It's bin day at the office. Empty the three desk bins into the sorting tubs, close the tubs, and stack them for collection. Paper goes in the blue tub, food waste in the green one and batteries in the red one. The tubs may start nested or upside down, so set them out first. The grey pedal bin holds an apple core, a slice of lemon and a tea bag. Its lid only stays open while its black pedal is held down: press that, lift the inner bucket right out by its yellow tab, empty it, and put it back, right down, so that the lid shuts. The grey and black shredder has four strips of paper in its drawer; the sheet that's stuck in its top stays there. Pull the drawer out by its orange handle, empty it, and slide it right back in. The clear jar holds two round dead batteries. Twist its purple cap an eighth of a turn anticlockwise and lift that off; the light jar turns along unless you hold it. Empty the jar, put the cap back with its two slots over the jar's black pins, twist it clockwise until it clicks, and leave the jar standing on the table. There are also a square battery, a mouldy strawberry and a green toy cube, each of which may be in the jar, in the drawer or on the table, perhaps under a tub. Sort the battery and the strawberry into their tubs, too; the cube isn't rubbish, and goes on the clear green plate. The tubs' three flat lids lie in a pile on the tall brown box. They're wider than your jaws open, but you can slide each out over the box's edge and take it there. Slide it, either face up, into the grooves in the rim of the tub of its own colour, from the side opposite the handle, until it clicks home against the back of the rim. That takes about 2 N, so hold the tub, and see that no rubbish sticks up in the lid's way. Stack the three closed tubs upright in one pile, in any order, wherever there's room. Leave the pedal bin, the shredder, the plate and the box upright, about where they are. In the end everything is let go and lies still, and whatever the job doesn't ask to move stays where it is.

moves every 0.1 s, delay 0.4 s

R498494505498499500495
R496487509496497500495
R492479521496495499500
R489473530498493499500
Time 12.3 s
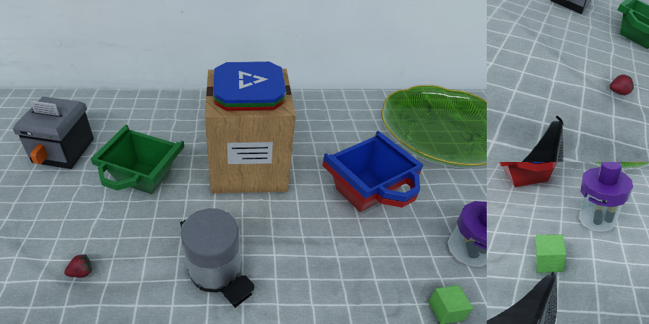C543 R582601293506540591599489499100 L430598295498541591596474513100

R485477538500492499500
R482481542501492499500
R486486534502494500500
R486489535503494500500
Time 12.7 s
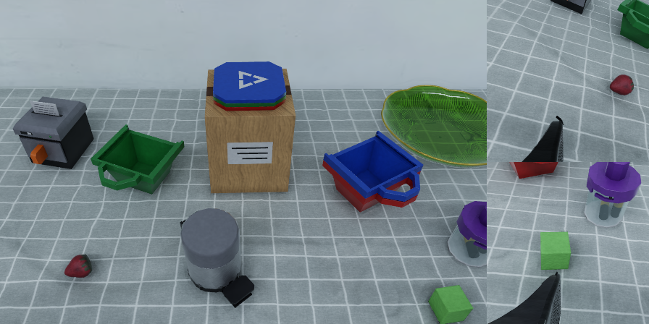C543 R580598298501549587599488505095 L430598295498541591596474513100

R484492539502493500500
R484492539502492500500
R486492539503493500500
R490494529503493502500
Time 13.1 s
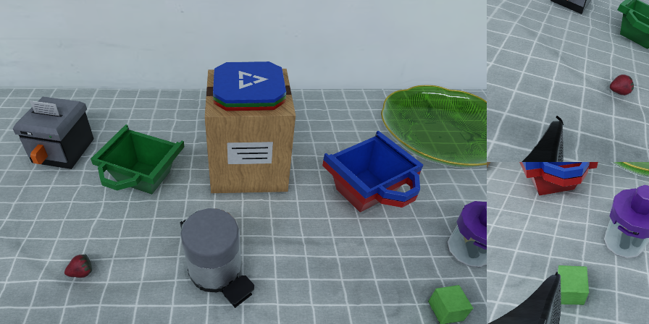C543 R575596309495551586599489513095 L430598295498541591596474513100

R488495532502490503500
R487497536501489503500
R485499542500486503500
R487500544500486504500
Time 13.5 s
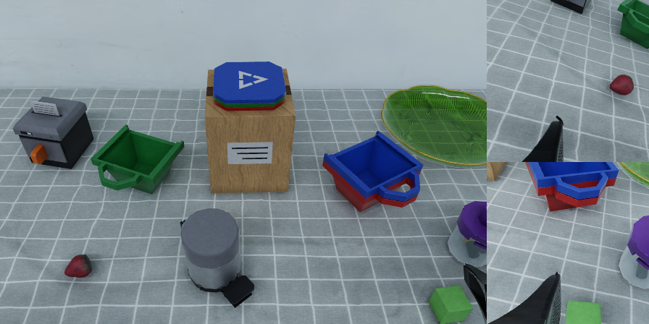C543 R572595320489550586598488519095 L430598295498541591596474513100

R489502542499487505500
R491501530500489504500
R493504524500490503500
R495506521499492503500
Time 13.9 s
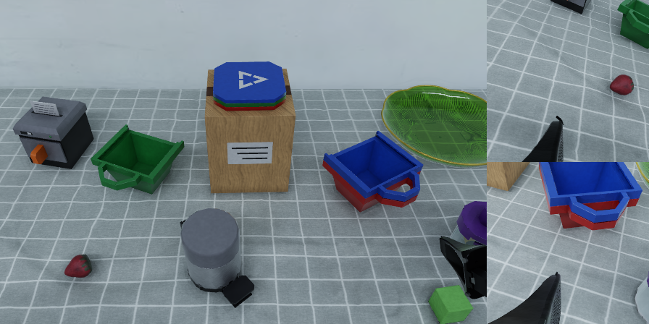C543 R569597331479552583595491530095 L430598295498541591596474513100

R496506520499492503500
R497504517499493503500
R497503514499494503500
R497503511500495503500
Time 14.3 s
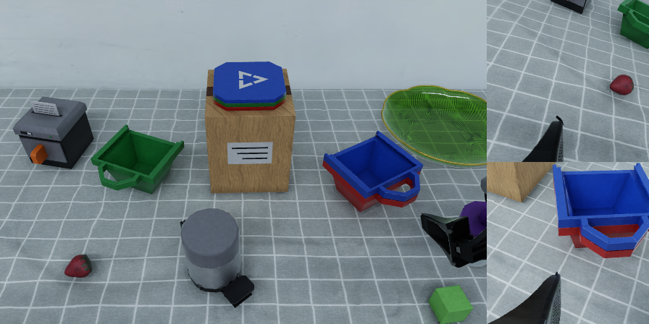C543 R567599340468552579591495540095 L430598295498541591596474513100

R498503510500496503500
R498503510500497502500
R499502510500496502500
R499501509500496502500
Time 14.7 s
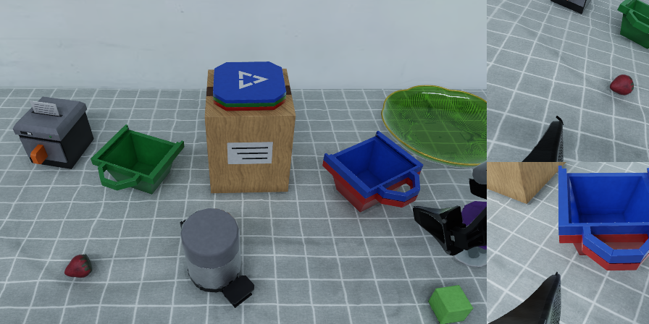C543 R566601345462553576589498546095 L430598295498541591596474513100

R499500506500497502500
R498500503
R499499502
R499498502
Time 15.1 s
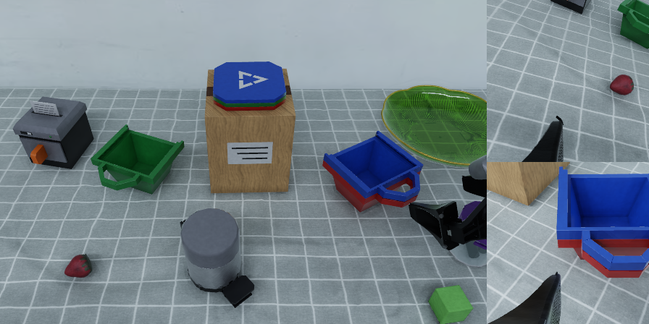C543 R566602347459553574587500549095 L430598295498541591596474513100

R499498502
R499498502
R500499502
hold
hold
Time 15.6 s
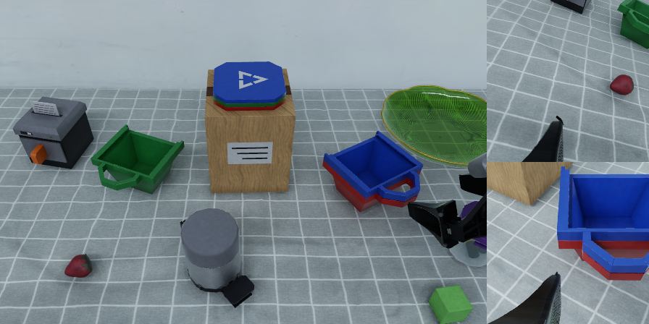C543 R565602348458553574587500550095 L430598295498541591596474513100

hold
hold
R498502505
R495504510
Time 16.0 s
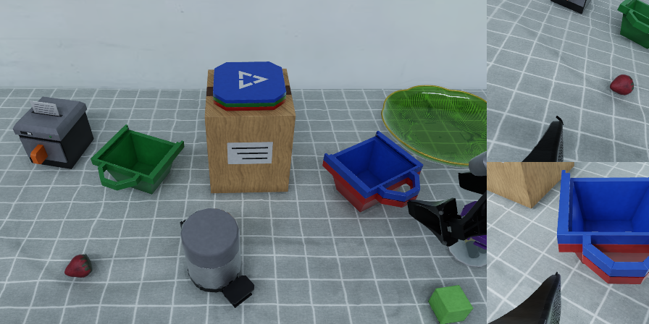C543 R565602348457552574586501550095 L430598295498541591596474513100

R491506516501500499500
R489508520
R490510521
R492511519
R494510515
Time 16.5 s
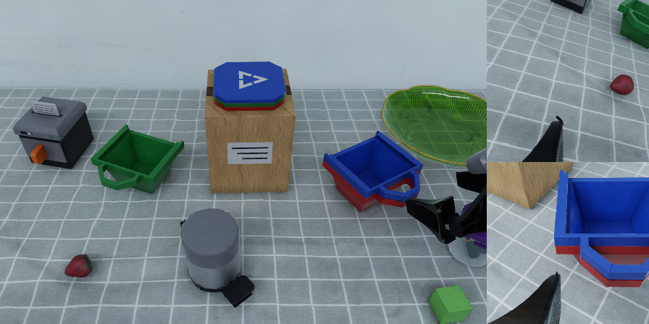C543 R564603351456552573586501551095 L430598295498541591596474513100

R496507510
R497506508
R497506507
R497506508
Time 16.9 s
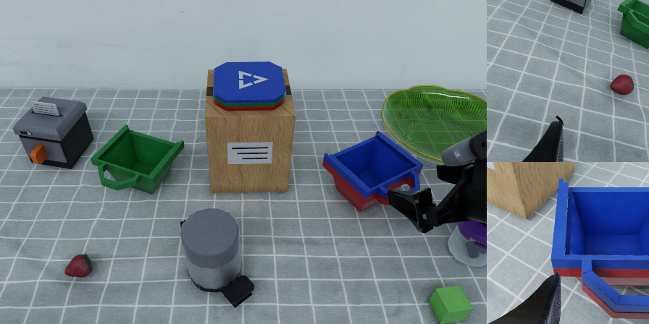C543 R561606357456551574586501551095 L430598295498541591596474513100

R497506508
R497506507
R496506507
R497505505
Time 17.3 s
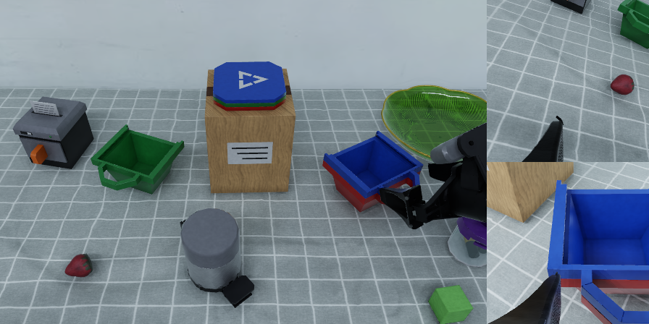C543 R560608359456551574586501551095 L430598295498541591596474513100

R499504503
R500502502
R501502501
hold
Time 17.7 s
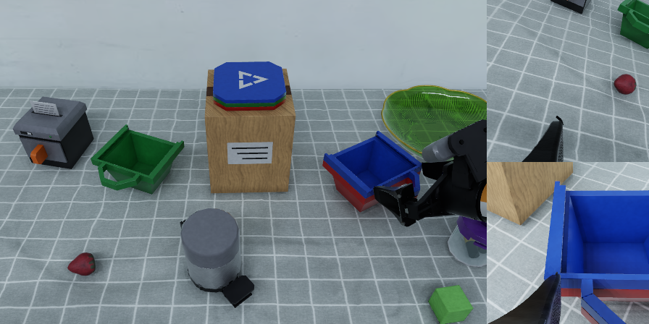C543 R558609361456551574586501551095 L430598295498541591596474513100

hold
hold
hold
hold
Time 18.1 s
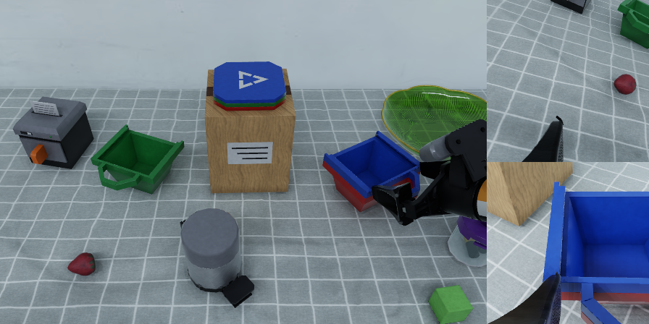C543 R558609362457552574586500550095 L430598295498541591596474513100

hold
hold
R500500500501500500460
R500500500501500500460
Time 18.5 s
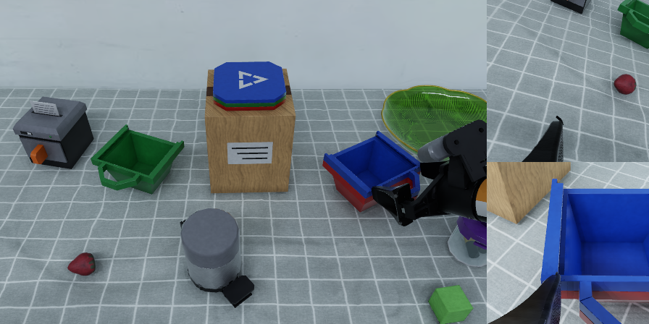C543 R559610362458552574587500550095 L430598295498541591596474513100

R499500500500500500460
R499500499500500501460
R499500499500500501460
R499500499500500501460
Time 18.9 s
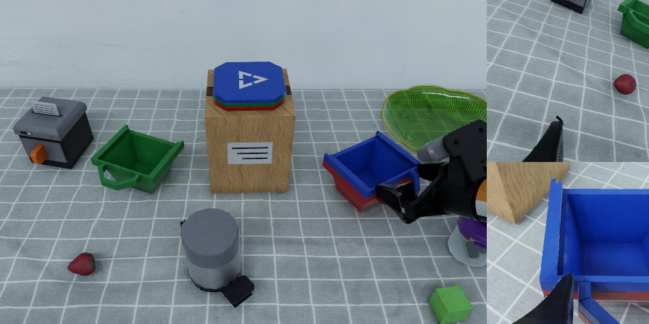C543 R559609362458552574587499550072 L430598295498541591596474513100

R499493499
R499486499
R499478498
R500470499
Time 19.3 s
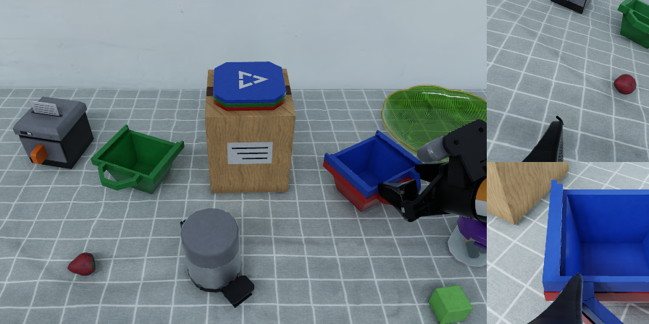C543 R559609362458552575587499549071 L430598295498541591596474513100

R500464501
R500462502
R500462502
R501463502
R501472503
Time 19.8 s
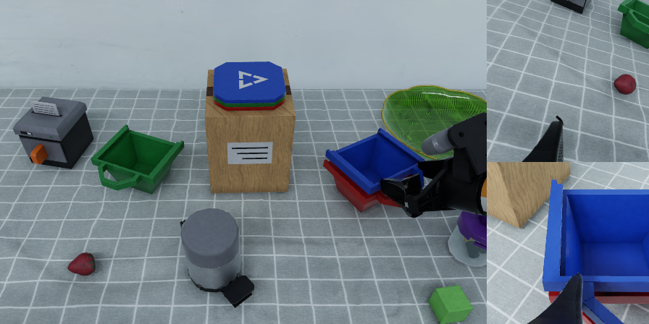C543 R558603361458553573587501549071 L430598295498541591596474513100

R501481503
R502487503
R502489502
R502489503503501498490
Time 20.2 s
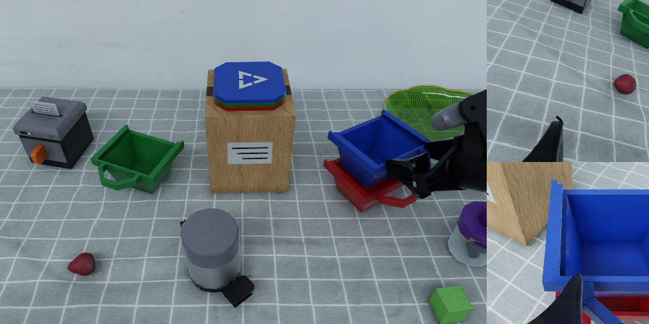C543 R558595361457553573587502550071 L430598295498541591596474513100

R501491503
R501494502
R500497500
hold
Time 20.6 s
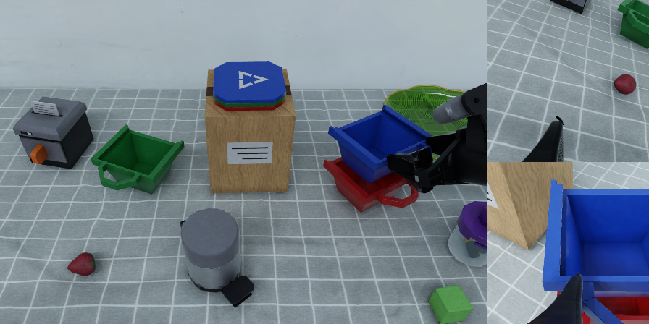C543 R558594361457552574587501550071 L430598295498541591596474513100

hold
hold
hold
R491499494501500501490 L500501503496501500460
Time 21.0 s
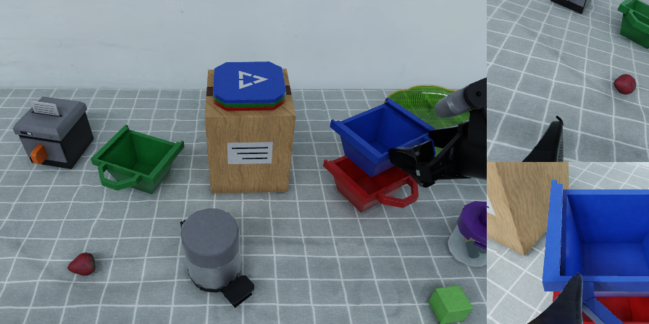C543 R559592362458552575587499549071 L430598295498541591596474513100

R482498489502501502490 L501501507492501500460
R472499482502502502490 L502501513488502500473
R467501478502503502490 L504498519487502500492
R467503477502503501490 L506499525485503500500
R469504477 L507501530483503501500
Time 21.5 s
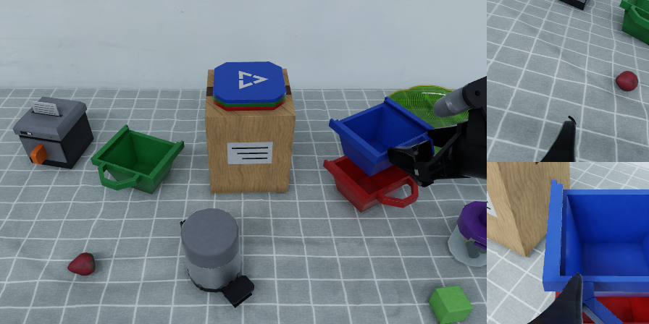C543 R555591360458550576587499549071 L430599295499548588596475515063

R472503480 L509504534482502501500
R474502482 L510507537481501501500
R474509483499500500490 L512510539481501502500
R474516483498499500490 L514512540481501503500
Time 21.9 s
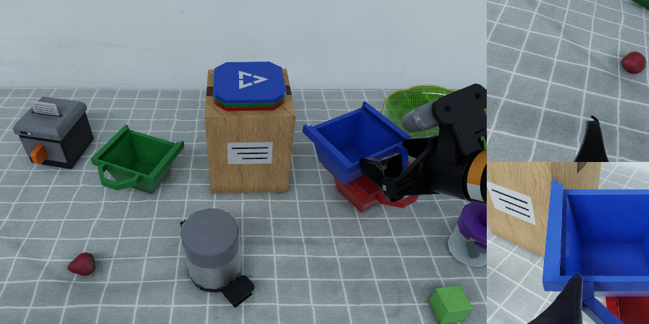C543 R544591354459548578588498547071 L431600301501563578596478516059

R483515488 L510510527486500502500
R483522489497499499490 L510513524486499503500
R480531488496498499490 L512516525485499504500
R481532489496498499490 L512514524486499504500
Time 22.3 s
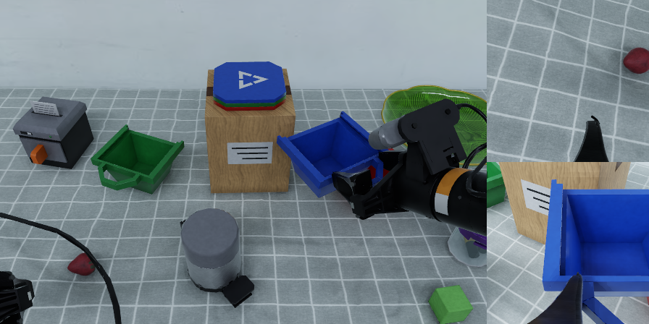C543 R534593347459548577588498548071 L435604315501580560597485519059

R485529492 L512514523487498504500
R490524496500499501490 L512514521488498504500
R492521498 L511514519489498504500
R494518498 L510512515490498504500
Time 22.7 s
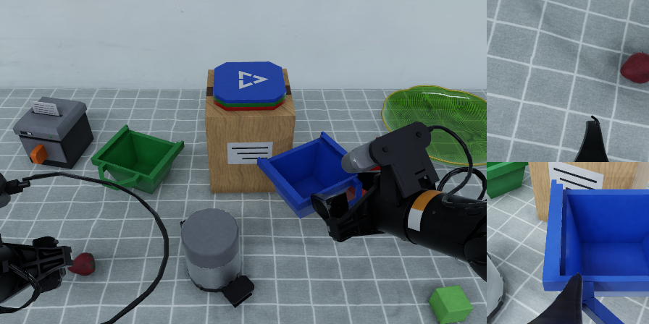C543 R528601343458553574587499549071 L439608324497588547597492522059

R495514499501499501490 L507509511492499503500
R498513500 L504506505495499502500
R499513500 L501504501497500502500
R500513500 L501503499
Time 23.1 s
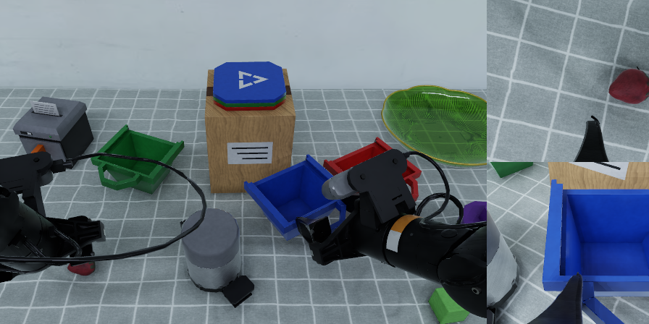C543 R525606342457553573586500550071 L443612330493592538597497524059

R501513500 L500502499
R501512500
R501512500
R501511500
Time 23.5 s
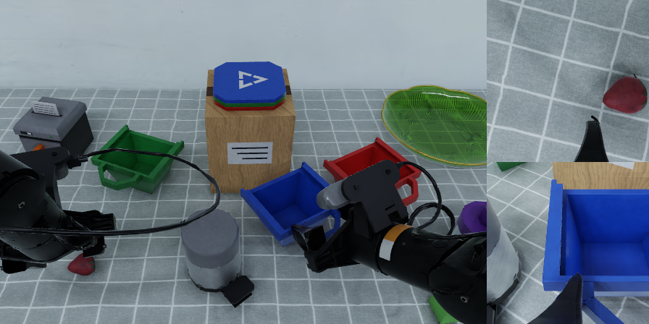C543 R525610342457553573586501550071 L443613331492593535597499525059

R501508500
R501506499
R502505499
R502505499
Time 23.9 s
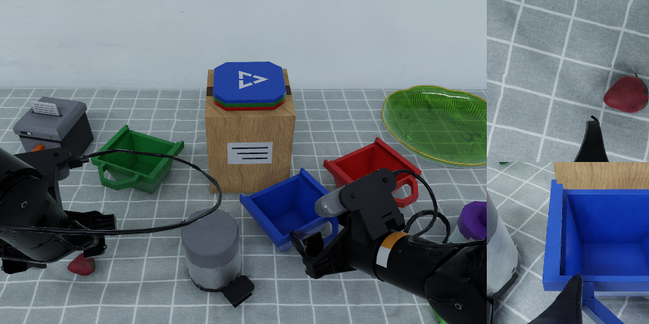C543 R524612342456553573586501551071 L443613331491594534597500525059

R502506499
R502506499
R502505499
R502505499
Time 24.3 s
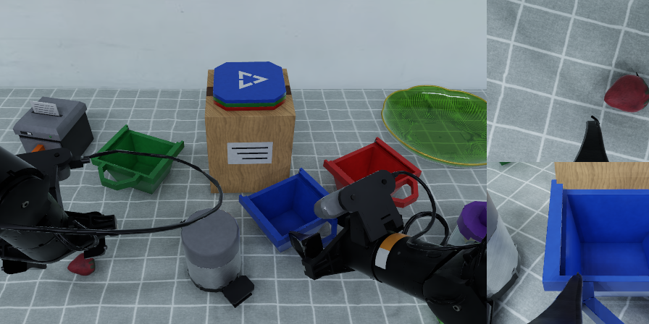C543 R524612342456552573586501551071 L443613331491594534597501525059

R502505498
R501504498
R501504498
R501504499
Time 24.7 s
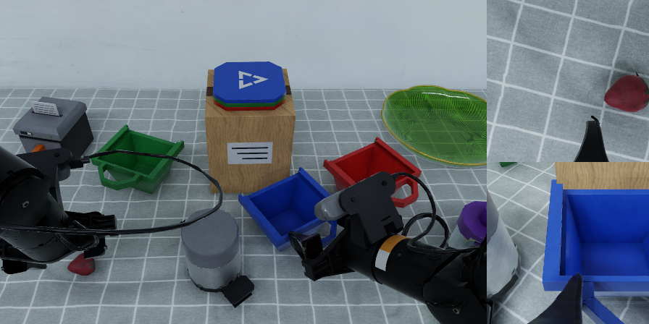C543 R524612342456551574586501551071 L443613331491594534597501525059

R501504499
R501503499
R501503498
R501503499
R501503499
R501503499
R501503499
R500503499
R500503499
R500502499
R501502499
R501502499
R501502499
R500502499499500499524 L501506502
R500502499500500499524 L501512505
R504494492500500499520 L502519509
R506477490503501503500 L502523512
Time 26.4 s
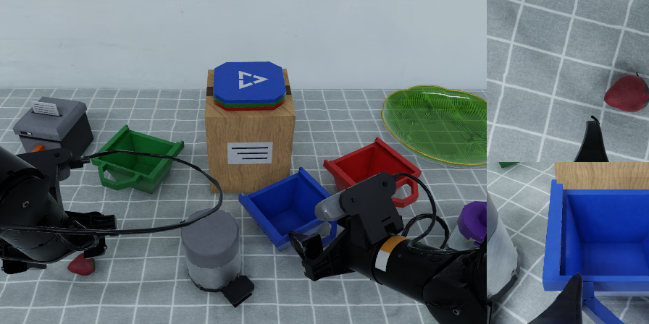C543 R524613342456551574586501551073 L443614331491594534597501525059

R507468488504501504500 L501522511
R506467489504501504500 L500518509
R505470491504500504500 L499514506
R503474493504500504500 L498511505
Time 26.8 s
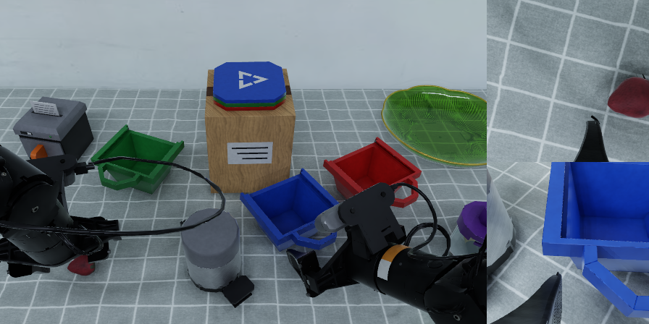C543 R527616339458557571586499551094 L443619333490594532597502525059

R502476495504501505500 L498509504
R500477497504500505500 L498507503
R499480500504500504500 L499508503
R497482502504500504500 L499509503
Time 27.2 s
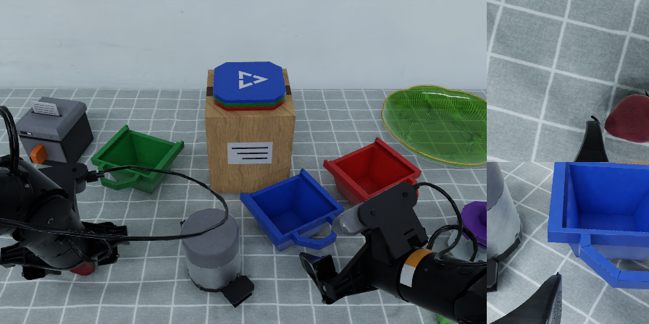C543 R530610334458557571586498551094 L444624335490594533597502524059

R497483504504500504500 L498509503
R497483504505500504500 L498509503
R497483504505501504500 L498506502
R497483505505501505500 L499504501
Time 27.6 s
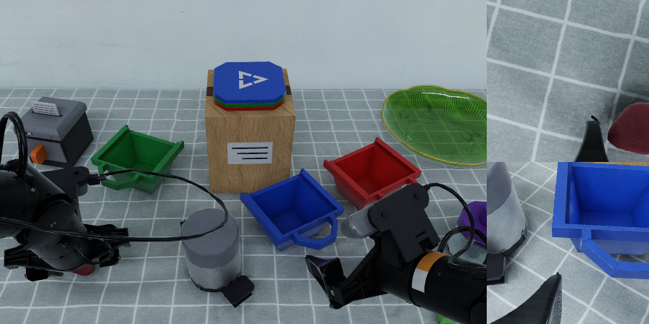C543 R531609332458557571586499551094 L444626336490594533597502524059

R496486504504500504500 L499502500
R497490504503500503500 L499502500
R498493503502500502500
R498495502 L499502500
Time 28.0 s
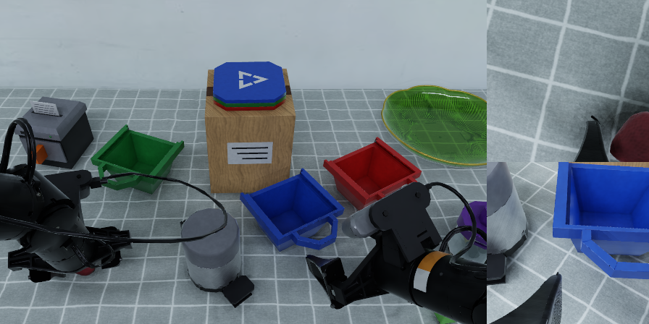C543 R531608332458556571586499551094 L444628337490594533597502524059

R498496502
R499497502
R499498502
hold
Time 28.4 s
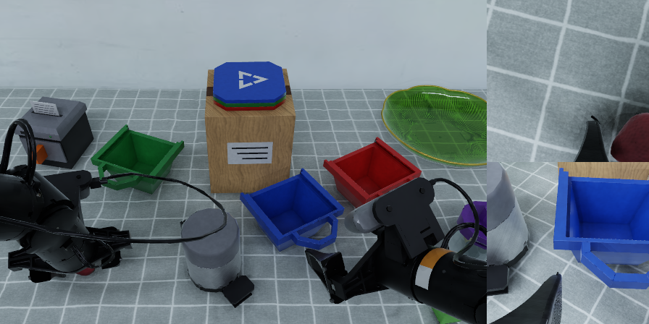C543 R530606333457554573586500551094 L443628337491594534597501524059

hold
hold
hold
L500500500501500500495
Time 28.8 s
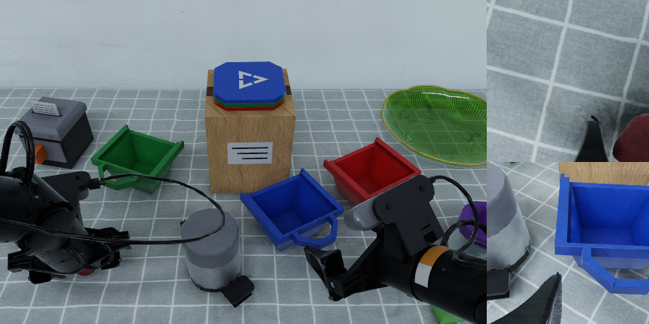C543 R530605333456553573586500551094 L443628337491594534597501524059

L500500500501500500495
L500499500501500500490
L500499500500500500490
L500499500500500500490
L501499500500501500490
L500499500500500500490
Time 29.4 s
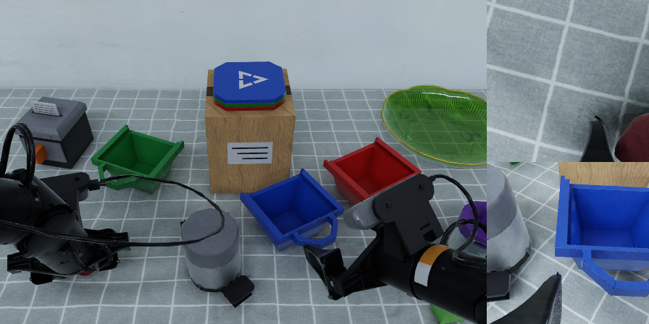C543 R530605333456553573586500551094 L443629337491594534597501524048

L500499500500500500490
L500499500500500500490
L500499500500500500490
L500499500500500500490
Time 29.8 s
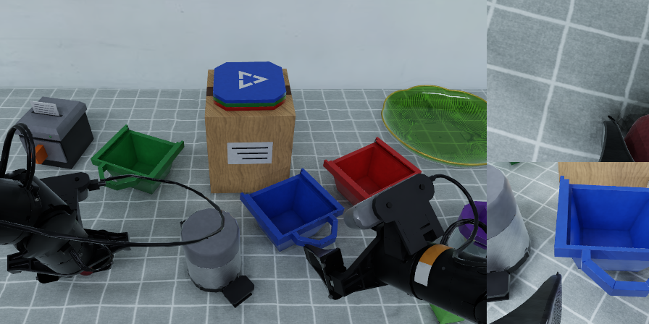C543 R530605333456553573586500551094 L443629337491594534597501524034

L500499501500500500490
L500499501500500500495
L500499500500500500495
L500489499500500500495
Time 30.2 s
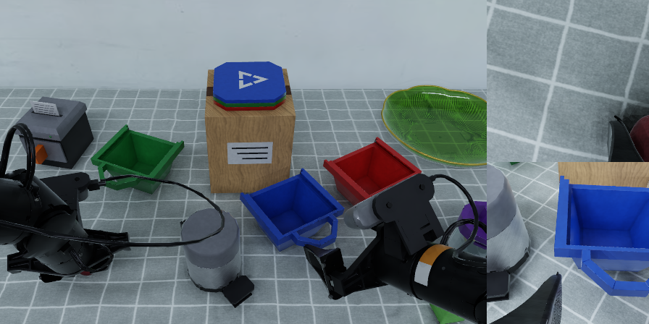C543 R530605333456553573586500551094 L443629337491594534597501524031

L500480498500500500505
L499467507500504501500
L498460516500508502500
L498458530500514504500
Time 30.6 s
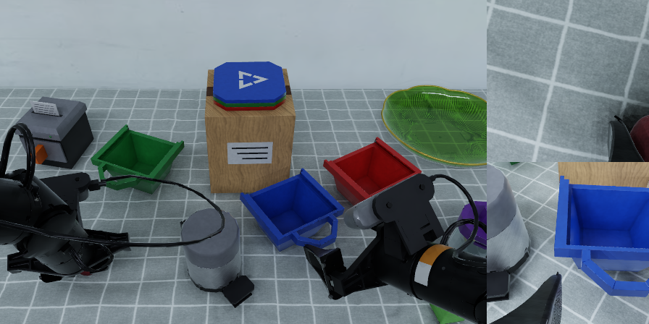C543 R530605333456553573586500551094 L443628337491593535597500523031

L498460539500518505500
L503468541500519504500
L507479538499518502500
L510486535499517501500
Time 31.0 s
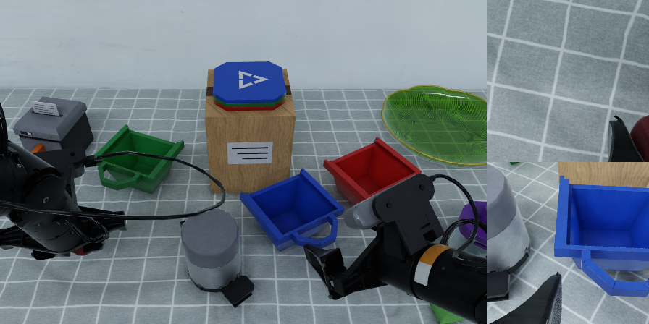C543 R530605333456553573586500551094 L443614344493593537599502514031

L513492535499515500500
L516496537499514500500
L517499538499513500500
L512501525498509500500
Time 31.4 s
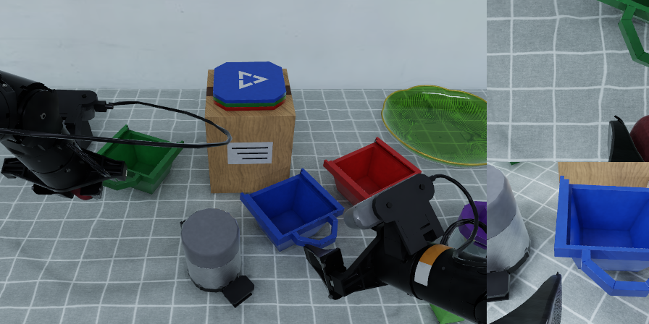C543 R530605333456553573586500551094 L445606356498592539600504496031

L512504525498509499500
L513506530497510499500
L514507532497511499500
L511514525493512500500
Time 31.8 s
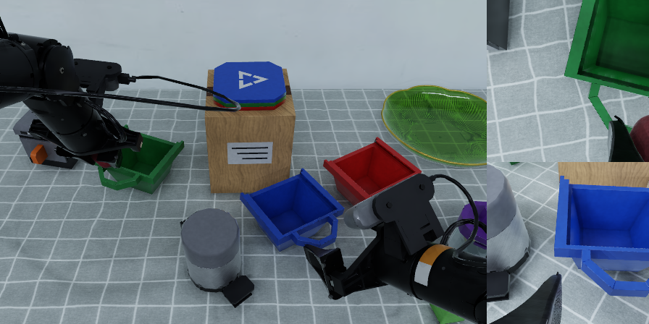C543 R530605333456553573586500551094 L451604369504592539598504480031

L507521518490514500500
L504531510491510500500
L502536504494505500500
L502528501497501500500
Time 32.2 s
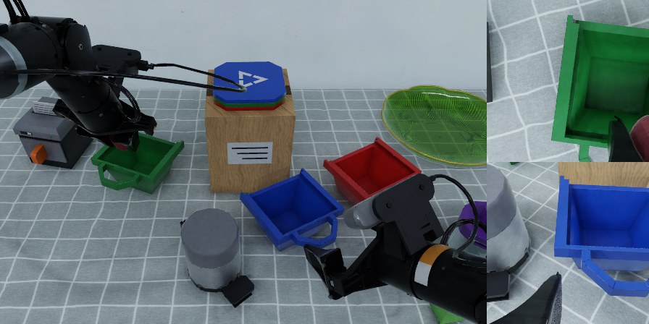C543 R530605333456553573586500551094 L455605379509593536595502470031

L502523504
L503521506
L503521506
L503520505
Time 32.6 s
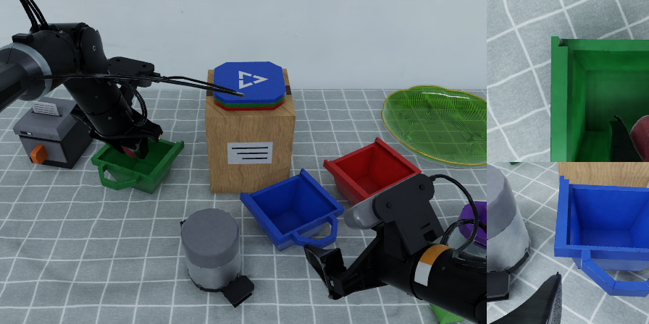C543 R530605333456553573586500551094 L455615381511596527593500462031

L502516504
L502513504
L502512504
L503512504
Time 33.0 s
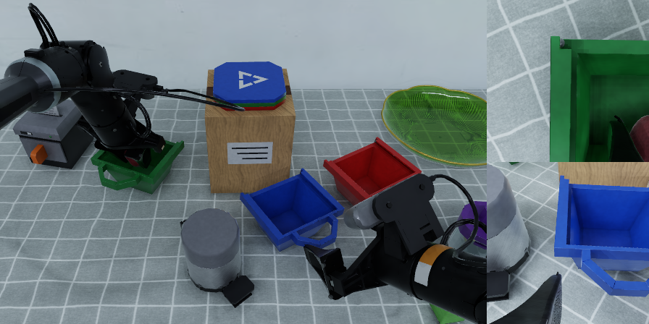C543 R530605333456553573586500551094 L455620382511595528593500463031

L503512504
L503511504
L503507504
L503505503
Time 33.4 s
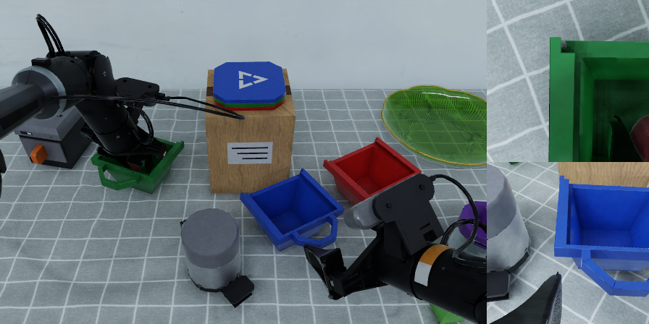C543 R530605333456553573586500551094 L455624383511596527593500463031

L503503503
L503502503
L503502503
L503502503
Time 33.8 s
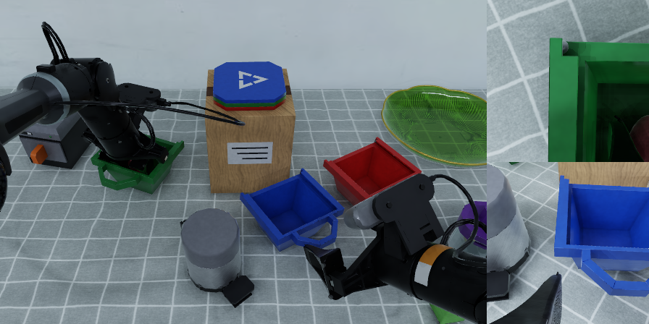C543 R530605333456553573586500551094 L455626383511596527593500463031

L502501502
L502501502
hold
hold
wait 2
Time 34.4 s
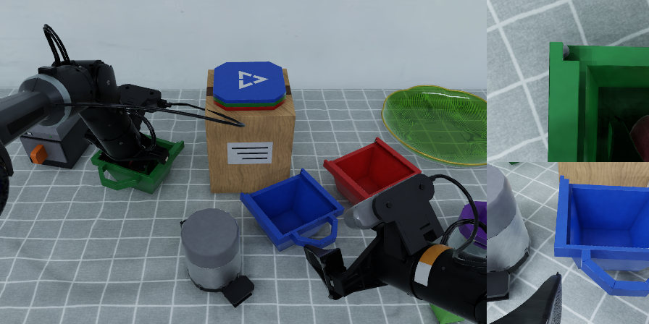C543 R530605333456553573586500551094 L456626384511595528593500463031

hold
R508503496497503499464 L500501499500500500514
R516505493493505497464 L501503498499500500510
R528508488488509495477 L501503498499500500505
R536511484484511494495 L501503497
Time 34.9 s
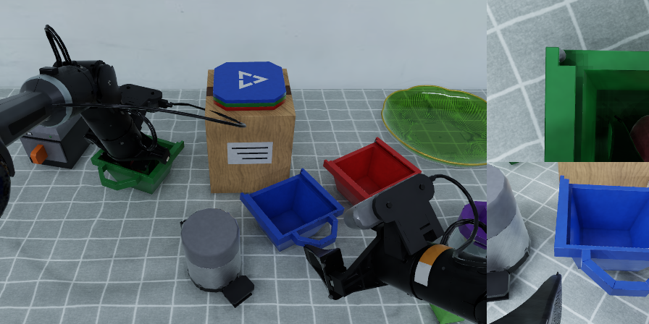C543 R530605333456553573586500551094 L456626384512595528593500463031

R540513481481512493500 L499495495
R543514479479512492500 L498487493
R543513478479513493500 L497476491
R542510478480512494500 L496467489
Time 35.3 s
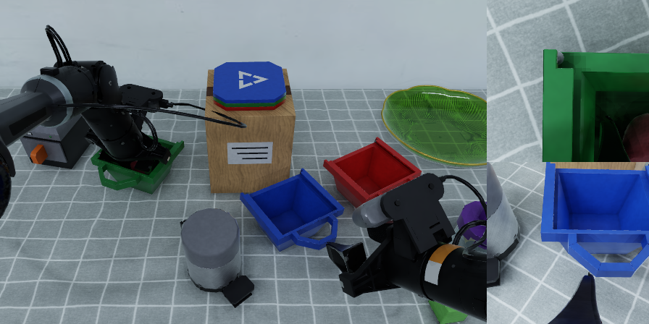C543 R536606331464562570589501545058 L456627384512595528593500463042

R527505485487508496500 L496475490
R524504486488507496500 L496475491
R523503487488506497500 L495474492
R525503487488507496500 L495472493
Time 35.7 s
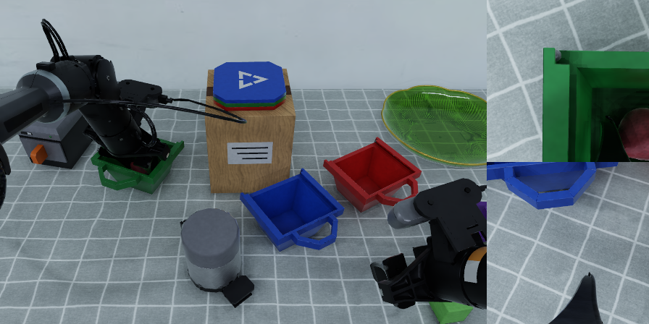C543 R552611323481580556595501531058 L456620383512595529593500462042

R516502490492504498500 L495479494
R513501491494504499500 L496488495
R512501493494503499500 L496494495
R512501493494503499500 L495496496
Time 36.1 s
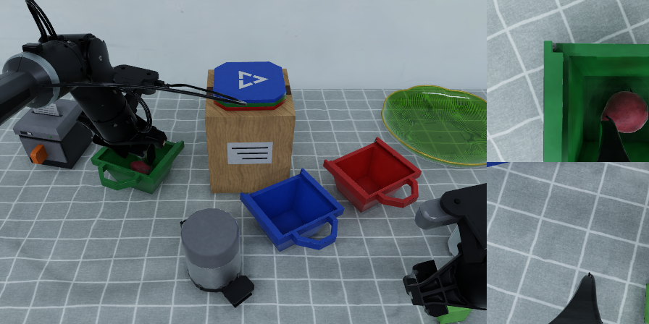C543 R560612319489588546597500523058 L456613382512595528592499462042

R510500493495502499500 L495496496
R508500494495502499500 L496496496
R507500495496502499500 L497496497
R507500495496502499500 L497498498
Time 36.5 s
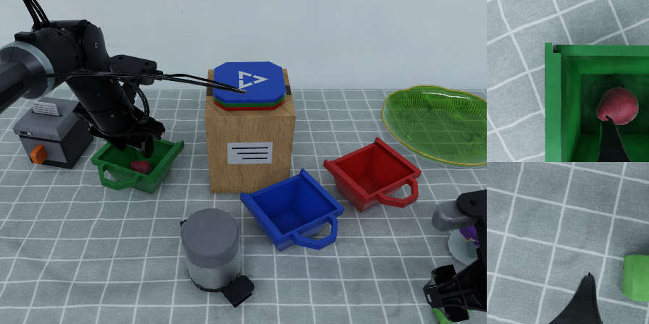C543 R564613318492591541598500520058 L456612382512595528592499461042

R507501495496502500500 L497499499
R506500496497502500500 L498500500
R503500497
R500500498
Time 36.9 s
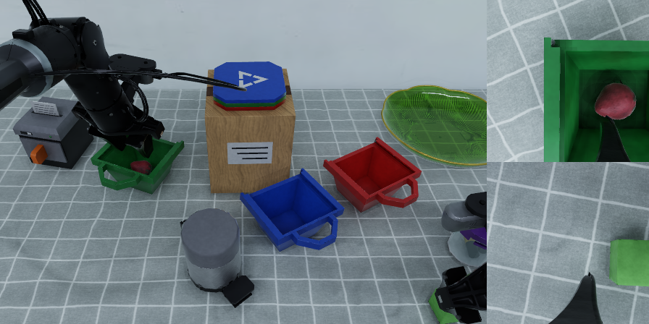C543 R567613316494593537599499517058 L456611381512595527592499462042

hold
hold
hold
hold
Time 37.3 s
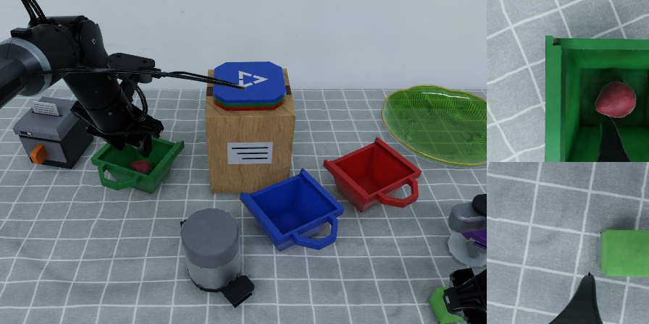C543 R568613315495594535599499516058 L456611381512595527593499462042

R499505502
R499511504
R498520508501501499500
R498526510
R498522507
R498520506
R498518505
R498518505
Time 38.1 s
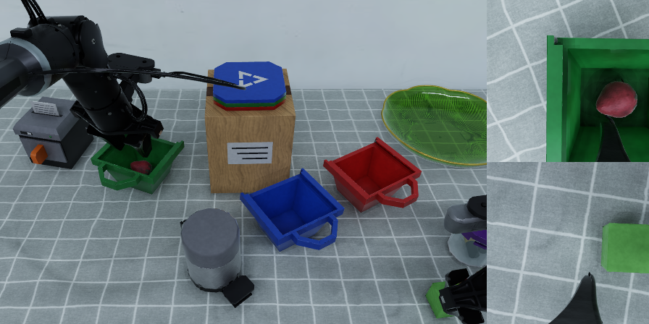C543 R568617317496594535599499514058 L456611381512595527593499462042

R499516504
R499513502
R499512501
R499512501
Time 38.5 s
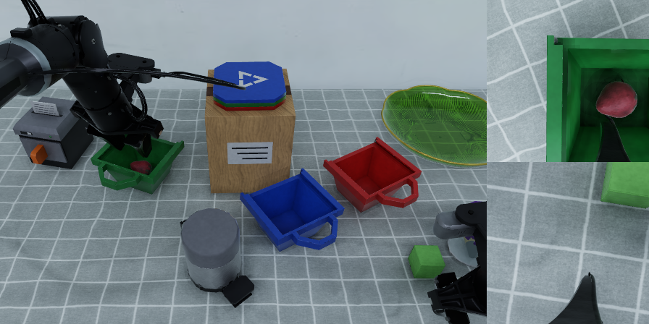C543 R568623319496593535599499513058 L456611381512595527593499462042

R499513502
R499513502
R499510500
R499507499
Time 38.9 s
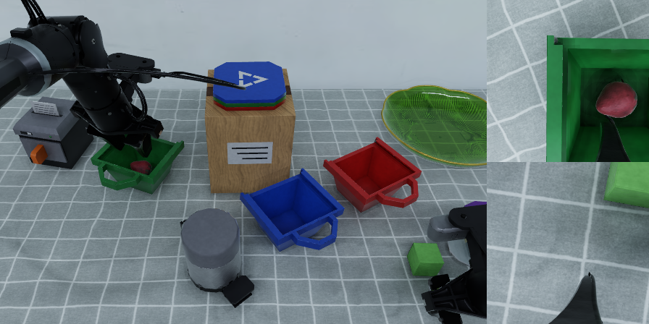C543 R567625320496593536599499514058 L456611381512595527593499462042

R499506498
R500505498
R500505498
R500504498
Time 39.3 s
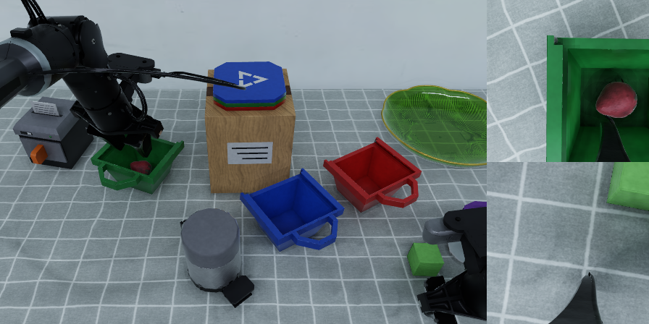C543 R567627321496593536599499514058 L456611381512595527593499462042

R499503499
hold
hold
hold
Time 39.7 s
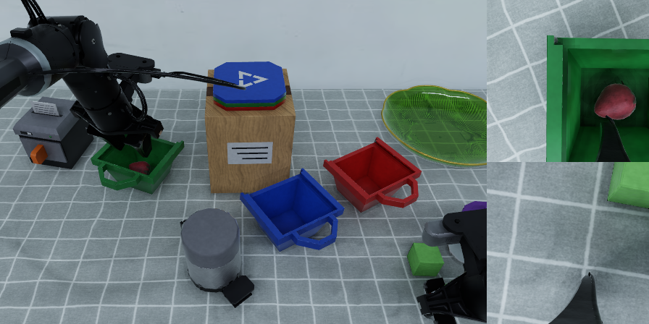C543 R568628321496593535599499514058 L456611381512595527593499462042

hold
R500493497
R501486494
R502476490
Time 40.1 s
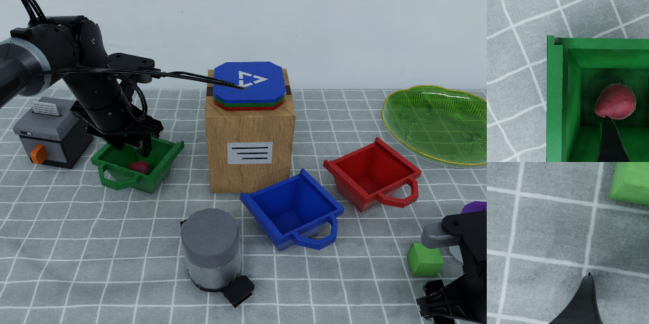C543 R567628321496593536599498514058 L456611381512595527593499462042

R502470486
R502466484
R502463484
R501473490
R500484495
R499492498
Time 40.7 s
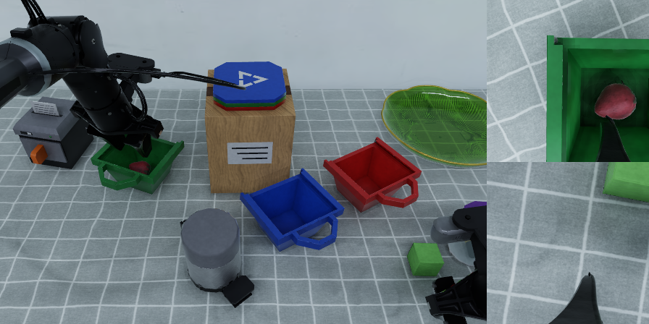C543 R568619317497593536599498515058 L456611381512595527593499462042

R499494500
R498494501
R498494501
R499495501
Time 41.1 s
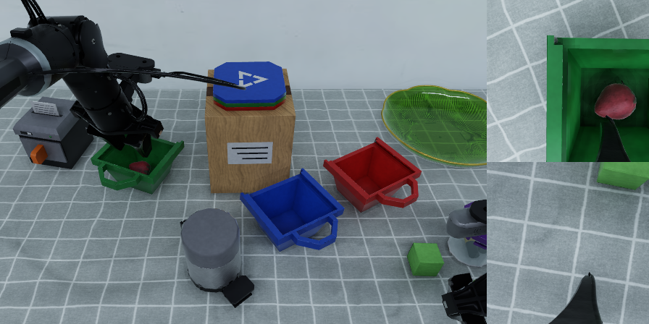C543 R569615314497594535599498515058 L456611381512595527593499462042

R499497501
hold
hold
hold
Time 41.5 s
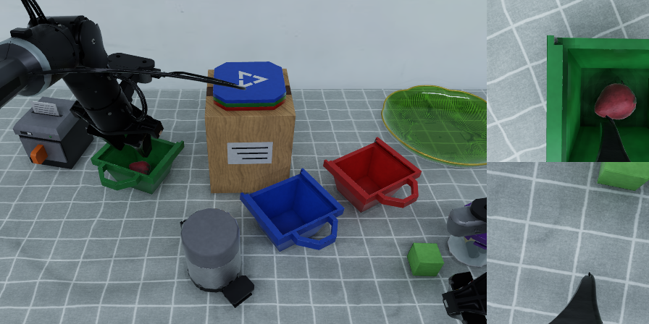C543 R568614315497593535599498515058 L456611381512595527593499462042

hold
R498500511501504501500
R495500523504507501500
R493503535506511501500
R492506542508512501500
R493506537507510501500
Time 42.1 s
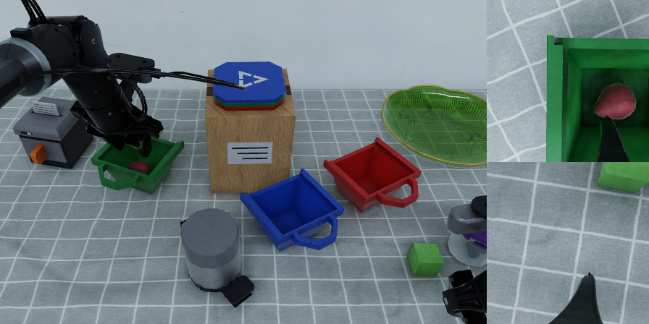C543 R568613315496593536599498514058 L456611381512595527593499462042

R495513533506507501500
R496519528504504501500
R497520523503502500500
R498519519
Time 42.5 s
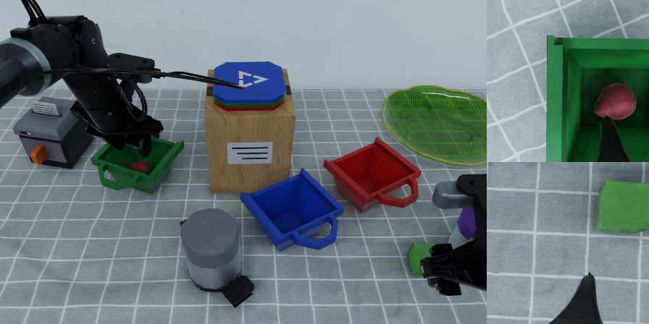C543 R565614327501591542600500499058 L456611381512595527593499462042

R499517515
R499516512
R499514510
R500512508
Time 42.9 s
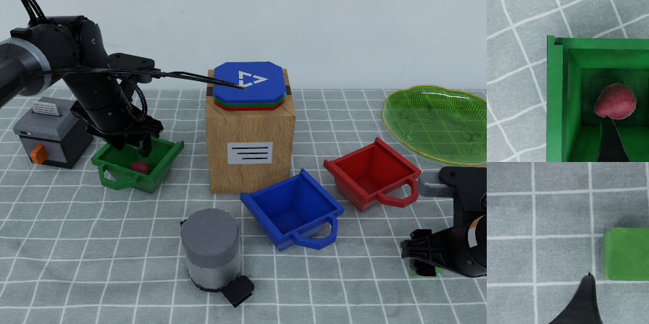C543 R565620333502590543600500495058 L456611381512595527593499462042

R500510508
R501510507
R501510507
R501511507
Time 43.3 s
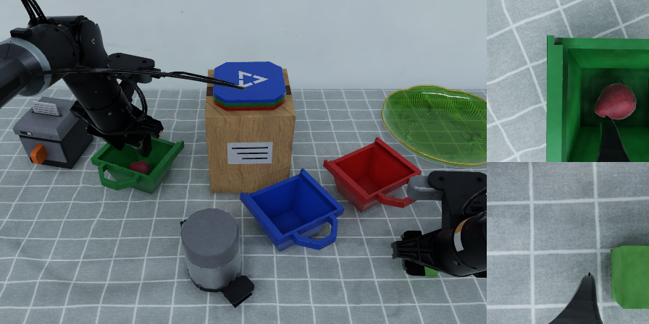C543 R564624336502590544600500496058 L456611381512595527593499462042

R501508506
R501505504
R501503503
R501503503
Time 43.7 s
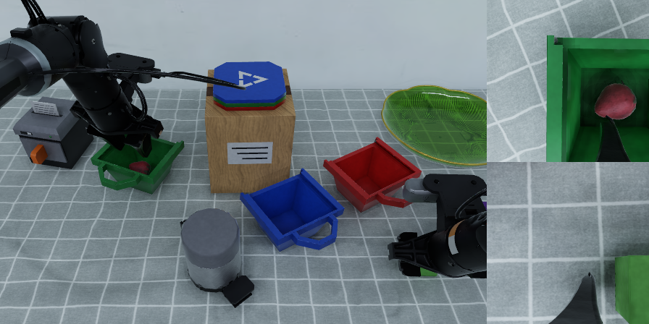C543 R564627337502590544600500496058 L456611381512595527593499462042

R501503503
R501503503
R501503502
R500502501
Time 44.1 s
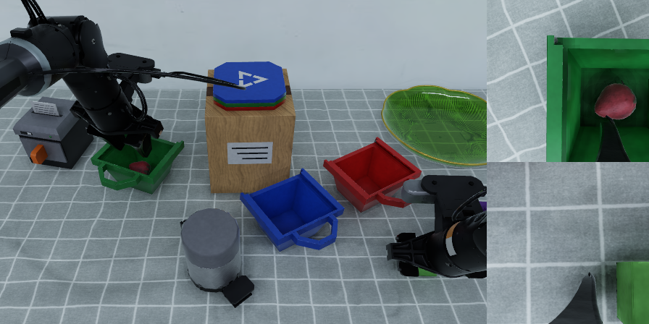C543 R564627338502590544600500496058 L456611381512595527593499462042

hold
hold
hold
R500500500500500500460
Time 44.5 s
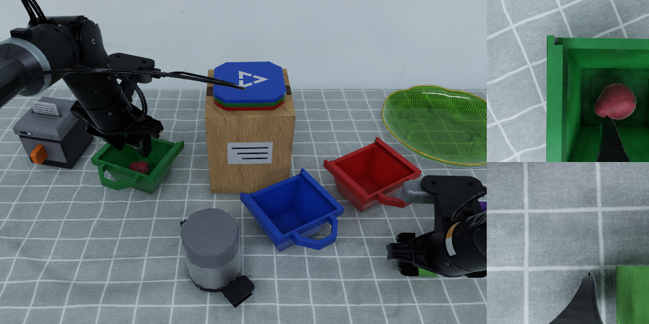C543 R564628338502589545600500497058 L456611381512595527593499462042

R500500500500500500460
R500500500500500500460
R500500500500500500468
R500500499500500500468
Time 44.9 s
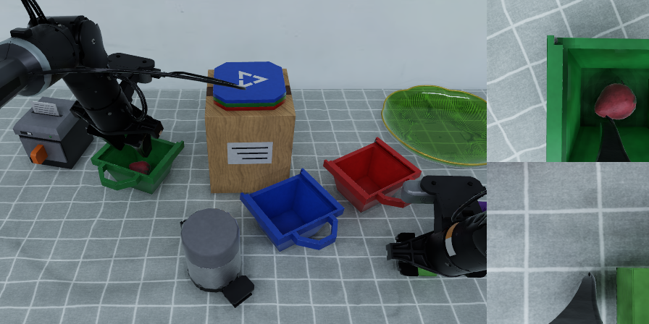C543 R564628338502589545600500497038 L456611381512595527593499462042

R500500500500500500468
R500493499
R500486497
R497468502501500500490
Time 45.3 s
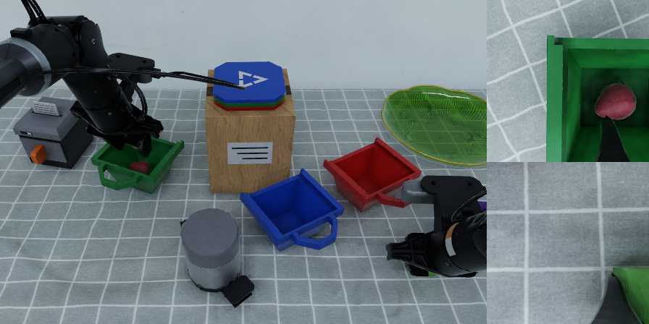C543 R564628338502589545600500497032 L456611381512595527593499462042

R495453508
R498445522502499499490
R501443532502498498490
R509458535501497498490
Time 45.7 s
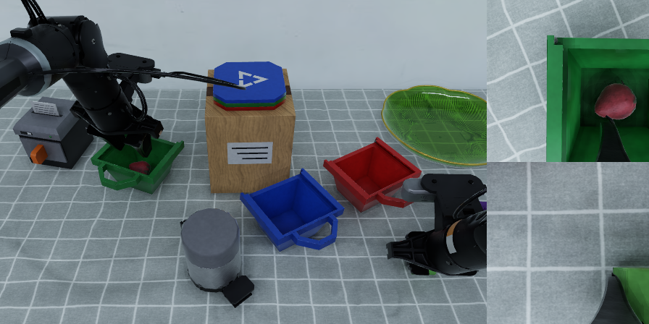C543 R564624339502589545600500497032 L456611381512595527593499462042

R516473534499497497490
R519487532497497497490
R514496520496498498490
R517500519497498499490
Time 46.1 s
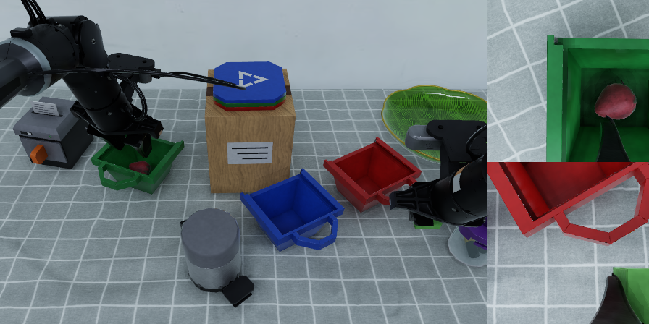C543 R565605352502586550600498498032 L456611381512595527593499462042

R521503521497498499490
R527504527497497498490
R520503519497498498490
R519502521497498499490
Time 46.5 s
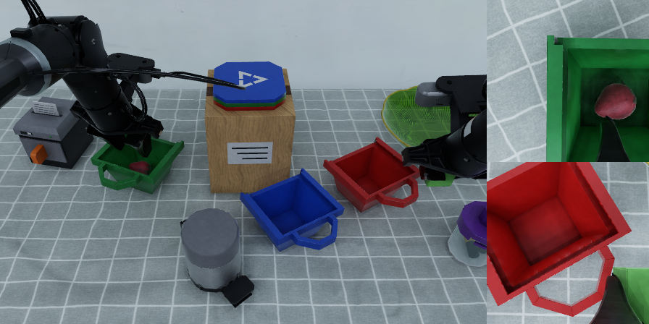C543 R571603362504587549600496500032 L456611381512595527593499462042

R519501524497498500490
R523501530497497500490
R517501521497498500490
R513501523497498501490
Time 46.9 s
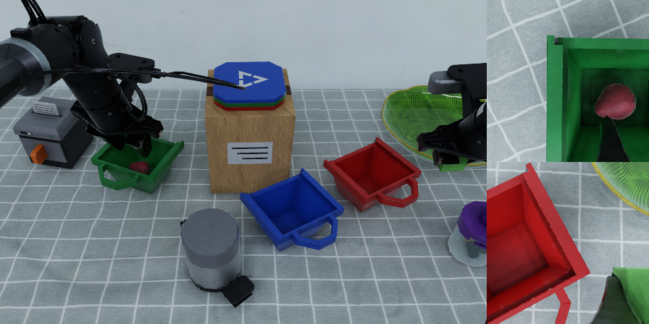C543 R580604371505588548600493502032 L456611381512595527593499462042

R511500528498498502490
R512499532499497503490
R512501534499497503490
R512501535499497504490
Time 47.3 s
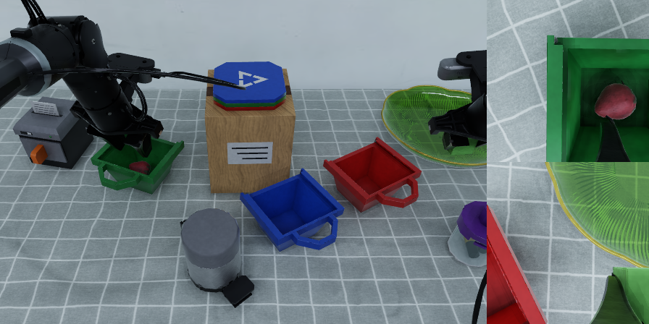C543 R586605379505588547600493503032 L456611381512595527593499462042

R507501526499498504490
R506509523500498504490
R505515525501497504490
R502512518500497504490
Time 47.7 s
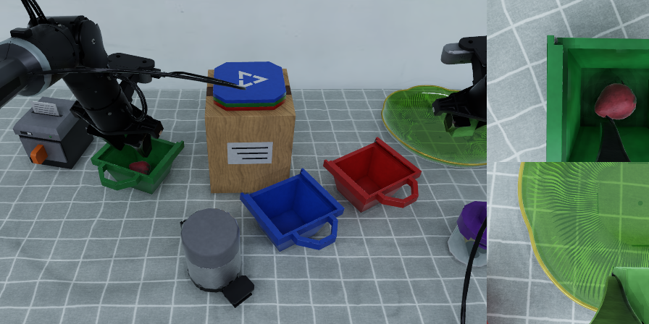C543 R592605394502588548600495505032 L456611381512595527593499462042

R499519510499498503490
R496522505
R495520505
R495517507
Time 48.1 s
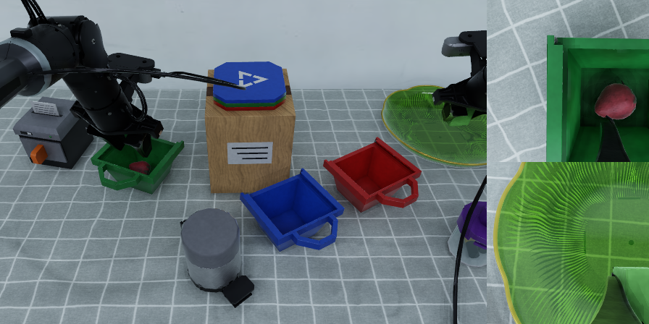C543 R595611402499587549600498506032 L456611381512595527593499462042

R495513508
R495509509
R495506508
R494504507
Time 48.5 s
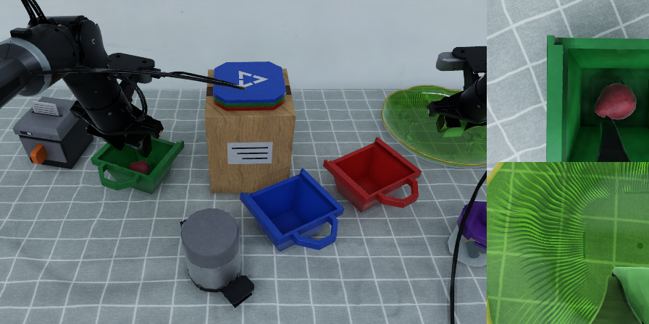C543 R595618403498588547600499506032 L456611381512595527593499462042

R494502505
R494501505
R494501506
R494502507
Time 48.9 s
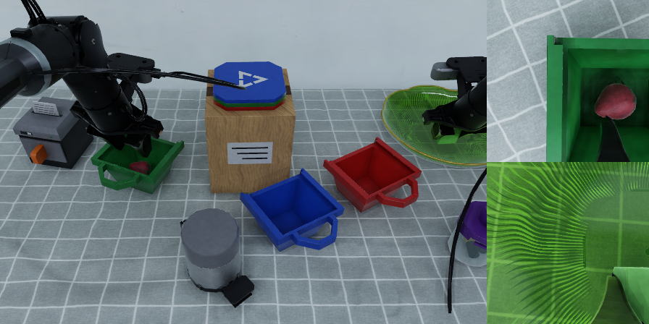C543 R595623405498588547600499506032 L456611381512595527593499462042

R494502505
R494500501
R493499499
R493497498
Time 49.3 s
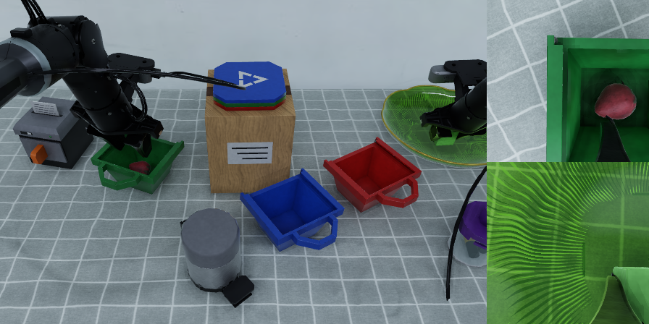C543 R595624407499587549600498506032 L456611381512595527593499462042

R494497498
R494497498
R495497498
R496497499
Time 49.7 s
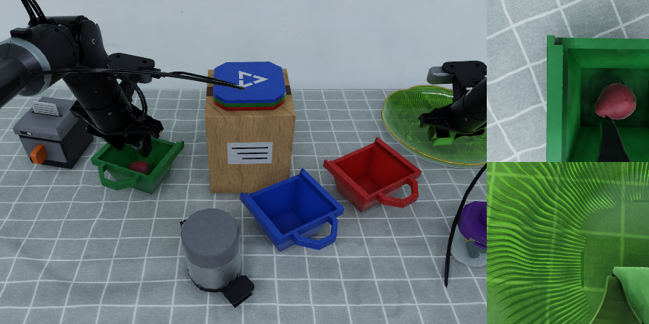C543 R595625407499587549600498506032 L456611381512595527593499462042

R497497500
R497497500
R498496500
R499497500
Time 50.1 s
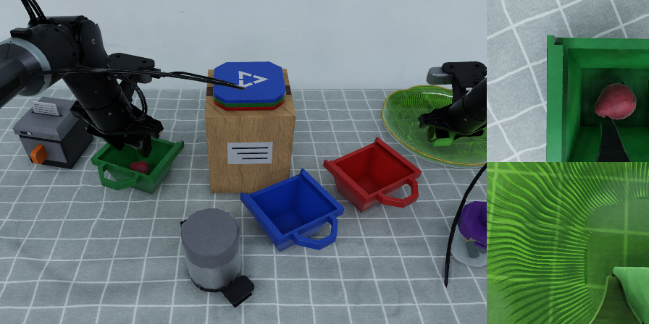C543 R595625407497588548600500506032 L456611381512595527593499462042

hold
hold
hold
hold
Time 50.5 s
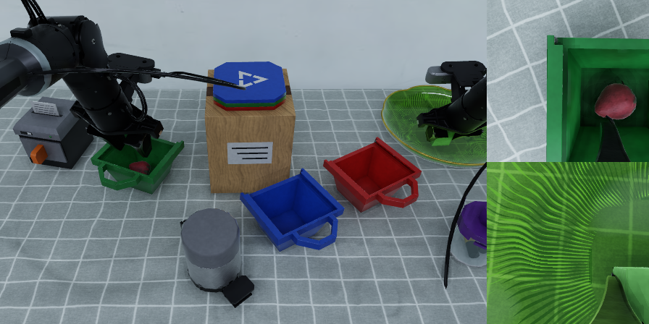C543 R594624407497587548600500507032 L456611381512595527593499462042

hold
hold
R501499502
R501499502
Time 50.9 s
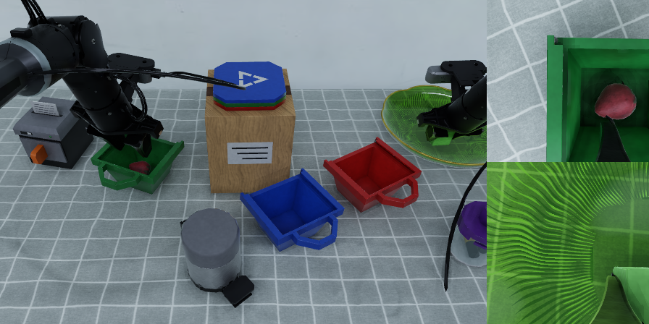C543 R594625406497588548600500507032 L456611381512595527593499462042

R501499502
hold
hold
R500503499
R500504499
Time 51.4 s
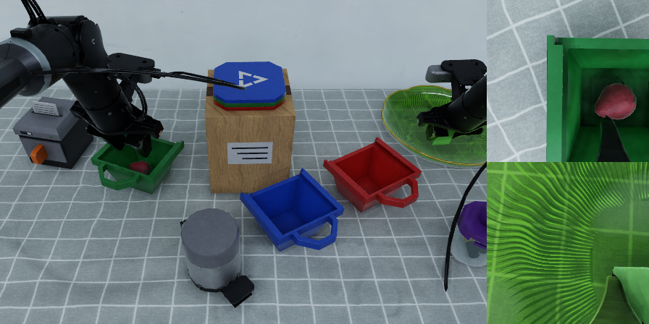C543 R594624407497587549600500507032 L456611381512595527593499462042

R500504499
R500503499
hold
hold
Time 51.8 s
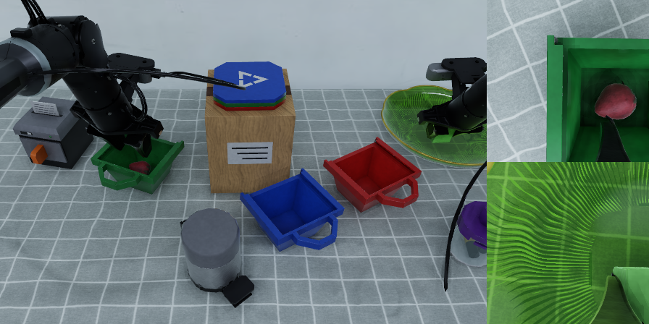C543 R594624407497587549600500507032 L456611381512595527593499462042

hold
R500499499500500500518 L496494498504499502493
R500499499500500500518 L492489496508498504493
R500499499500500500515 L488482494515497506500
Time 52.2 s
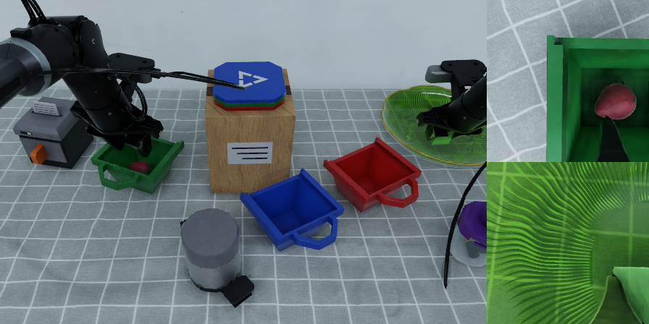C543 R594625407497587549600500507032 L456611381512595527593499462042

R500498500 L485476494520496507500
R501490497 L485478492524496506500
R501484494 L485483491525497506500
R501471490 L485488488525500504500
R501462488 L487491486525503502500
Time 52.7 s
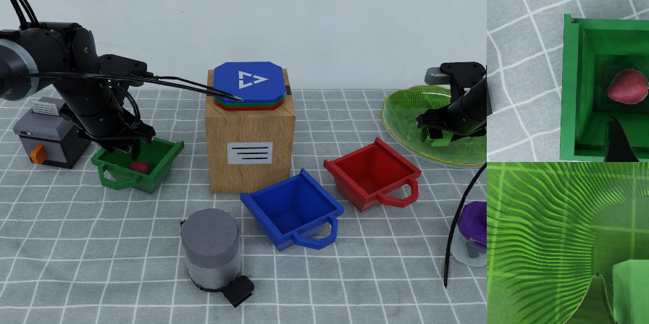C543 R594626406497588548600500507049 L451608377505593537594509466035

R501470492 L493492491519503501500
R496471494 L502493484516506498500
R490471493501499500500 L507495474515509495500
R490477492 L508495476513509495500
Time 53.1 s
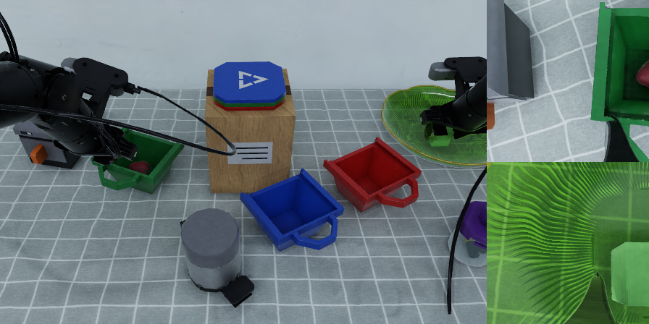C543 R593618403497588547600500507049 L445605371498581558593523471035

R479483488501498500500 L513497476510511494500
R468490484502497500500 L518499474509512493500
R467494485503497499500 L518500474507512492500
R465495486505497499500 L518500477505511492500
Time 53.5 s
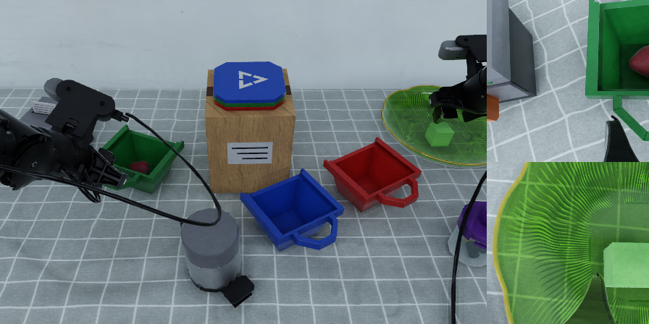C543 R592608402497586550600499507049 L446606363505572569591525467035

R465495485507498499500 L517499480504510493500
R466496484507498499500 L516498481503509493500
R466496482508497499500 L515497482503509493500
R465497481509497500500 L515497482502509493500
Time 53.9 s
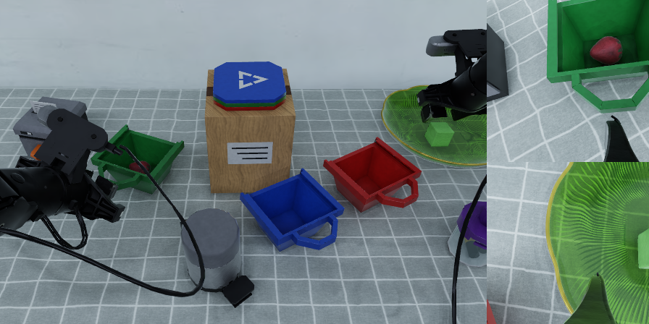C543 R582605396494586550599500511049 L450607355518566572587523457035

R465497480509496500500 L516498482502509493500
R475497487507497499500 L513497487502506495500
R475497486507497500500 L513497487502506495500
R473498482508497500500 L514496485502507494500
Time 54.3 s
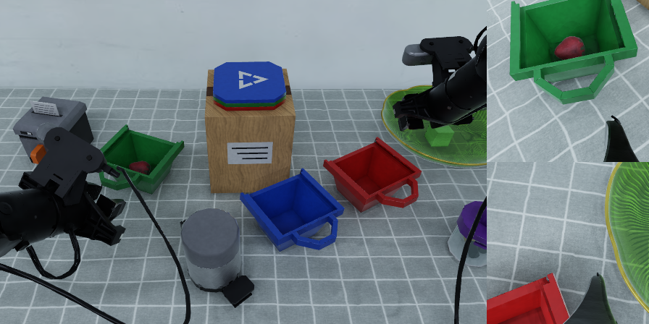C543 R570605388493583556599499514049 L454607348529564571584518449035

R469499478509496500500 L517496482501509493500
R465499476509494501500 L520495480501510493500
R464498476510493501500 L521495479501510493500
R471498481509495501500 L519495482501509493500
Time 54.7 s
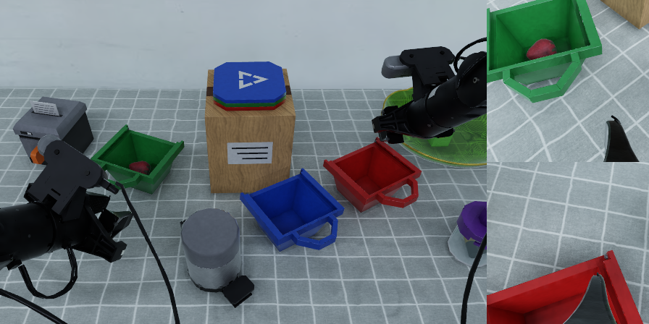C543 R561604382490579561598499517049 L458608344537562569581515444035

R472497480509494502500 L522494480501509492500
R470498477509493503500 L526493478500511491500
R473498479508493502500 L524493480500510492500
R471498477508492503500 L528492479500511492500
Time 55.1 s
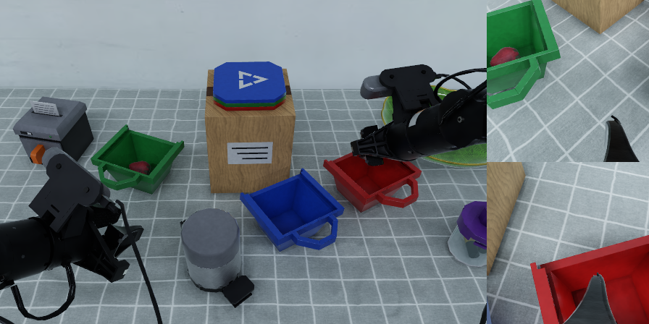C543 R549605373486573566597498523049 L463607337548559565576510435035

R470498475508491504500 L532492477500512491500
R473498477507491503500 L531492479500511492500
R472498475507490503500 L521493486500507494500
R471497473507489503500 L511495492500504496500
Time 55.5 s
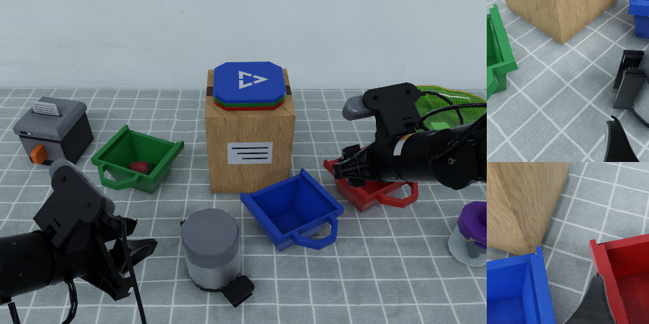C543 R540605364478567571595499531049 L471606331559555559568504427035

R473498475506489503500 L506497495500502497500
R472498473506488503500 L504497496
R471498471506487503500 L504497497
R473498473505488503500 L503497497
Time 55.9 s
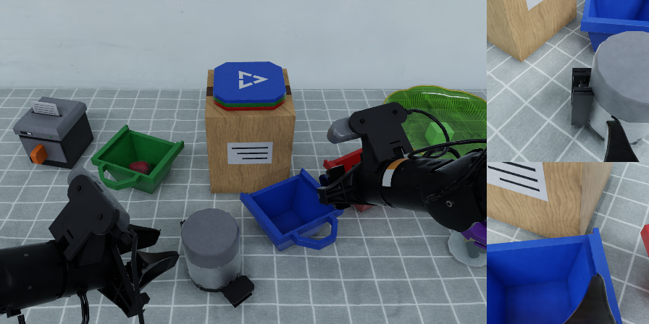C543 R532605357470562572592499539049 L476605327566552554563501423035

R473498472504487502500 L503498498
R472498469503485501500 L502499498
R471498468502484500500
R470498466500484499500
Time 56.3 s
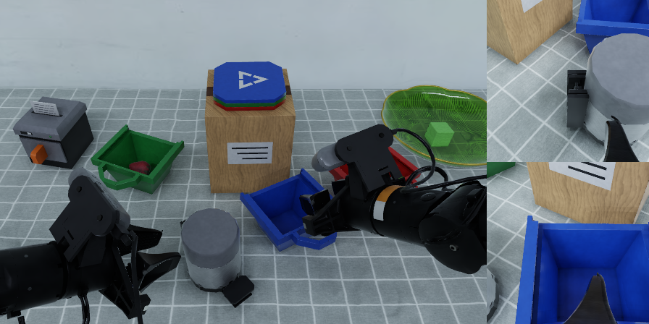C543 R523605347458558570585499552049 L477604327567551554563500422035

R469499465499484498500
R471500466498485497500
R480503474498489496500
R486511481497492496500
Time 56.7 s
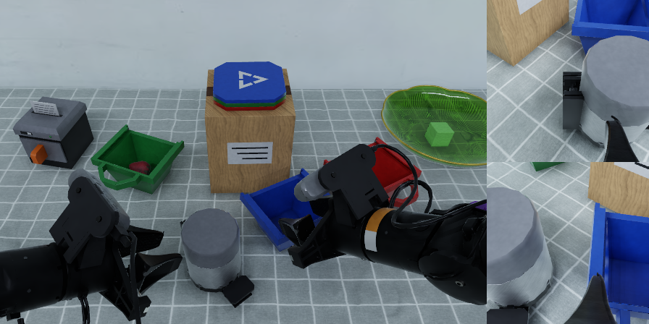C543 R515604338448557564577499563049 L477604326567551553562500422035

R489515485497494496500
R490517488497495497500
R491519489496495496500
R493518491496495497500
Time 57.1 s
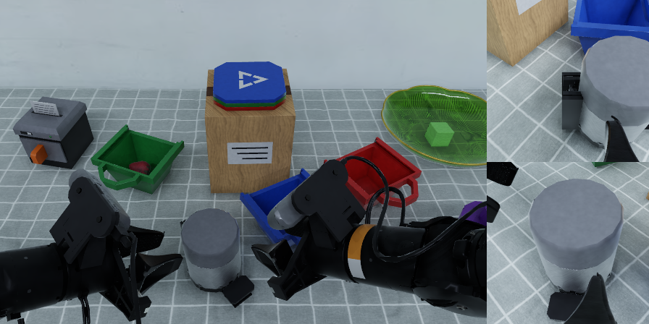C543 R507604330441558556568499573049 L477604326568551553562500422035

R493515492497496497500
R493513493498496498500
R493511494498496498500
R493511495498497498500
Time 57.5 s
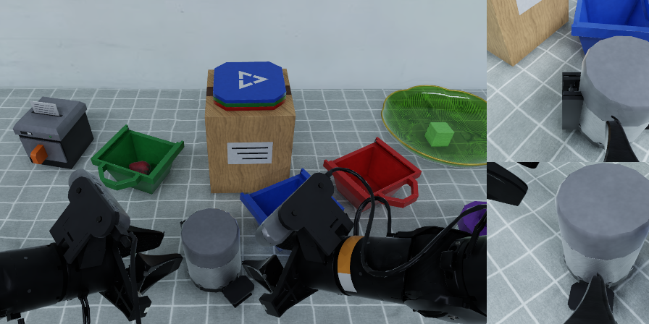C543 R505607326440561551564499576049 L477604326567551553562500422035

R492510495498497499500
R494508496
R496505498
R496503499
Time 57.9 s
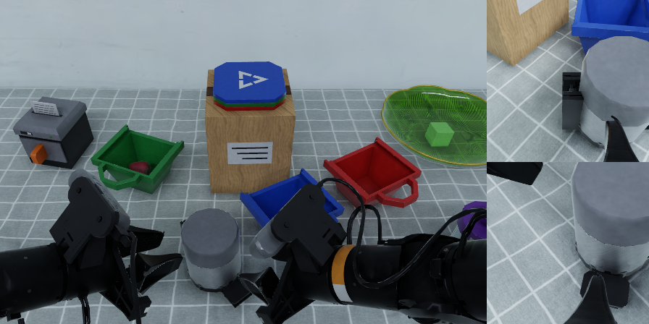C543 R503610325440564548562500578049 L477604326567551553562500422035

R496503499
R496503499
R496503499
R497502499
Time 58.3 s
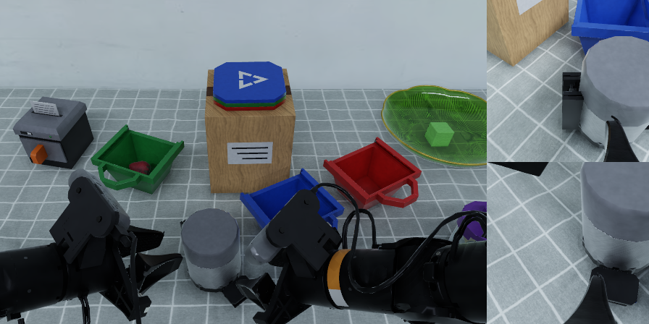C543 R503611324440565547562500579049 L477604326567551553562500422035

R498501499
hold
hold
hold
hold
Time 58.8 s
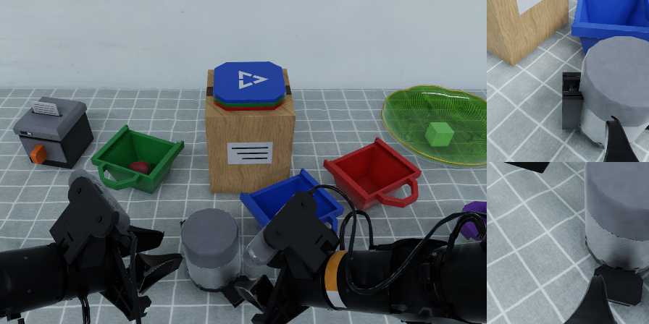C543 R502612324440565546561500579049 L477604326567551553562500422035

R498503501501499500460
R497505502501499500460
R495508504501499500465
R494510505500500500484
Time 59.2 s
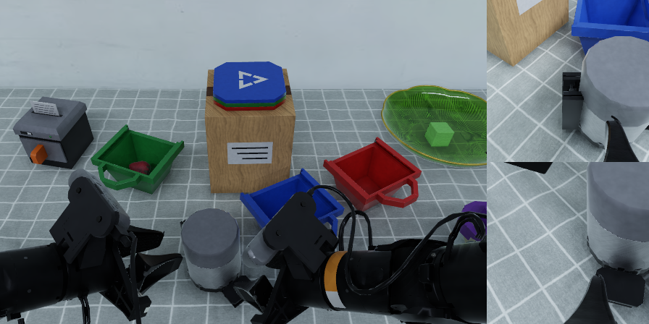C543 R502612324439565546561500580042 L477604326567551553562500422035

R493511506
R492512506
R492512506
R492512506501500501500
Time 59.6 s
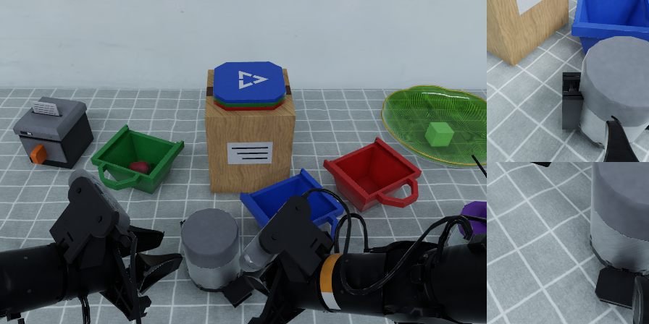C543 R501615324439565545559500580000 L477604326567551553562500422035

R495513504500500500500
R498514503
R503515500499500498500
R505515498498501497500
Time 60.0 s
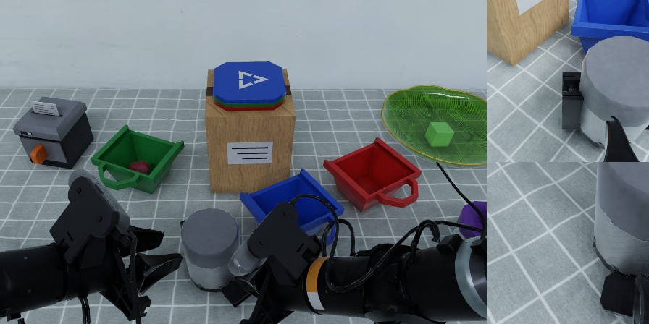C543 R498620326439565545559500581000 L477604326567551553562500422035

R506511498498501498500
R508515497497501497500
R509518496497501496500
R510521495497501495500
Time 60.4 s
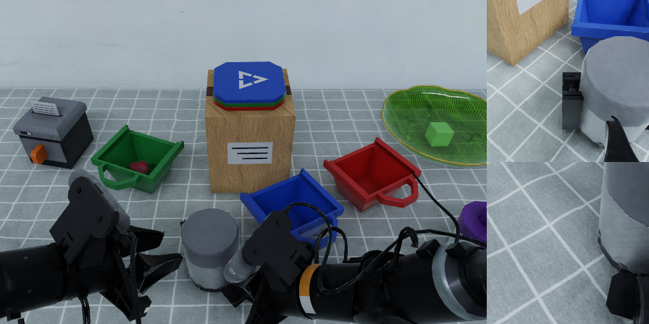C543 R497623326438565544558500581000 L477604326567551553562500422035

R511522494496501494500
R513524493495502493500
R514527493494502493500
R515530492494502492500
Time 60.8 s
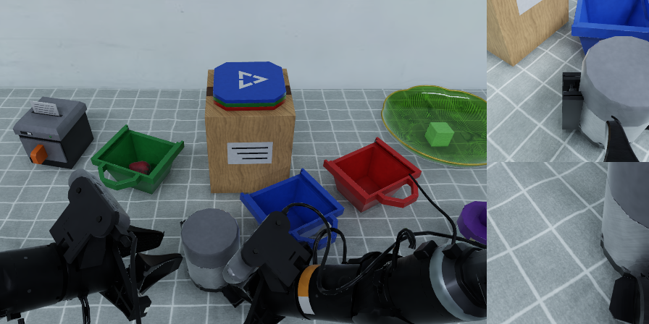C543 R496623326437564545557500582000 L477604326567551553562500422035

R516530492494502492500
R516530492494502491500
R517530492493503491500
R517530491493503491500
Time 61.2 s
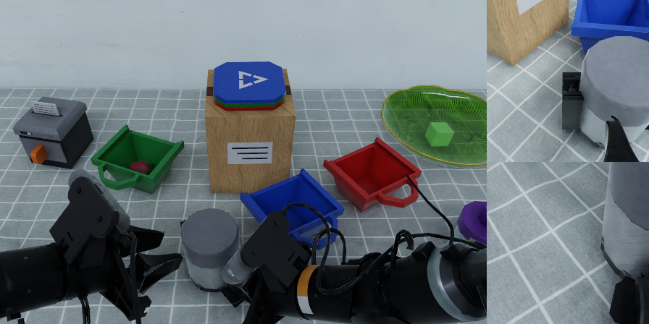C543 R496623326436563545557500582000 L477604326567551553562500422035

R517530492493503491500
R517529492493503491500
R518530492493502491500
R517530492493502491500
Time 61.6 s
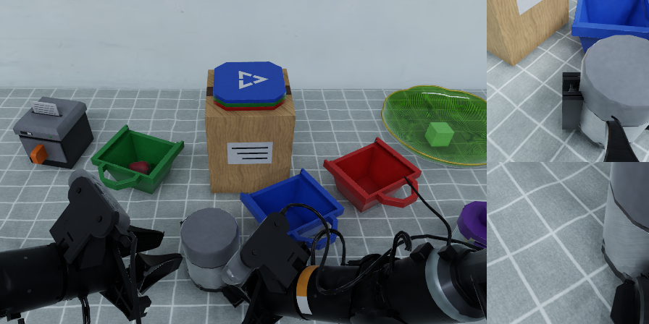C543 R495623327436562545557499582000 L477604326567551553562500422035

R517529491493502491500
R517530491493502491500
R517530491493502491500
R517530491493502491500
R517529491493502491500
R518532490493502490500
R520535489492502490500
R520536488492502489500
R520535488492502489500
R520535488492502489500
R519531489492502490500
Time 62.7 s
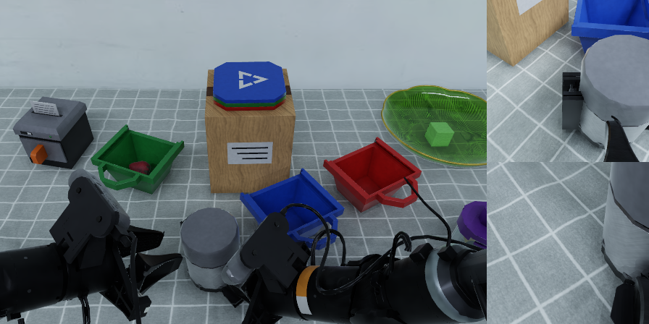C543 R495623327436562545557499582000 L477604326567551553562500422035

R518527490493502491500
R518526490493502491500
R518526490493502491500
R518526490493502491500
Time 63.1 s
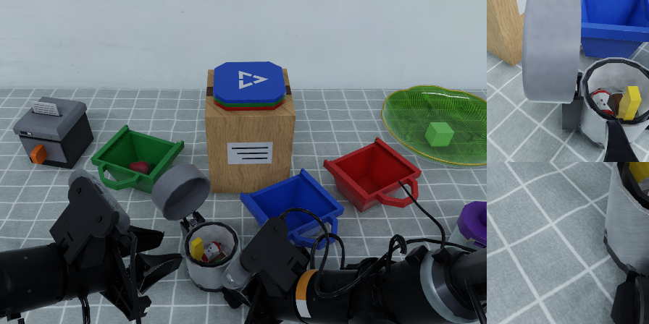C543 R496625326437564544557500582000 L477604326567551553562500422035

R518526490493502491500
R518526490494502491500
R518526490494502491500
R518526490494502491500
R518526490493502491500
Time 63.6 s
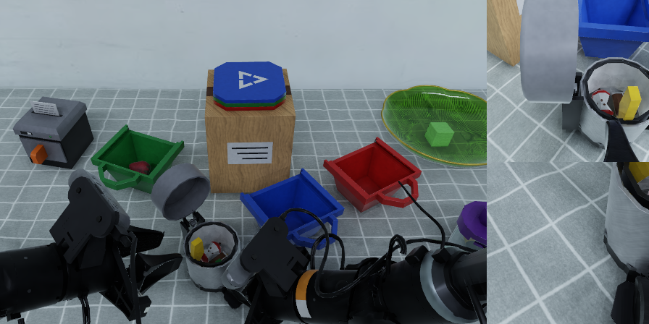C543 R496625326437564544558500582000 L477604326567551553562500422035

R518526490493502491500 L503501502500499500495
R518526490493502491500 L505502503500498500495
R518526490494502491500 L507505505500497500500
R518526490494502491500 L508509506500496501500
R518526490494502491500 L509513509499496502500
R518526490493502491500 L509515510499496502500
R519526490493502491500 L507513510499497502500
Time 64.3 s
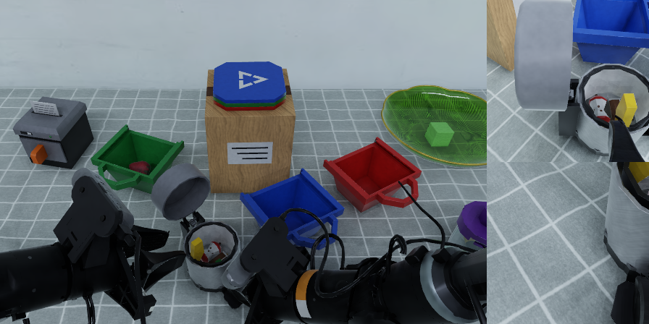C543 R496625326437564544557500582000 L480603327568549555563499422031

R518526490493502491500 L506511510
R518526490493502491500 L505509510
R518526490493502491500 L505509509
R518526490494502491500 L505508509
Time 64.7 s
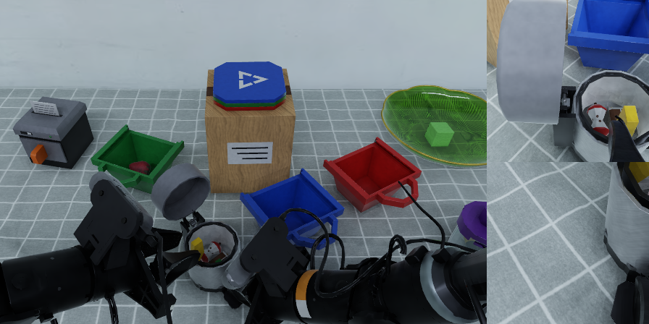C543 R496625326437564544557500582000 L483606328566549556565499424030

R518526490494502491500 L504508508
R518526490494502491500 L504508508
R518526490493502491500 L504508507
R518526490493502491500 L502506505
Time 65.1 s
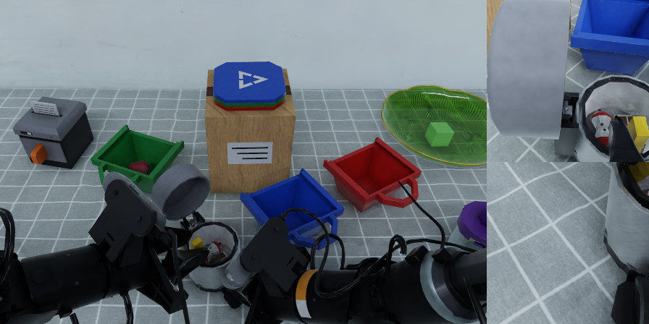C543 R496625326437564544558500582000 L485608331566549557566499425030

R518526490493502491500 L501504504
R518526490494502491500 L500503503
R518526490494502491500 L500504502
R518526490494502491500 L499504502
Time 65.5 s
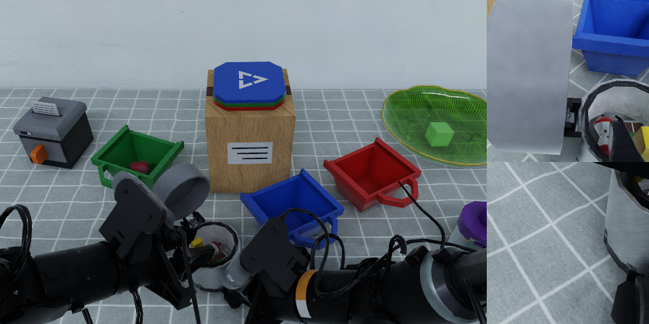C543 R496625326437564544557500582000 L487609332566550557566499425030

R518526490493502491500 L499504502
R518526490493502491500 L499503502
R518526490493502491500 L499502501
R518526490493502491500 L499502500
R518526490493502491500
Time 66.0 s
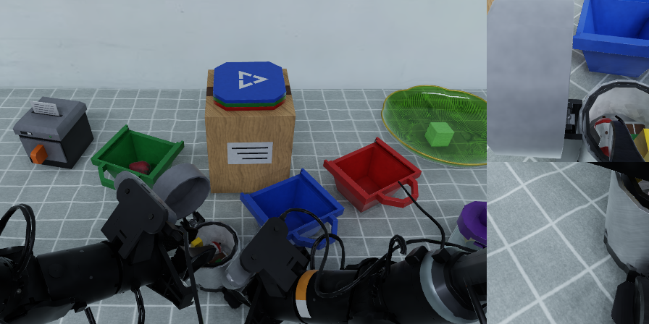C543 R496625326437564544557500582000 L487610333566550557566499425030

R518526490493502491500
R518526490494502491500
R518526490494502491500
R518526490494502491500 L500500500500500500470
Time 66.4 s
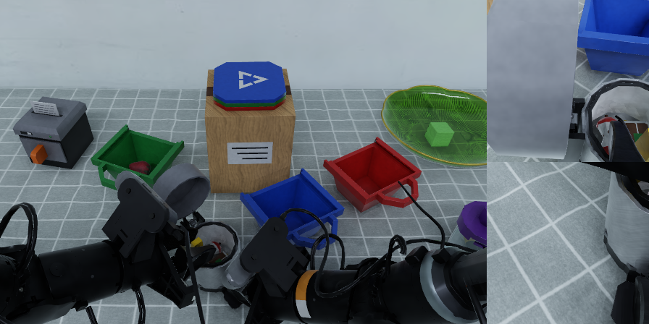C543 R496625326437564544558500582000 L487610333565550557566500425030

R518526490493502491500 L500500500500500500470
R518526490493502491500 L500500500500500500485
R518526490493502491500 L500500500500500500493
R518526490494502491500 L500500500500500500493
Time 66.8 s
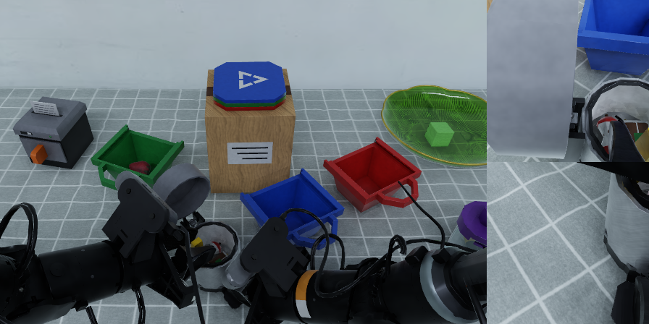C543 R496625326437564544558500582000 L487610333565550557566500425016

R518526490494502491500 L500500500499500500493
R518526490494502491500 L500491500
R518527490493502491500 L500481500
R519526490493502491500 L500470499
R518526490493502491500 L501461500
R518526490493502491500 L501459500
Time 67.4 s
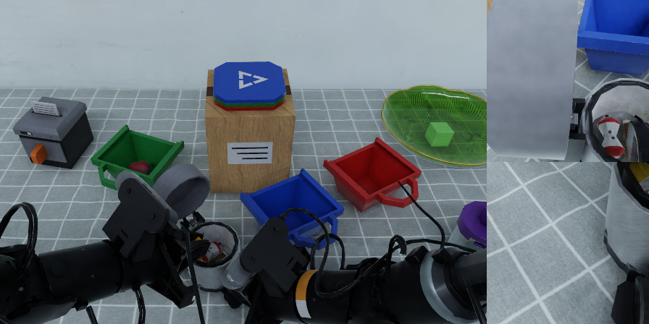C543 R496625326437564544557500582000 L486610333565551557566500425008

R518526490493502491500 L501461500
R518526490493502491500 L507458499503499498493
R518526490494502491500 L513452498505499498493
R518526490494502491500 L514453498506499497493
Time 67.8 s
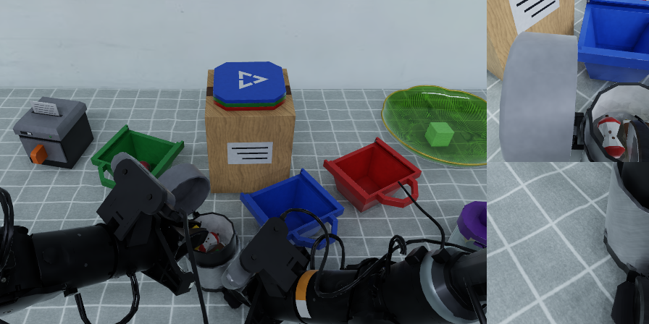C543 R496625326437564544558500582000 L486600333564552556566500425008

R518526490494502491500 L513457498506498497493
R518526490493502491500 L508461501507498498493
R518526490493502491500 L504462504508498498493
R518526490493502491500 L498464511509498499493
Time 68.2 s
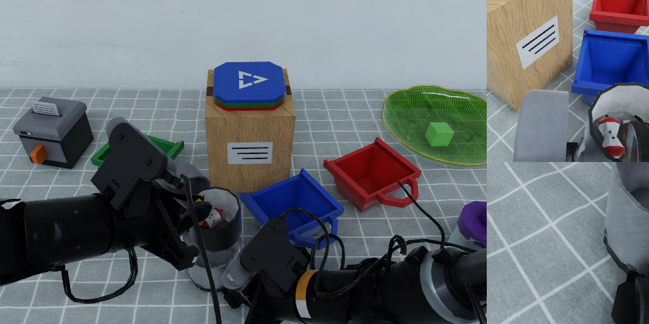C543 R496625326437564544558500582000 L490586333565549559567502425008

R518526490494502491500 L493467515509499500493
R518526490494502491500 L488474520508499501493
R518526490493502491500 L483479523508499502493
R518526490493502491500 L483484524507500502493
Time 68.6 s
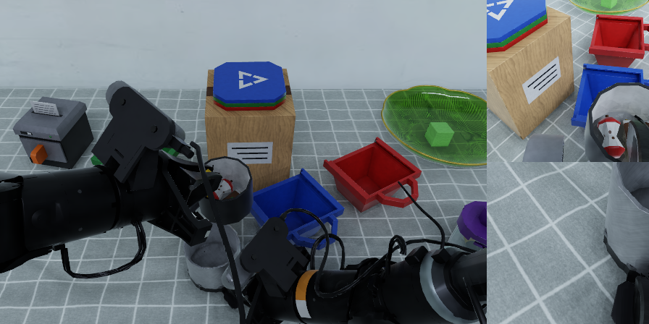C543 R496625326437564544558500582000 L491577335564543563568507427008

R518526490493502491500 L483489525506501502493
R518526490493502491500 L480493527506501504493
R518526490493502491500 L478495529507502505493
R518526490494502491500 L475498531508502506493
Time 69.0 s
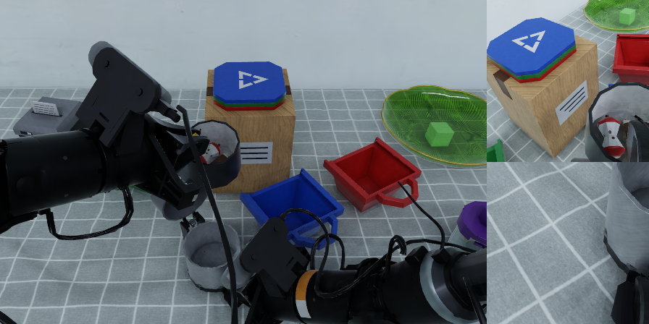C543 R496625326437564544558500582000 L486571342561540568569514429008

R518526490494502491500 L474500531508503507493
R518526490494502491500 L483499521506503505493
R518526490493502491500 L482502520506504506493
R518526490493502491500 L479505522506504508493
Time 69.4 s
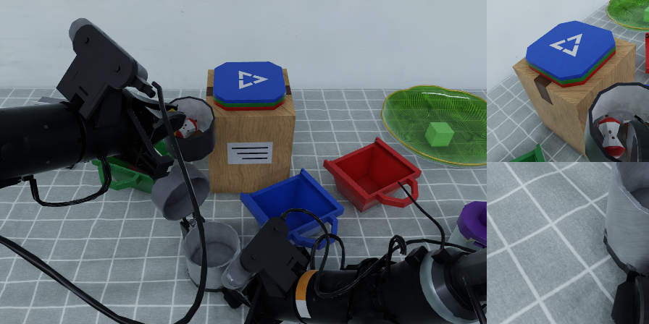C543 R496625326437564544558500582000 L478571352559540570568522430008

R518526490493502491500 L485503516505504506493
R518526490494502491500 L483506518505505508493
R518526490494502491500 L480509521505506510493
R518526490493502491500 L484507517505506509493
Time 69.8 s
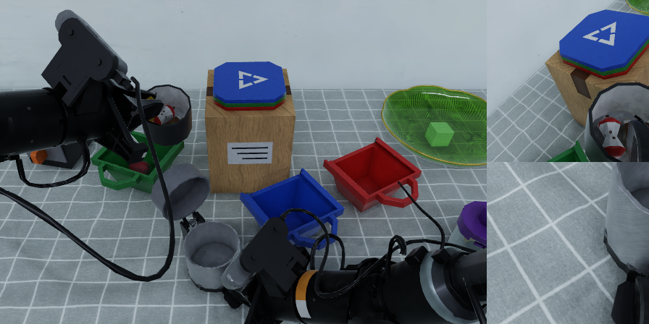C543 R496625326437564544558500582000 L471574360558540571565531430008

R518526490493502491500 L482511518505505511493
R518526490493502491500 L481513521506505513493
R518526490493502491500 L481513522507504514493
R518526490493502491500 L479516524508503515493
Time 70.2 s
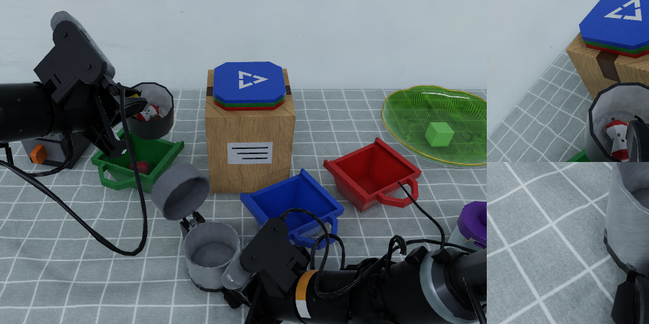C543 R496625326437564544558500582000 L464578367556543571558541429008

R518526490494502491500 L479518526510501515493
R518526490494502491500 L480516524510499513493
R518526490494502491500 L478516526512498515493
R518526490493502491500 L476515529513497516493
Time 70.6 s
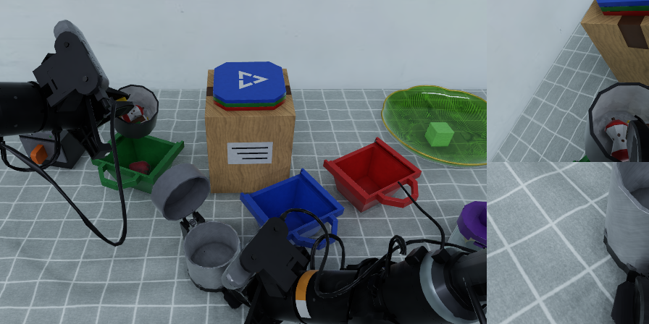C543 R496625326437564544558500582000 L458585375553547570546554429008

R518526490493502491500 L481509523510497512493
R518526490493502491500 L489504514510501513493
R518526490493502491500 L496500506511506514493
R518526490493502491500 L500498502513509517493
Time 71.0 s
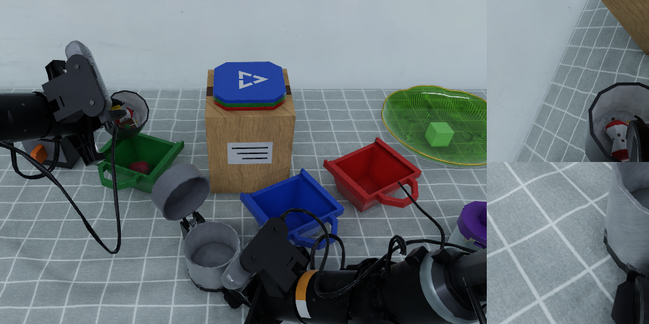C543 R496625326437564545558500582000 L453592382545548575536567435008

R518526490494502491500 L503499500513511517493
R518526490494502491500 L505502498512511517493
R518526490494502491500 L506504496512512517493
R518526490493502491500 L507504495513512517493
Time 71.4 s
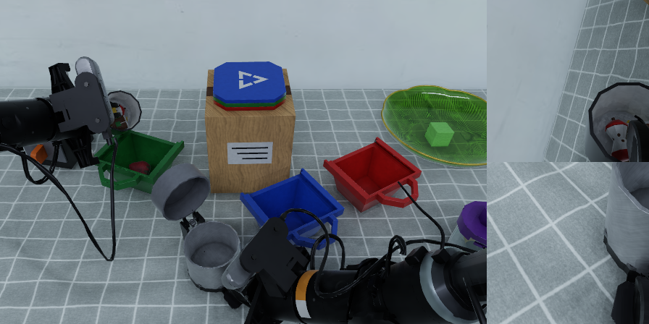C543 R496625326437564545558500582000 L450595385541546579517581444008

R518527490493502491500 L507504495513513517493
R518526490493502491500 L508504496513513517493
R518526490493502491500 L508504496513512517493
R518526490493502491500 L508504495514512517493
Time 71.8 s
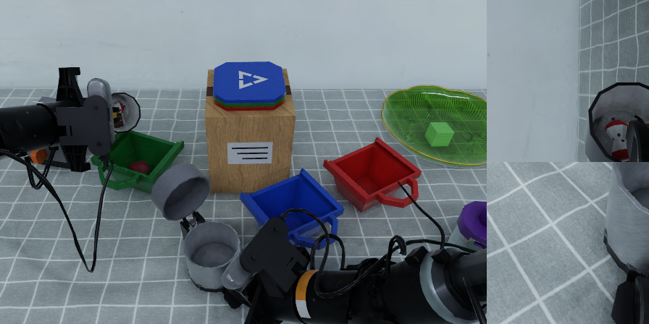C543 R496625326437564545558500582000 L450598384541545579493588454008

R518526490493502491500 L509504495514512517493
R518526490494502491500 L509503495514513517493
R518526490494502491500 L509501495514513517493
R518526490494502491500 L508500495514512517493
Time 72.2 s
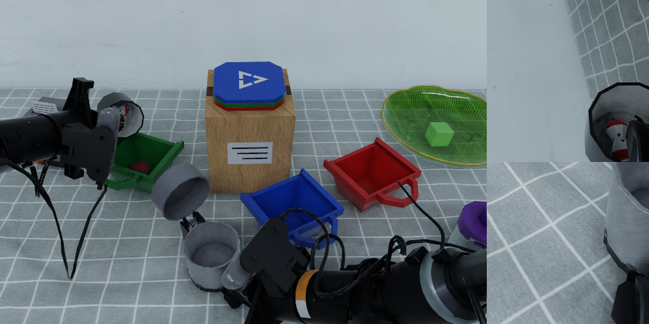C543 R496625326437564545558500582000 L451601383542544579468589468008

R518526490493502491500 L507500495514512517493
R519526490493502491500 L507500495514512516493
R518526490493502491500 L507500495514512516493
R518526490493502491500 L506500495514512517493
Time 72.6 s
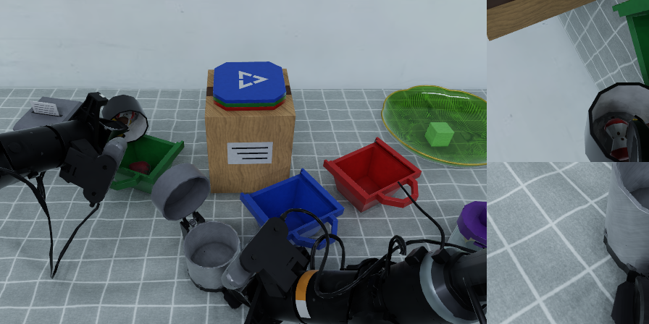C543 R496625326437564545558500582000 L452603382544542579446583486008

R518526490494502491500 L504501495515511517493
R518526490493502491500 L503501495515511517493
R518526490493502491500 L503501496515511517493
R518526490493502491500 L502499496513509514493
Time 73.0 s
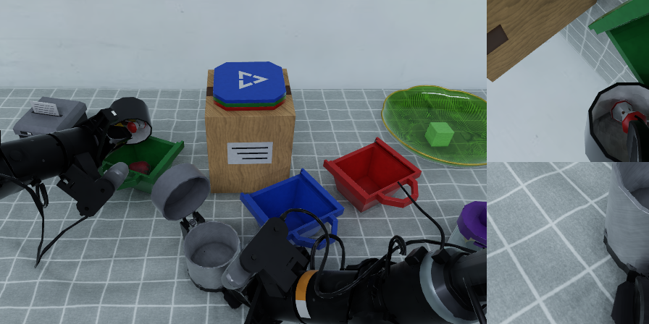C543 R496625326437564545558500582000 L453605381546541579431573503008

R518526490494502491500 L502498497511507511493
R518526490494502491500 L501497498507504505493
R518526490494502491500 L500496499504502501493
R518526490493502491500 L500496499
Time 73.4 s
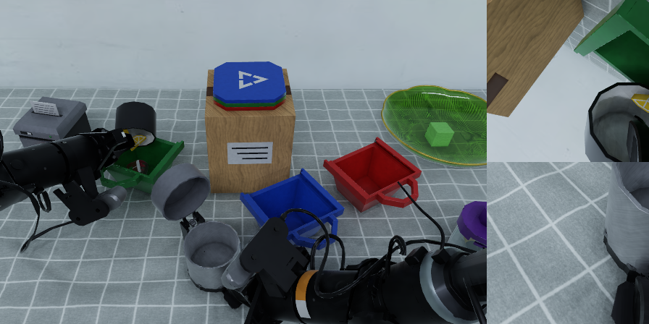C543 R496625326437564545558500582000 L454607379548539579420555522008

R518526490493502491500 L500496499
R518526490493502491500 L501496499
R518526490493502491500 L501495499
R518526490493502491500 L500496500
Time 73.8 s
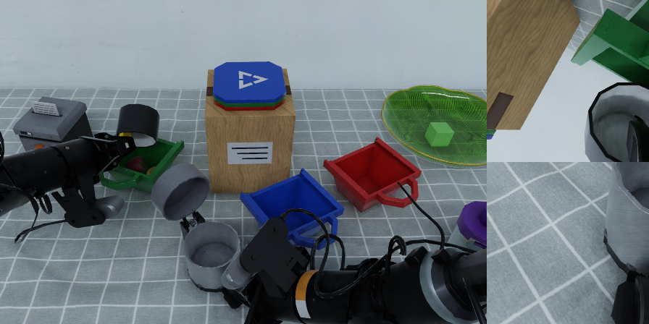C543 R496625326437564545558500582000 L454607379549538579417550527008

R518526490493502491500 L500497500
R518526490494502491500 L500497500
R518526490494501491500
R518526490494501491500
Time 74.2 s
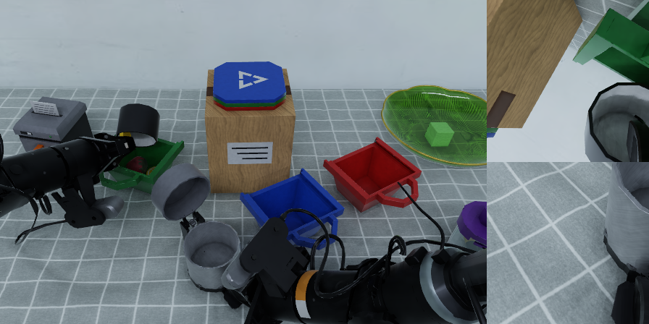C543 R496625326437564545558500582000 L454606379549537579418550528008

R518526490493501491500 L500495501498499497493
R518526490493502491500 L500492501496497494493
R518527490493502491500 L500485501492495489493
R518526490494502491500 L499480501489493486493
R518526490494502491500 L501482495486493483493
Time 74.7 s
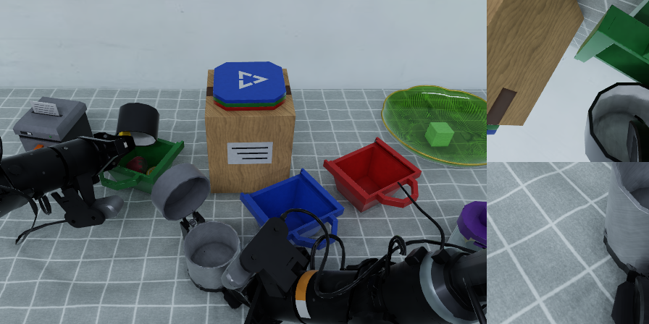C543 R496625326437564545558500582000 L454606379550537579419551527008

R518526490494502491500 L502487489485495483493
R518526490493502491500 L505491485484497482493
R518526490493502491500 L508495483483498482493
R518526490493502491500 L512494482484499480493
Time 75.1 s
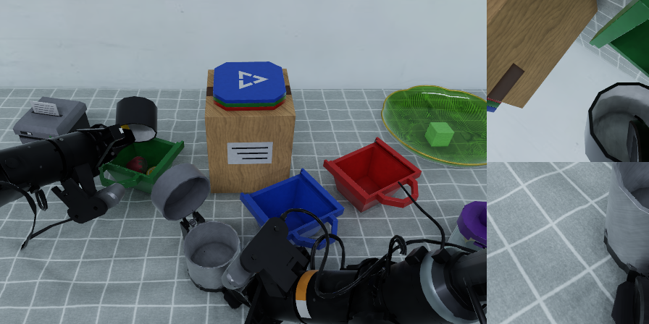C543 R496625326437564544558500582000 L455601378551537578427566516008

R518526490494502491500 L515490482486500479493
R518526490494502491500 L516485482487500478493
R518526490494502491500 L516480481488500478493
R518526490493502491500 L517476481490499477493
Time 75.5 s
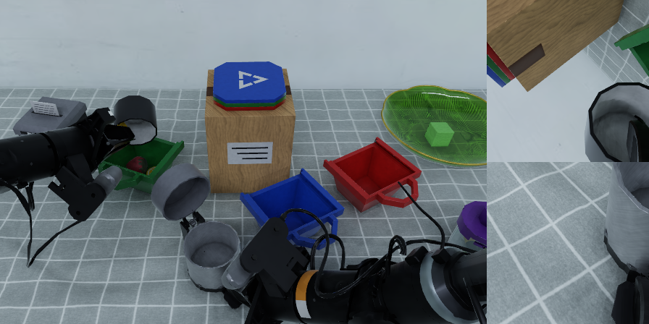C543 R496625326437564544558500582000 L457599373556539573442581501008

R518526490493502491500 L517474480491499477493
R518526490493502491500 L518473481492499476493
R518526490493502491500 L518472482493499475493
R518526490493502491500 L520473481494500476493
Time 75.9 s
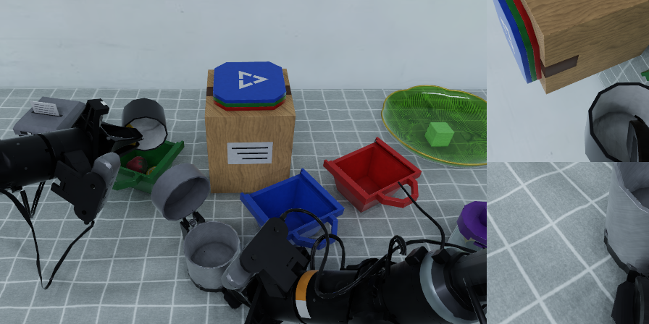C543 R496625326437564545558500582000 L462594367564534569463592488008

R518526490493502491500 L521475480494500477493
R518526490494502491500 L521478479494501478493
R518526490494502491500 L521480478494501479493
R518526490494502491500 L522482478494502480493
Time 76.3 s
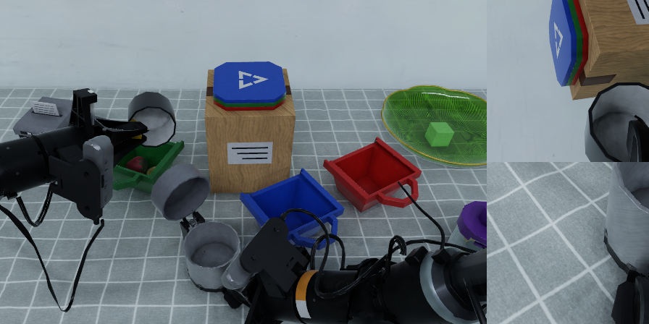C543 R496625326437564544558500582000 L467586361570522568489597480008

R518526490493502491500 L524483479494502481493
R518526490493502491500 L525485480493502482493
R518526490493502491500 L526486480491502483493
R518526490493502491500 L528489483490503484493
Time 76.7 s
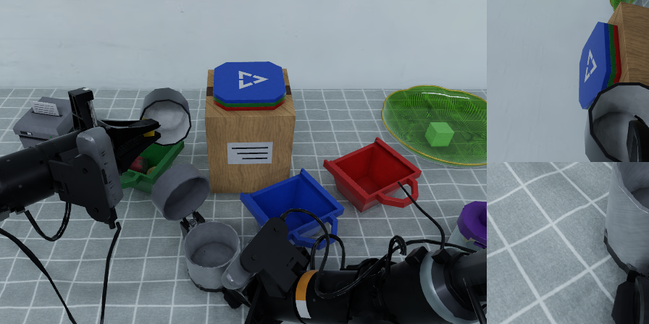C543 R496625326437564545558500582000 L474580354574510567511596474008

R518526490493502491500 L530491486489503484493
R518526490494502491500 L532494489487503485493
R518526490494502491500 L532496491485503485493
R518526490494502491500 L528497491482503487493
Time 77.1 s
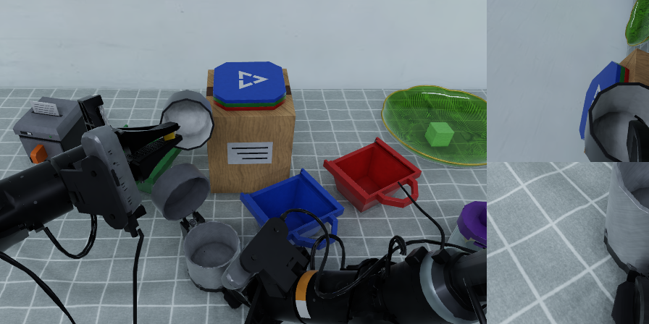C543 R496625326437564545558500582000 L482576348576502565527590465008

R518526490493502491500 L524500491479503488493
R518526490493502491500 L516501490479502491493
R518526490493502491500 L511500489480501492493
R518526490493502491500 L506501488481500493493
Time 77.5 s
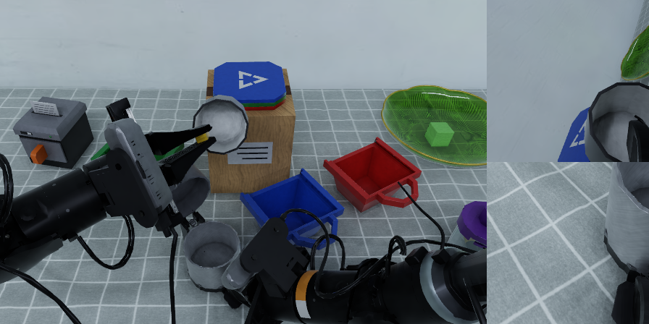C543 R496625326437564545558500582000 L492574344579498562540578452008

R518526490493502491500 L504503486480500494493
R518526490494502491500 L502506486480499495493
R518526490494502491500 L501508486480499496493
R518526490494502491500 L500511486480499497493
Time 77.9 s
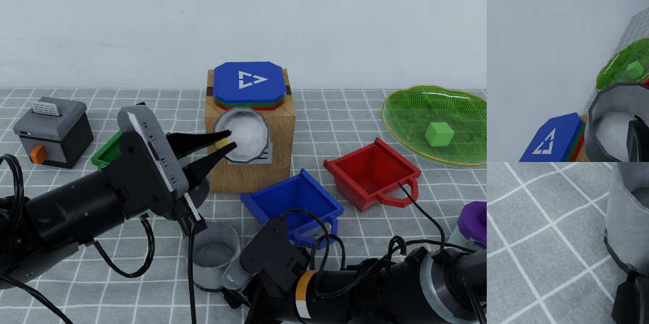C543 R496625326437564545558500582000 L496573340579504561547560435008

R518526490493502491500 L500513487480499497493
R518526490493502491500 L497515488479497497493
R518526490493502491500 L495517490478496497493
R518526490493502491500 L491520493476494498493
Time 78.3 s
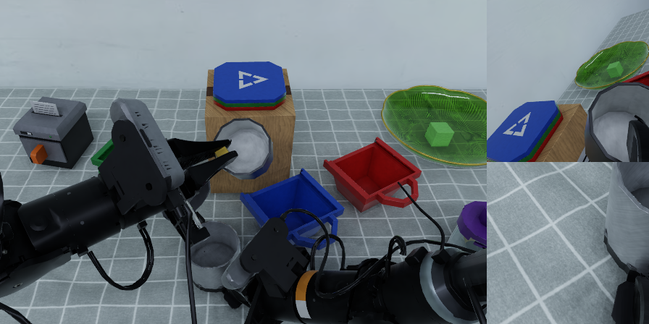C543 R496625326437564545558500582000 L496574336579511561551544426008

R518526490493502491500 L489522495476493498493
R518526490493502491500 L486525498478492498493
R518526490494502491500 L484525501481492499493
R518526490494502491500 L485523503484492500493
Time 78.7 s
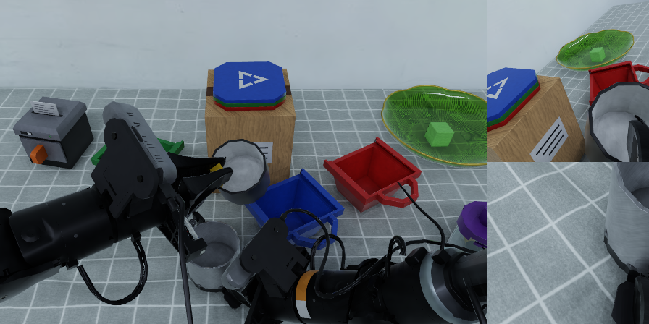C543 R496625326437564545558500582000 L494579333577521560556523421008

R518526490494501491500 L489517503489495500493
R518526490493502491500 L493516501493497501493
R518526490493502491500 L495516500496498501493
R518526490493502491500 L496516500497499502493
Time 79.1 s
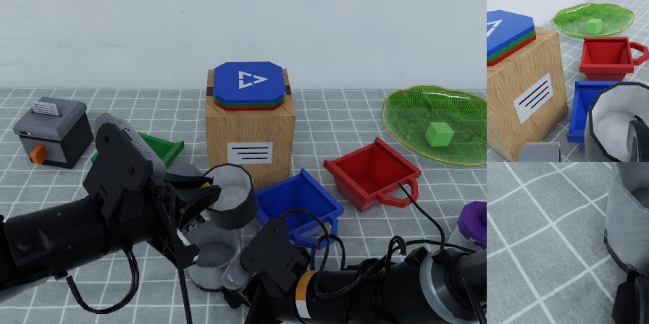C543 R496625326437564545558500582000 L490585333573532561563504422008

R518526490494502491500 L497514501
R518526490494502491500 L498512501
R518526490493502491500 L499511500
R518526490493502491500 L499511500
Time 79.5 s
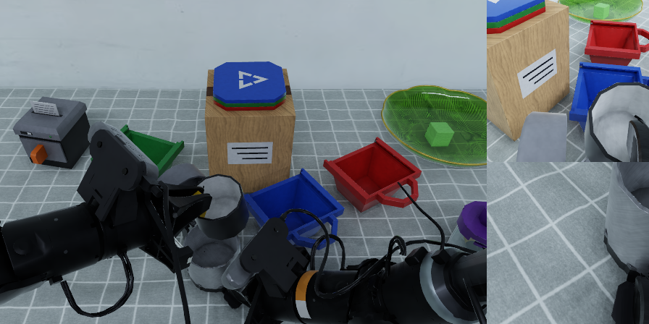C543 R496625326437564545558500582000 L488590333570536561566500424008

R518526490493502491500 L499508501
R518526490493502491500 L499506501
R518526490493502491500 L500504500
R518526490493502491500 L500503500
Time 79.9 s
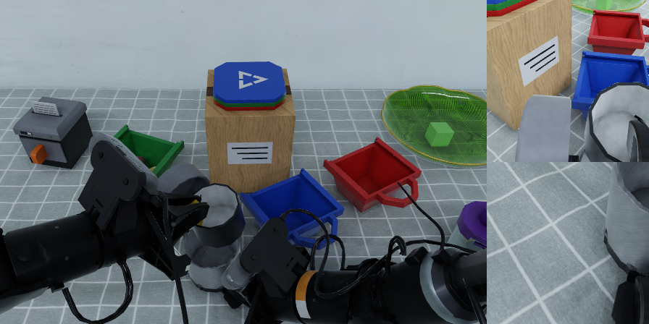C543 R496625326437564545558500582000 L487592333570536561566500424008

R518526490494501491500 L500503500
R518526490494501491500 L501503500
R518526490494502491500 L501502500
R518526490493502491500
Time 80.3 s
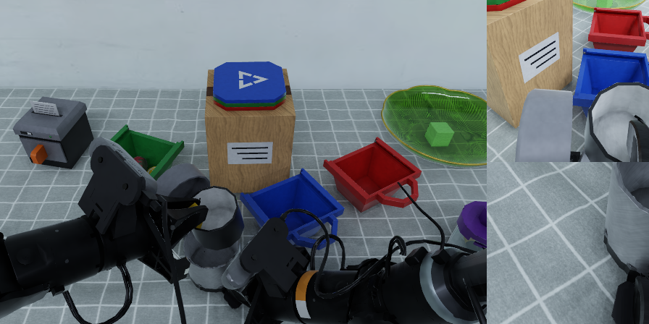C543 R496625326437564545558500582000 L487593333570536561566500425008

R518526490493502491500
R518527490493501491500
R518526490494501491500 L499505499
R518526490494502491500 L498510498
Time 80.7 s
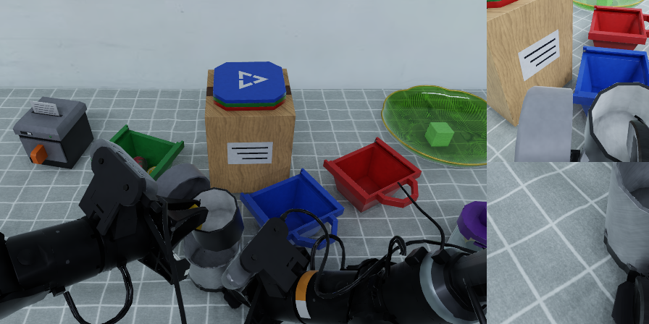C543 R496625326437564545558500582000 L487594333570537561566500425008

R518526490494502491500 L497513497
R518526490493502491500 L495513497
R518526490493502491500 L493509496
R518526490493502491500 L492506494
R518526490494502491500 L494503496
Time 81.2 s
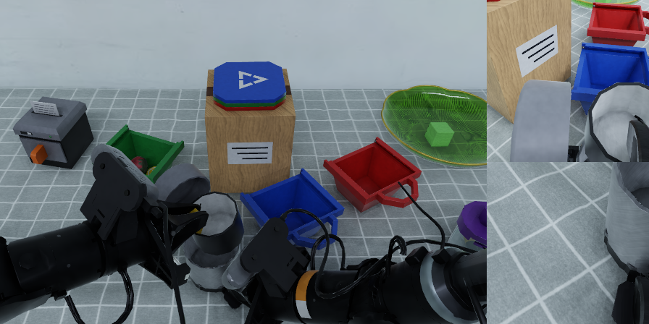C543 R496625326437564544558500582000 L487596332571537560565500424008

R518526490494502491500 L497501498500499500493
R518526490494502491500 L500500500498500502493
R518526490493502491500 L502500500497500504493
R518526490493502491500 L502501502495500505493
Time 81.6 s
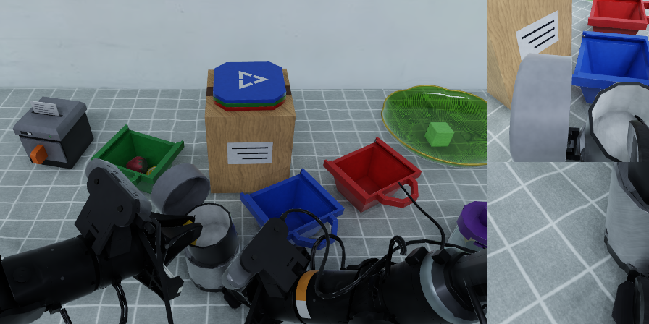C543 R496625326437564544558500582000 L485599331570537561566499425008

R518526490493502491500 L503500502495500506493
R518526490493502491500 L503501502495500507493
R518526490493502491500 L503501502496500507493
R518526490493502491500 L503507503496500506493
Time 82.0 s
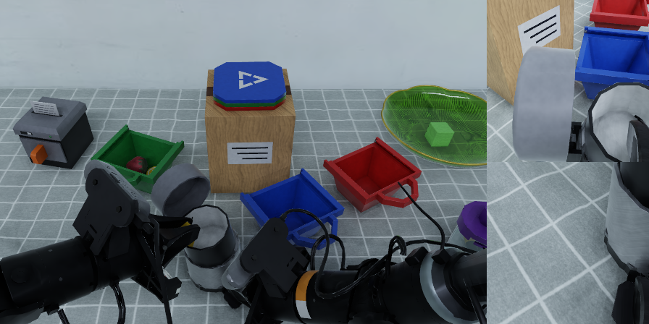C543 R496625326437564545558500582000 L485600331569540560566499425008

R518526490494502491500 L503513503496500506493
R518526490494502491500 L503516503498500504493
R518526490494502491500 L502518503499500503493
R518526490493502491500 L502515502
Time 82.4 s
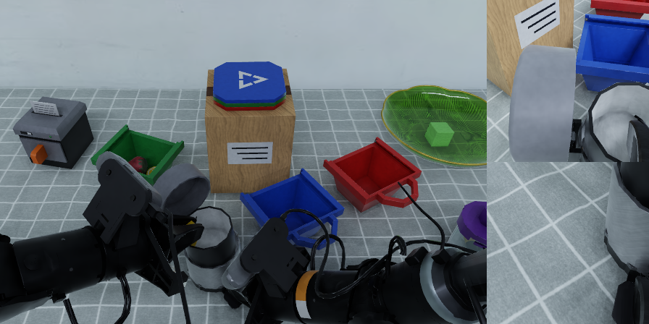C543 R496625326437564545558500582000 L486601332567547558566499425008

R518526490493502491500 L502510501
R518526490493502491500 L501509500
R518526490493502491500 L501508500
R518526490493502491500 L501508500
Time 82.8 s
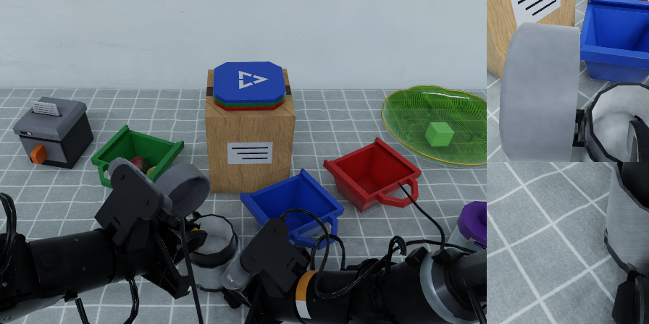C543 R496625326437564545558500582000 L486606333565550557566500425008

R518526490494502491500 L501508500
R518526490494502491500 L501506500
R518526490494502491500 L501503499
R518526490493502491500 L501502499
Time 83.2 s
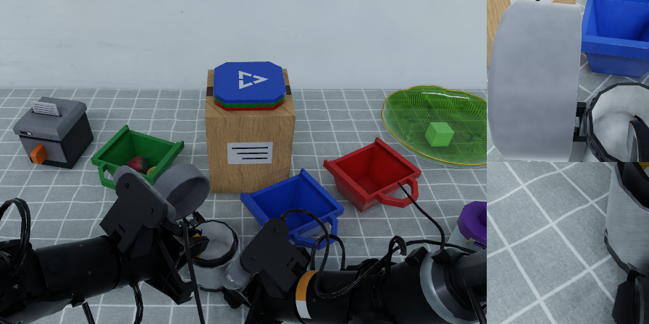C543 R496625326437564545558500582000 L486609333565551557566500425008

R518526490493502491500 L501502499
R518526490493502491500 L501502499
R518526490493502491500 L501502499
R518526490493502491500 L501502500
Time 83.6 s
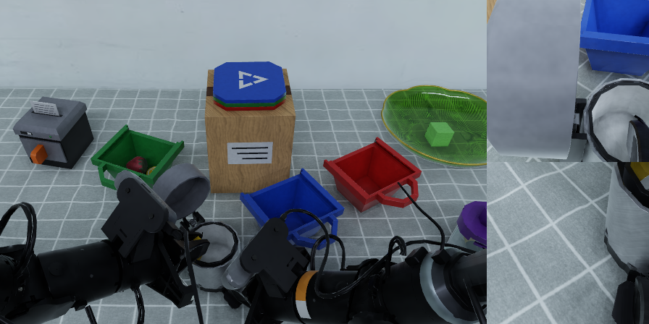C543 R496625326437564545558500582000 L486610333565550557566500425008

R518526491494502491500 L501502500
R518526490494502491500 L500502499
R518526490494501491500 L500502500499500500527
R518526490493501491500 L500502500499500500527
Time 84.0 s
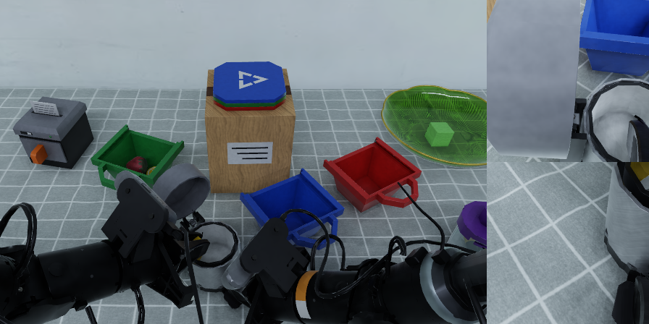C543 R496625326437564545558500582000 L486610333565550557566500425008

R518526490493502491500 L500501500499500500519
R518526490493502491500 L500498500
R518526490494502491500 L500498500
R518526490494502491500 L500498500
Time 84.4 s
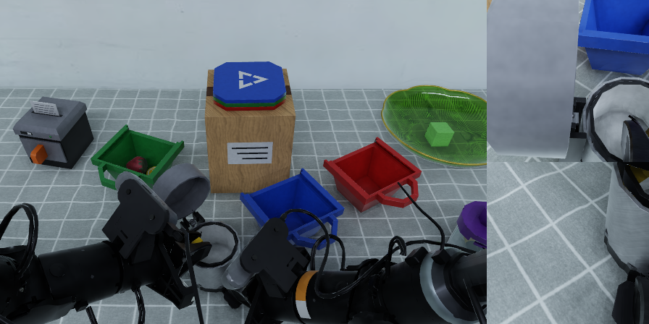C543 R496625326437564545558500582000 L486611333565551557566500425031

R518526491494502491500 L500498500
R518526491493502491500 L494492495
R518526490493502491500 L487486489
R518526490493502491500 L479480482
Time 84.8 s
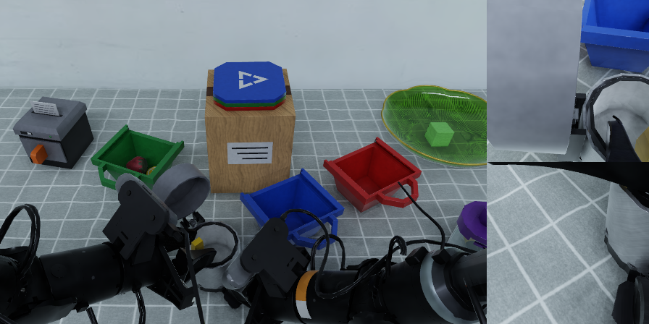C543 R496625326437564544558500582000 L487611333565551556566499425033

R518526490494502491500 L473480477
R518526490494502491500 L478487482
R516522492494502492500 L473491490499497502500
R514517494495502493500 L465492497499494501500
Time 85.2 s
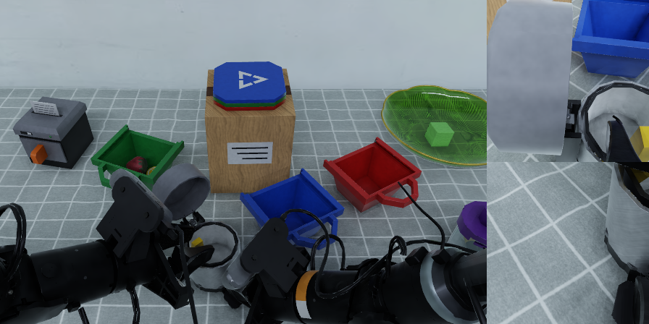C543 R496625326437564544558500582000 L483605329566549557565500424033

R512513495496502495500 L459497508499491501500
R510509497497502496500 L461502516499490500500
R508506498498501497500 L464505522501490499500
R509507498498502496500 L476503517501494498500
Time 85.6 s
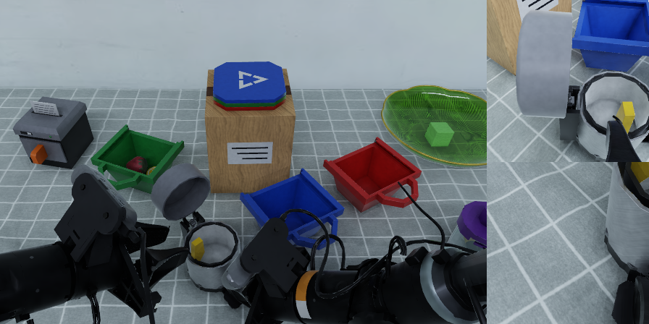C543 R496625326437564544558500582000 L476600327564549558567501426033

R508502499498502497500 L476504519502494499500
R507496500499501498500 L473504523502493498500
R505491500499501499500 L467506527503491499500
R506493501 L476503520502493499500
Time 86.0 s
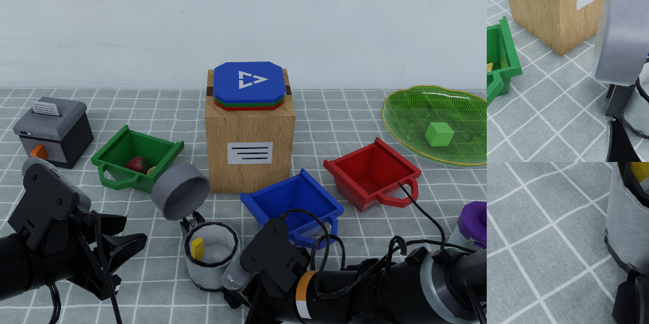C543 R496625326437564544558500582000 L464601332558550565575500433033

R509490499499502498500 L476503520502493499500
R512485498499502497500 L472504523502492498500
R514478497499502498500 L466507528503491498500
R512485497 L475504520503493498500
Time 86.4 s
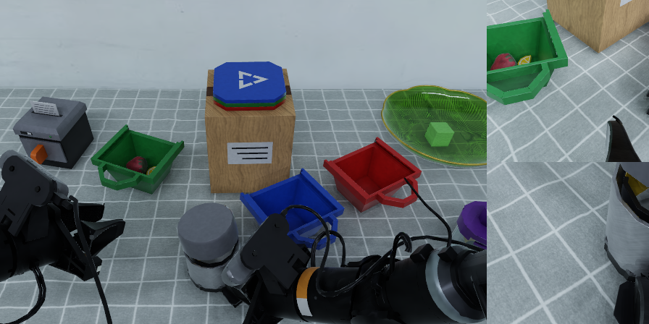C543 R495623326436563544557501582000 L455603339553548570580501440033

R514488496499502498500 L474504520503493498500
R515488495499502497500 L471505522503492498500
R516485495499502497500 L465506527503490498500
R514490497499502498500 L474504519503493499500
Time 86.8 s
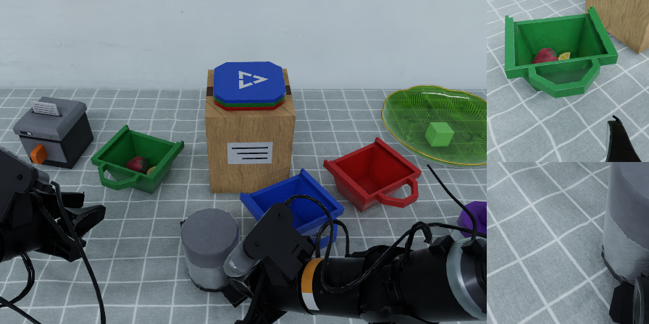C543 R497616325436563544557501582000 L446605347547546575585500447033

R513492498500502498500 L474504519503493499500
R514492498500502498500 L470505522504492498500
R514489498500502498500 L464507526504490498500
R513493499499503498500 L473505519503493499500
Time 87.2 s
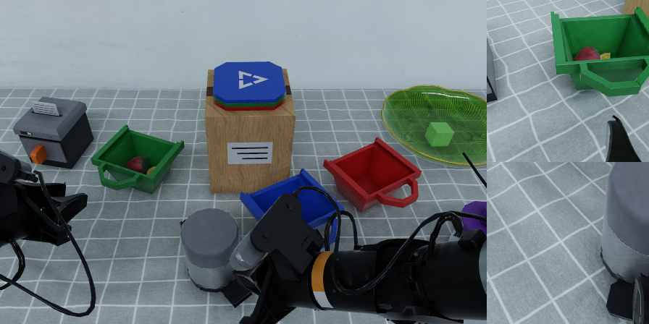C543 R498612323436563544557501582000 L438607353542545579589500453033

R511498500499503498500 L473505519503493499500
R510501501499503497500 L470505521504492498500
R509502501500502497500 L466506523504491498500
R509501502500502498500 L472505518503492499500
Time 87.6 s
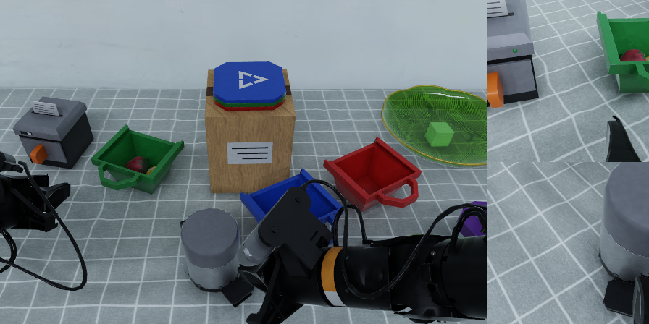C543 R500608322436563544557501582000 L429610361535542584592500461033

R508500502 L476504515503493499500
R507500502 L479504513503494499500
R504501501 L479503512503495499500
R502501500 L482502510503495499500
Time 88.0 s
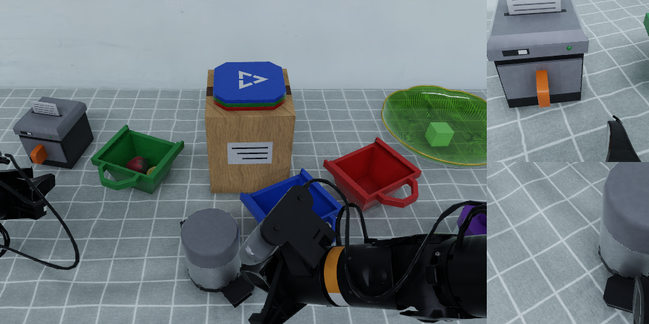C543 R500608322437564544558501582000 L421612367529539587595500468033

L484502509502496499500
L487501507502496500500
L488501506502497500500
L488502506502497500500
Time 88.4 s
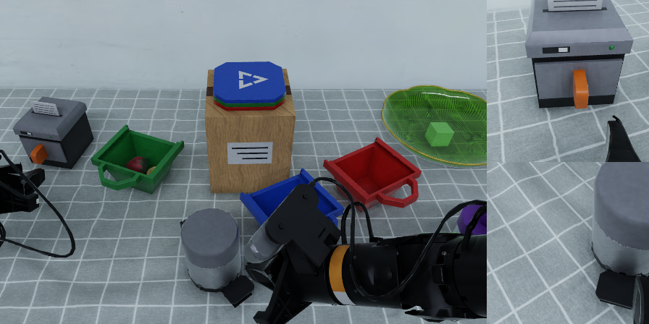C543 R502609322438565545558500581000 L415613371525537589596500473033

L488502506502497499500
L488501505502497499500
L491500503502497500500
L493499502
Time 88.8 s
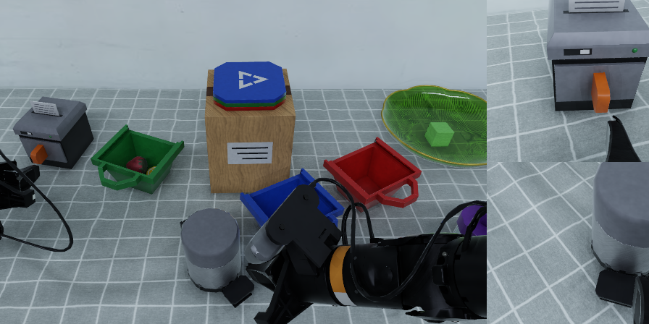C543 R502609322438565545559500581000 L413614373523536590597500475033

L495499501
L496500501
L497500501
L497500500
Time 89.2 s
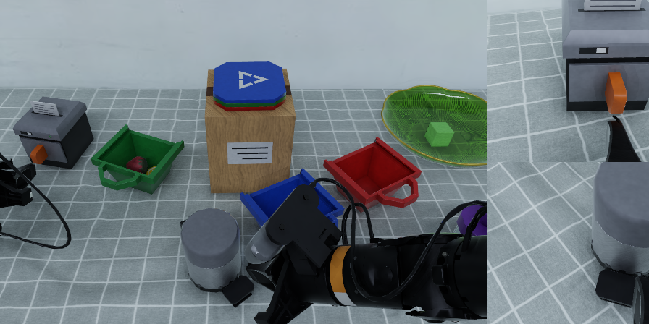C543 R502609322438565545559500581000 L411614374521536591597500477033

L497500500
L498499500
hold
hold
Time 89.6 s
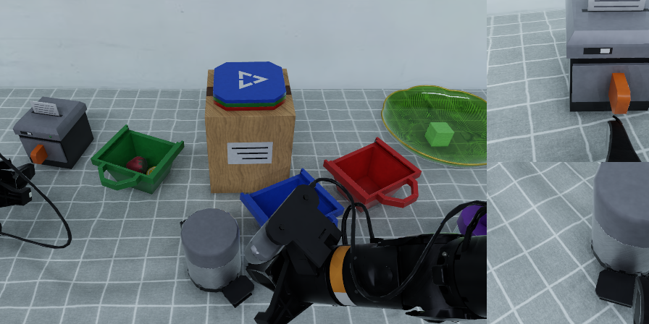C543 R502609322438565545558500581000 L410614375521535591598500478033

hold
L501503506
L502506513
L504508520
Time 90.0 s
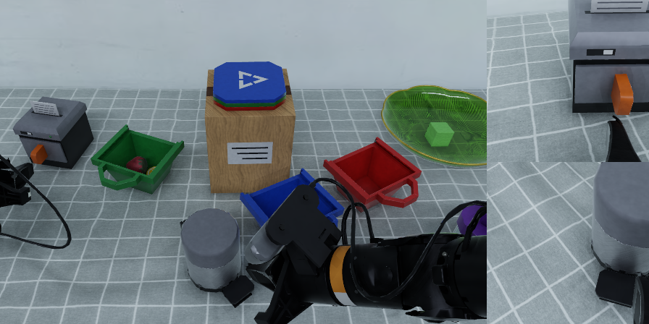C543 R502609322438565545558500581000 L410614375520535592598500478033

L506509522500499500500
L507510520
L504508513
L503508510
L503507510
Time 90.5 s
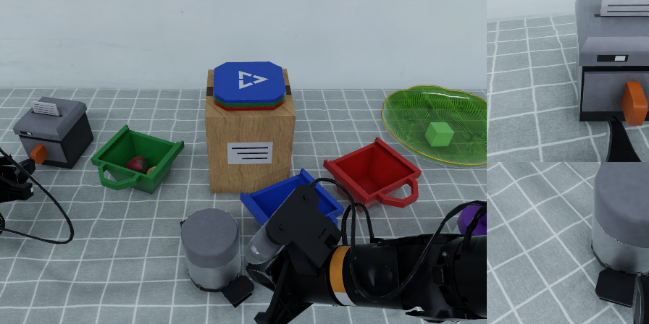C543 R502609322438565545558500581000 L410616381520533592598500479033

L504507510
L504507509
L504506508
L504506508
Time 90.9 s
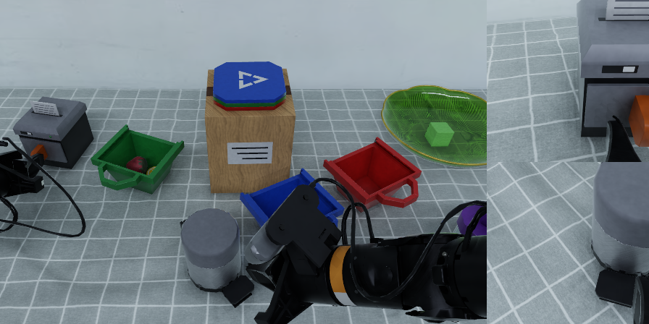C543 R502609322438565545558500581000 L410617384519532593598500480033

L504506509
L503506506
L503505503
L502504501
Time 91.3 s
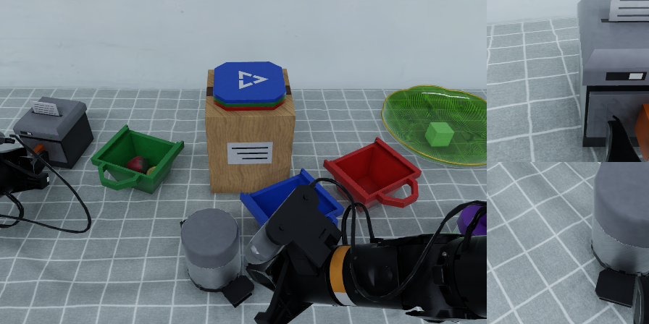C543 R502609322438565545558500581000 L411618387519532593598501479033

L502503501
L502503500
L502503500
L502503500
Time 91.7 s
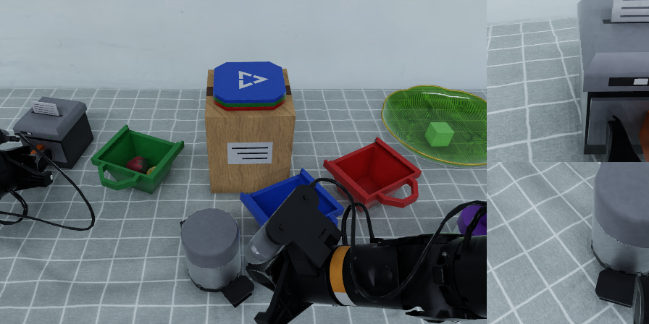C543 R502609322438565545558500581000 L411619388519533593598501479033

L502501500
hold
hold
hold
hold
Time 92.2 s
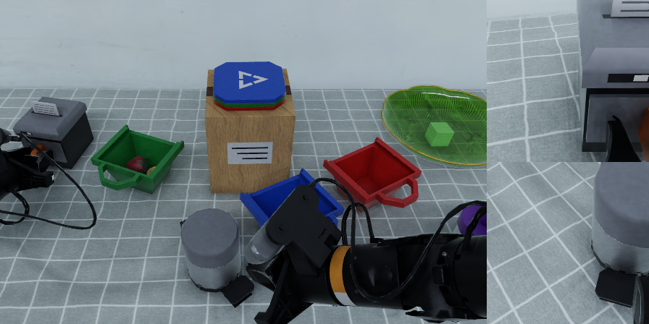C543 R502609322438565545558500581000 L412620388519534592598501480033

L500499500500500500467
L500499500500500500467
L500499500500500500481
L499499500500500500491
L499499500500500500491
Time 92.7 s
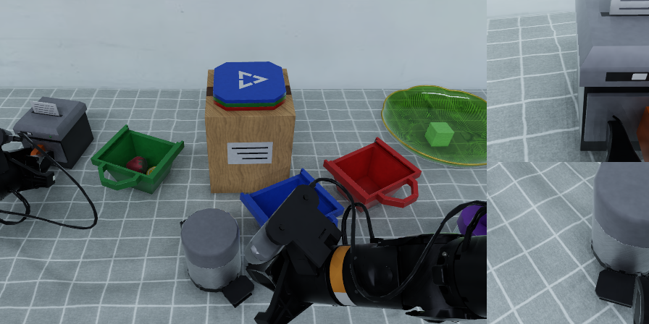C543 R502609322438565545558500581000 L412620388519535592598500480014

L499500500500500500491
L497500493
L496500485
L495500475
L493501467
L492501463
L492500461
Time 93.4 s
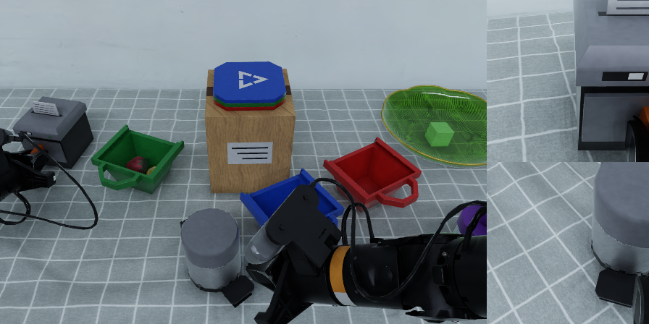C543 R502609322438565545558500581000 L412620387519535592598500480010

L492500462
L493500467
L494499472
L495488475
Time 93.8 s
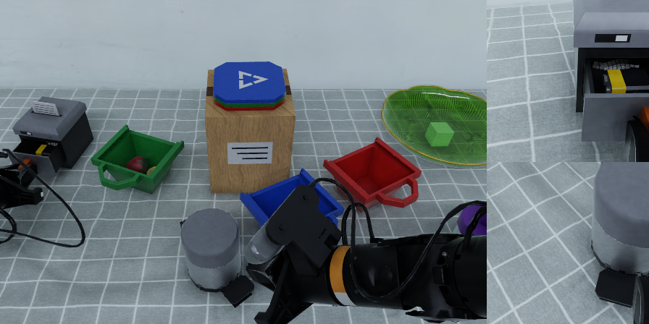C543 R502609322438565545558500581000 L409620375519535592598500480010

L496476475
L499476484
L501484493
L502494497
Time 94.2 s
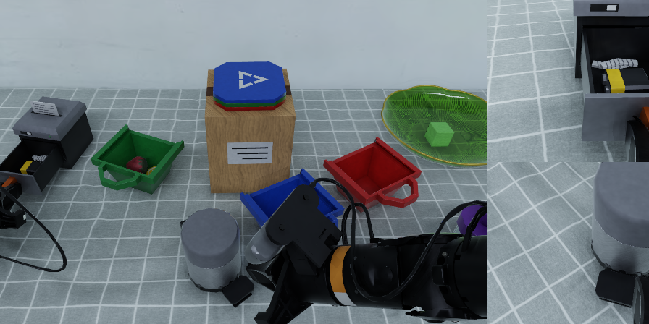C543 R502609322438565545558500581000 L407621366519536591598499480010

L502497498
L502497498
L502497498
L501497498
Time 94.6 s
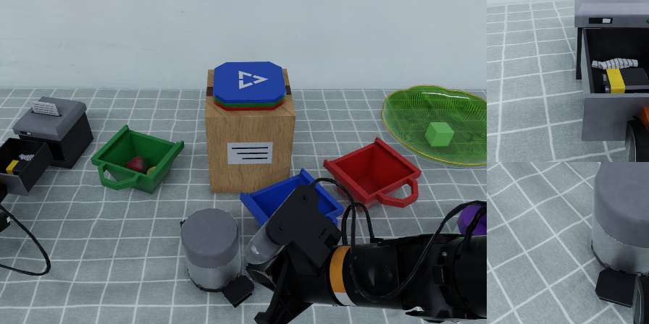C543 R502609322438565545558500581000 L406615363519535592598500480010

L501497499
L501497500
L501498501
L501498501
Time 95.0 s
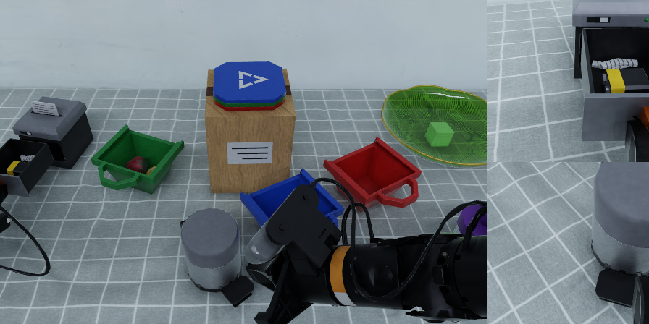C543 R502609322438565545558500581000 L407615363519535592598500480010

hold
hold
hold
hold
hold
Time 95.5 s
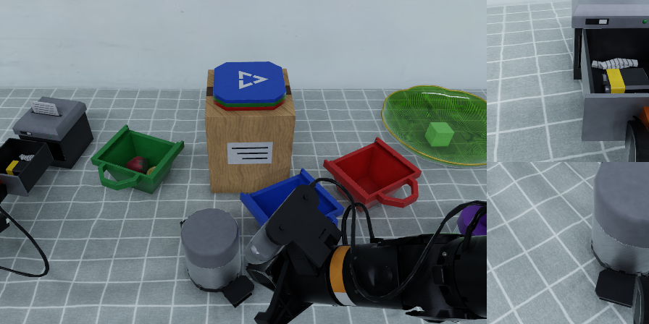C543 R502609322438565545558500581000 L407614363520535592598500479010

R512492502502504500540 L507491491500505500491
R524485505503507500540 L514481482501510500491
R541476508506512499530 L530471475501516499491
R552471511507515499511 L544467473502520499491
R550472510507515499500 L549475482501519499491
R544475509506514499500 L549485490500517499491
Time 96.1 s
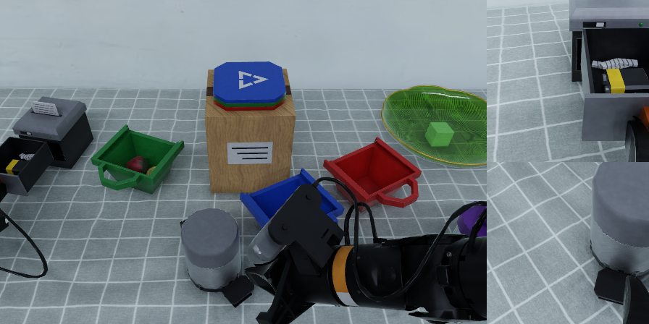C543 R505606323439563547560499580030 L408612361523534591597501475010

R539479507506513499500 L548493497499514499491
R528485505504510499500 L536497498499510500491
R516486508500509497500 L535497498499509500491
R506485511497510495500 L537497497498509501491
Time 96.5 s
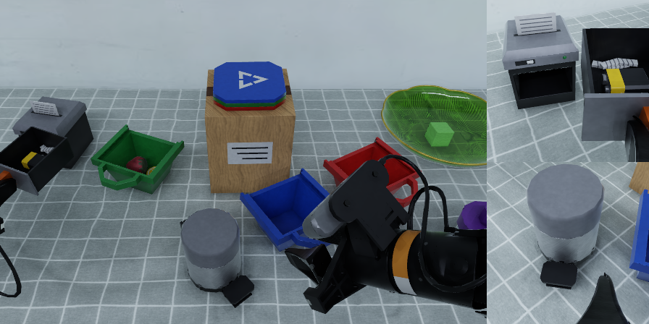C543 R520596326447559561572493569041 L422602354542531585590502456010

R502480514496511494500 L543497496498510501491
R499482511497508496500 L533500496498508502491
R492484507494506497500 L531500493498507502491
R485486505492504496500 L533497491498507503491
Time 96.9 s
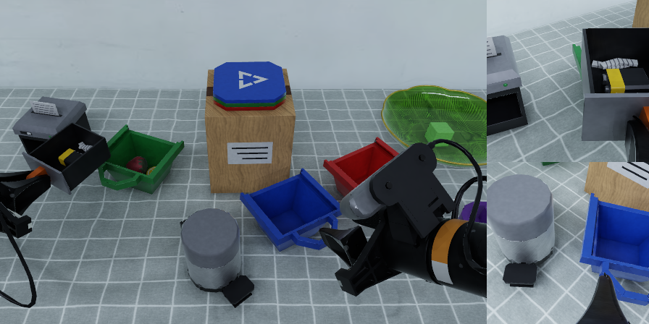C543 R527590329458559569580488558041 L436599354553531579582502443010

R480485505490504495500 L538495489498508503491
R484491503491503496500 L529497491498506503491
R477495499490502496500 L528497488498506503491
R468497496488501497500 L530496485499506503491
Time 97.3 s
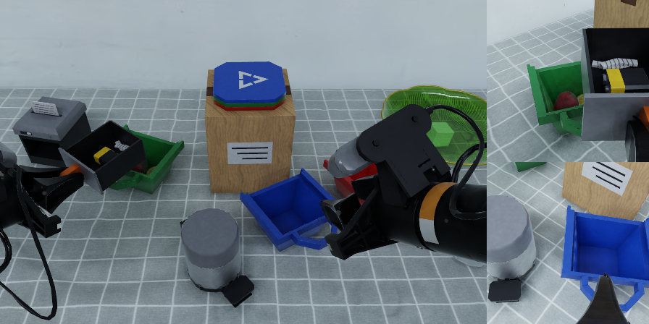C543 R525584332465563569584488553041 L447598352560531574577503436010

R460496494486500497500 L535494482499507503491
R469498495489500498500 L526497486499505503491
R469502494489500497500 L525499485500505504491
R465505494489499497500 L527501482502506504491
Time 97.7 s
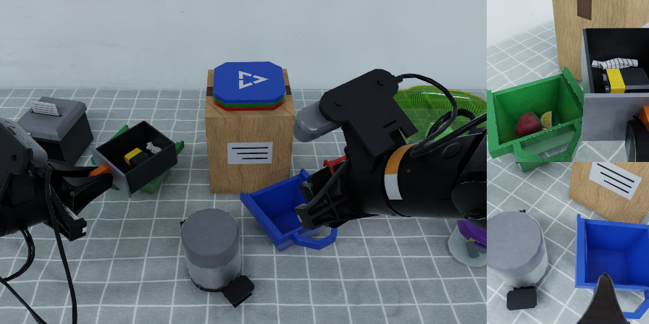C543 R516580332469572562585492552041 L460594347567532567569506428010

R460506493488499497500 L531502479503507505491
R468506494490500498500 L524502484503505504491
R482505495493500498500 L519502486503504504491
R493504498496500498500 L516503487503503504491
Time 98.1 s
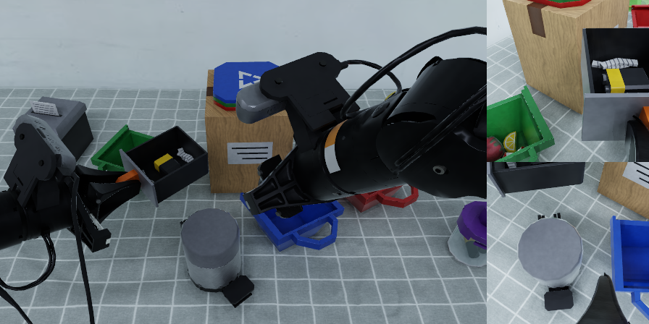C543 R507579331471579554585496553041 L468592341571533562563508423010

R497503499 L514503488502502504491
R497502500 L512504490502502504491
R498502500 L509504493501501504491
R498502500 L507504494501501503491
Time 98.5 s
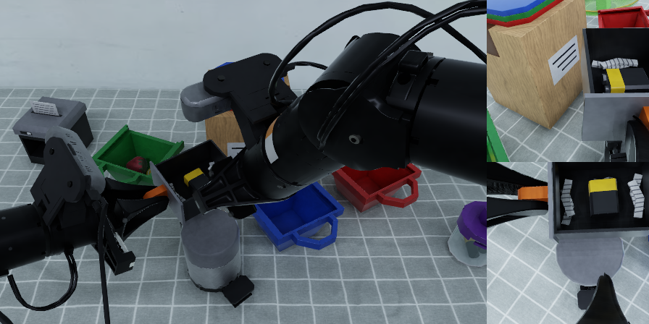C543 R499580329471584547585499553041 L478592334576532557555515418010

R498502500 L505504496501500503491
L505504496
L505503496500500503491
L504503496500500503491
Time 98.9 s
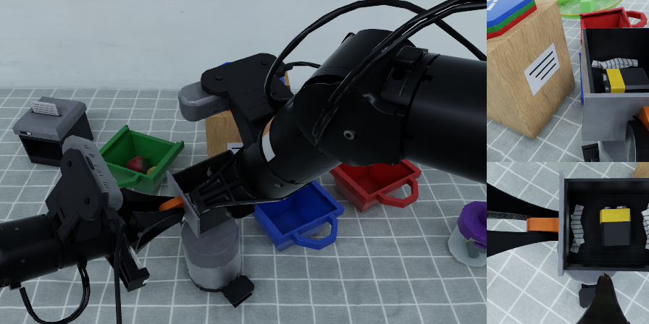C543 R499580329472584546585499553041 L481592331577533555552518416010

L502504498
L501504499
L499504501
L498504502
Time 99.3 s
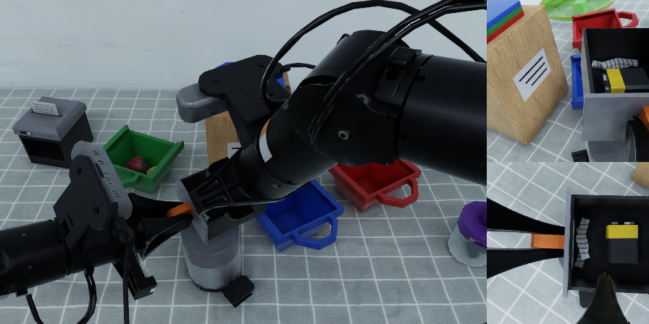C543 R499581330472584546585499553041 L483591329578533554550520416010

L498504502
L498504502
L498503502
L499502501
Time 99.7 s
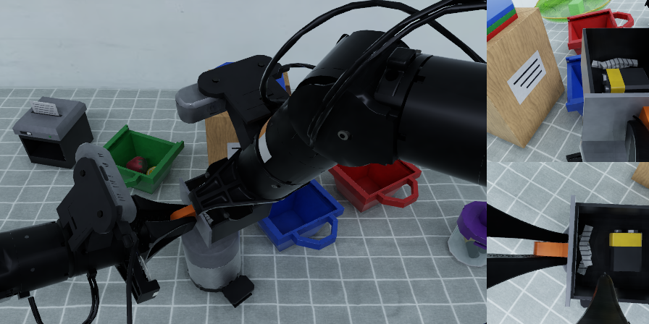C543 R499581329472584546585499553041 L484592329578533553549521415010

hold
hold
hold
hold
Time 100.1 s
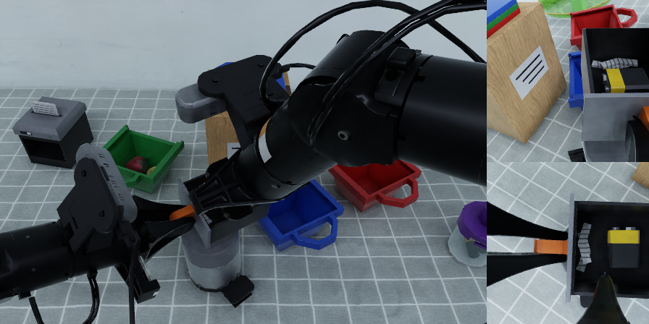C543 R499581329472584546585499553041 L484592329577534554550521416010

R499503502501501500495
R497507505501501500495
R495512508
R493516511
R492517513
R492517514
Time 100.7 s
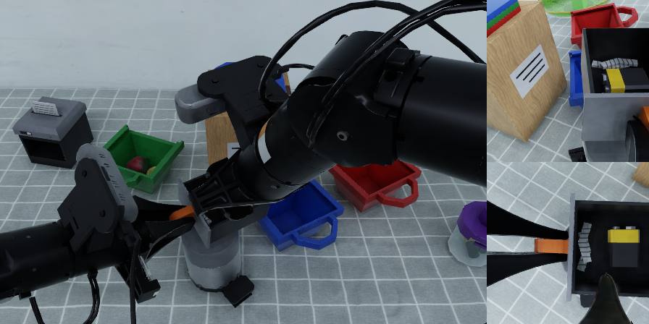C543 R498581329473585546585499553037 L484592329577535554550521416010

R495512511
R497510511
R498508511
R498509511
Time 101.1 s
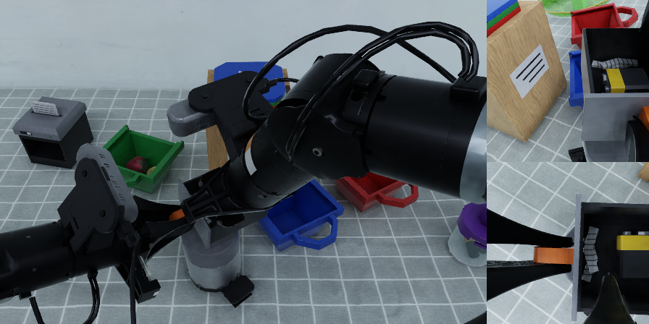C543 R495588332473585545584498554037 L484592329577535554550521416010

R499507510
R499506509
R499506509
R499506510
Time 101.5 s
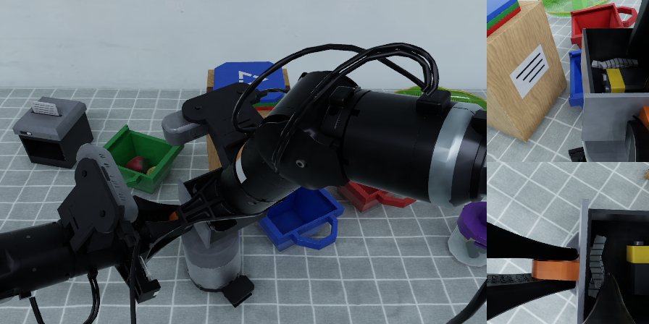C543 R494591333473585545584498554037 L484592329577535554550521416010

R499507510
R500505508
R500502507
R501500506
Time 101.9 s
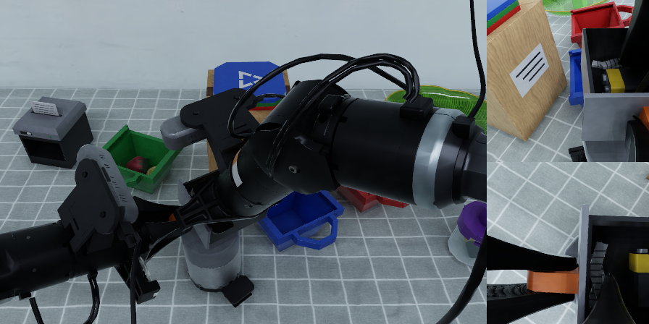C543 R493593335473585545584498554037 L484593329576535554550521416010

R502500505
R502500505
R502500505
R501500504
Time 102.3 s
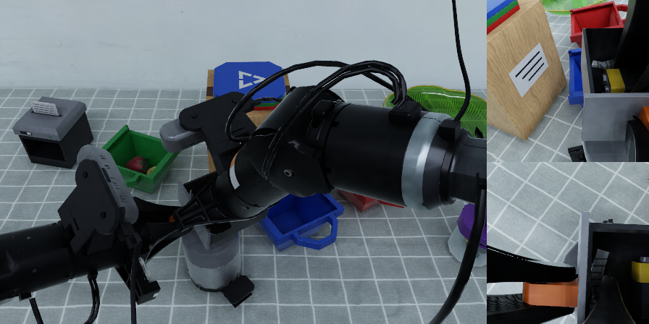C543 R493594336473585546584498554037 L484593329576535554550521416010

R501500503
hold
hold
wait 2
R500500499500500500463
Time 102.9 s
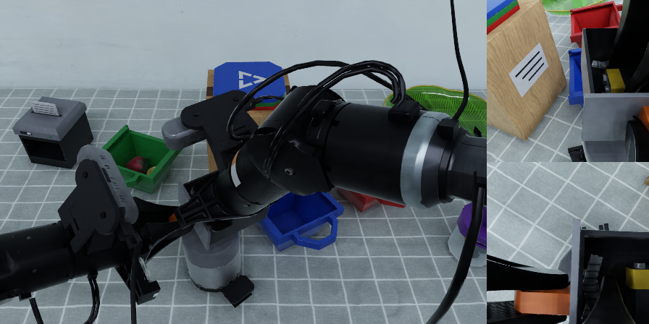C543 R493594337473584547585498553037 L484593329576535554550521416010

R500500499500500500463
R500501499500500500477
R500501499500500500477
R500501499500500500477
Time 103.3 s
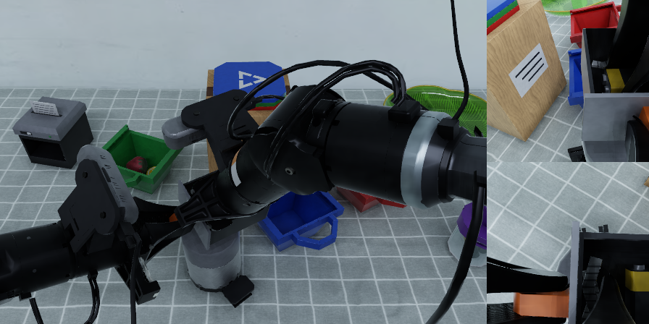C543 R493594337472584547585498553023 L484593329576535554550521416010

R502491496
R504482494
R506469489
R507458487
R505465490
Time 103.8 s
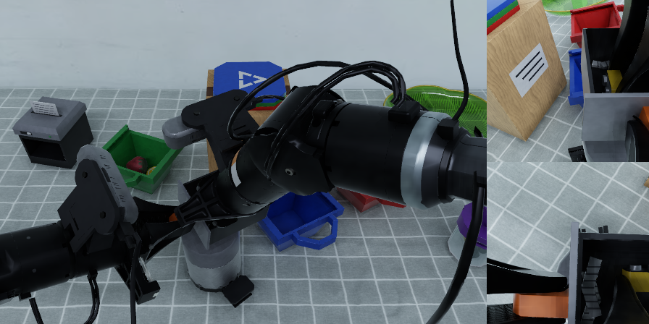C543 R493594337472584547585498553023 L484593329576535554550521416010

R514473498500500500490
R524479506
R529481510499501499490
R534484516499502499490
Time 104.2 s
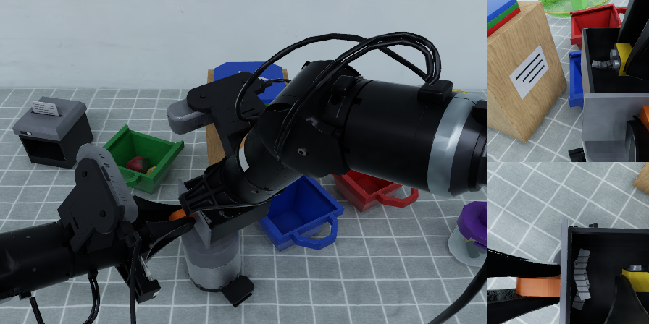C543 R496585335474584548586497552023 L484592329577534554550521416010

R535489518499502498490
R537491520
R525491513
R524497514499501500490 L500500501500499501491
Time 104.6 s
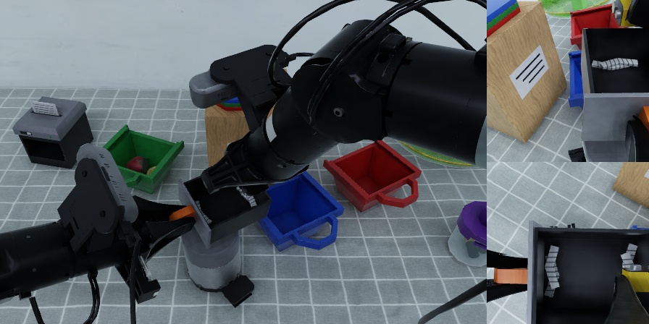C543 R504581339475584548586496551023 L484592329577534554550521416010

R526503516497501499490 L501499503500498503491
R531508519497501498490 L502498505499498504491
R522507514497501499490 L501499504499498504491
R521511514496500499490 L501499505499497504491
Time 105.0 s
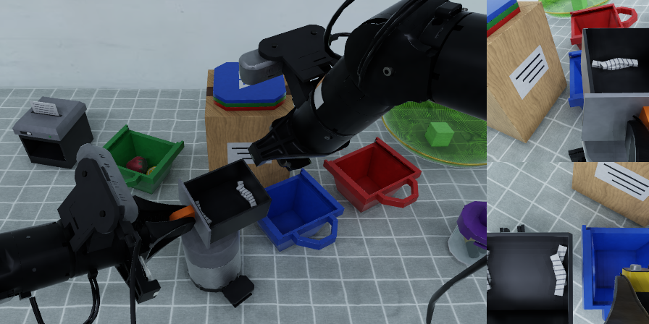C543 R514581345478585548587495549023 L484592329577534554550521416010

R522515516495500499490 L501500504499497506491
R527518521495501499490 L502499506499497506491
R519512515496500499490 L500499505499497505491
R519512515497500500490 L501499505499497505491
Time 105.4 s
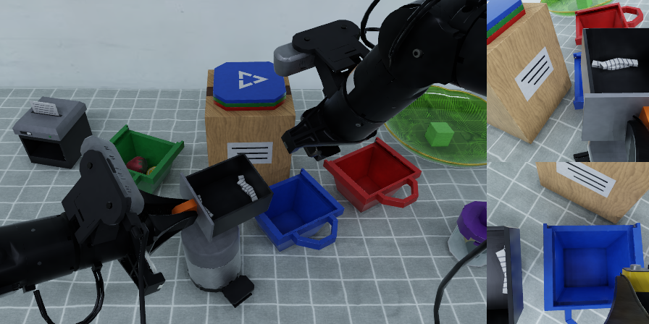C543 R525584352481587546588494547023 L485591330574537556551522417010

R521514517497500500490 L502499504499497506491
R525518521496500500490 L502499505499496507491
R518512517 L501500504499497505491
R517512516498500501490 L500500505500497506491
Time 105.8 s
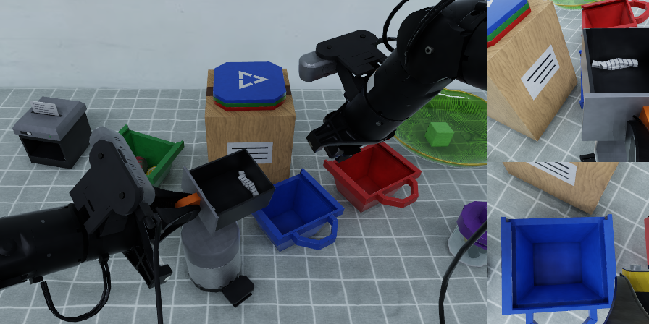C543 R532589357483589543589494546023 L485590332571540558553524419010

R519515518498500501490 L501499505500497506491
R524519521497500500490 L501498506500496507491
R517513517 L500499504499497505491
R515516516 L500499504500497506491
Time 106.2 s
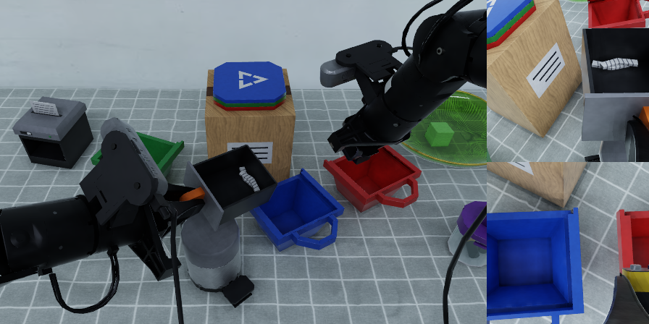C543 R540595362485591540589495545023 L486589333567544560555526420010

R514521515499500501490 L501499505500496506491
R517527518 L501498506500496507491
R512519514 L500499505500496505491
R504519511 L500499506500495506491
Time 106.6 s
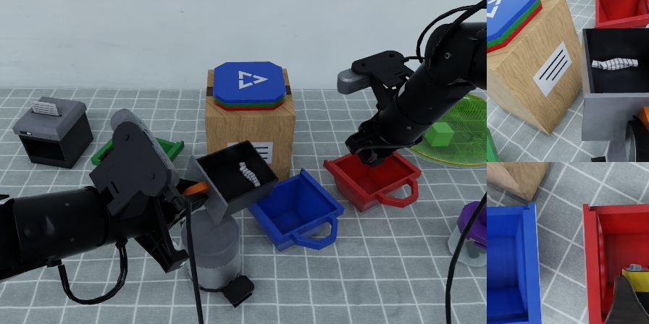C543 R548602367487592537589495545023 L487588335563547562556528422010

R497523509 L502498506500494508491
R494531510 L503497509501492510491
R493537510 L503498510501491511491
R493531510 L504500510501490513491
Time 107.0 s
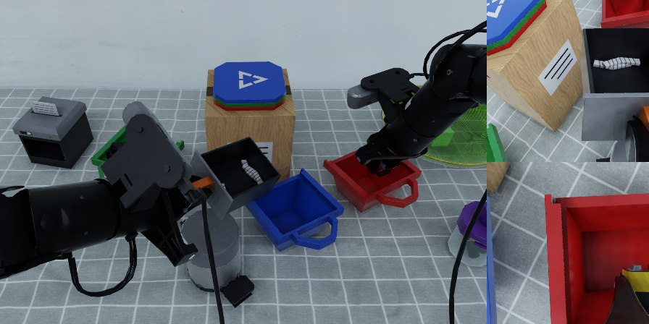C543 R553611371487593535590496544023 L488588336558550564557531424010

R493524510 L505503510501488514491
R493512507 L506506510502486515491
R494502506 L506506511504485515491
R495497504 L507509511507484517491
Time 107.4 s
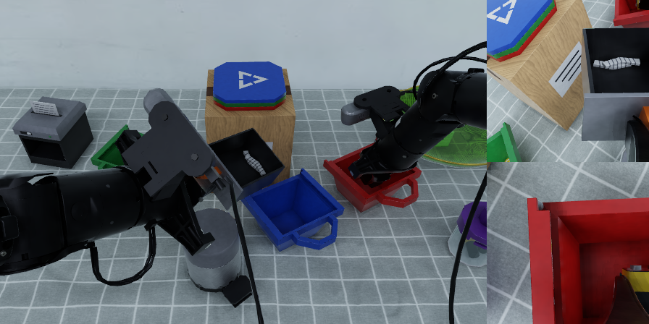C543 R552622374487593536590496544023 L491585338548554569559538429010

R495495504 L509511511509483518491
R495496503 L509516510511482519491
R495496503 L509518509513482519491
R496497503 L507518507513485517491
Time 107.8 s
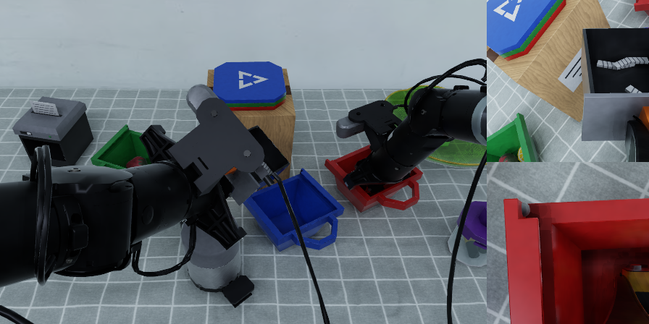C543 R552626375487593535590496544023 L497587340528558576563549440010

R497498502 L504515506513487515491
L500506507511496517491
L498498509509503521491
L497494510508508524491
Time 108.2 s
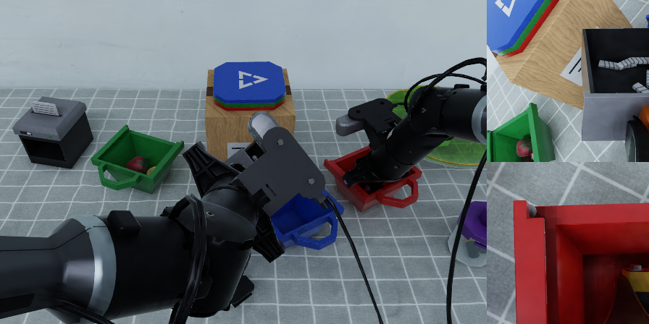C543 R551625376486592536590497544023 L502595342505553585560566455010

L498493509507509526491
L499494509507509526491
L499495509506509526491
L500495508506509526491
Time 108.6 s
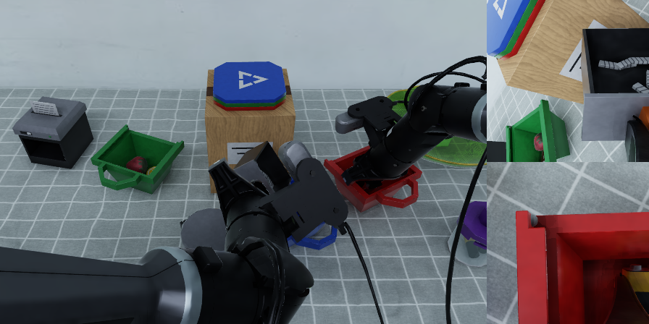C543 R551625376485592536590497544023 L503597343500548588545579457010

L501495507506509526491
L501496507507509527491
L502496506507509527491
L504495505507509527491
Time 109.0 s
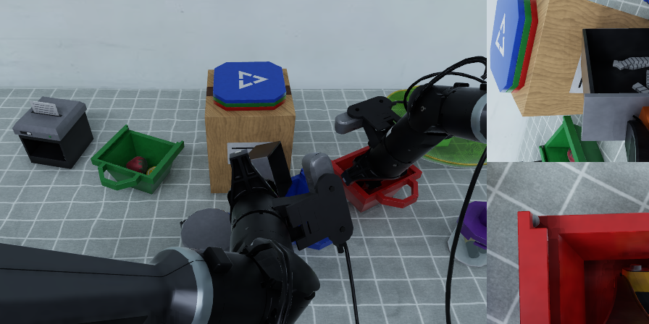C543 R551625376485592536590497544023 L504597344500546589522587456010

L505494504507509527491
L505493504507509527491
L505493504507508527491
L505493503507508527491
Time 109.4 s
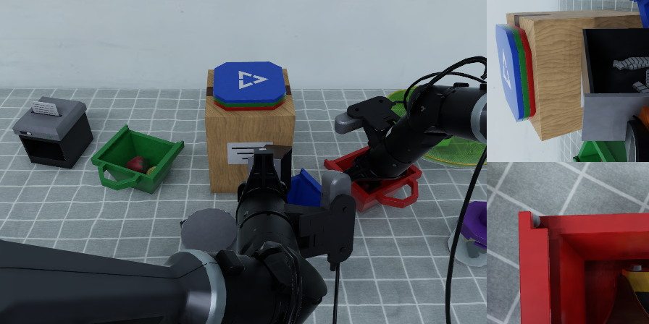C543 R551625376485592536590497544023 L506597345499542591490590458010

L506494502507508527491
L506494501506507525491
L506495501506507524491
L504495501506505520491
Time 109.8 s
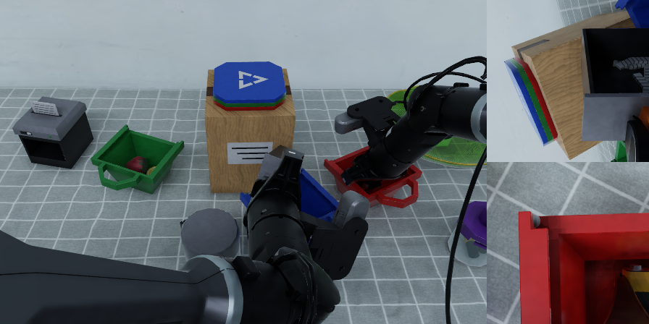C543 R551625376485592536590497544023 L508597346499539592466586463010

L503495501506504519491
L503496501506504520491
L503495501506504519491
L501495501506502513491
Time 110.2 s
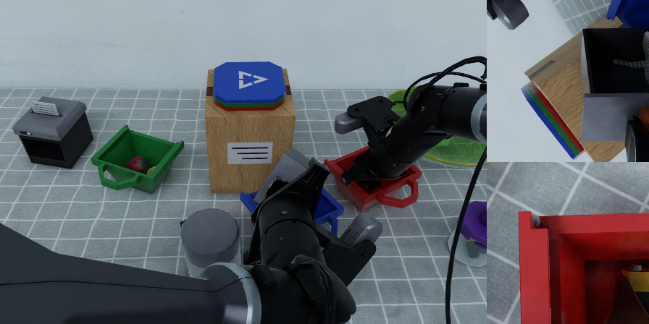C543 R551625376485592536590497544023 L511597345500537593444577469010

L499494502505500508491
L497494502505499505491
L497494503505499504491
L496495502505499504491
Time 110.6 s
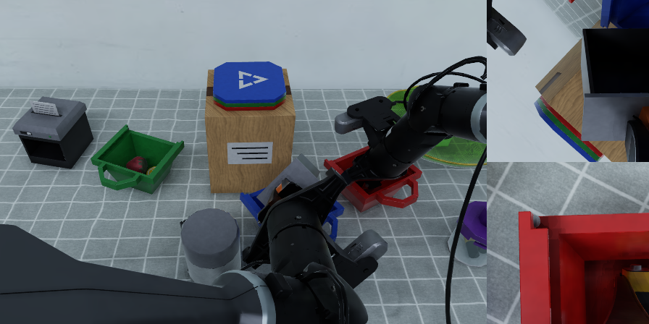C543 R551625376485592536590497544023 L513597345500535594431568474010

L496495502504499504491
L497496502503499503491
L498498501
hold
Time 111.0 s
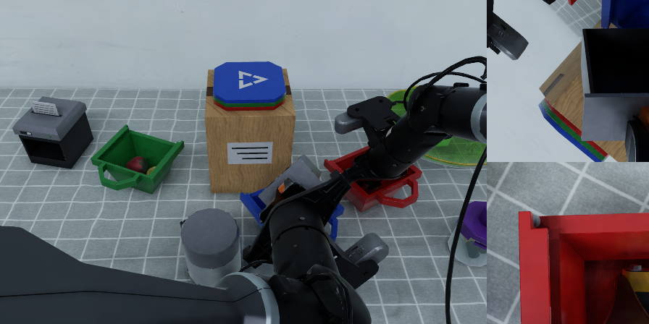C543 R551625376485592536590497544023 L513597345500534594430567476010

hold
hold
hold
R500500500499500500514 L498496501500498495491
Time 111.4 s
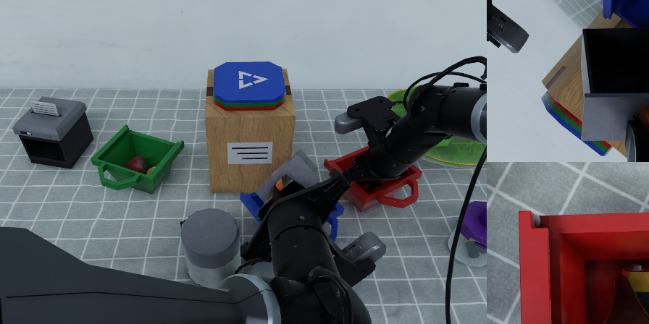C543 R551625376485592536590497544023 L513596345498531595428566477010

R501500500499500500510 L496492501499497490491
R501500500500500500508 L490487500498496484491
L485483498496495478491
R503492496 L478487497493497475491
R504482492 L471492498491498474491
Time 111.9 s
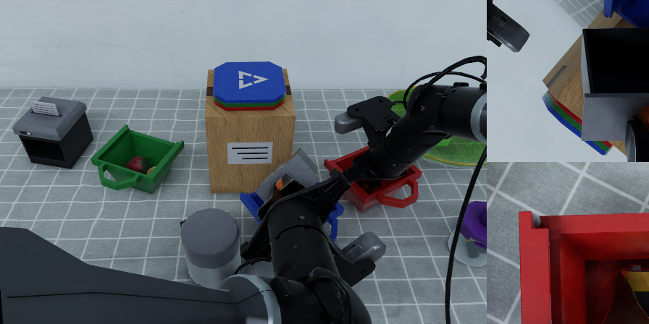C543 R551625376485592536589497545033 L513595345498531595430567476010

R505469488 L467496499489499475491
R505459487 L467496500489500476491
R505468490 L478497500492501483491
R511469495503502498500 L478497499492501484491
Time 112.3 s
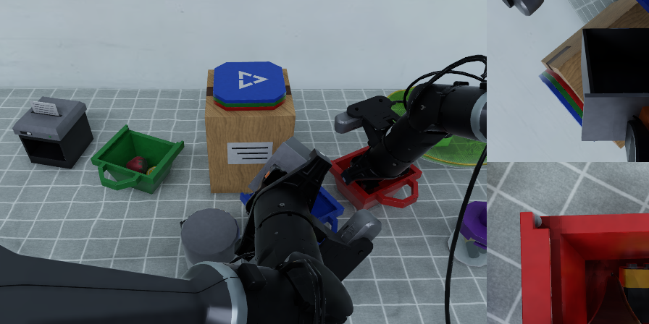C543 R551624375485592536589497545033 L507590344502535593448580471010

R517467500507504497500 L475497499491501483491
R529469503513507494500 L471497498489501480491
R539474505518509492500 L468495498488500480491
R546483507522510492500 L469496497488499480491
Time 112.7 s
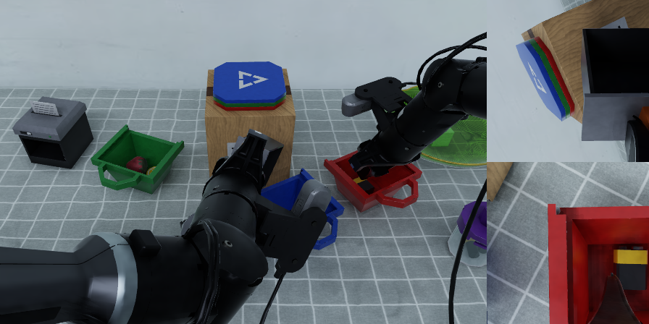C543 R551613372484592536589497545033 L497589345508543590465586462010

R549488508524510492500 L470497496488499480491
R535490507517506495500 L482499496492500485491
R533490506517504496500 L484501496493500486491
R537490504518503496500 L481502497492499485491
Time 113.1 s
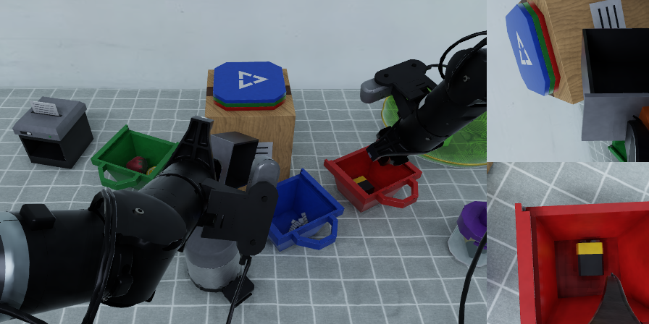C543 R563606373496585553592482535033 L484587345517551584484586451010

R537491503517503497500 L481501498492499485491
R539490502517502499500 L479501501493499483491
R540489501517500500500 L478503503493499482491
R537489500516499500500 L480503503494499482491
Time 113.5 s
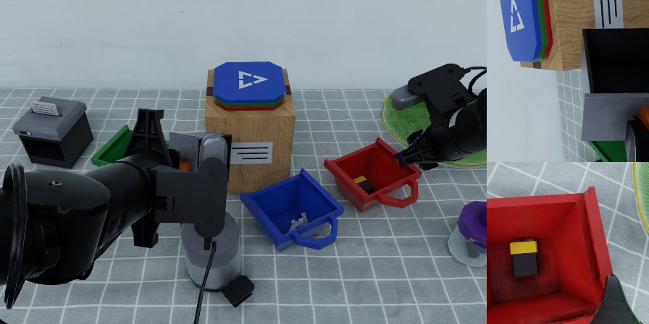C543 R573605373503576565592473527033 L477587345520554582494584446010

R536488498514497501500 L482502503495499483491
R524489498510496501500 L491500501497499487491
R526490495509495503500 L490499502497499487491
R521492495508495503500 L492499502498499488491
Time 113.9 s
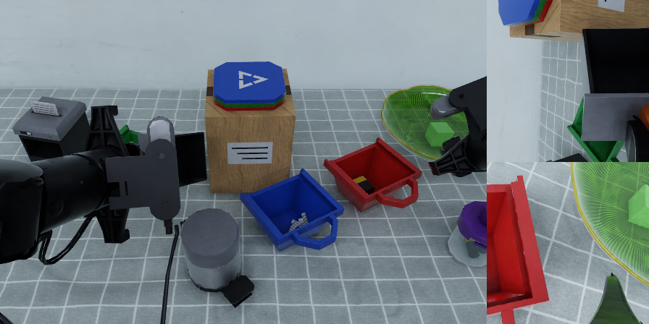C543 R588604373506563577593468519033 L466589347526557578510579439010

R524494486507493506500 L488501503497499486491
R526496479507490507500 L486502504497499486491
R522498477506490507500 L488503503497499486491
R515504472504489507500 L488504503496498485491
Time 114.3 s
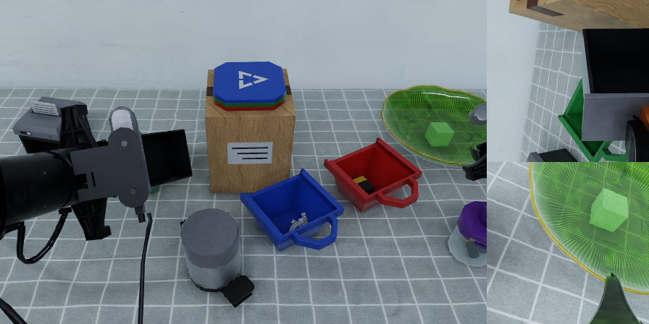C543 R597603372502556583593468520033 L461589349529557577519576437010

R510510468502488508500 L486504504496498484491
R505511470501489507500 L488503503497498485491
R502514468499489507500 L486503504497498485491
R500518466498489507500 L483503505497497483491
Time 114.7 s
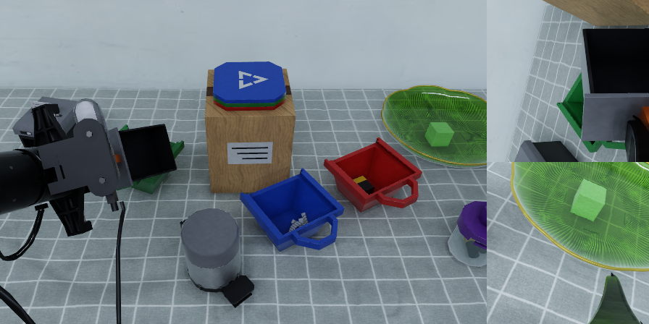C543 R605603366492552585593473525033 L455590351531556577527572436010

R498519464498489508500 L478502505497496481491
R496518465498489508500 L477501506497495480491
R492517466499489508500 L477499506497495480491
R490516467499489507500 L477499506498495480491
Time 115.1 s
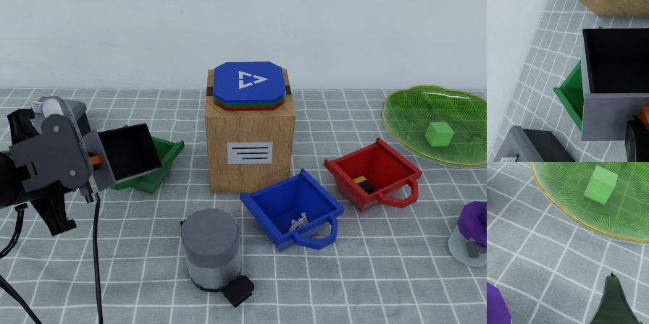C543 R608607355478551583591479536033 L447593352535555576541564435010

R486515468499489507500 L476499506498495480491
R483514469499488508500 L476498505499494480491
R476512472499488509500 L475498505499493480491
R471512473499488509500 L475498504499492480491
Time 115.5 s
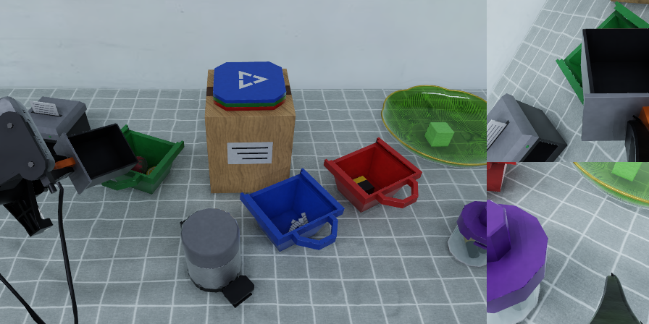C543 R608612346468550580589486544033 L438596354537553576554554436010

R465511478499488509500 L474499504500491479491
R463510481499488509500 L474499504500490479491
R472506487500491507500 L472502504501487478491
R482502492500494505500 L471504505502485478491
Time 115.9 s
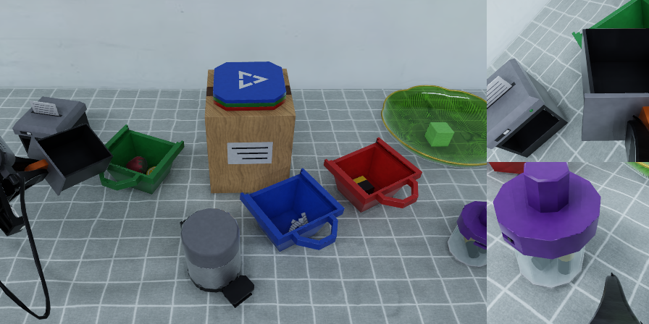C543 R603616337455548576584493554033 L428599355539551577567542439010

R489500495500497503500 L471508504503483478491
R491499496500498503500 L473512503503482478491
R492500496500498503500 L475516503504480479491
R493499496500498503500 L477518504506480481491
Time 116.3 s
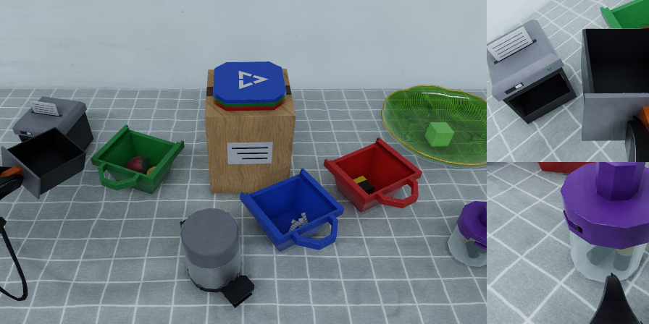C543 R596618334447546571580498560033 L418602356536546581581527448010

R494499497 L483519508506483485491
R496500497 L489517511507488490491
R497500498 L493513512507491493491
L498504509507495495491
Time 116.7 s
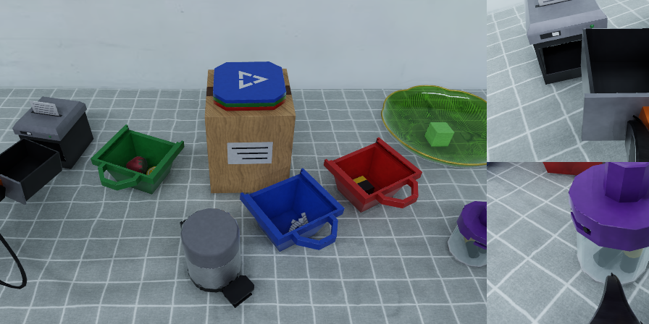C543 R594618333446545571579500561033 L409613356525541587595506469010

L500498512506497497491
L500494514506498498491
L501494516506499498491
L499493513506499498491
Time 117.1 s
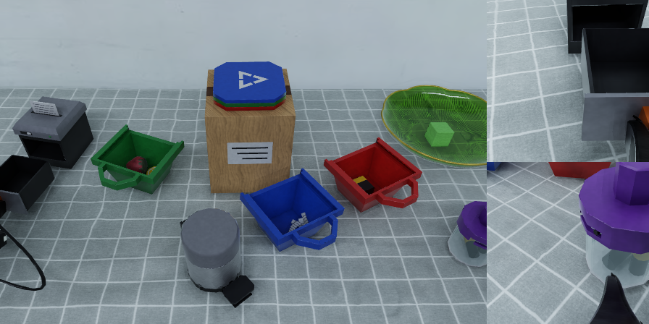C543 R594618333444544570579500562033 L407620358520540590598501478010

L499492511506498498491
L499491511506498498491
L499490513506498498491
L498490514505499498491
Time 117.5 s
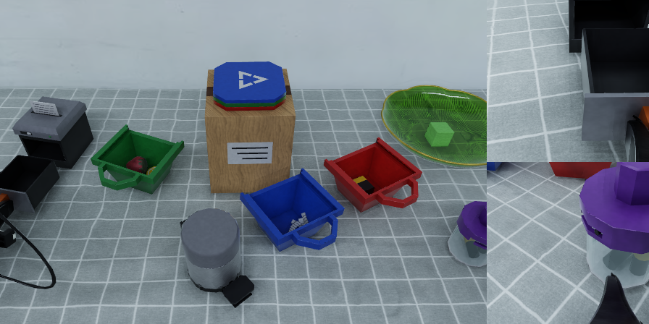C543 R594618333444544570579501562033 L407622361520539590598500478010

L498490512505499498491
L498491508504498498491
L499492505504498498491
L499492504504498498491
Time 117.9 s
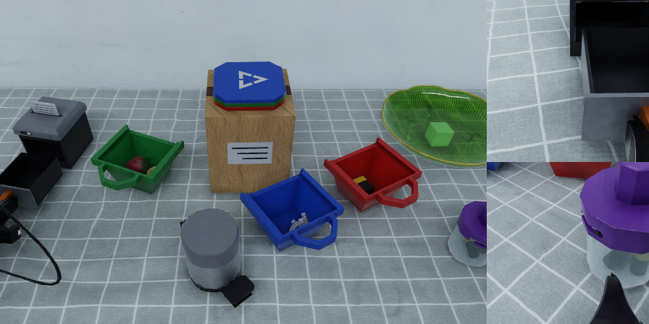C543 R593618333444544570579501562033 L408622364520538590598501478010

L498492503504498498491
L498492503504498498491
L499492503504499498491
L500493502503500498491
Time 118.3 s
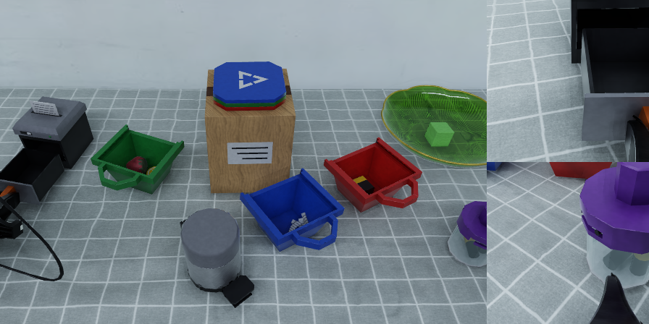C543 R593618333444544570579501562033 L408622365520538590598501478010

L500495501
L500497501
hold
hold
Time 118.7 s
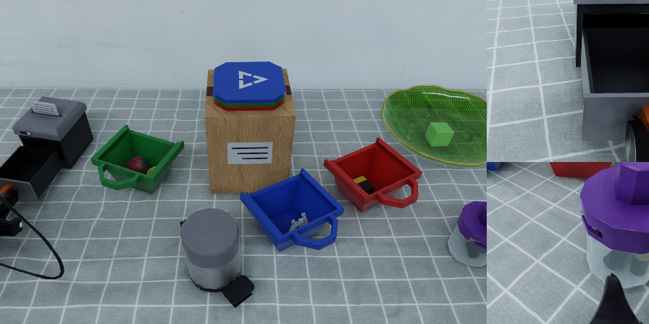C543 R593618333444544570579501562033 L407621366519536591598501480010

hold
hold
hold
R500500500500500500540 L500500501
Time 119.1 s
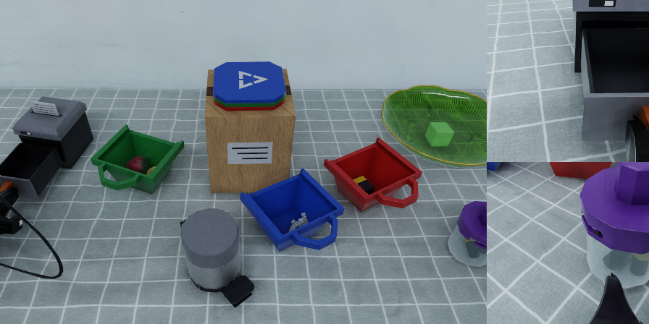C543 R593618333444544570579501562033 L407620366519535592598500480010

R500500500500500500540 L499499502499502501491
R500500500500500500537 L498499502
R500500500500500500518 L498500502497502500491
R500500500500500500507 L497502503
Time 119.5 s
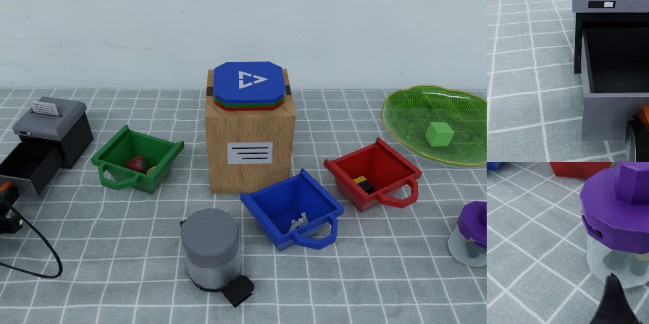C543 R593618333444544570579501562047 L407620366519535592598500479010

L497503505
L498502506
L498502508
L499502506
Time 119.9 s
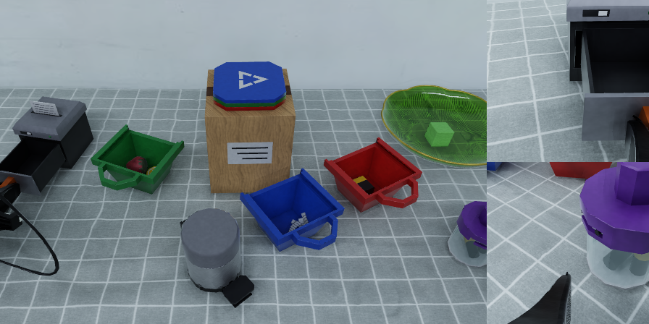C543 R593618333444544570579501562084 L408619368523535591597499476010

L500501504
L499500502
hold
hold
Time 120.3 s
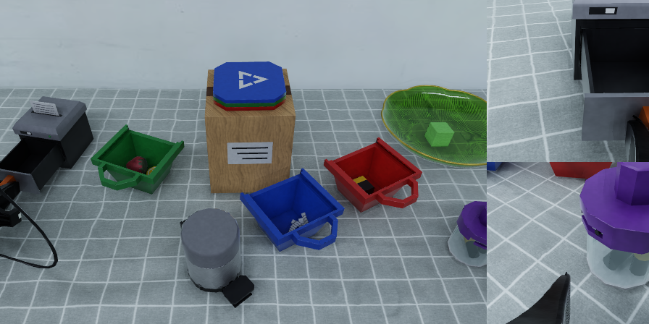C543 R593618333444544570579501562084 L407620369522536591597499476010

hold
hold
hold
hold
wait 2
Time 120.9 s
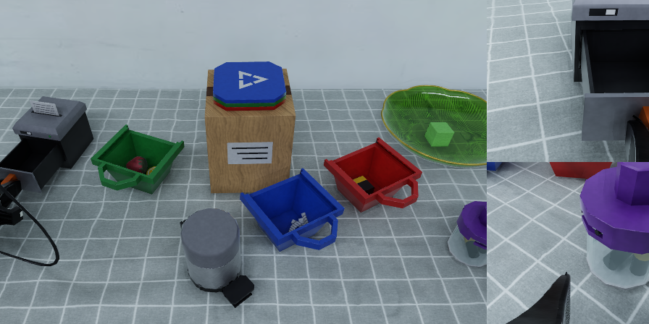C543 R593618333444544570579501562084 L407620370522536590597499477010

L501501505
L502500510
L503500515
L504500516
L503500515
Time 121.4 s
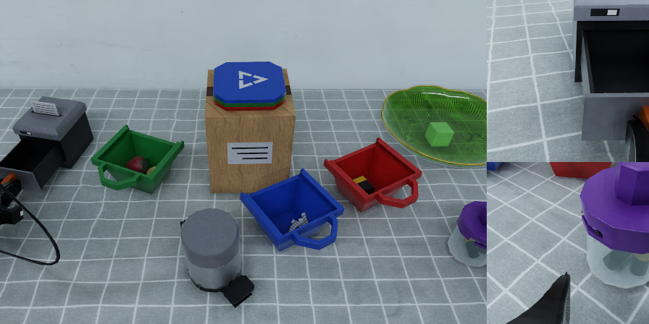C543 R593618333444544570579501562084 L408620370522537591597499477010

L503500512
L502500511
L502500510
L502500509
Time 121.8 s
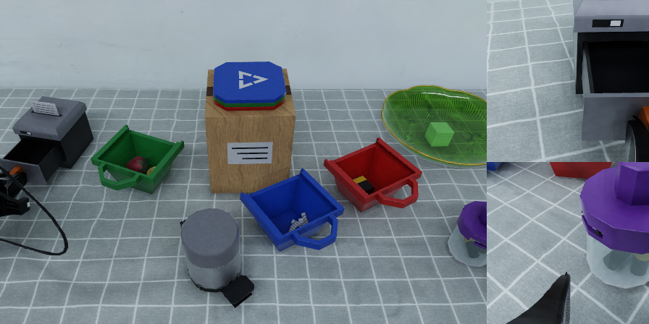C543 R593618333444544570579501562084 L409619375521537590597500477010

L502500509
L502500508
L501500505
L500500503
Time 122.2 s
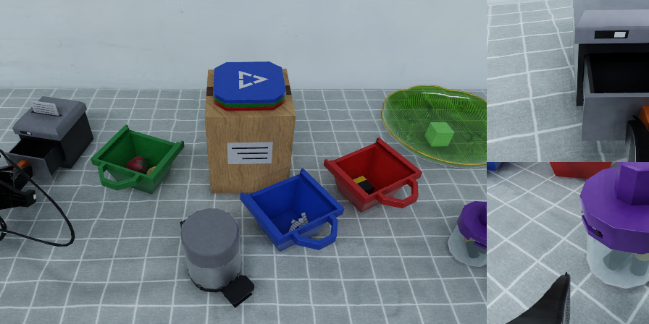C543 R593618333444544570579501562084 L409619378521537590597500477010

hold
hold
hold
hold
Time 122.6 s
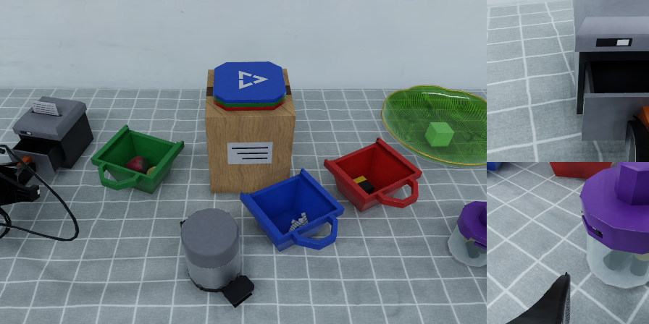C543 R593618333444544570579501562084 L410619380521537590597500477010

R498501501500503499500 L500500501501500500514
R496502502500506499500 L500500500501500500513
R495502504501509498500 L502500506502500500510
R498502506501513496500 L505502511
R499502507501514496500 L507502518
R499502507501514496500 L509503522501501500500
R500502506501513496500 L508505519
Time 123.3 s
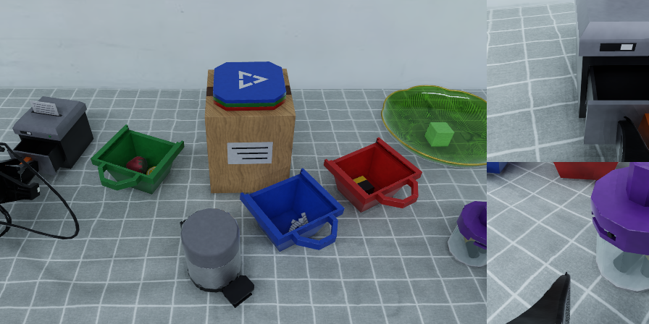C543 R590619332447544573581502558084 L409619382521536591598500478022

R500502506501513495500 L506507515
R499506514501509496500 L503508507
R497511523500506496500 L503507503
R495514528500504497500 L501504490
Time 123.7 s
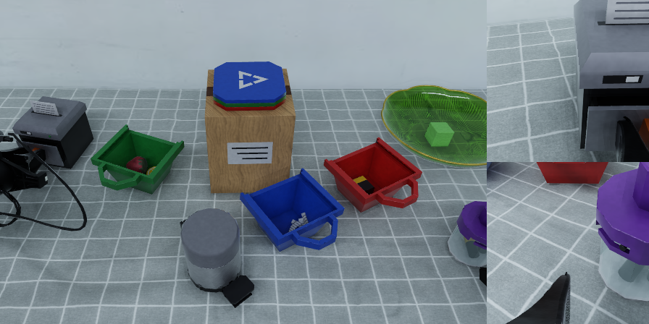C543 R588619334456544579588501548084 L412618388522532592597500477022

R496515528500503498500 L499501481
R499512524500503498500 L498499478
R503508515500502498500 L497495478
R505504509 L496494481
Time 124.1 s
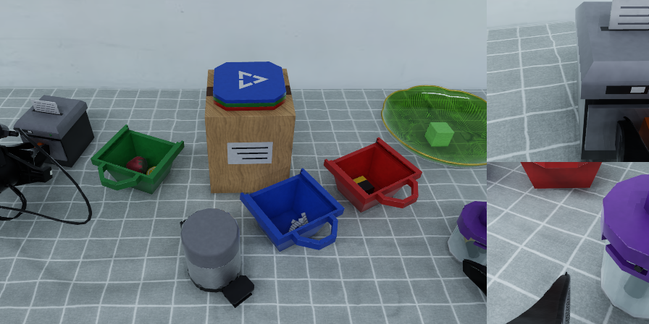C543 R584622339462544581590498543084 L412618390521533592597500478022

R505503505 L498495482
R506502504 L499496485
R506502504 L500497486
R506502504 L500497487
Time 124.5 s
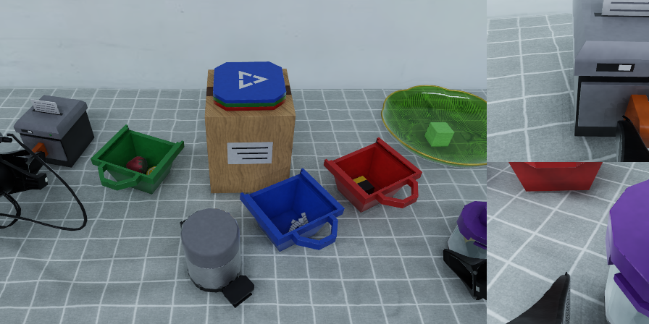C543 R583624344463544582591498542084 L411617384521534592598498479022

R505502503 L500498487
R503502501 L500498487
L500498489
L501499492
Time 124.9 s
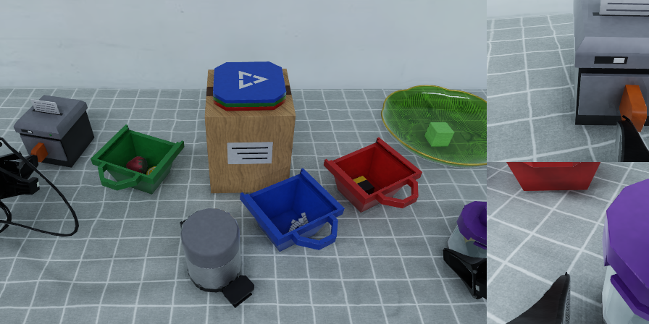C543 R584624344464545582591497542084 L410616380521534592598498479022

L501500495
L502501496
L502501495
L502501495
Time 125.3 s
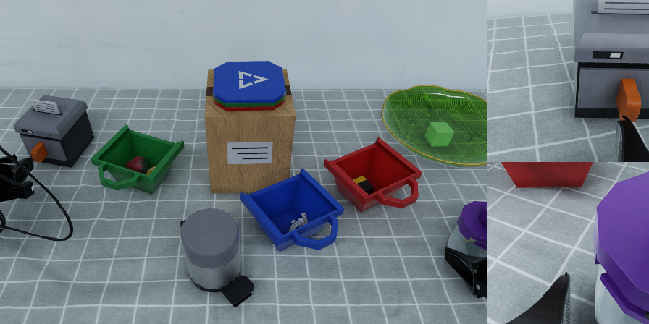C543 R584625345465545582591497541084 L409615378521534592598498479022

L501500496
L501500498
hold
hold
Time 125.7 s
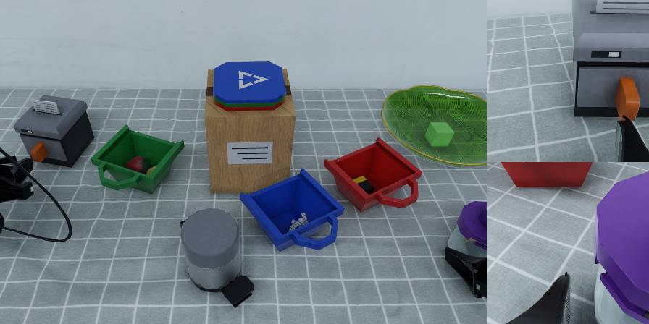C543 R584625344465545582591497541084 L410615377521534592598499478022

hold
R500499500500500500460 L500500500500500500526
R500500500500500500460 L500500500500500500526
R500500500500500500460 L500500500500500500514
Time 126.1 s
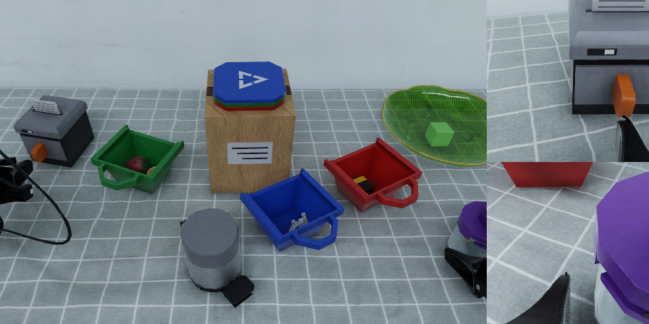C543 R584625344465545582591497541084 L410615377522534591597500477022

R500500500500500500460
R500500500500500500460
R500500500500500500460
hold
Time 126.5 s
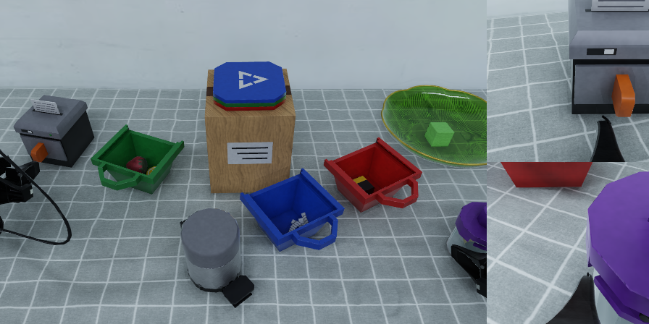C543 R584625345465545582591497541060 L410615377522534591597500477048

R500486500 L512492502498498498500
R500473500 L525484504495496496500
R488458498504499497490 L540474504491493494500
R474447496509496495490 L550469502488490492500
R459448494514492491490 L554468495486489491500
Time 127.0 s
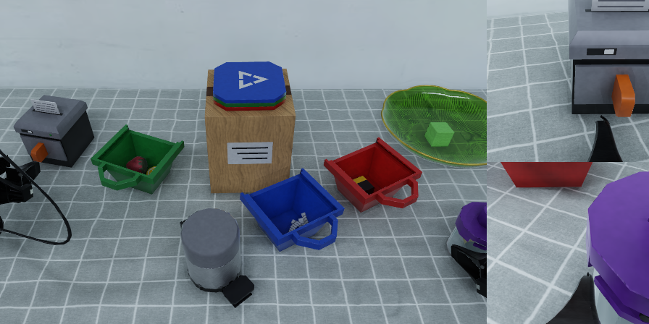C543 R584625345465546582591496541060 L410614377521534591597500477048

R453452495516492490490 L556469489485488490500
R455463501515492490490 L548476486486489490500
R459472506513493492490 L540481485487490491500
R463479510512494493490 L534483487488492492500
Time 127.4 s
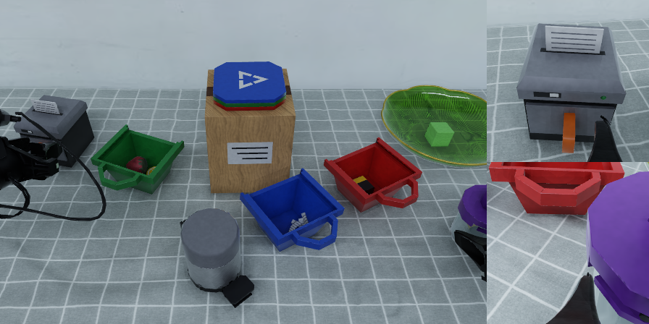C543 R578611344465543583589488544060 L426602378518541590598493484048

R473483509509496495490 L524487491491493494500
R472484511509496496490 L525485490492494494500
R468485512509496496490 L528483488491495493500
R463486514510495495490 L533479486490496492500
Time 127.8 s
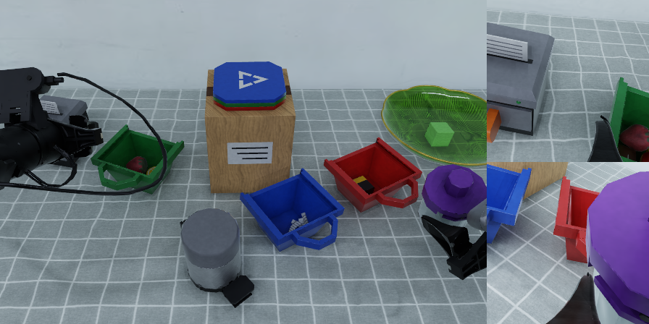C543 R564604344461537584582473550060 L441594373513551585599484495048

R471489512509496496490 L526484488492497494500
R471488511508496496490 L526484486491498494500
R467487510507496497490 L528482484490498493500
R461485511508496497490 L533478482488498492500
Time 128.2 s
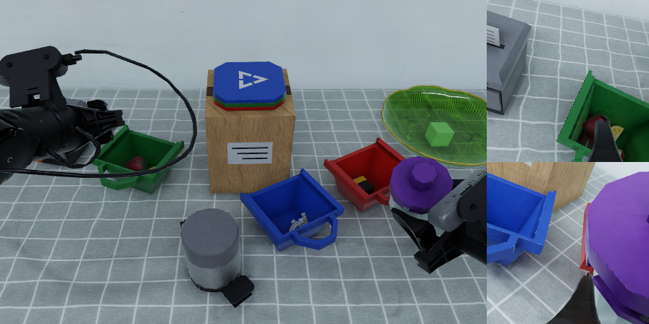C543 R553602347458533584577464553060 L450588370513557582597476501048

R469487509507497498490 L526483485491498493500
R470486508506498497490 L526484482490498493500
R467484507505498498490 L527484479489499492500
R462483508505498498490 L531480475488499491500
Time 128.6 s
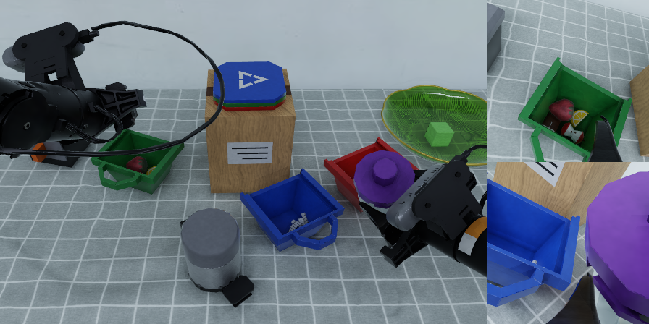C543 R543601350455531584572457555060 L459581366515562577595471505048

R470484507505498499490 L525484479490499493500
R470484506505498499490 L524486476490500493500
R466483505505498498490 L525487472489500493500
R461481506505498498490 L529486467488501492500
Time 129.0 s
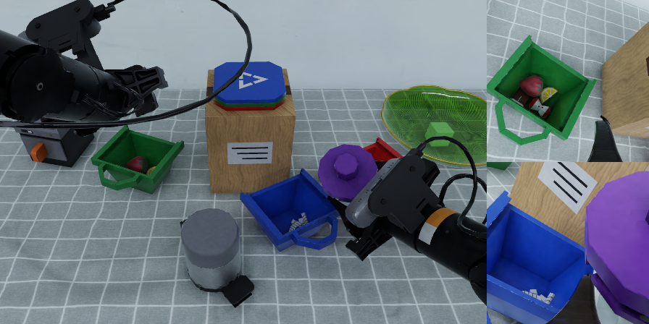C543 R530598352454530583567450555060 L469574359520569570592463510048

R469483505505498499490 L524489473490501494500
R470482505504498499490 L523492471490501494500
R467482504504498499490 L525495468489501494500
R464480505504498499490 L527495464488501493500
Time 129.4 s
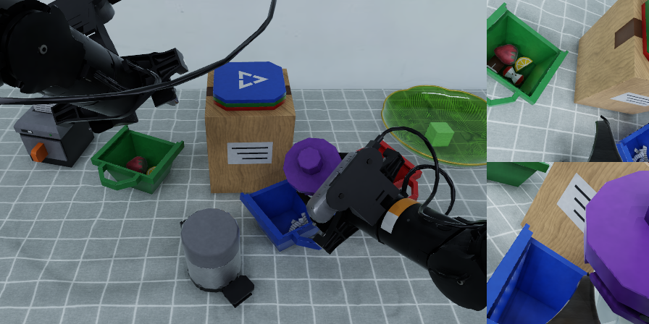C543 R521596353453530583563446556060 L475570353524573564590459512048

R468482503504498499490 L523496470490501494500
R473483503504499500490 L513498481493501496500
R476484503503499500490 L507499490496500498500
R478484503503499500490 L504499495
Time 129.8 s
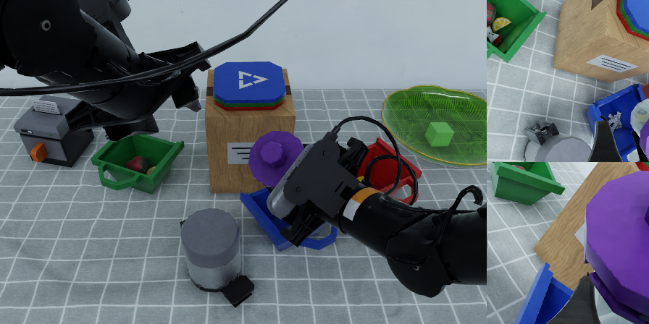C543 R510594354451531582559443557060 L483567344530577557588454515048

R481485503503499501490 L503499496
R484486503503499501490 L502499496
R487486502503499501490 L502499496
R489486502503499501490 L502500497
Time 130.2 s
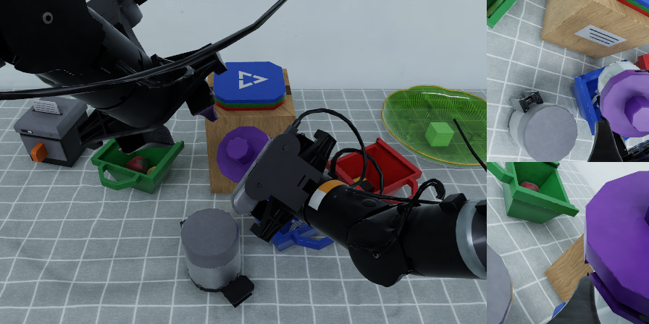C543 R502592354451532581556440557060 L486567340533578553586452517048

R489486502503499502490 L502500498
R489486503503500502490
R489485503503500502490
R492486502503500502490
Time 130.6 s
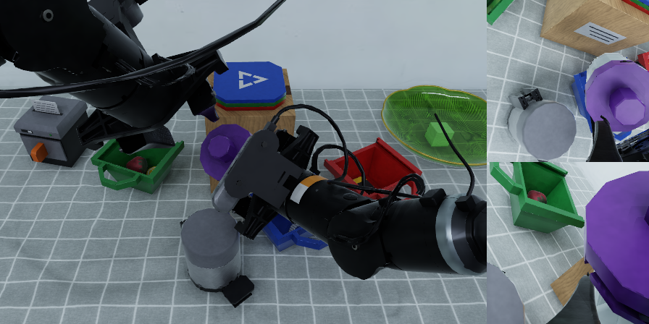C543 R498592354450532580554439558060 L486566339533579552586452518048

R495487502503500503490
R497487502503500503490
R497487502503500503490
R498487502503500503490
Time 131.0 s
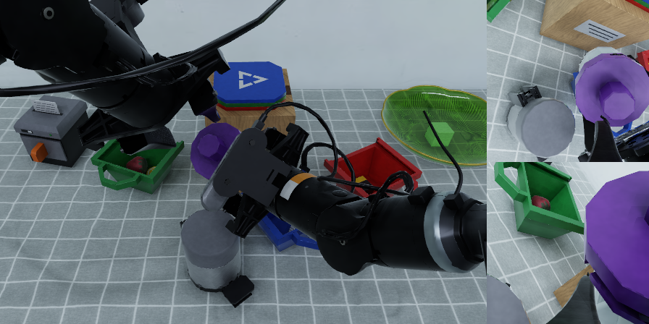C543 R496591354450532580553438558060 L486566339533579552586452518048

R498487502503500503490
R498488502502500503490
R498489502502500502490
R499491501
R500493500
R500495500
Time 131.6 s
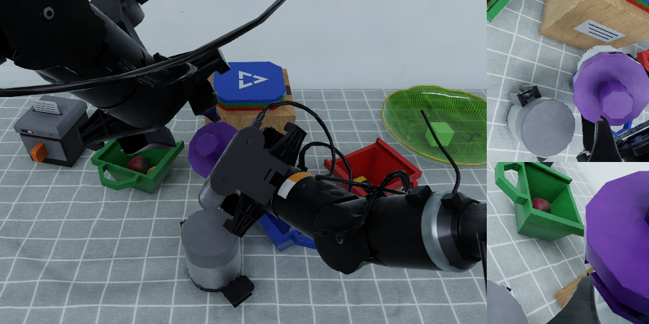C543 R495591355450532580554439558060 L486566339533579552586452518048

R500497500
hold
hold
hold
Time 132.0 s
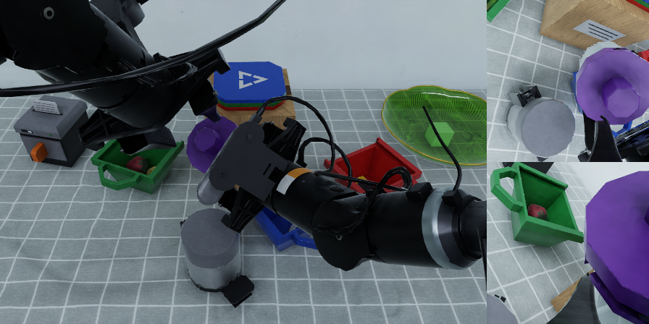C543 R495589355449531581555439558060 L486566339533579552586452518048

L501506503
L503511507499501500500
L505517510
L506519513499501499500
L505517513
L504515512
L503513510
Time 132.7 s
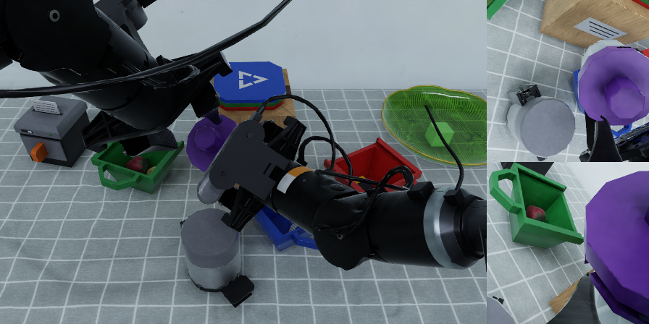C543 R495589355449530581554439557060 L488569340534580550586452518048

L502511509
L501510509
L500507507
L499505505
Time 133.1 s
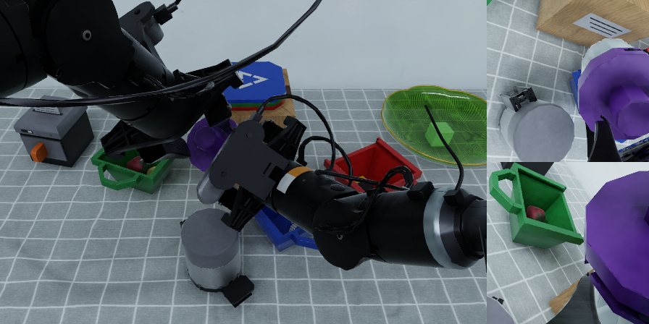C543 R495589355449530581554439557060 L490573342534580549585452519048

L498503503
L498503503
L498502503
L499501502
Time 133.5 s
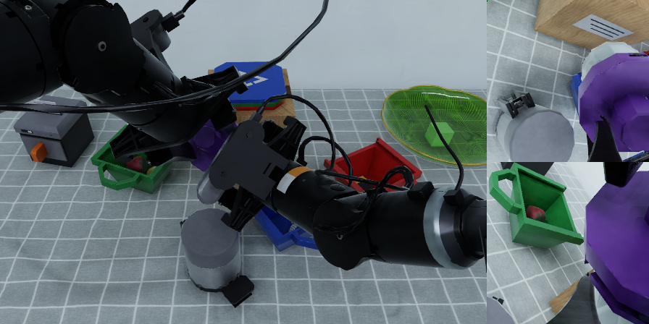C543 R495589355449530581554439557060 L491575344535580550585451518048

hold
hold
hold
L500500500500500500460
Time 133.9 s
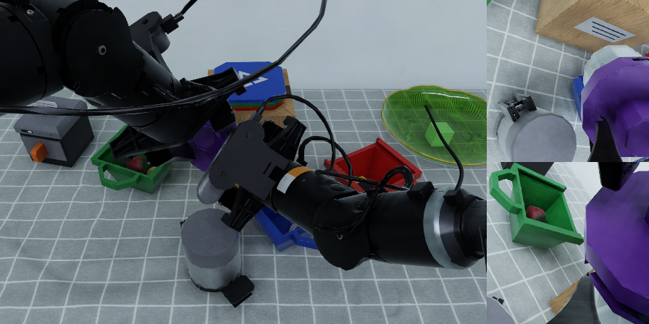C543 R495589355449530581554439557060 L490576344534579550586452518048

L500500500500500500460
L500500500500500500467
L500500500500500500475
L500500500500500500475
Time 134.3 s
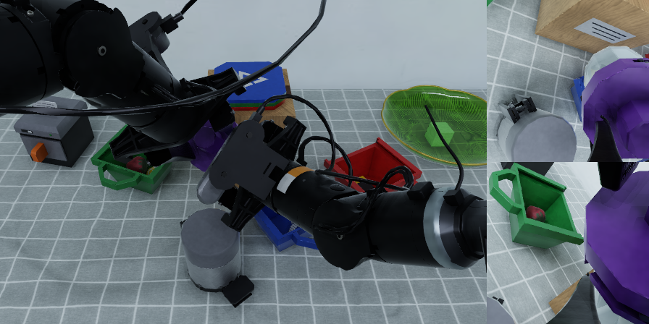C543 R495589355449530581554439557060 L490576344534579550586451518033

L500500500500500500475
L500500500495488493490
L500500500489477485490
L500500500485468479490
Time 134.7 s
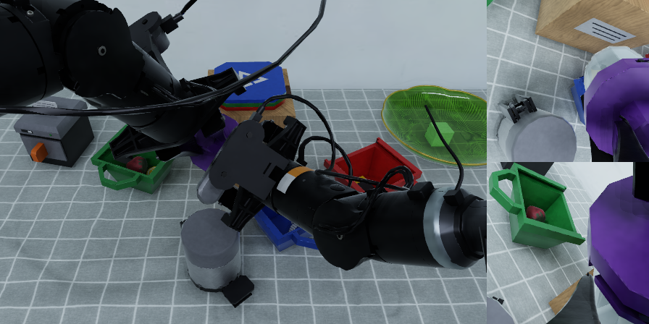C543 R495589355449530581554439557060 L490576344534579550586451518026

L500500499484465477490
L500500499483464476490
L500500500483464476490
L500500500488475484490
L500500499493487492490
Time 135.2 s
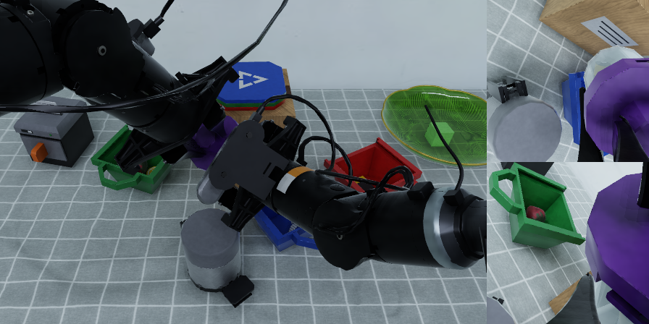C543 R495589355449530581554439557060 L490576345535579550566441547026

L499498498497495498490
L498496496
L496492493
L494487491
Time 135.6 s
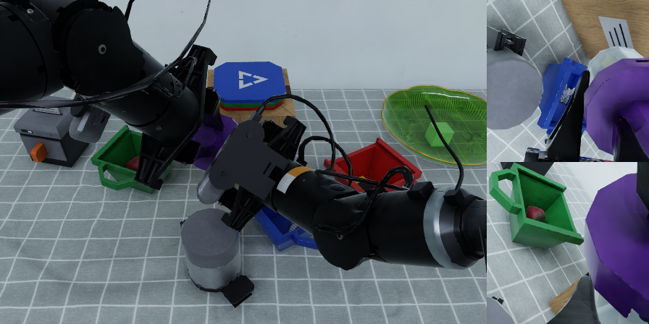C543 R495589355449530581554439557060 L490576345535579551536439571026

L494488491
L495490493
L497492495
L497493496
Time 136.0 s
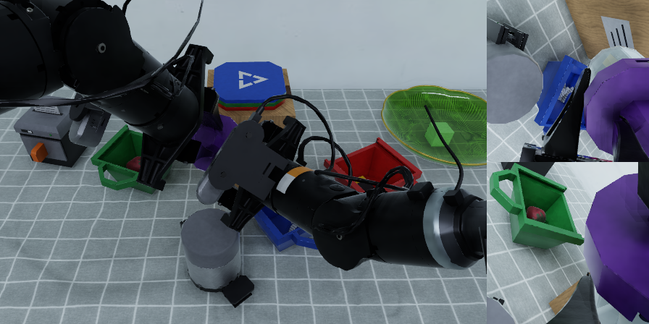C543 R494589355449530580554439557060 L490575344534579550534440572026

L497493496
L498495497
L499497499
hold
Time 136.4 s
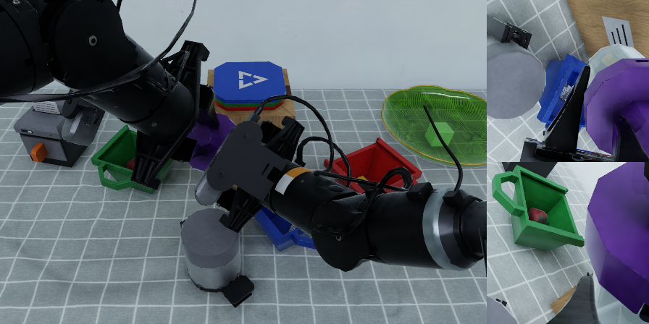C543 R494589354449530580554439558060 L489574343534580550534440572026

hold
hold
L497491495
L493483489
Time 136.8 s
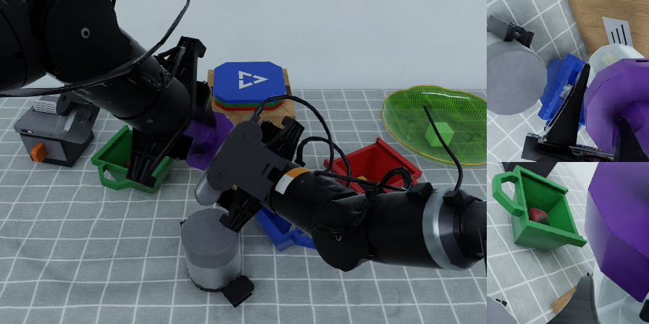C543 R494589354449530580554439558060 L488573342534580550534440573026

R513507502497501499490 L491478486
R525513503494502497490 L491477485
R535520505490503495490 L494485491
R539527505486503493490 L497493496
R529525502488502494490
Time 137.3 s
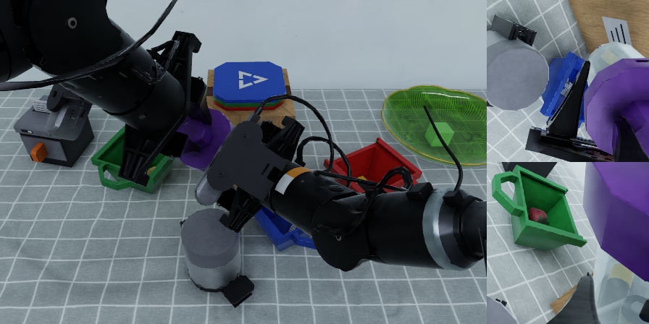C543 R496588355449530581555439557060 L486567339534580550534440573026

R530524503487503494490
R532524505486503493490
R525520503489502494490
R524517504489503494490
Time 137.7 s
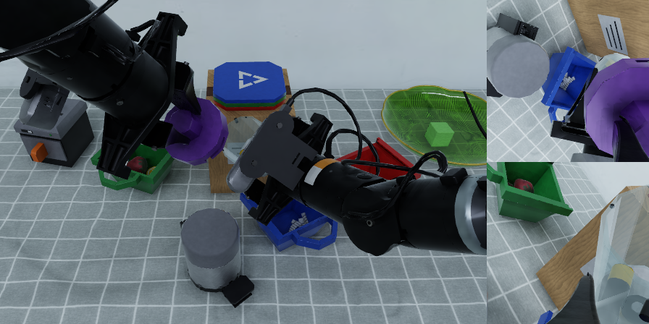C543 R507592358454539580556442560060 L485565337534580550534440573026

R524514505489503494490
R528511506488504494490
R532509507488505493490
R532507506488506493490
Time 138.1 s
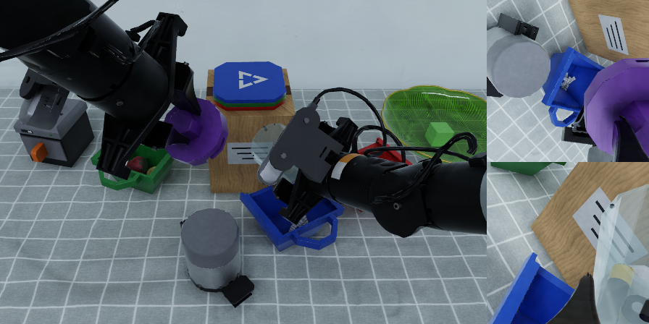C543 R515597360459550577555447564060 L485565337534580550534440573026

R532505505488506493490
R532505505489507493490
R533504505490507493490
R534505505491507493490
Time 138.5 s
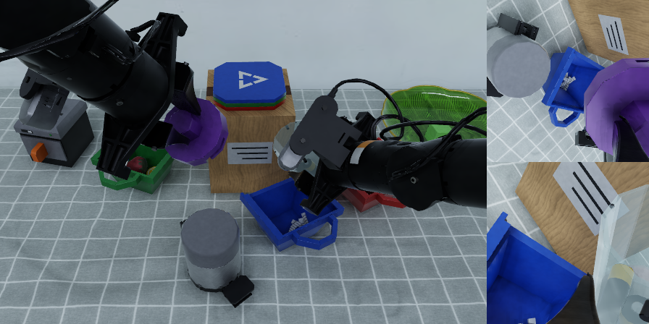C543 R525599364467560573556451566060 L485565337534580550534440573026

R534505504491507493490
R535506504491508492490
R537507504491508492490
R538508503490509492490
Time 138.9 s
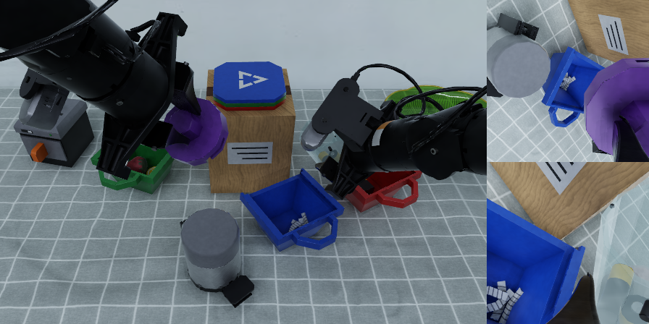C543 R535598367476568570559453566060 L485565337534580550534440573026

R539511502490509492490
R540514499489509492490
R540515497489508492490
R540515494489508492490
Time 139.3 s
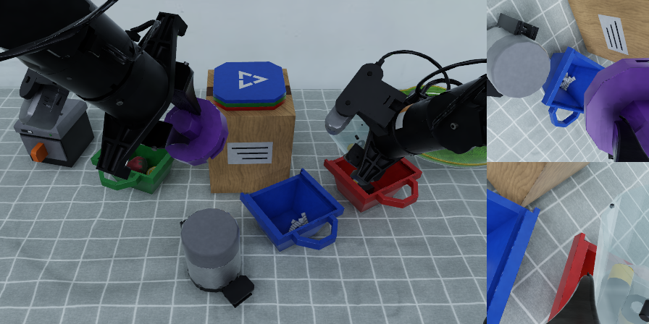C543 R547597370487573567562453563060 L485565337534580550534440573026

R539515491489508492490
R534515492491504490490
R528514495493500488490
R519512500496493484490
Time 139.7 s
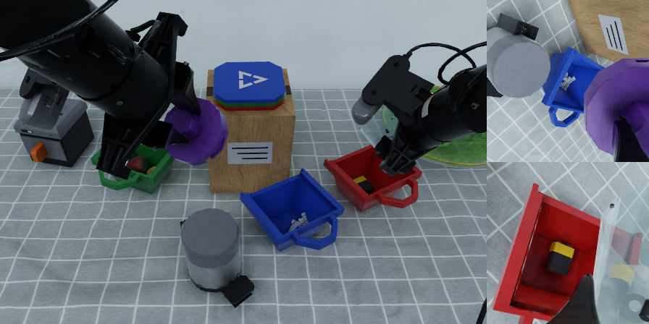C543 R559597371498578563565453560060 L485565337534580550534440572026

R512511505498488480490
R507510507498485478490
R504510508499485477490
R500509507499485477490
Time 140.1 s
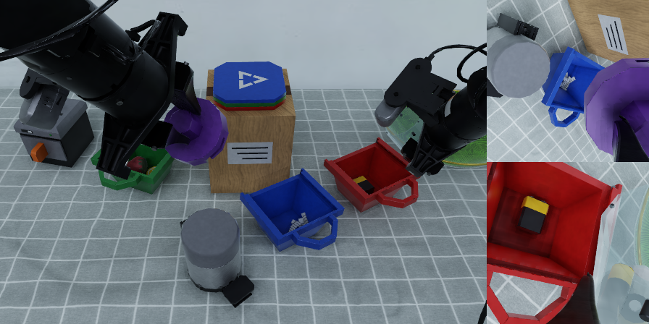C543 R569599371509580560559448561060 L485565337534580550534440572026

R498509507499485477490
R497508507499485477490
R496509506498486477490
R496509506497487476490
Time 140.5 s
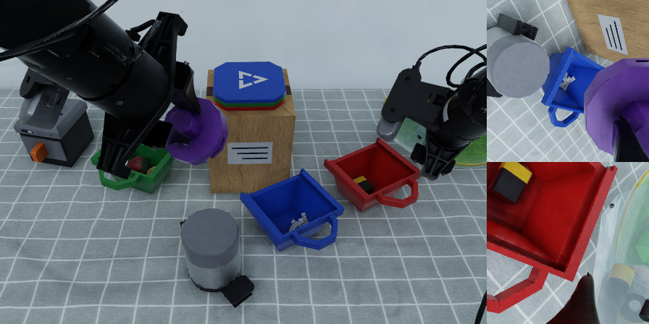C543 R571600373516576562538437567060 L485565337534580550534440572026

R496510505496488476490
R498510503495489475490
R499511501495490474490
R499508500494491473490
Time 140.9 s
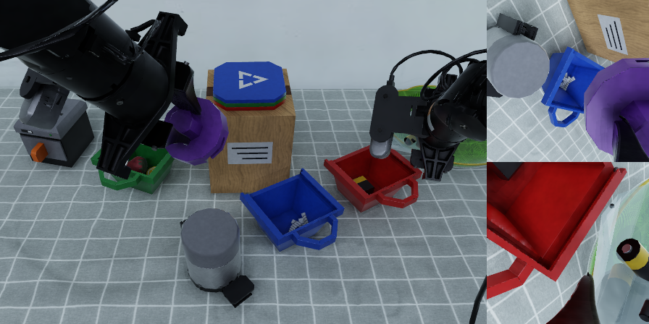C543 R569600377522571567512430571060 L485565337534580550534440572026

R498505500494491473490
R498502500493492472490
R498501499493492472490
R498502499492493472490
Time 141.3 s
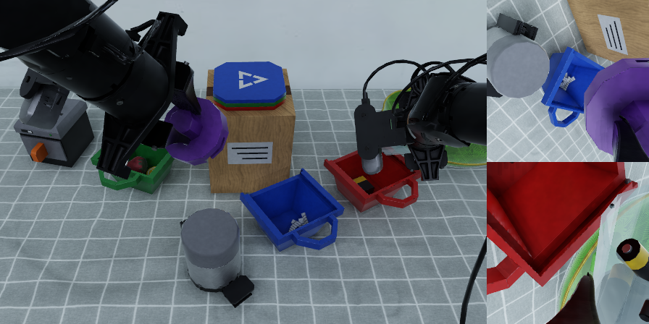C543 R567601379529566569485432571060 L485565337534580550534440572026

R498502498491494473490
R501503497493497480490
R501503497493497480490
R501503497492497478490
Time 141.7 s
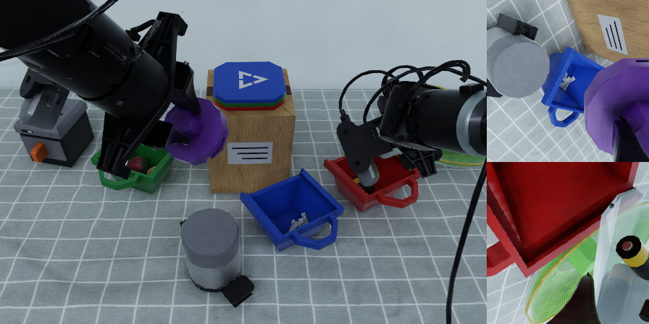C543 R564600381537561570460442571060 L485565337534580550534440572026

R501503497493498480490
R500504496492497479490
R500503496491497478490
R502503496493499482490
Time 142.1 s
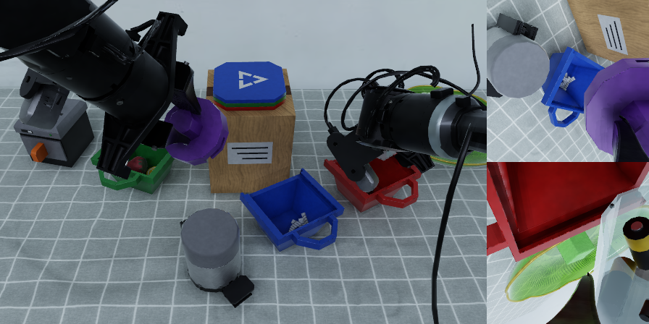C543 R562600382543557570446454571060 L485565337534580550534440572026

R503504495494500487490
R505504495496502492490
R506504495497502494490
R506505494497502494490
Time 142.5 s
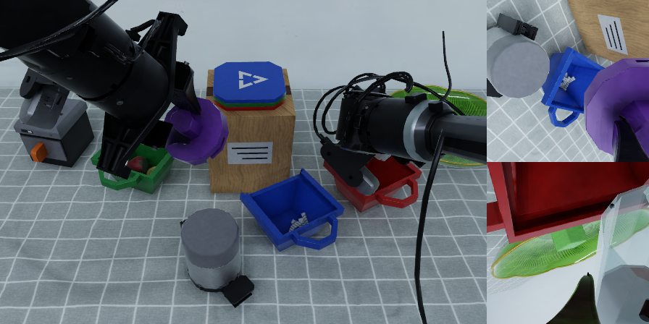C543 R561600382549554569435469570060 L485565337534580550534440572026

R506506494497503494490
R505505495498502495490
R503503496499501497490
R501501498
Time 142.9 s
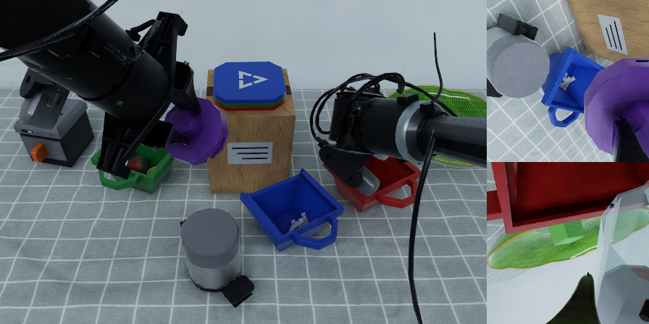C543 R561600382551553568435472570060 L485565337534580550534440572026

R501501498
hold
R503496498502502507490
R506490498506504515490
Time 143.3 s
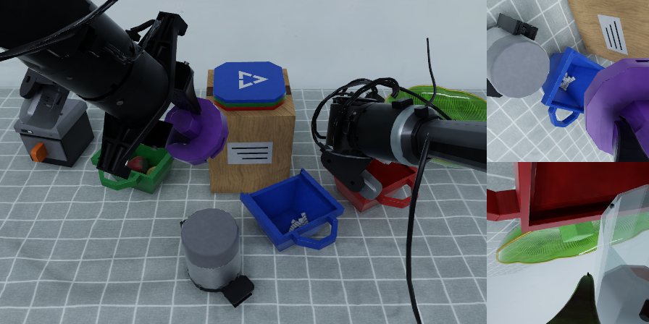C543 R562601381553552567435475571060 L485565337534580550534440572026

R500488495508506522490
R493489493509506526490
R480495488507504528490
R469500483506503529490
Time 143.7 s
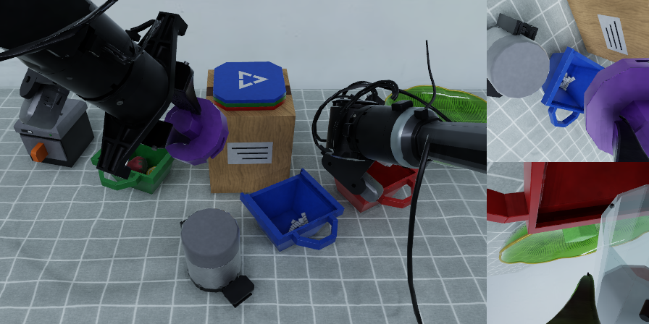C543 R562601380552553567436473572060 L485565337534580550534440572026

R461504481505502529490
R455505479504501528490
R464503485503500522490
R464502485503499522490
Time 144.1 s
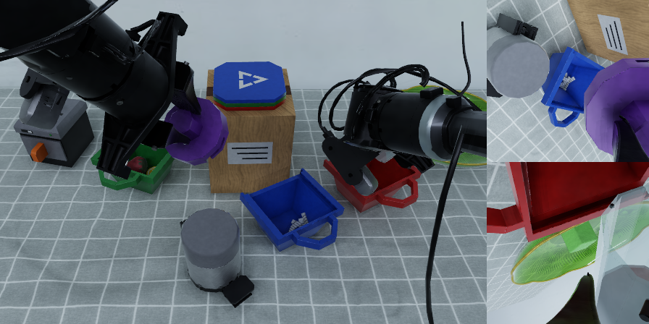C543 R560598376543560568451453573060 L485565337534580550534440572026

R462501483503499524490
R469500487502500520490
R464497487502499522490
R460495487502498525490
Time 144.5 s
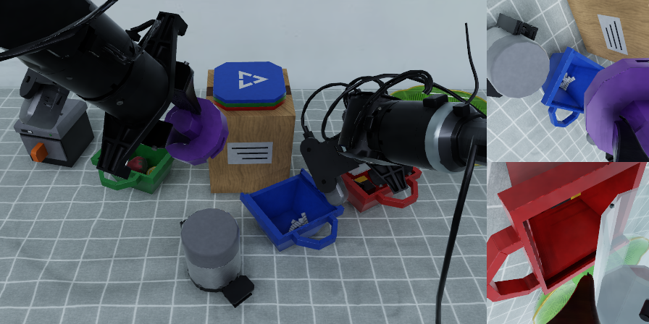C543 R548600370530566569463442572060 L485565337534580550534440572026

R468495490502498521490
R465495491501498522490
R462494491501497524490
R459494491501496528490
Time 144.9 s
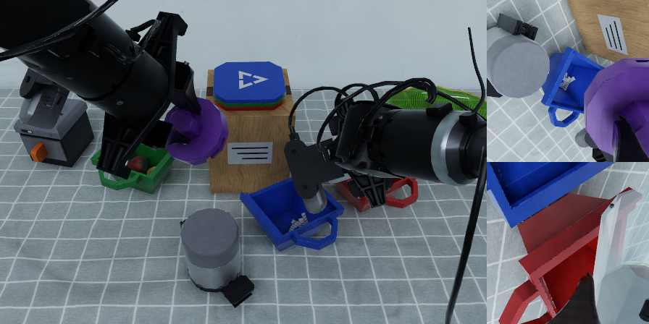C543 R539601365517570570475435571060 L485565337534580550534440572026

R457493492501494530490
R461492496501494529490
R465490498502495527490
R470490500502495526490
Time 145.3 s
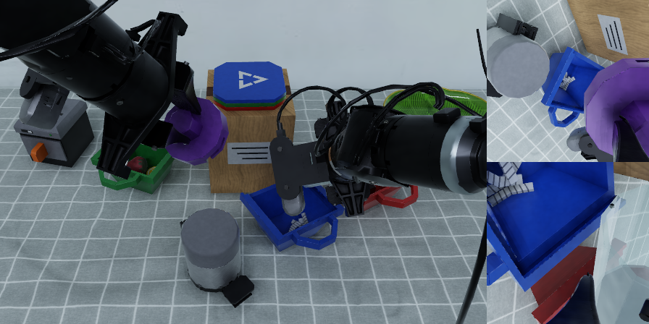C543 R528601362498571570489430571060 L485565337534580550534440572026

R475490501502496526490
R478489502502497525490
R479488502502498524490
R481487501502499522490
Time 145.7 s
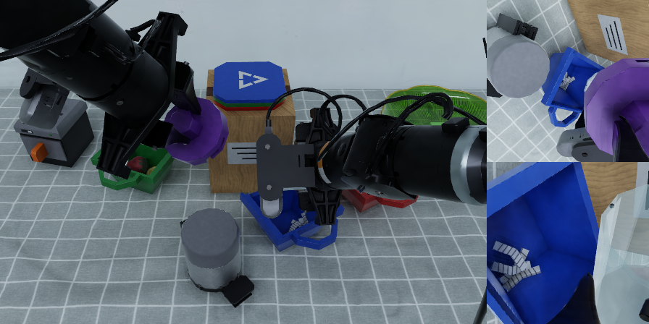C543 R519602360479569570499429570060 L485565337534580550534440572026

R482487501502500522490
R484487500503501520490
R484485499504502519490
R484483499505502518490
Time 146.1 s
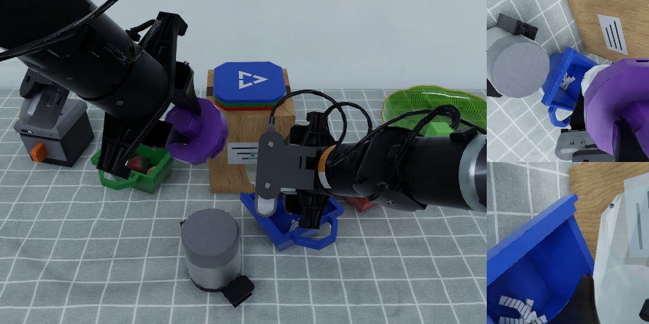C543 R513601359463562569511430570060 L485565337534580550534440572026

R484480498506503518490
R478474495507505521490
R474470493508507523490
R472465495509509523490 L500501501499502498490
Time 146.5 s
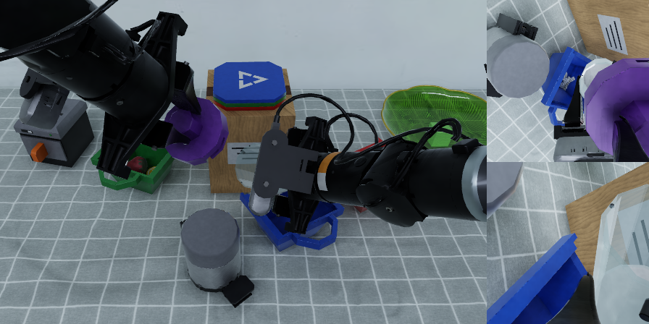C543 R509601358454555569525433570060 L485565337534580550534440572026

R474463499509510522490 L499501502497504497490
R479465503508510519490 L499502502497505496490
R486472505507508515490 L500502501497504497490
R494479507506506510490 L499504501495505496490
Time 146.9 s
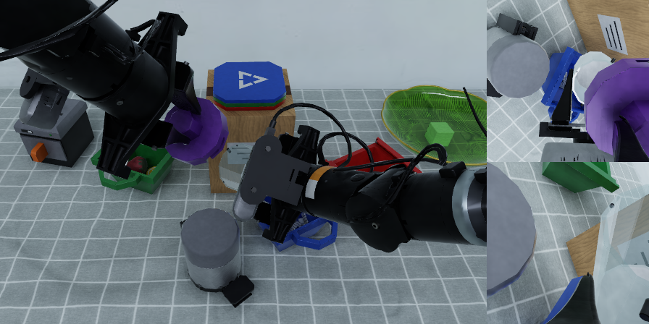C543 R501597354448545573538435566060 L485564337534580550535440572026

R498484508505505507490 L498504503494507494490
R500486508504504505490 L498505503492509492490
R501487508504504505490 L498505502491511491490
R501486508504503505490 L501506501492509493490
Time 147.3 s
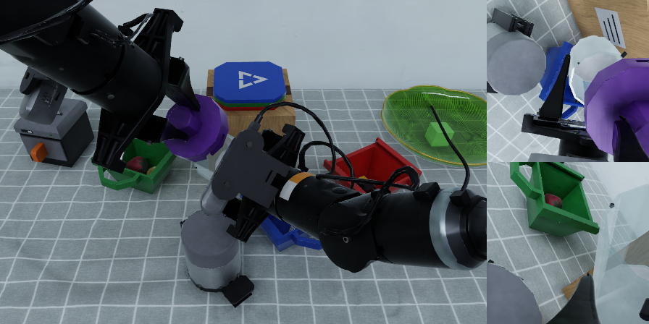C543 R495592353448535578550439561060 L485564339540579547535440572026

R501487508504503505490 L502508500494507496490
R501489507503503504490 L503508501496504497490
R501493505502502503490 L503508501496504498490
R501497502 L503508501496503498490
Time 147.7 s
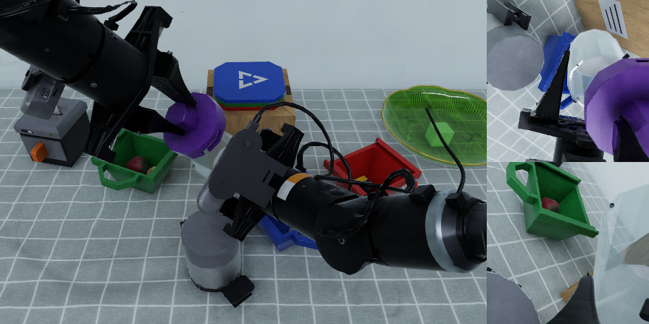C543 R495591353448533579551438559060 L483566342552577537536442573026

L502507500497503499490
L502505497497502499490
L501502496
L501501496
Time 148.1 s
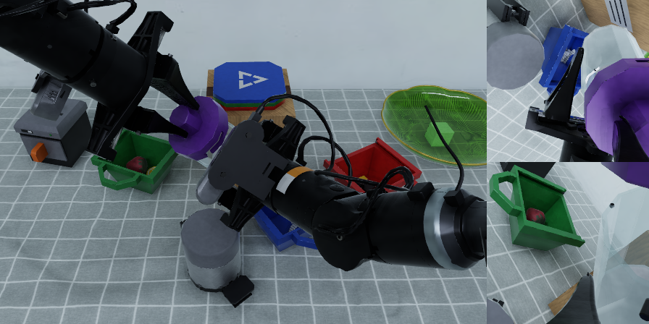C543 R495588355449529581555438557060 L484568343554577533537442573026

L501502496
L501502496
L501502496
L500501497
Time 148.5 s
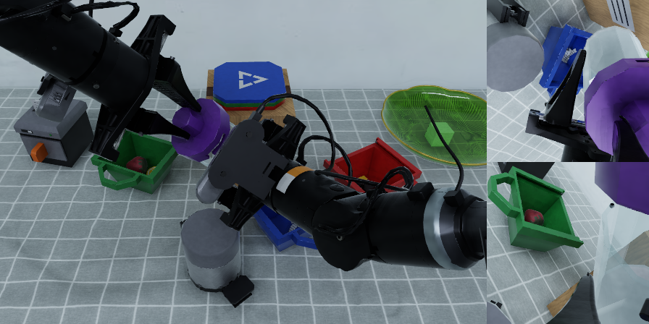C543 R495588355449529581555438557060 L485568344555577533537443573026

hold
hold
hold
hold
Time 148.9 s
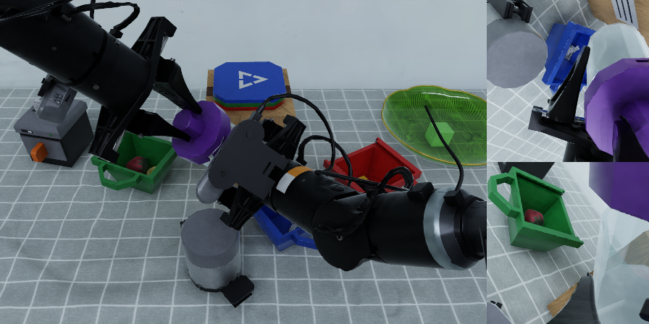C543 R495588355449529581555438557060 L485569343555577531537444574026

L501503502
L502506504
L504510507
L506513509
L506512510
L505510510
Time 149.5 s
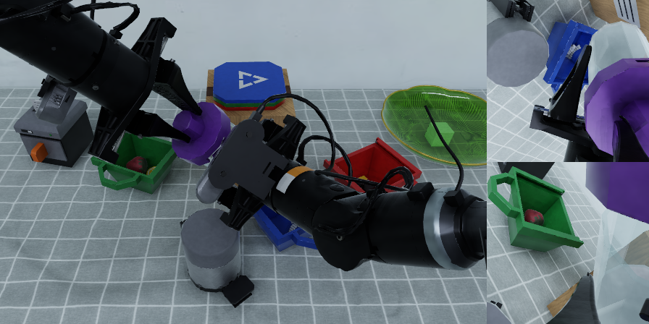C543 R495588355449529581555438557060 L485569343556578530538444574026

L508507504503498501490
L511507499504497502490
R500498500 L511506496504496504490
R499497500 L510505494504496504490
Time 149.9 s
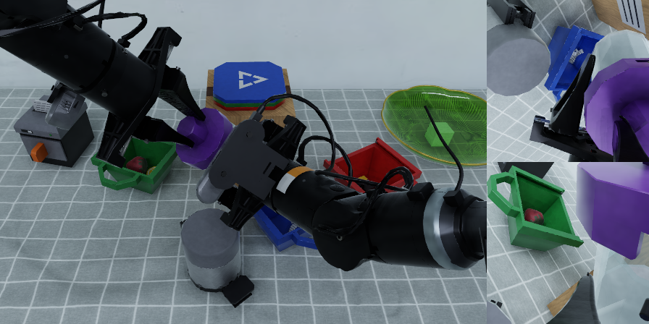C543 R495589355449530581555439557060 L486573345555578530538444574026

R498495501 L510503495505495505490
R498495501 L509504496505495505490
R497495500 L508504497504494505490
R497495500 L507505498504494504490
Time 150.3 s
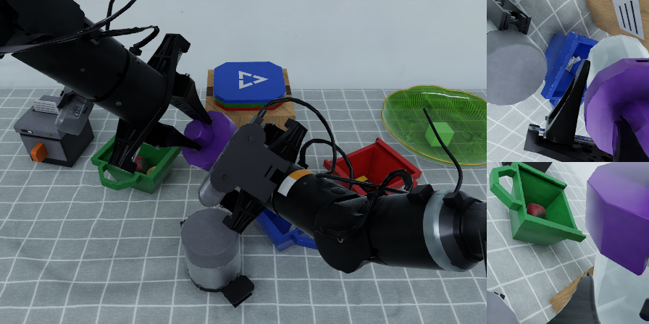C543 R496590355450530581554439557060 L487574345550578536537442573026

R499497500 L505503498505495504490
R500498501 L505502497505495504490
L504502498505495504490
L504502498505496504490
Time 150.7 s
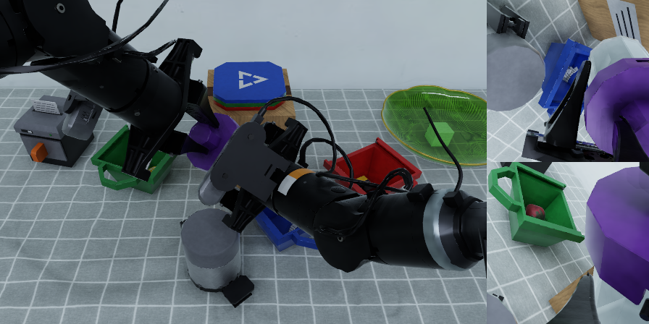C543 R495589355449530581555439557060 L489575345544579543536441573026

L503503500504497503490
L501504503503498503490
L501504503
L502503502
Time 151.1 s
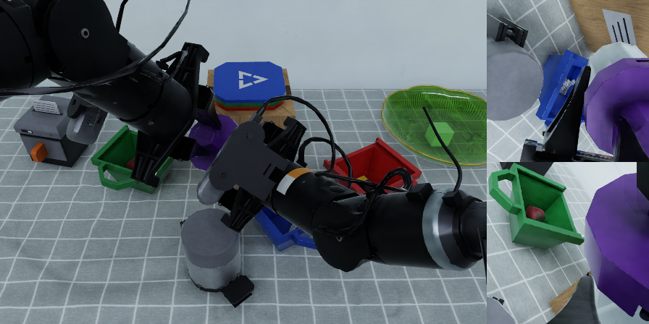C543 R495589355449530581555439557060 L490576345538579548535439572026

L501503502
L501503502
L501503502
L501503502
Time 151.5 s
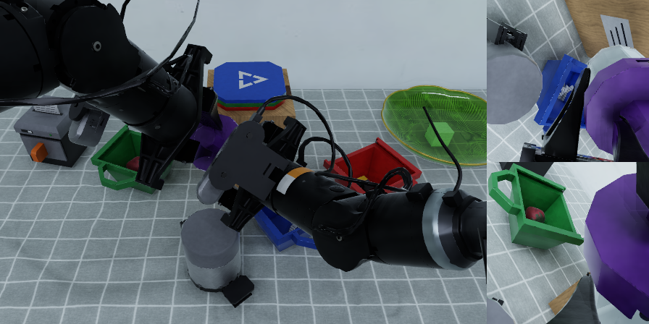C543 R495589355449530581555439557060 L490576345536579550534439571026

L501503502
L501503501
L500503501
L500503501
L500503501
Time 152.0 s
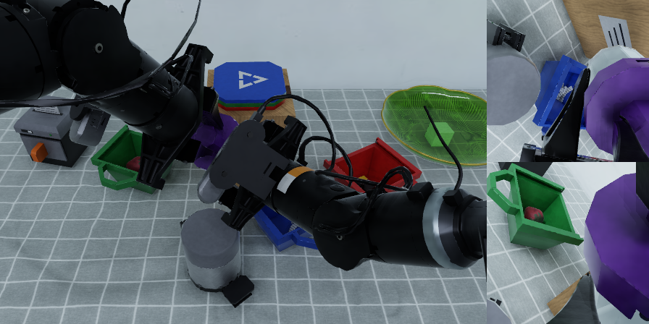C543 R495589355449530581555439557060 L490576345536578551535438571026

L500502501
hold
hold
R499499499
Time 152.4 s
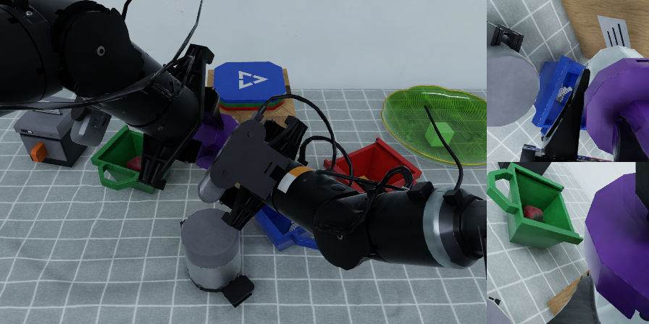C543 R495589355450530581555439557060 L490576345536578551535438570026

R499499499
L500501500506512508490
L500501500511524516490
L500501500516534523490
R499498499 L500500500518538525490
R499498498 L500499500518539526490
R499498499 L500499500518539526490
R499498499 L501498500513526517490
R499498498 L501498500507514509490
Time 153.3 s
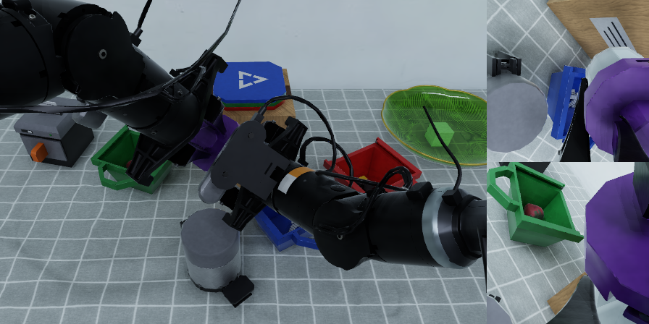C543 R496590355450530581555439557060 L490577345535579551565440547026

R498498498 L501498500503505503490
R499498499 L500498500502504502490
R499498499 L500498500502503502490
R499498499 L500498500502503501490
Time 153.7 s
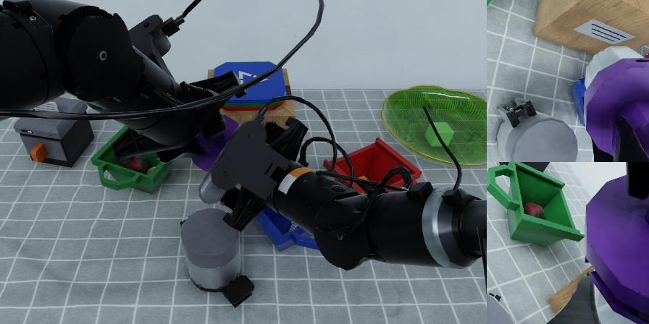C543 R496590356450530581555439557060 L490577345535579550586452515026

R499498499 L500498500502502501490
R499498499 L500498500502502501490
R499498499 L500498500502502501523
R499498499 L500498500502502501523
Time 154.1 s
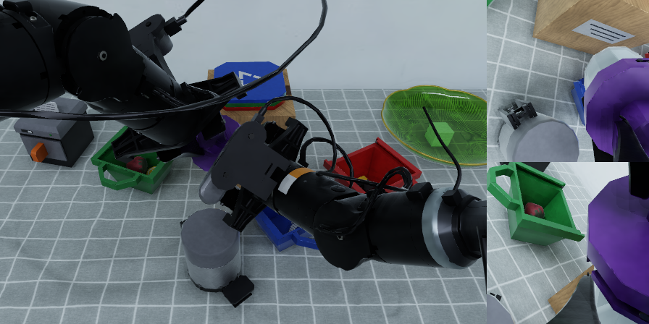C543 R496590355450531581555439557060 L490577345535579550587452514026

L500498500502502501519
R504504504 L501496499
R504504504 L500497498
R504503504 L500498498
R504503504 L501498498
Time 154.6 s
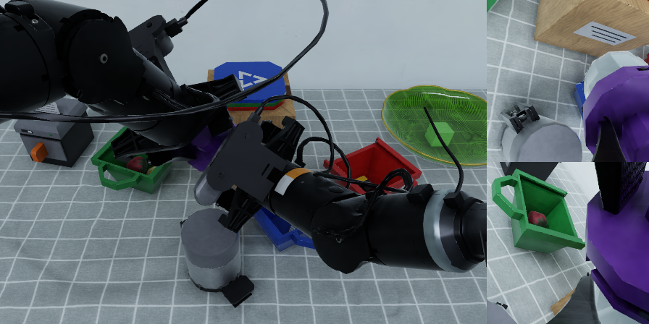C543 R494588354448529581555439557060 L490577346535578551587453512048

R504503504 L497490493
R503503503 L493483488
R502503502 L489474481
R503505501 L485467476
R503506501 L488474482
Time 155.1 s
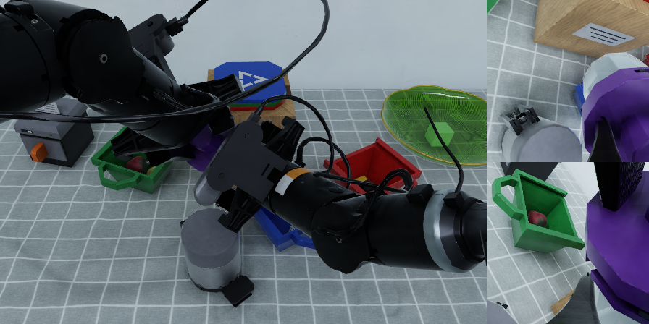C543 R494588354448529581555439557060 L490577345535578551587453512048

R516507505497502500490 L493483490
R529507509495503501490 L497491497
R540509510492505502490 L498493499
R544509510491505502490 L498493499
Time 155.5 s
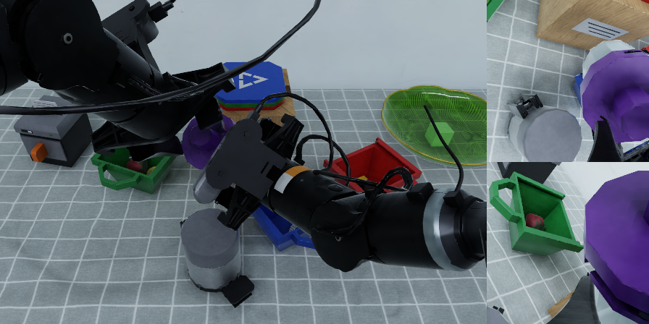C543 R494587354448528581555438557060 L487569340535578551588453511048

R543510508491505502490 L498493499
R542511507491505502490 L499494499
R542512507491506502490 L499495500
R543512507491506502490 L499497500
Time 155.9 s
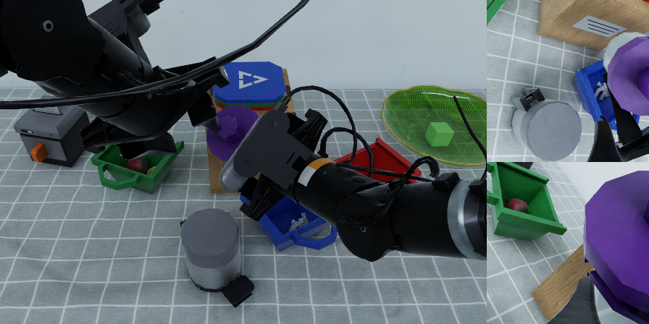C543 R507588359452531582560443556060 L486569339535579551588454511048

R531510504493505502490
R531511504493505502490
R534512505493506502490
R541513507492507502490
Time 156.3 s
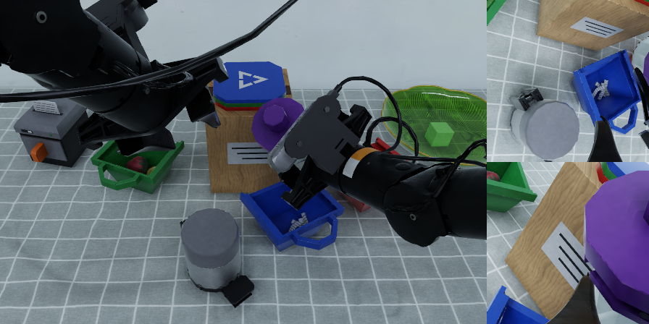C543 R520589363457535583565448555060 L486567339535578551588453511048

R531512504493505502490
R531512503494506502490
R535513504494506503490
R542514506493508503490
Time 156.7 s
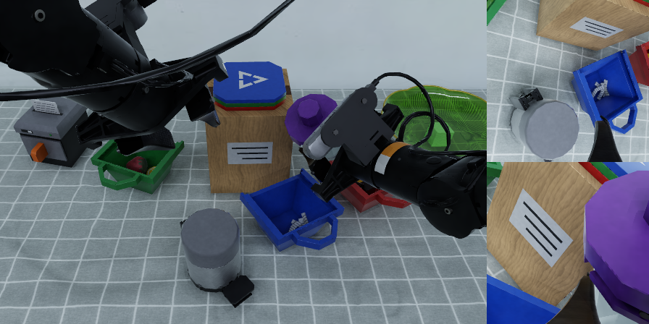C543 R530590366461537584570452553060 L486567339535578551588453511048

R531511503495506503490
R530511503495505504490
R534513503495506504490
R540514504495507505490
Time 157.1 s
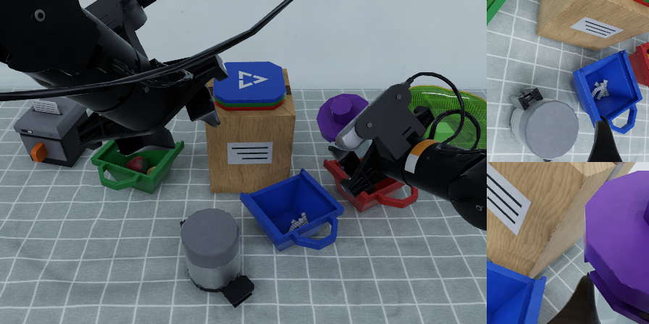C543 R541593368466540585574456551060 L486567339535578551588453511048

R530513502496505504490
R529515501495504504490
R532517501495504505490
R539519502494506506490
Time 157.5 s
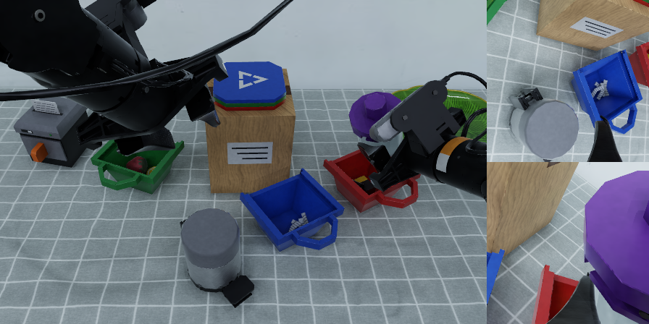C543 R553594370470541586579460546060 L486567339535578551588453511048

R530517501495505505490
R529517499495504505490
R533517499495504506490
R539518499495505507490
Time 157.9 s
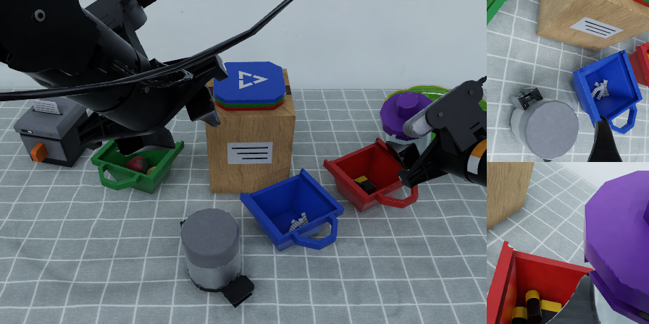C543 R565597372473542587584466542060 L486567339535578551588453511048

R529515499496504505490
R528516497495503506490
R530519495495503508490
R536522493494504510490
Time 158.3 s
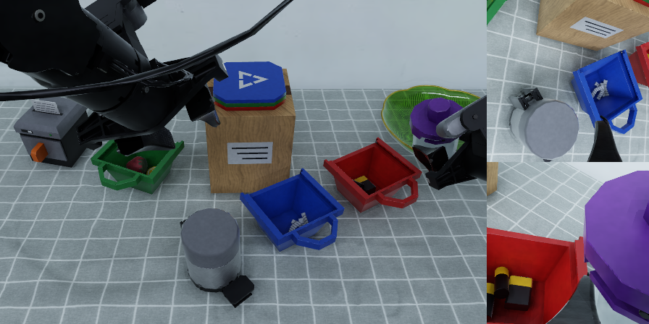C543 R575600372475543586587471540060 L486567339535578551588453511048

R527519494495503508490
R524521491494503509490
R525524487494502510490
R527528485493502511490
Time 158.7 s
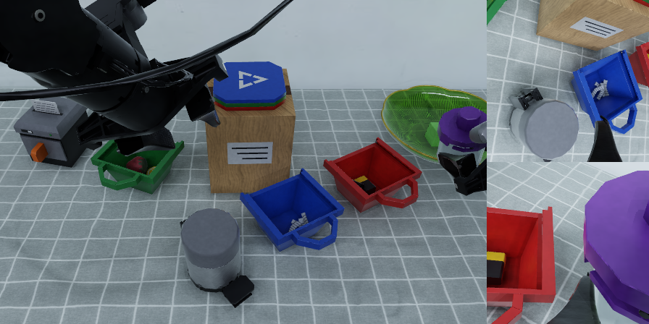C543 R587605370475545586591481537060 L486567339535578551588453511048

R522524487494502509490
R514526490495501507490
R509526493497501505490
R507526494497501504490
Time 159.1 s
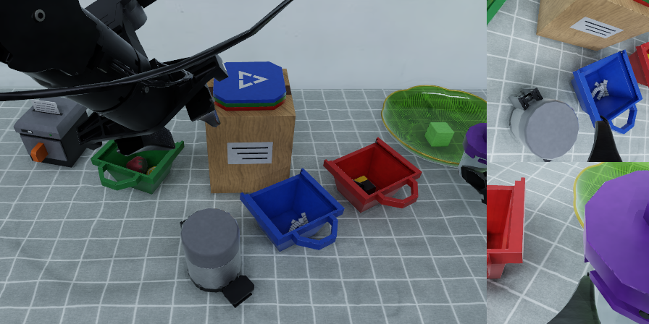C543 R596610367473547584593491535060 L486567339535578551588453511048

R506524495497501503490
R505517496498501503490
R503515498
R502514499
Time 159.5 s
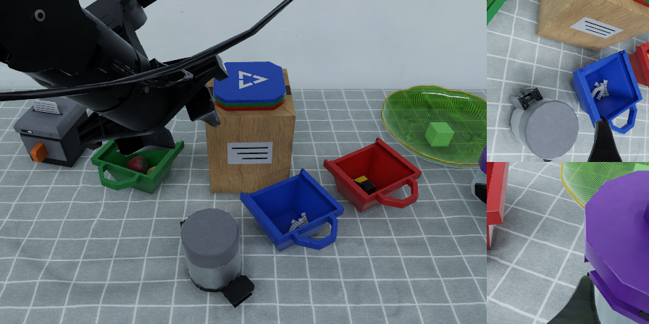C543 R599617364470548583594497535060 L486567339535578551588453511048

R501514500
R502513500
R502513500
R502513500
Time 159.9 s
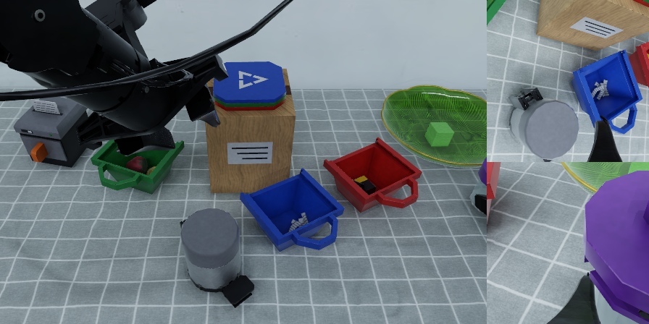C543 R599621364469548582593499536060 L486567339535578551588453511048

R502512500
R502509500
R502507499
R502505499
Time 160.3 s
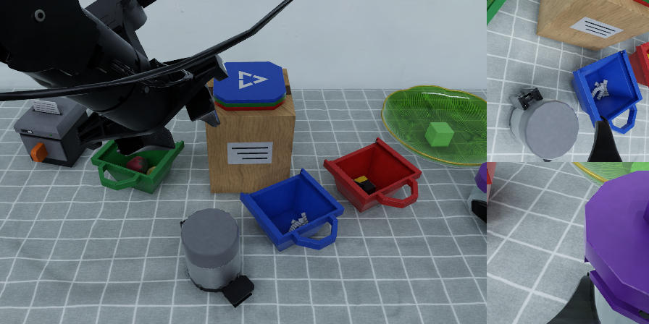C543 R599624364469548582593499536060 L486567339535578551588453511048

R502505499
R502506499
R502505499
R502505499
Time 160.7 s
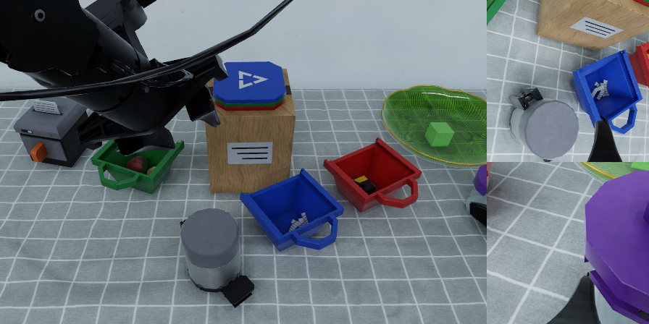C543 R599624364469548582593499536060 L486567339535578551588453511048

R501505499
R501505498
R500504498
R500504498
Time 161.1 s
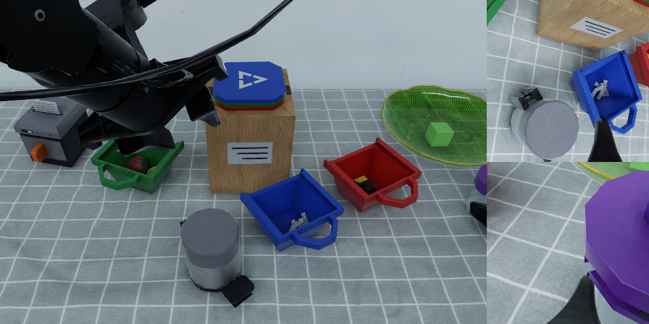C543 R599624364469547583594500535060 L486567339535578551588453511048

R500504498
R500504498
R500503499
R500503499
R500503498
R500503499
R500503499
R500503499
R500503499
R500502499
R500502499
R500502499
R500502499
R500502499
R500502499499501500536
R500503499499501500536
R503495491500500500529
R505481487502499500510
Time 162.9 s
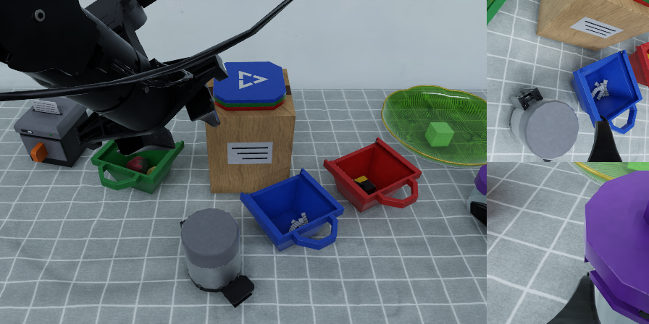C543 R600624364469547583594500535060 L486567339535578551588453511048

R508469477503499500500
R510461471504499500500
R503445479506502500500
R496431489509504499500
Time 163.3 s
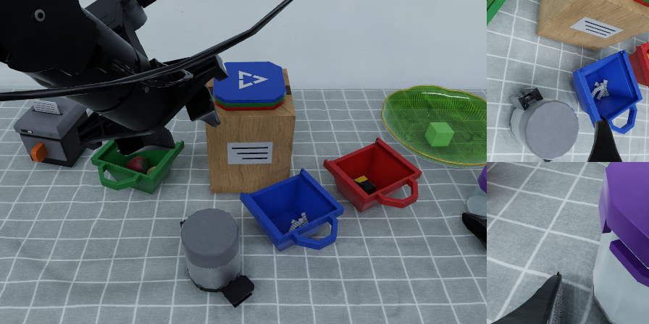C543 R601627361472551581595501533094 L486567339535578551588453511048

R480430512510505499500
R468437530509506499500
R462453536506505501500
R465461535505505502500
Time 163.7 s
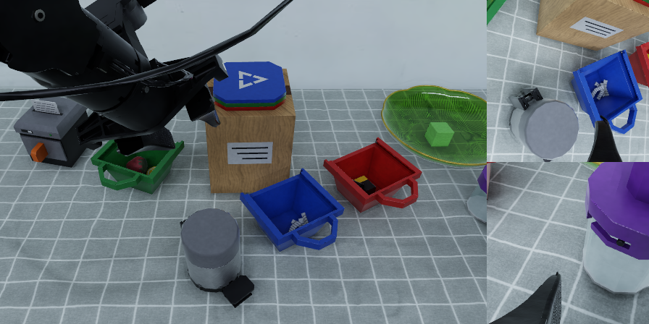C543 R604614353475550583595498530095 L486567339535578551588453511048

R468466532505504502500
R476471524505503502500
R473471523505503503500
R469470524504503503500
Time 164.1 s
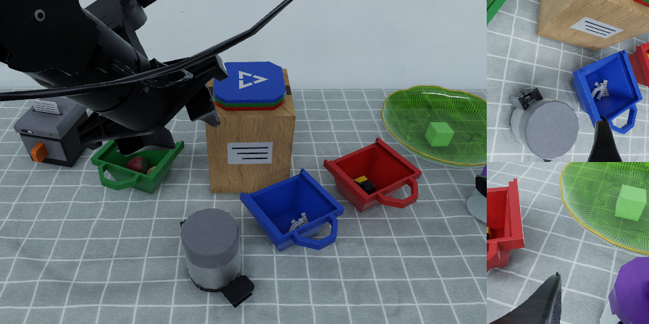C543 R593602362480547586597494526095 L486567339535578551588453511048

R465468527504503504500
R471471522504502504500
R470473520504502504500
R466475520503502504500
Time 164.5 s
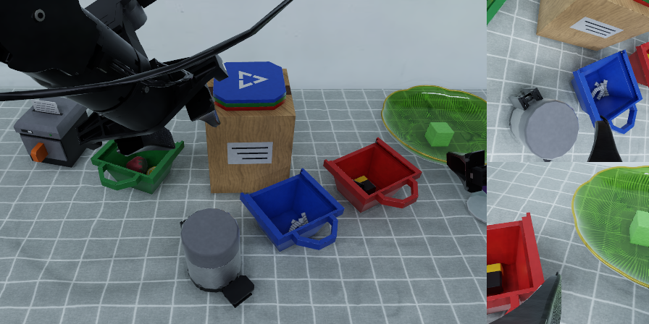C543 R583598369484548586598494521095 L486567339535578551588453511048

R462474522502502504500
R468476518502501504500
R468476517502501504500
R465475517502501505500
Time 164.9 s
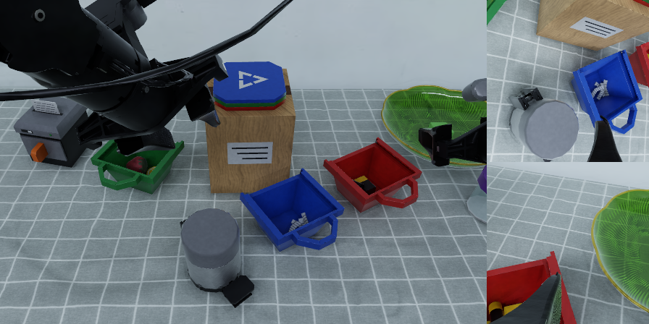C543 R575593375485547587598496518095 L486567339535578551588453511048

R461473518502502505500
R466475515502501505500
R466475513502501505500
R463474513501501505500
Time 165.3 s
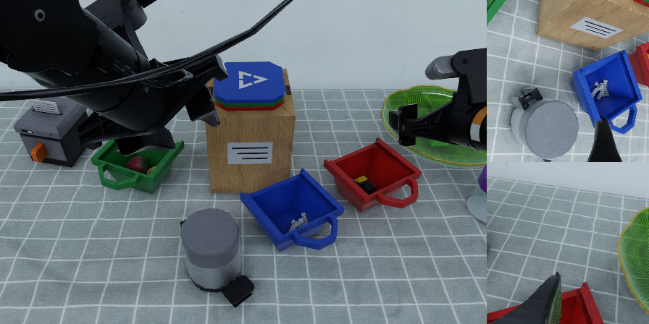C543 R563589381486549586599498517095 L486567339535578551588453511048

R460472514501501505500
R465474511502501505500
R465474509501501505500
R462474509501501506500
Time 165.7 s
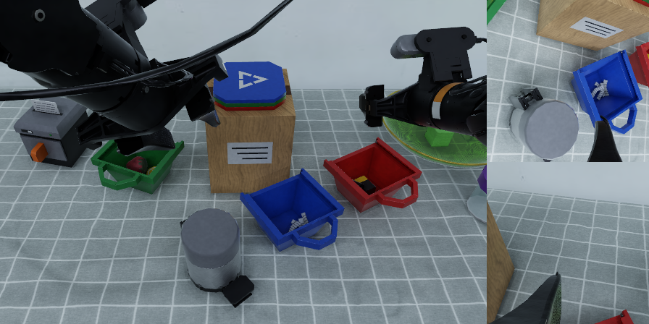C543 R554586384487550585599500515095 L486567339535578551588453511048

R461473509501500504500
R456474508500500505500
R455475507500500505500
R467479505501500504500
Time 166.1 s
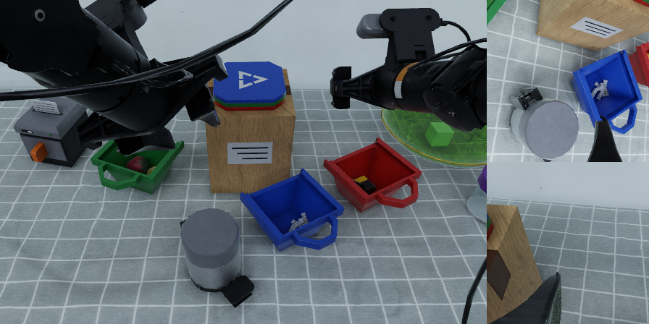C543 R543582387487552584599504513095 L486567339535578551588453511048

R469482504501500504500
R470484505500500504500
R470485505500501504500
R477485503501500504500
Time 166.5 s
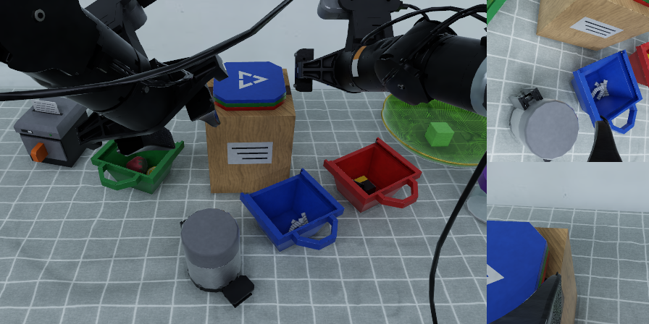C543 R530579389486555582599506512095 L486567339535578551588453511048

R479485502502500504500
R481485502502500504500
R482485502502500504500
R483486502503500504500
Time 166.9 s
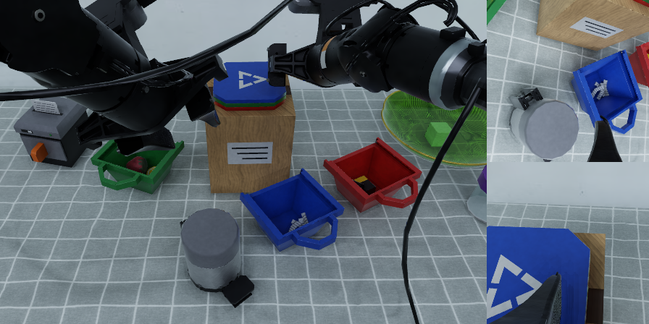C543 R522579391487558580599507511095 L486567339535578551588453511048

R485485502503499504500
R486485502503500504500
R486484502503500504500
R486484502503500504500
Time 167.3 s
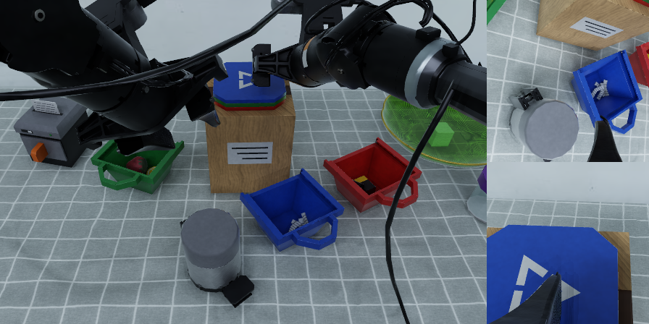C543 R518580391487560579599508510095 L486567339535578551588453511048

R488483502504499504500
R491483502504499504500
R493483502504499504500
R494483502504499504500
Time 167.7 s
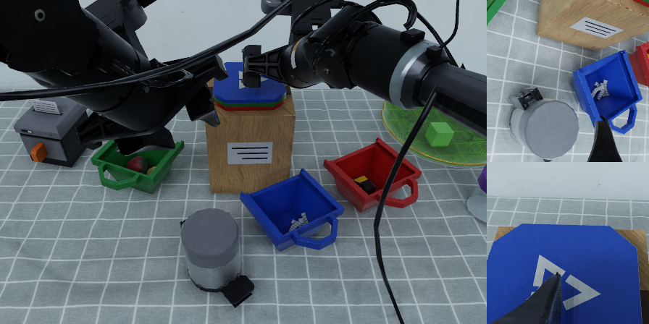C543 R515581391487560579599508510095 L486567339535578551588453511048

R494482501504500504500
R495482501504500503500
R495485501504500503500
R497489501503499502500
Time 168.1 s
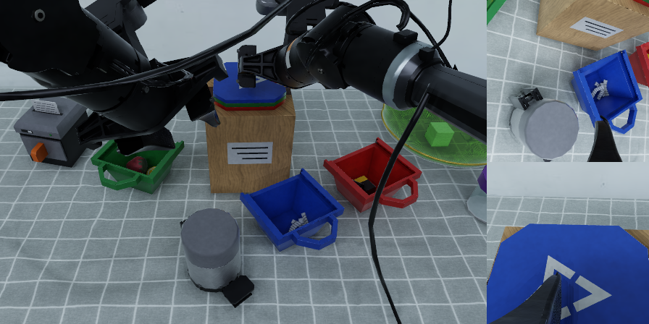C543 R514581391487560579599509510095 L486567339535578551588453511048

R499492501
R500492501
R500493501
R500495501
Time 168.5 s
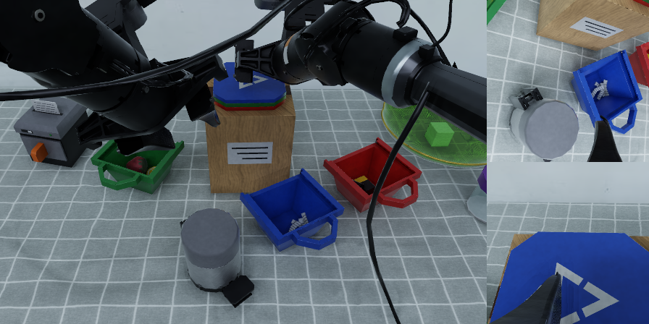C543 R513579391486559579599511510095 L486567339535578551588453511048

R500498500
hold
hold
hold
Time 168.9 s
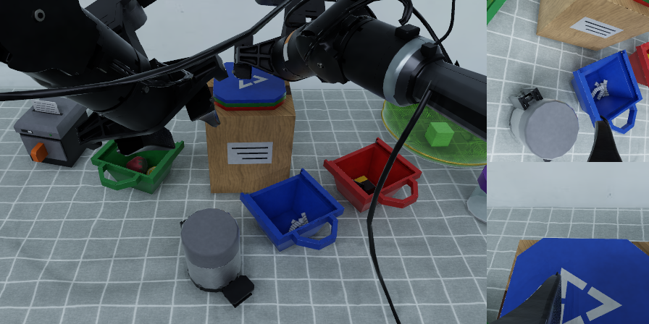C543 R512577392484558580599512511095 L486567339535578551588453511048

hold
hold
R501501500500500499460 L499502504503503503500
R501501500500500499460 L497503507506505505500
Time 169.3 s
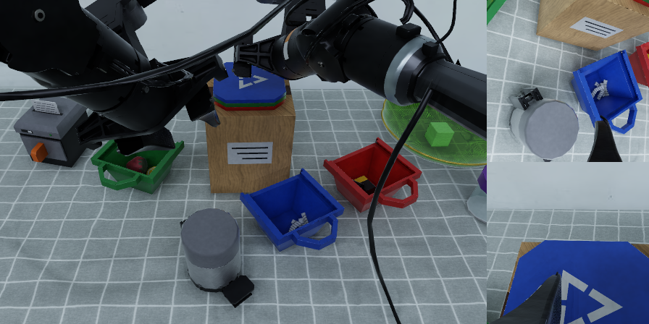C543 R512577392484557580599512511095 L486567339535578551588453511048

R500507500499501500460 L495505512511509509500
R500513501499501500479 L493507517515511511500
R500520501499501501492 L492507519517512513500
R500525501 L492506520518513513500
R500524501 L492505520518513513500
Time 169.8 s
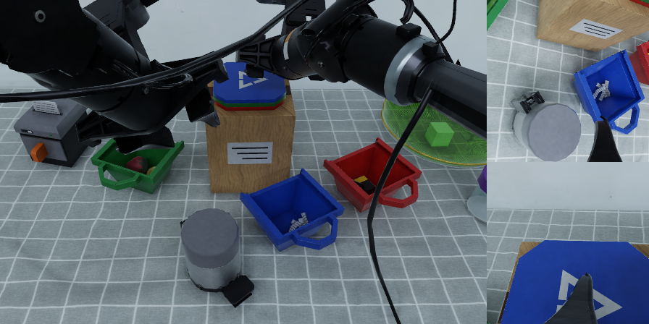C543 R513577392485557581599511511045 L485568340534577554591458502048

R500521501 L492505520518513514500
R494515501 L493505520518513514500
R489511500 L494505519518513514500
R482507500 L494506519518512514500
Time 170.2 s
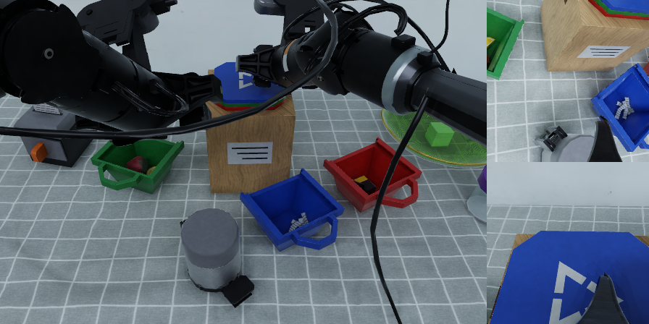C543 R512581392484557581599512511041 L483570345533572561594471485048

R476505499 L494508519517512514500
R475506498 L494508519517512515500
R475507498497501500500 L495509519517512515500
R483508498497502500500 L496510518517512515500
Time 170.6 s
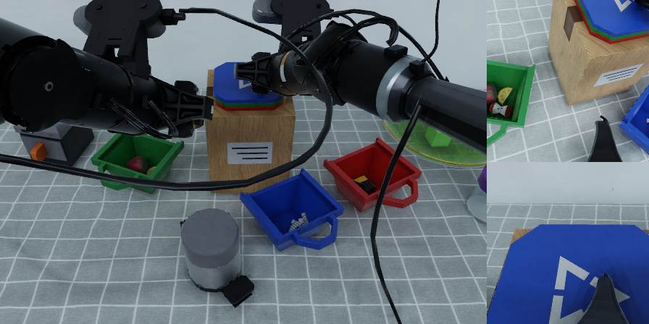C543 R509583392483556581599512512041 L480571351532563571593492465048

R490509498497502499500 L496510518517512515500
R497508498497502500500 L496510517517511515500
R501504499497502500500 L496509517517511515500
R508491498497502499500 L497509516517510515500
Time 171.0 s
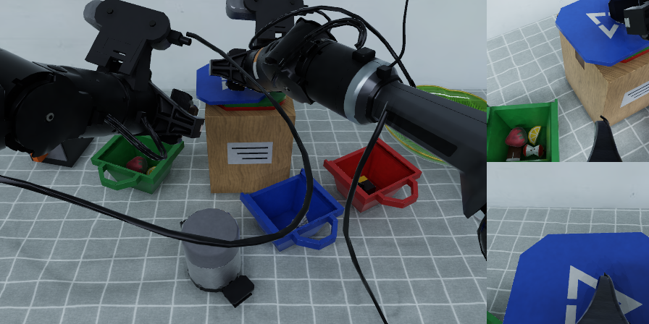C543 R501581392483555582598512512041 L478573357533555577587515453048

R513479496497501499500 L497509516518511515500
R521483485496498498500 L498509514517510515500
R528489475495496498500 L499509513516509514500
R525496478496497498500 L500507509512507510500
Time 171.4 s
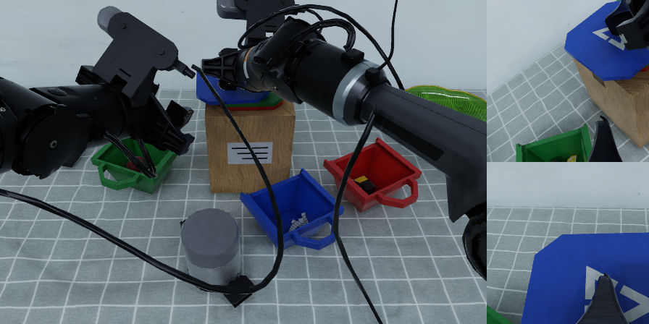C543 R501580392484555582599512512041 L477574361534546582577536448048

R520506476497495498500 L499507509511506509500
R518512471497494498500 L498508509512506509500
R516513472497494499500 L499508508511506509500
R515514471498494500500 L499509507511506509500
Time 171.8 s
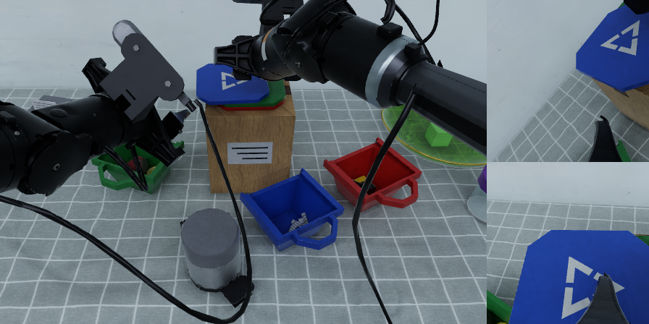C543 R508574385482559579598510515041 L476576365536537586563557448048

R516516470499493500500 L499508507511506509500
R516519469499493500500 L499508507511506510500
R516521469499492500500 L500509507511506510500
R516523468499492500500 L500509506511505509500
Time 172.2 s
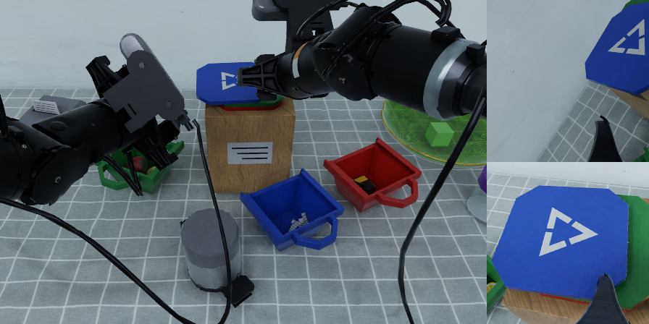C543 R514578374477561576597507523041 L476577368539529587552571453048

R516524467499493500500 L500509506511505509500
R511518477500495501500 L500507504507504506500
R511517478500496501500 L500507504507504506500
R512519475501496500500 L500508504508505507500
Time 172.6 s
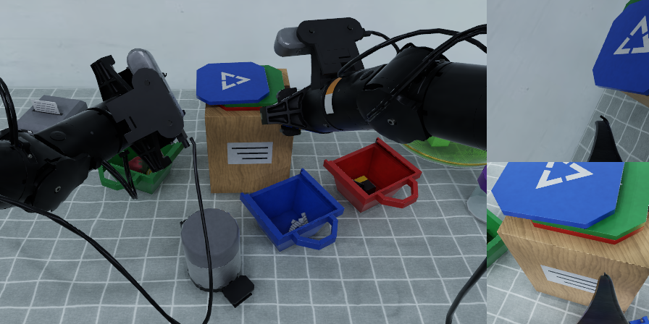C543 R518583364472562573595506532041 L475578371541523588542581459048

R515523469500495500500 L500508505511505508500
R511519477500497500500 L500507504508504506500
R511518477501497500500 L500506503508504506500
R512519474501497500500 L500507504509504507500
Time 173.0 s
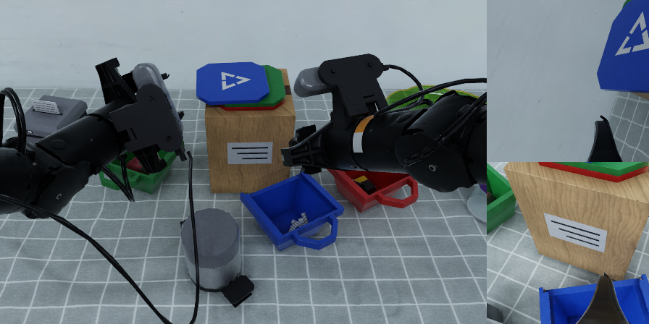C543 R523590353466562571592505539041 L475580373544518588531589467048

R513523469501497499500 L500507505510505508500
R510518476 L500506503508504506500
R509515479501499499500 L500504503508504505500
R508513480 L501503503507504504500
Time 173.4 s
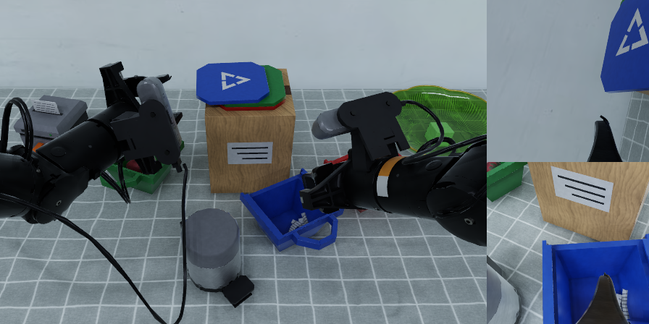C543 R526596344463561570589503545041 L475581374547513588521594475048

R506514480501499500500 L501503503507503504500
R505513482500499500500 L501503503506503503500
R504511486500499500500 L501503502505502502500
R503509488 L500503502504502501500
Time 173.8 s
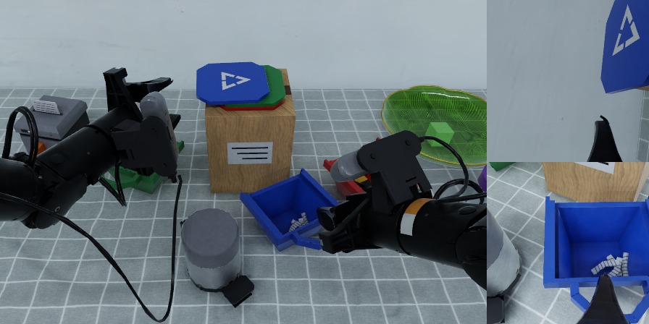C543 R529600337462561570588501547041 L475583375549510587514597481048

R503507490 L500502501503502501500
R503507491500500500500 L500502501503502501500
R502506493 L501502501
R501505496 L501504503506503503500
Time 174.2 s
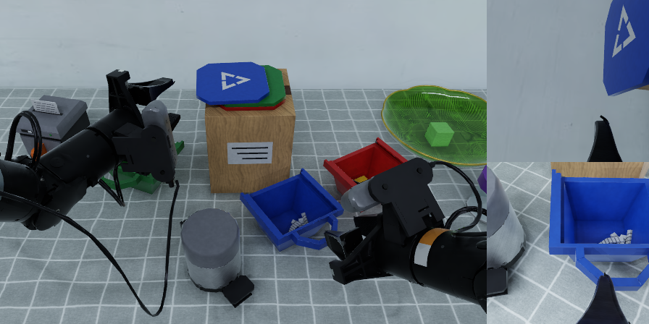C543 R531604332461561570587500549041 L475583376551507586509599487048

R501503498 L500506505510504507500
R501503499 L500506504511505507500
R501503499 L500504502508504504500
R501503498 L501502500504502501500
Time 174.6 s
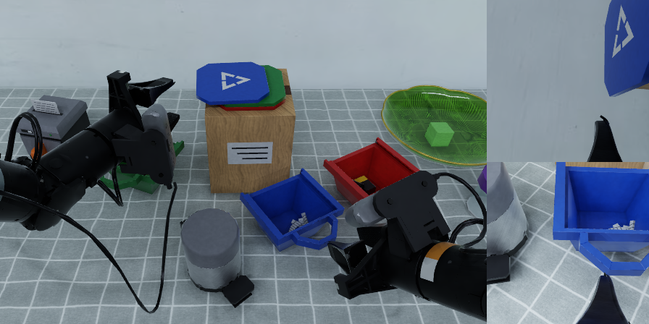C543 R532604330461560570587499549041 L475583376552506585506599490048

R501503499
R500502499
hold
hold
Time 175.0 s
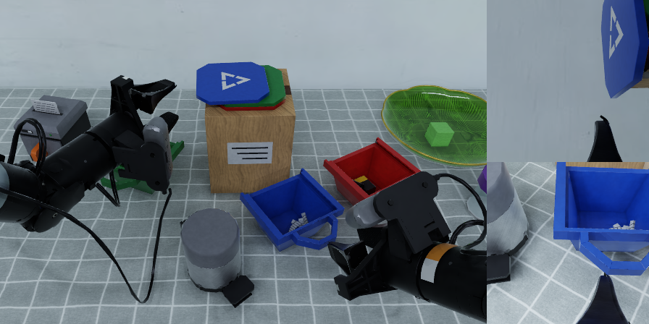C543 R532605330461560570587499549041 L474585378555502583498600499048

hold
hold
hold
hold
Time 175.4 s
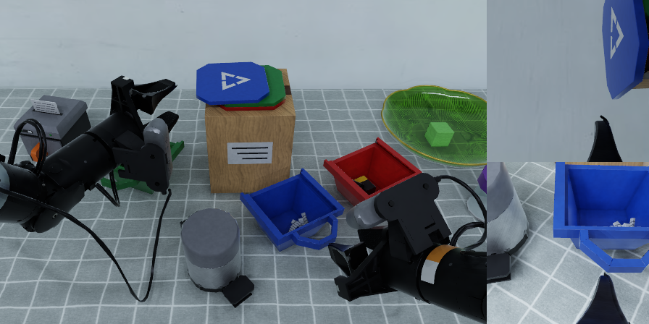C543 R532605330461560570588500548041 L474585377555501583498600500048

hold
R495493511499501500500
R491486521499502501500
R484475535498503503500
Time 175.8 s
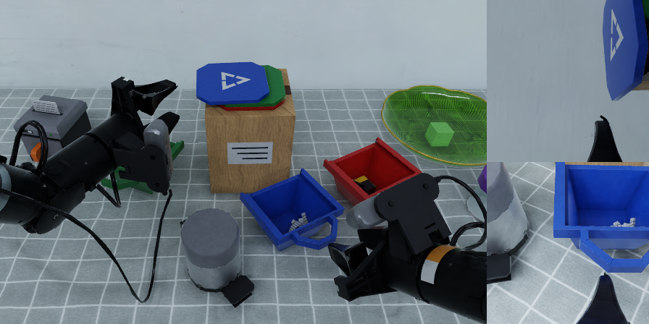C543 R532605330461560570588500548041 L475585377556501583499600500048

R481470543497504503500
R479467548495506504500
R480466550495506502500
R481467550496508502500
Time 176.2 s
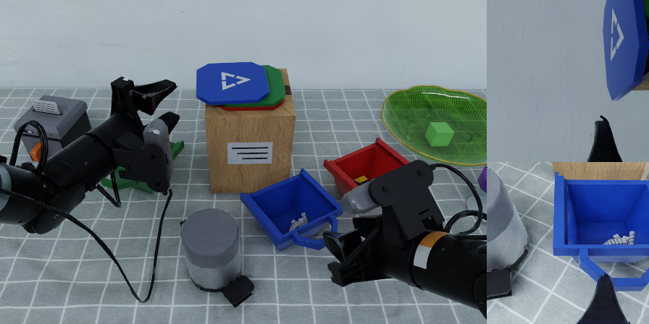C543 R527599337461559571588503547041 L475585377555500583499600500048

R482467551497509502500
R485472546498509501500
R487477541499508499500
R488481537499508499500
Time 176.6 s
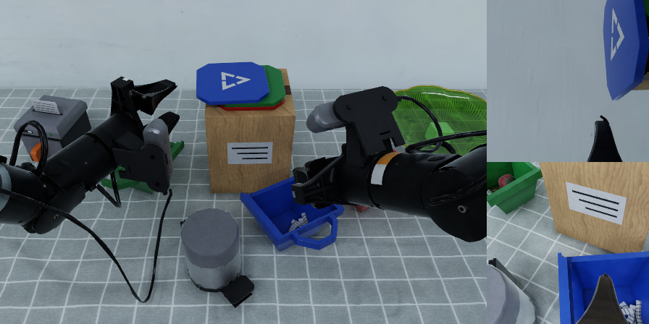C543 R519588352462559571590509542041 L475585377555500583499600500048

R493489524499505499500
R494491525499506499500
R492490530500507499500
R493490528500507499500
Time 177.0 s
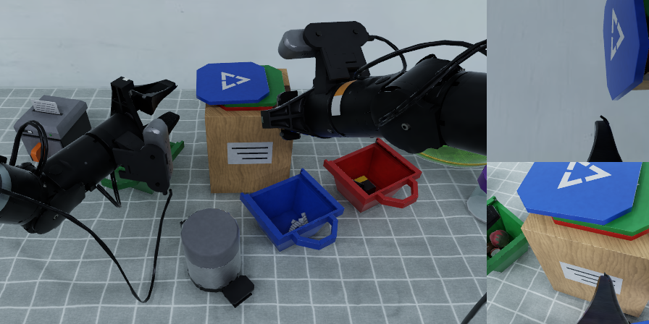C543 R513578369467558574594512532041 L475585377555500583499600500048

R494493528500507499500
R495496526500506498500
R495498525500506498500
R498500517500505498500
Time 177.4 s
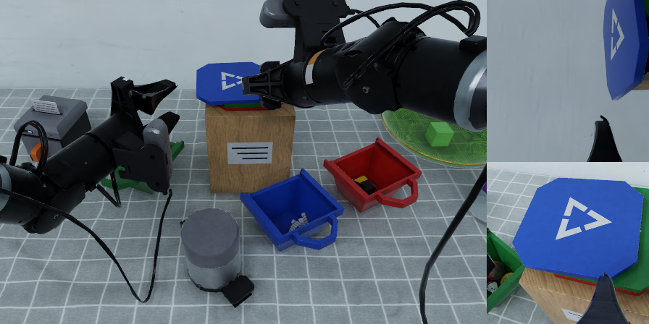C543 R510575378472558576596513526041 L475585377555500583499600500048

R499501514500504498500
R500502512500504498500
R500502512500504498500
R500502511500504499500
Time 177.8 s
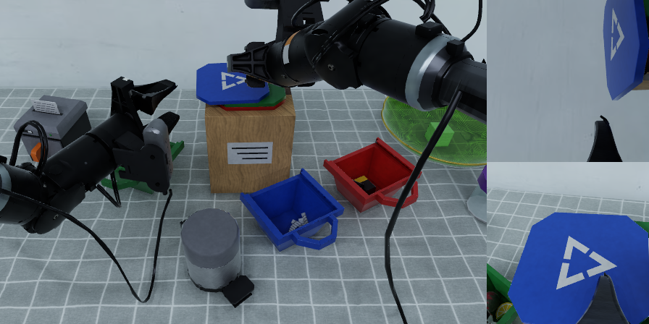C543 R507575385475558578597512521041 L475585377555500583499600500048

R501502510500503499500
R501501509501503498500
R501501509501503498500
R502500508500503498500
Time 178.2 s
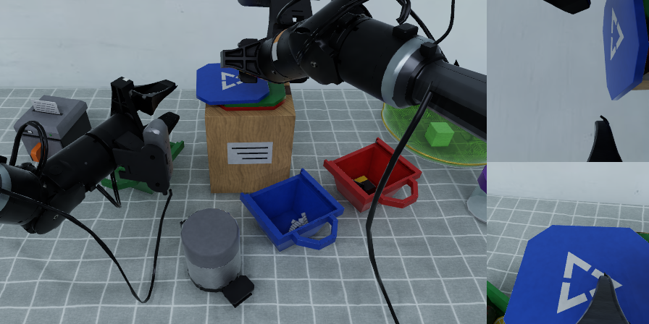C543 R506576388478558579597512519041 L475585377555501583499600500048

R503500506500503498500
R504499503
R504499501
R504498501
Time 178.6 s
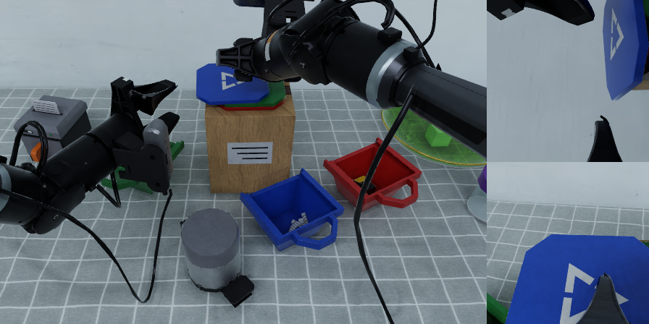C543 R505577391479557579598512517041 L475585377555501583499600500048

R504498501
R504498501
R503499501
R502499501
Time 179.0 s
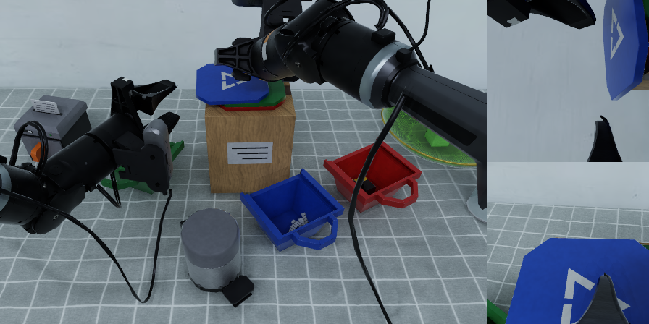C543 R505578392480557579598512516041 L475585377555501583499600500048

hold
hold
hold
hold
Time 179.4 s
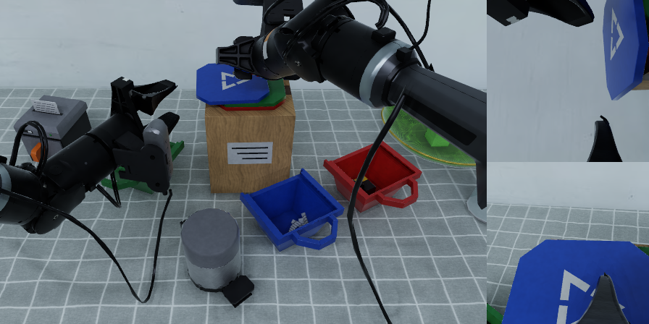C543 R505577392481558580598511515041 L475585377555501583499600500048

R500506500500500502500 L500501497500498500500
R501513500499501503500 L501502495500495500500
R501519501499501503500 L500501496500496500500
R501519501500501503500 L502496497
R500515501501501503500 L502492498
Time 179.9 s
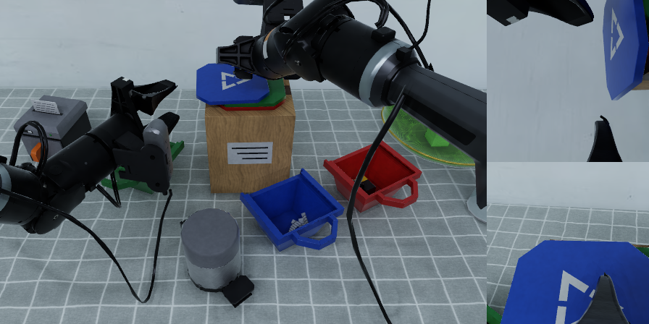C543 R506577392482558580598511515041 L474585377555501584500600499048

R499512502 L502492498
R495509500 L502493498
R491508498 L503493499
R487506498 L502494499
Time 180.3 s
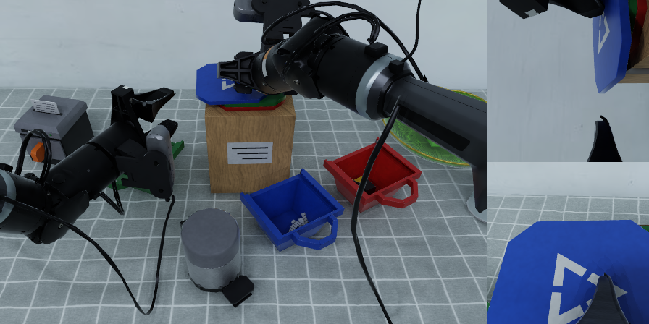C543 R505583392481558579598513513041 L474587377551502586500600497048

R482504497 L502496499
R486505497 L501498500
R492505497
R499497498
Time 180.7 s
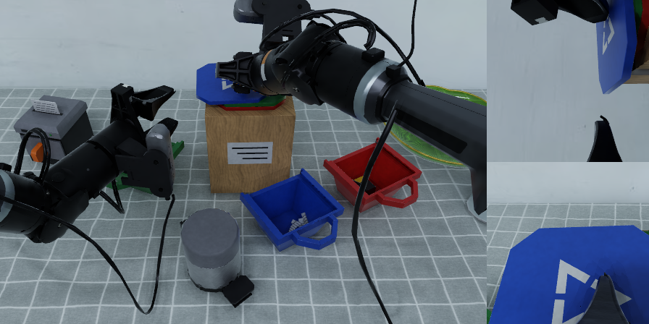C543 R503583392481556581598514513041 L474586376552501586500600499048

R504489498
R513480496499499500500
R522473494500497500500
R527477484501494500500
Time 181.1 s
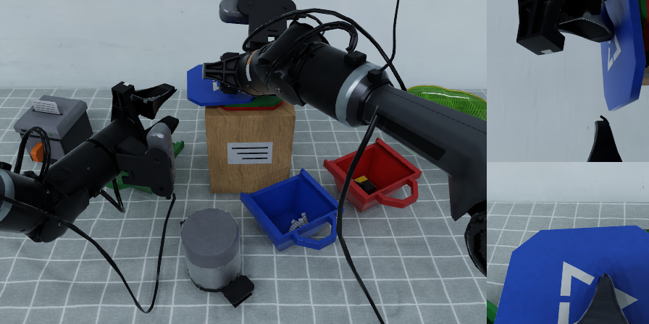C543 R501583392482557580598514513041 L474586376552501585500600499048

R530485476502492501500
R524496469503491502500
R518501464503490502500
R512500470503492502500
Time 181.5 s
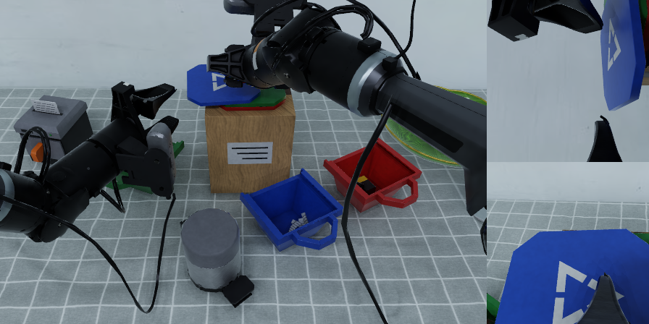C543 R507577388480559578598512516041 L474586376552501586500600499048

R511503470503493502500
R512507469503493501500
R514511466503493501500
R514514466502493500500
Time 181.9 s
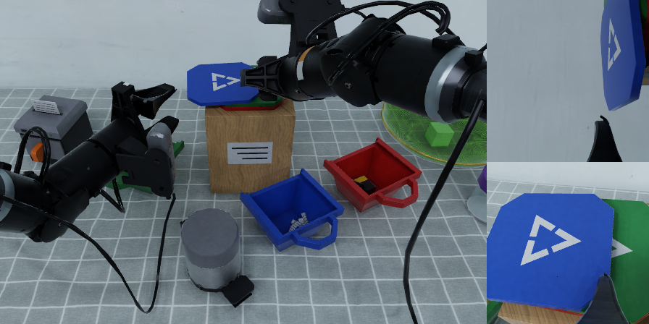C543 R513579378473558577596512525041 L474586376552501586500600499048

R514515466502493500500
R515515466502494500500
R511508477503496501500
R511509478503497501500
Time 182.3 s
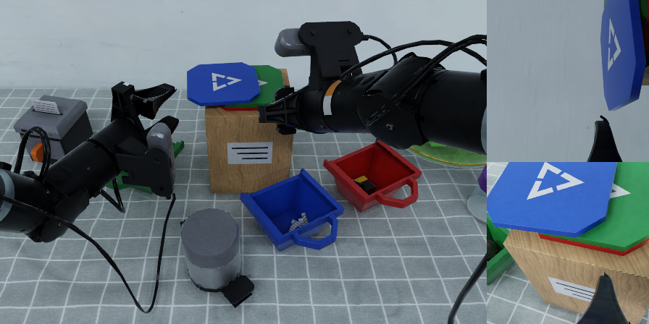C543 R517585365467559574594510534041 L474586376552501586500600499048

R512511475503496500500
R515516469502495499500
R511511478502497499500
R511511477503497498500
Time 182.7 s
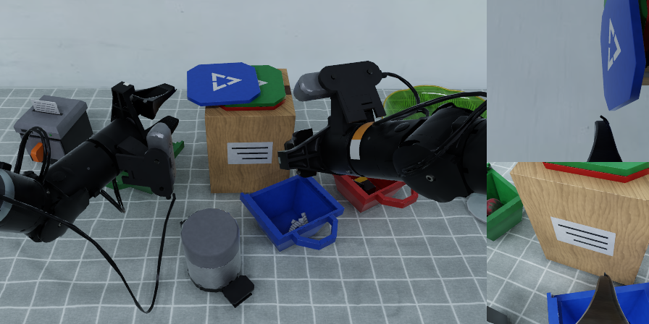C543 R520590356464559572592509538041 L474586376552501586500600499048

R513512474503497498500
R514515471503497498500
R511511478
R509508481502499499500
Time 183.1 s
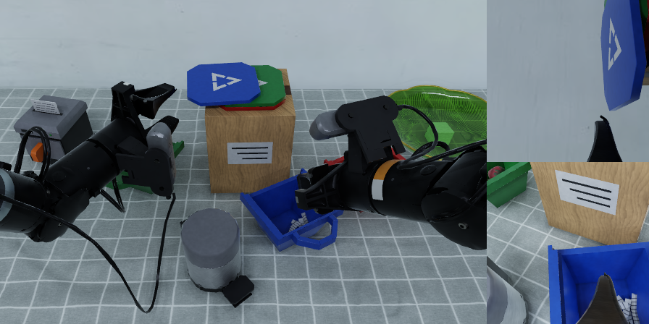C543 R524595347462560570590506544041 L474585376552501586500600499048

R508506483
R507505483502499500500
R506505486
R505503488503499500500
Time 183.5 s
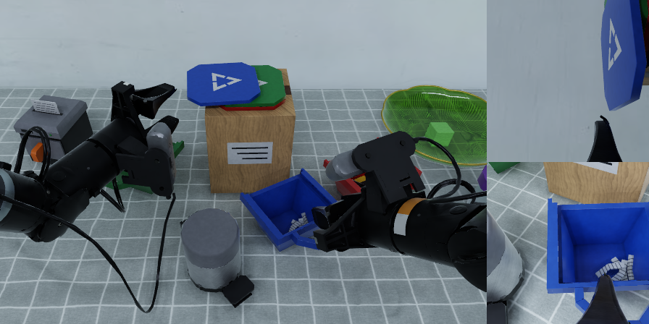C543 R528601339462561569589503546041 L474585376552501586500600499048

R504501491
R504501492
R504501493502500501500
R504501493
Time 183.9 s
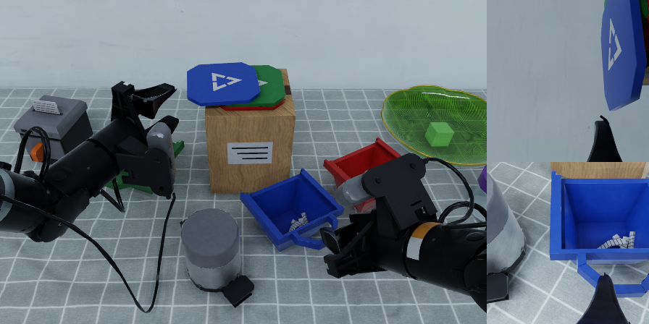C543 R530604334462562568588501548041 L474585376552501586500600499048

R504501493
R503499495
R502497497
R501496499
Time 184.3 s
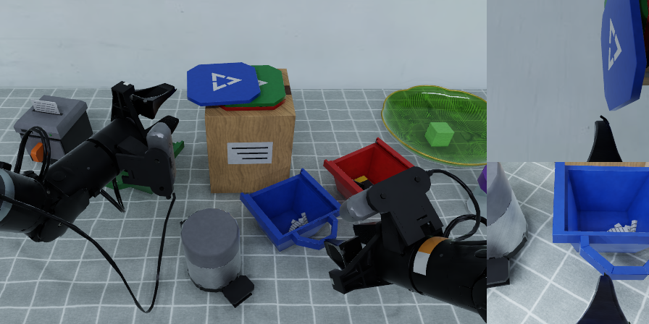C543 R531605331462562568587500549041 L474585376552501586500600499048

R501497499
R501497499
R501497499
R501497500
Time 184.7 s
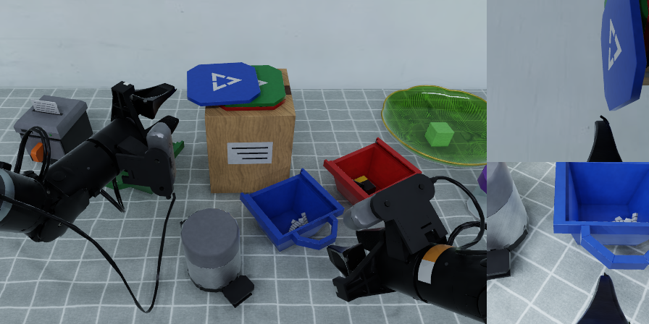C543 R531606330462562568587500549041 L474585376552501586500600499048

hold
hold
hold
hold
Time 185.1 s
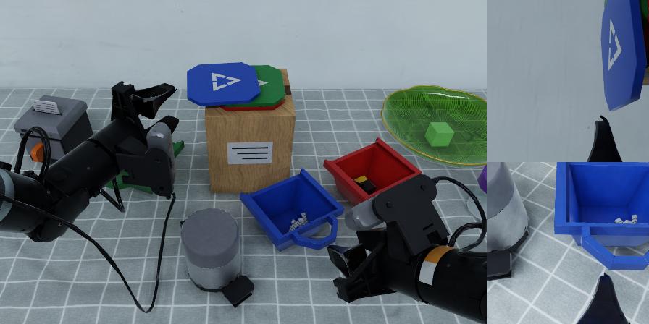C543 R532605330461561569587500549041 L474585376552501586500600499048

hold
R499502502500500500540 L503499503500498500500
R498503504499499500540 L507498507
R497505507499499501540 L510498512500497500500
R495508510498499502521 L511501516499497501500
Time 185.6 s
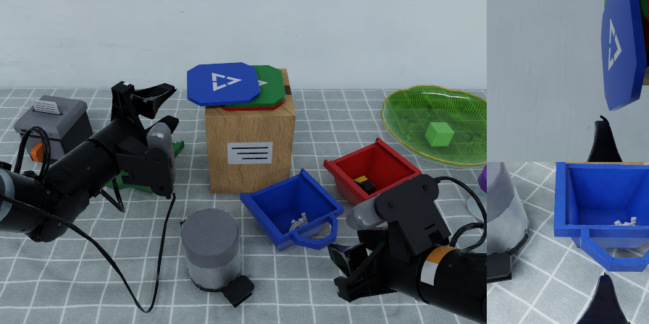C543 R532605330461560570587501548041 L474585376552501586500600499048

R494509514498498502508 L511504520498497501500
R493509516499498503500 L511505522498498502500
R491511518 L506506515497499501500
R490512518 L502506507497499501500
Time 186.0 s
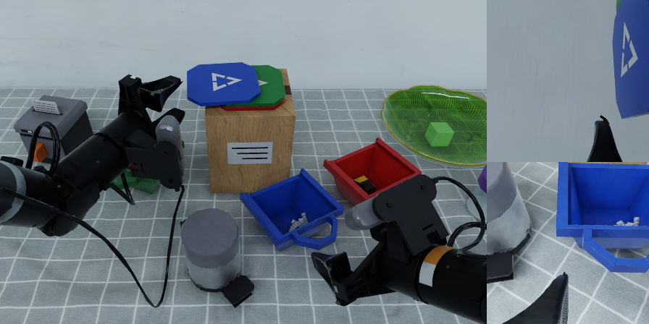C543 R531607331460561568587502550094 L478583380550498587501600502048

R491512517 L500506502
R494508513 L500505501
R495507511 L500505501
R496506511 L500505501
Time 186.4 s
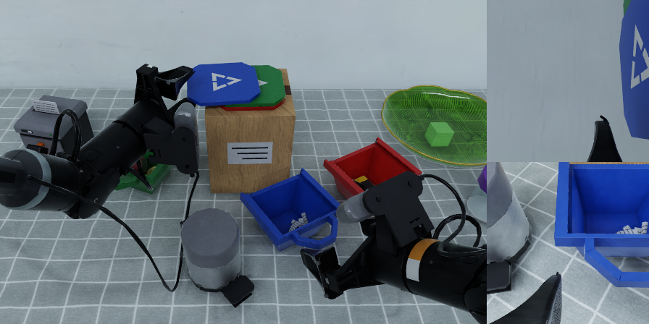C543 R528610335457560567586505551094 L480583385549498587500600502048

R496507511 L499504501
R496506510 L500502500
R496506510
R495506510
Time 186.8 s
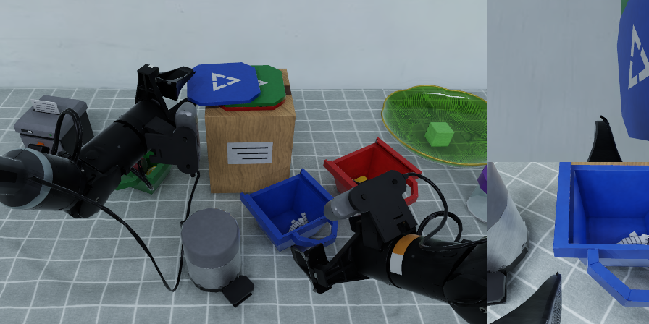C543 R526612338457560567586505551094 L480584385549500587500600500048

R496506509
R497504507
R498503505
R498502504
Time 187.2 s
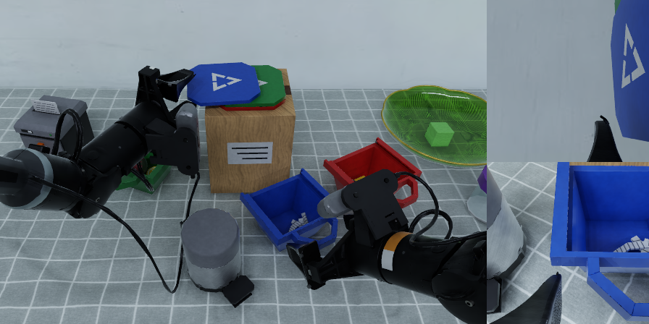C543 R525614340457560567586504551094 L480585385548501587500600499048

R499502503
R499501503
R499501503
R499501503
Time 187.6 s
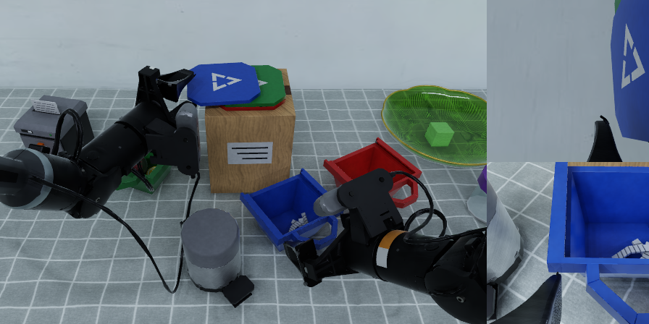C543 R525614341457560567586505551094 L480585385548501587500600499048

R499501502
R500501501
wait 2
R500501500500500500460 L500500500500501500460
R501501500500500500460 L500500500500501500460
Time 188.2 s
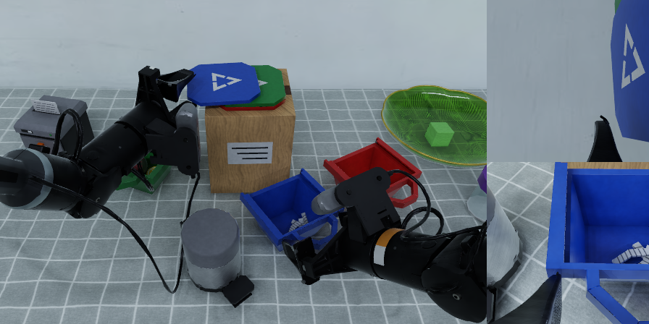C543 R524615342457560567586504551094 L480585385548501587500600499048

R500500500500500500460 L500500500500500500467
R500500500500500500460 L499500500501500501486
R500500500500500500460 L499500500501500501495
R501500500500500500460 L499500500501500501495
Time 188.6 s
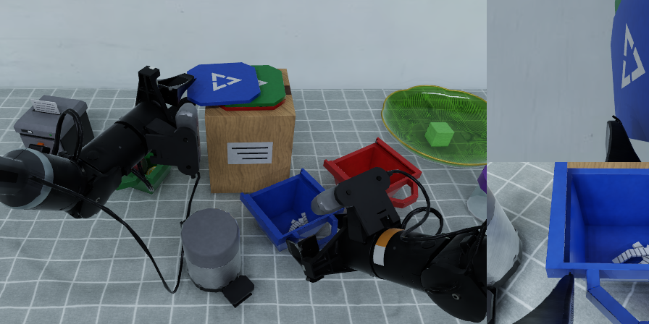C543 R524615342457560567586505551072 L480585385549501587500600499014

L499500500501500501495
R502486499 L499488495501502501495
R505472499 L498476490501503501495
R515464499504500501490 L502472488502508502495
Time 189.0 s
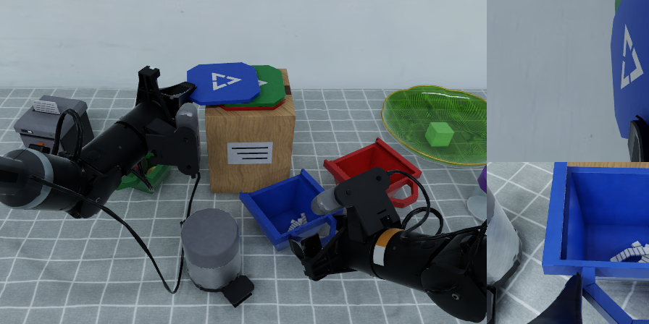C543 R524615342457560567586505551072 L480585385549501587500600499006

R523458500508499502490 L507473490502512503495
R524464500509498502490 L508480493502512503495
R522467498511494503490 L513484493502515504495
R518466498513490505490 L516485491503517505495
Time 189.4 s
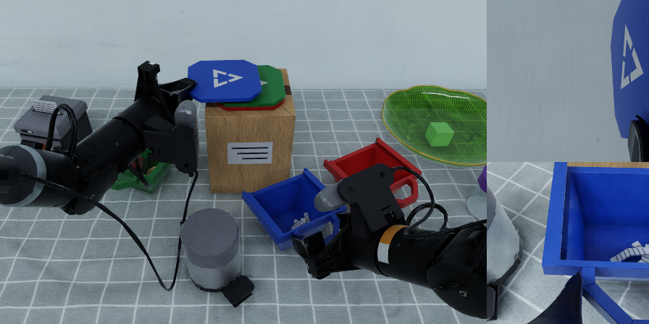C543 R526610341457561567586505550072 L481580383552500585498600501006

R515467498513485506490 L518487488502520507495
R513471498512482506490 L520489485502521508495
R514482496509478506490 L521491482501521508495
R515490496507475506490 L522493480501521508495
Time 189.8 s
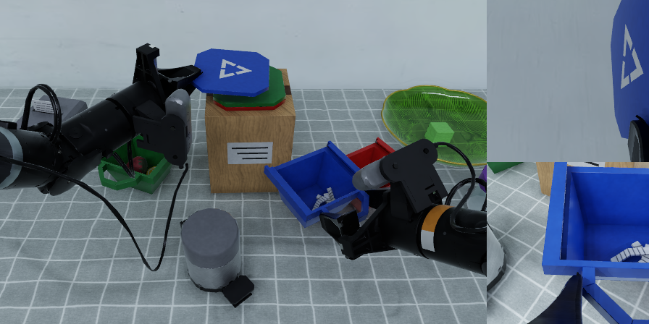C543 R535600342454552572584501554072 L485575380565502576492600504006

R517496496504474505490 L523496478500521509495
R519499495502473505490 L524499476499521510495
R512498494501481503490 L522506479498515507495
R504498494501489502490 L520511483498510504495
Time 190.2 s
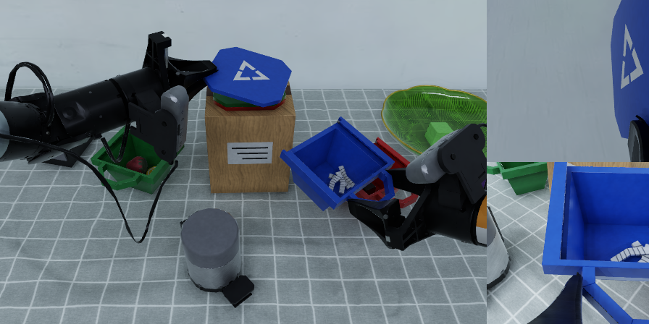C543 R542594343436541565571499570072 L491572375580508559483598510006

R499497496501496501490 L518513487498506501495
R498496498 L514510490499504500495
R498497499 L511510492
R498496500 L509509494
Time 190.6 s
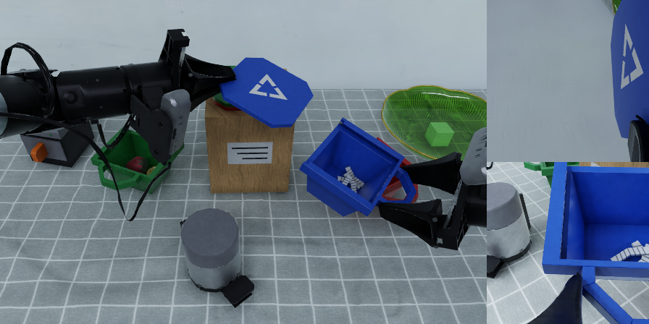C543 R547595342422538550554501584072 L497572369588516544476596514006

R498497500 L509509494
R499498500 L509508495
R499498500 L508508496
L508508497
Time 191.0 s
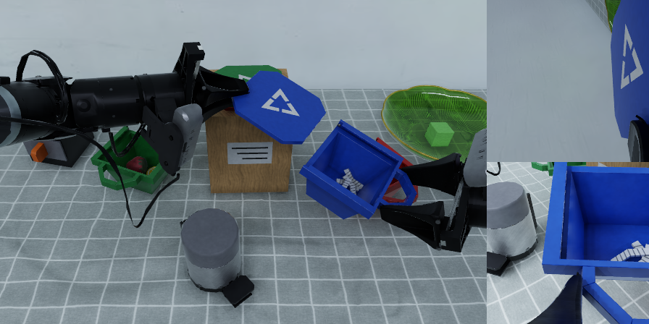C543 R547594342421537549554501584072 L501575366590517541474595515006

L506507498
L503506499498499499495
L501505501498498499495
L501504501498498499495
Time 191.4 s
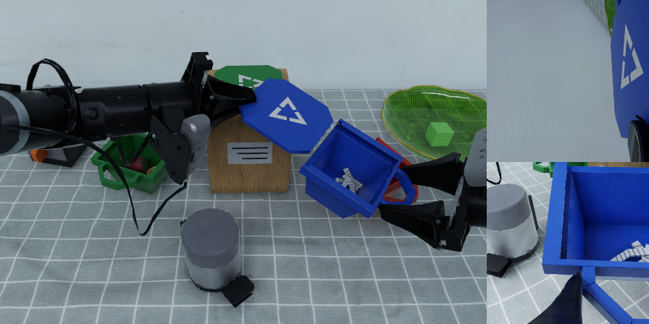C543 R546594342421537549553501585072 L503577365590517540475596516006

L501504501
L501503501
L501503501
L500502501
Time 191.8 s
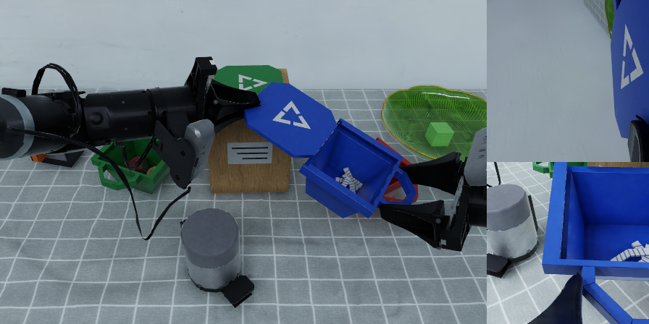C543 R546594342421537549553501585072 L504577364590517540476596516006

hold
hold
hold
hold
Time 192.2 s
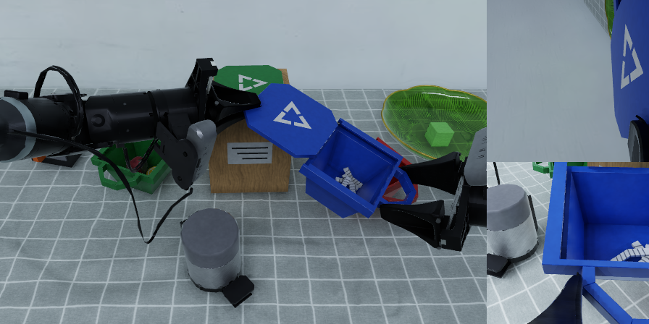C543 R546594342421537549553501585072 L504578365590516541476596514006

L501502502499501500495
L501504503499503500495
L501502503
hold
L500500499
L499503499
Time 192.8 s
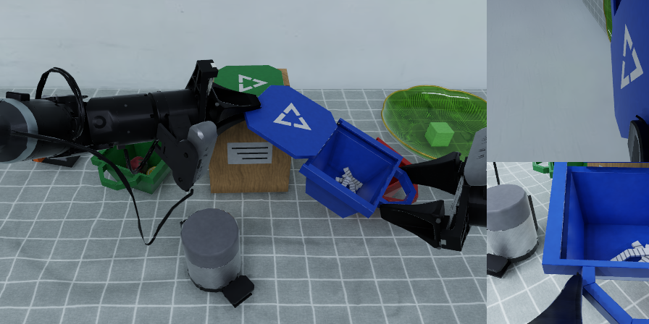C543 R546594342421537549553501585072 L504579365590517541476596513006

L499504499
L499504499
L500505498
L503506496
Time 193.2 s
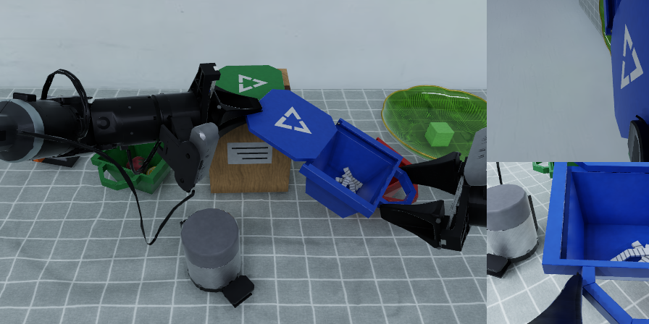C543 R546594342421537549553501585072 L505581365590517539476596512006

L507508493500502500495
L510510490499503500495
L509509491500503501495
L510508491500503501495
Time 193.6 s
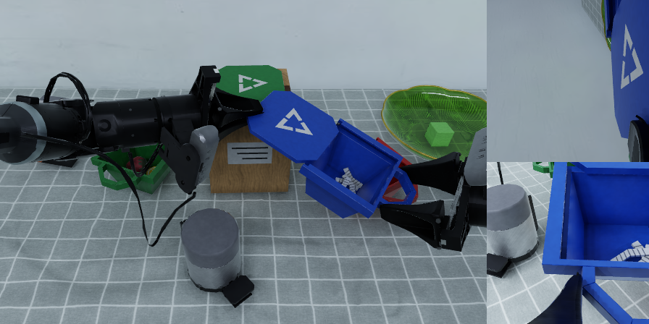C543 R546594342421537549553501585072 L505581365591516539477597512006

L510507491
L512507489
L511507490500503501495
L512506490500502502495
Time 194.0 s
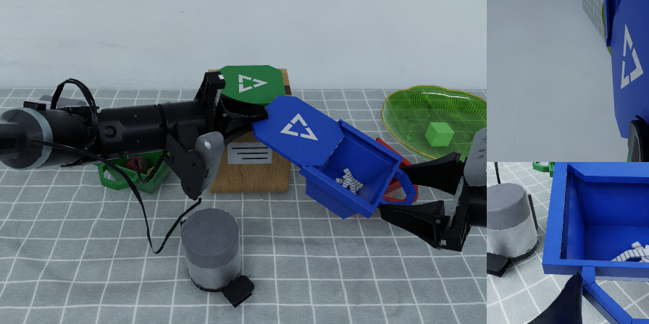C543 R547594342421537549553501585072 L507582364591516539478597512006

L509504492
L509503492
L509502493501500502495
L507501494
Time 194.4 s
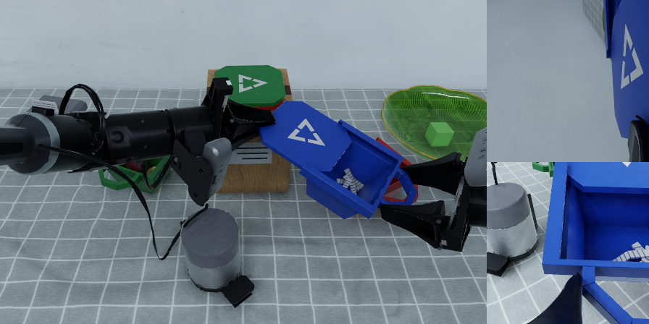C543 R547594342421537549553501585072 L510584362591516538478597512006

L504500495
L502500497
L501500497
L501500497
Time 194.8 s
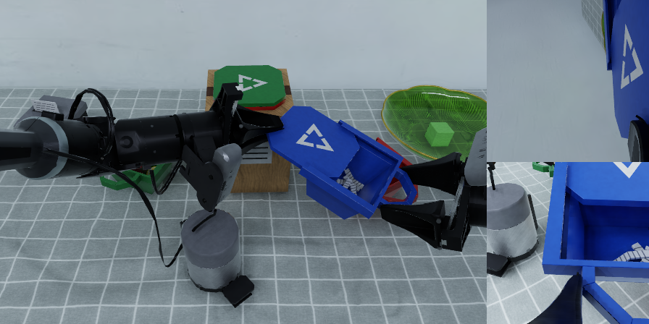C543 R547594342421537549554501584072 L512584360591517538478597511006

L501500498
L501500498
L501500498
L501500498
hold
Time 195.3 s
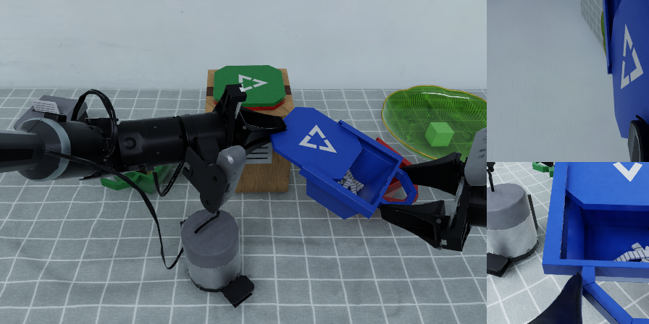C543 R547594342421537549554501584072 L512584360591517538477597512006

hold
hold
hold
L500501500500500500514
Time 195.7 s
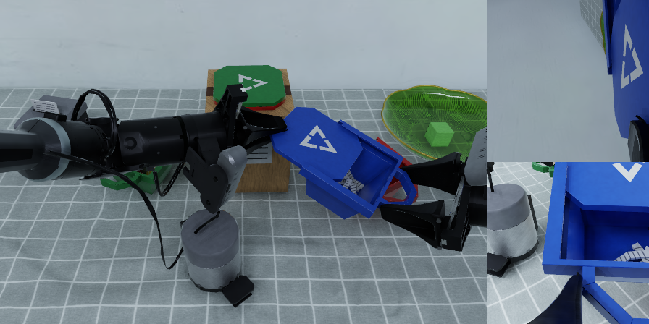C543 R547594342421537549553501585071 L513584360591517538477596512006

L500501500500500500510
L500501500500500500506
L499499501
L498499502
L498499502
L495498505
L491497507
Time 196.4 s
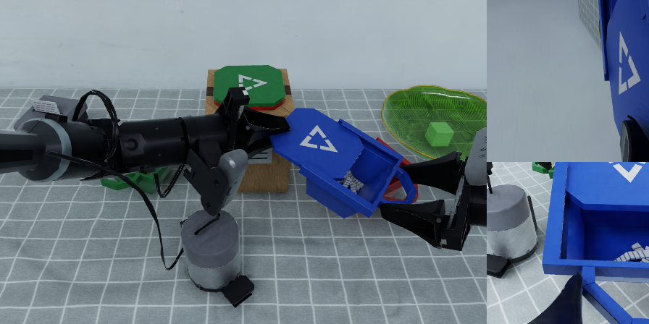C543 R547594342421537550554501584071 L513585359591518537476596513016

L492497506
L492496506
L493495505
L493495505
L492495505
L492496505
L495497504
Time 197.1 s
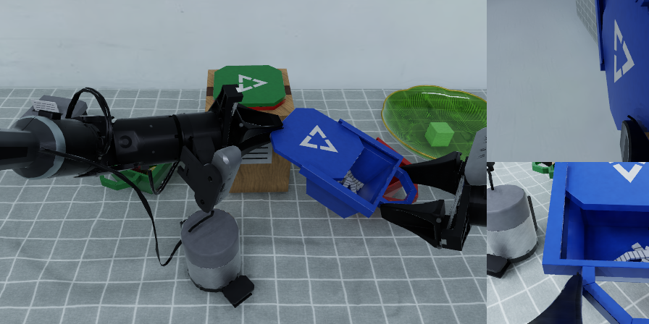C543 R547594342421537550554501584071 L510584361590519538475596512016

L498498502
L500498501
hold
hold
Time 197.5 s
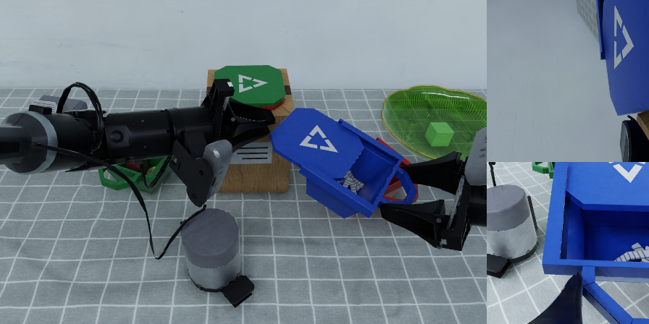C543 R547594342421537550554501584071 L508584362590518538475596513016

hold
hold
hold
hold
hold
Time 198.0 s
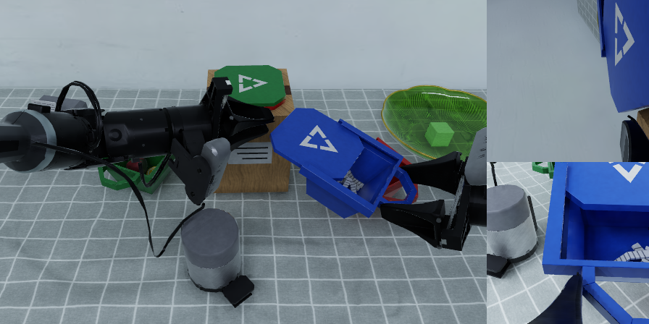C543 R547594342421537550554501584071 L508583362591518538476596513016

hold
L502501503501500500484
L505501505500500500484
L508502507500499500500
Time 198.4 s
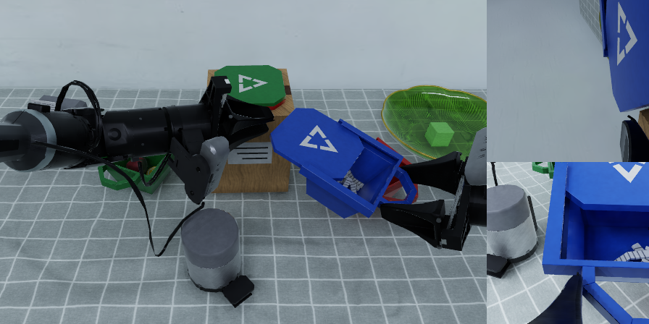C543 R547594342421537550554501584071 L508583363591517537476596512016

L510502509
L517504501
L523506494
L526507488
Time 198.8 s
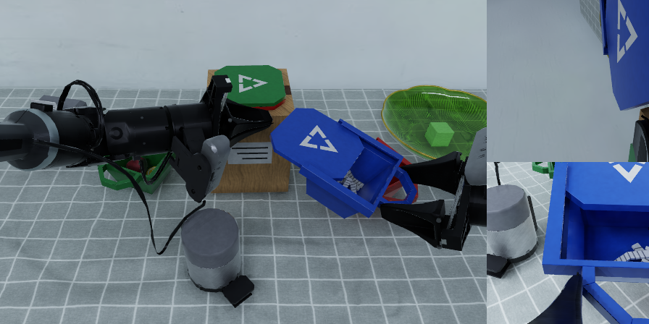C543 R547594342421537550554501584071 L509583364591517537477596513000

L526509485
L522511485499500500500
L518511487
L515511488499501500500
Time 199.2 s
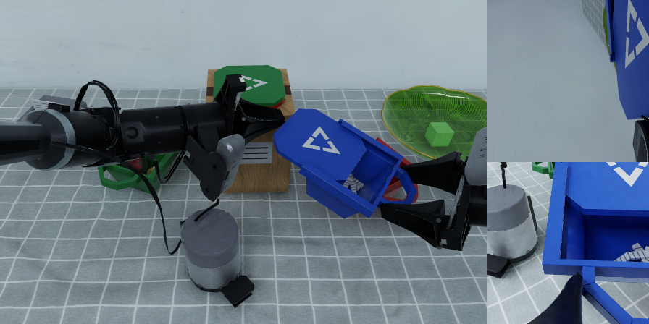C543 R547594342421537550554501584071 L514584363591516537478597513000

L515513488
L511512491499501501500
L509510492
L509510491
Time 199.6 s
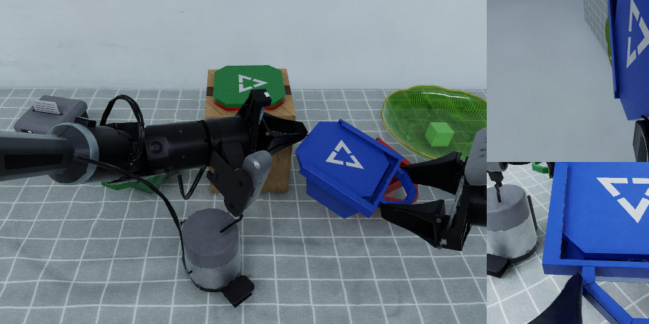C543 R547594342421537550554501584071 L521586359592515537479597513000

L509509491499502502500
L505507494
L501504497
L498502499500501502500
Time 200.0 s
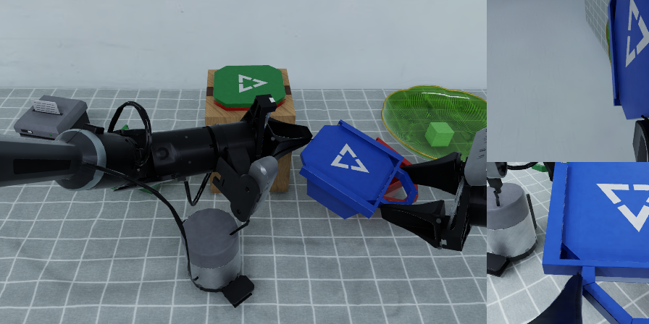C543 R547594342422537550554501584071 L521587359592515538479597513000

L496501501500500502500
L494499502
L494497503
L493495504501498501500
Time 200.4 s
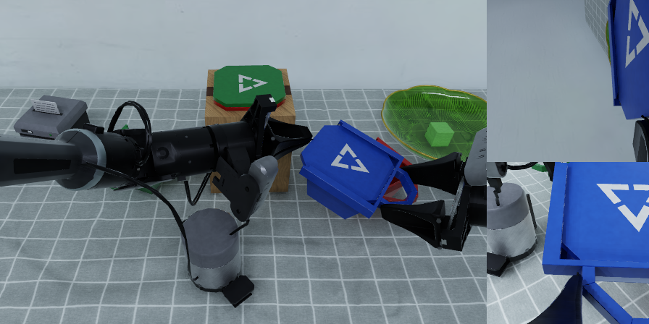C543 R547594342422537550554501584071 L521587359592515537479597512000

L493493505
L493492505
L495492504
L497493503
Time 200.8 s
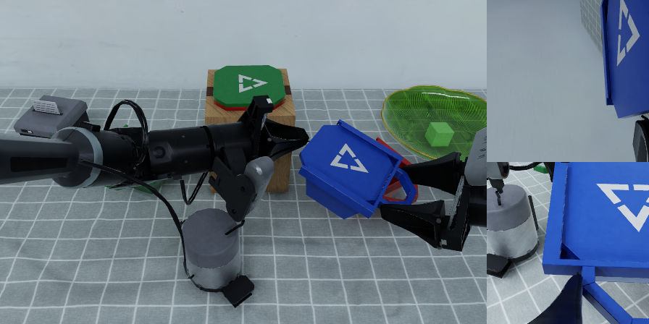C543 R546594342421537549553501585071 L520587360591517537478597512000

L499493501
L499494500
L499494500
L499494501
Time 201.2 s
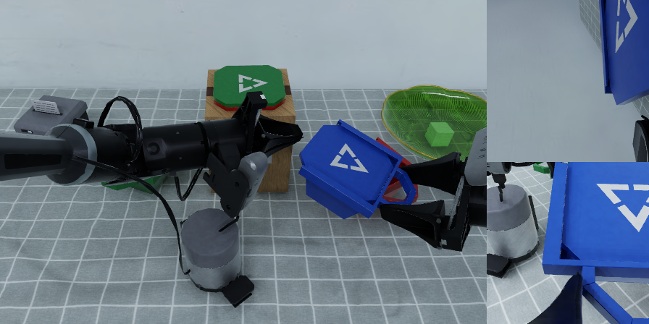C543 R546594342421537549553501585071 L518587361591517537477597511000

L499496501
hold
hold
hold
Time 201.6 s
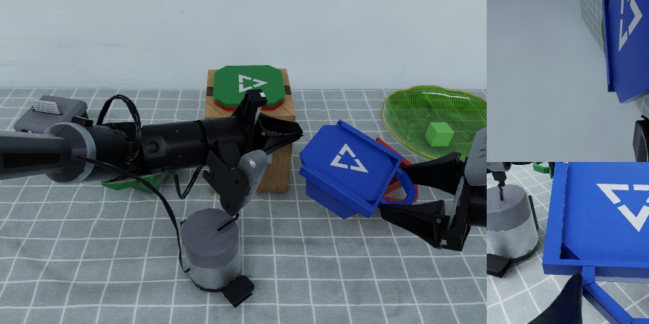C543 R546594342421537549553501585071 L518586361591516537478597512000

hold
hold
hold
hold
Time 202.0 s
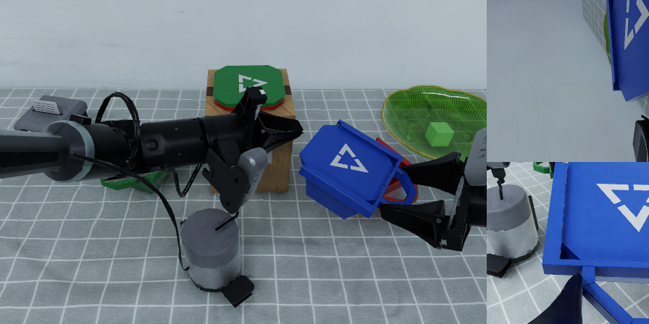C543 R546594342421537549553501585071 L518585361591516538477597513000

R497506499498502498490 L502498501495499499540
R494511497497503496490 L504495503490499498540
R489517495495505494490 L506492504484498496529
R487521494493506492490 L508490505480498495509
R485521494493508492490 L509490505477498494500
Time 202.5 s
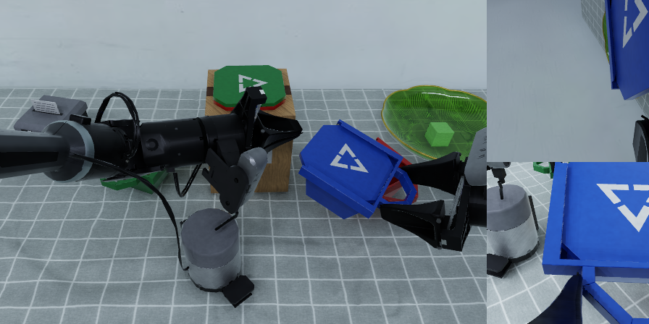C543 R546594342421537549553501585071 L518585361591517538477597511011

R484520494493508492490 L511491504475498494500
R484519494493509492490 L512493503475498493500
R485518494493509492490 L513496504474497493500
R486519494493509492490 L513499504474497493500
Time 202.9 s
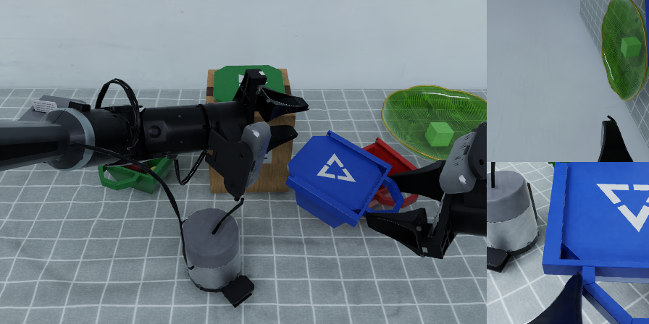C543 R542599340427545551557500582071 L519581364590519538482598492040

R486521494494509492490 L512500505474496493500
R492524495495506494490 L512501505475495492500
R498526497497504496490 L511502506476494491500
R502526498498502498490 L510503509477492490500
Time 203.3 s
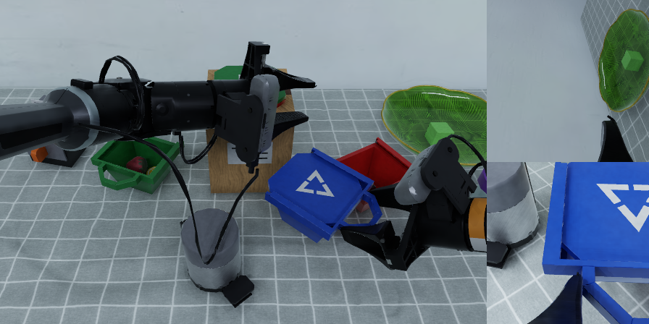C543 R535604339437555554565499576071 L522576366591522536493593463040

R503527497 L509504512478490490500
R502523497 L508504516480488489500
R500519496 L507504519481486488500
R498512496 L503503519483483489500
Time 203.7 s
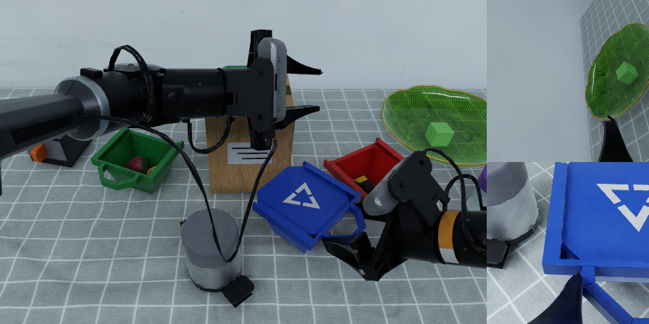C543 R533610339441558556569499573071 L525574369590522538505581441040

R498508496 L499503518484482490500
R498506496 L496503516485481491500
R498506495 L492503514485480492500
R498505495 L490501513485479492500
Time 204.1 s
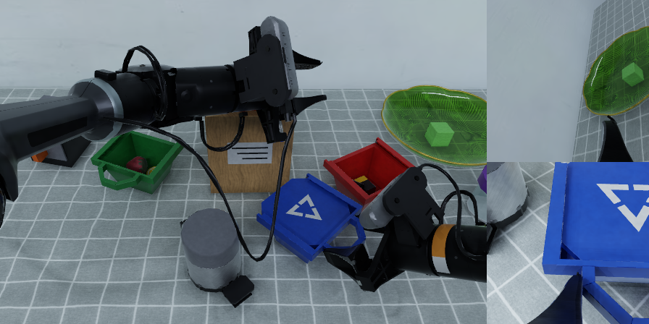C543 R534614339443559557570499572071 L526574375585520549525567430040

R498505495 L488499512486479493500
R499505496 L486500512486480493500
R499505496 L484501511485480493500
R500504497 L482502511485480493500
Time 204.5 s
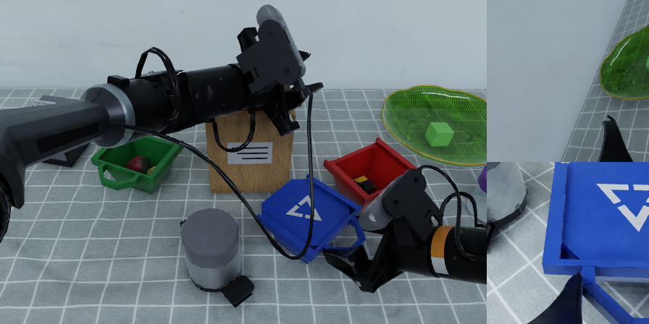C543 R534615339442559557569499572071 L522574381573521565546554430040

R501504498 L481502510485480493500
R501504498 L481500509486481492500
R501504498 L480499508486481491500
R501503498 L480499507486482491500
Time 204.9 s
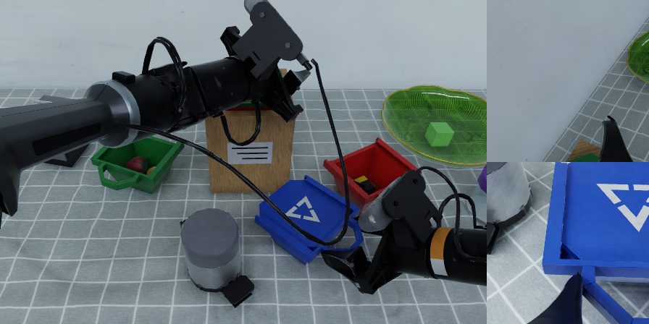C543 R533615338441558556569500572072 L517574385560527575563541435040

R501503498 L479500506486482491500
R501503499 L480501504486482490500
R501503499 L480502502486482490500
R501503499 L481503501487482490500
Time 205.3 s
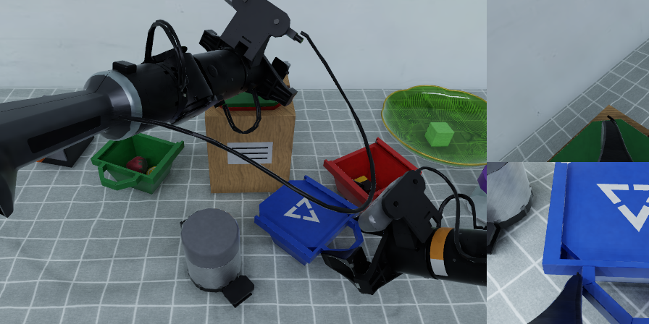C543 R533615338441558556569500573072 L509574389544535583580526446040

R501503499 L481503501487482490500
R501502499 L483505500488482490500
R501502499 L485507499489484491500
R501502499 L489510499491487493500
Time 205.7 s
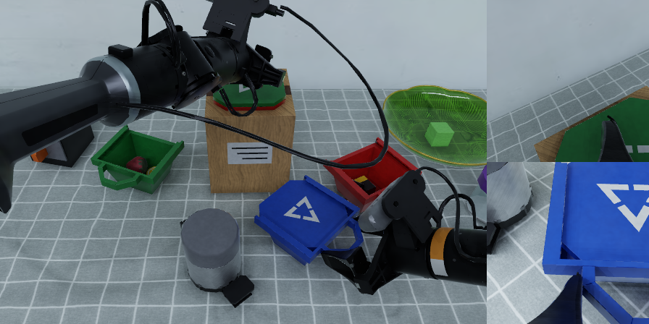C543 R533615338441558556569500573072 L500574391528545585593509465040

R501502499 L493512499492491495500
R501502499 L496513499493493496500
R501502499 L497514500494494497500
R501502499 L496514500495494497500
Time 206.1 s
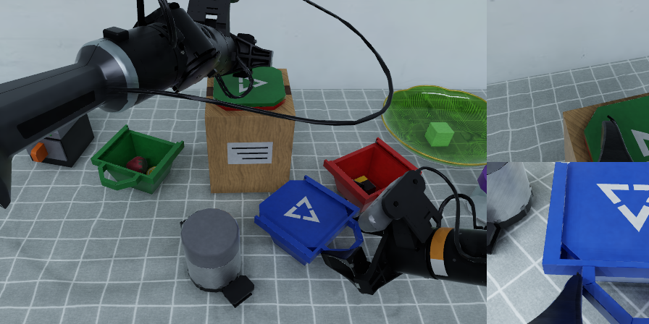C543 R533615338441558556569500573072 L494574391517551584598497481040

L496513500495494497500
L496512500495495498500
L498510501497497499500
L500508501
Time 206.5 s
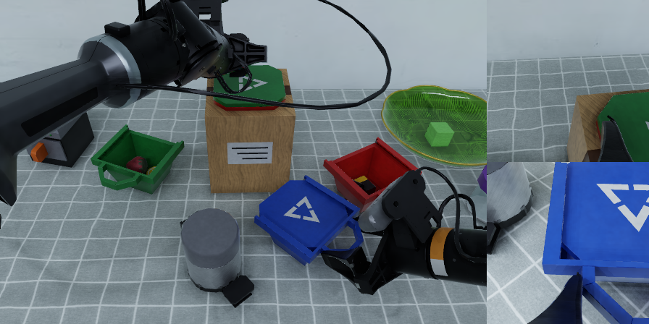C543 R533615338441558556569500573071 L492576391512555582599491491040

L502507501
L502507500
L502507500
L502506500
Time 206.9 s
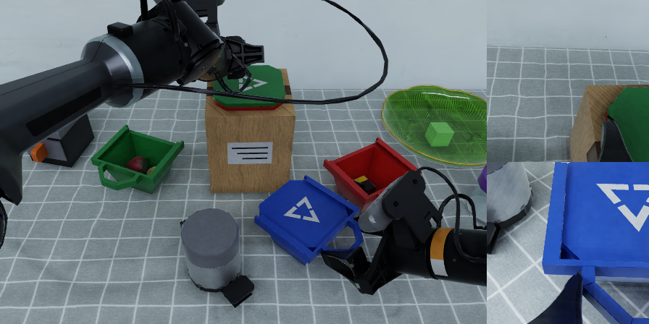C543 R533615338441558556569500572071 L491577391511557581599489495040

L502506500
L501504500
L500502500
hold
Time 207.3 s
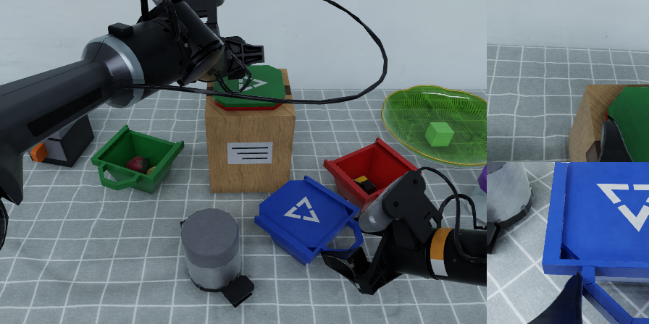C543 R533615338441558556569500572071 L491578391510558581599488495040

hold
R500500500500500499524 L501507500
R500500500500500499524 L502513500500502499500
R505493496500500500520 L503519500
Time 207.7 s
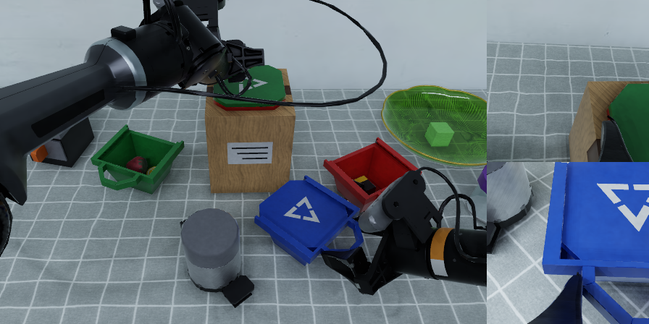C543 R533615338441558556569500573071 L491579391510558581599489496040

R507476497503500502500 L504521501
R512465492504500503500 L503517502
R517459490503501504500 L503512502
R516459497508500501500 L508508501
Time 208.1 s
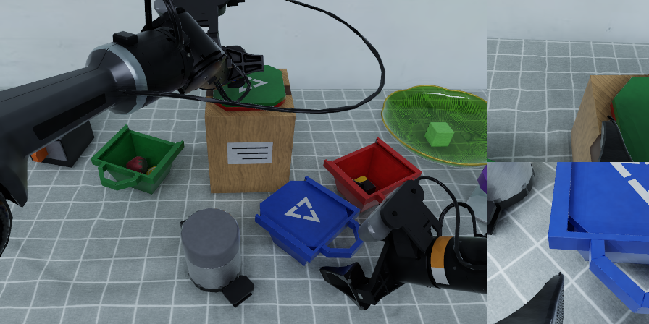C543 R535618335443563553568499574094 L491584390511559580599489494040

R513459505512498499500 L513507500
R507464517518496496500 L519505500
R503468526521495494500 L525505499
R499469533524494493500 L528504498
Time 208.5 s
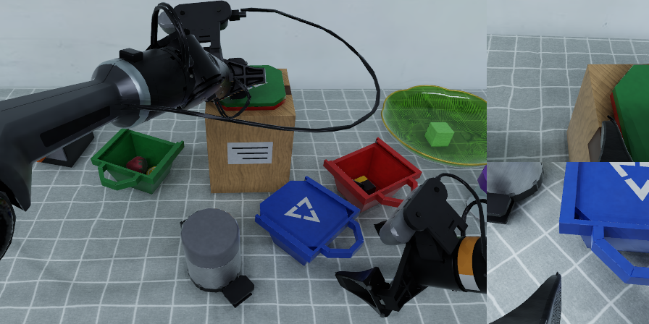C543 R539611331442562553567498575095 L492585391512557581599488494040

R498468537525494493500 L529504497
R496471538525495493500 L522504497
R495472537525495493500 L516504496
R494471537525495493500 L508501497
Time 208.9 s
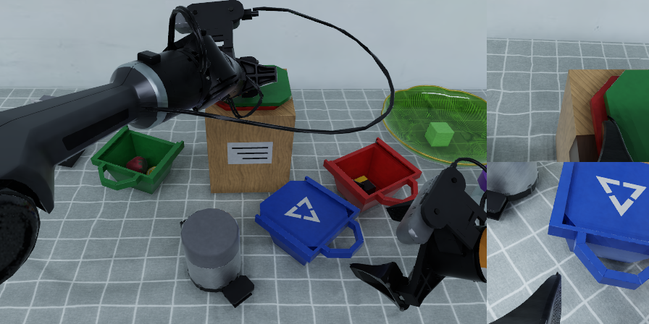C543 R541605335443557559559479578095 L498585392512556582599488493040

R493470536525494494500 L504498497
R491469535526494494500 L497485497
R490467535526494495500 L490473498499501499500
R490468532524495496500 L477474502503503499500
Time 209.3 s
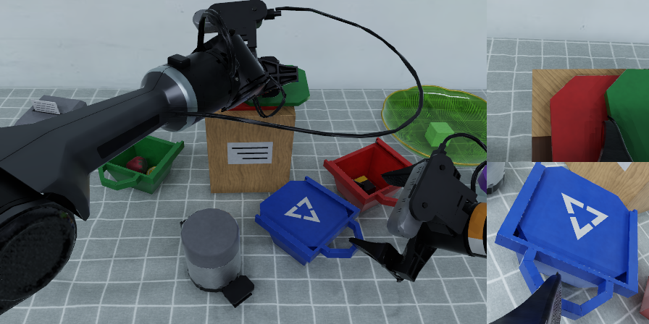C543 R542603344446551567549454574095 L503585392512557582599488494040

R491468529522496497500 L465476506508504497500
R491469526520497498500 L459483509511505497500
R491469525520497498500 L459491507510506497500
R491470524520497498500 L460496503509507498500
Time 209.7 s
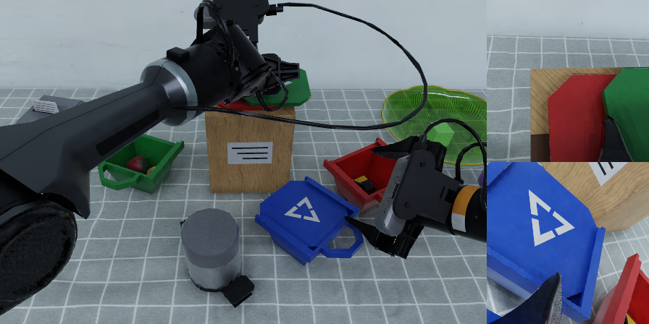C543 R540600354445541573535432564095 L500581391513558581599489492040

R492470524520497499500 L461497499509507498500
R493471519516498501500 L473495499507505499500
R493470519516499501500 L475498495506505499500
R493470520517499500500 L473502491504506499500
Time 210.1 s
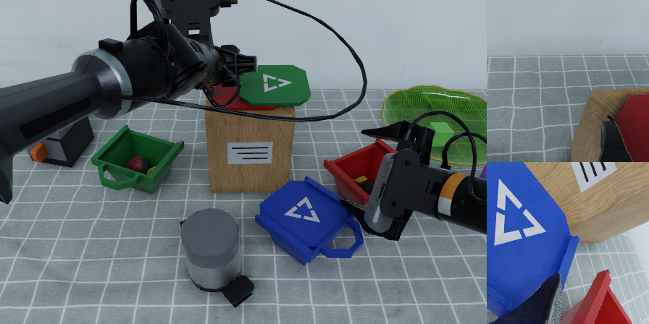C543 R539598359445535576526421556095 L486581393518552584598487487040

R493469522519498499500 L469507488504507500500
R494470519516499501500 L476503492504505500500
R494470518516499501500 L479505488503505501500
R493470519517499501500 L479508482502506501500
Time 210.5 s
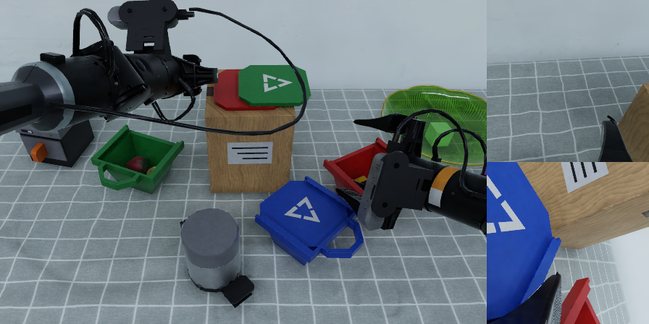C543 R537597363444529578519413546095 L476584391522548585597489480040

R493469521518498500500 L477511476502507502500
R494470517516499501500 L482507483502505501500
R494470517516499501500 L483507481502505502500
R494469518517499500500 L483508477502505502500
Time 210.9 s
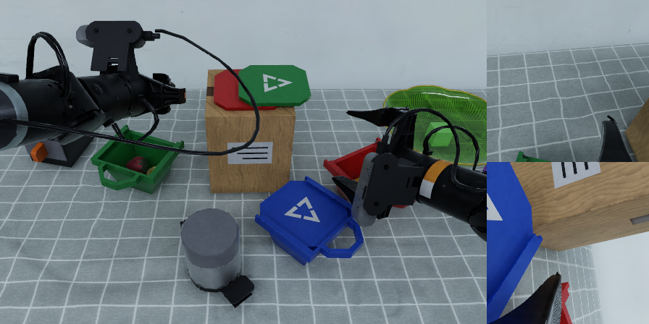C543 R536596368444523579511407535095 L465590386527548584596490475040

R493468519519499500500 L482512471502506503500
R494469516516500501500 L486507478502505502500
R494469515516500501500 L486507478502504502500
R494469517517499501500 L485508475502504501500
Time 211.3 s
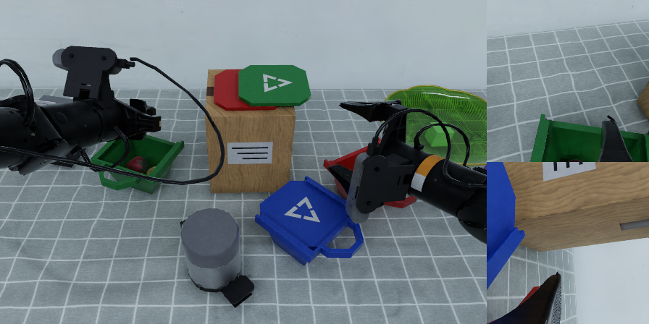C543 R535595371443518580505403526095 L459595380529549582595492471040

R494469518519499500500 L483511471502505502500
R495469515517499501500 L487507478502504502500
R497471510512500503500 L490504481502503502500
R498472507509501505500 L492502483502503501500
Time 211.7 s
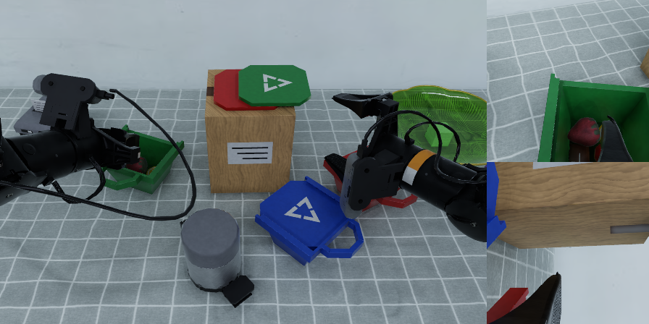C543 R533594375442512581499401514095 L453600371531551580594495466040

R499472506507501506500 L492502484502502501500
R499473506507501506500 L493502487502502501500
R499473506506500506500 L495500489
R499477504505500505500 L496499492
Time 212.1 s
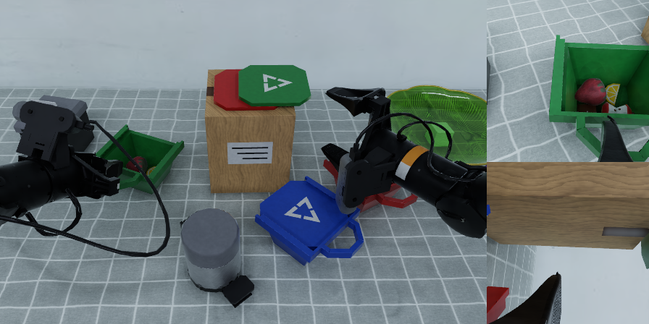C543 R532593377441508581494400506095 L449604363533553579593497463040

R500484502503500504500 L496498493502502500500
R500490501502500503500 L496498494
R500493500 L497498494
R500496500 L498498494502501500500
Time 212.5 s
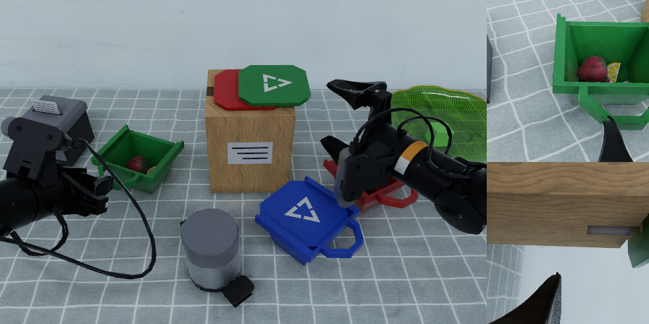C543 R532589379441503581498400502095 L446607359533554578592499462040

R500498500 L499497495
L499495498
L500494500
L500494501
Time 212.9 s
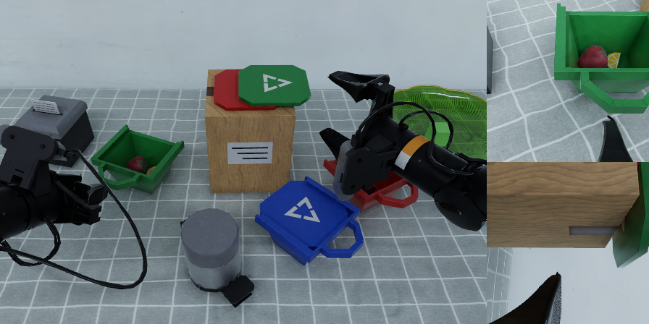C543 R532587379441500581500400500095 L445608356534554577592499460040

L501494501
L501494501
L500495500
L500497500
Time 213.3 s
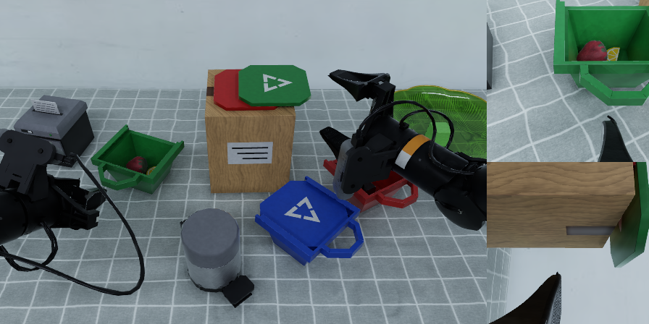C543 R532586379441500581500400500095 L445609356534554577592500460040

hold
hold
hold
R496499504500501500460 L502502505500500500540
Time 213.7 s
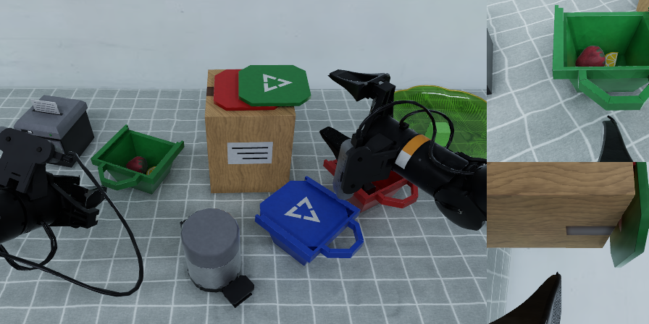C543 R532586379441500581500400500095 L445607356534552578591500460040

R492498508500501500460 L503505510500500500540
R487498515500502499463 L506509516500500500540
R485503519498502498482 L508513521500500500522
R485509521497502498494 L510514521499500500509
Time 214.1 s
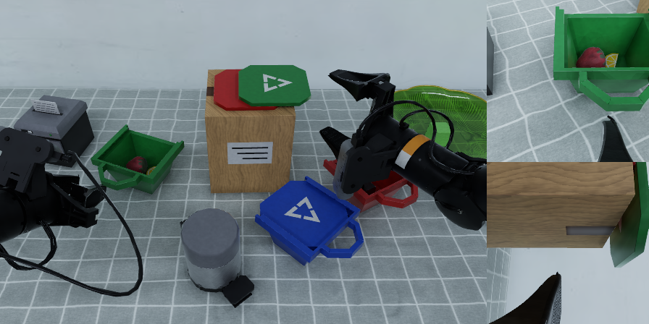C543 R531586379442499581501400499081 L445607356534552578592500460054

R487512520496502498500 L509513520
R490513518496501498500 L508511517
R494513512496501498500 L505509511
R498513507497501498500 L505509509
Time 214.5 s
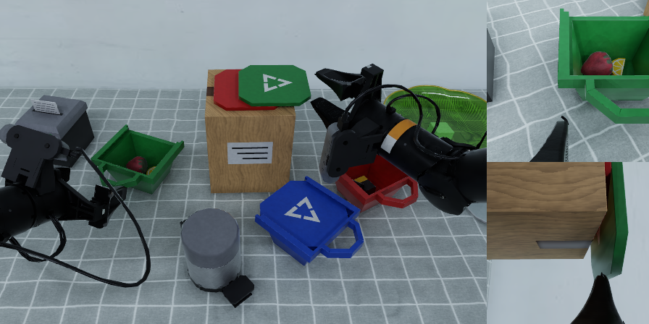C543 R525582385442496582502400496044 L446610362534552579592500461095

R500513503497501498500 L504509508
R500513502497501498500 L504510509
R501512502497501498500 L504510509
R501512502497500498500 L504510508
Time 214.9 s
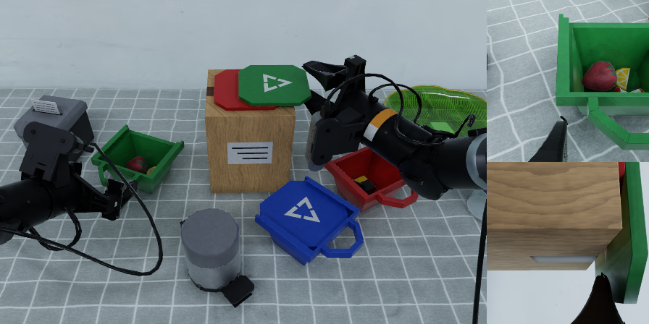C543 R523582389443497582501400497044 L448612365534551579592499461095

R501511501 L504510508
R501507501 L503509506
R500503500 L502508504
L501507502
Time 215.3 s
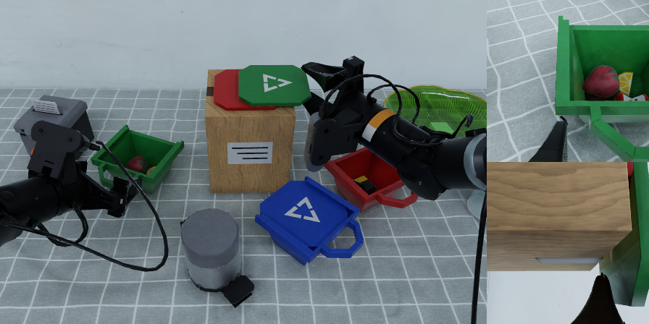C543 R523583389443498582501400498044 L449613368534551579592499461095

L501506501
L501506501
L501506501
L501505501
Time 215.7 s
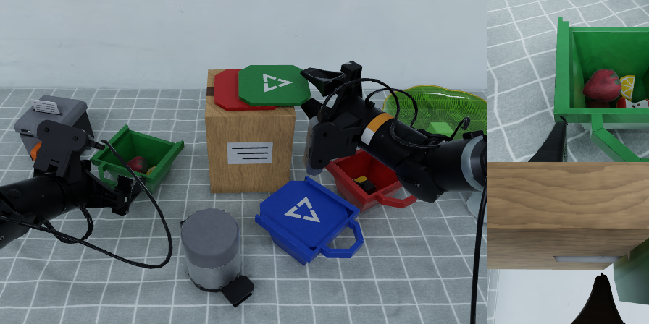C543 R523585389443500582500400500044 L450614369534551579592499461095

L500503500
hold
hold
hold
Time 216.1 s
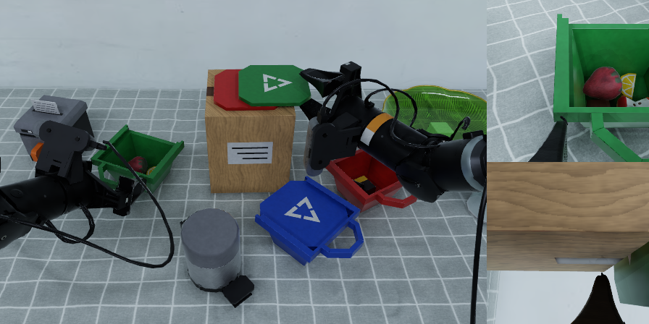C543 R523585389443500582500400500044 L450615369534552578592499461095

R500499500500500500460 L500500500501500500460
R500500500500500500460 L500500500501500500460
R500500500500500500471 L501500500501500500460
R500500500500501500490 L501500500500500499460
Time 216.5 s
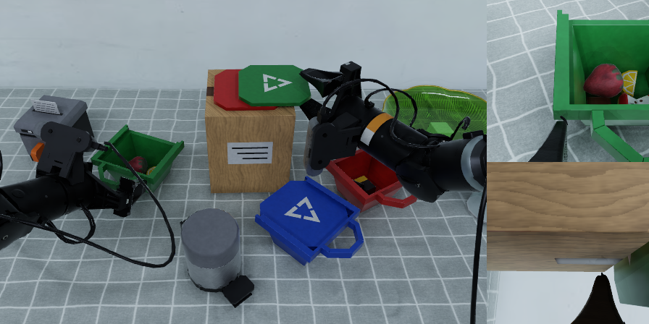C543 R523585389443500582500400500044 L450615369534553578592500461095

R500499500500501500494 L501500500500500499460
R501499500501500500494 L501500500500500499460
R501499500501501501494
R503491495501500501494 L501486499
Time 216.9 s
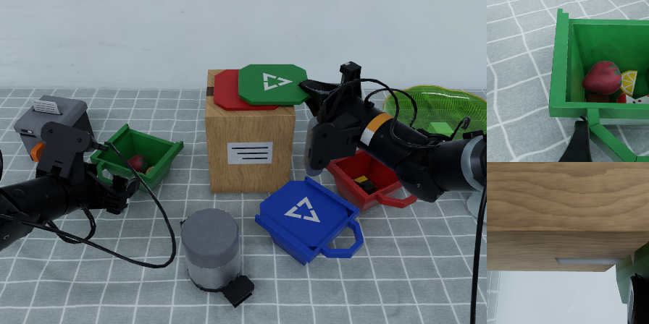C543 R523585389443500582500400500006 L450615370533553578592500461072

R506483490 L501472498500501500490
R507475483501495499494 L499462491500505500490
R506467479502491497494 L498454486502508500490
R506467476502488495494 L497453481503512500490
R505470475501486494494 L497455476503513500490
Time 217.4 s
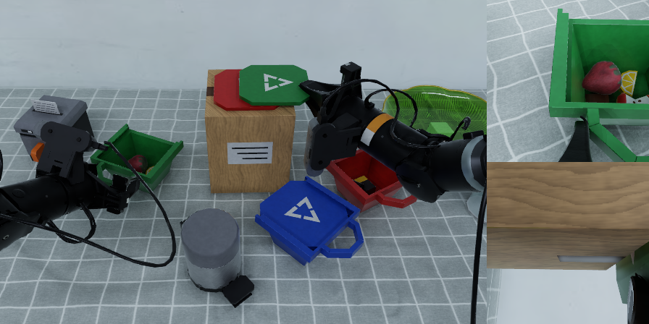C543 R524584387443500582500400500006 L450613368534554577592499460072

R504476477501487494494 L504457473502515499490
R503480479500488494494 L511459471501516498490
R502480481501489495494 L514462471501515498490
R500478481502489496494 L519464473503514496490
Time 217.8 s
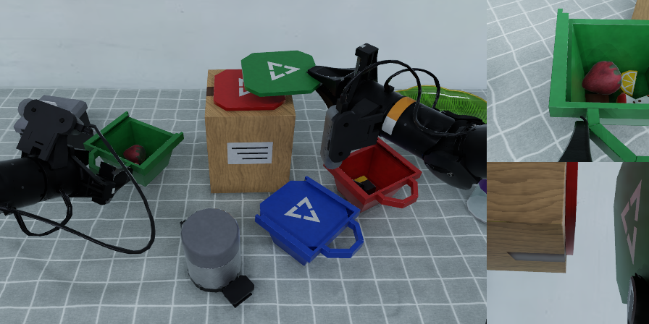C543 R525573381432501574495400497006 L450600362543553573586500449072

R500476481503489497494 L524465475504514495490
R500475480502489496494 L527466475505514494490
R500481485502492498494 L520475482504510495490
R500480484502491497494 L522478482505510495490
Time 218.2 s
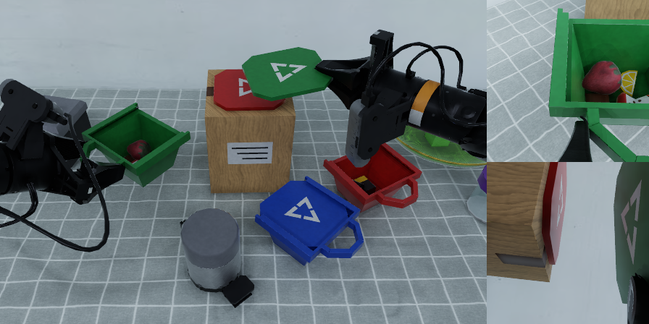C543 R526570376425506566489401497006 L454591354555552565577498436072

R500479481502489496494 L527479479506512494490
R500479481501489496494 L527479479506513493490
R497483479501490496494 L529479480508514492490
R494488479501491496494 L528481482508513492490
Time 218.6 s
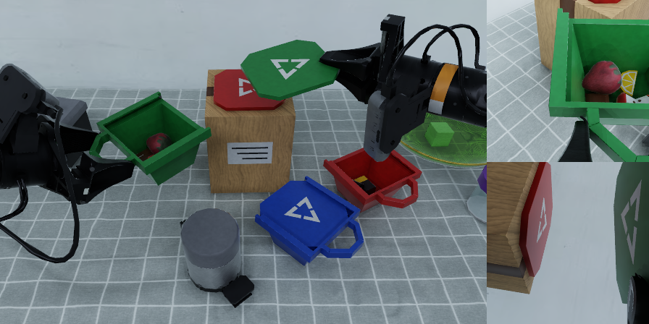C543 R525565371419508559486401494006 L461584348566547559568497426072

R493490481501492496494 L527483484508512493490
R495491486501494498494 L519486489506508494490
R493496489500497499494 L510490494504504496490
R491501490 L504493498502501497490
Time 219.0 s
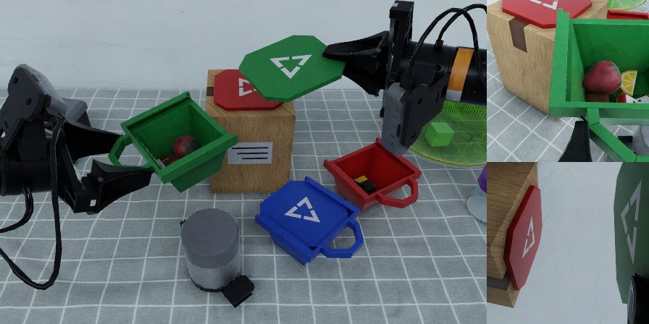C543 R524560365413512548481402491006 L471580340579538548553497415072

R490504491 L502494500
R493504494 L502495500
R495502497 L502495500
R496502498 L501495500
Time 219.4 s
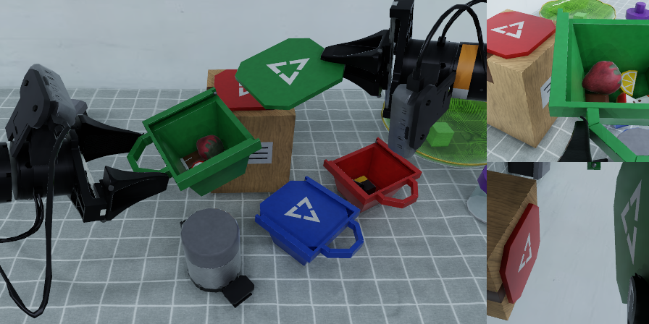C543 R522560361412514545480403490006 L474578338583534545549499413072

R495502497 L501496500
R494503497 L501497499
R494503497 L500498499
R496501498
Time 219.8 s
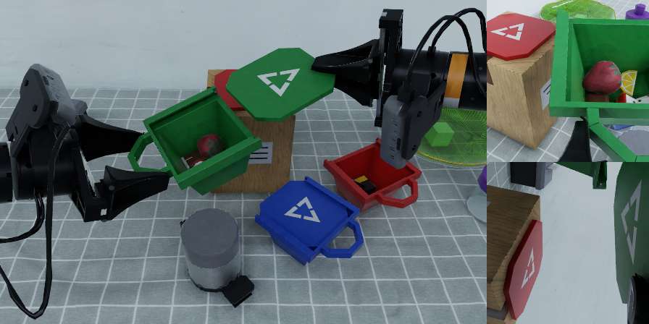C543 R520562360411514544480403490006 L474577338583533546549498413072

hold
hold
R501498500
hold
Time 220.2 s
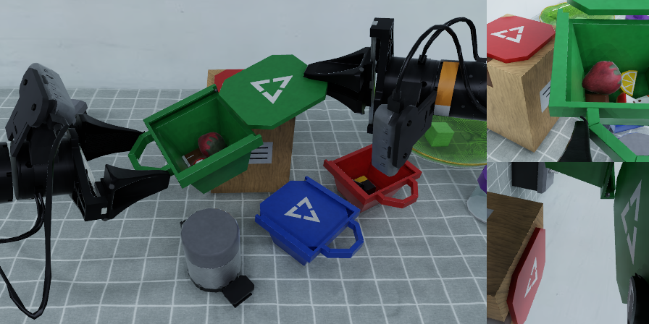C543 R518563359411514544480403490006 L475577338583532546549498413072

hold
hold
hold
hold
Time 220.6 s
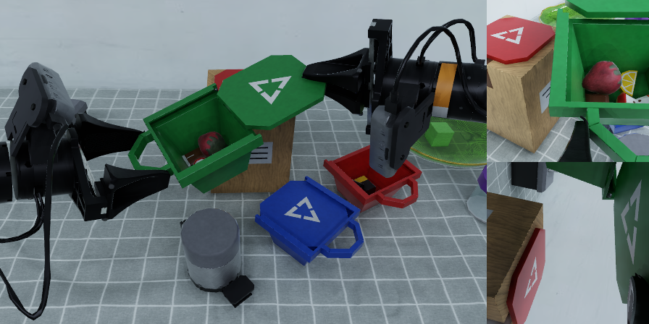C543 R518563359412514545480403490006 L475577338583532546549498413072

R500503499
R501506499501501500494
R501507500501502499494
R501507500501503499494
R499505499
R497505499500500500494
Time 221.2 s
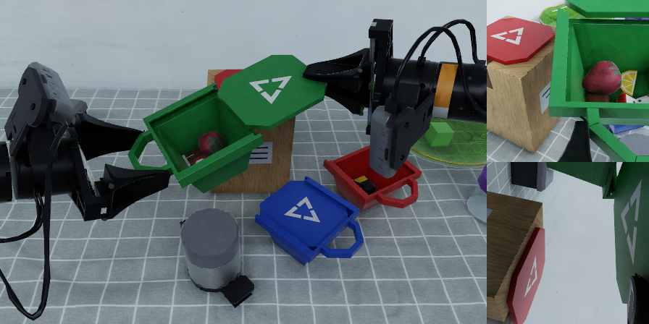C543 R519564359412514546480403490006 L475577338583532546549498413072

R492506496
R488508494499498500494
R490507495
R490507495
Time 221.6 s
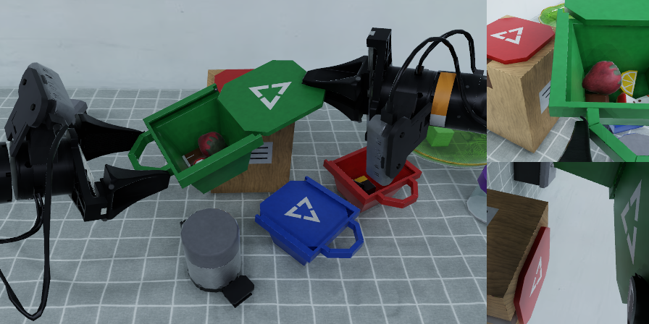C543 R518565358413513548479403490006 L475577338583532546549498413072

R488507493
R486507492
R491505494
R493504496
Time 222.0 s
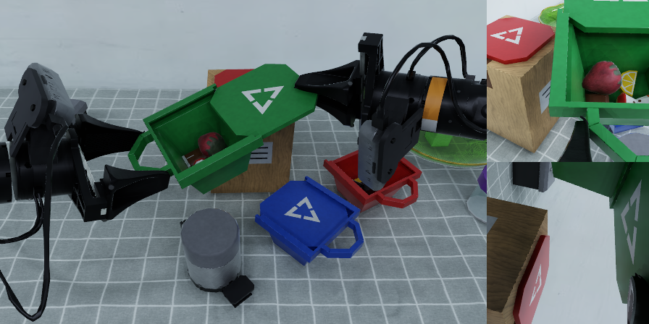C543 R516565358413513547480403490006 L475577338583532546549498413072

R493503496
R491503495
R491502495500500499494
R493502496
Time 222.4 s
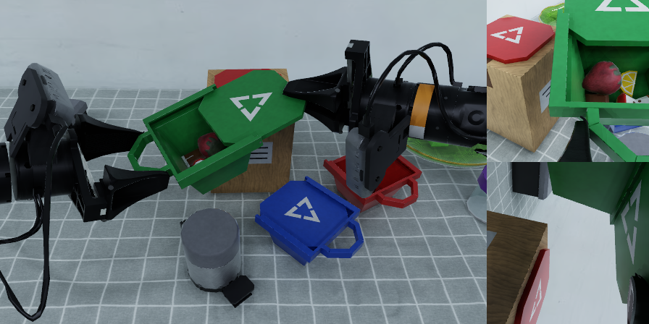C543 R512566356412513547480403490006 L475577338583532546549498413072

R496501497
R498501499
hold
hold
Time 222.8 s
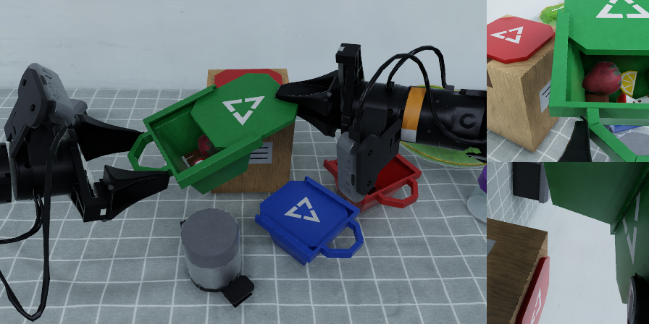C543 R510567354413514547479403490006 L475577338583532546549498413072

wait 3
R499501499500500500514
R499501499500500500509
R500501500500500500506
hold
hold
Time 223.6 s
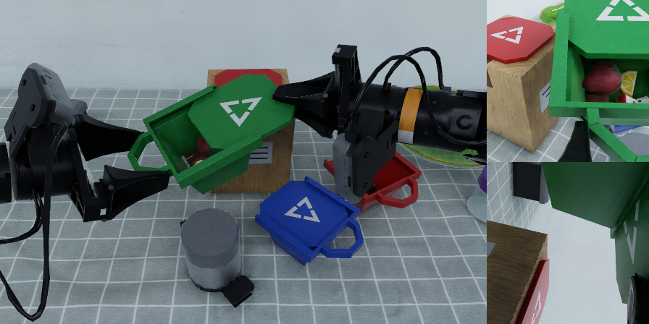C543 R509567354413514547479403490009 L475577338583532546549498413072

hold
R505500503
R508499504
R508499504
R508498504
R507497503
R508497503
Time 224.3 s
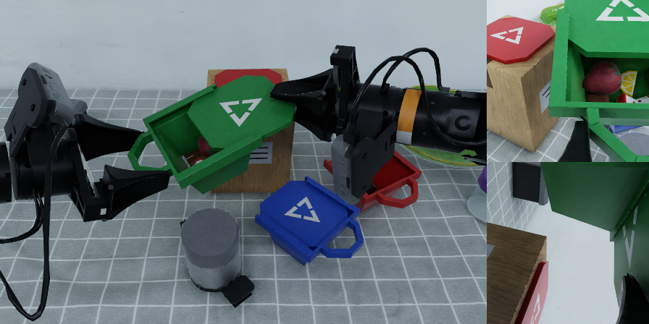C543 R510567354413514547479403490015 L475577338583532546549498413072

R508497504
R508497504
R505498503
R502499502
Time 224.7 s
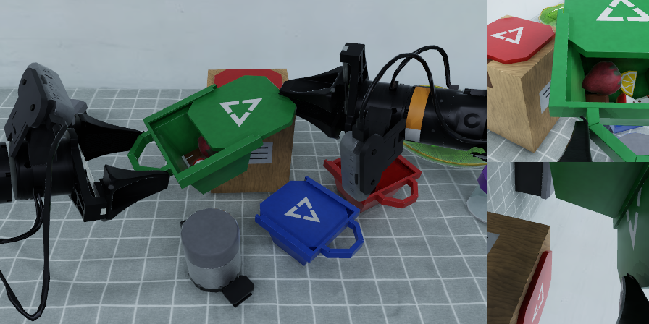C543 R512567355413514548479403490015 L475577338583532546549498413072

hold
hold
hold
hold
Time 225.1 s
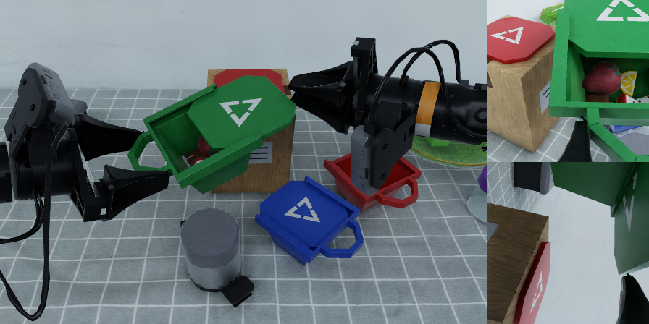C543 R514566356413514548479403490015 L475577338583532546549498413072

hold
hold
hold
hold
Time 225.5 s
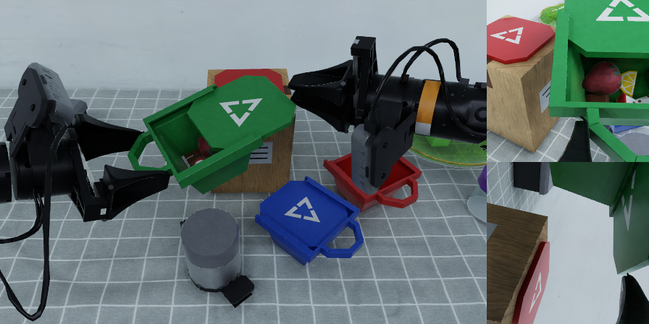C543 R514566356413514547479403490015 L475577338583532546549498413072

hold
R498501503501500500484
R496502505501501500485
R490503504
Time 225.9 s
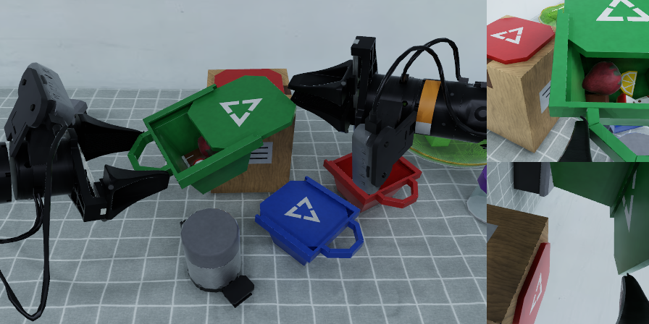C543 R514566357413514547479403490015 L475577338583532546549498413072

R485503502
R479503497
R475504492
R475507490
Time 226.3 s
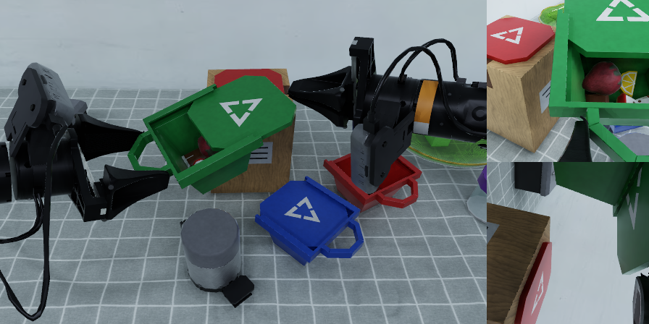C543 R514567357412514546479403490000 L475577338583532546549498413072

R477510489499500500500
R481511490499499500500
R483513490499498500500
R487513492
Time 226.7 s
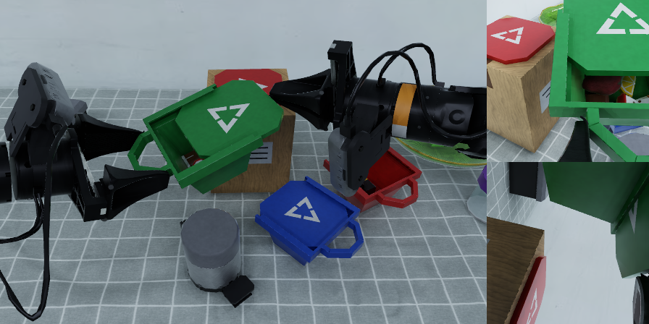C543 R506567356412513546480403488000 L475577338583532546549498413072

R490511493
R490510493
R491510493498498498500
R494508494498498498500
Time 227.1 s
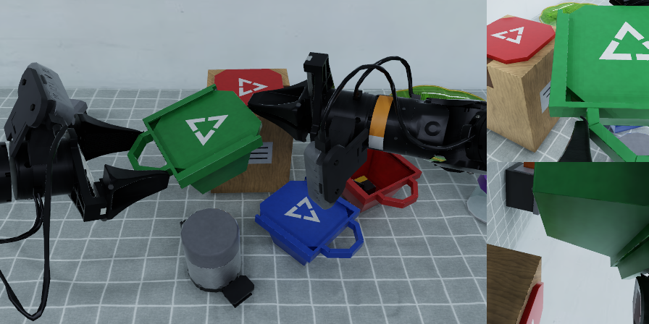C543 R502569354412511546482402488000 L474577338583532546549499413072

R497506496498499498500
R501504498
R504502500500500498500
R505501501
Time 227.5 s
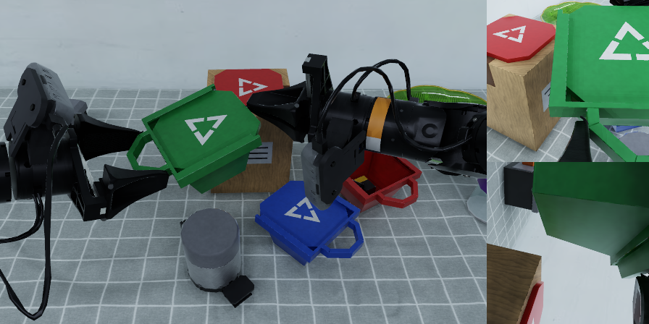C543 R502569354412511546482402489000 L474577338583532546549499413072

R505498502500501498500
R506497502
R508495503501502499500
R509493504 L499500502
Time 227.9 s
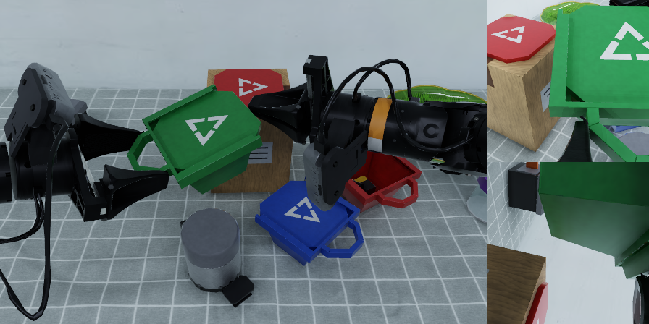C543 R503570354412512545481402489000 L475577338583532546549498413072

R507493503
R504493502
R502493500
R501493499
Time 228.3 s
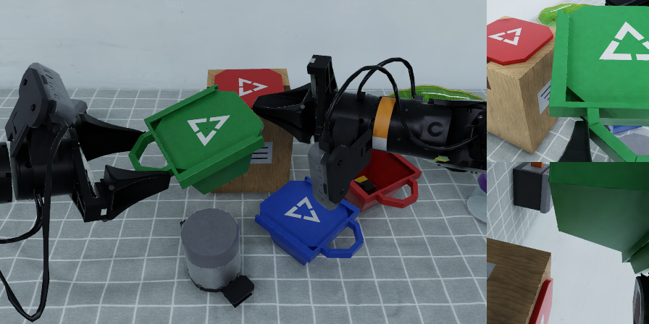C543 R504570355412514546480403490000 L475577338583532545548498412072

R501494499
R502494499
R501496500
R501498500
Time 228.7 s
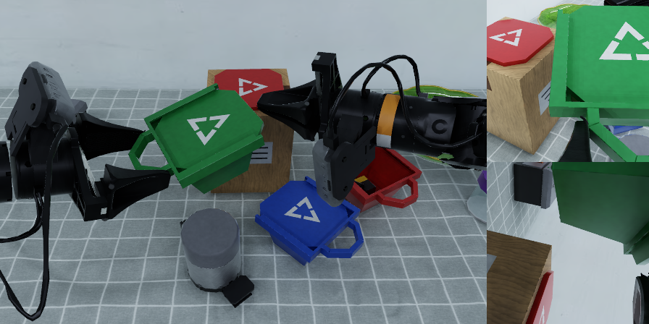C543 R505570355412514546479403490000 L475577338583532545548499412072

hold
hold
hold
hold
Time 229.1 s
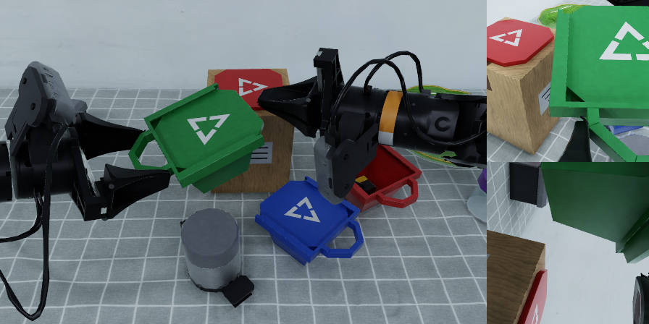C543 R505568355412513547480403489000 L475577338583532545548499412072

hold
hold
R508495499498504502540 L512505501499498502490
R517489498496508504540 L524510502498496503490
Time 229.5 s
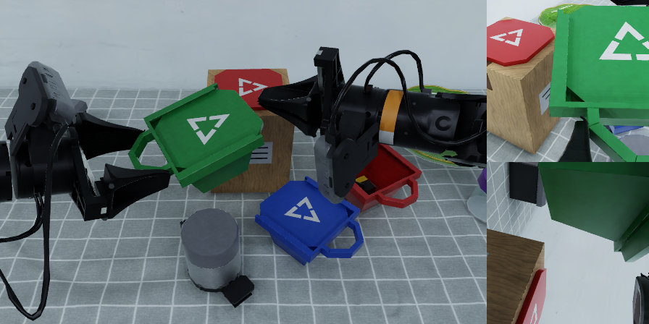C543 R505568355413513547479403489000 L475577338583532546548499413072

R527483497494513506529 L534514502497495505490
R533479497493517508509 L538516501496494505490
R527483498494514507500 L528513500497494504490
R529483498493514508500 L525513500496494504490
R533482497493516509500 L525514500496495505490
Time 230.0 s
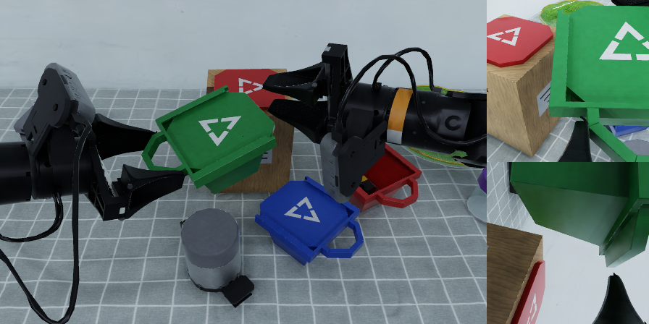C543 R510565354416512552480402492039 L481579339581535547551499414072

R527486498494514508500 L519512500497496504490
R528485498493515509500 L520511500498496504490
R532484498492516511500 L522510501498496504490
R526490504488516513500 L526511501498496505490
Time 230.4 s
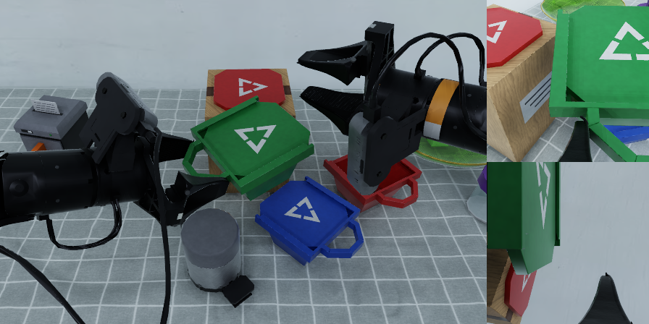C543 R519558353425510565487401500039 L491583339576540551556499417072

R516497511485514515500 L527511500498496505490
R505504517482512515500 L526512500498496506490
R499505520482511516500 L526513500498496506490
R494507522482510516500 L523513500498496505490
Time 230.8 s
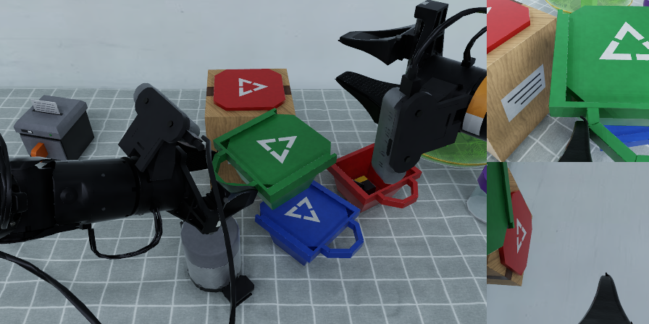C543 R529551352436508577497400508039 L499586339572545553560498420072

R492511522482510516500 L521513500498497505490
R491512522482510516500 L513512500499498504490
R490512522482510517500 L507512500
R490513522483510517500 L503513500
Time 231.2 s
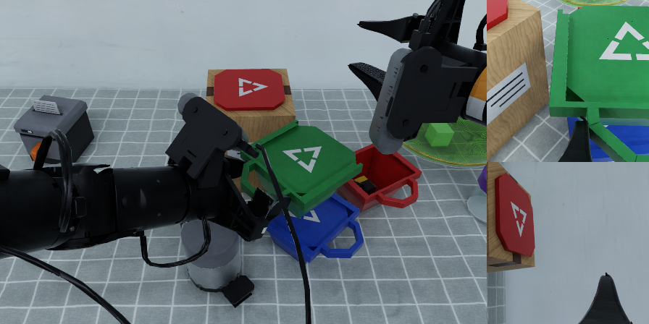C543 R531552358446513583515404525039 L508590339566551555565498424072

R490513521483510517500 L502514500502502501490
R489514521483510516500 L501514498502503501490
R488514520483511516500 L503512497502503500490
R488515520484511516500 L503509498502503500490
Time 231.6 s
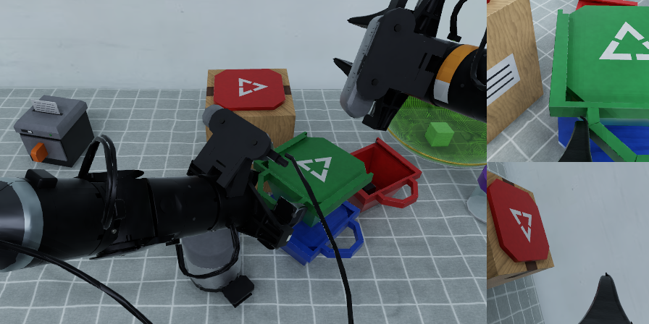C543 R529555365454520586535414538039 L511594339563553557568498427072

R488516519484511516500 L503508498503503500490
R487517519485511517500 L503505498503503499490
R487517518485512517500 L503504497502503500490
R486517517485512517500 L503504497501503500490
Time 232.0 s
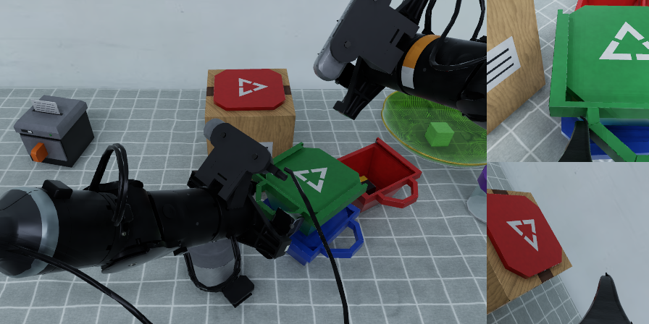C543 R526559372462528588556431546039 L510599339562554557568499427072

R486517517486512517500 L502504497
R486517516486512516500 L502504497
R486518516486513516500 L502504497
R486519515486513516500 L501504497
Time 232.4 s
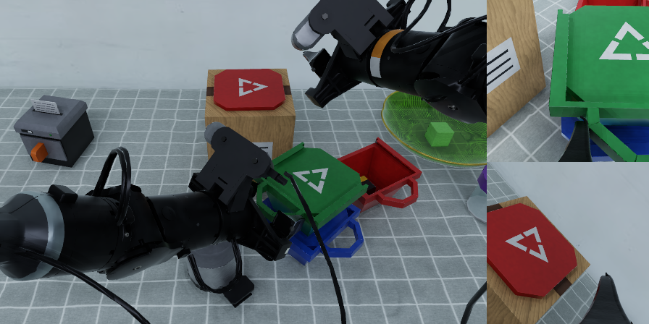C543 R524563378468535588572449547039 L510599339563553557568499426072

R486520514487513516500 L500503498
R485520514487513516500 L500503498
R485520513488513517500 L499503499
R485520512488512516500 L499503499
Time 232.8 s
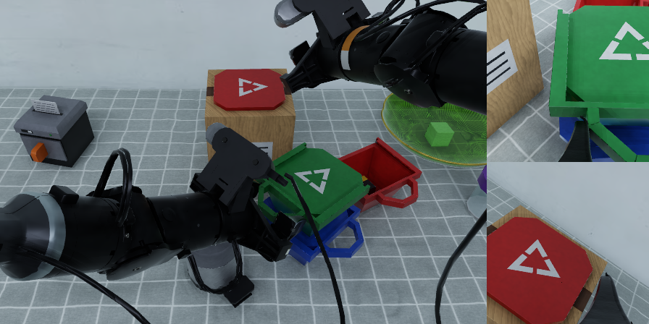C543 R521567383475543587586469540039 L511599339564552556566500425072

R486519510490511514500 L499502499
R488517508491509511500 L499502499
R489515505493507509500 L500502499
R491513504494505507500 L499502499
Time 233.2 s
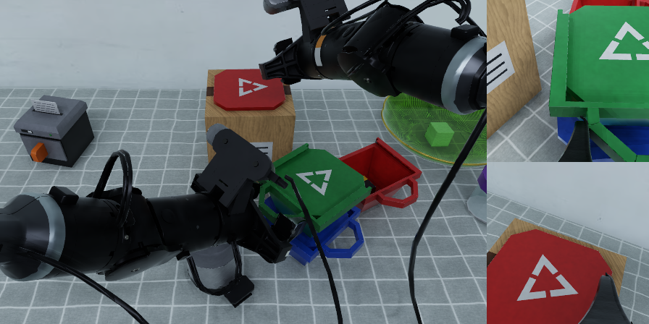C543 R517573388481550584596492526039 L511599339564552556566500425072

R491512504495504506500 L499502499
R491511504496504506500 L500502499
R491512503496504506500 L500502499
R490511503496504505500 L500502499
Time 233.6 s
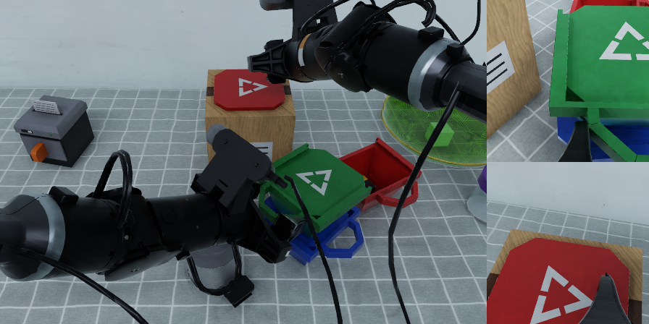C543 R516576390484554582598502518039 L511599339564552556566500425072

R492508502497502503500
R493506500
R494505499
R494504499
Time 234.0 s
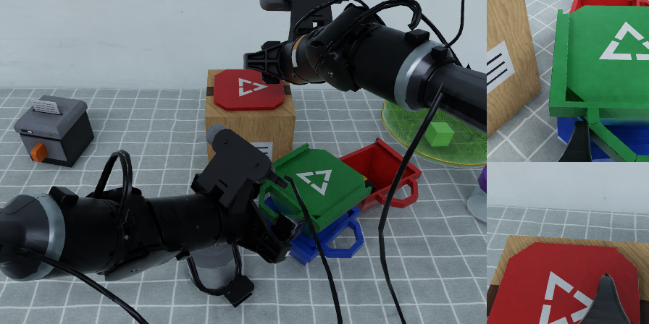C543 R515579392485556581599509512039 L511599339564552556566500425072

R494504499
R494504499
R494504499
R496502500
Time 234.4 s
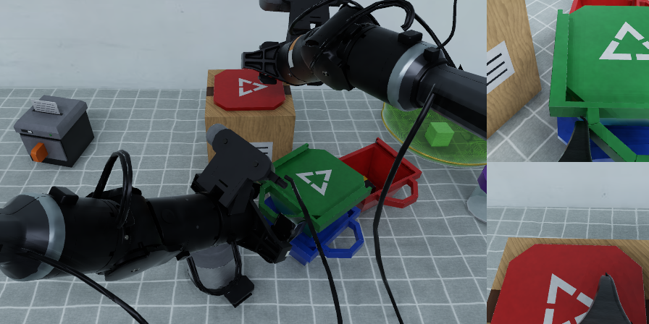C543 R514579392485557581599511510039 L511599339564552556566500425072

R498501500
hold
hold
hold
R499506500500501501500 L499501500500500501524
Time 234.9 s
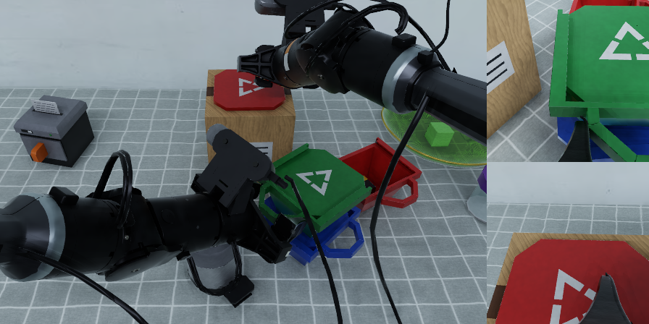C543 R513580392485558580599511511039 L511599339564552556566500425072

R499513501500501502500 L499501500500500500524
R499519501 L494495495500500500520
R498523501500500501500 L488482494
R499521501 L483472490
R499517501 L480466488503500498500
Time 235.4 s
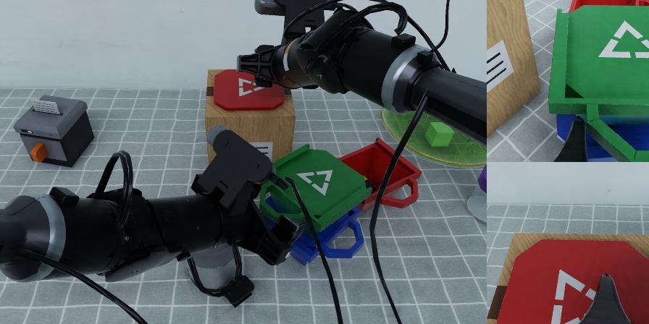C543 R513581392485558580599512510039 L511601338564554555565500424092

R494509501 L476467495506500501500
R489508500 L474470502509501503500
R481507499 L474477514515503507500
R476506498 L475482523519505509500
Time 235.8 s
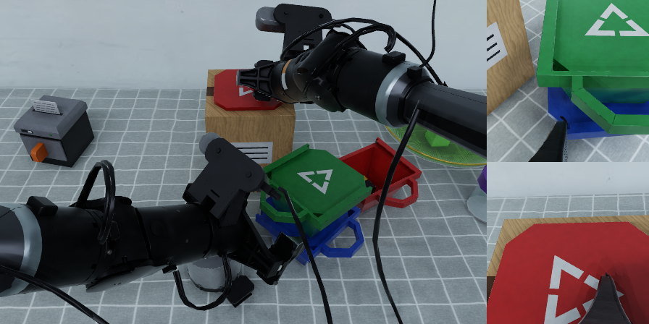C543 R513586392484557580599514509039 L507598333564555554565499424095

R474506497 L477485528522506510500
R474505497 L480484530523507510500
R480505497 L482486531523507510500
R486505497 L483487532523506510500
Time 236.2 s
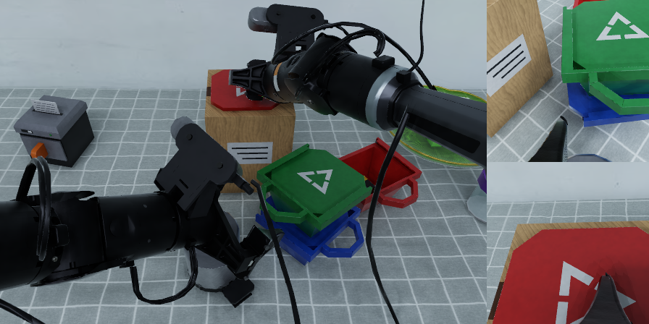C543 R508586393484556581598514510039 L499593335561554558562513423095

R493504498 L484485533524506509500
R497504499 L485482533525506509500
R504491499 L485482532525505509500
R509477499 L484482532525505509500
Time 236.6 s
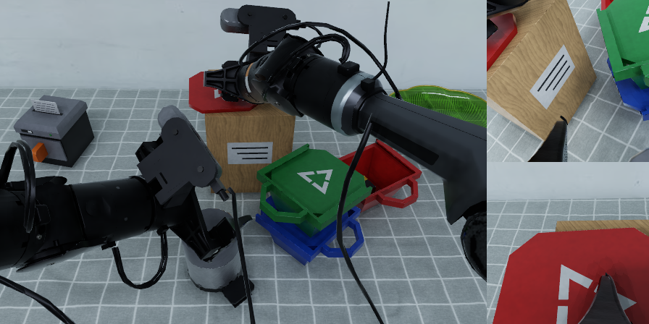C543 R500587392484556581599513510039 L492593343558550564552538423095

R521473495500499498500 L485482531524504508500
R532472490502498498500 L486481530524503508500
R533477492503498498500 L489482524520502505500
R536487491505497498500 L489482523519502505500
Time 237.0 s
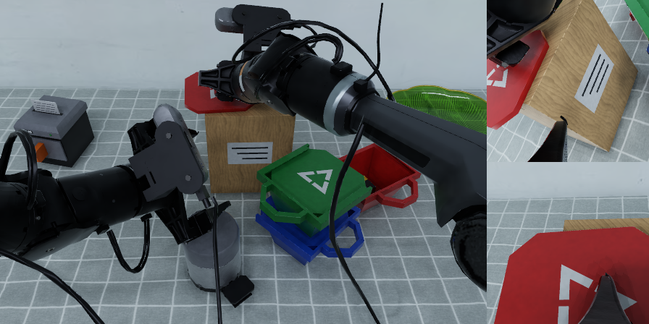C543 R500586392484558580599514510039 L487593351557542570540560431095

R537494488505495498500 L488482523520502506500
R532497488505495498500 L489482522518501505500
R534497488506495498500 L489482521518501505500
R536498486507495497500 L489482521519501504500
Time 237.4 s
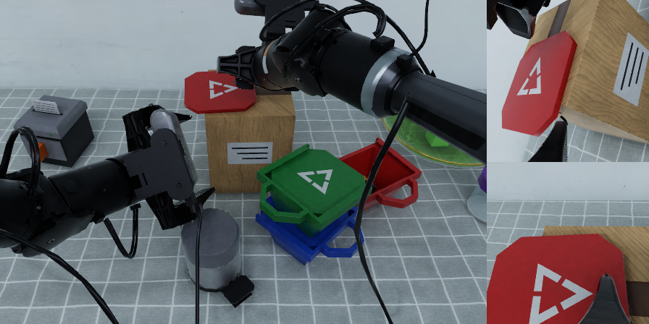C543 R509579388484558580599512512039 L484593358557535574530576442095

R538500484507494497500 L488482521519501505500
R538504483506494498500 L488482521519500505500
R537507482505494498500 L488482520519500505500
R537509482505494498500 L488482520519500505500
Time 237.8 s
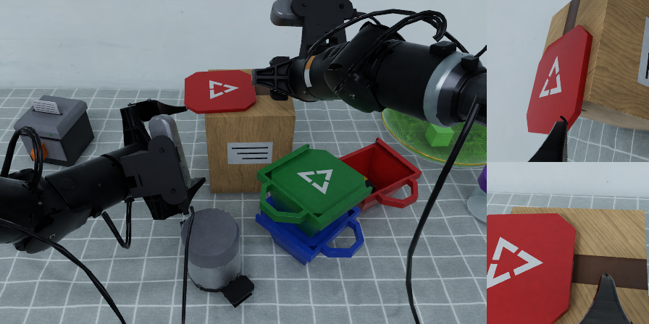C543 R520580383481556581598509517039 L481593363557528577521586453095

R526505487504495498500 L490482516516500503500
R525506486504494498500 L490482516516500503500
R527509484504493497500 L489482517516500503500
R532513480504492497500 L488482518518499505500
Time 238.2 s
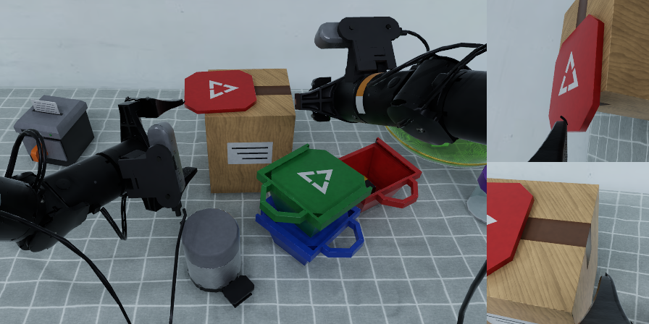C543 R532584376478553582597507522039 L479593367556521580513593466095

R525509485503494498500 L490483515515499503500
R523510484503494498500 L490483514516499503500
R524512481503494499500 L489483515517499503500
R529515477503493498500 L487482517518499505500
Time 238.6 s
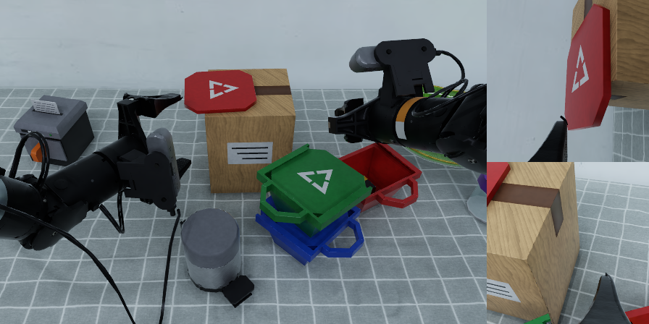C543 R543589371474552581596504528039 L477593372556514581506598479095

R522511482502494498500 L488482514515499503500
R520511481502493498500 L491482510511499501500
R520514477502492498500 L493483507508499499500
R522518474501492499500 L495483505506499498500
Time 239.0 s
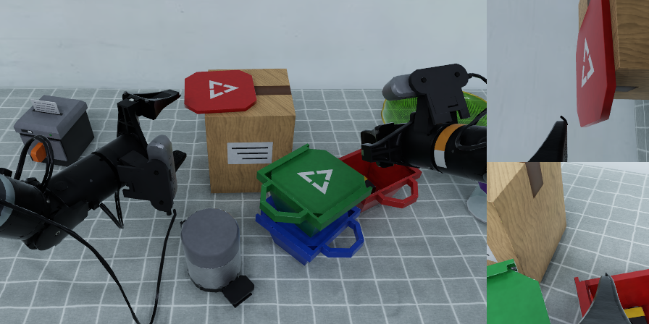C543 R551594365470552580594503533039 L475593375556508582499600491095

R517514478501493499500 L495483505506499498500
R513511481502493499500 L494483505506499498500
R510509482502494499500 L495486504505499498500
R509509483502494499500 L496490503503500499500
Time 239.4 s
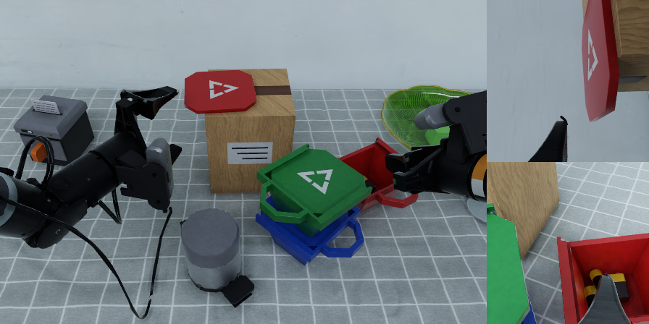C543 R558599359466552579592502538039 L475593376556506583498600494095

R508508485501495499500 L498494501
R507506487501496499500 L499497500
R505505489501496499500 L501499499
R504505490501496499500 L502499499
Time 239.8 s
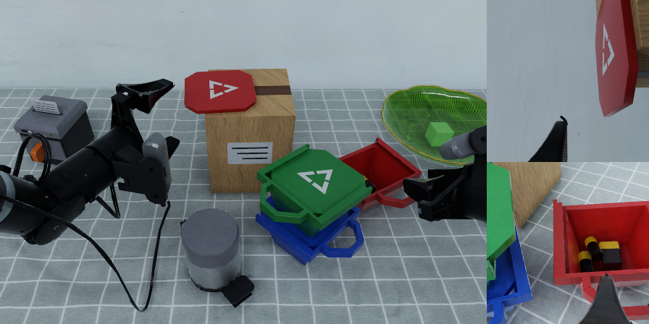C543 R563603353462552577590502543039 L473589377555501583499600499095

R504504490501497499500 L502499499
R504505490500497500500
R504506490500497500500
R502504492
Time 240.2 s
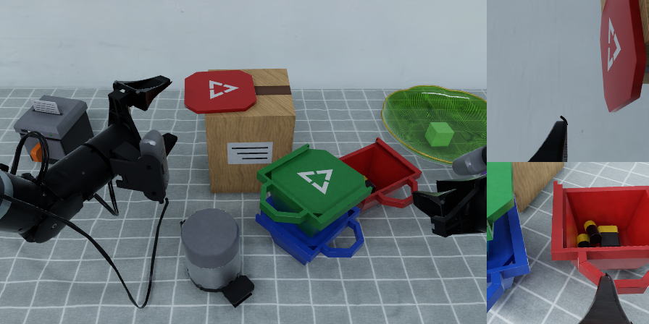C543 R565605350461552576589500546039 L473589377555501583499600499095

R500504494
R499503495
R499503495
R499503495
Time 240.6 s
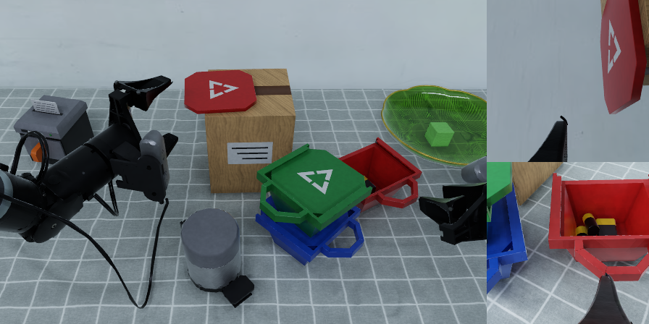C543 R566606349460552576588500547039 L473589377556501583499600499095

R499503496
R499502497
R499501498
hold
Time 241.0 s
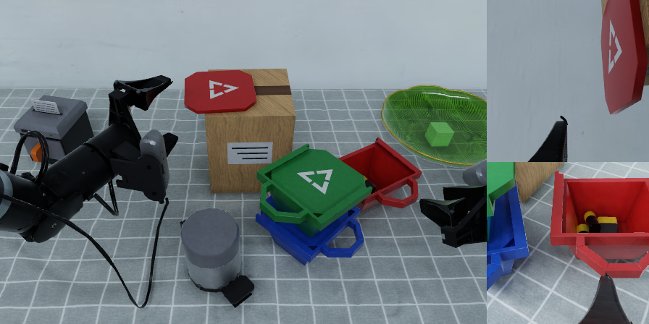C543 R566606348459552575588500548040 L473589377556501583499600499095

hold
hold
hold
R498503505500500500540 L502499502500498500460
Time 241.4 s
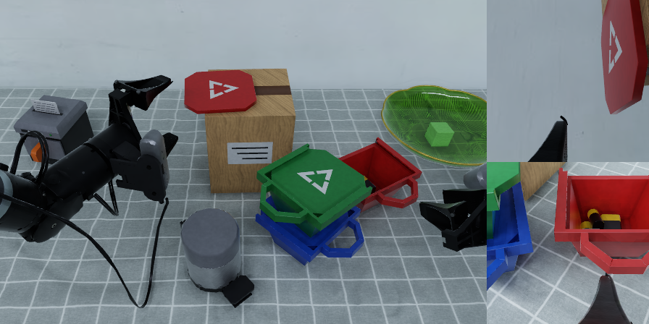C543 R566606348459551575588500548039 L473589377556501583499600499095

R496506509500500500540 L505499503500496500460
R493509515500500500540 L508499508500494500464
R490508521501500500522 L511500512499494500483
R489507524502501500509 L511502517499495501494
R490507522 L510505518498497501500
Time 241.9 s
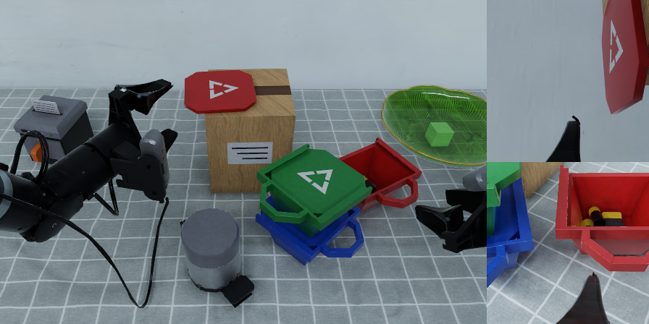C543 R565609348458553574587500549079 L474588378554500584500600500056

R492506519 L508510517497498502500
R496503514 L505511512497499502500
R497502513 L503512507497499501500
R497501512 L502511503497499501500
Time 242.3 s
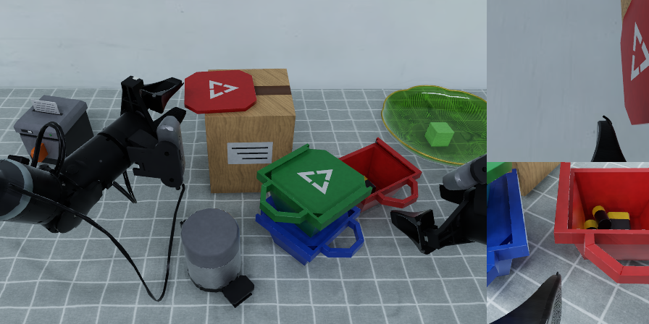C543 R562612354458552574587500549094 L478585383551498586501600502045

R496501512 L501511501497499501500
R496502511 L501510501
R496502511 L500510501
R497503511 L500510501
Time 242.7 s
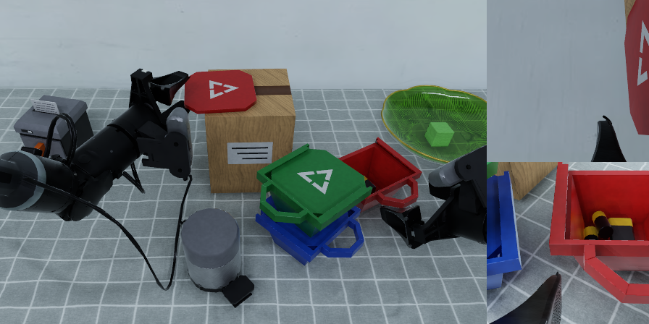C543 R561614357458552574587500549094 L478585385551498586500600502045

R498502509 L501508501
R499500507 L500506500
R500499505 L500503500
R500499505
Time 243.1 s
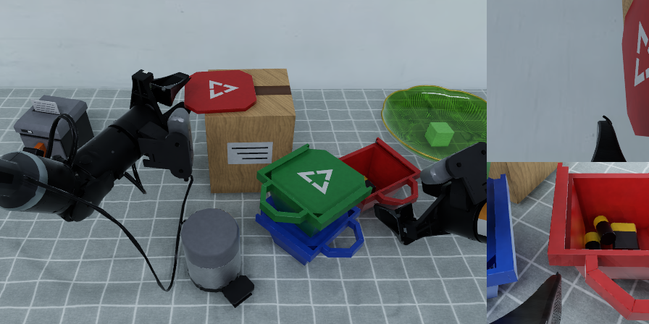C543 R559615359458551574587500549094 L479586385550499586500600501045

R501499505
R500499504
R500499503
hold
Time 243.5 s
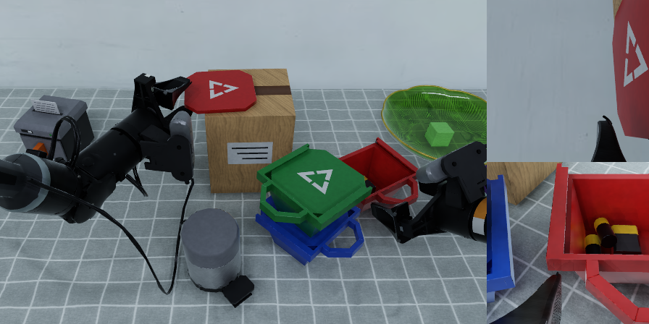C543 R559616359458552575587500549094 L479588385550501587499600500045

hold
hold
hold
hold
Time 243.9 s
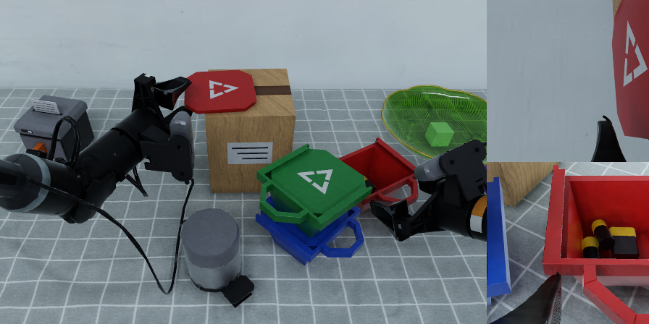C543 R559616360459552575588500548094 L479588385550501587499600500045

R500499500500500500460 L500500500500500500460
R500499500500500500460 L500500500500500500460
R500500500500500500460 L500500500500500500470
R500499500500500500460 L500500500500500500490
R500499500500500500460 L500500500500500500495
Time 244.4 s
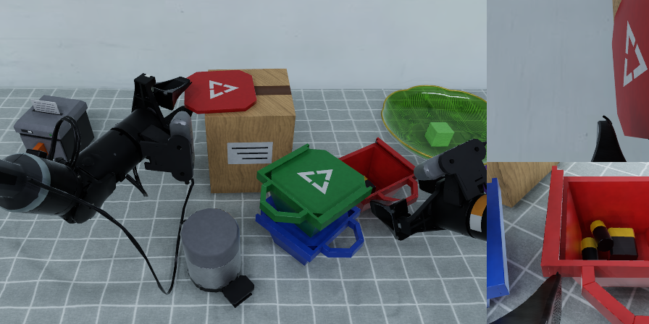C543 R559616361459552575588500548081 L479588385550501587499600500030

R500500500500500500460 L500500500500500500495
L500500500500500500495
R500486500 L498493496
R500474500 L496486491500501500495
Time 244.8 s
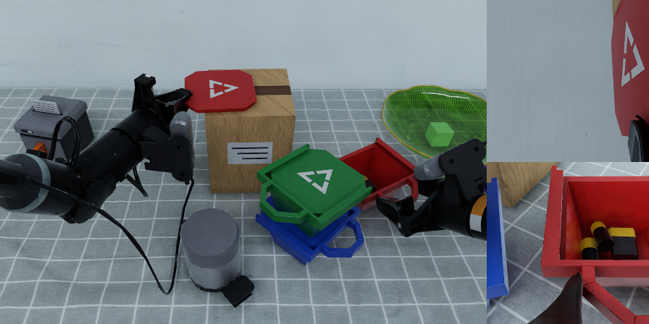C543 R559616361459552575588500548071 L479588385550501587499600500006

R504460505503497500490 L496477487500505501495
R504448510507494500490 L497469486501508502495
R500443510510491501490 L498464486503511503495
R498443507510490502490 L499465485503513504495
R493448501509489504490 L501467486502514505495
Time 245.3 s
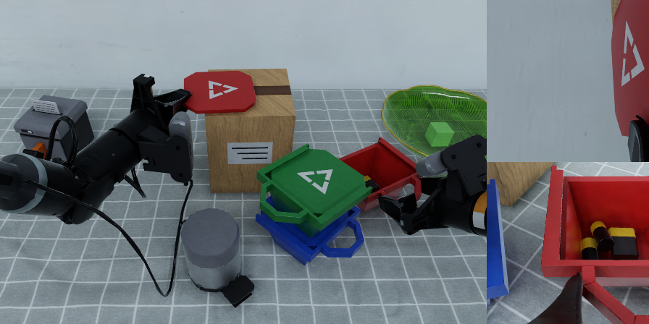C543 R560612360460554574588499548071 L478586383551502586499600498006

R489451497509488505490 L502466486502514506495
R486456492508487505490 L503467487503513506495
R485458490507487505490 L502469487503513505495
R483460486507487506490 L502471488502512505495
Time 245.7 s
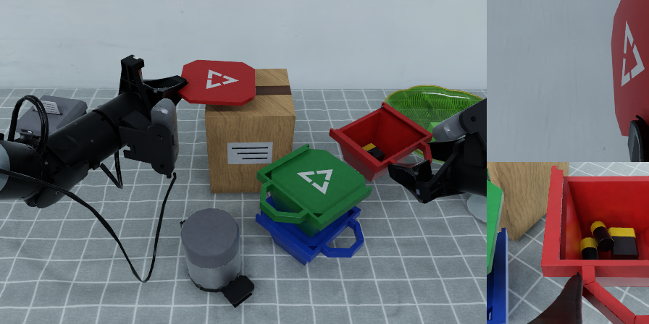C543 R560597364453548574583495556071 L478577379562504578494600500006

R481462484506488506490 L502471487502512505495
R479465481506488507490 L504468485502513505495
R477467480505488507490 L505468484502514505495
R470472475504485507490 L506469483502514505495
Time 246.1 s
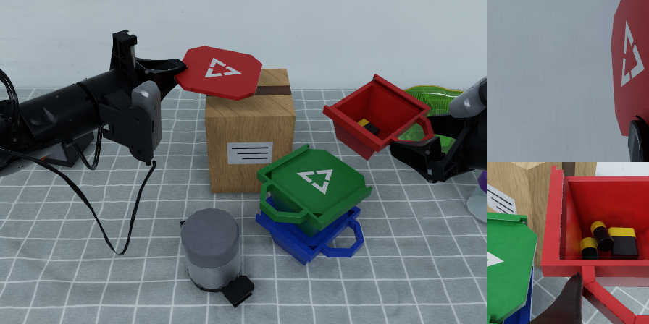C543 R556586362442541570575494565071 L479570375572508569487599503006

R465477471503483507490 L506472482502513505495
R467482473502485506490 L505477484501511504495
R468490472501485506490 L506483485501509503495
R470497472499486505490 L507488487501507502495
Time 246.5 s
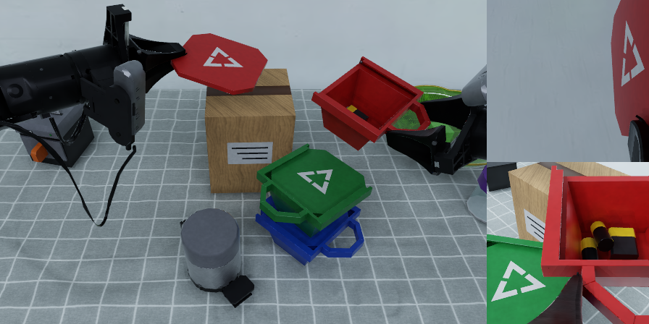C543 R550578357432534565568496573071 L481562372580512559481598506006

R472500473499486505490 L508491488501505502495
R475500476499487504490 L507491490501504502495
R483498483500491503490 L505491492501503501495
R491499490500495502490 L508494492
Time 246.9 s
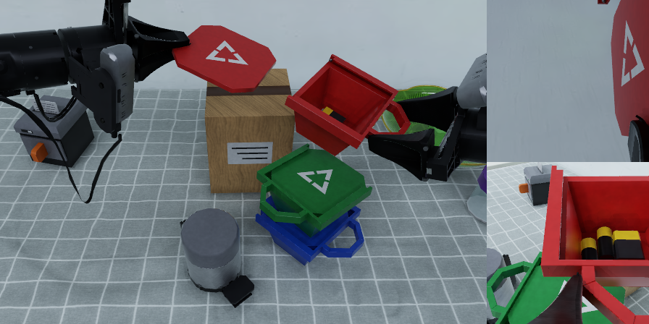C543 R539576349421530553555499583071 L483558368585516550477597509006

R495499494500497502490 L509498492
R497499495500498502490 L510500491
R497499495500498502490 L507499494
R497498495500498502490 L505498496
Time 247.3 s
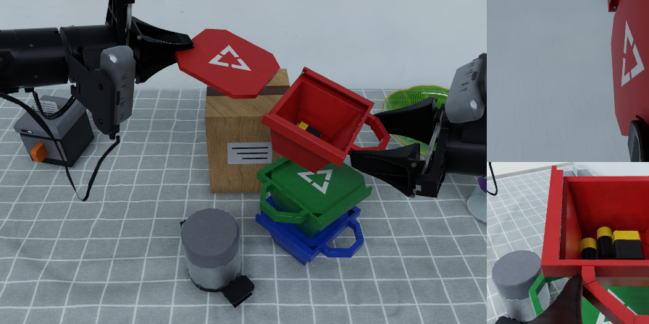C543 R534576345417529547549500587071 L484558366586517548475596509006

R497498496 L504498497
R498498497 L505499497
R499498499 L505499497
R500498500 L505499497
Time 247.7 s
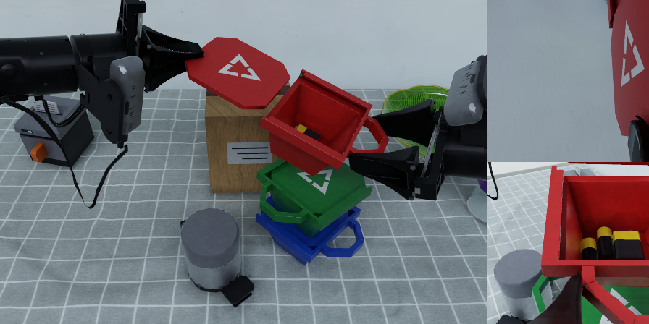C543 R534576344416529546548501588072 L487560364587517546476596510006

R500498501 L503497498
L501495499
L499494500
L499494500
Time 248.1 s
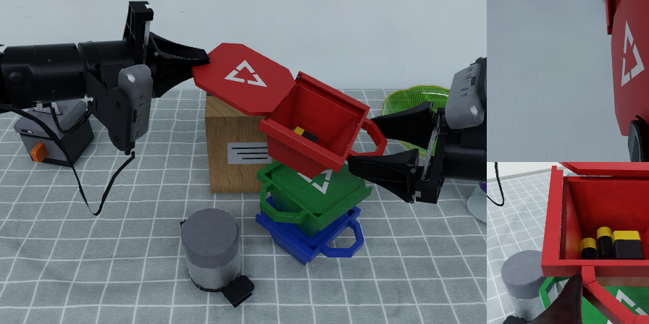C543 R533576343415528545547501588071 L489562363587517546476596510006

L499494500
L499494500
L499495500
L500497500
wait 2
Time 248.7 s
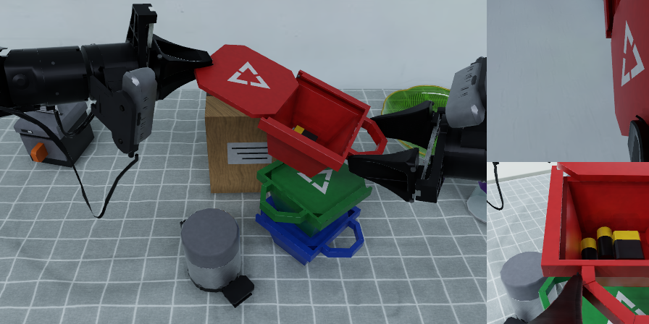C543 R533576343415528545547501588071 L489561363587517547476596510006

hold
L499503500
L498506501
L498508502
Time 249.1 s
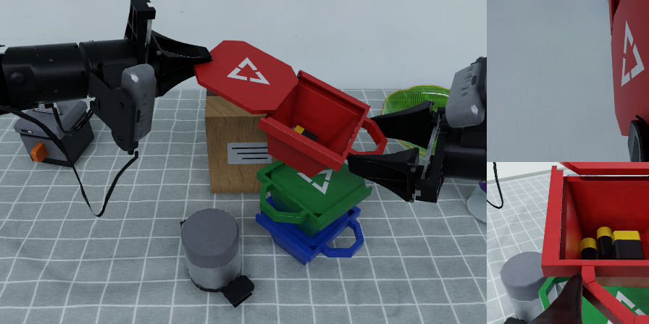C543 R533576343415528545547501588072 L489561363587516547476597510006

L497509503
L499509502
L501509500500501500495
L507510497499502499495
L511512494499503499495
L510511494499503500495
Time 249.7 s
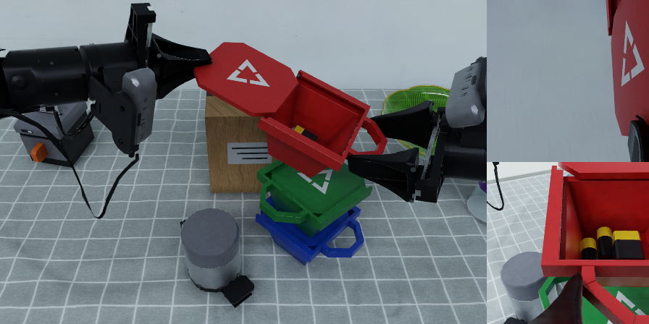C543 R533576343415528545547501588072 L489562363587516547476596512006

L511510494
L511510495
L513510493
L511509493
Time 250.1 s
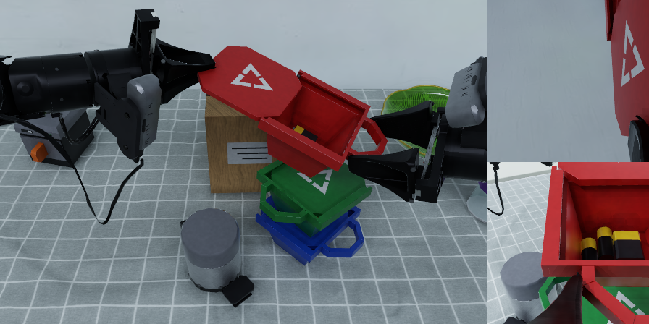C543 R533576343415528545547501588072 L491563362587515547477597512006

L509507495
L508506495
L509505495
L509505495501500501495
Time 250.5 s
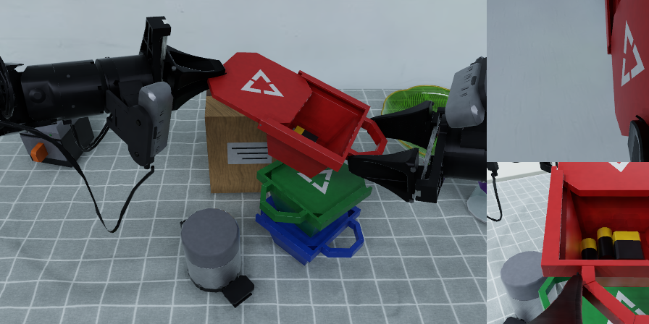C543 R533576343415528545547501588072 L494564360588515546478597511006

L508504496
L505503497
L503503498
L501503499
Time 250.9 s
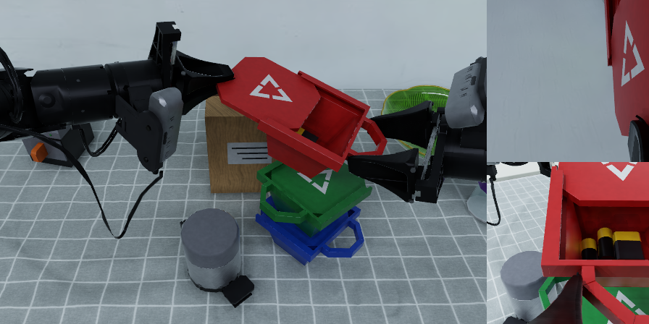C543 R533576343415528545547501588072 L496565359587515546478597511006

L501503499
L501502499
L501502499
L501502499
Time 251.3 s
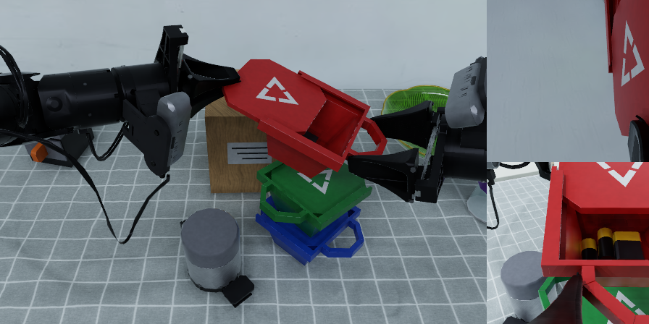C543 R533576343415528545547501588072 L497565359587515547478597511006

L501502499
L501502499
L501502499
L500502499
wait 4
L500501500500500501514
L500501500500500501510
L500501500499500500506
hold
L499498502
L500498502
L495497504
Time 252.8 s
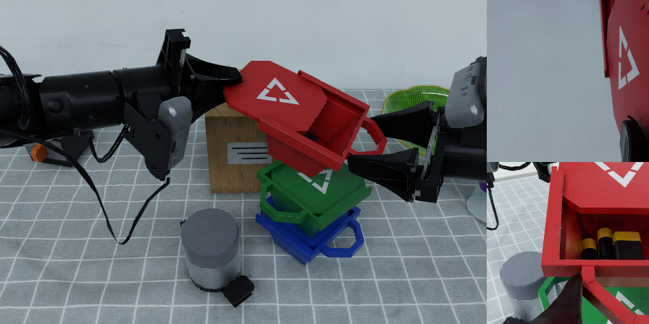C543 R533576343415528545547501588072 L498566358588516546476596512016

L492497505
L492497505
L491496505
L492496504
L492496504
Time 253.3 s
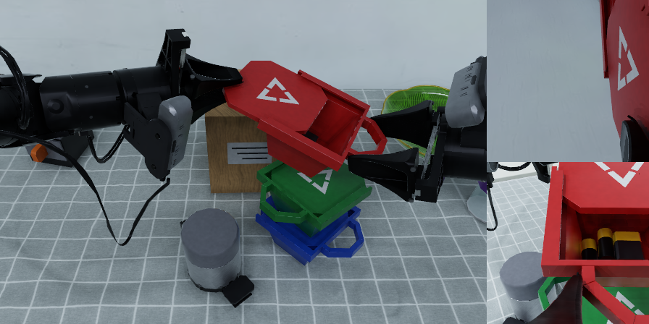C543 R533576343415528545547501588072 L497566358587516546477597511016

L492497504
L492498505
L494498503
L497499501
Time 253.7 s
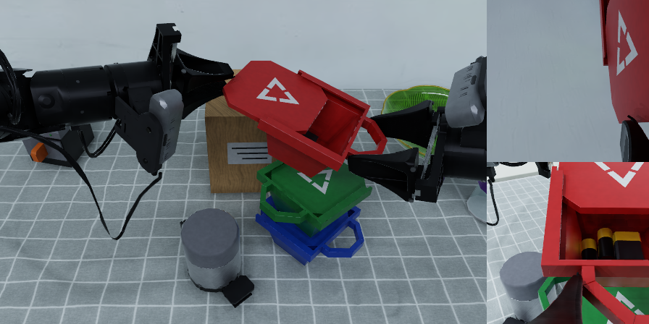C543 R533576343415528545547501588072 L494565360587516547476597511016

hold
hold
hold
L502499503501500500484
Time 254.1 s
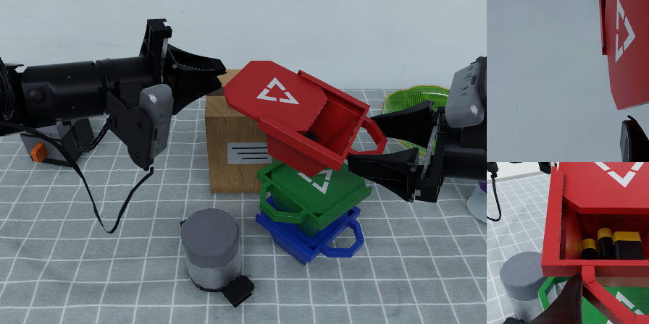C543 R533576343415528545547501588072 L493564361587516547476597511016

L505500505500500500484
L511501505500499501500
L516503505
L522505499
L526506494
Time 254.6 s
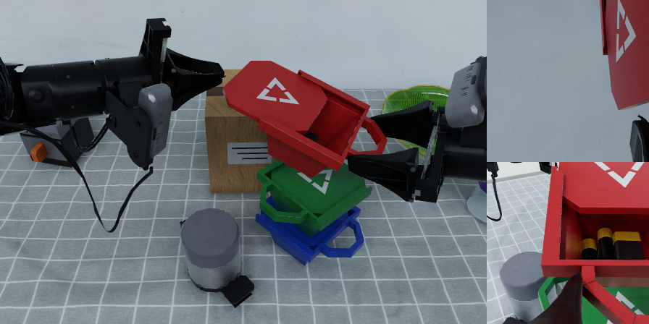C543 R533576343415528545547501588072 L493564362587516546477597511000

L525507491
L524509489500500500500
L520509490
L517509491500501500500
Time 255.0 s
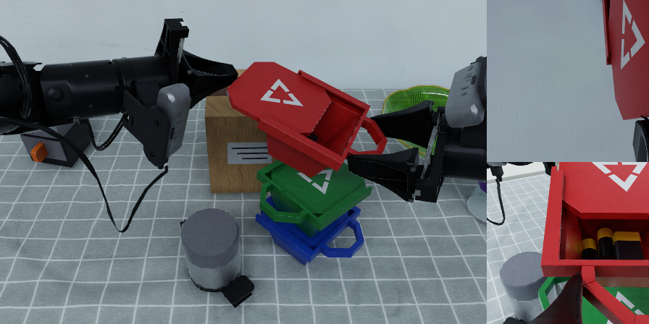C543 R533576343415528545547501588072 L499565361587516546476596511000

L513509493499501500500
L511508494
L510508494
L509508494
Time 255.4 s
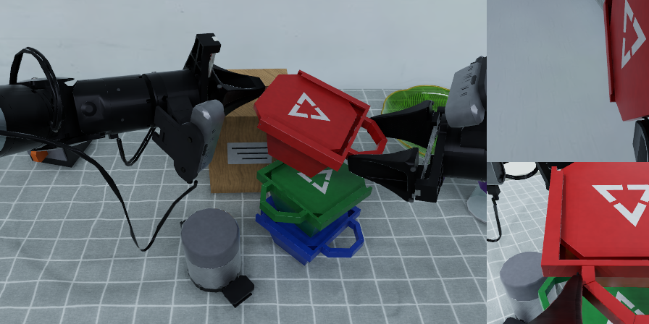C543 R533576343415528545547501588072 L506567358588516545476597511000

L506506495
L503505496
L499502499500501501500
L496500500
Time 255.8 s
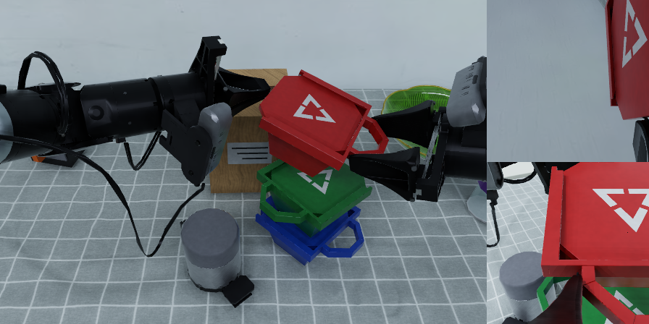C543 R534576344416528546548501588072 L506568358587515547477597511000

L494499502
L493497503500500501500
L492494504
L491493505
L490491506501498500500
L491491505
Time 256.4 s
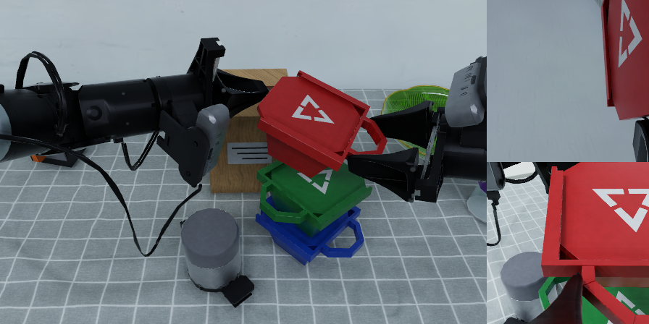C543 R533576343415528545547501588072 L506568358587517546476596510000

L493492504
L494492503
L495492503
L495491503
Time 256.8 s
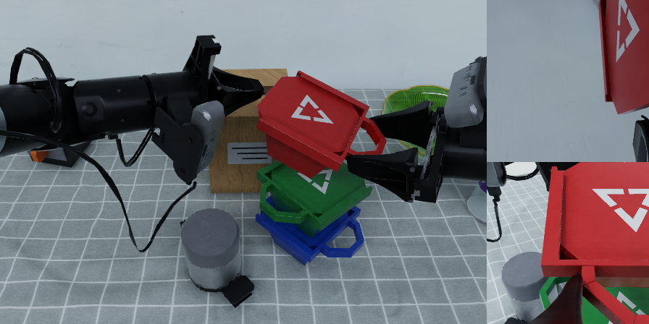C543 R533576343415528545547501588072 L504568359587518546475596510000

L495492503
L496493502
L498495501
L499497500
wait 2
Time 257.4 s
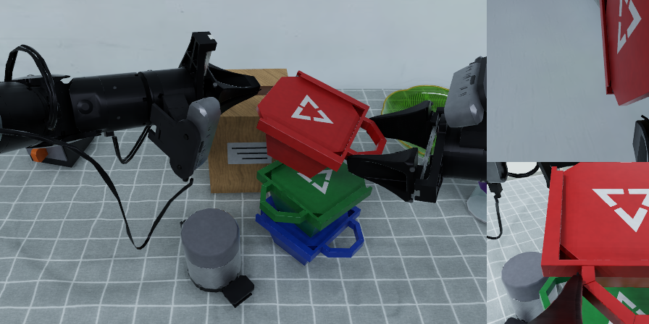C543 R533576343415528545547501588072 L503567359586517547475596510000

hold
hold
R497503499501504499490 L494494500499496498540
R493505498501509499490 L487487500497492496540
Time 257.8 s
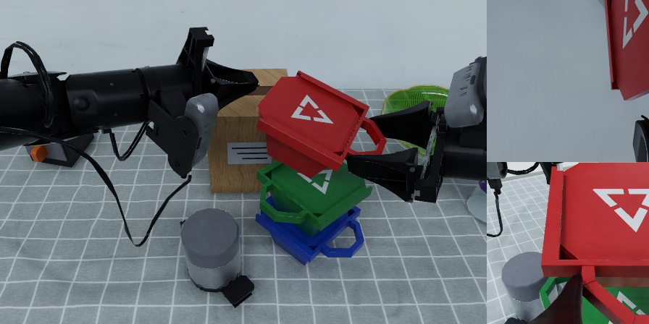C543 R533576343415528545547501588072 L503566359586517548475596511006

R489508497502516497490 L477480500494487493540
R487510496502521496490 L470476502492483490540
R490509496502523495490 L465478500491481488540
R493509496501523494490 L464481497490480488539
R497506496500521494490 L464489492488481487523
R499504496498519494490 L464494488487482486509
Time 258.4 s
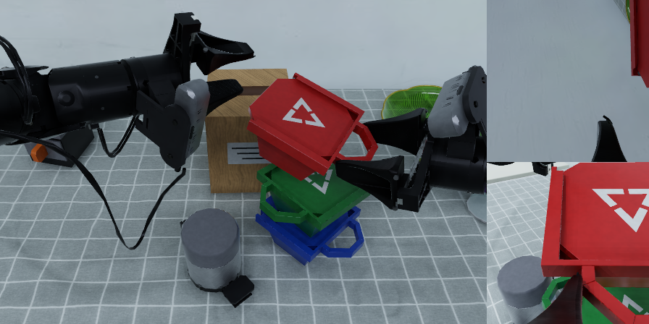C543 R529577342422528555557499582072 L497559359582513555480598506060

R501502495497516494490 L463499485487483485500
R501500494496514494490 L463500484487484485500
R503499494494511494490 L464502483487484484500
R504497494494509494490 L464502482488484484500
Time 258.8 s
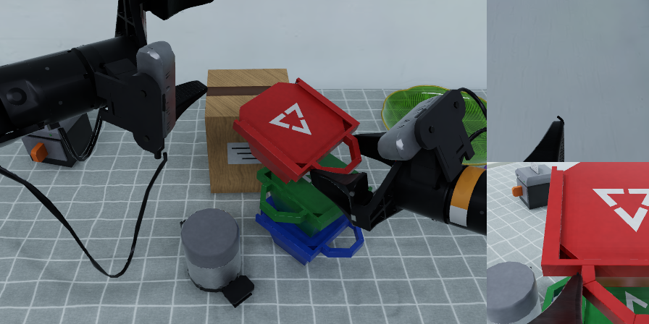C543 R525579340440532573576494565071 L485551355570508571497600492099

R505492495493507495490 L464504481488484484500
R505489496494505496490 L464504481488483484500
R507489497494503497490 L464506481488483484500
R508490498494501497490 L464507481489484483500
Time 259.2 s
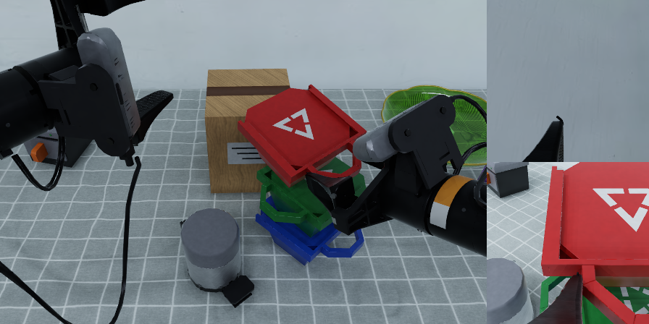C543 R526580338452540578583493555071 L475550349560506580514597482099

R509492499494499498490 L464508481489484483500
R511493500494498500490 L464508480489484483500
R510497501495497501490 L464509480489484483500
R507500501497496501490 L465510480489484483500
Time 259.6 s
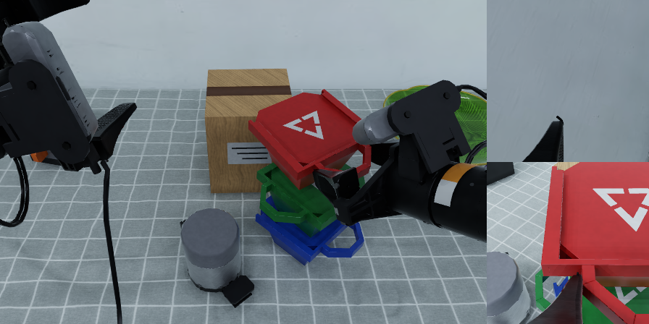C543 R528578337458549576586495551071 L462549341544505590537590477099

R503502500500496501490 L465511480490484483500
R501504500501497500490 L467511480490484484500
R500505499 L476511486492489488500
R501507498 L480511488493490490500
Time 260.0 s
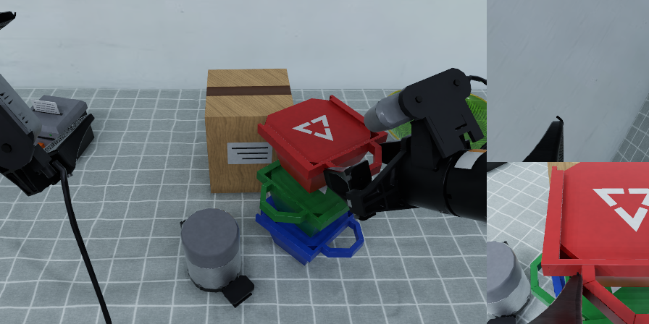C543 R531578337456553573586500551071 L453549335531506595554581477099

R501508499 L482511489494491490500
R501508500 L482510489494491491500
R501507500 L484510491494492492500
R501509500 L490510495495495495500
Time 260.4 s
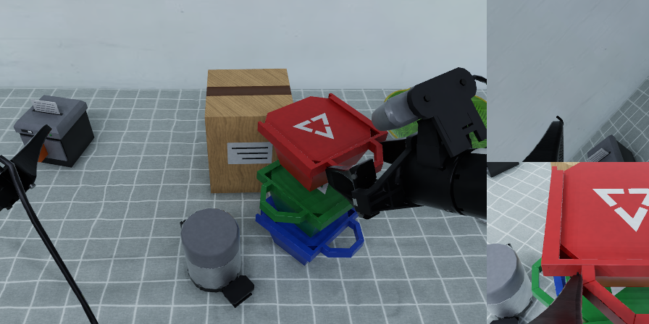C543 R531578337454551573585501553071 L444549329518509598569570481099

R501511499 L495509498496497497500
R501510499 L498509500497499499500
R500509499 L498508500
R500508499 L498508500
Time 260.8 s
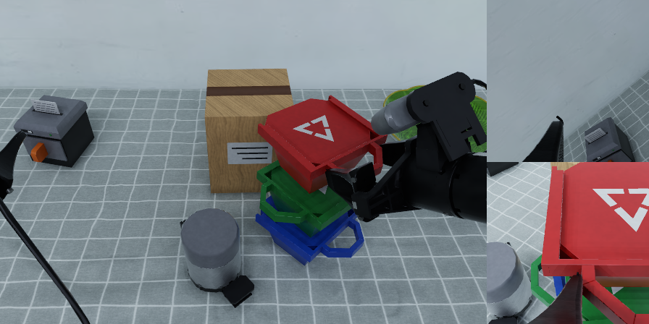C543 R531579338455551573585500553071 L439550326511511599576563485099

R499508499 L499507500
R499508498 L499506500
R499507498 L500504500
R498507498 L500503500
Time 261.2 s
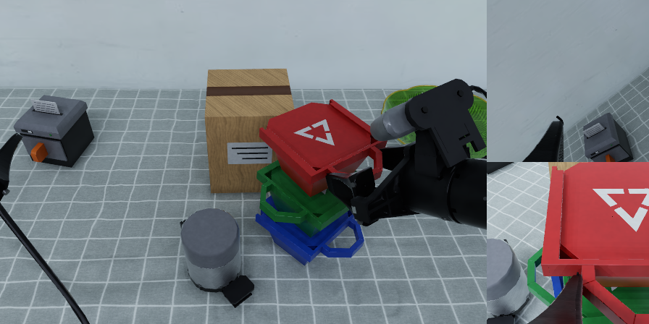C543 R532581338455551573585500552071 L439551326510512599577562484099

R498507498
R498507498499497499490
R497507498499497499490
R497507498499497499490
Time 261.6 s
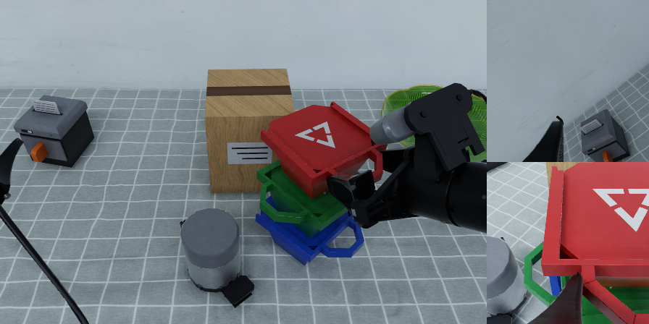C543 R532582338456551574586499552071 L438552326510513599577562484099

R497507498
R497507497
R497506497
R497505497
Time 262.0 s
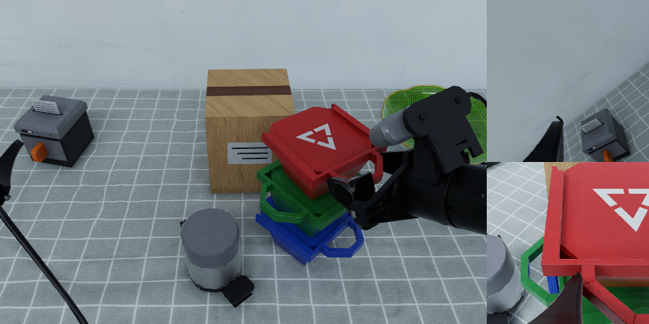C543 R532582338457552574586499551071 L438552326510513599577562484099

R496504497
R496504497
R496504497
R496504497
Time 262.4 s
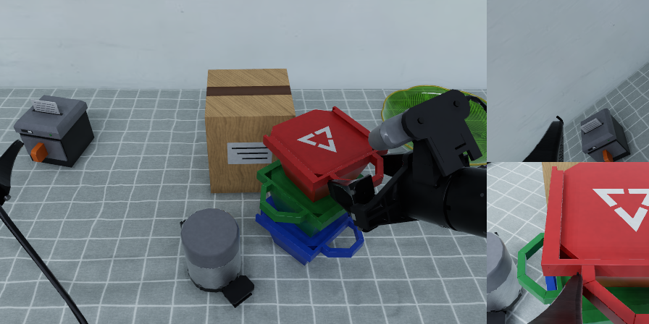C543 R533583338457552574586498551071 L438552326510513599577562484099

R497504498
R497503498
R497503498
R497503498
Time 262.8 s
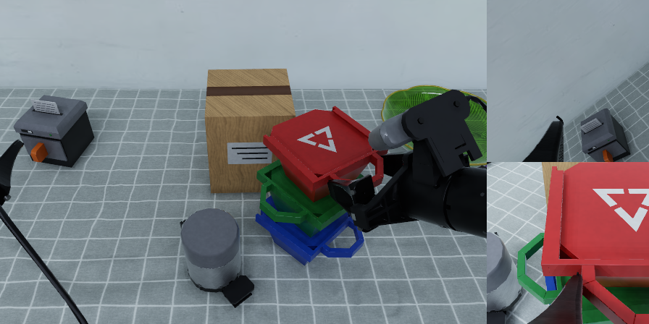C543 R533583338457552574586498551071 L438552326510513599577562484099

R497503498
R498503498
R499503499
R500502499
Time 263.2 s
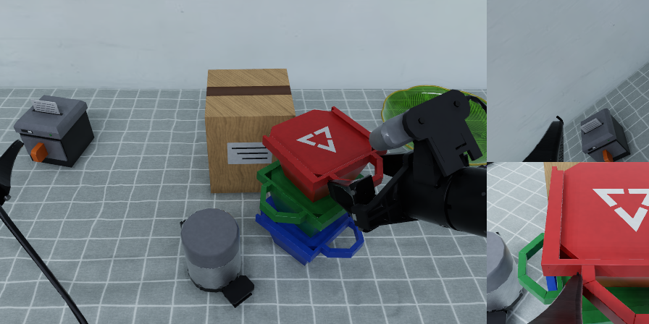C543 R532583338456552573585499552071 L438552326510513599577562484099

R500502499
R500502499
R500502499
R501502500
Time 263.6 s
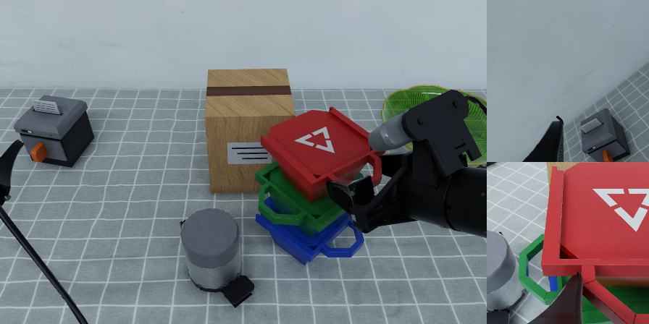C543 R532583338455552573585499553071 L438552326510513599577562484099

R500502500
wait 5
R501501500500501500529
R500501500500500500529
R500501500500500500524
R501494501501501501505
R500491502
R500492502
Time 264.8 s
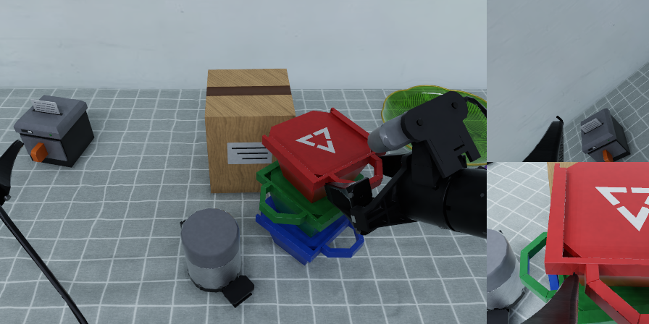C543 R532586337456554572585498553094 L438552326510513599577562484099

R500492502
R502490500
R503490498
R504491496
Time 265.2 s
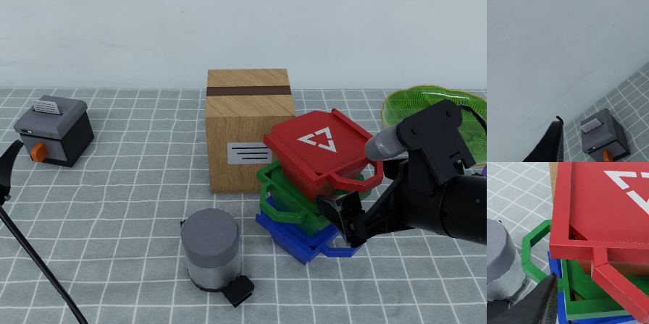C543 R532586337456554571585499553099 L438552326510513599577562484099

R505492495
R506492494
R507492493
R507492491
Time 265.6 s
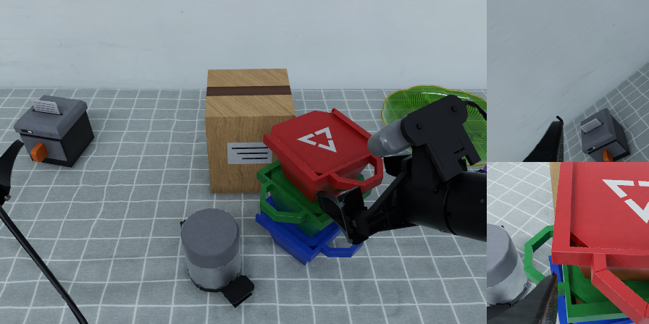C543 R532584337455553572585499553099 L438552326510513599577562484099

R508493490
R509492489
R511492488
R517492483499503500500
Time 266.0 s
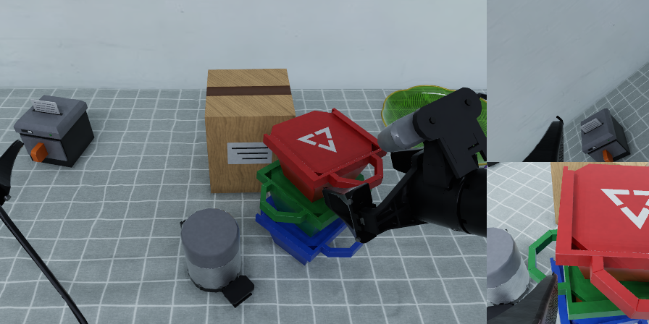C543 R533580334455552573584499554099 L438552326510513599577562484099

R523493478499504499500
R530499474500506499500
R534505472500508499500
R537510472501508499500
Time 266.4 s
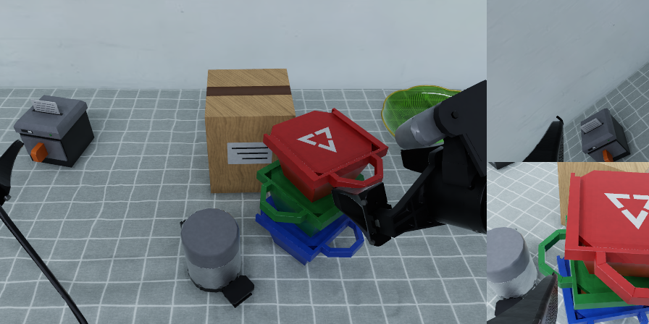C543 R535576330454552572584499554099 L438552326510513599577562484099

R526508482500506499500
R525509482501506499500
R528510479501508499500
R532513476502509499500
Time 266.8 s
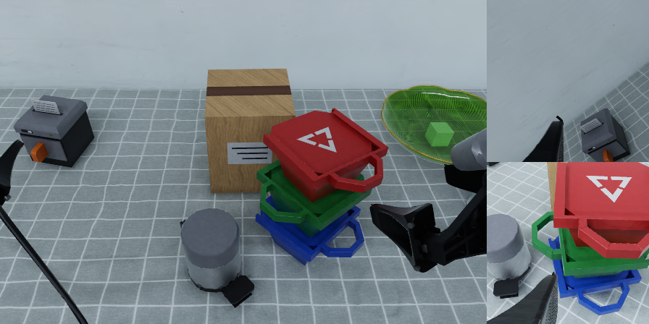C543 R545575321459551576587498548099 L438552326510513599577562484099

R524511482501507499500
R520510485501507499500
R518509487501506499500
R518509487501507499500
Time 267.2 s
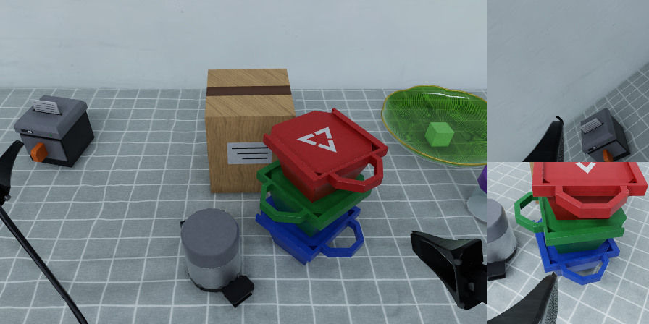C543 R553577314465550579591497542099 L438552326510513599577562484099

R516509489501505499500
R513508491501505500500
R511506493501504499500
R509506494500503499500
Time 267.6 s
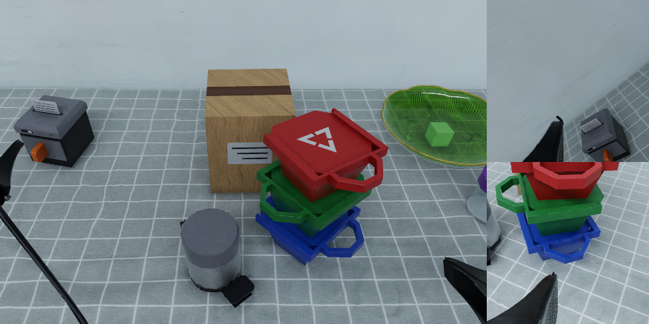C543 R559579308470548583593495536099 L438552326510513599577562484099

R509506495500504499500
R509506495500504499500
R509506495500504500500
R507505496
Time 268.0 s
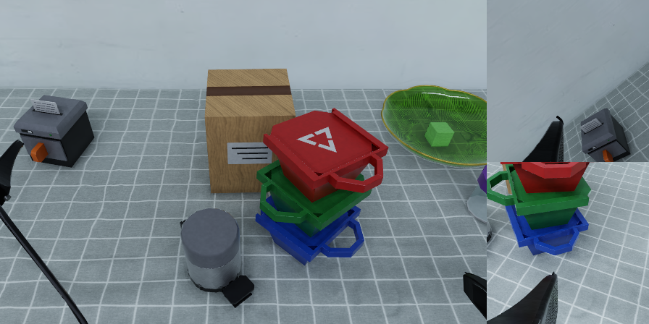C543 R562580306473546584594495533099 L438552326510513599577562484099

R505504498
R503503500
R502503500
R502502500
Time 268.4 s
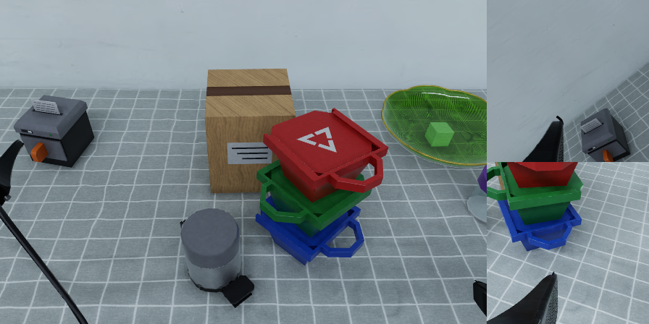C543 R564581304475546585595494531099 L438552326510513599577562484099

R502502501
R502502501
R502501501
hold
hold
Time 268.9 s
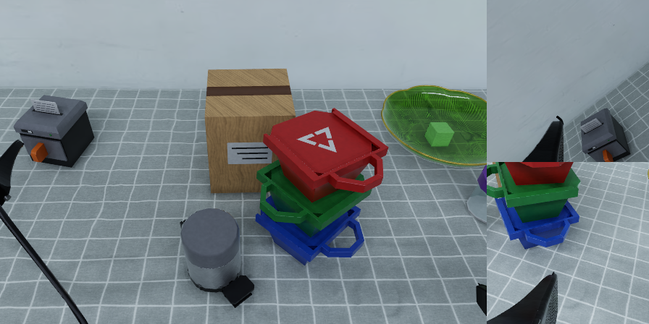C543 R564582304476546585595494530099 L438552326510513599577562484099

hold
hold
hold
hold
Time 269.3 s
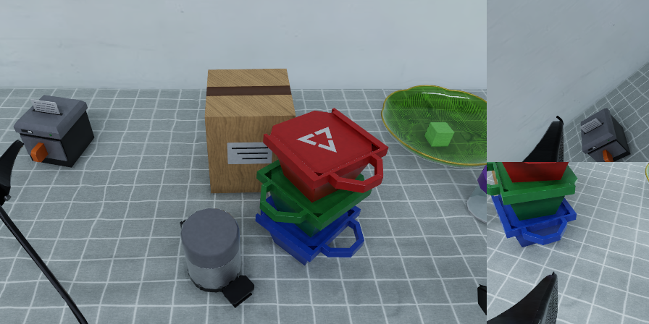C543 R565582304477547585595494529099 L438552326510513599577562484099

hold
hold
hold
hold
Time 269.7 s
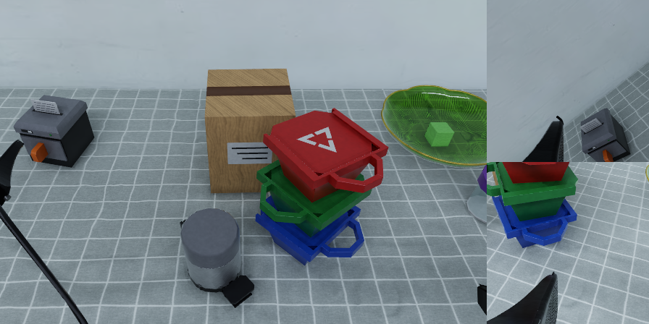C543 R565582304476547585595494530099 L438552326510513599577562484099

hold
hold
hold
hold
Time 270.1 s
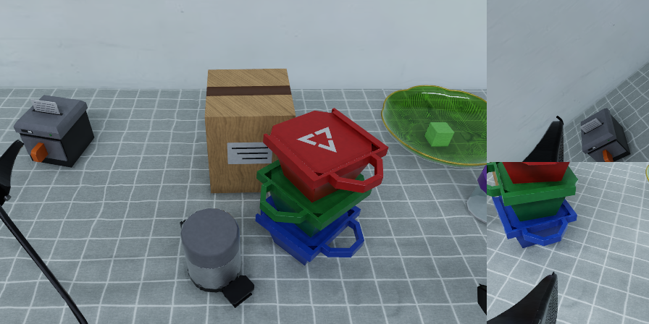C543 R565582304476547585595494530099 L438552326510513599577562484099

hold
hold
hold
hold
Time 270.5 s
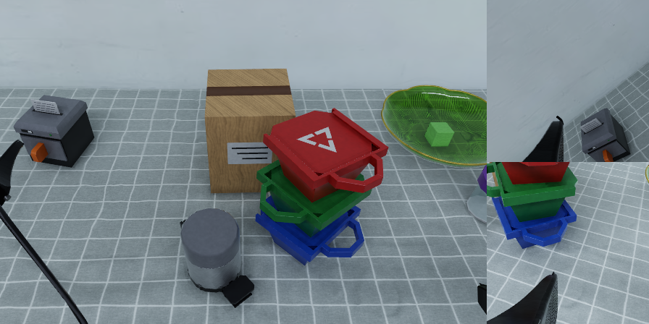C543 R565582304476546585595494529099 L438552326510513599577562484099

done
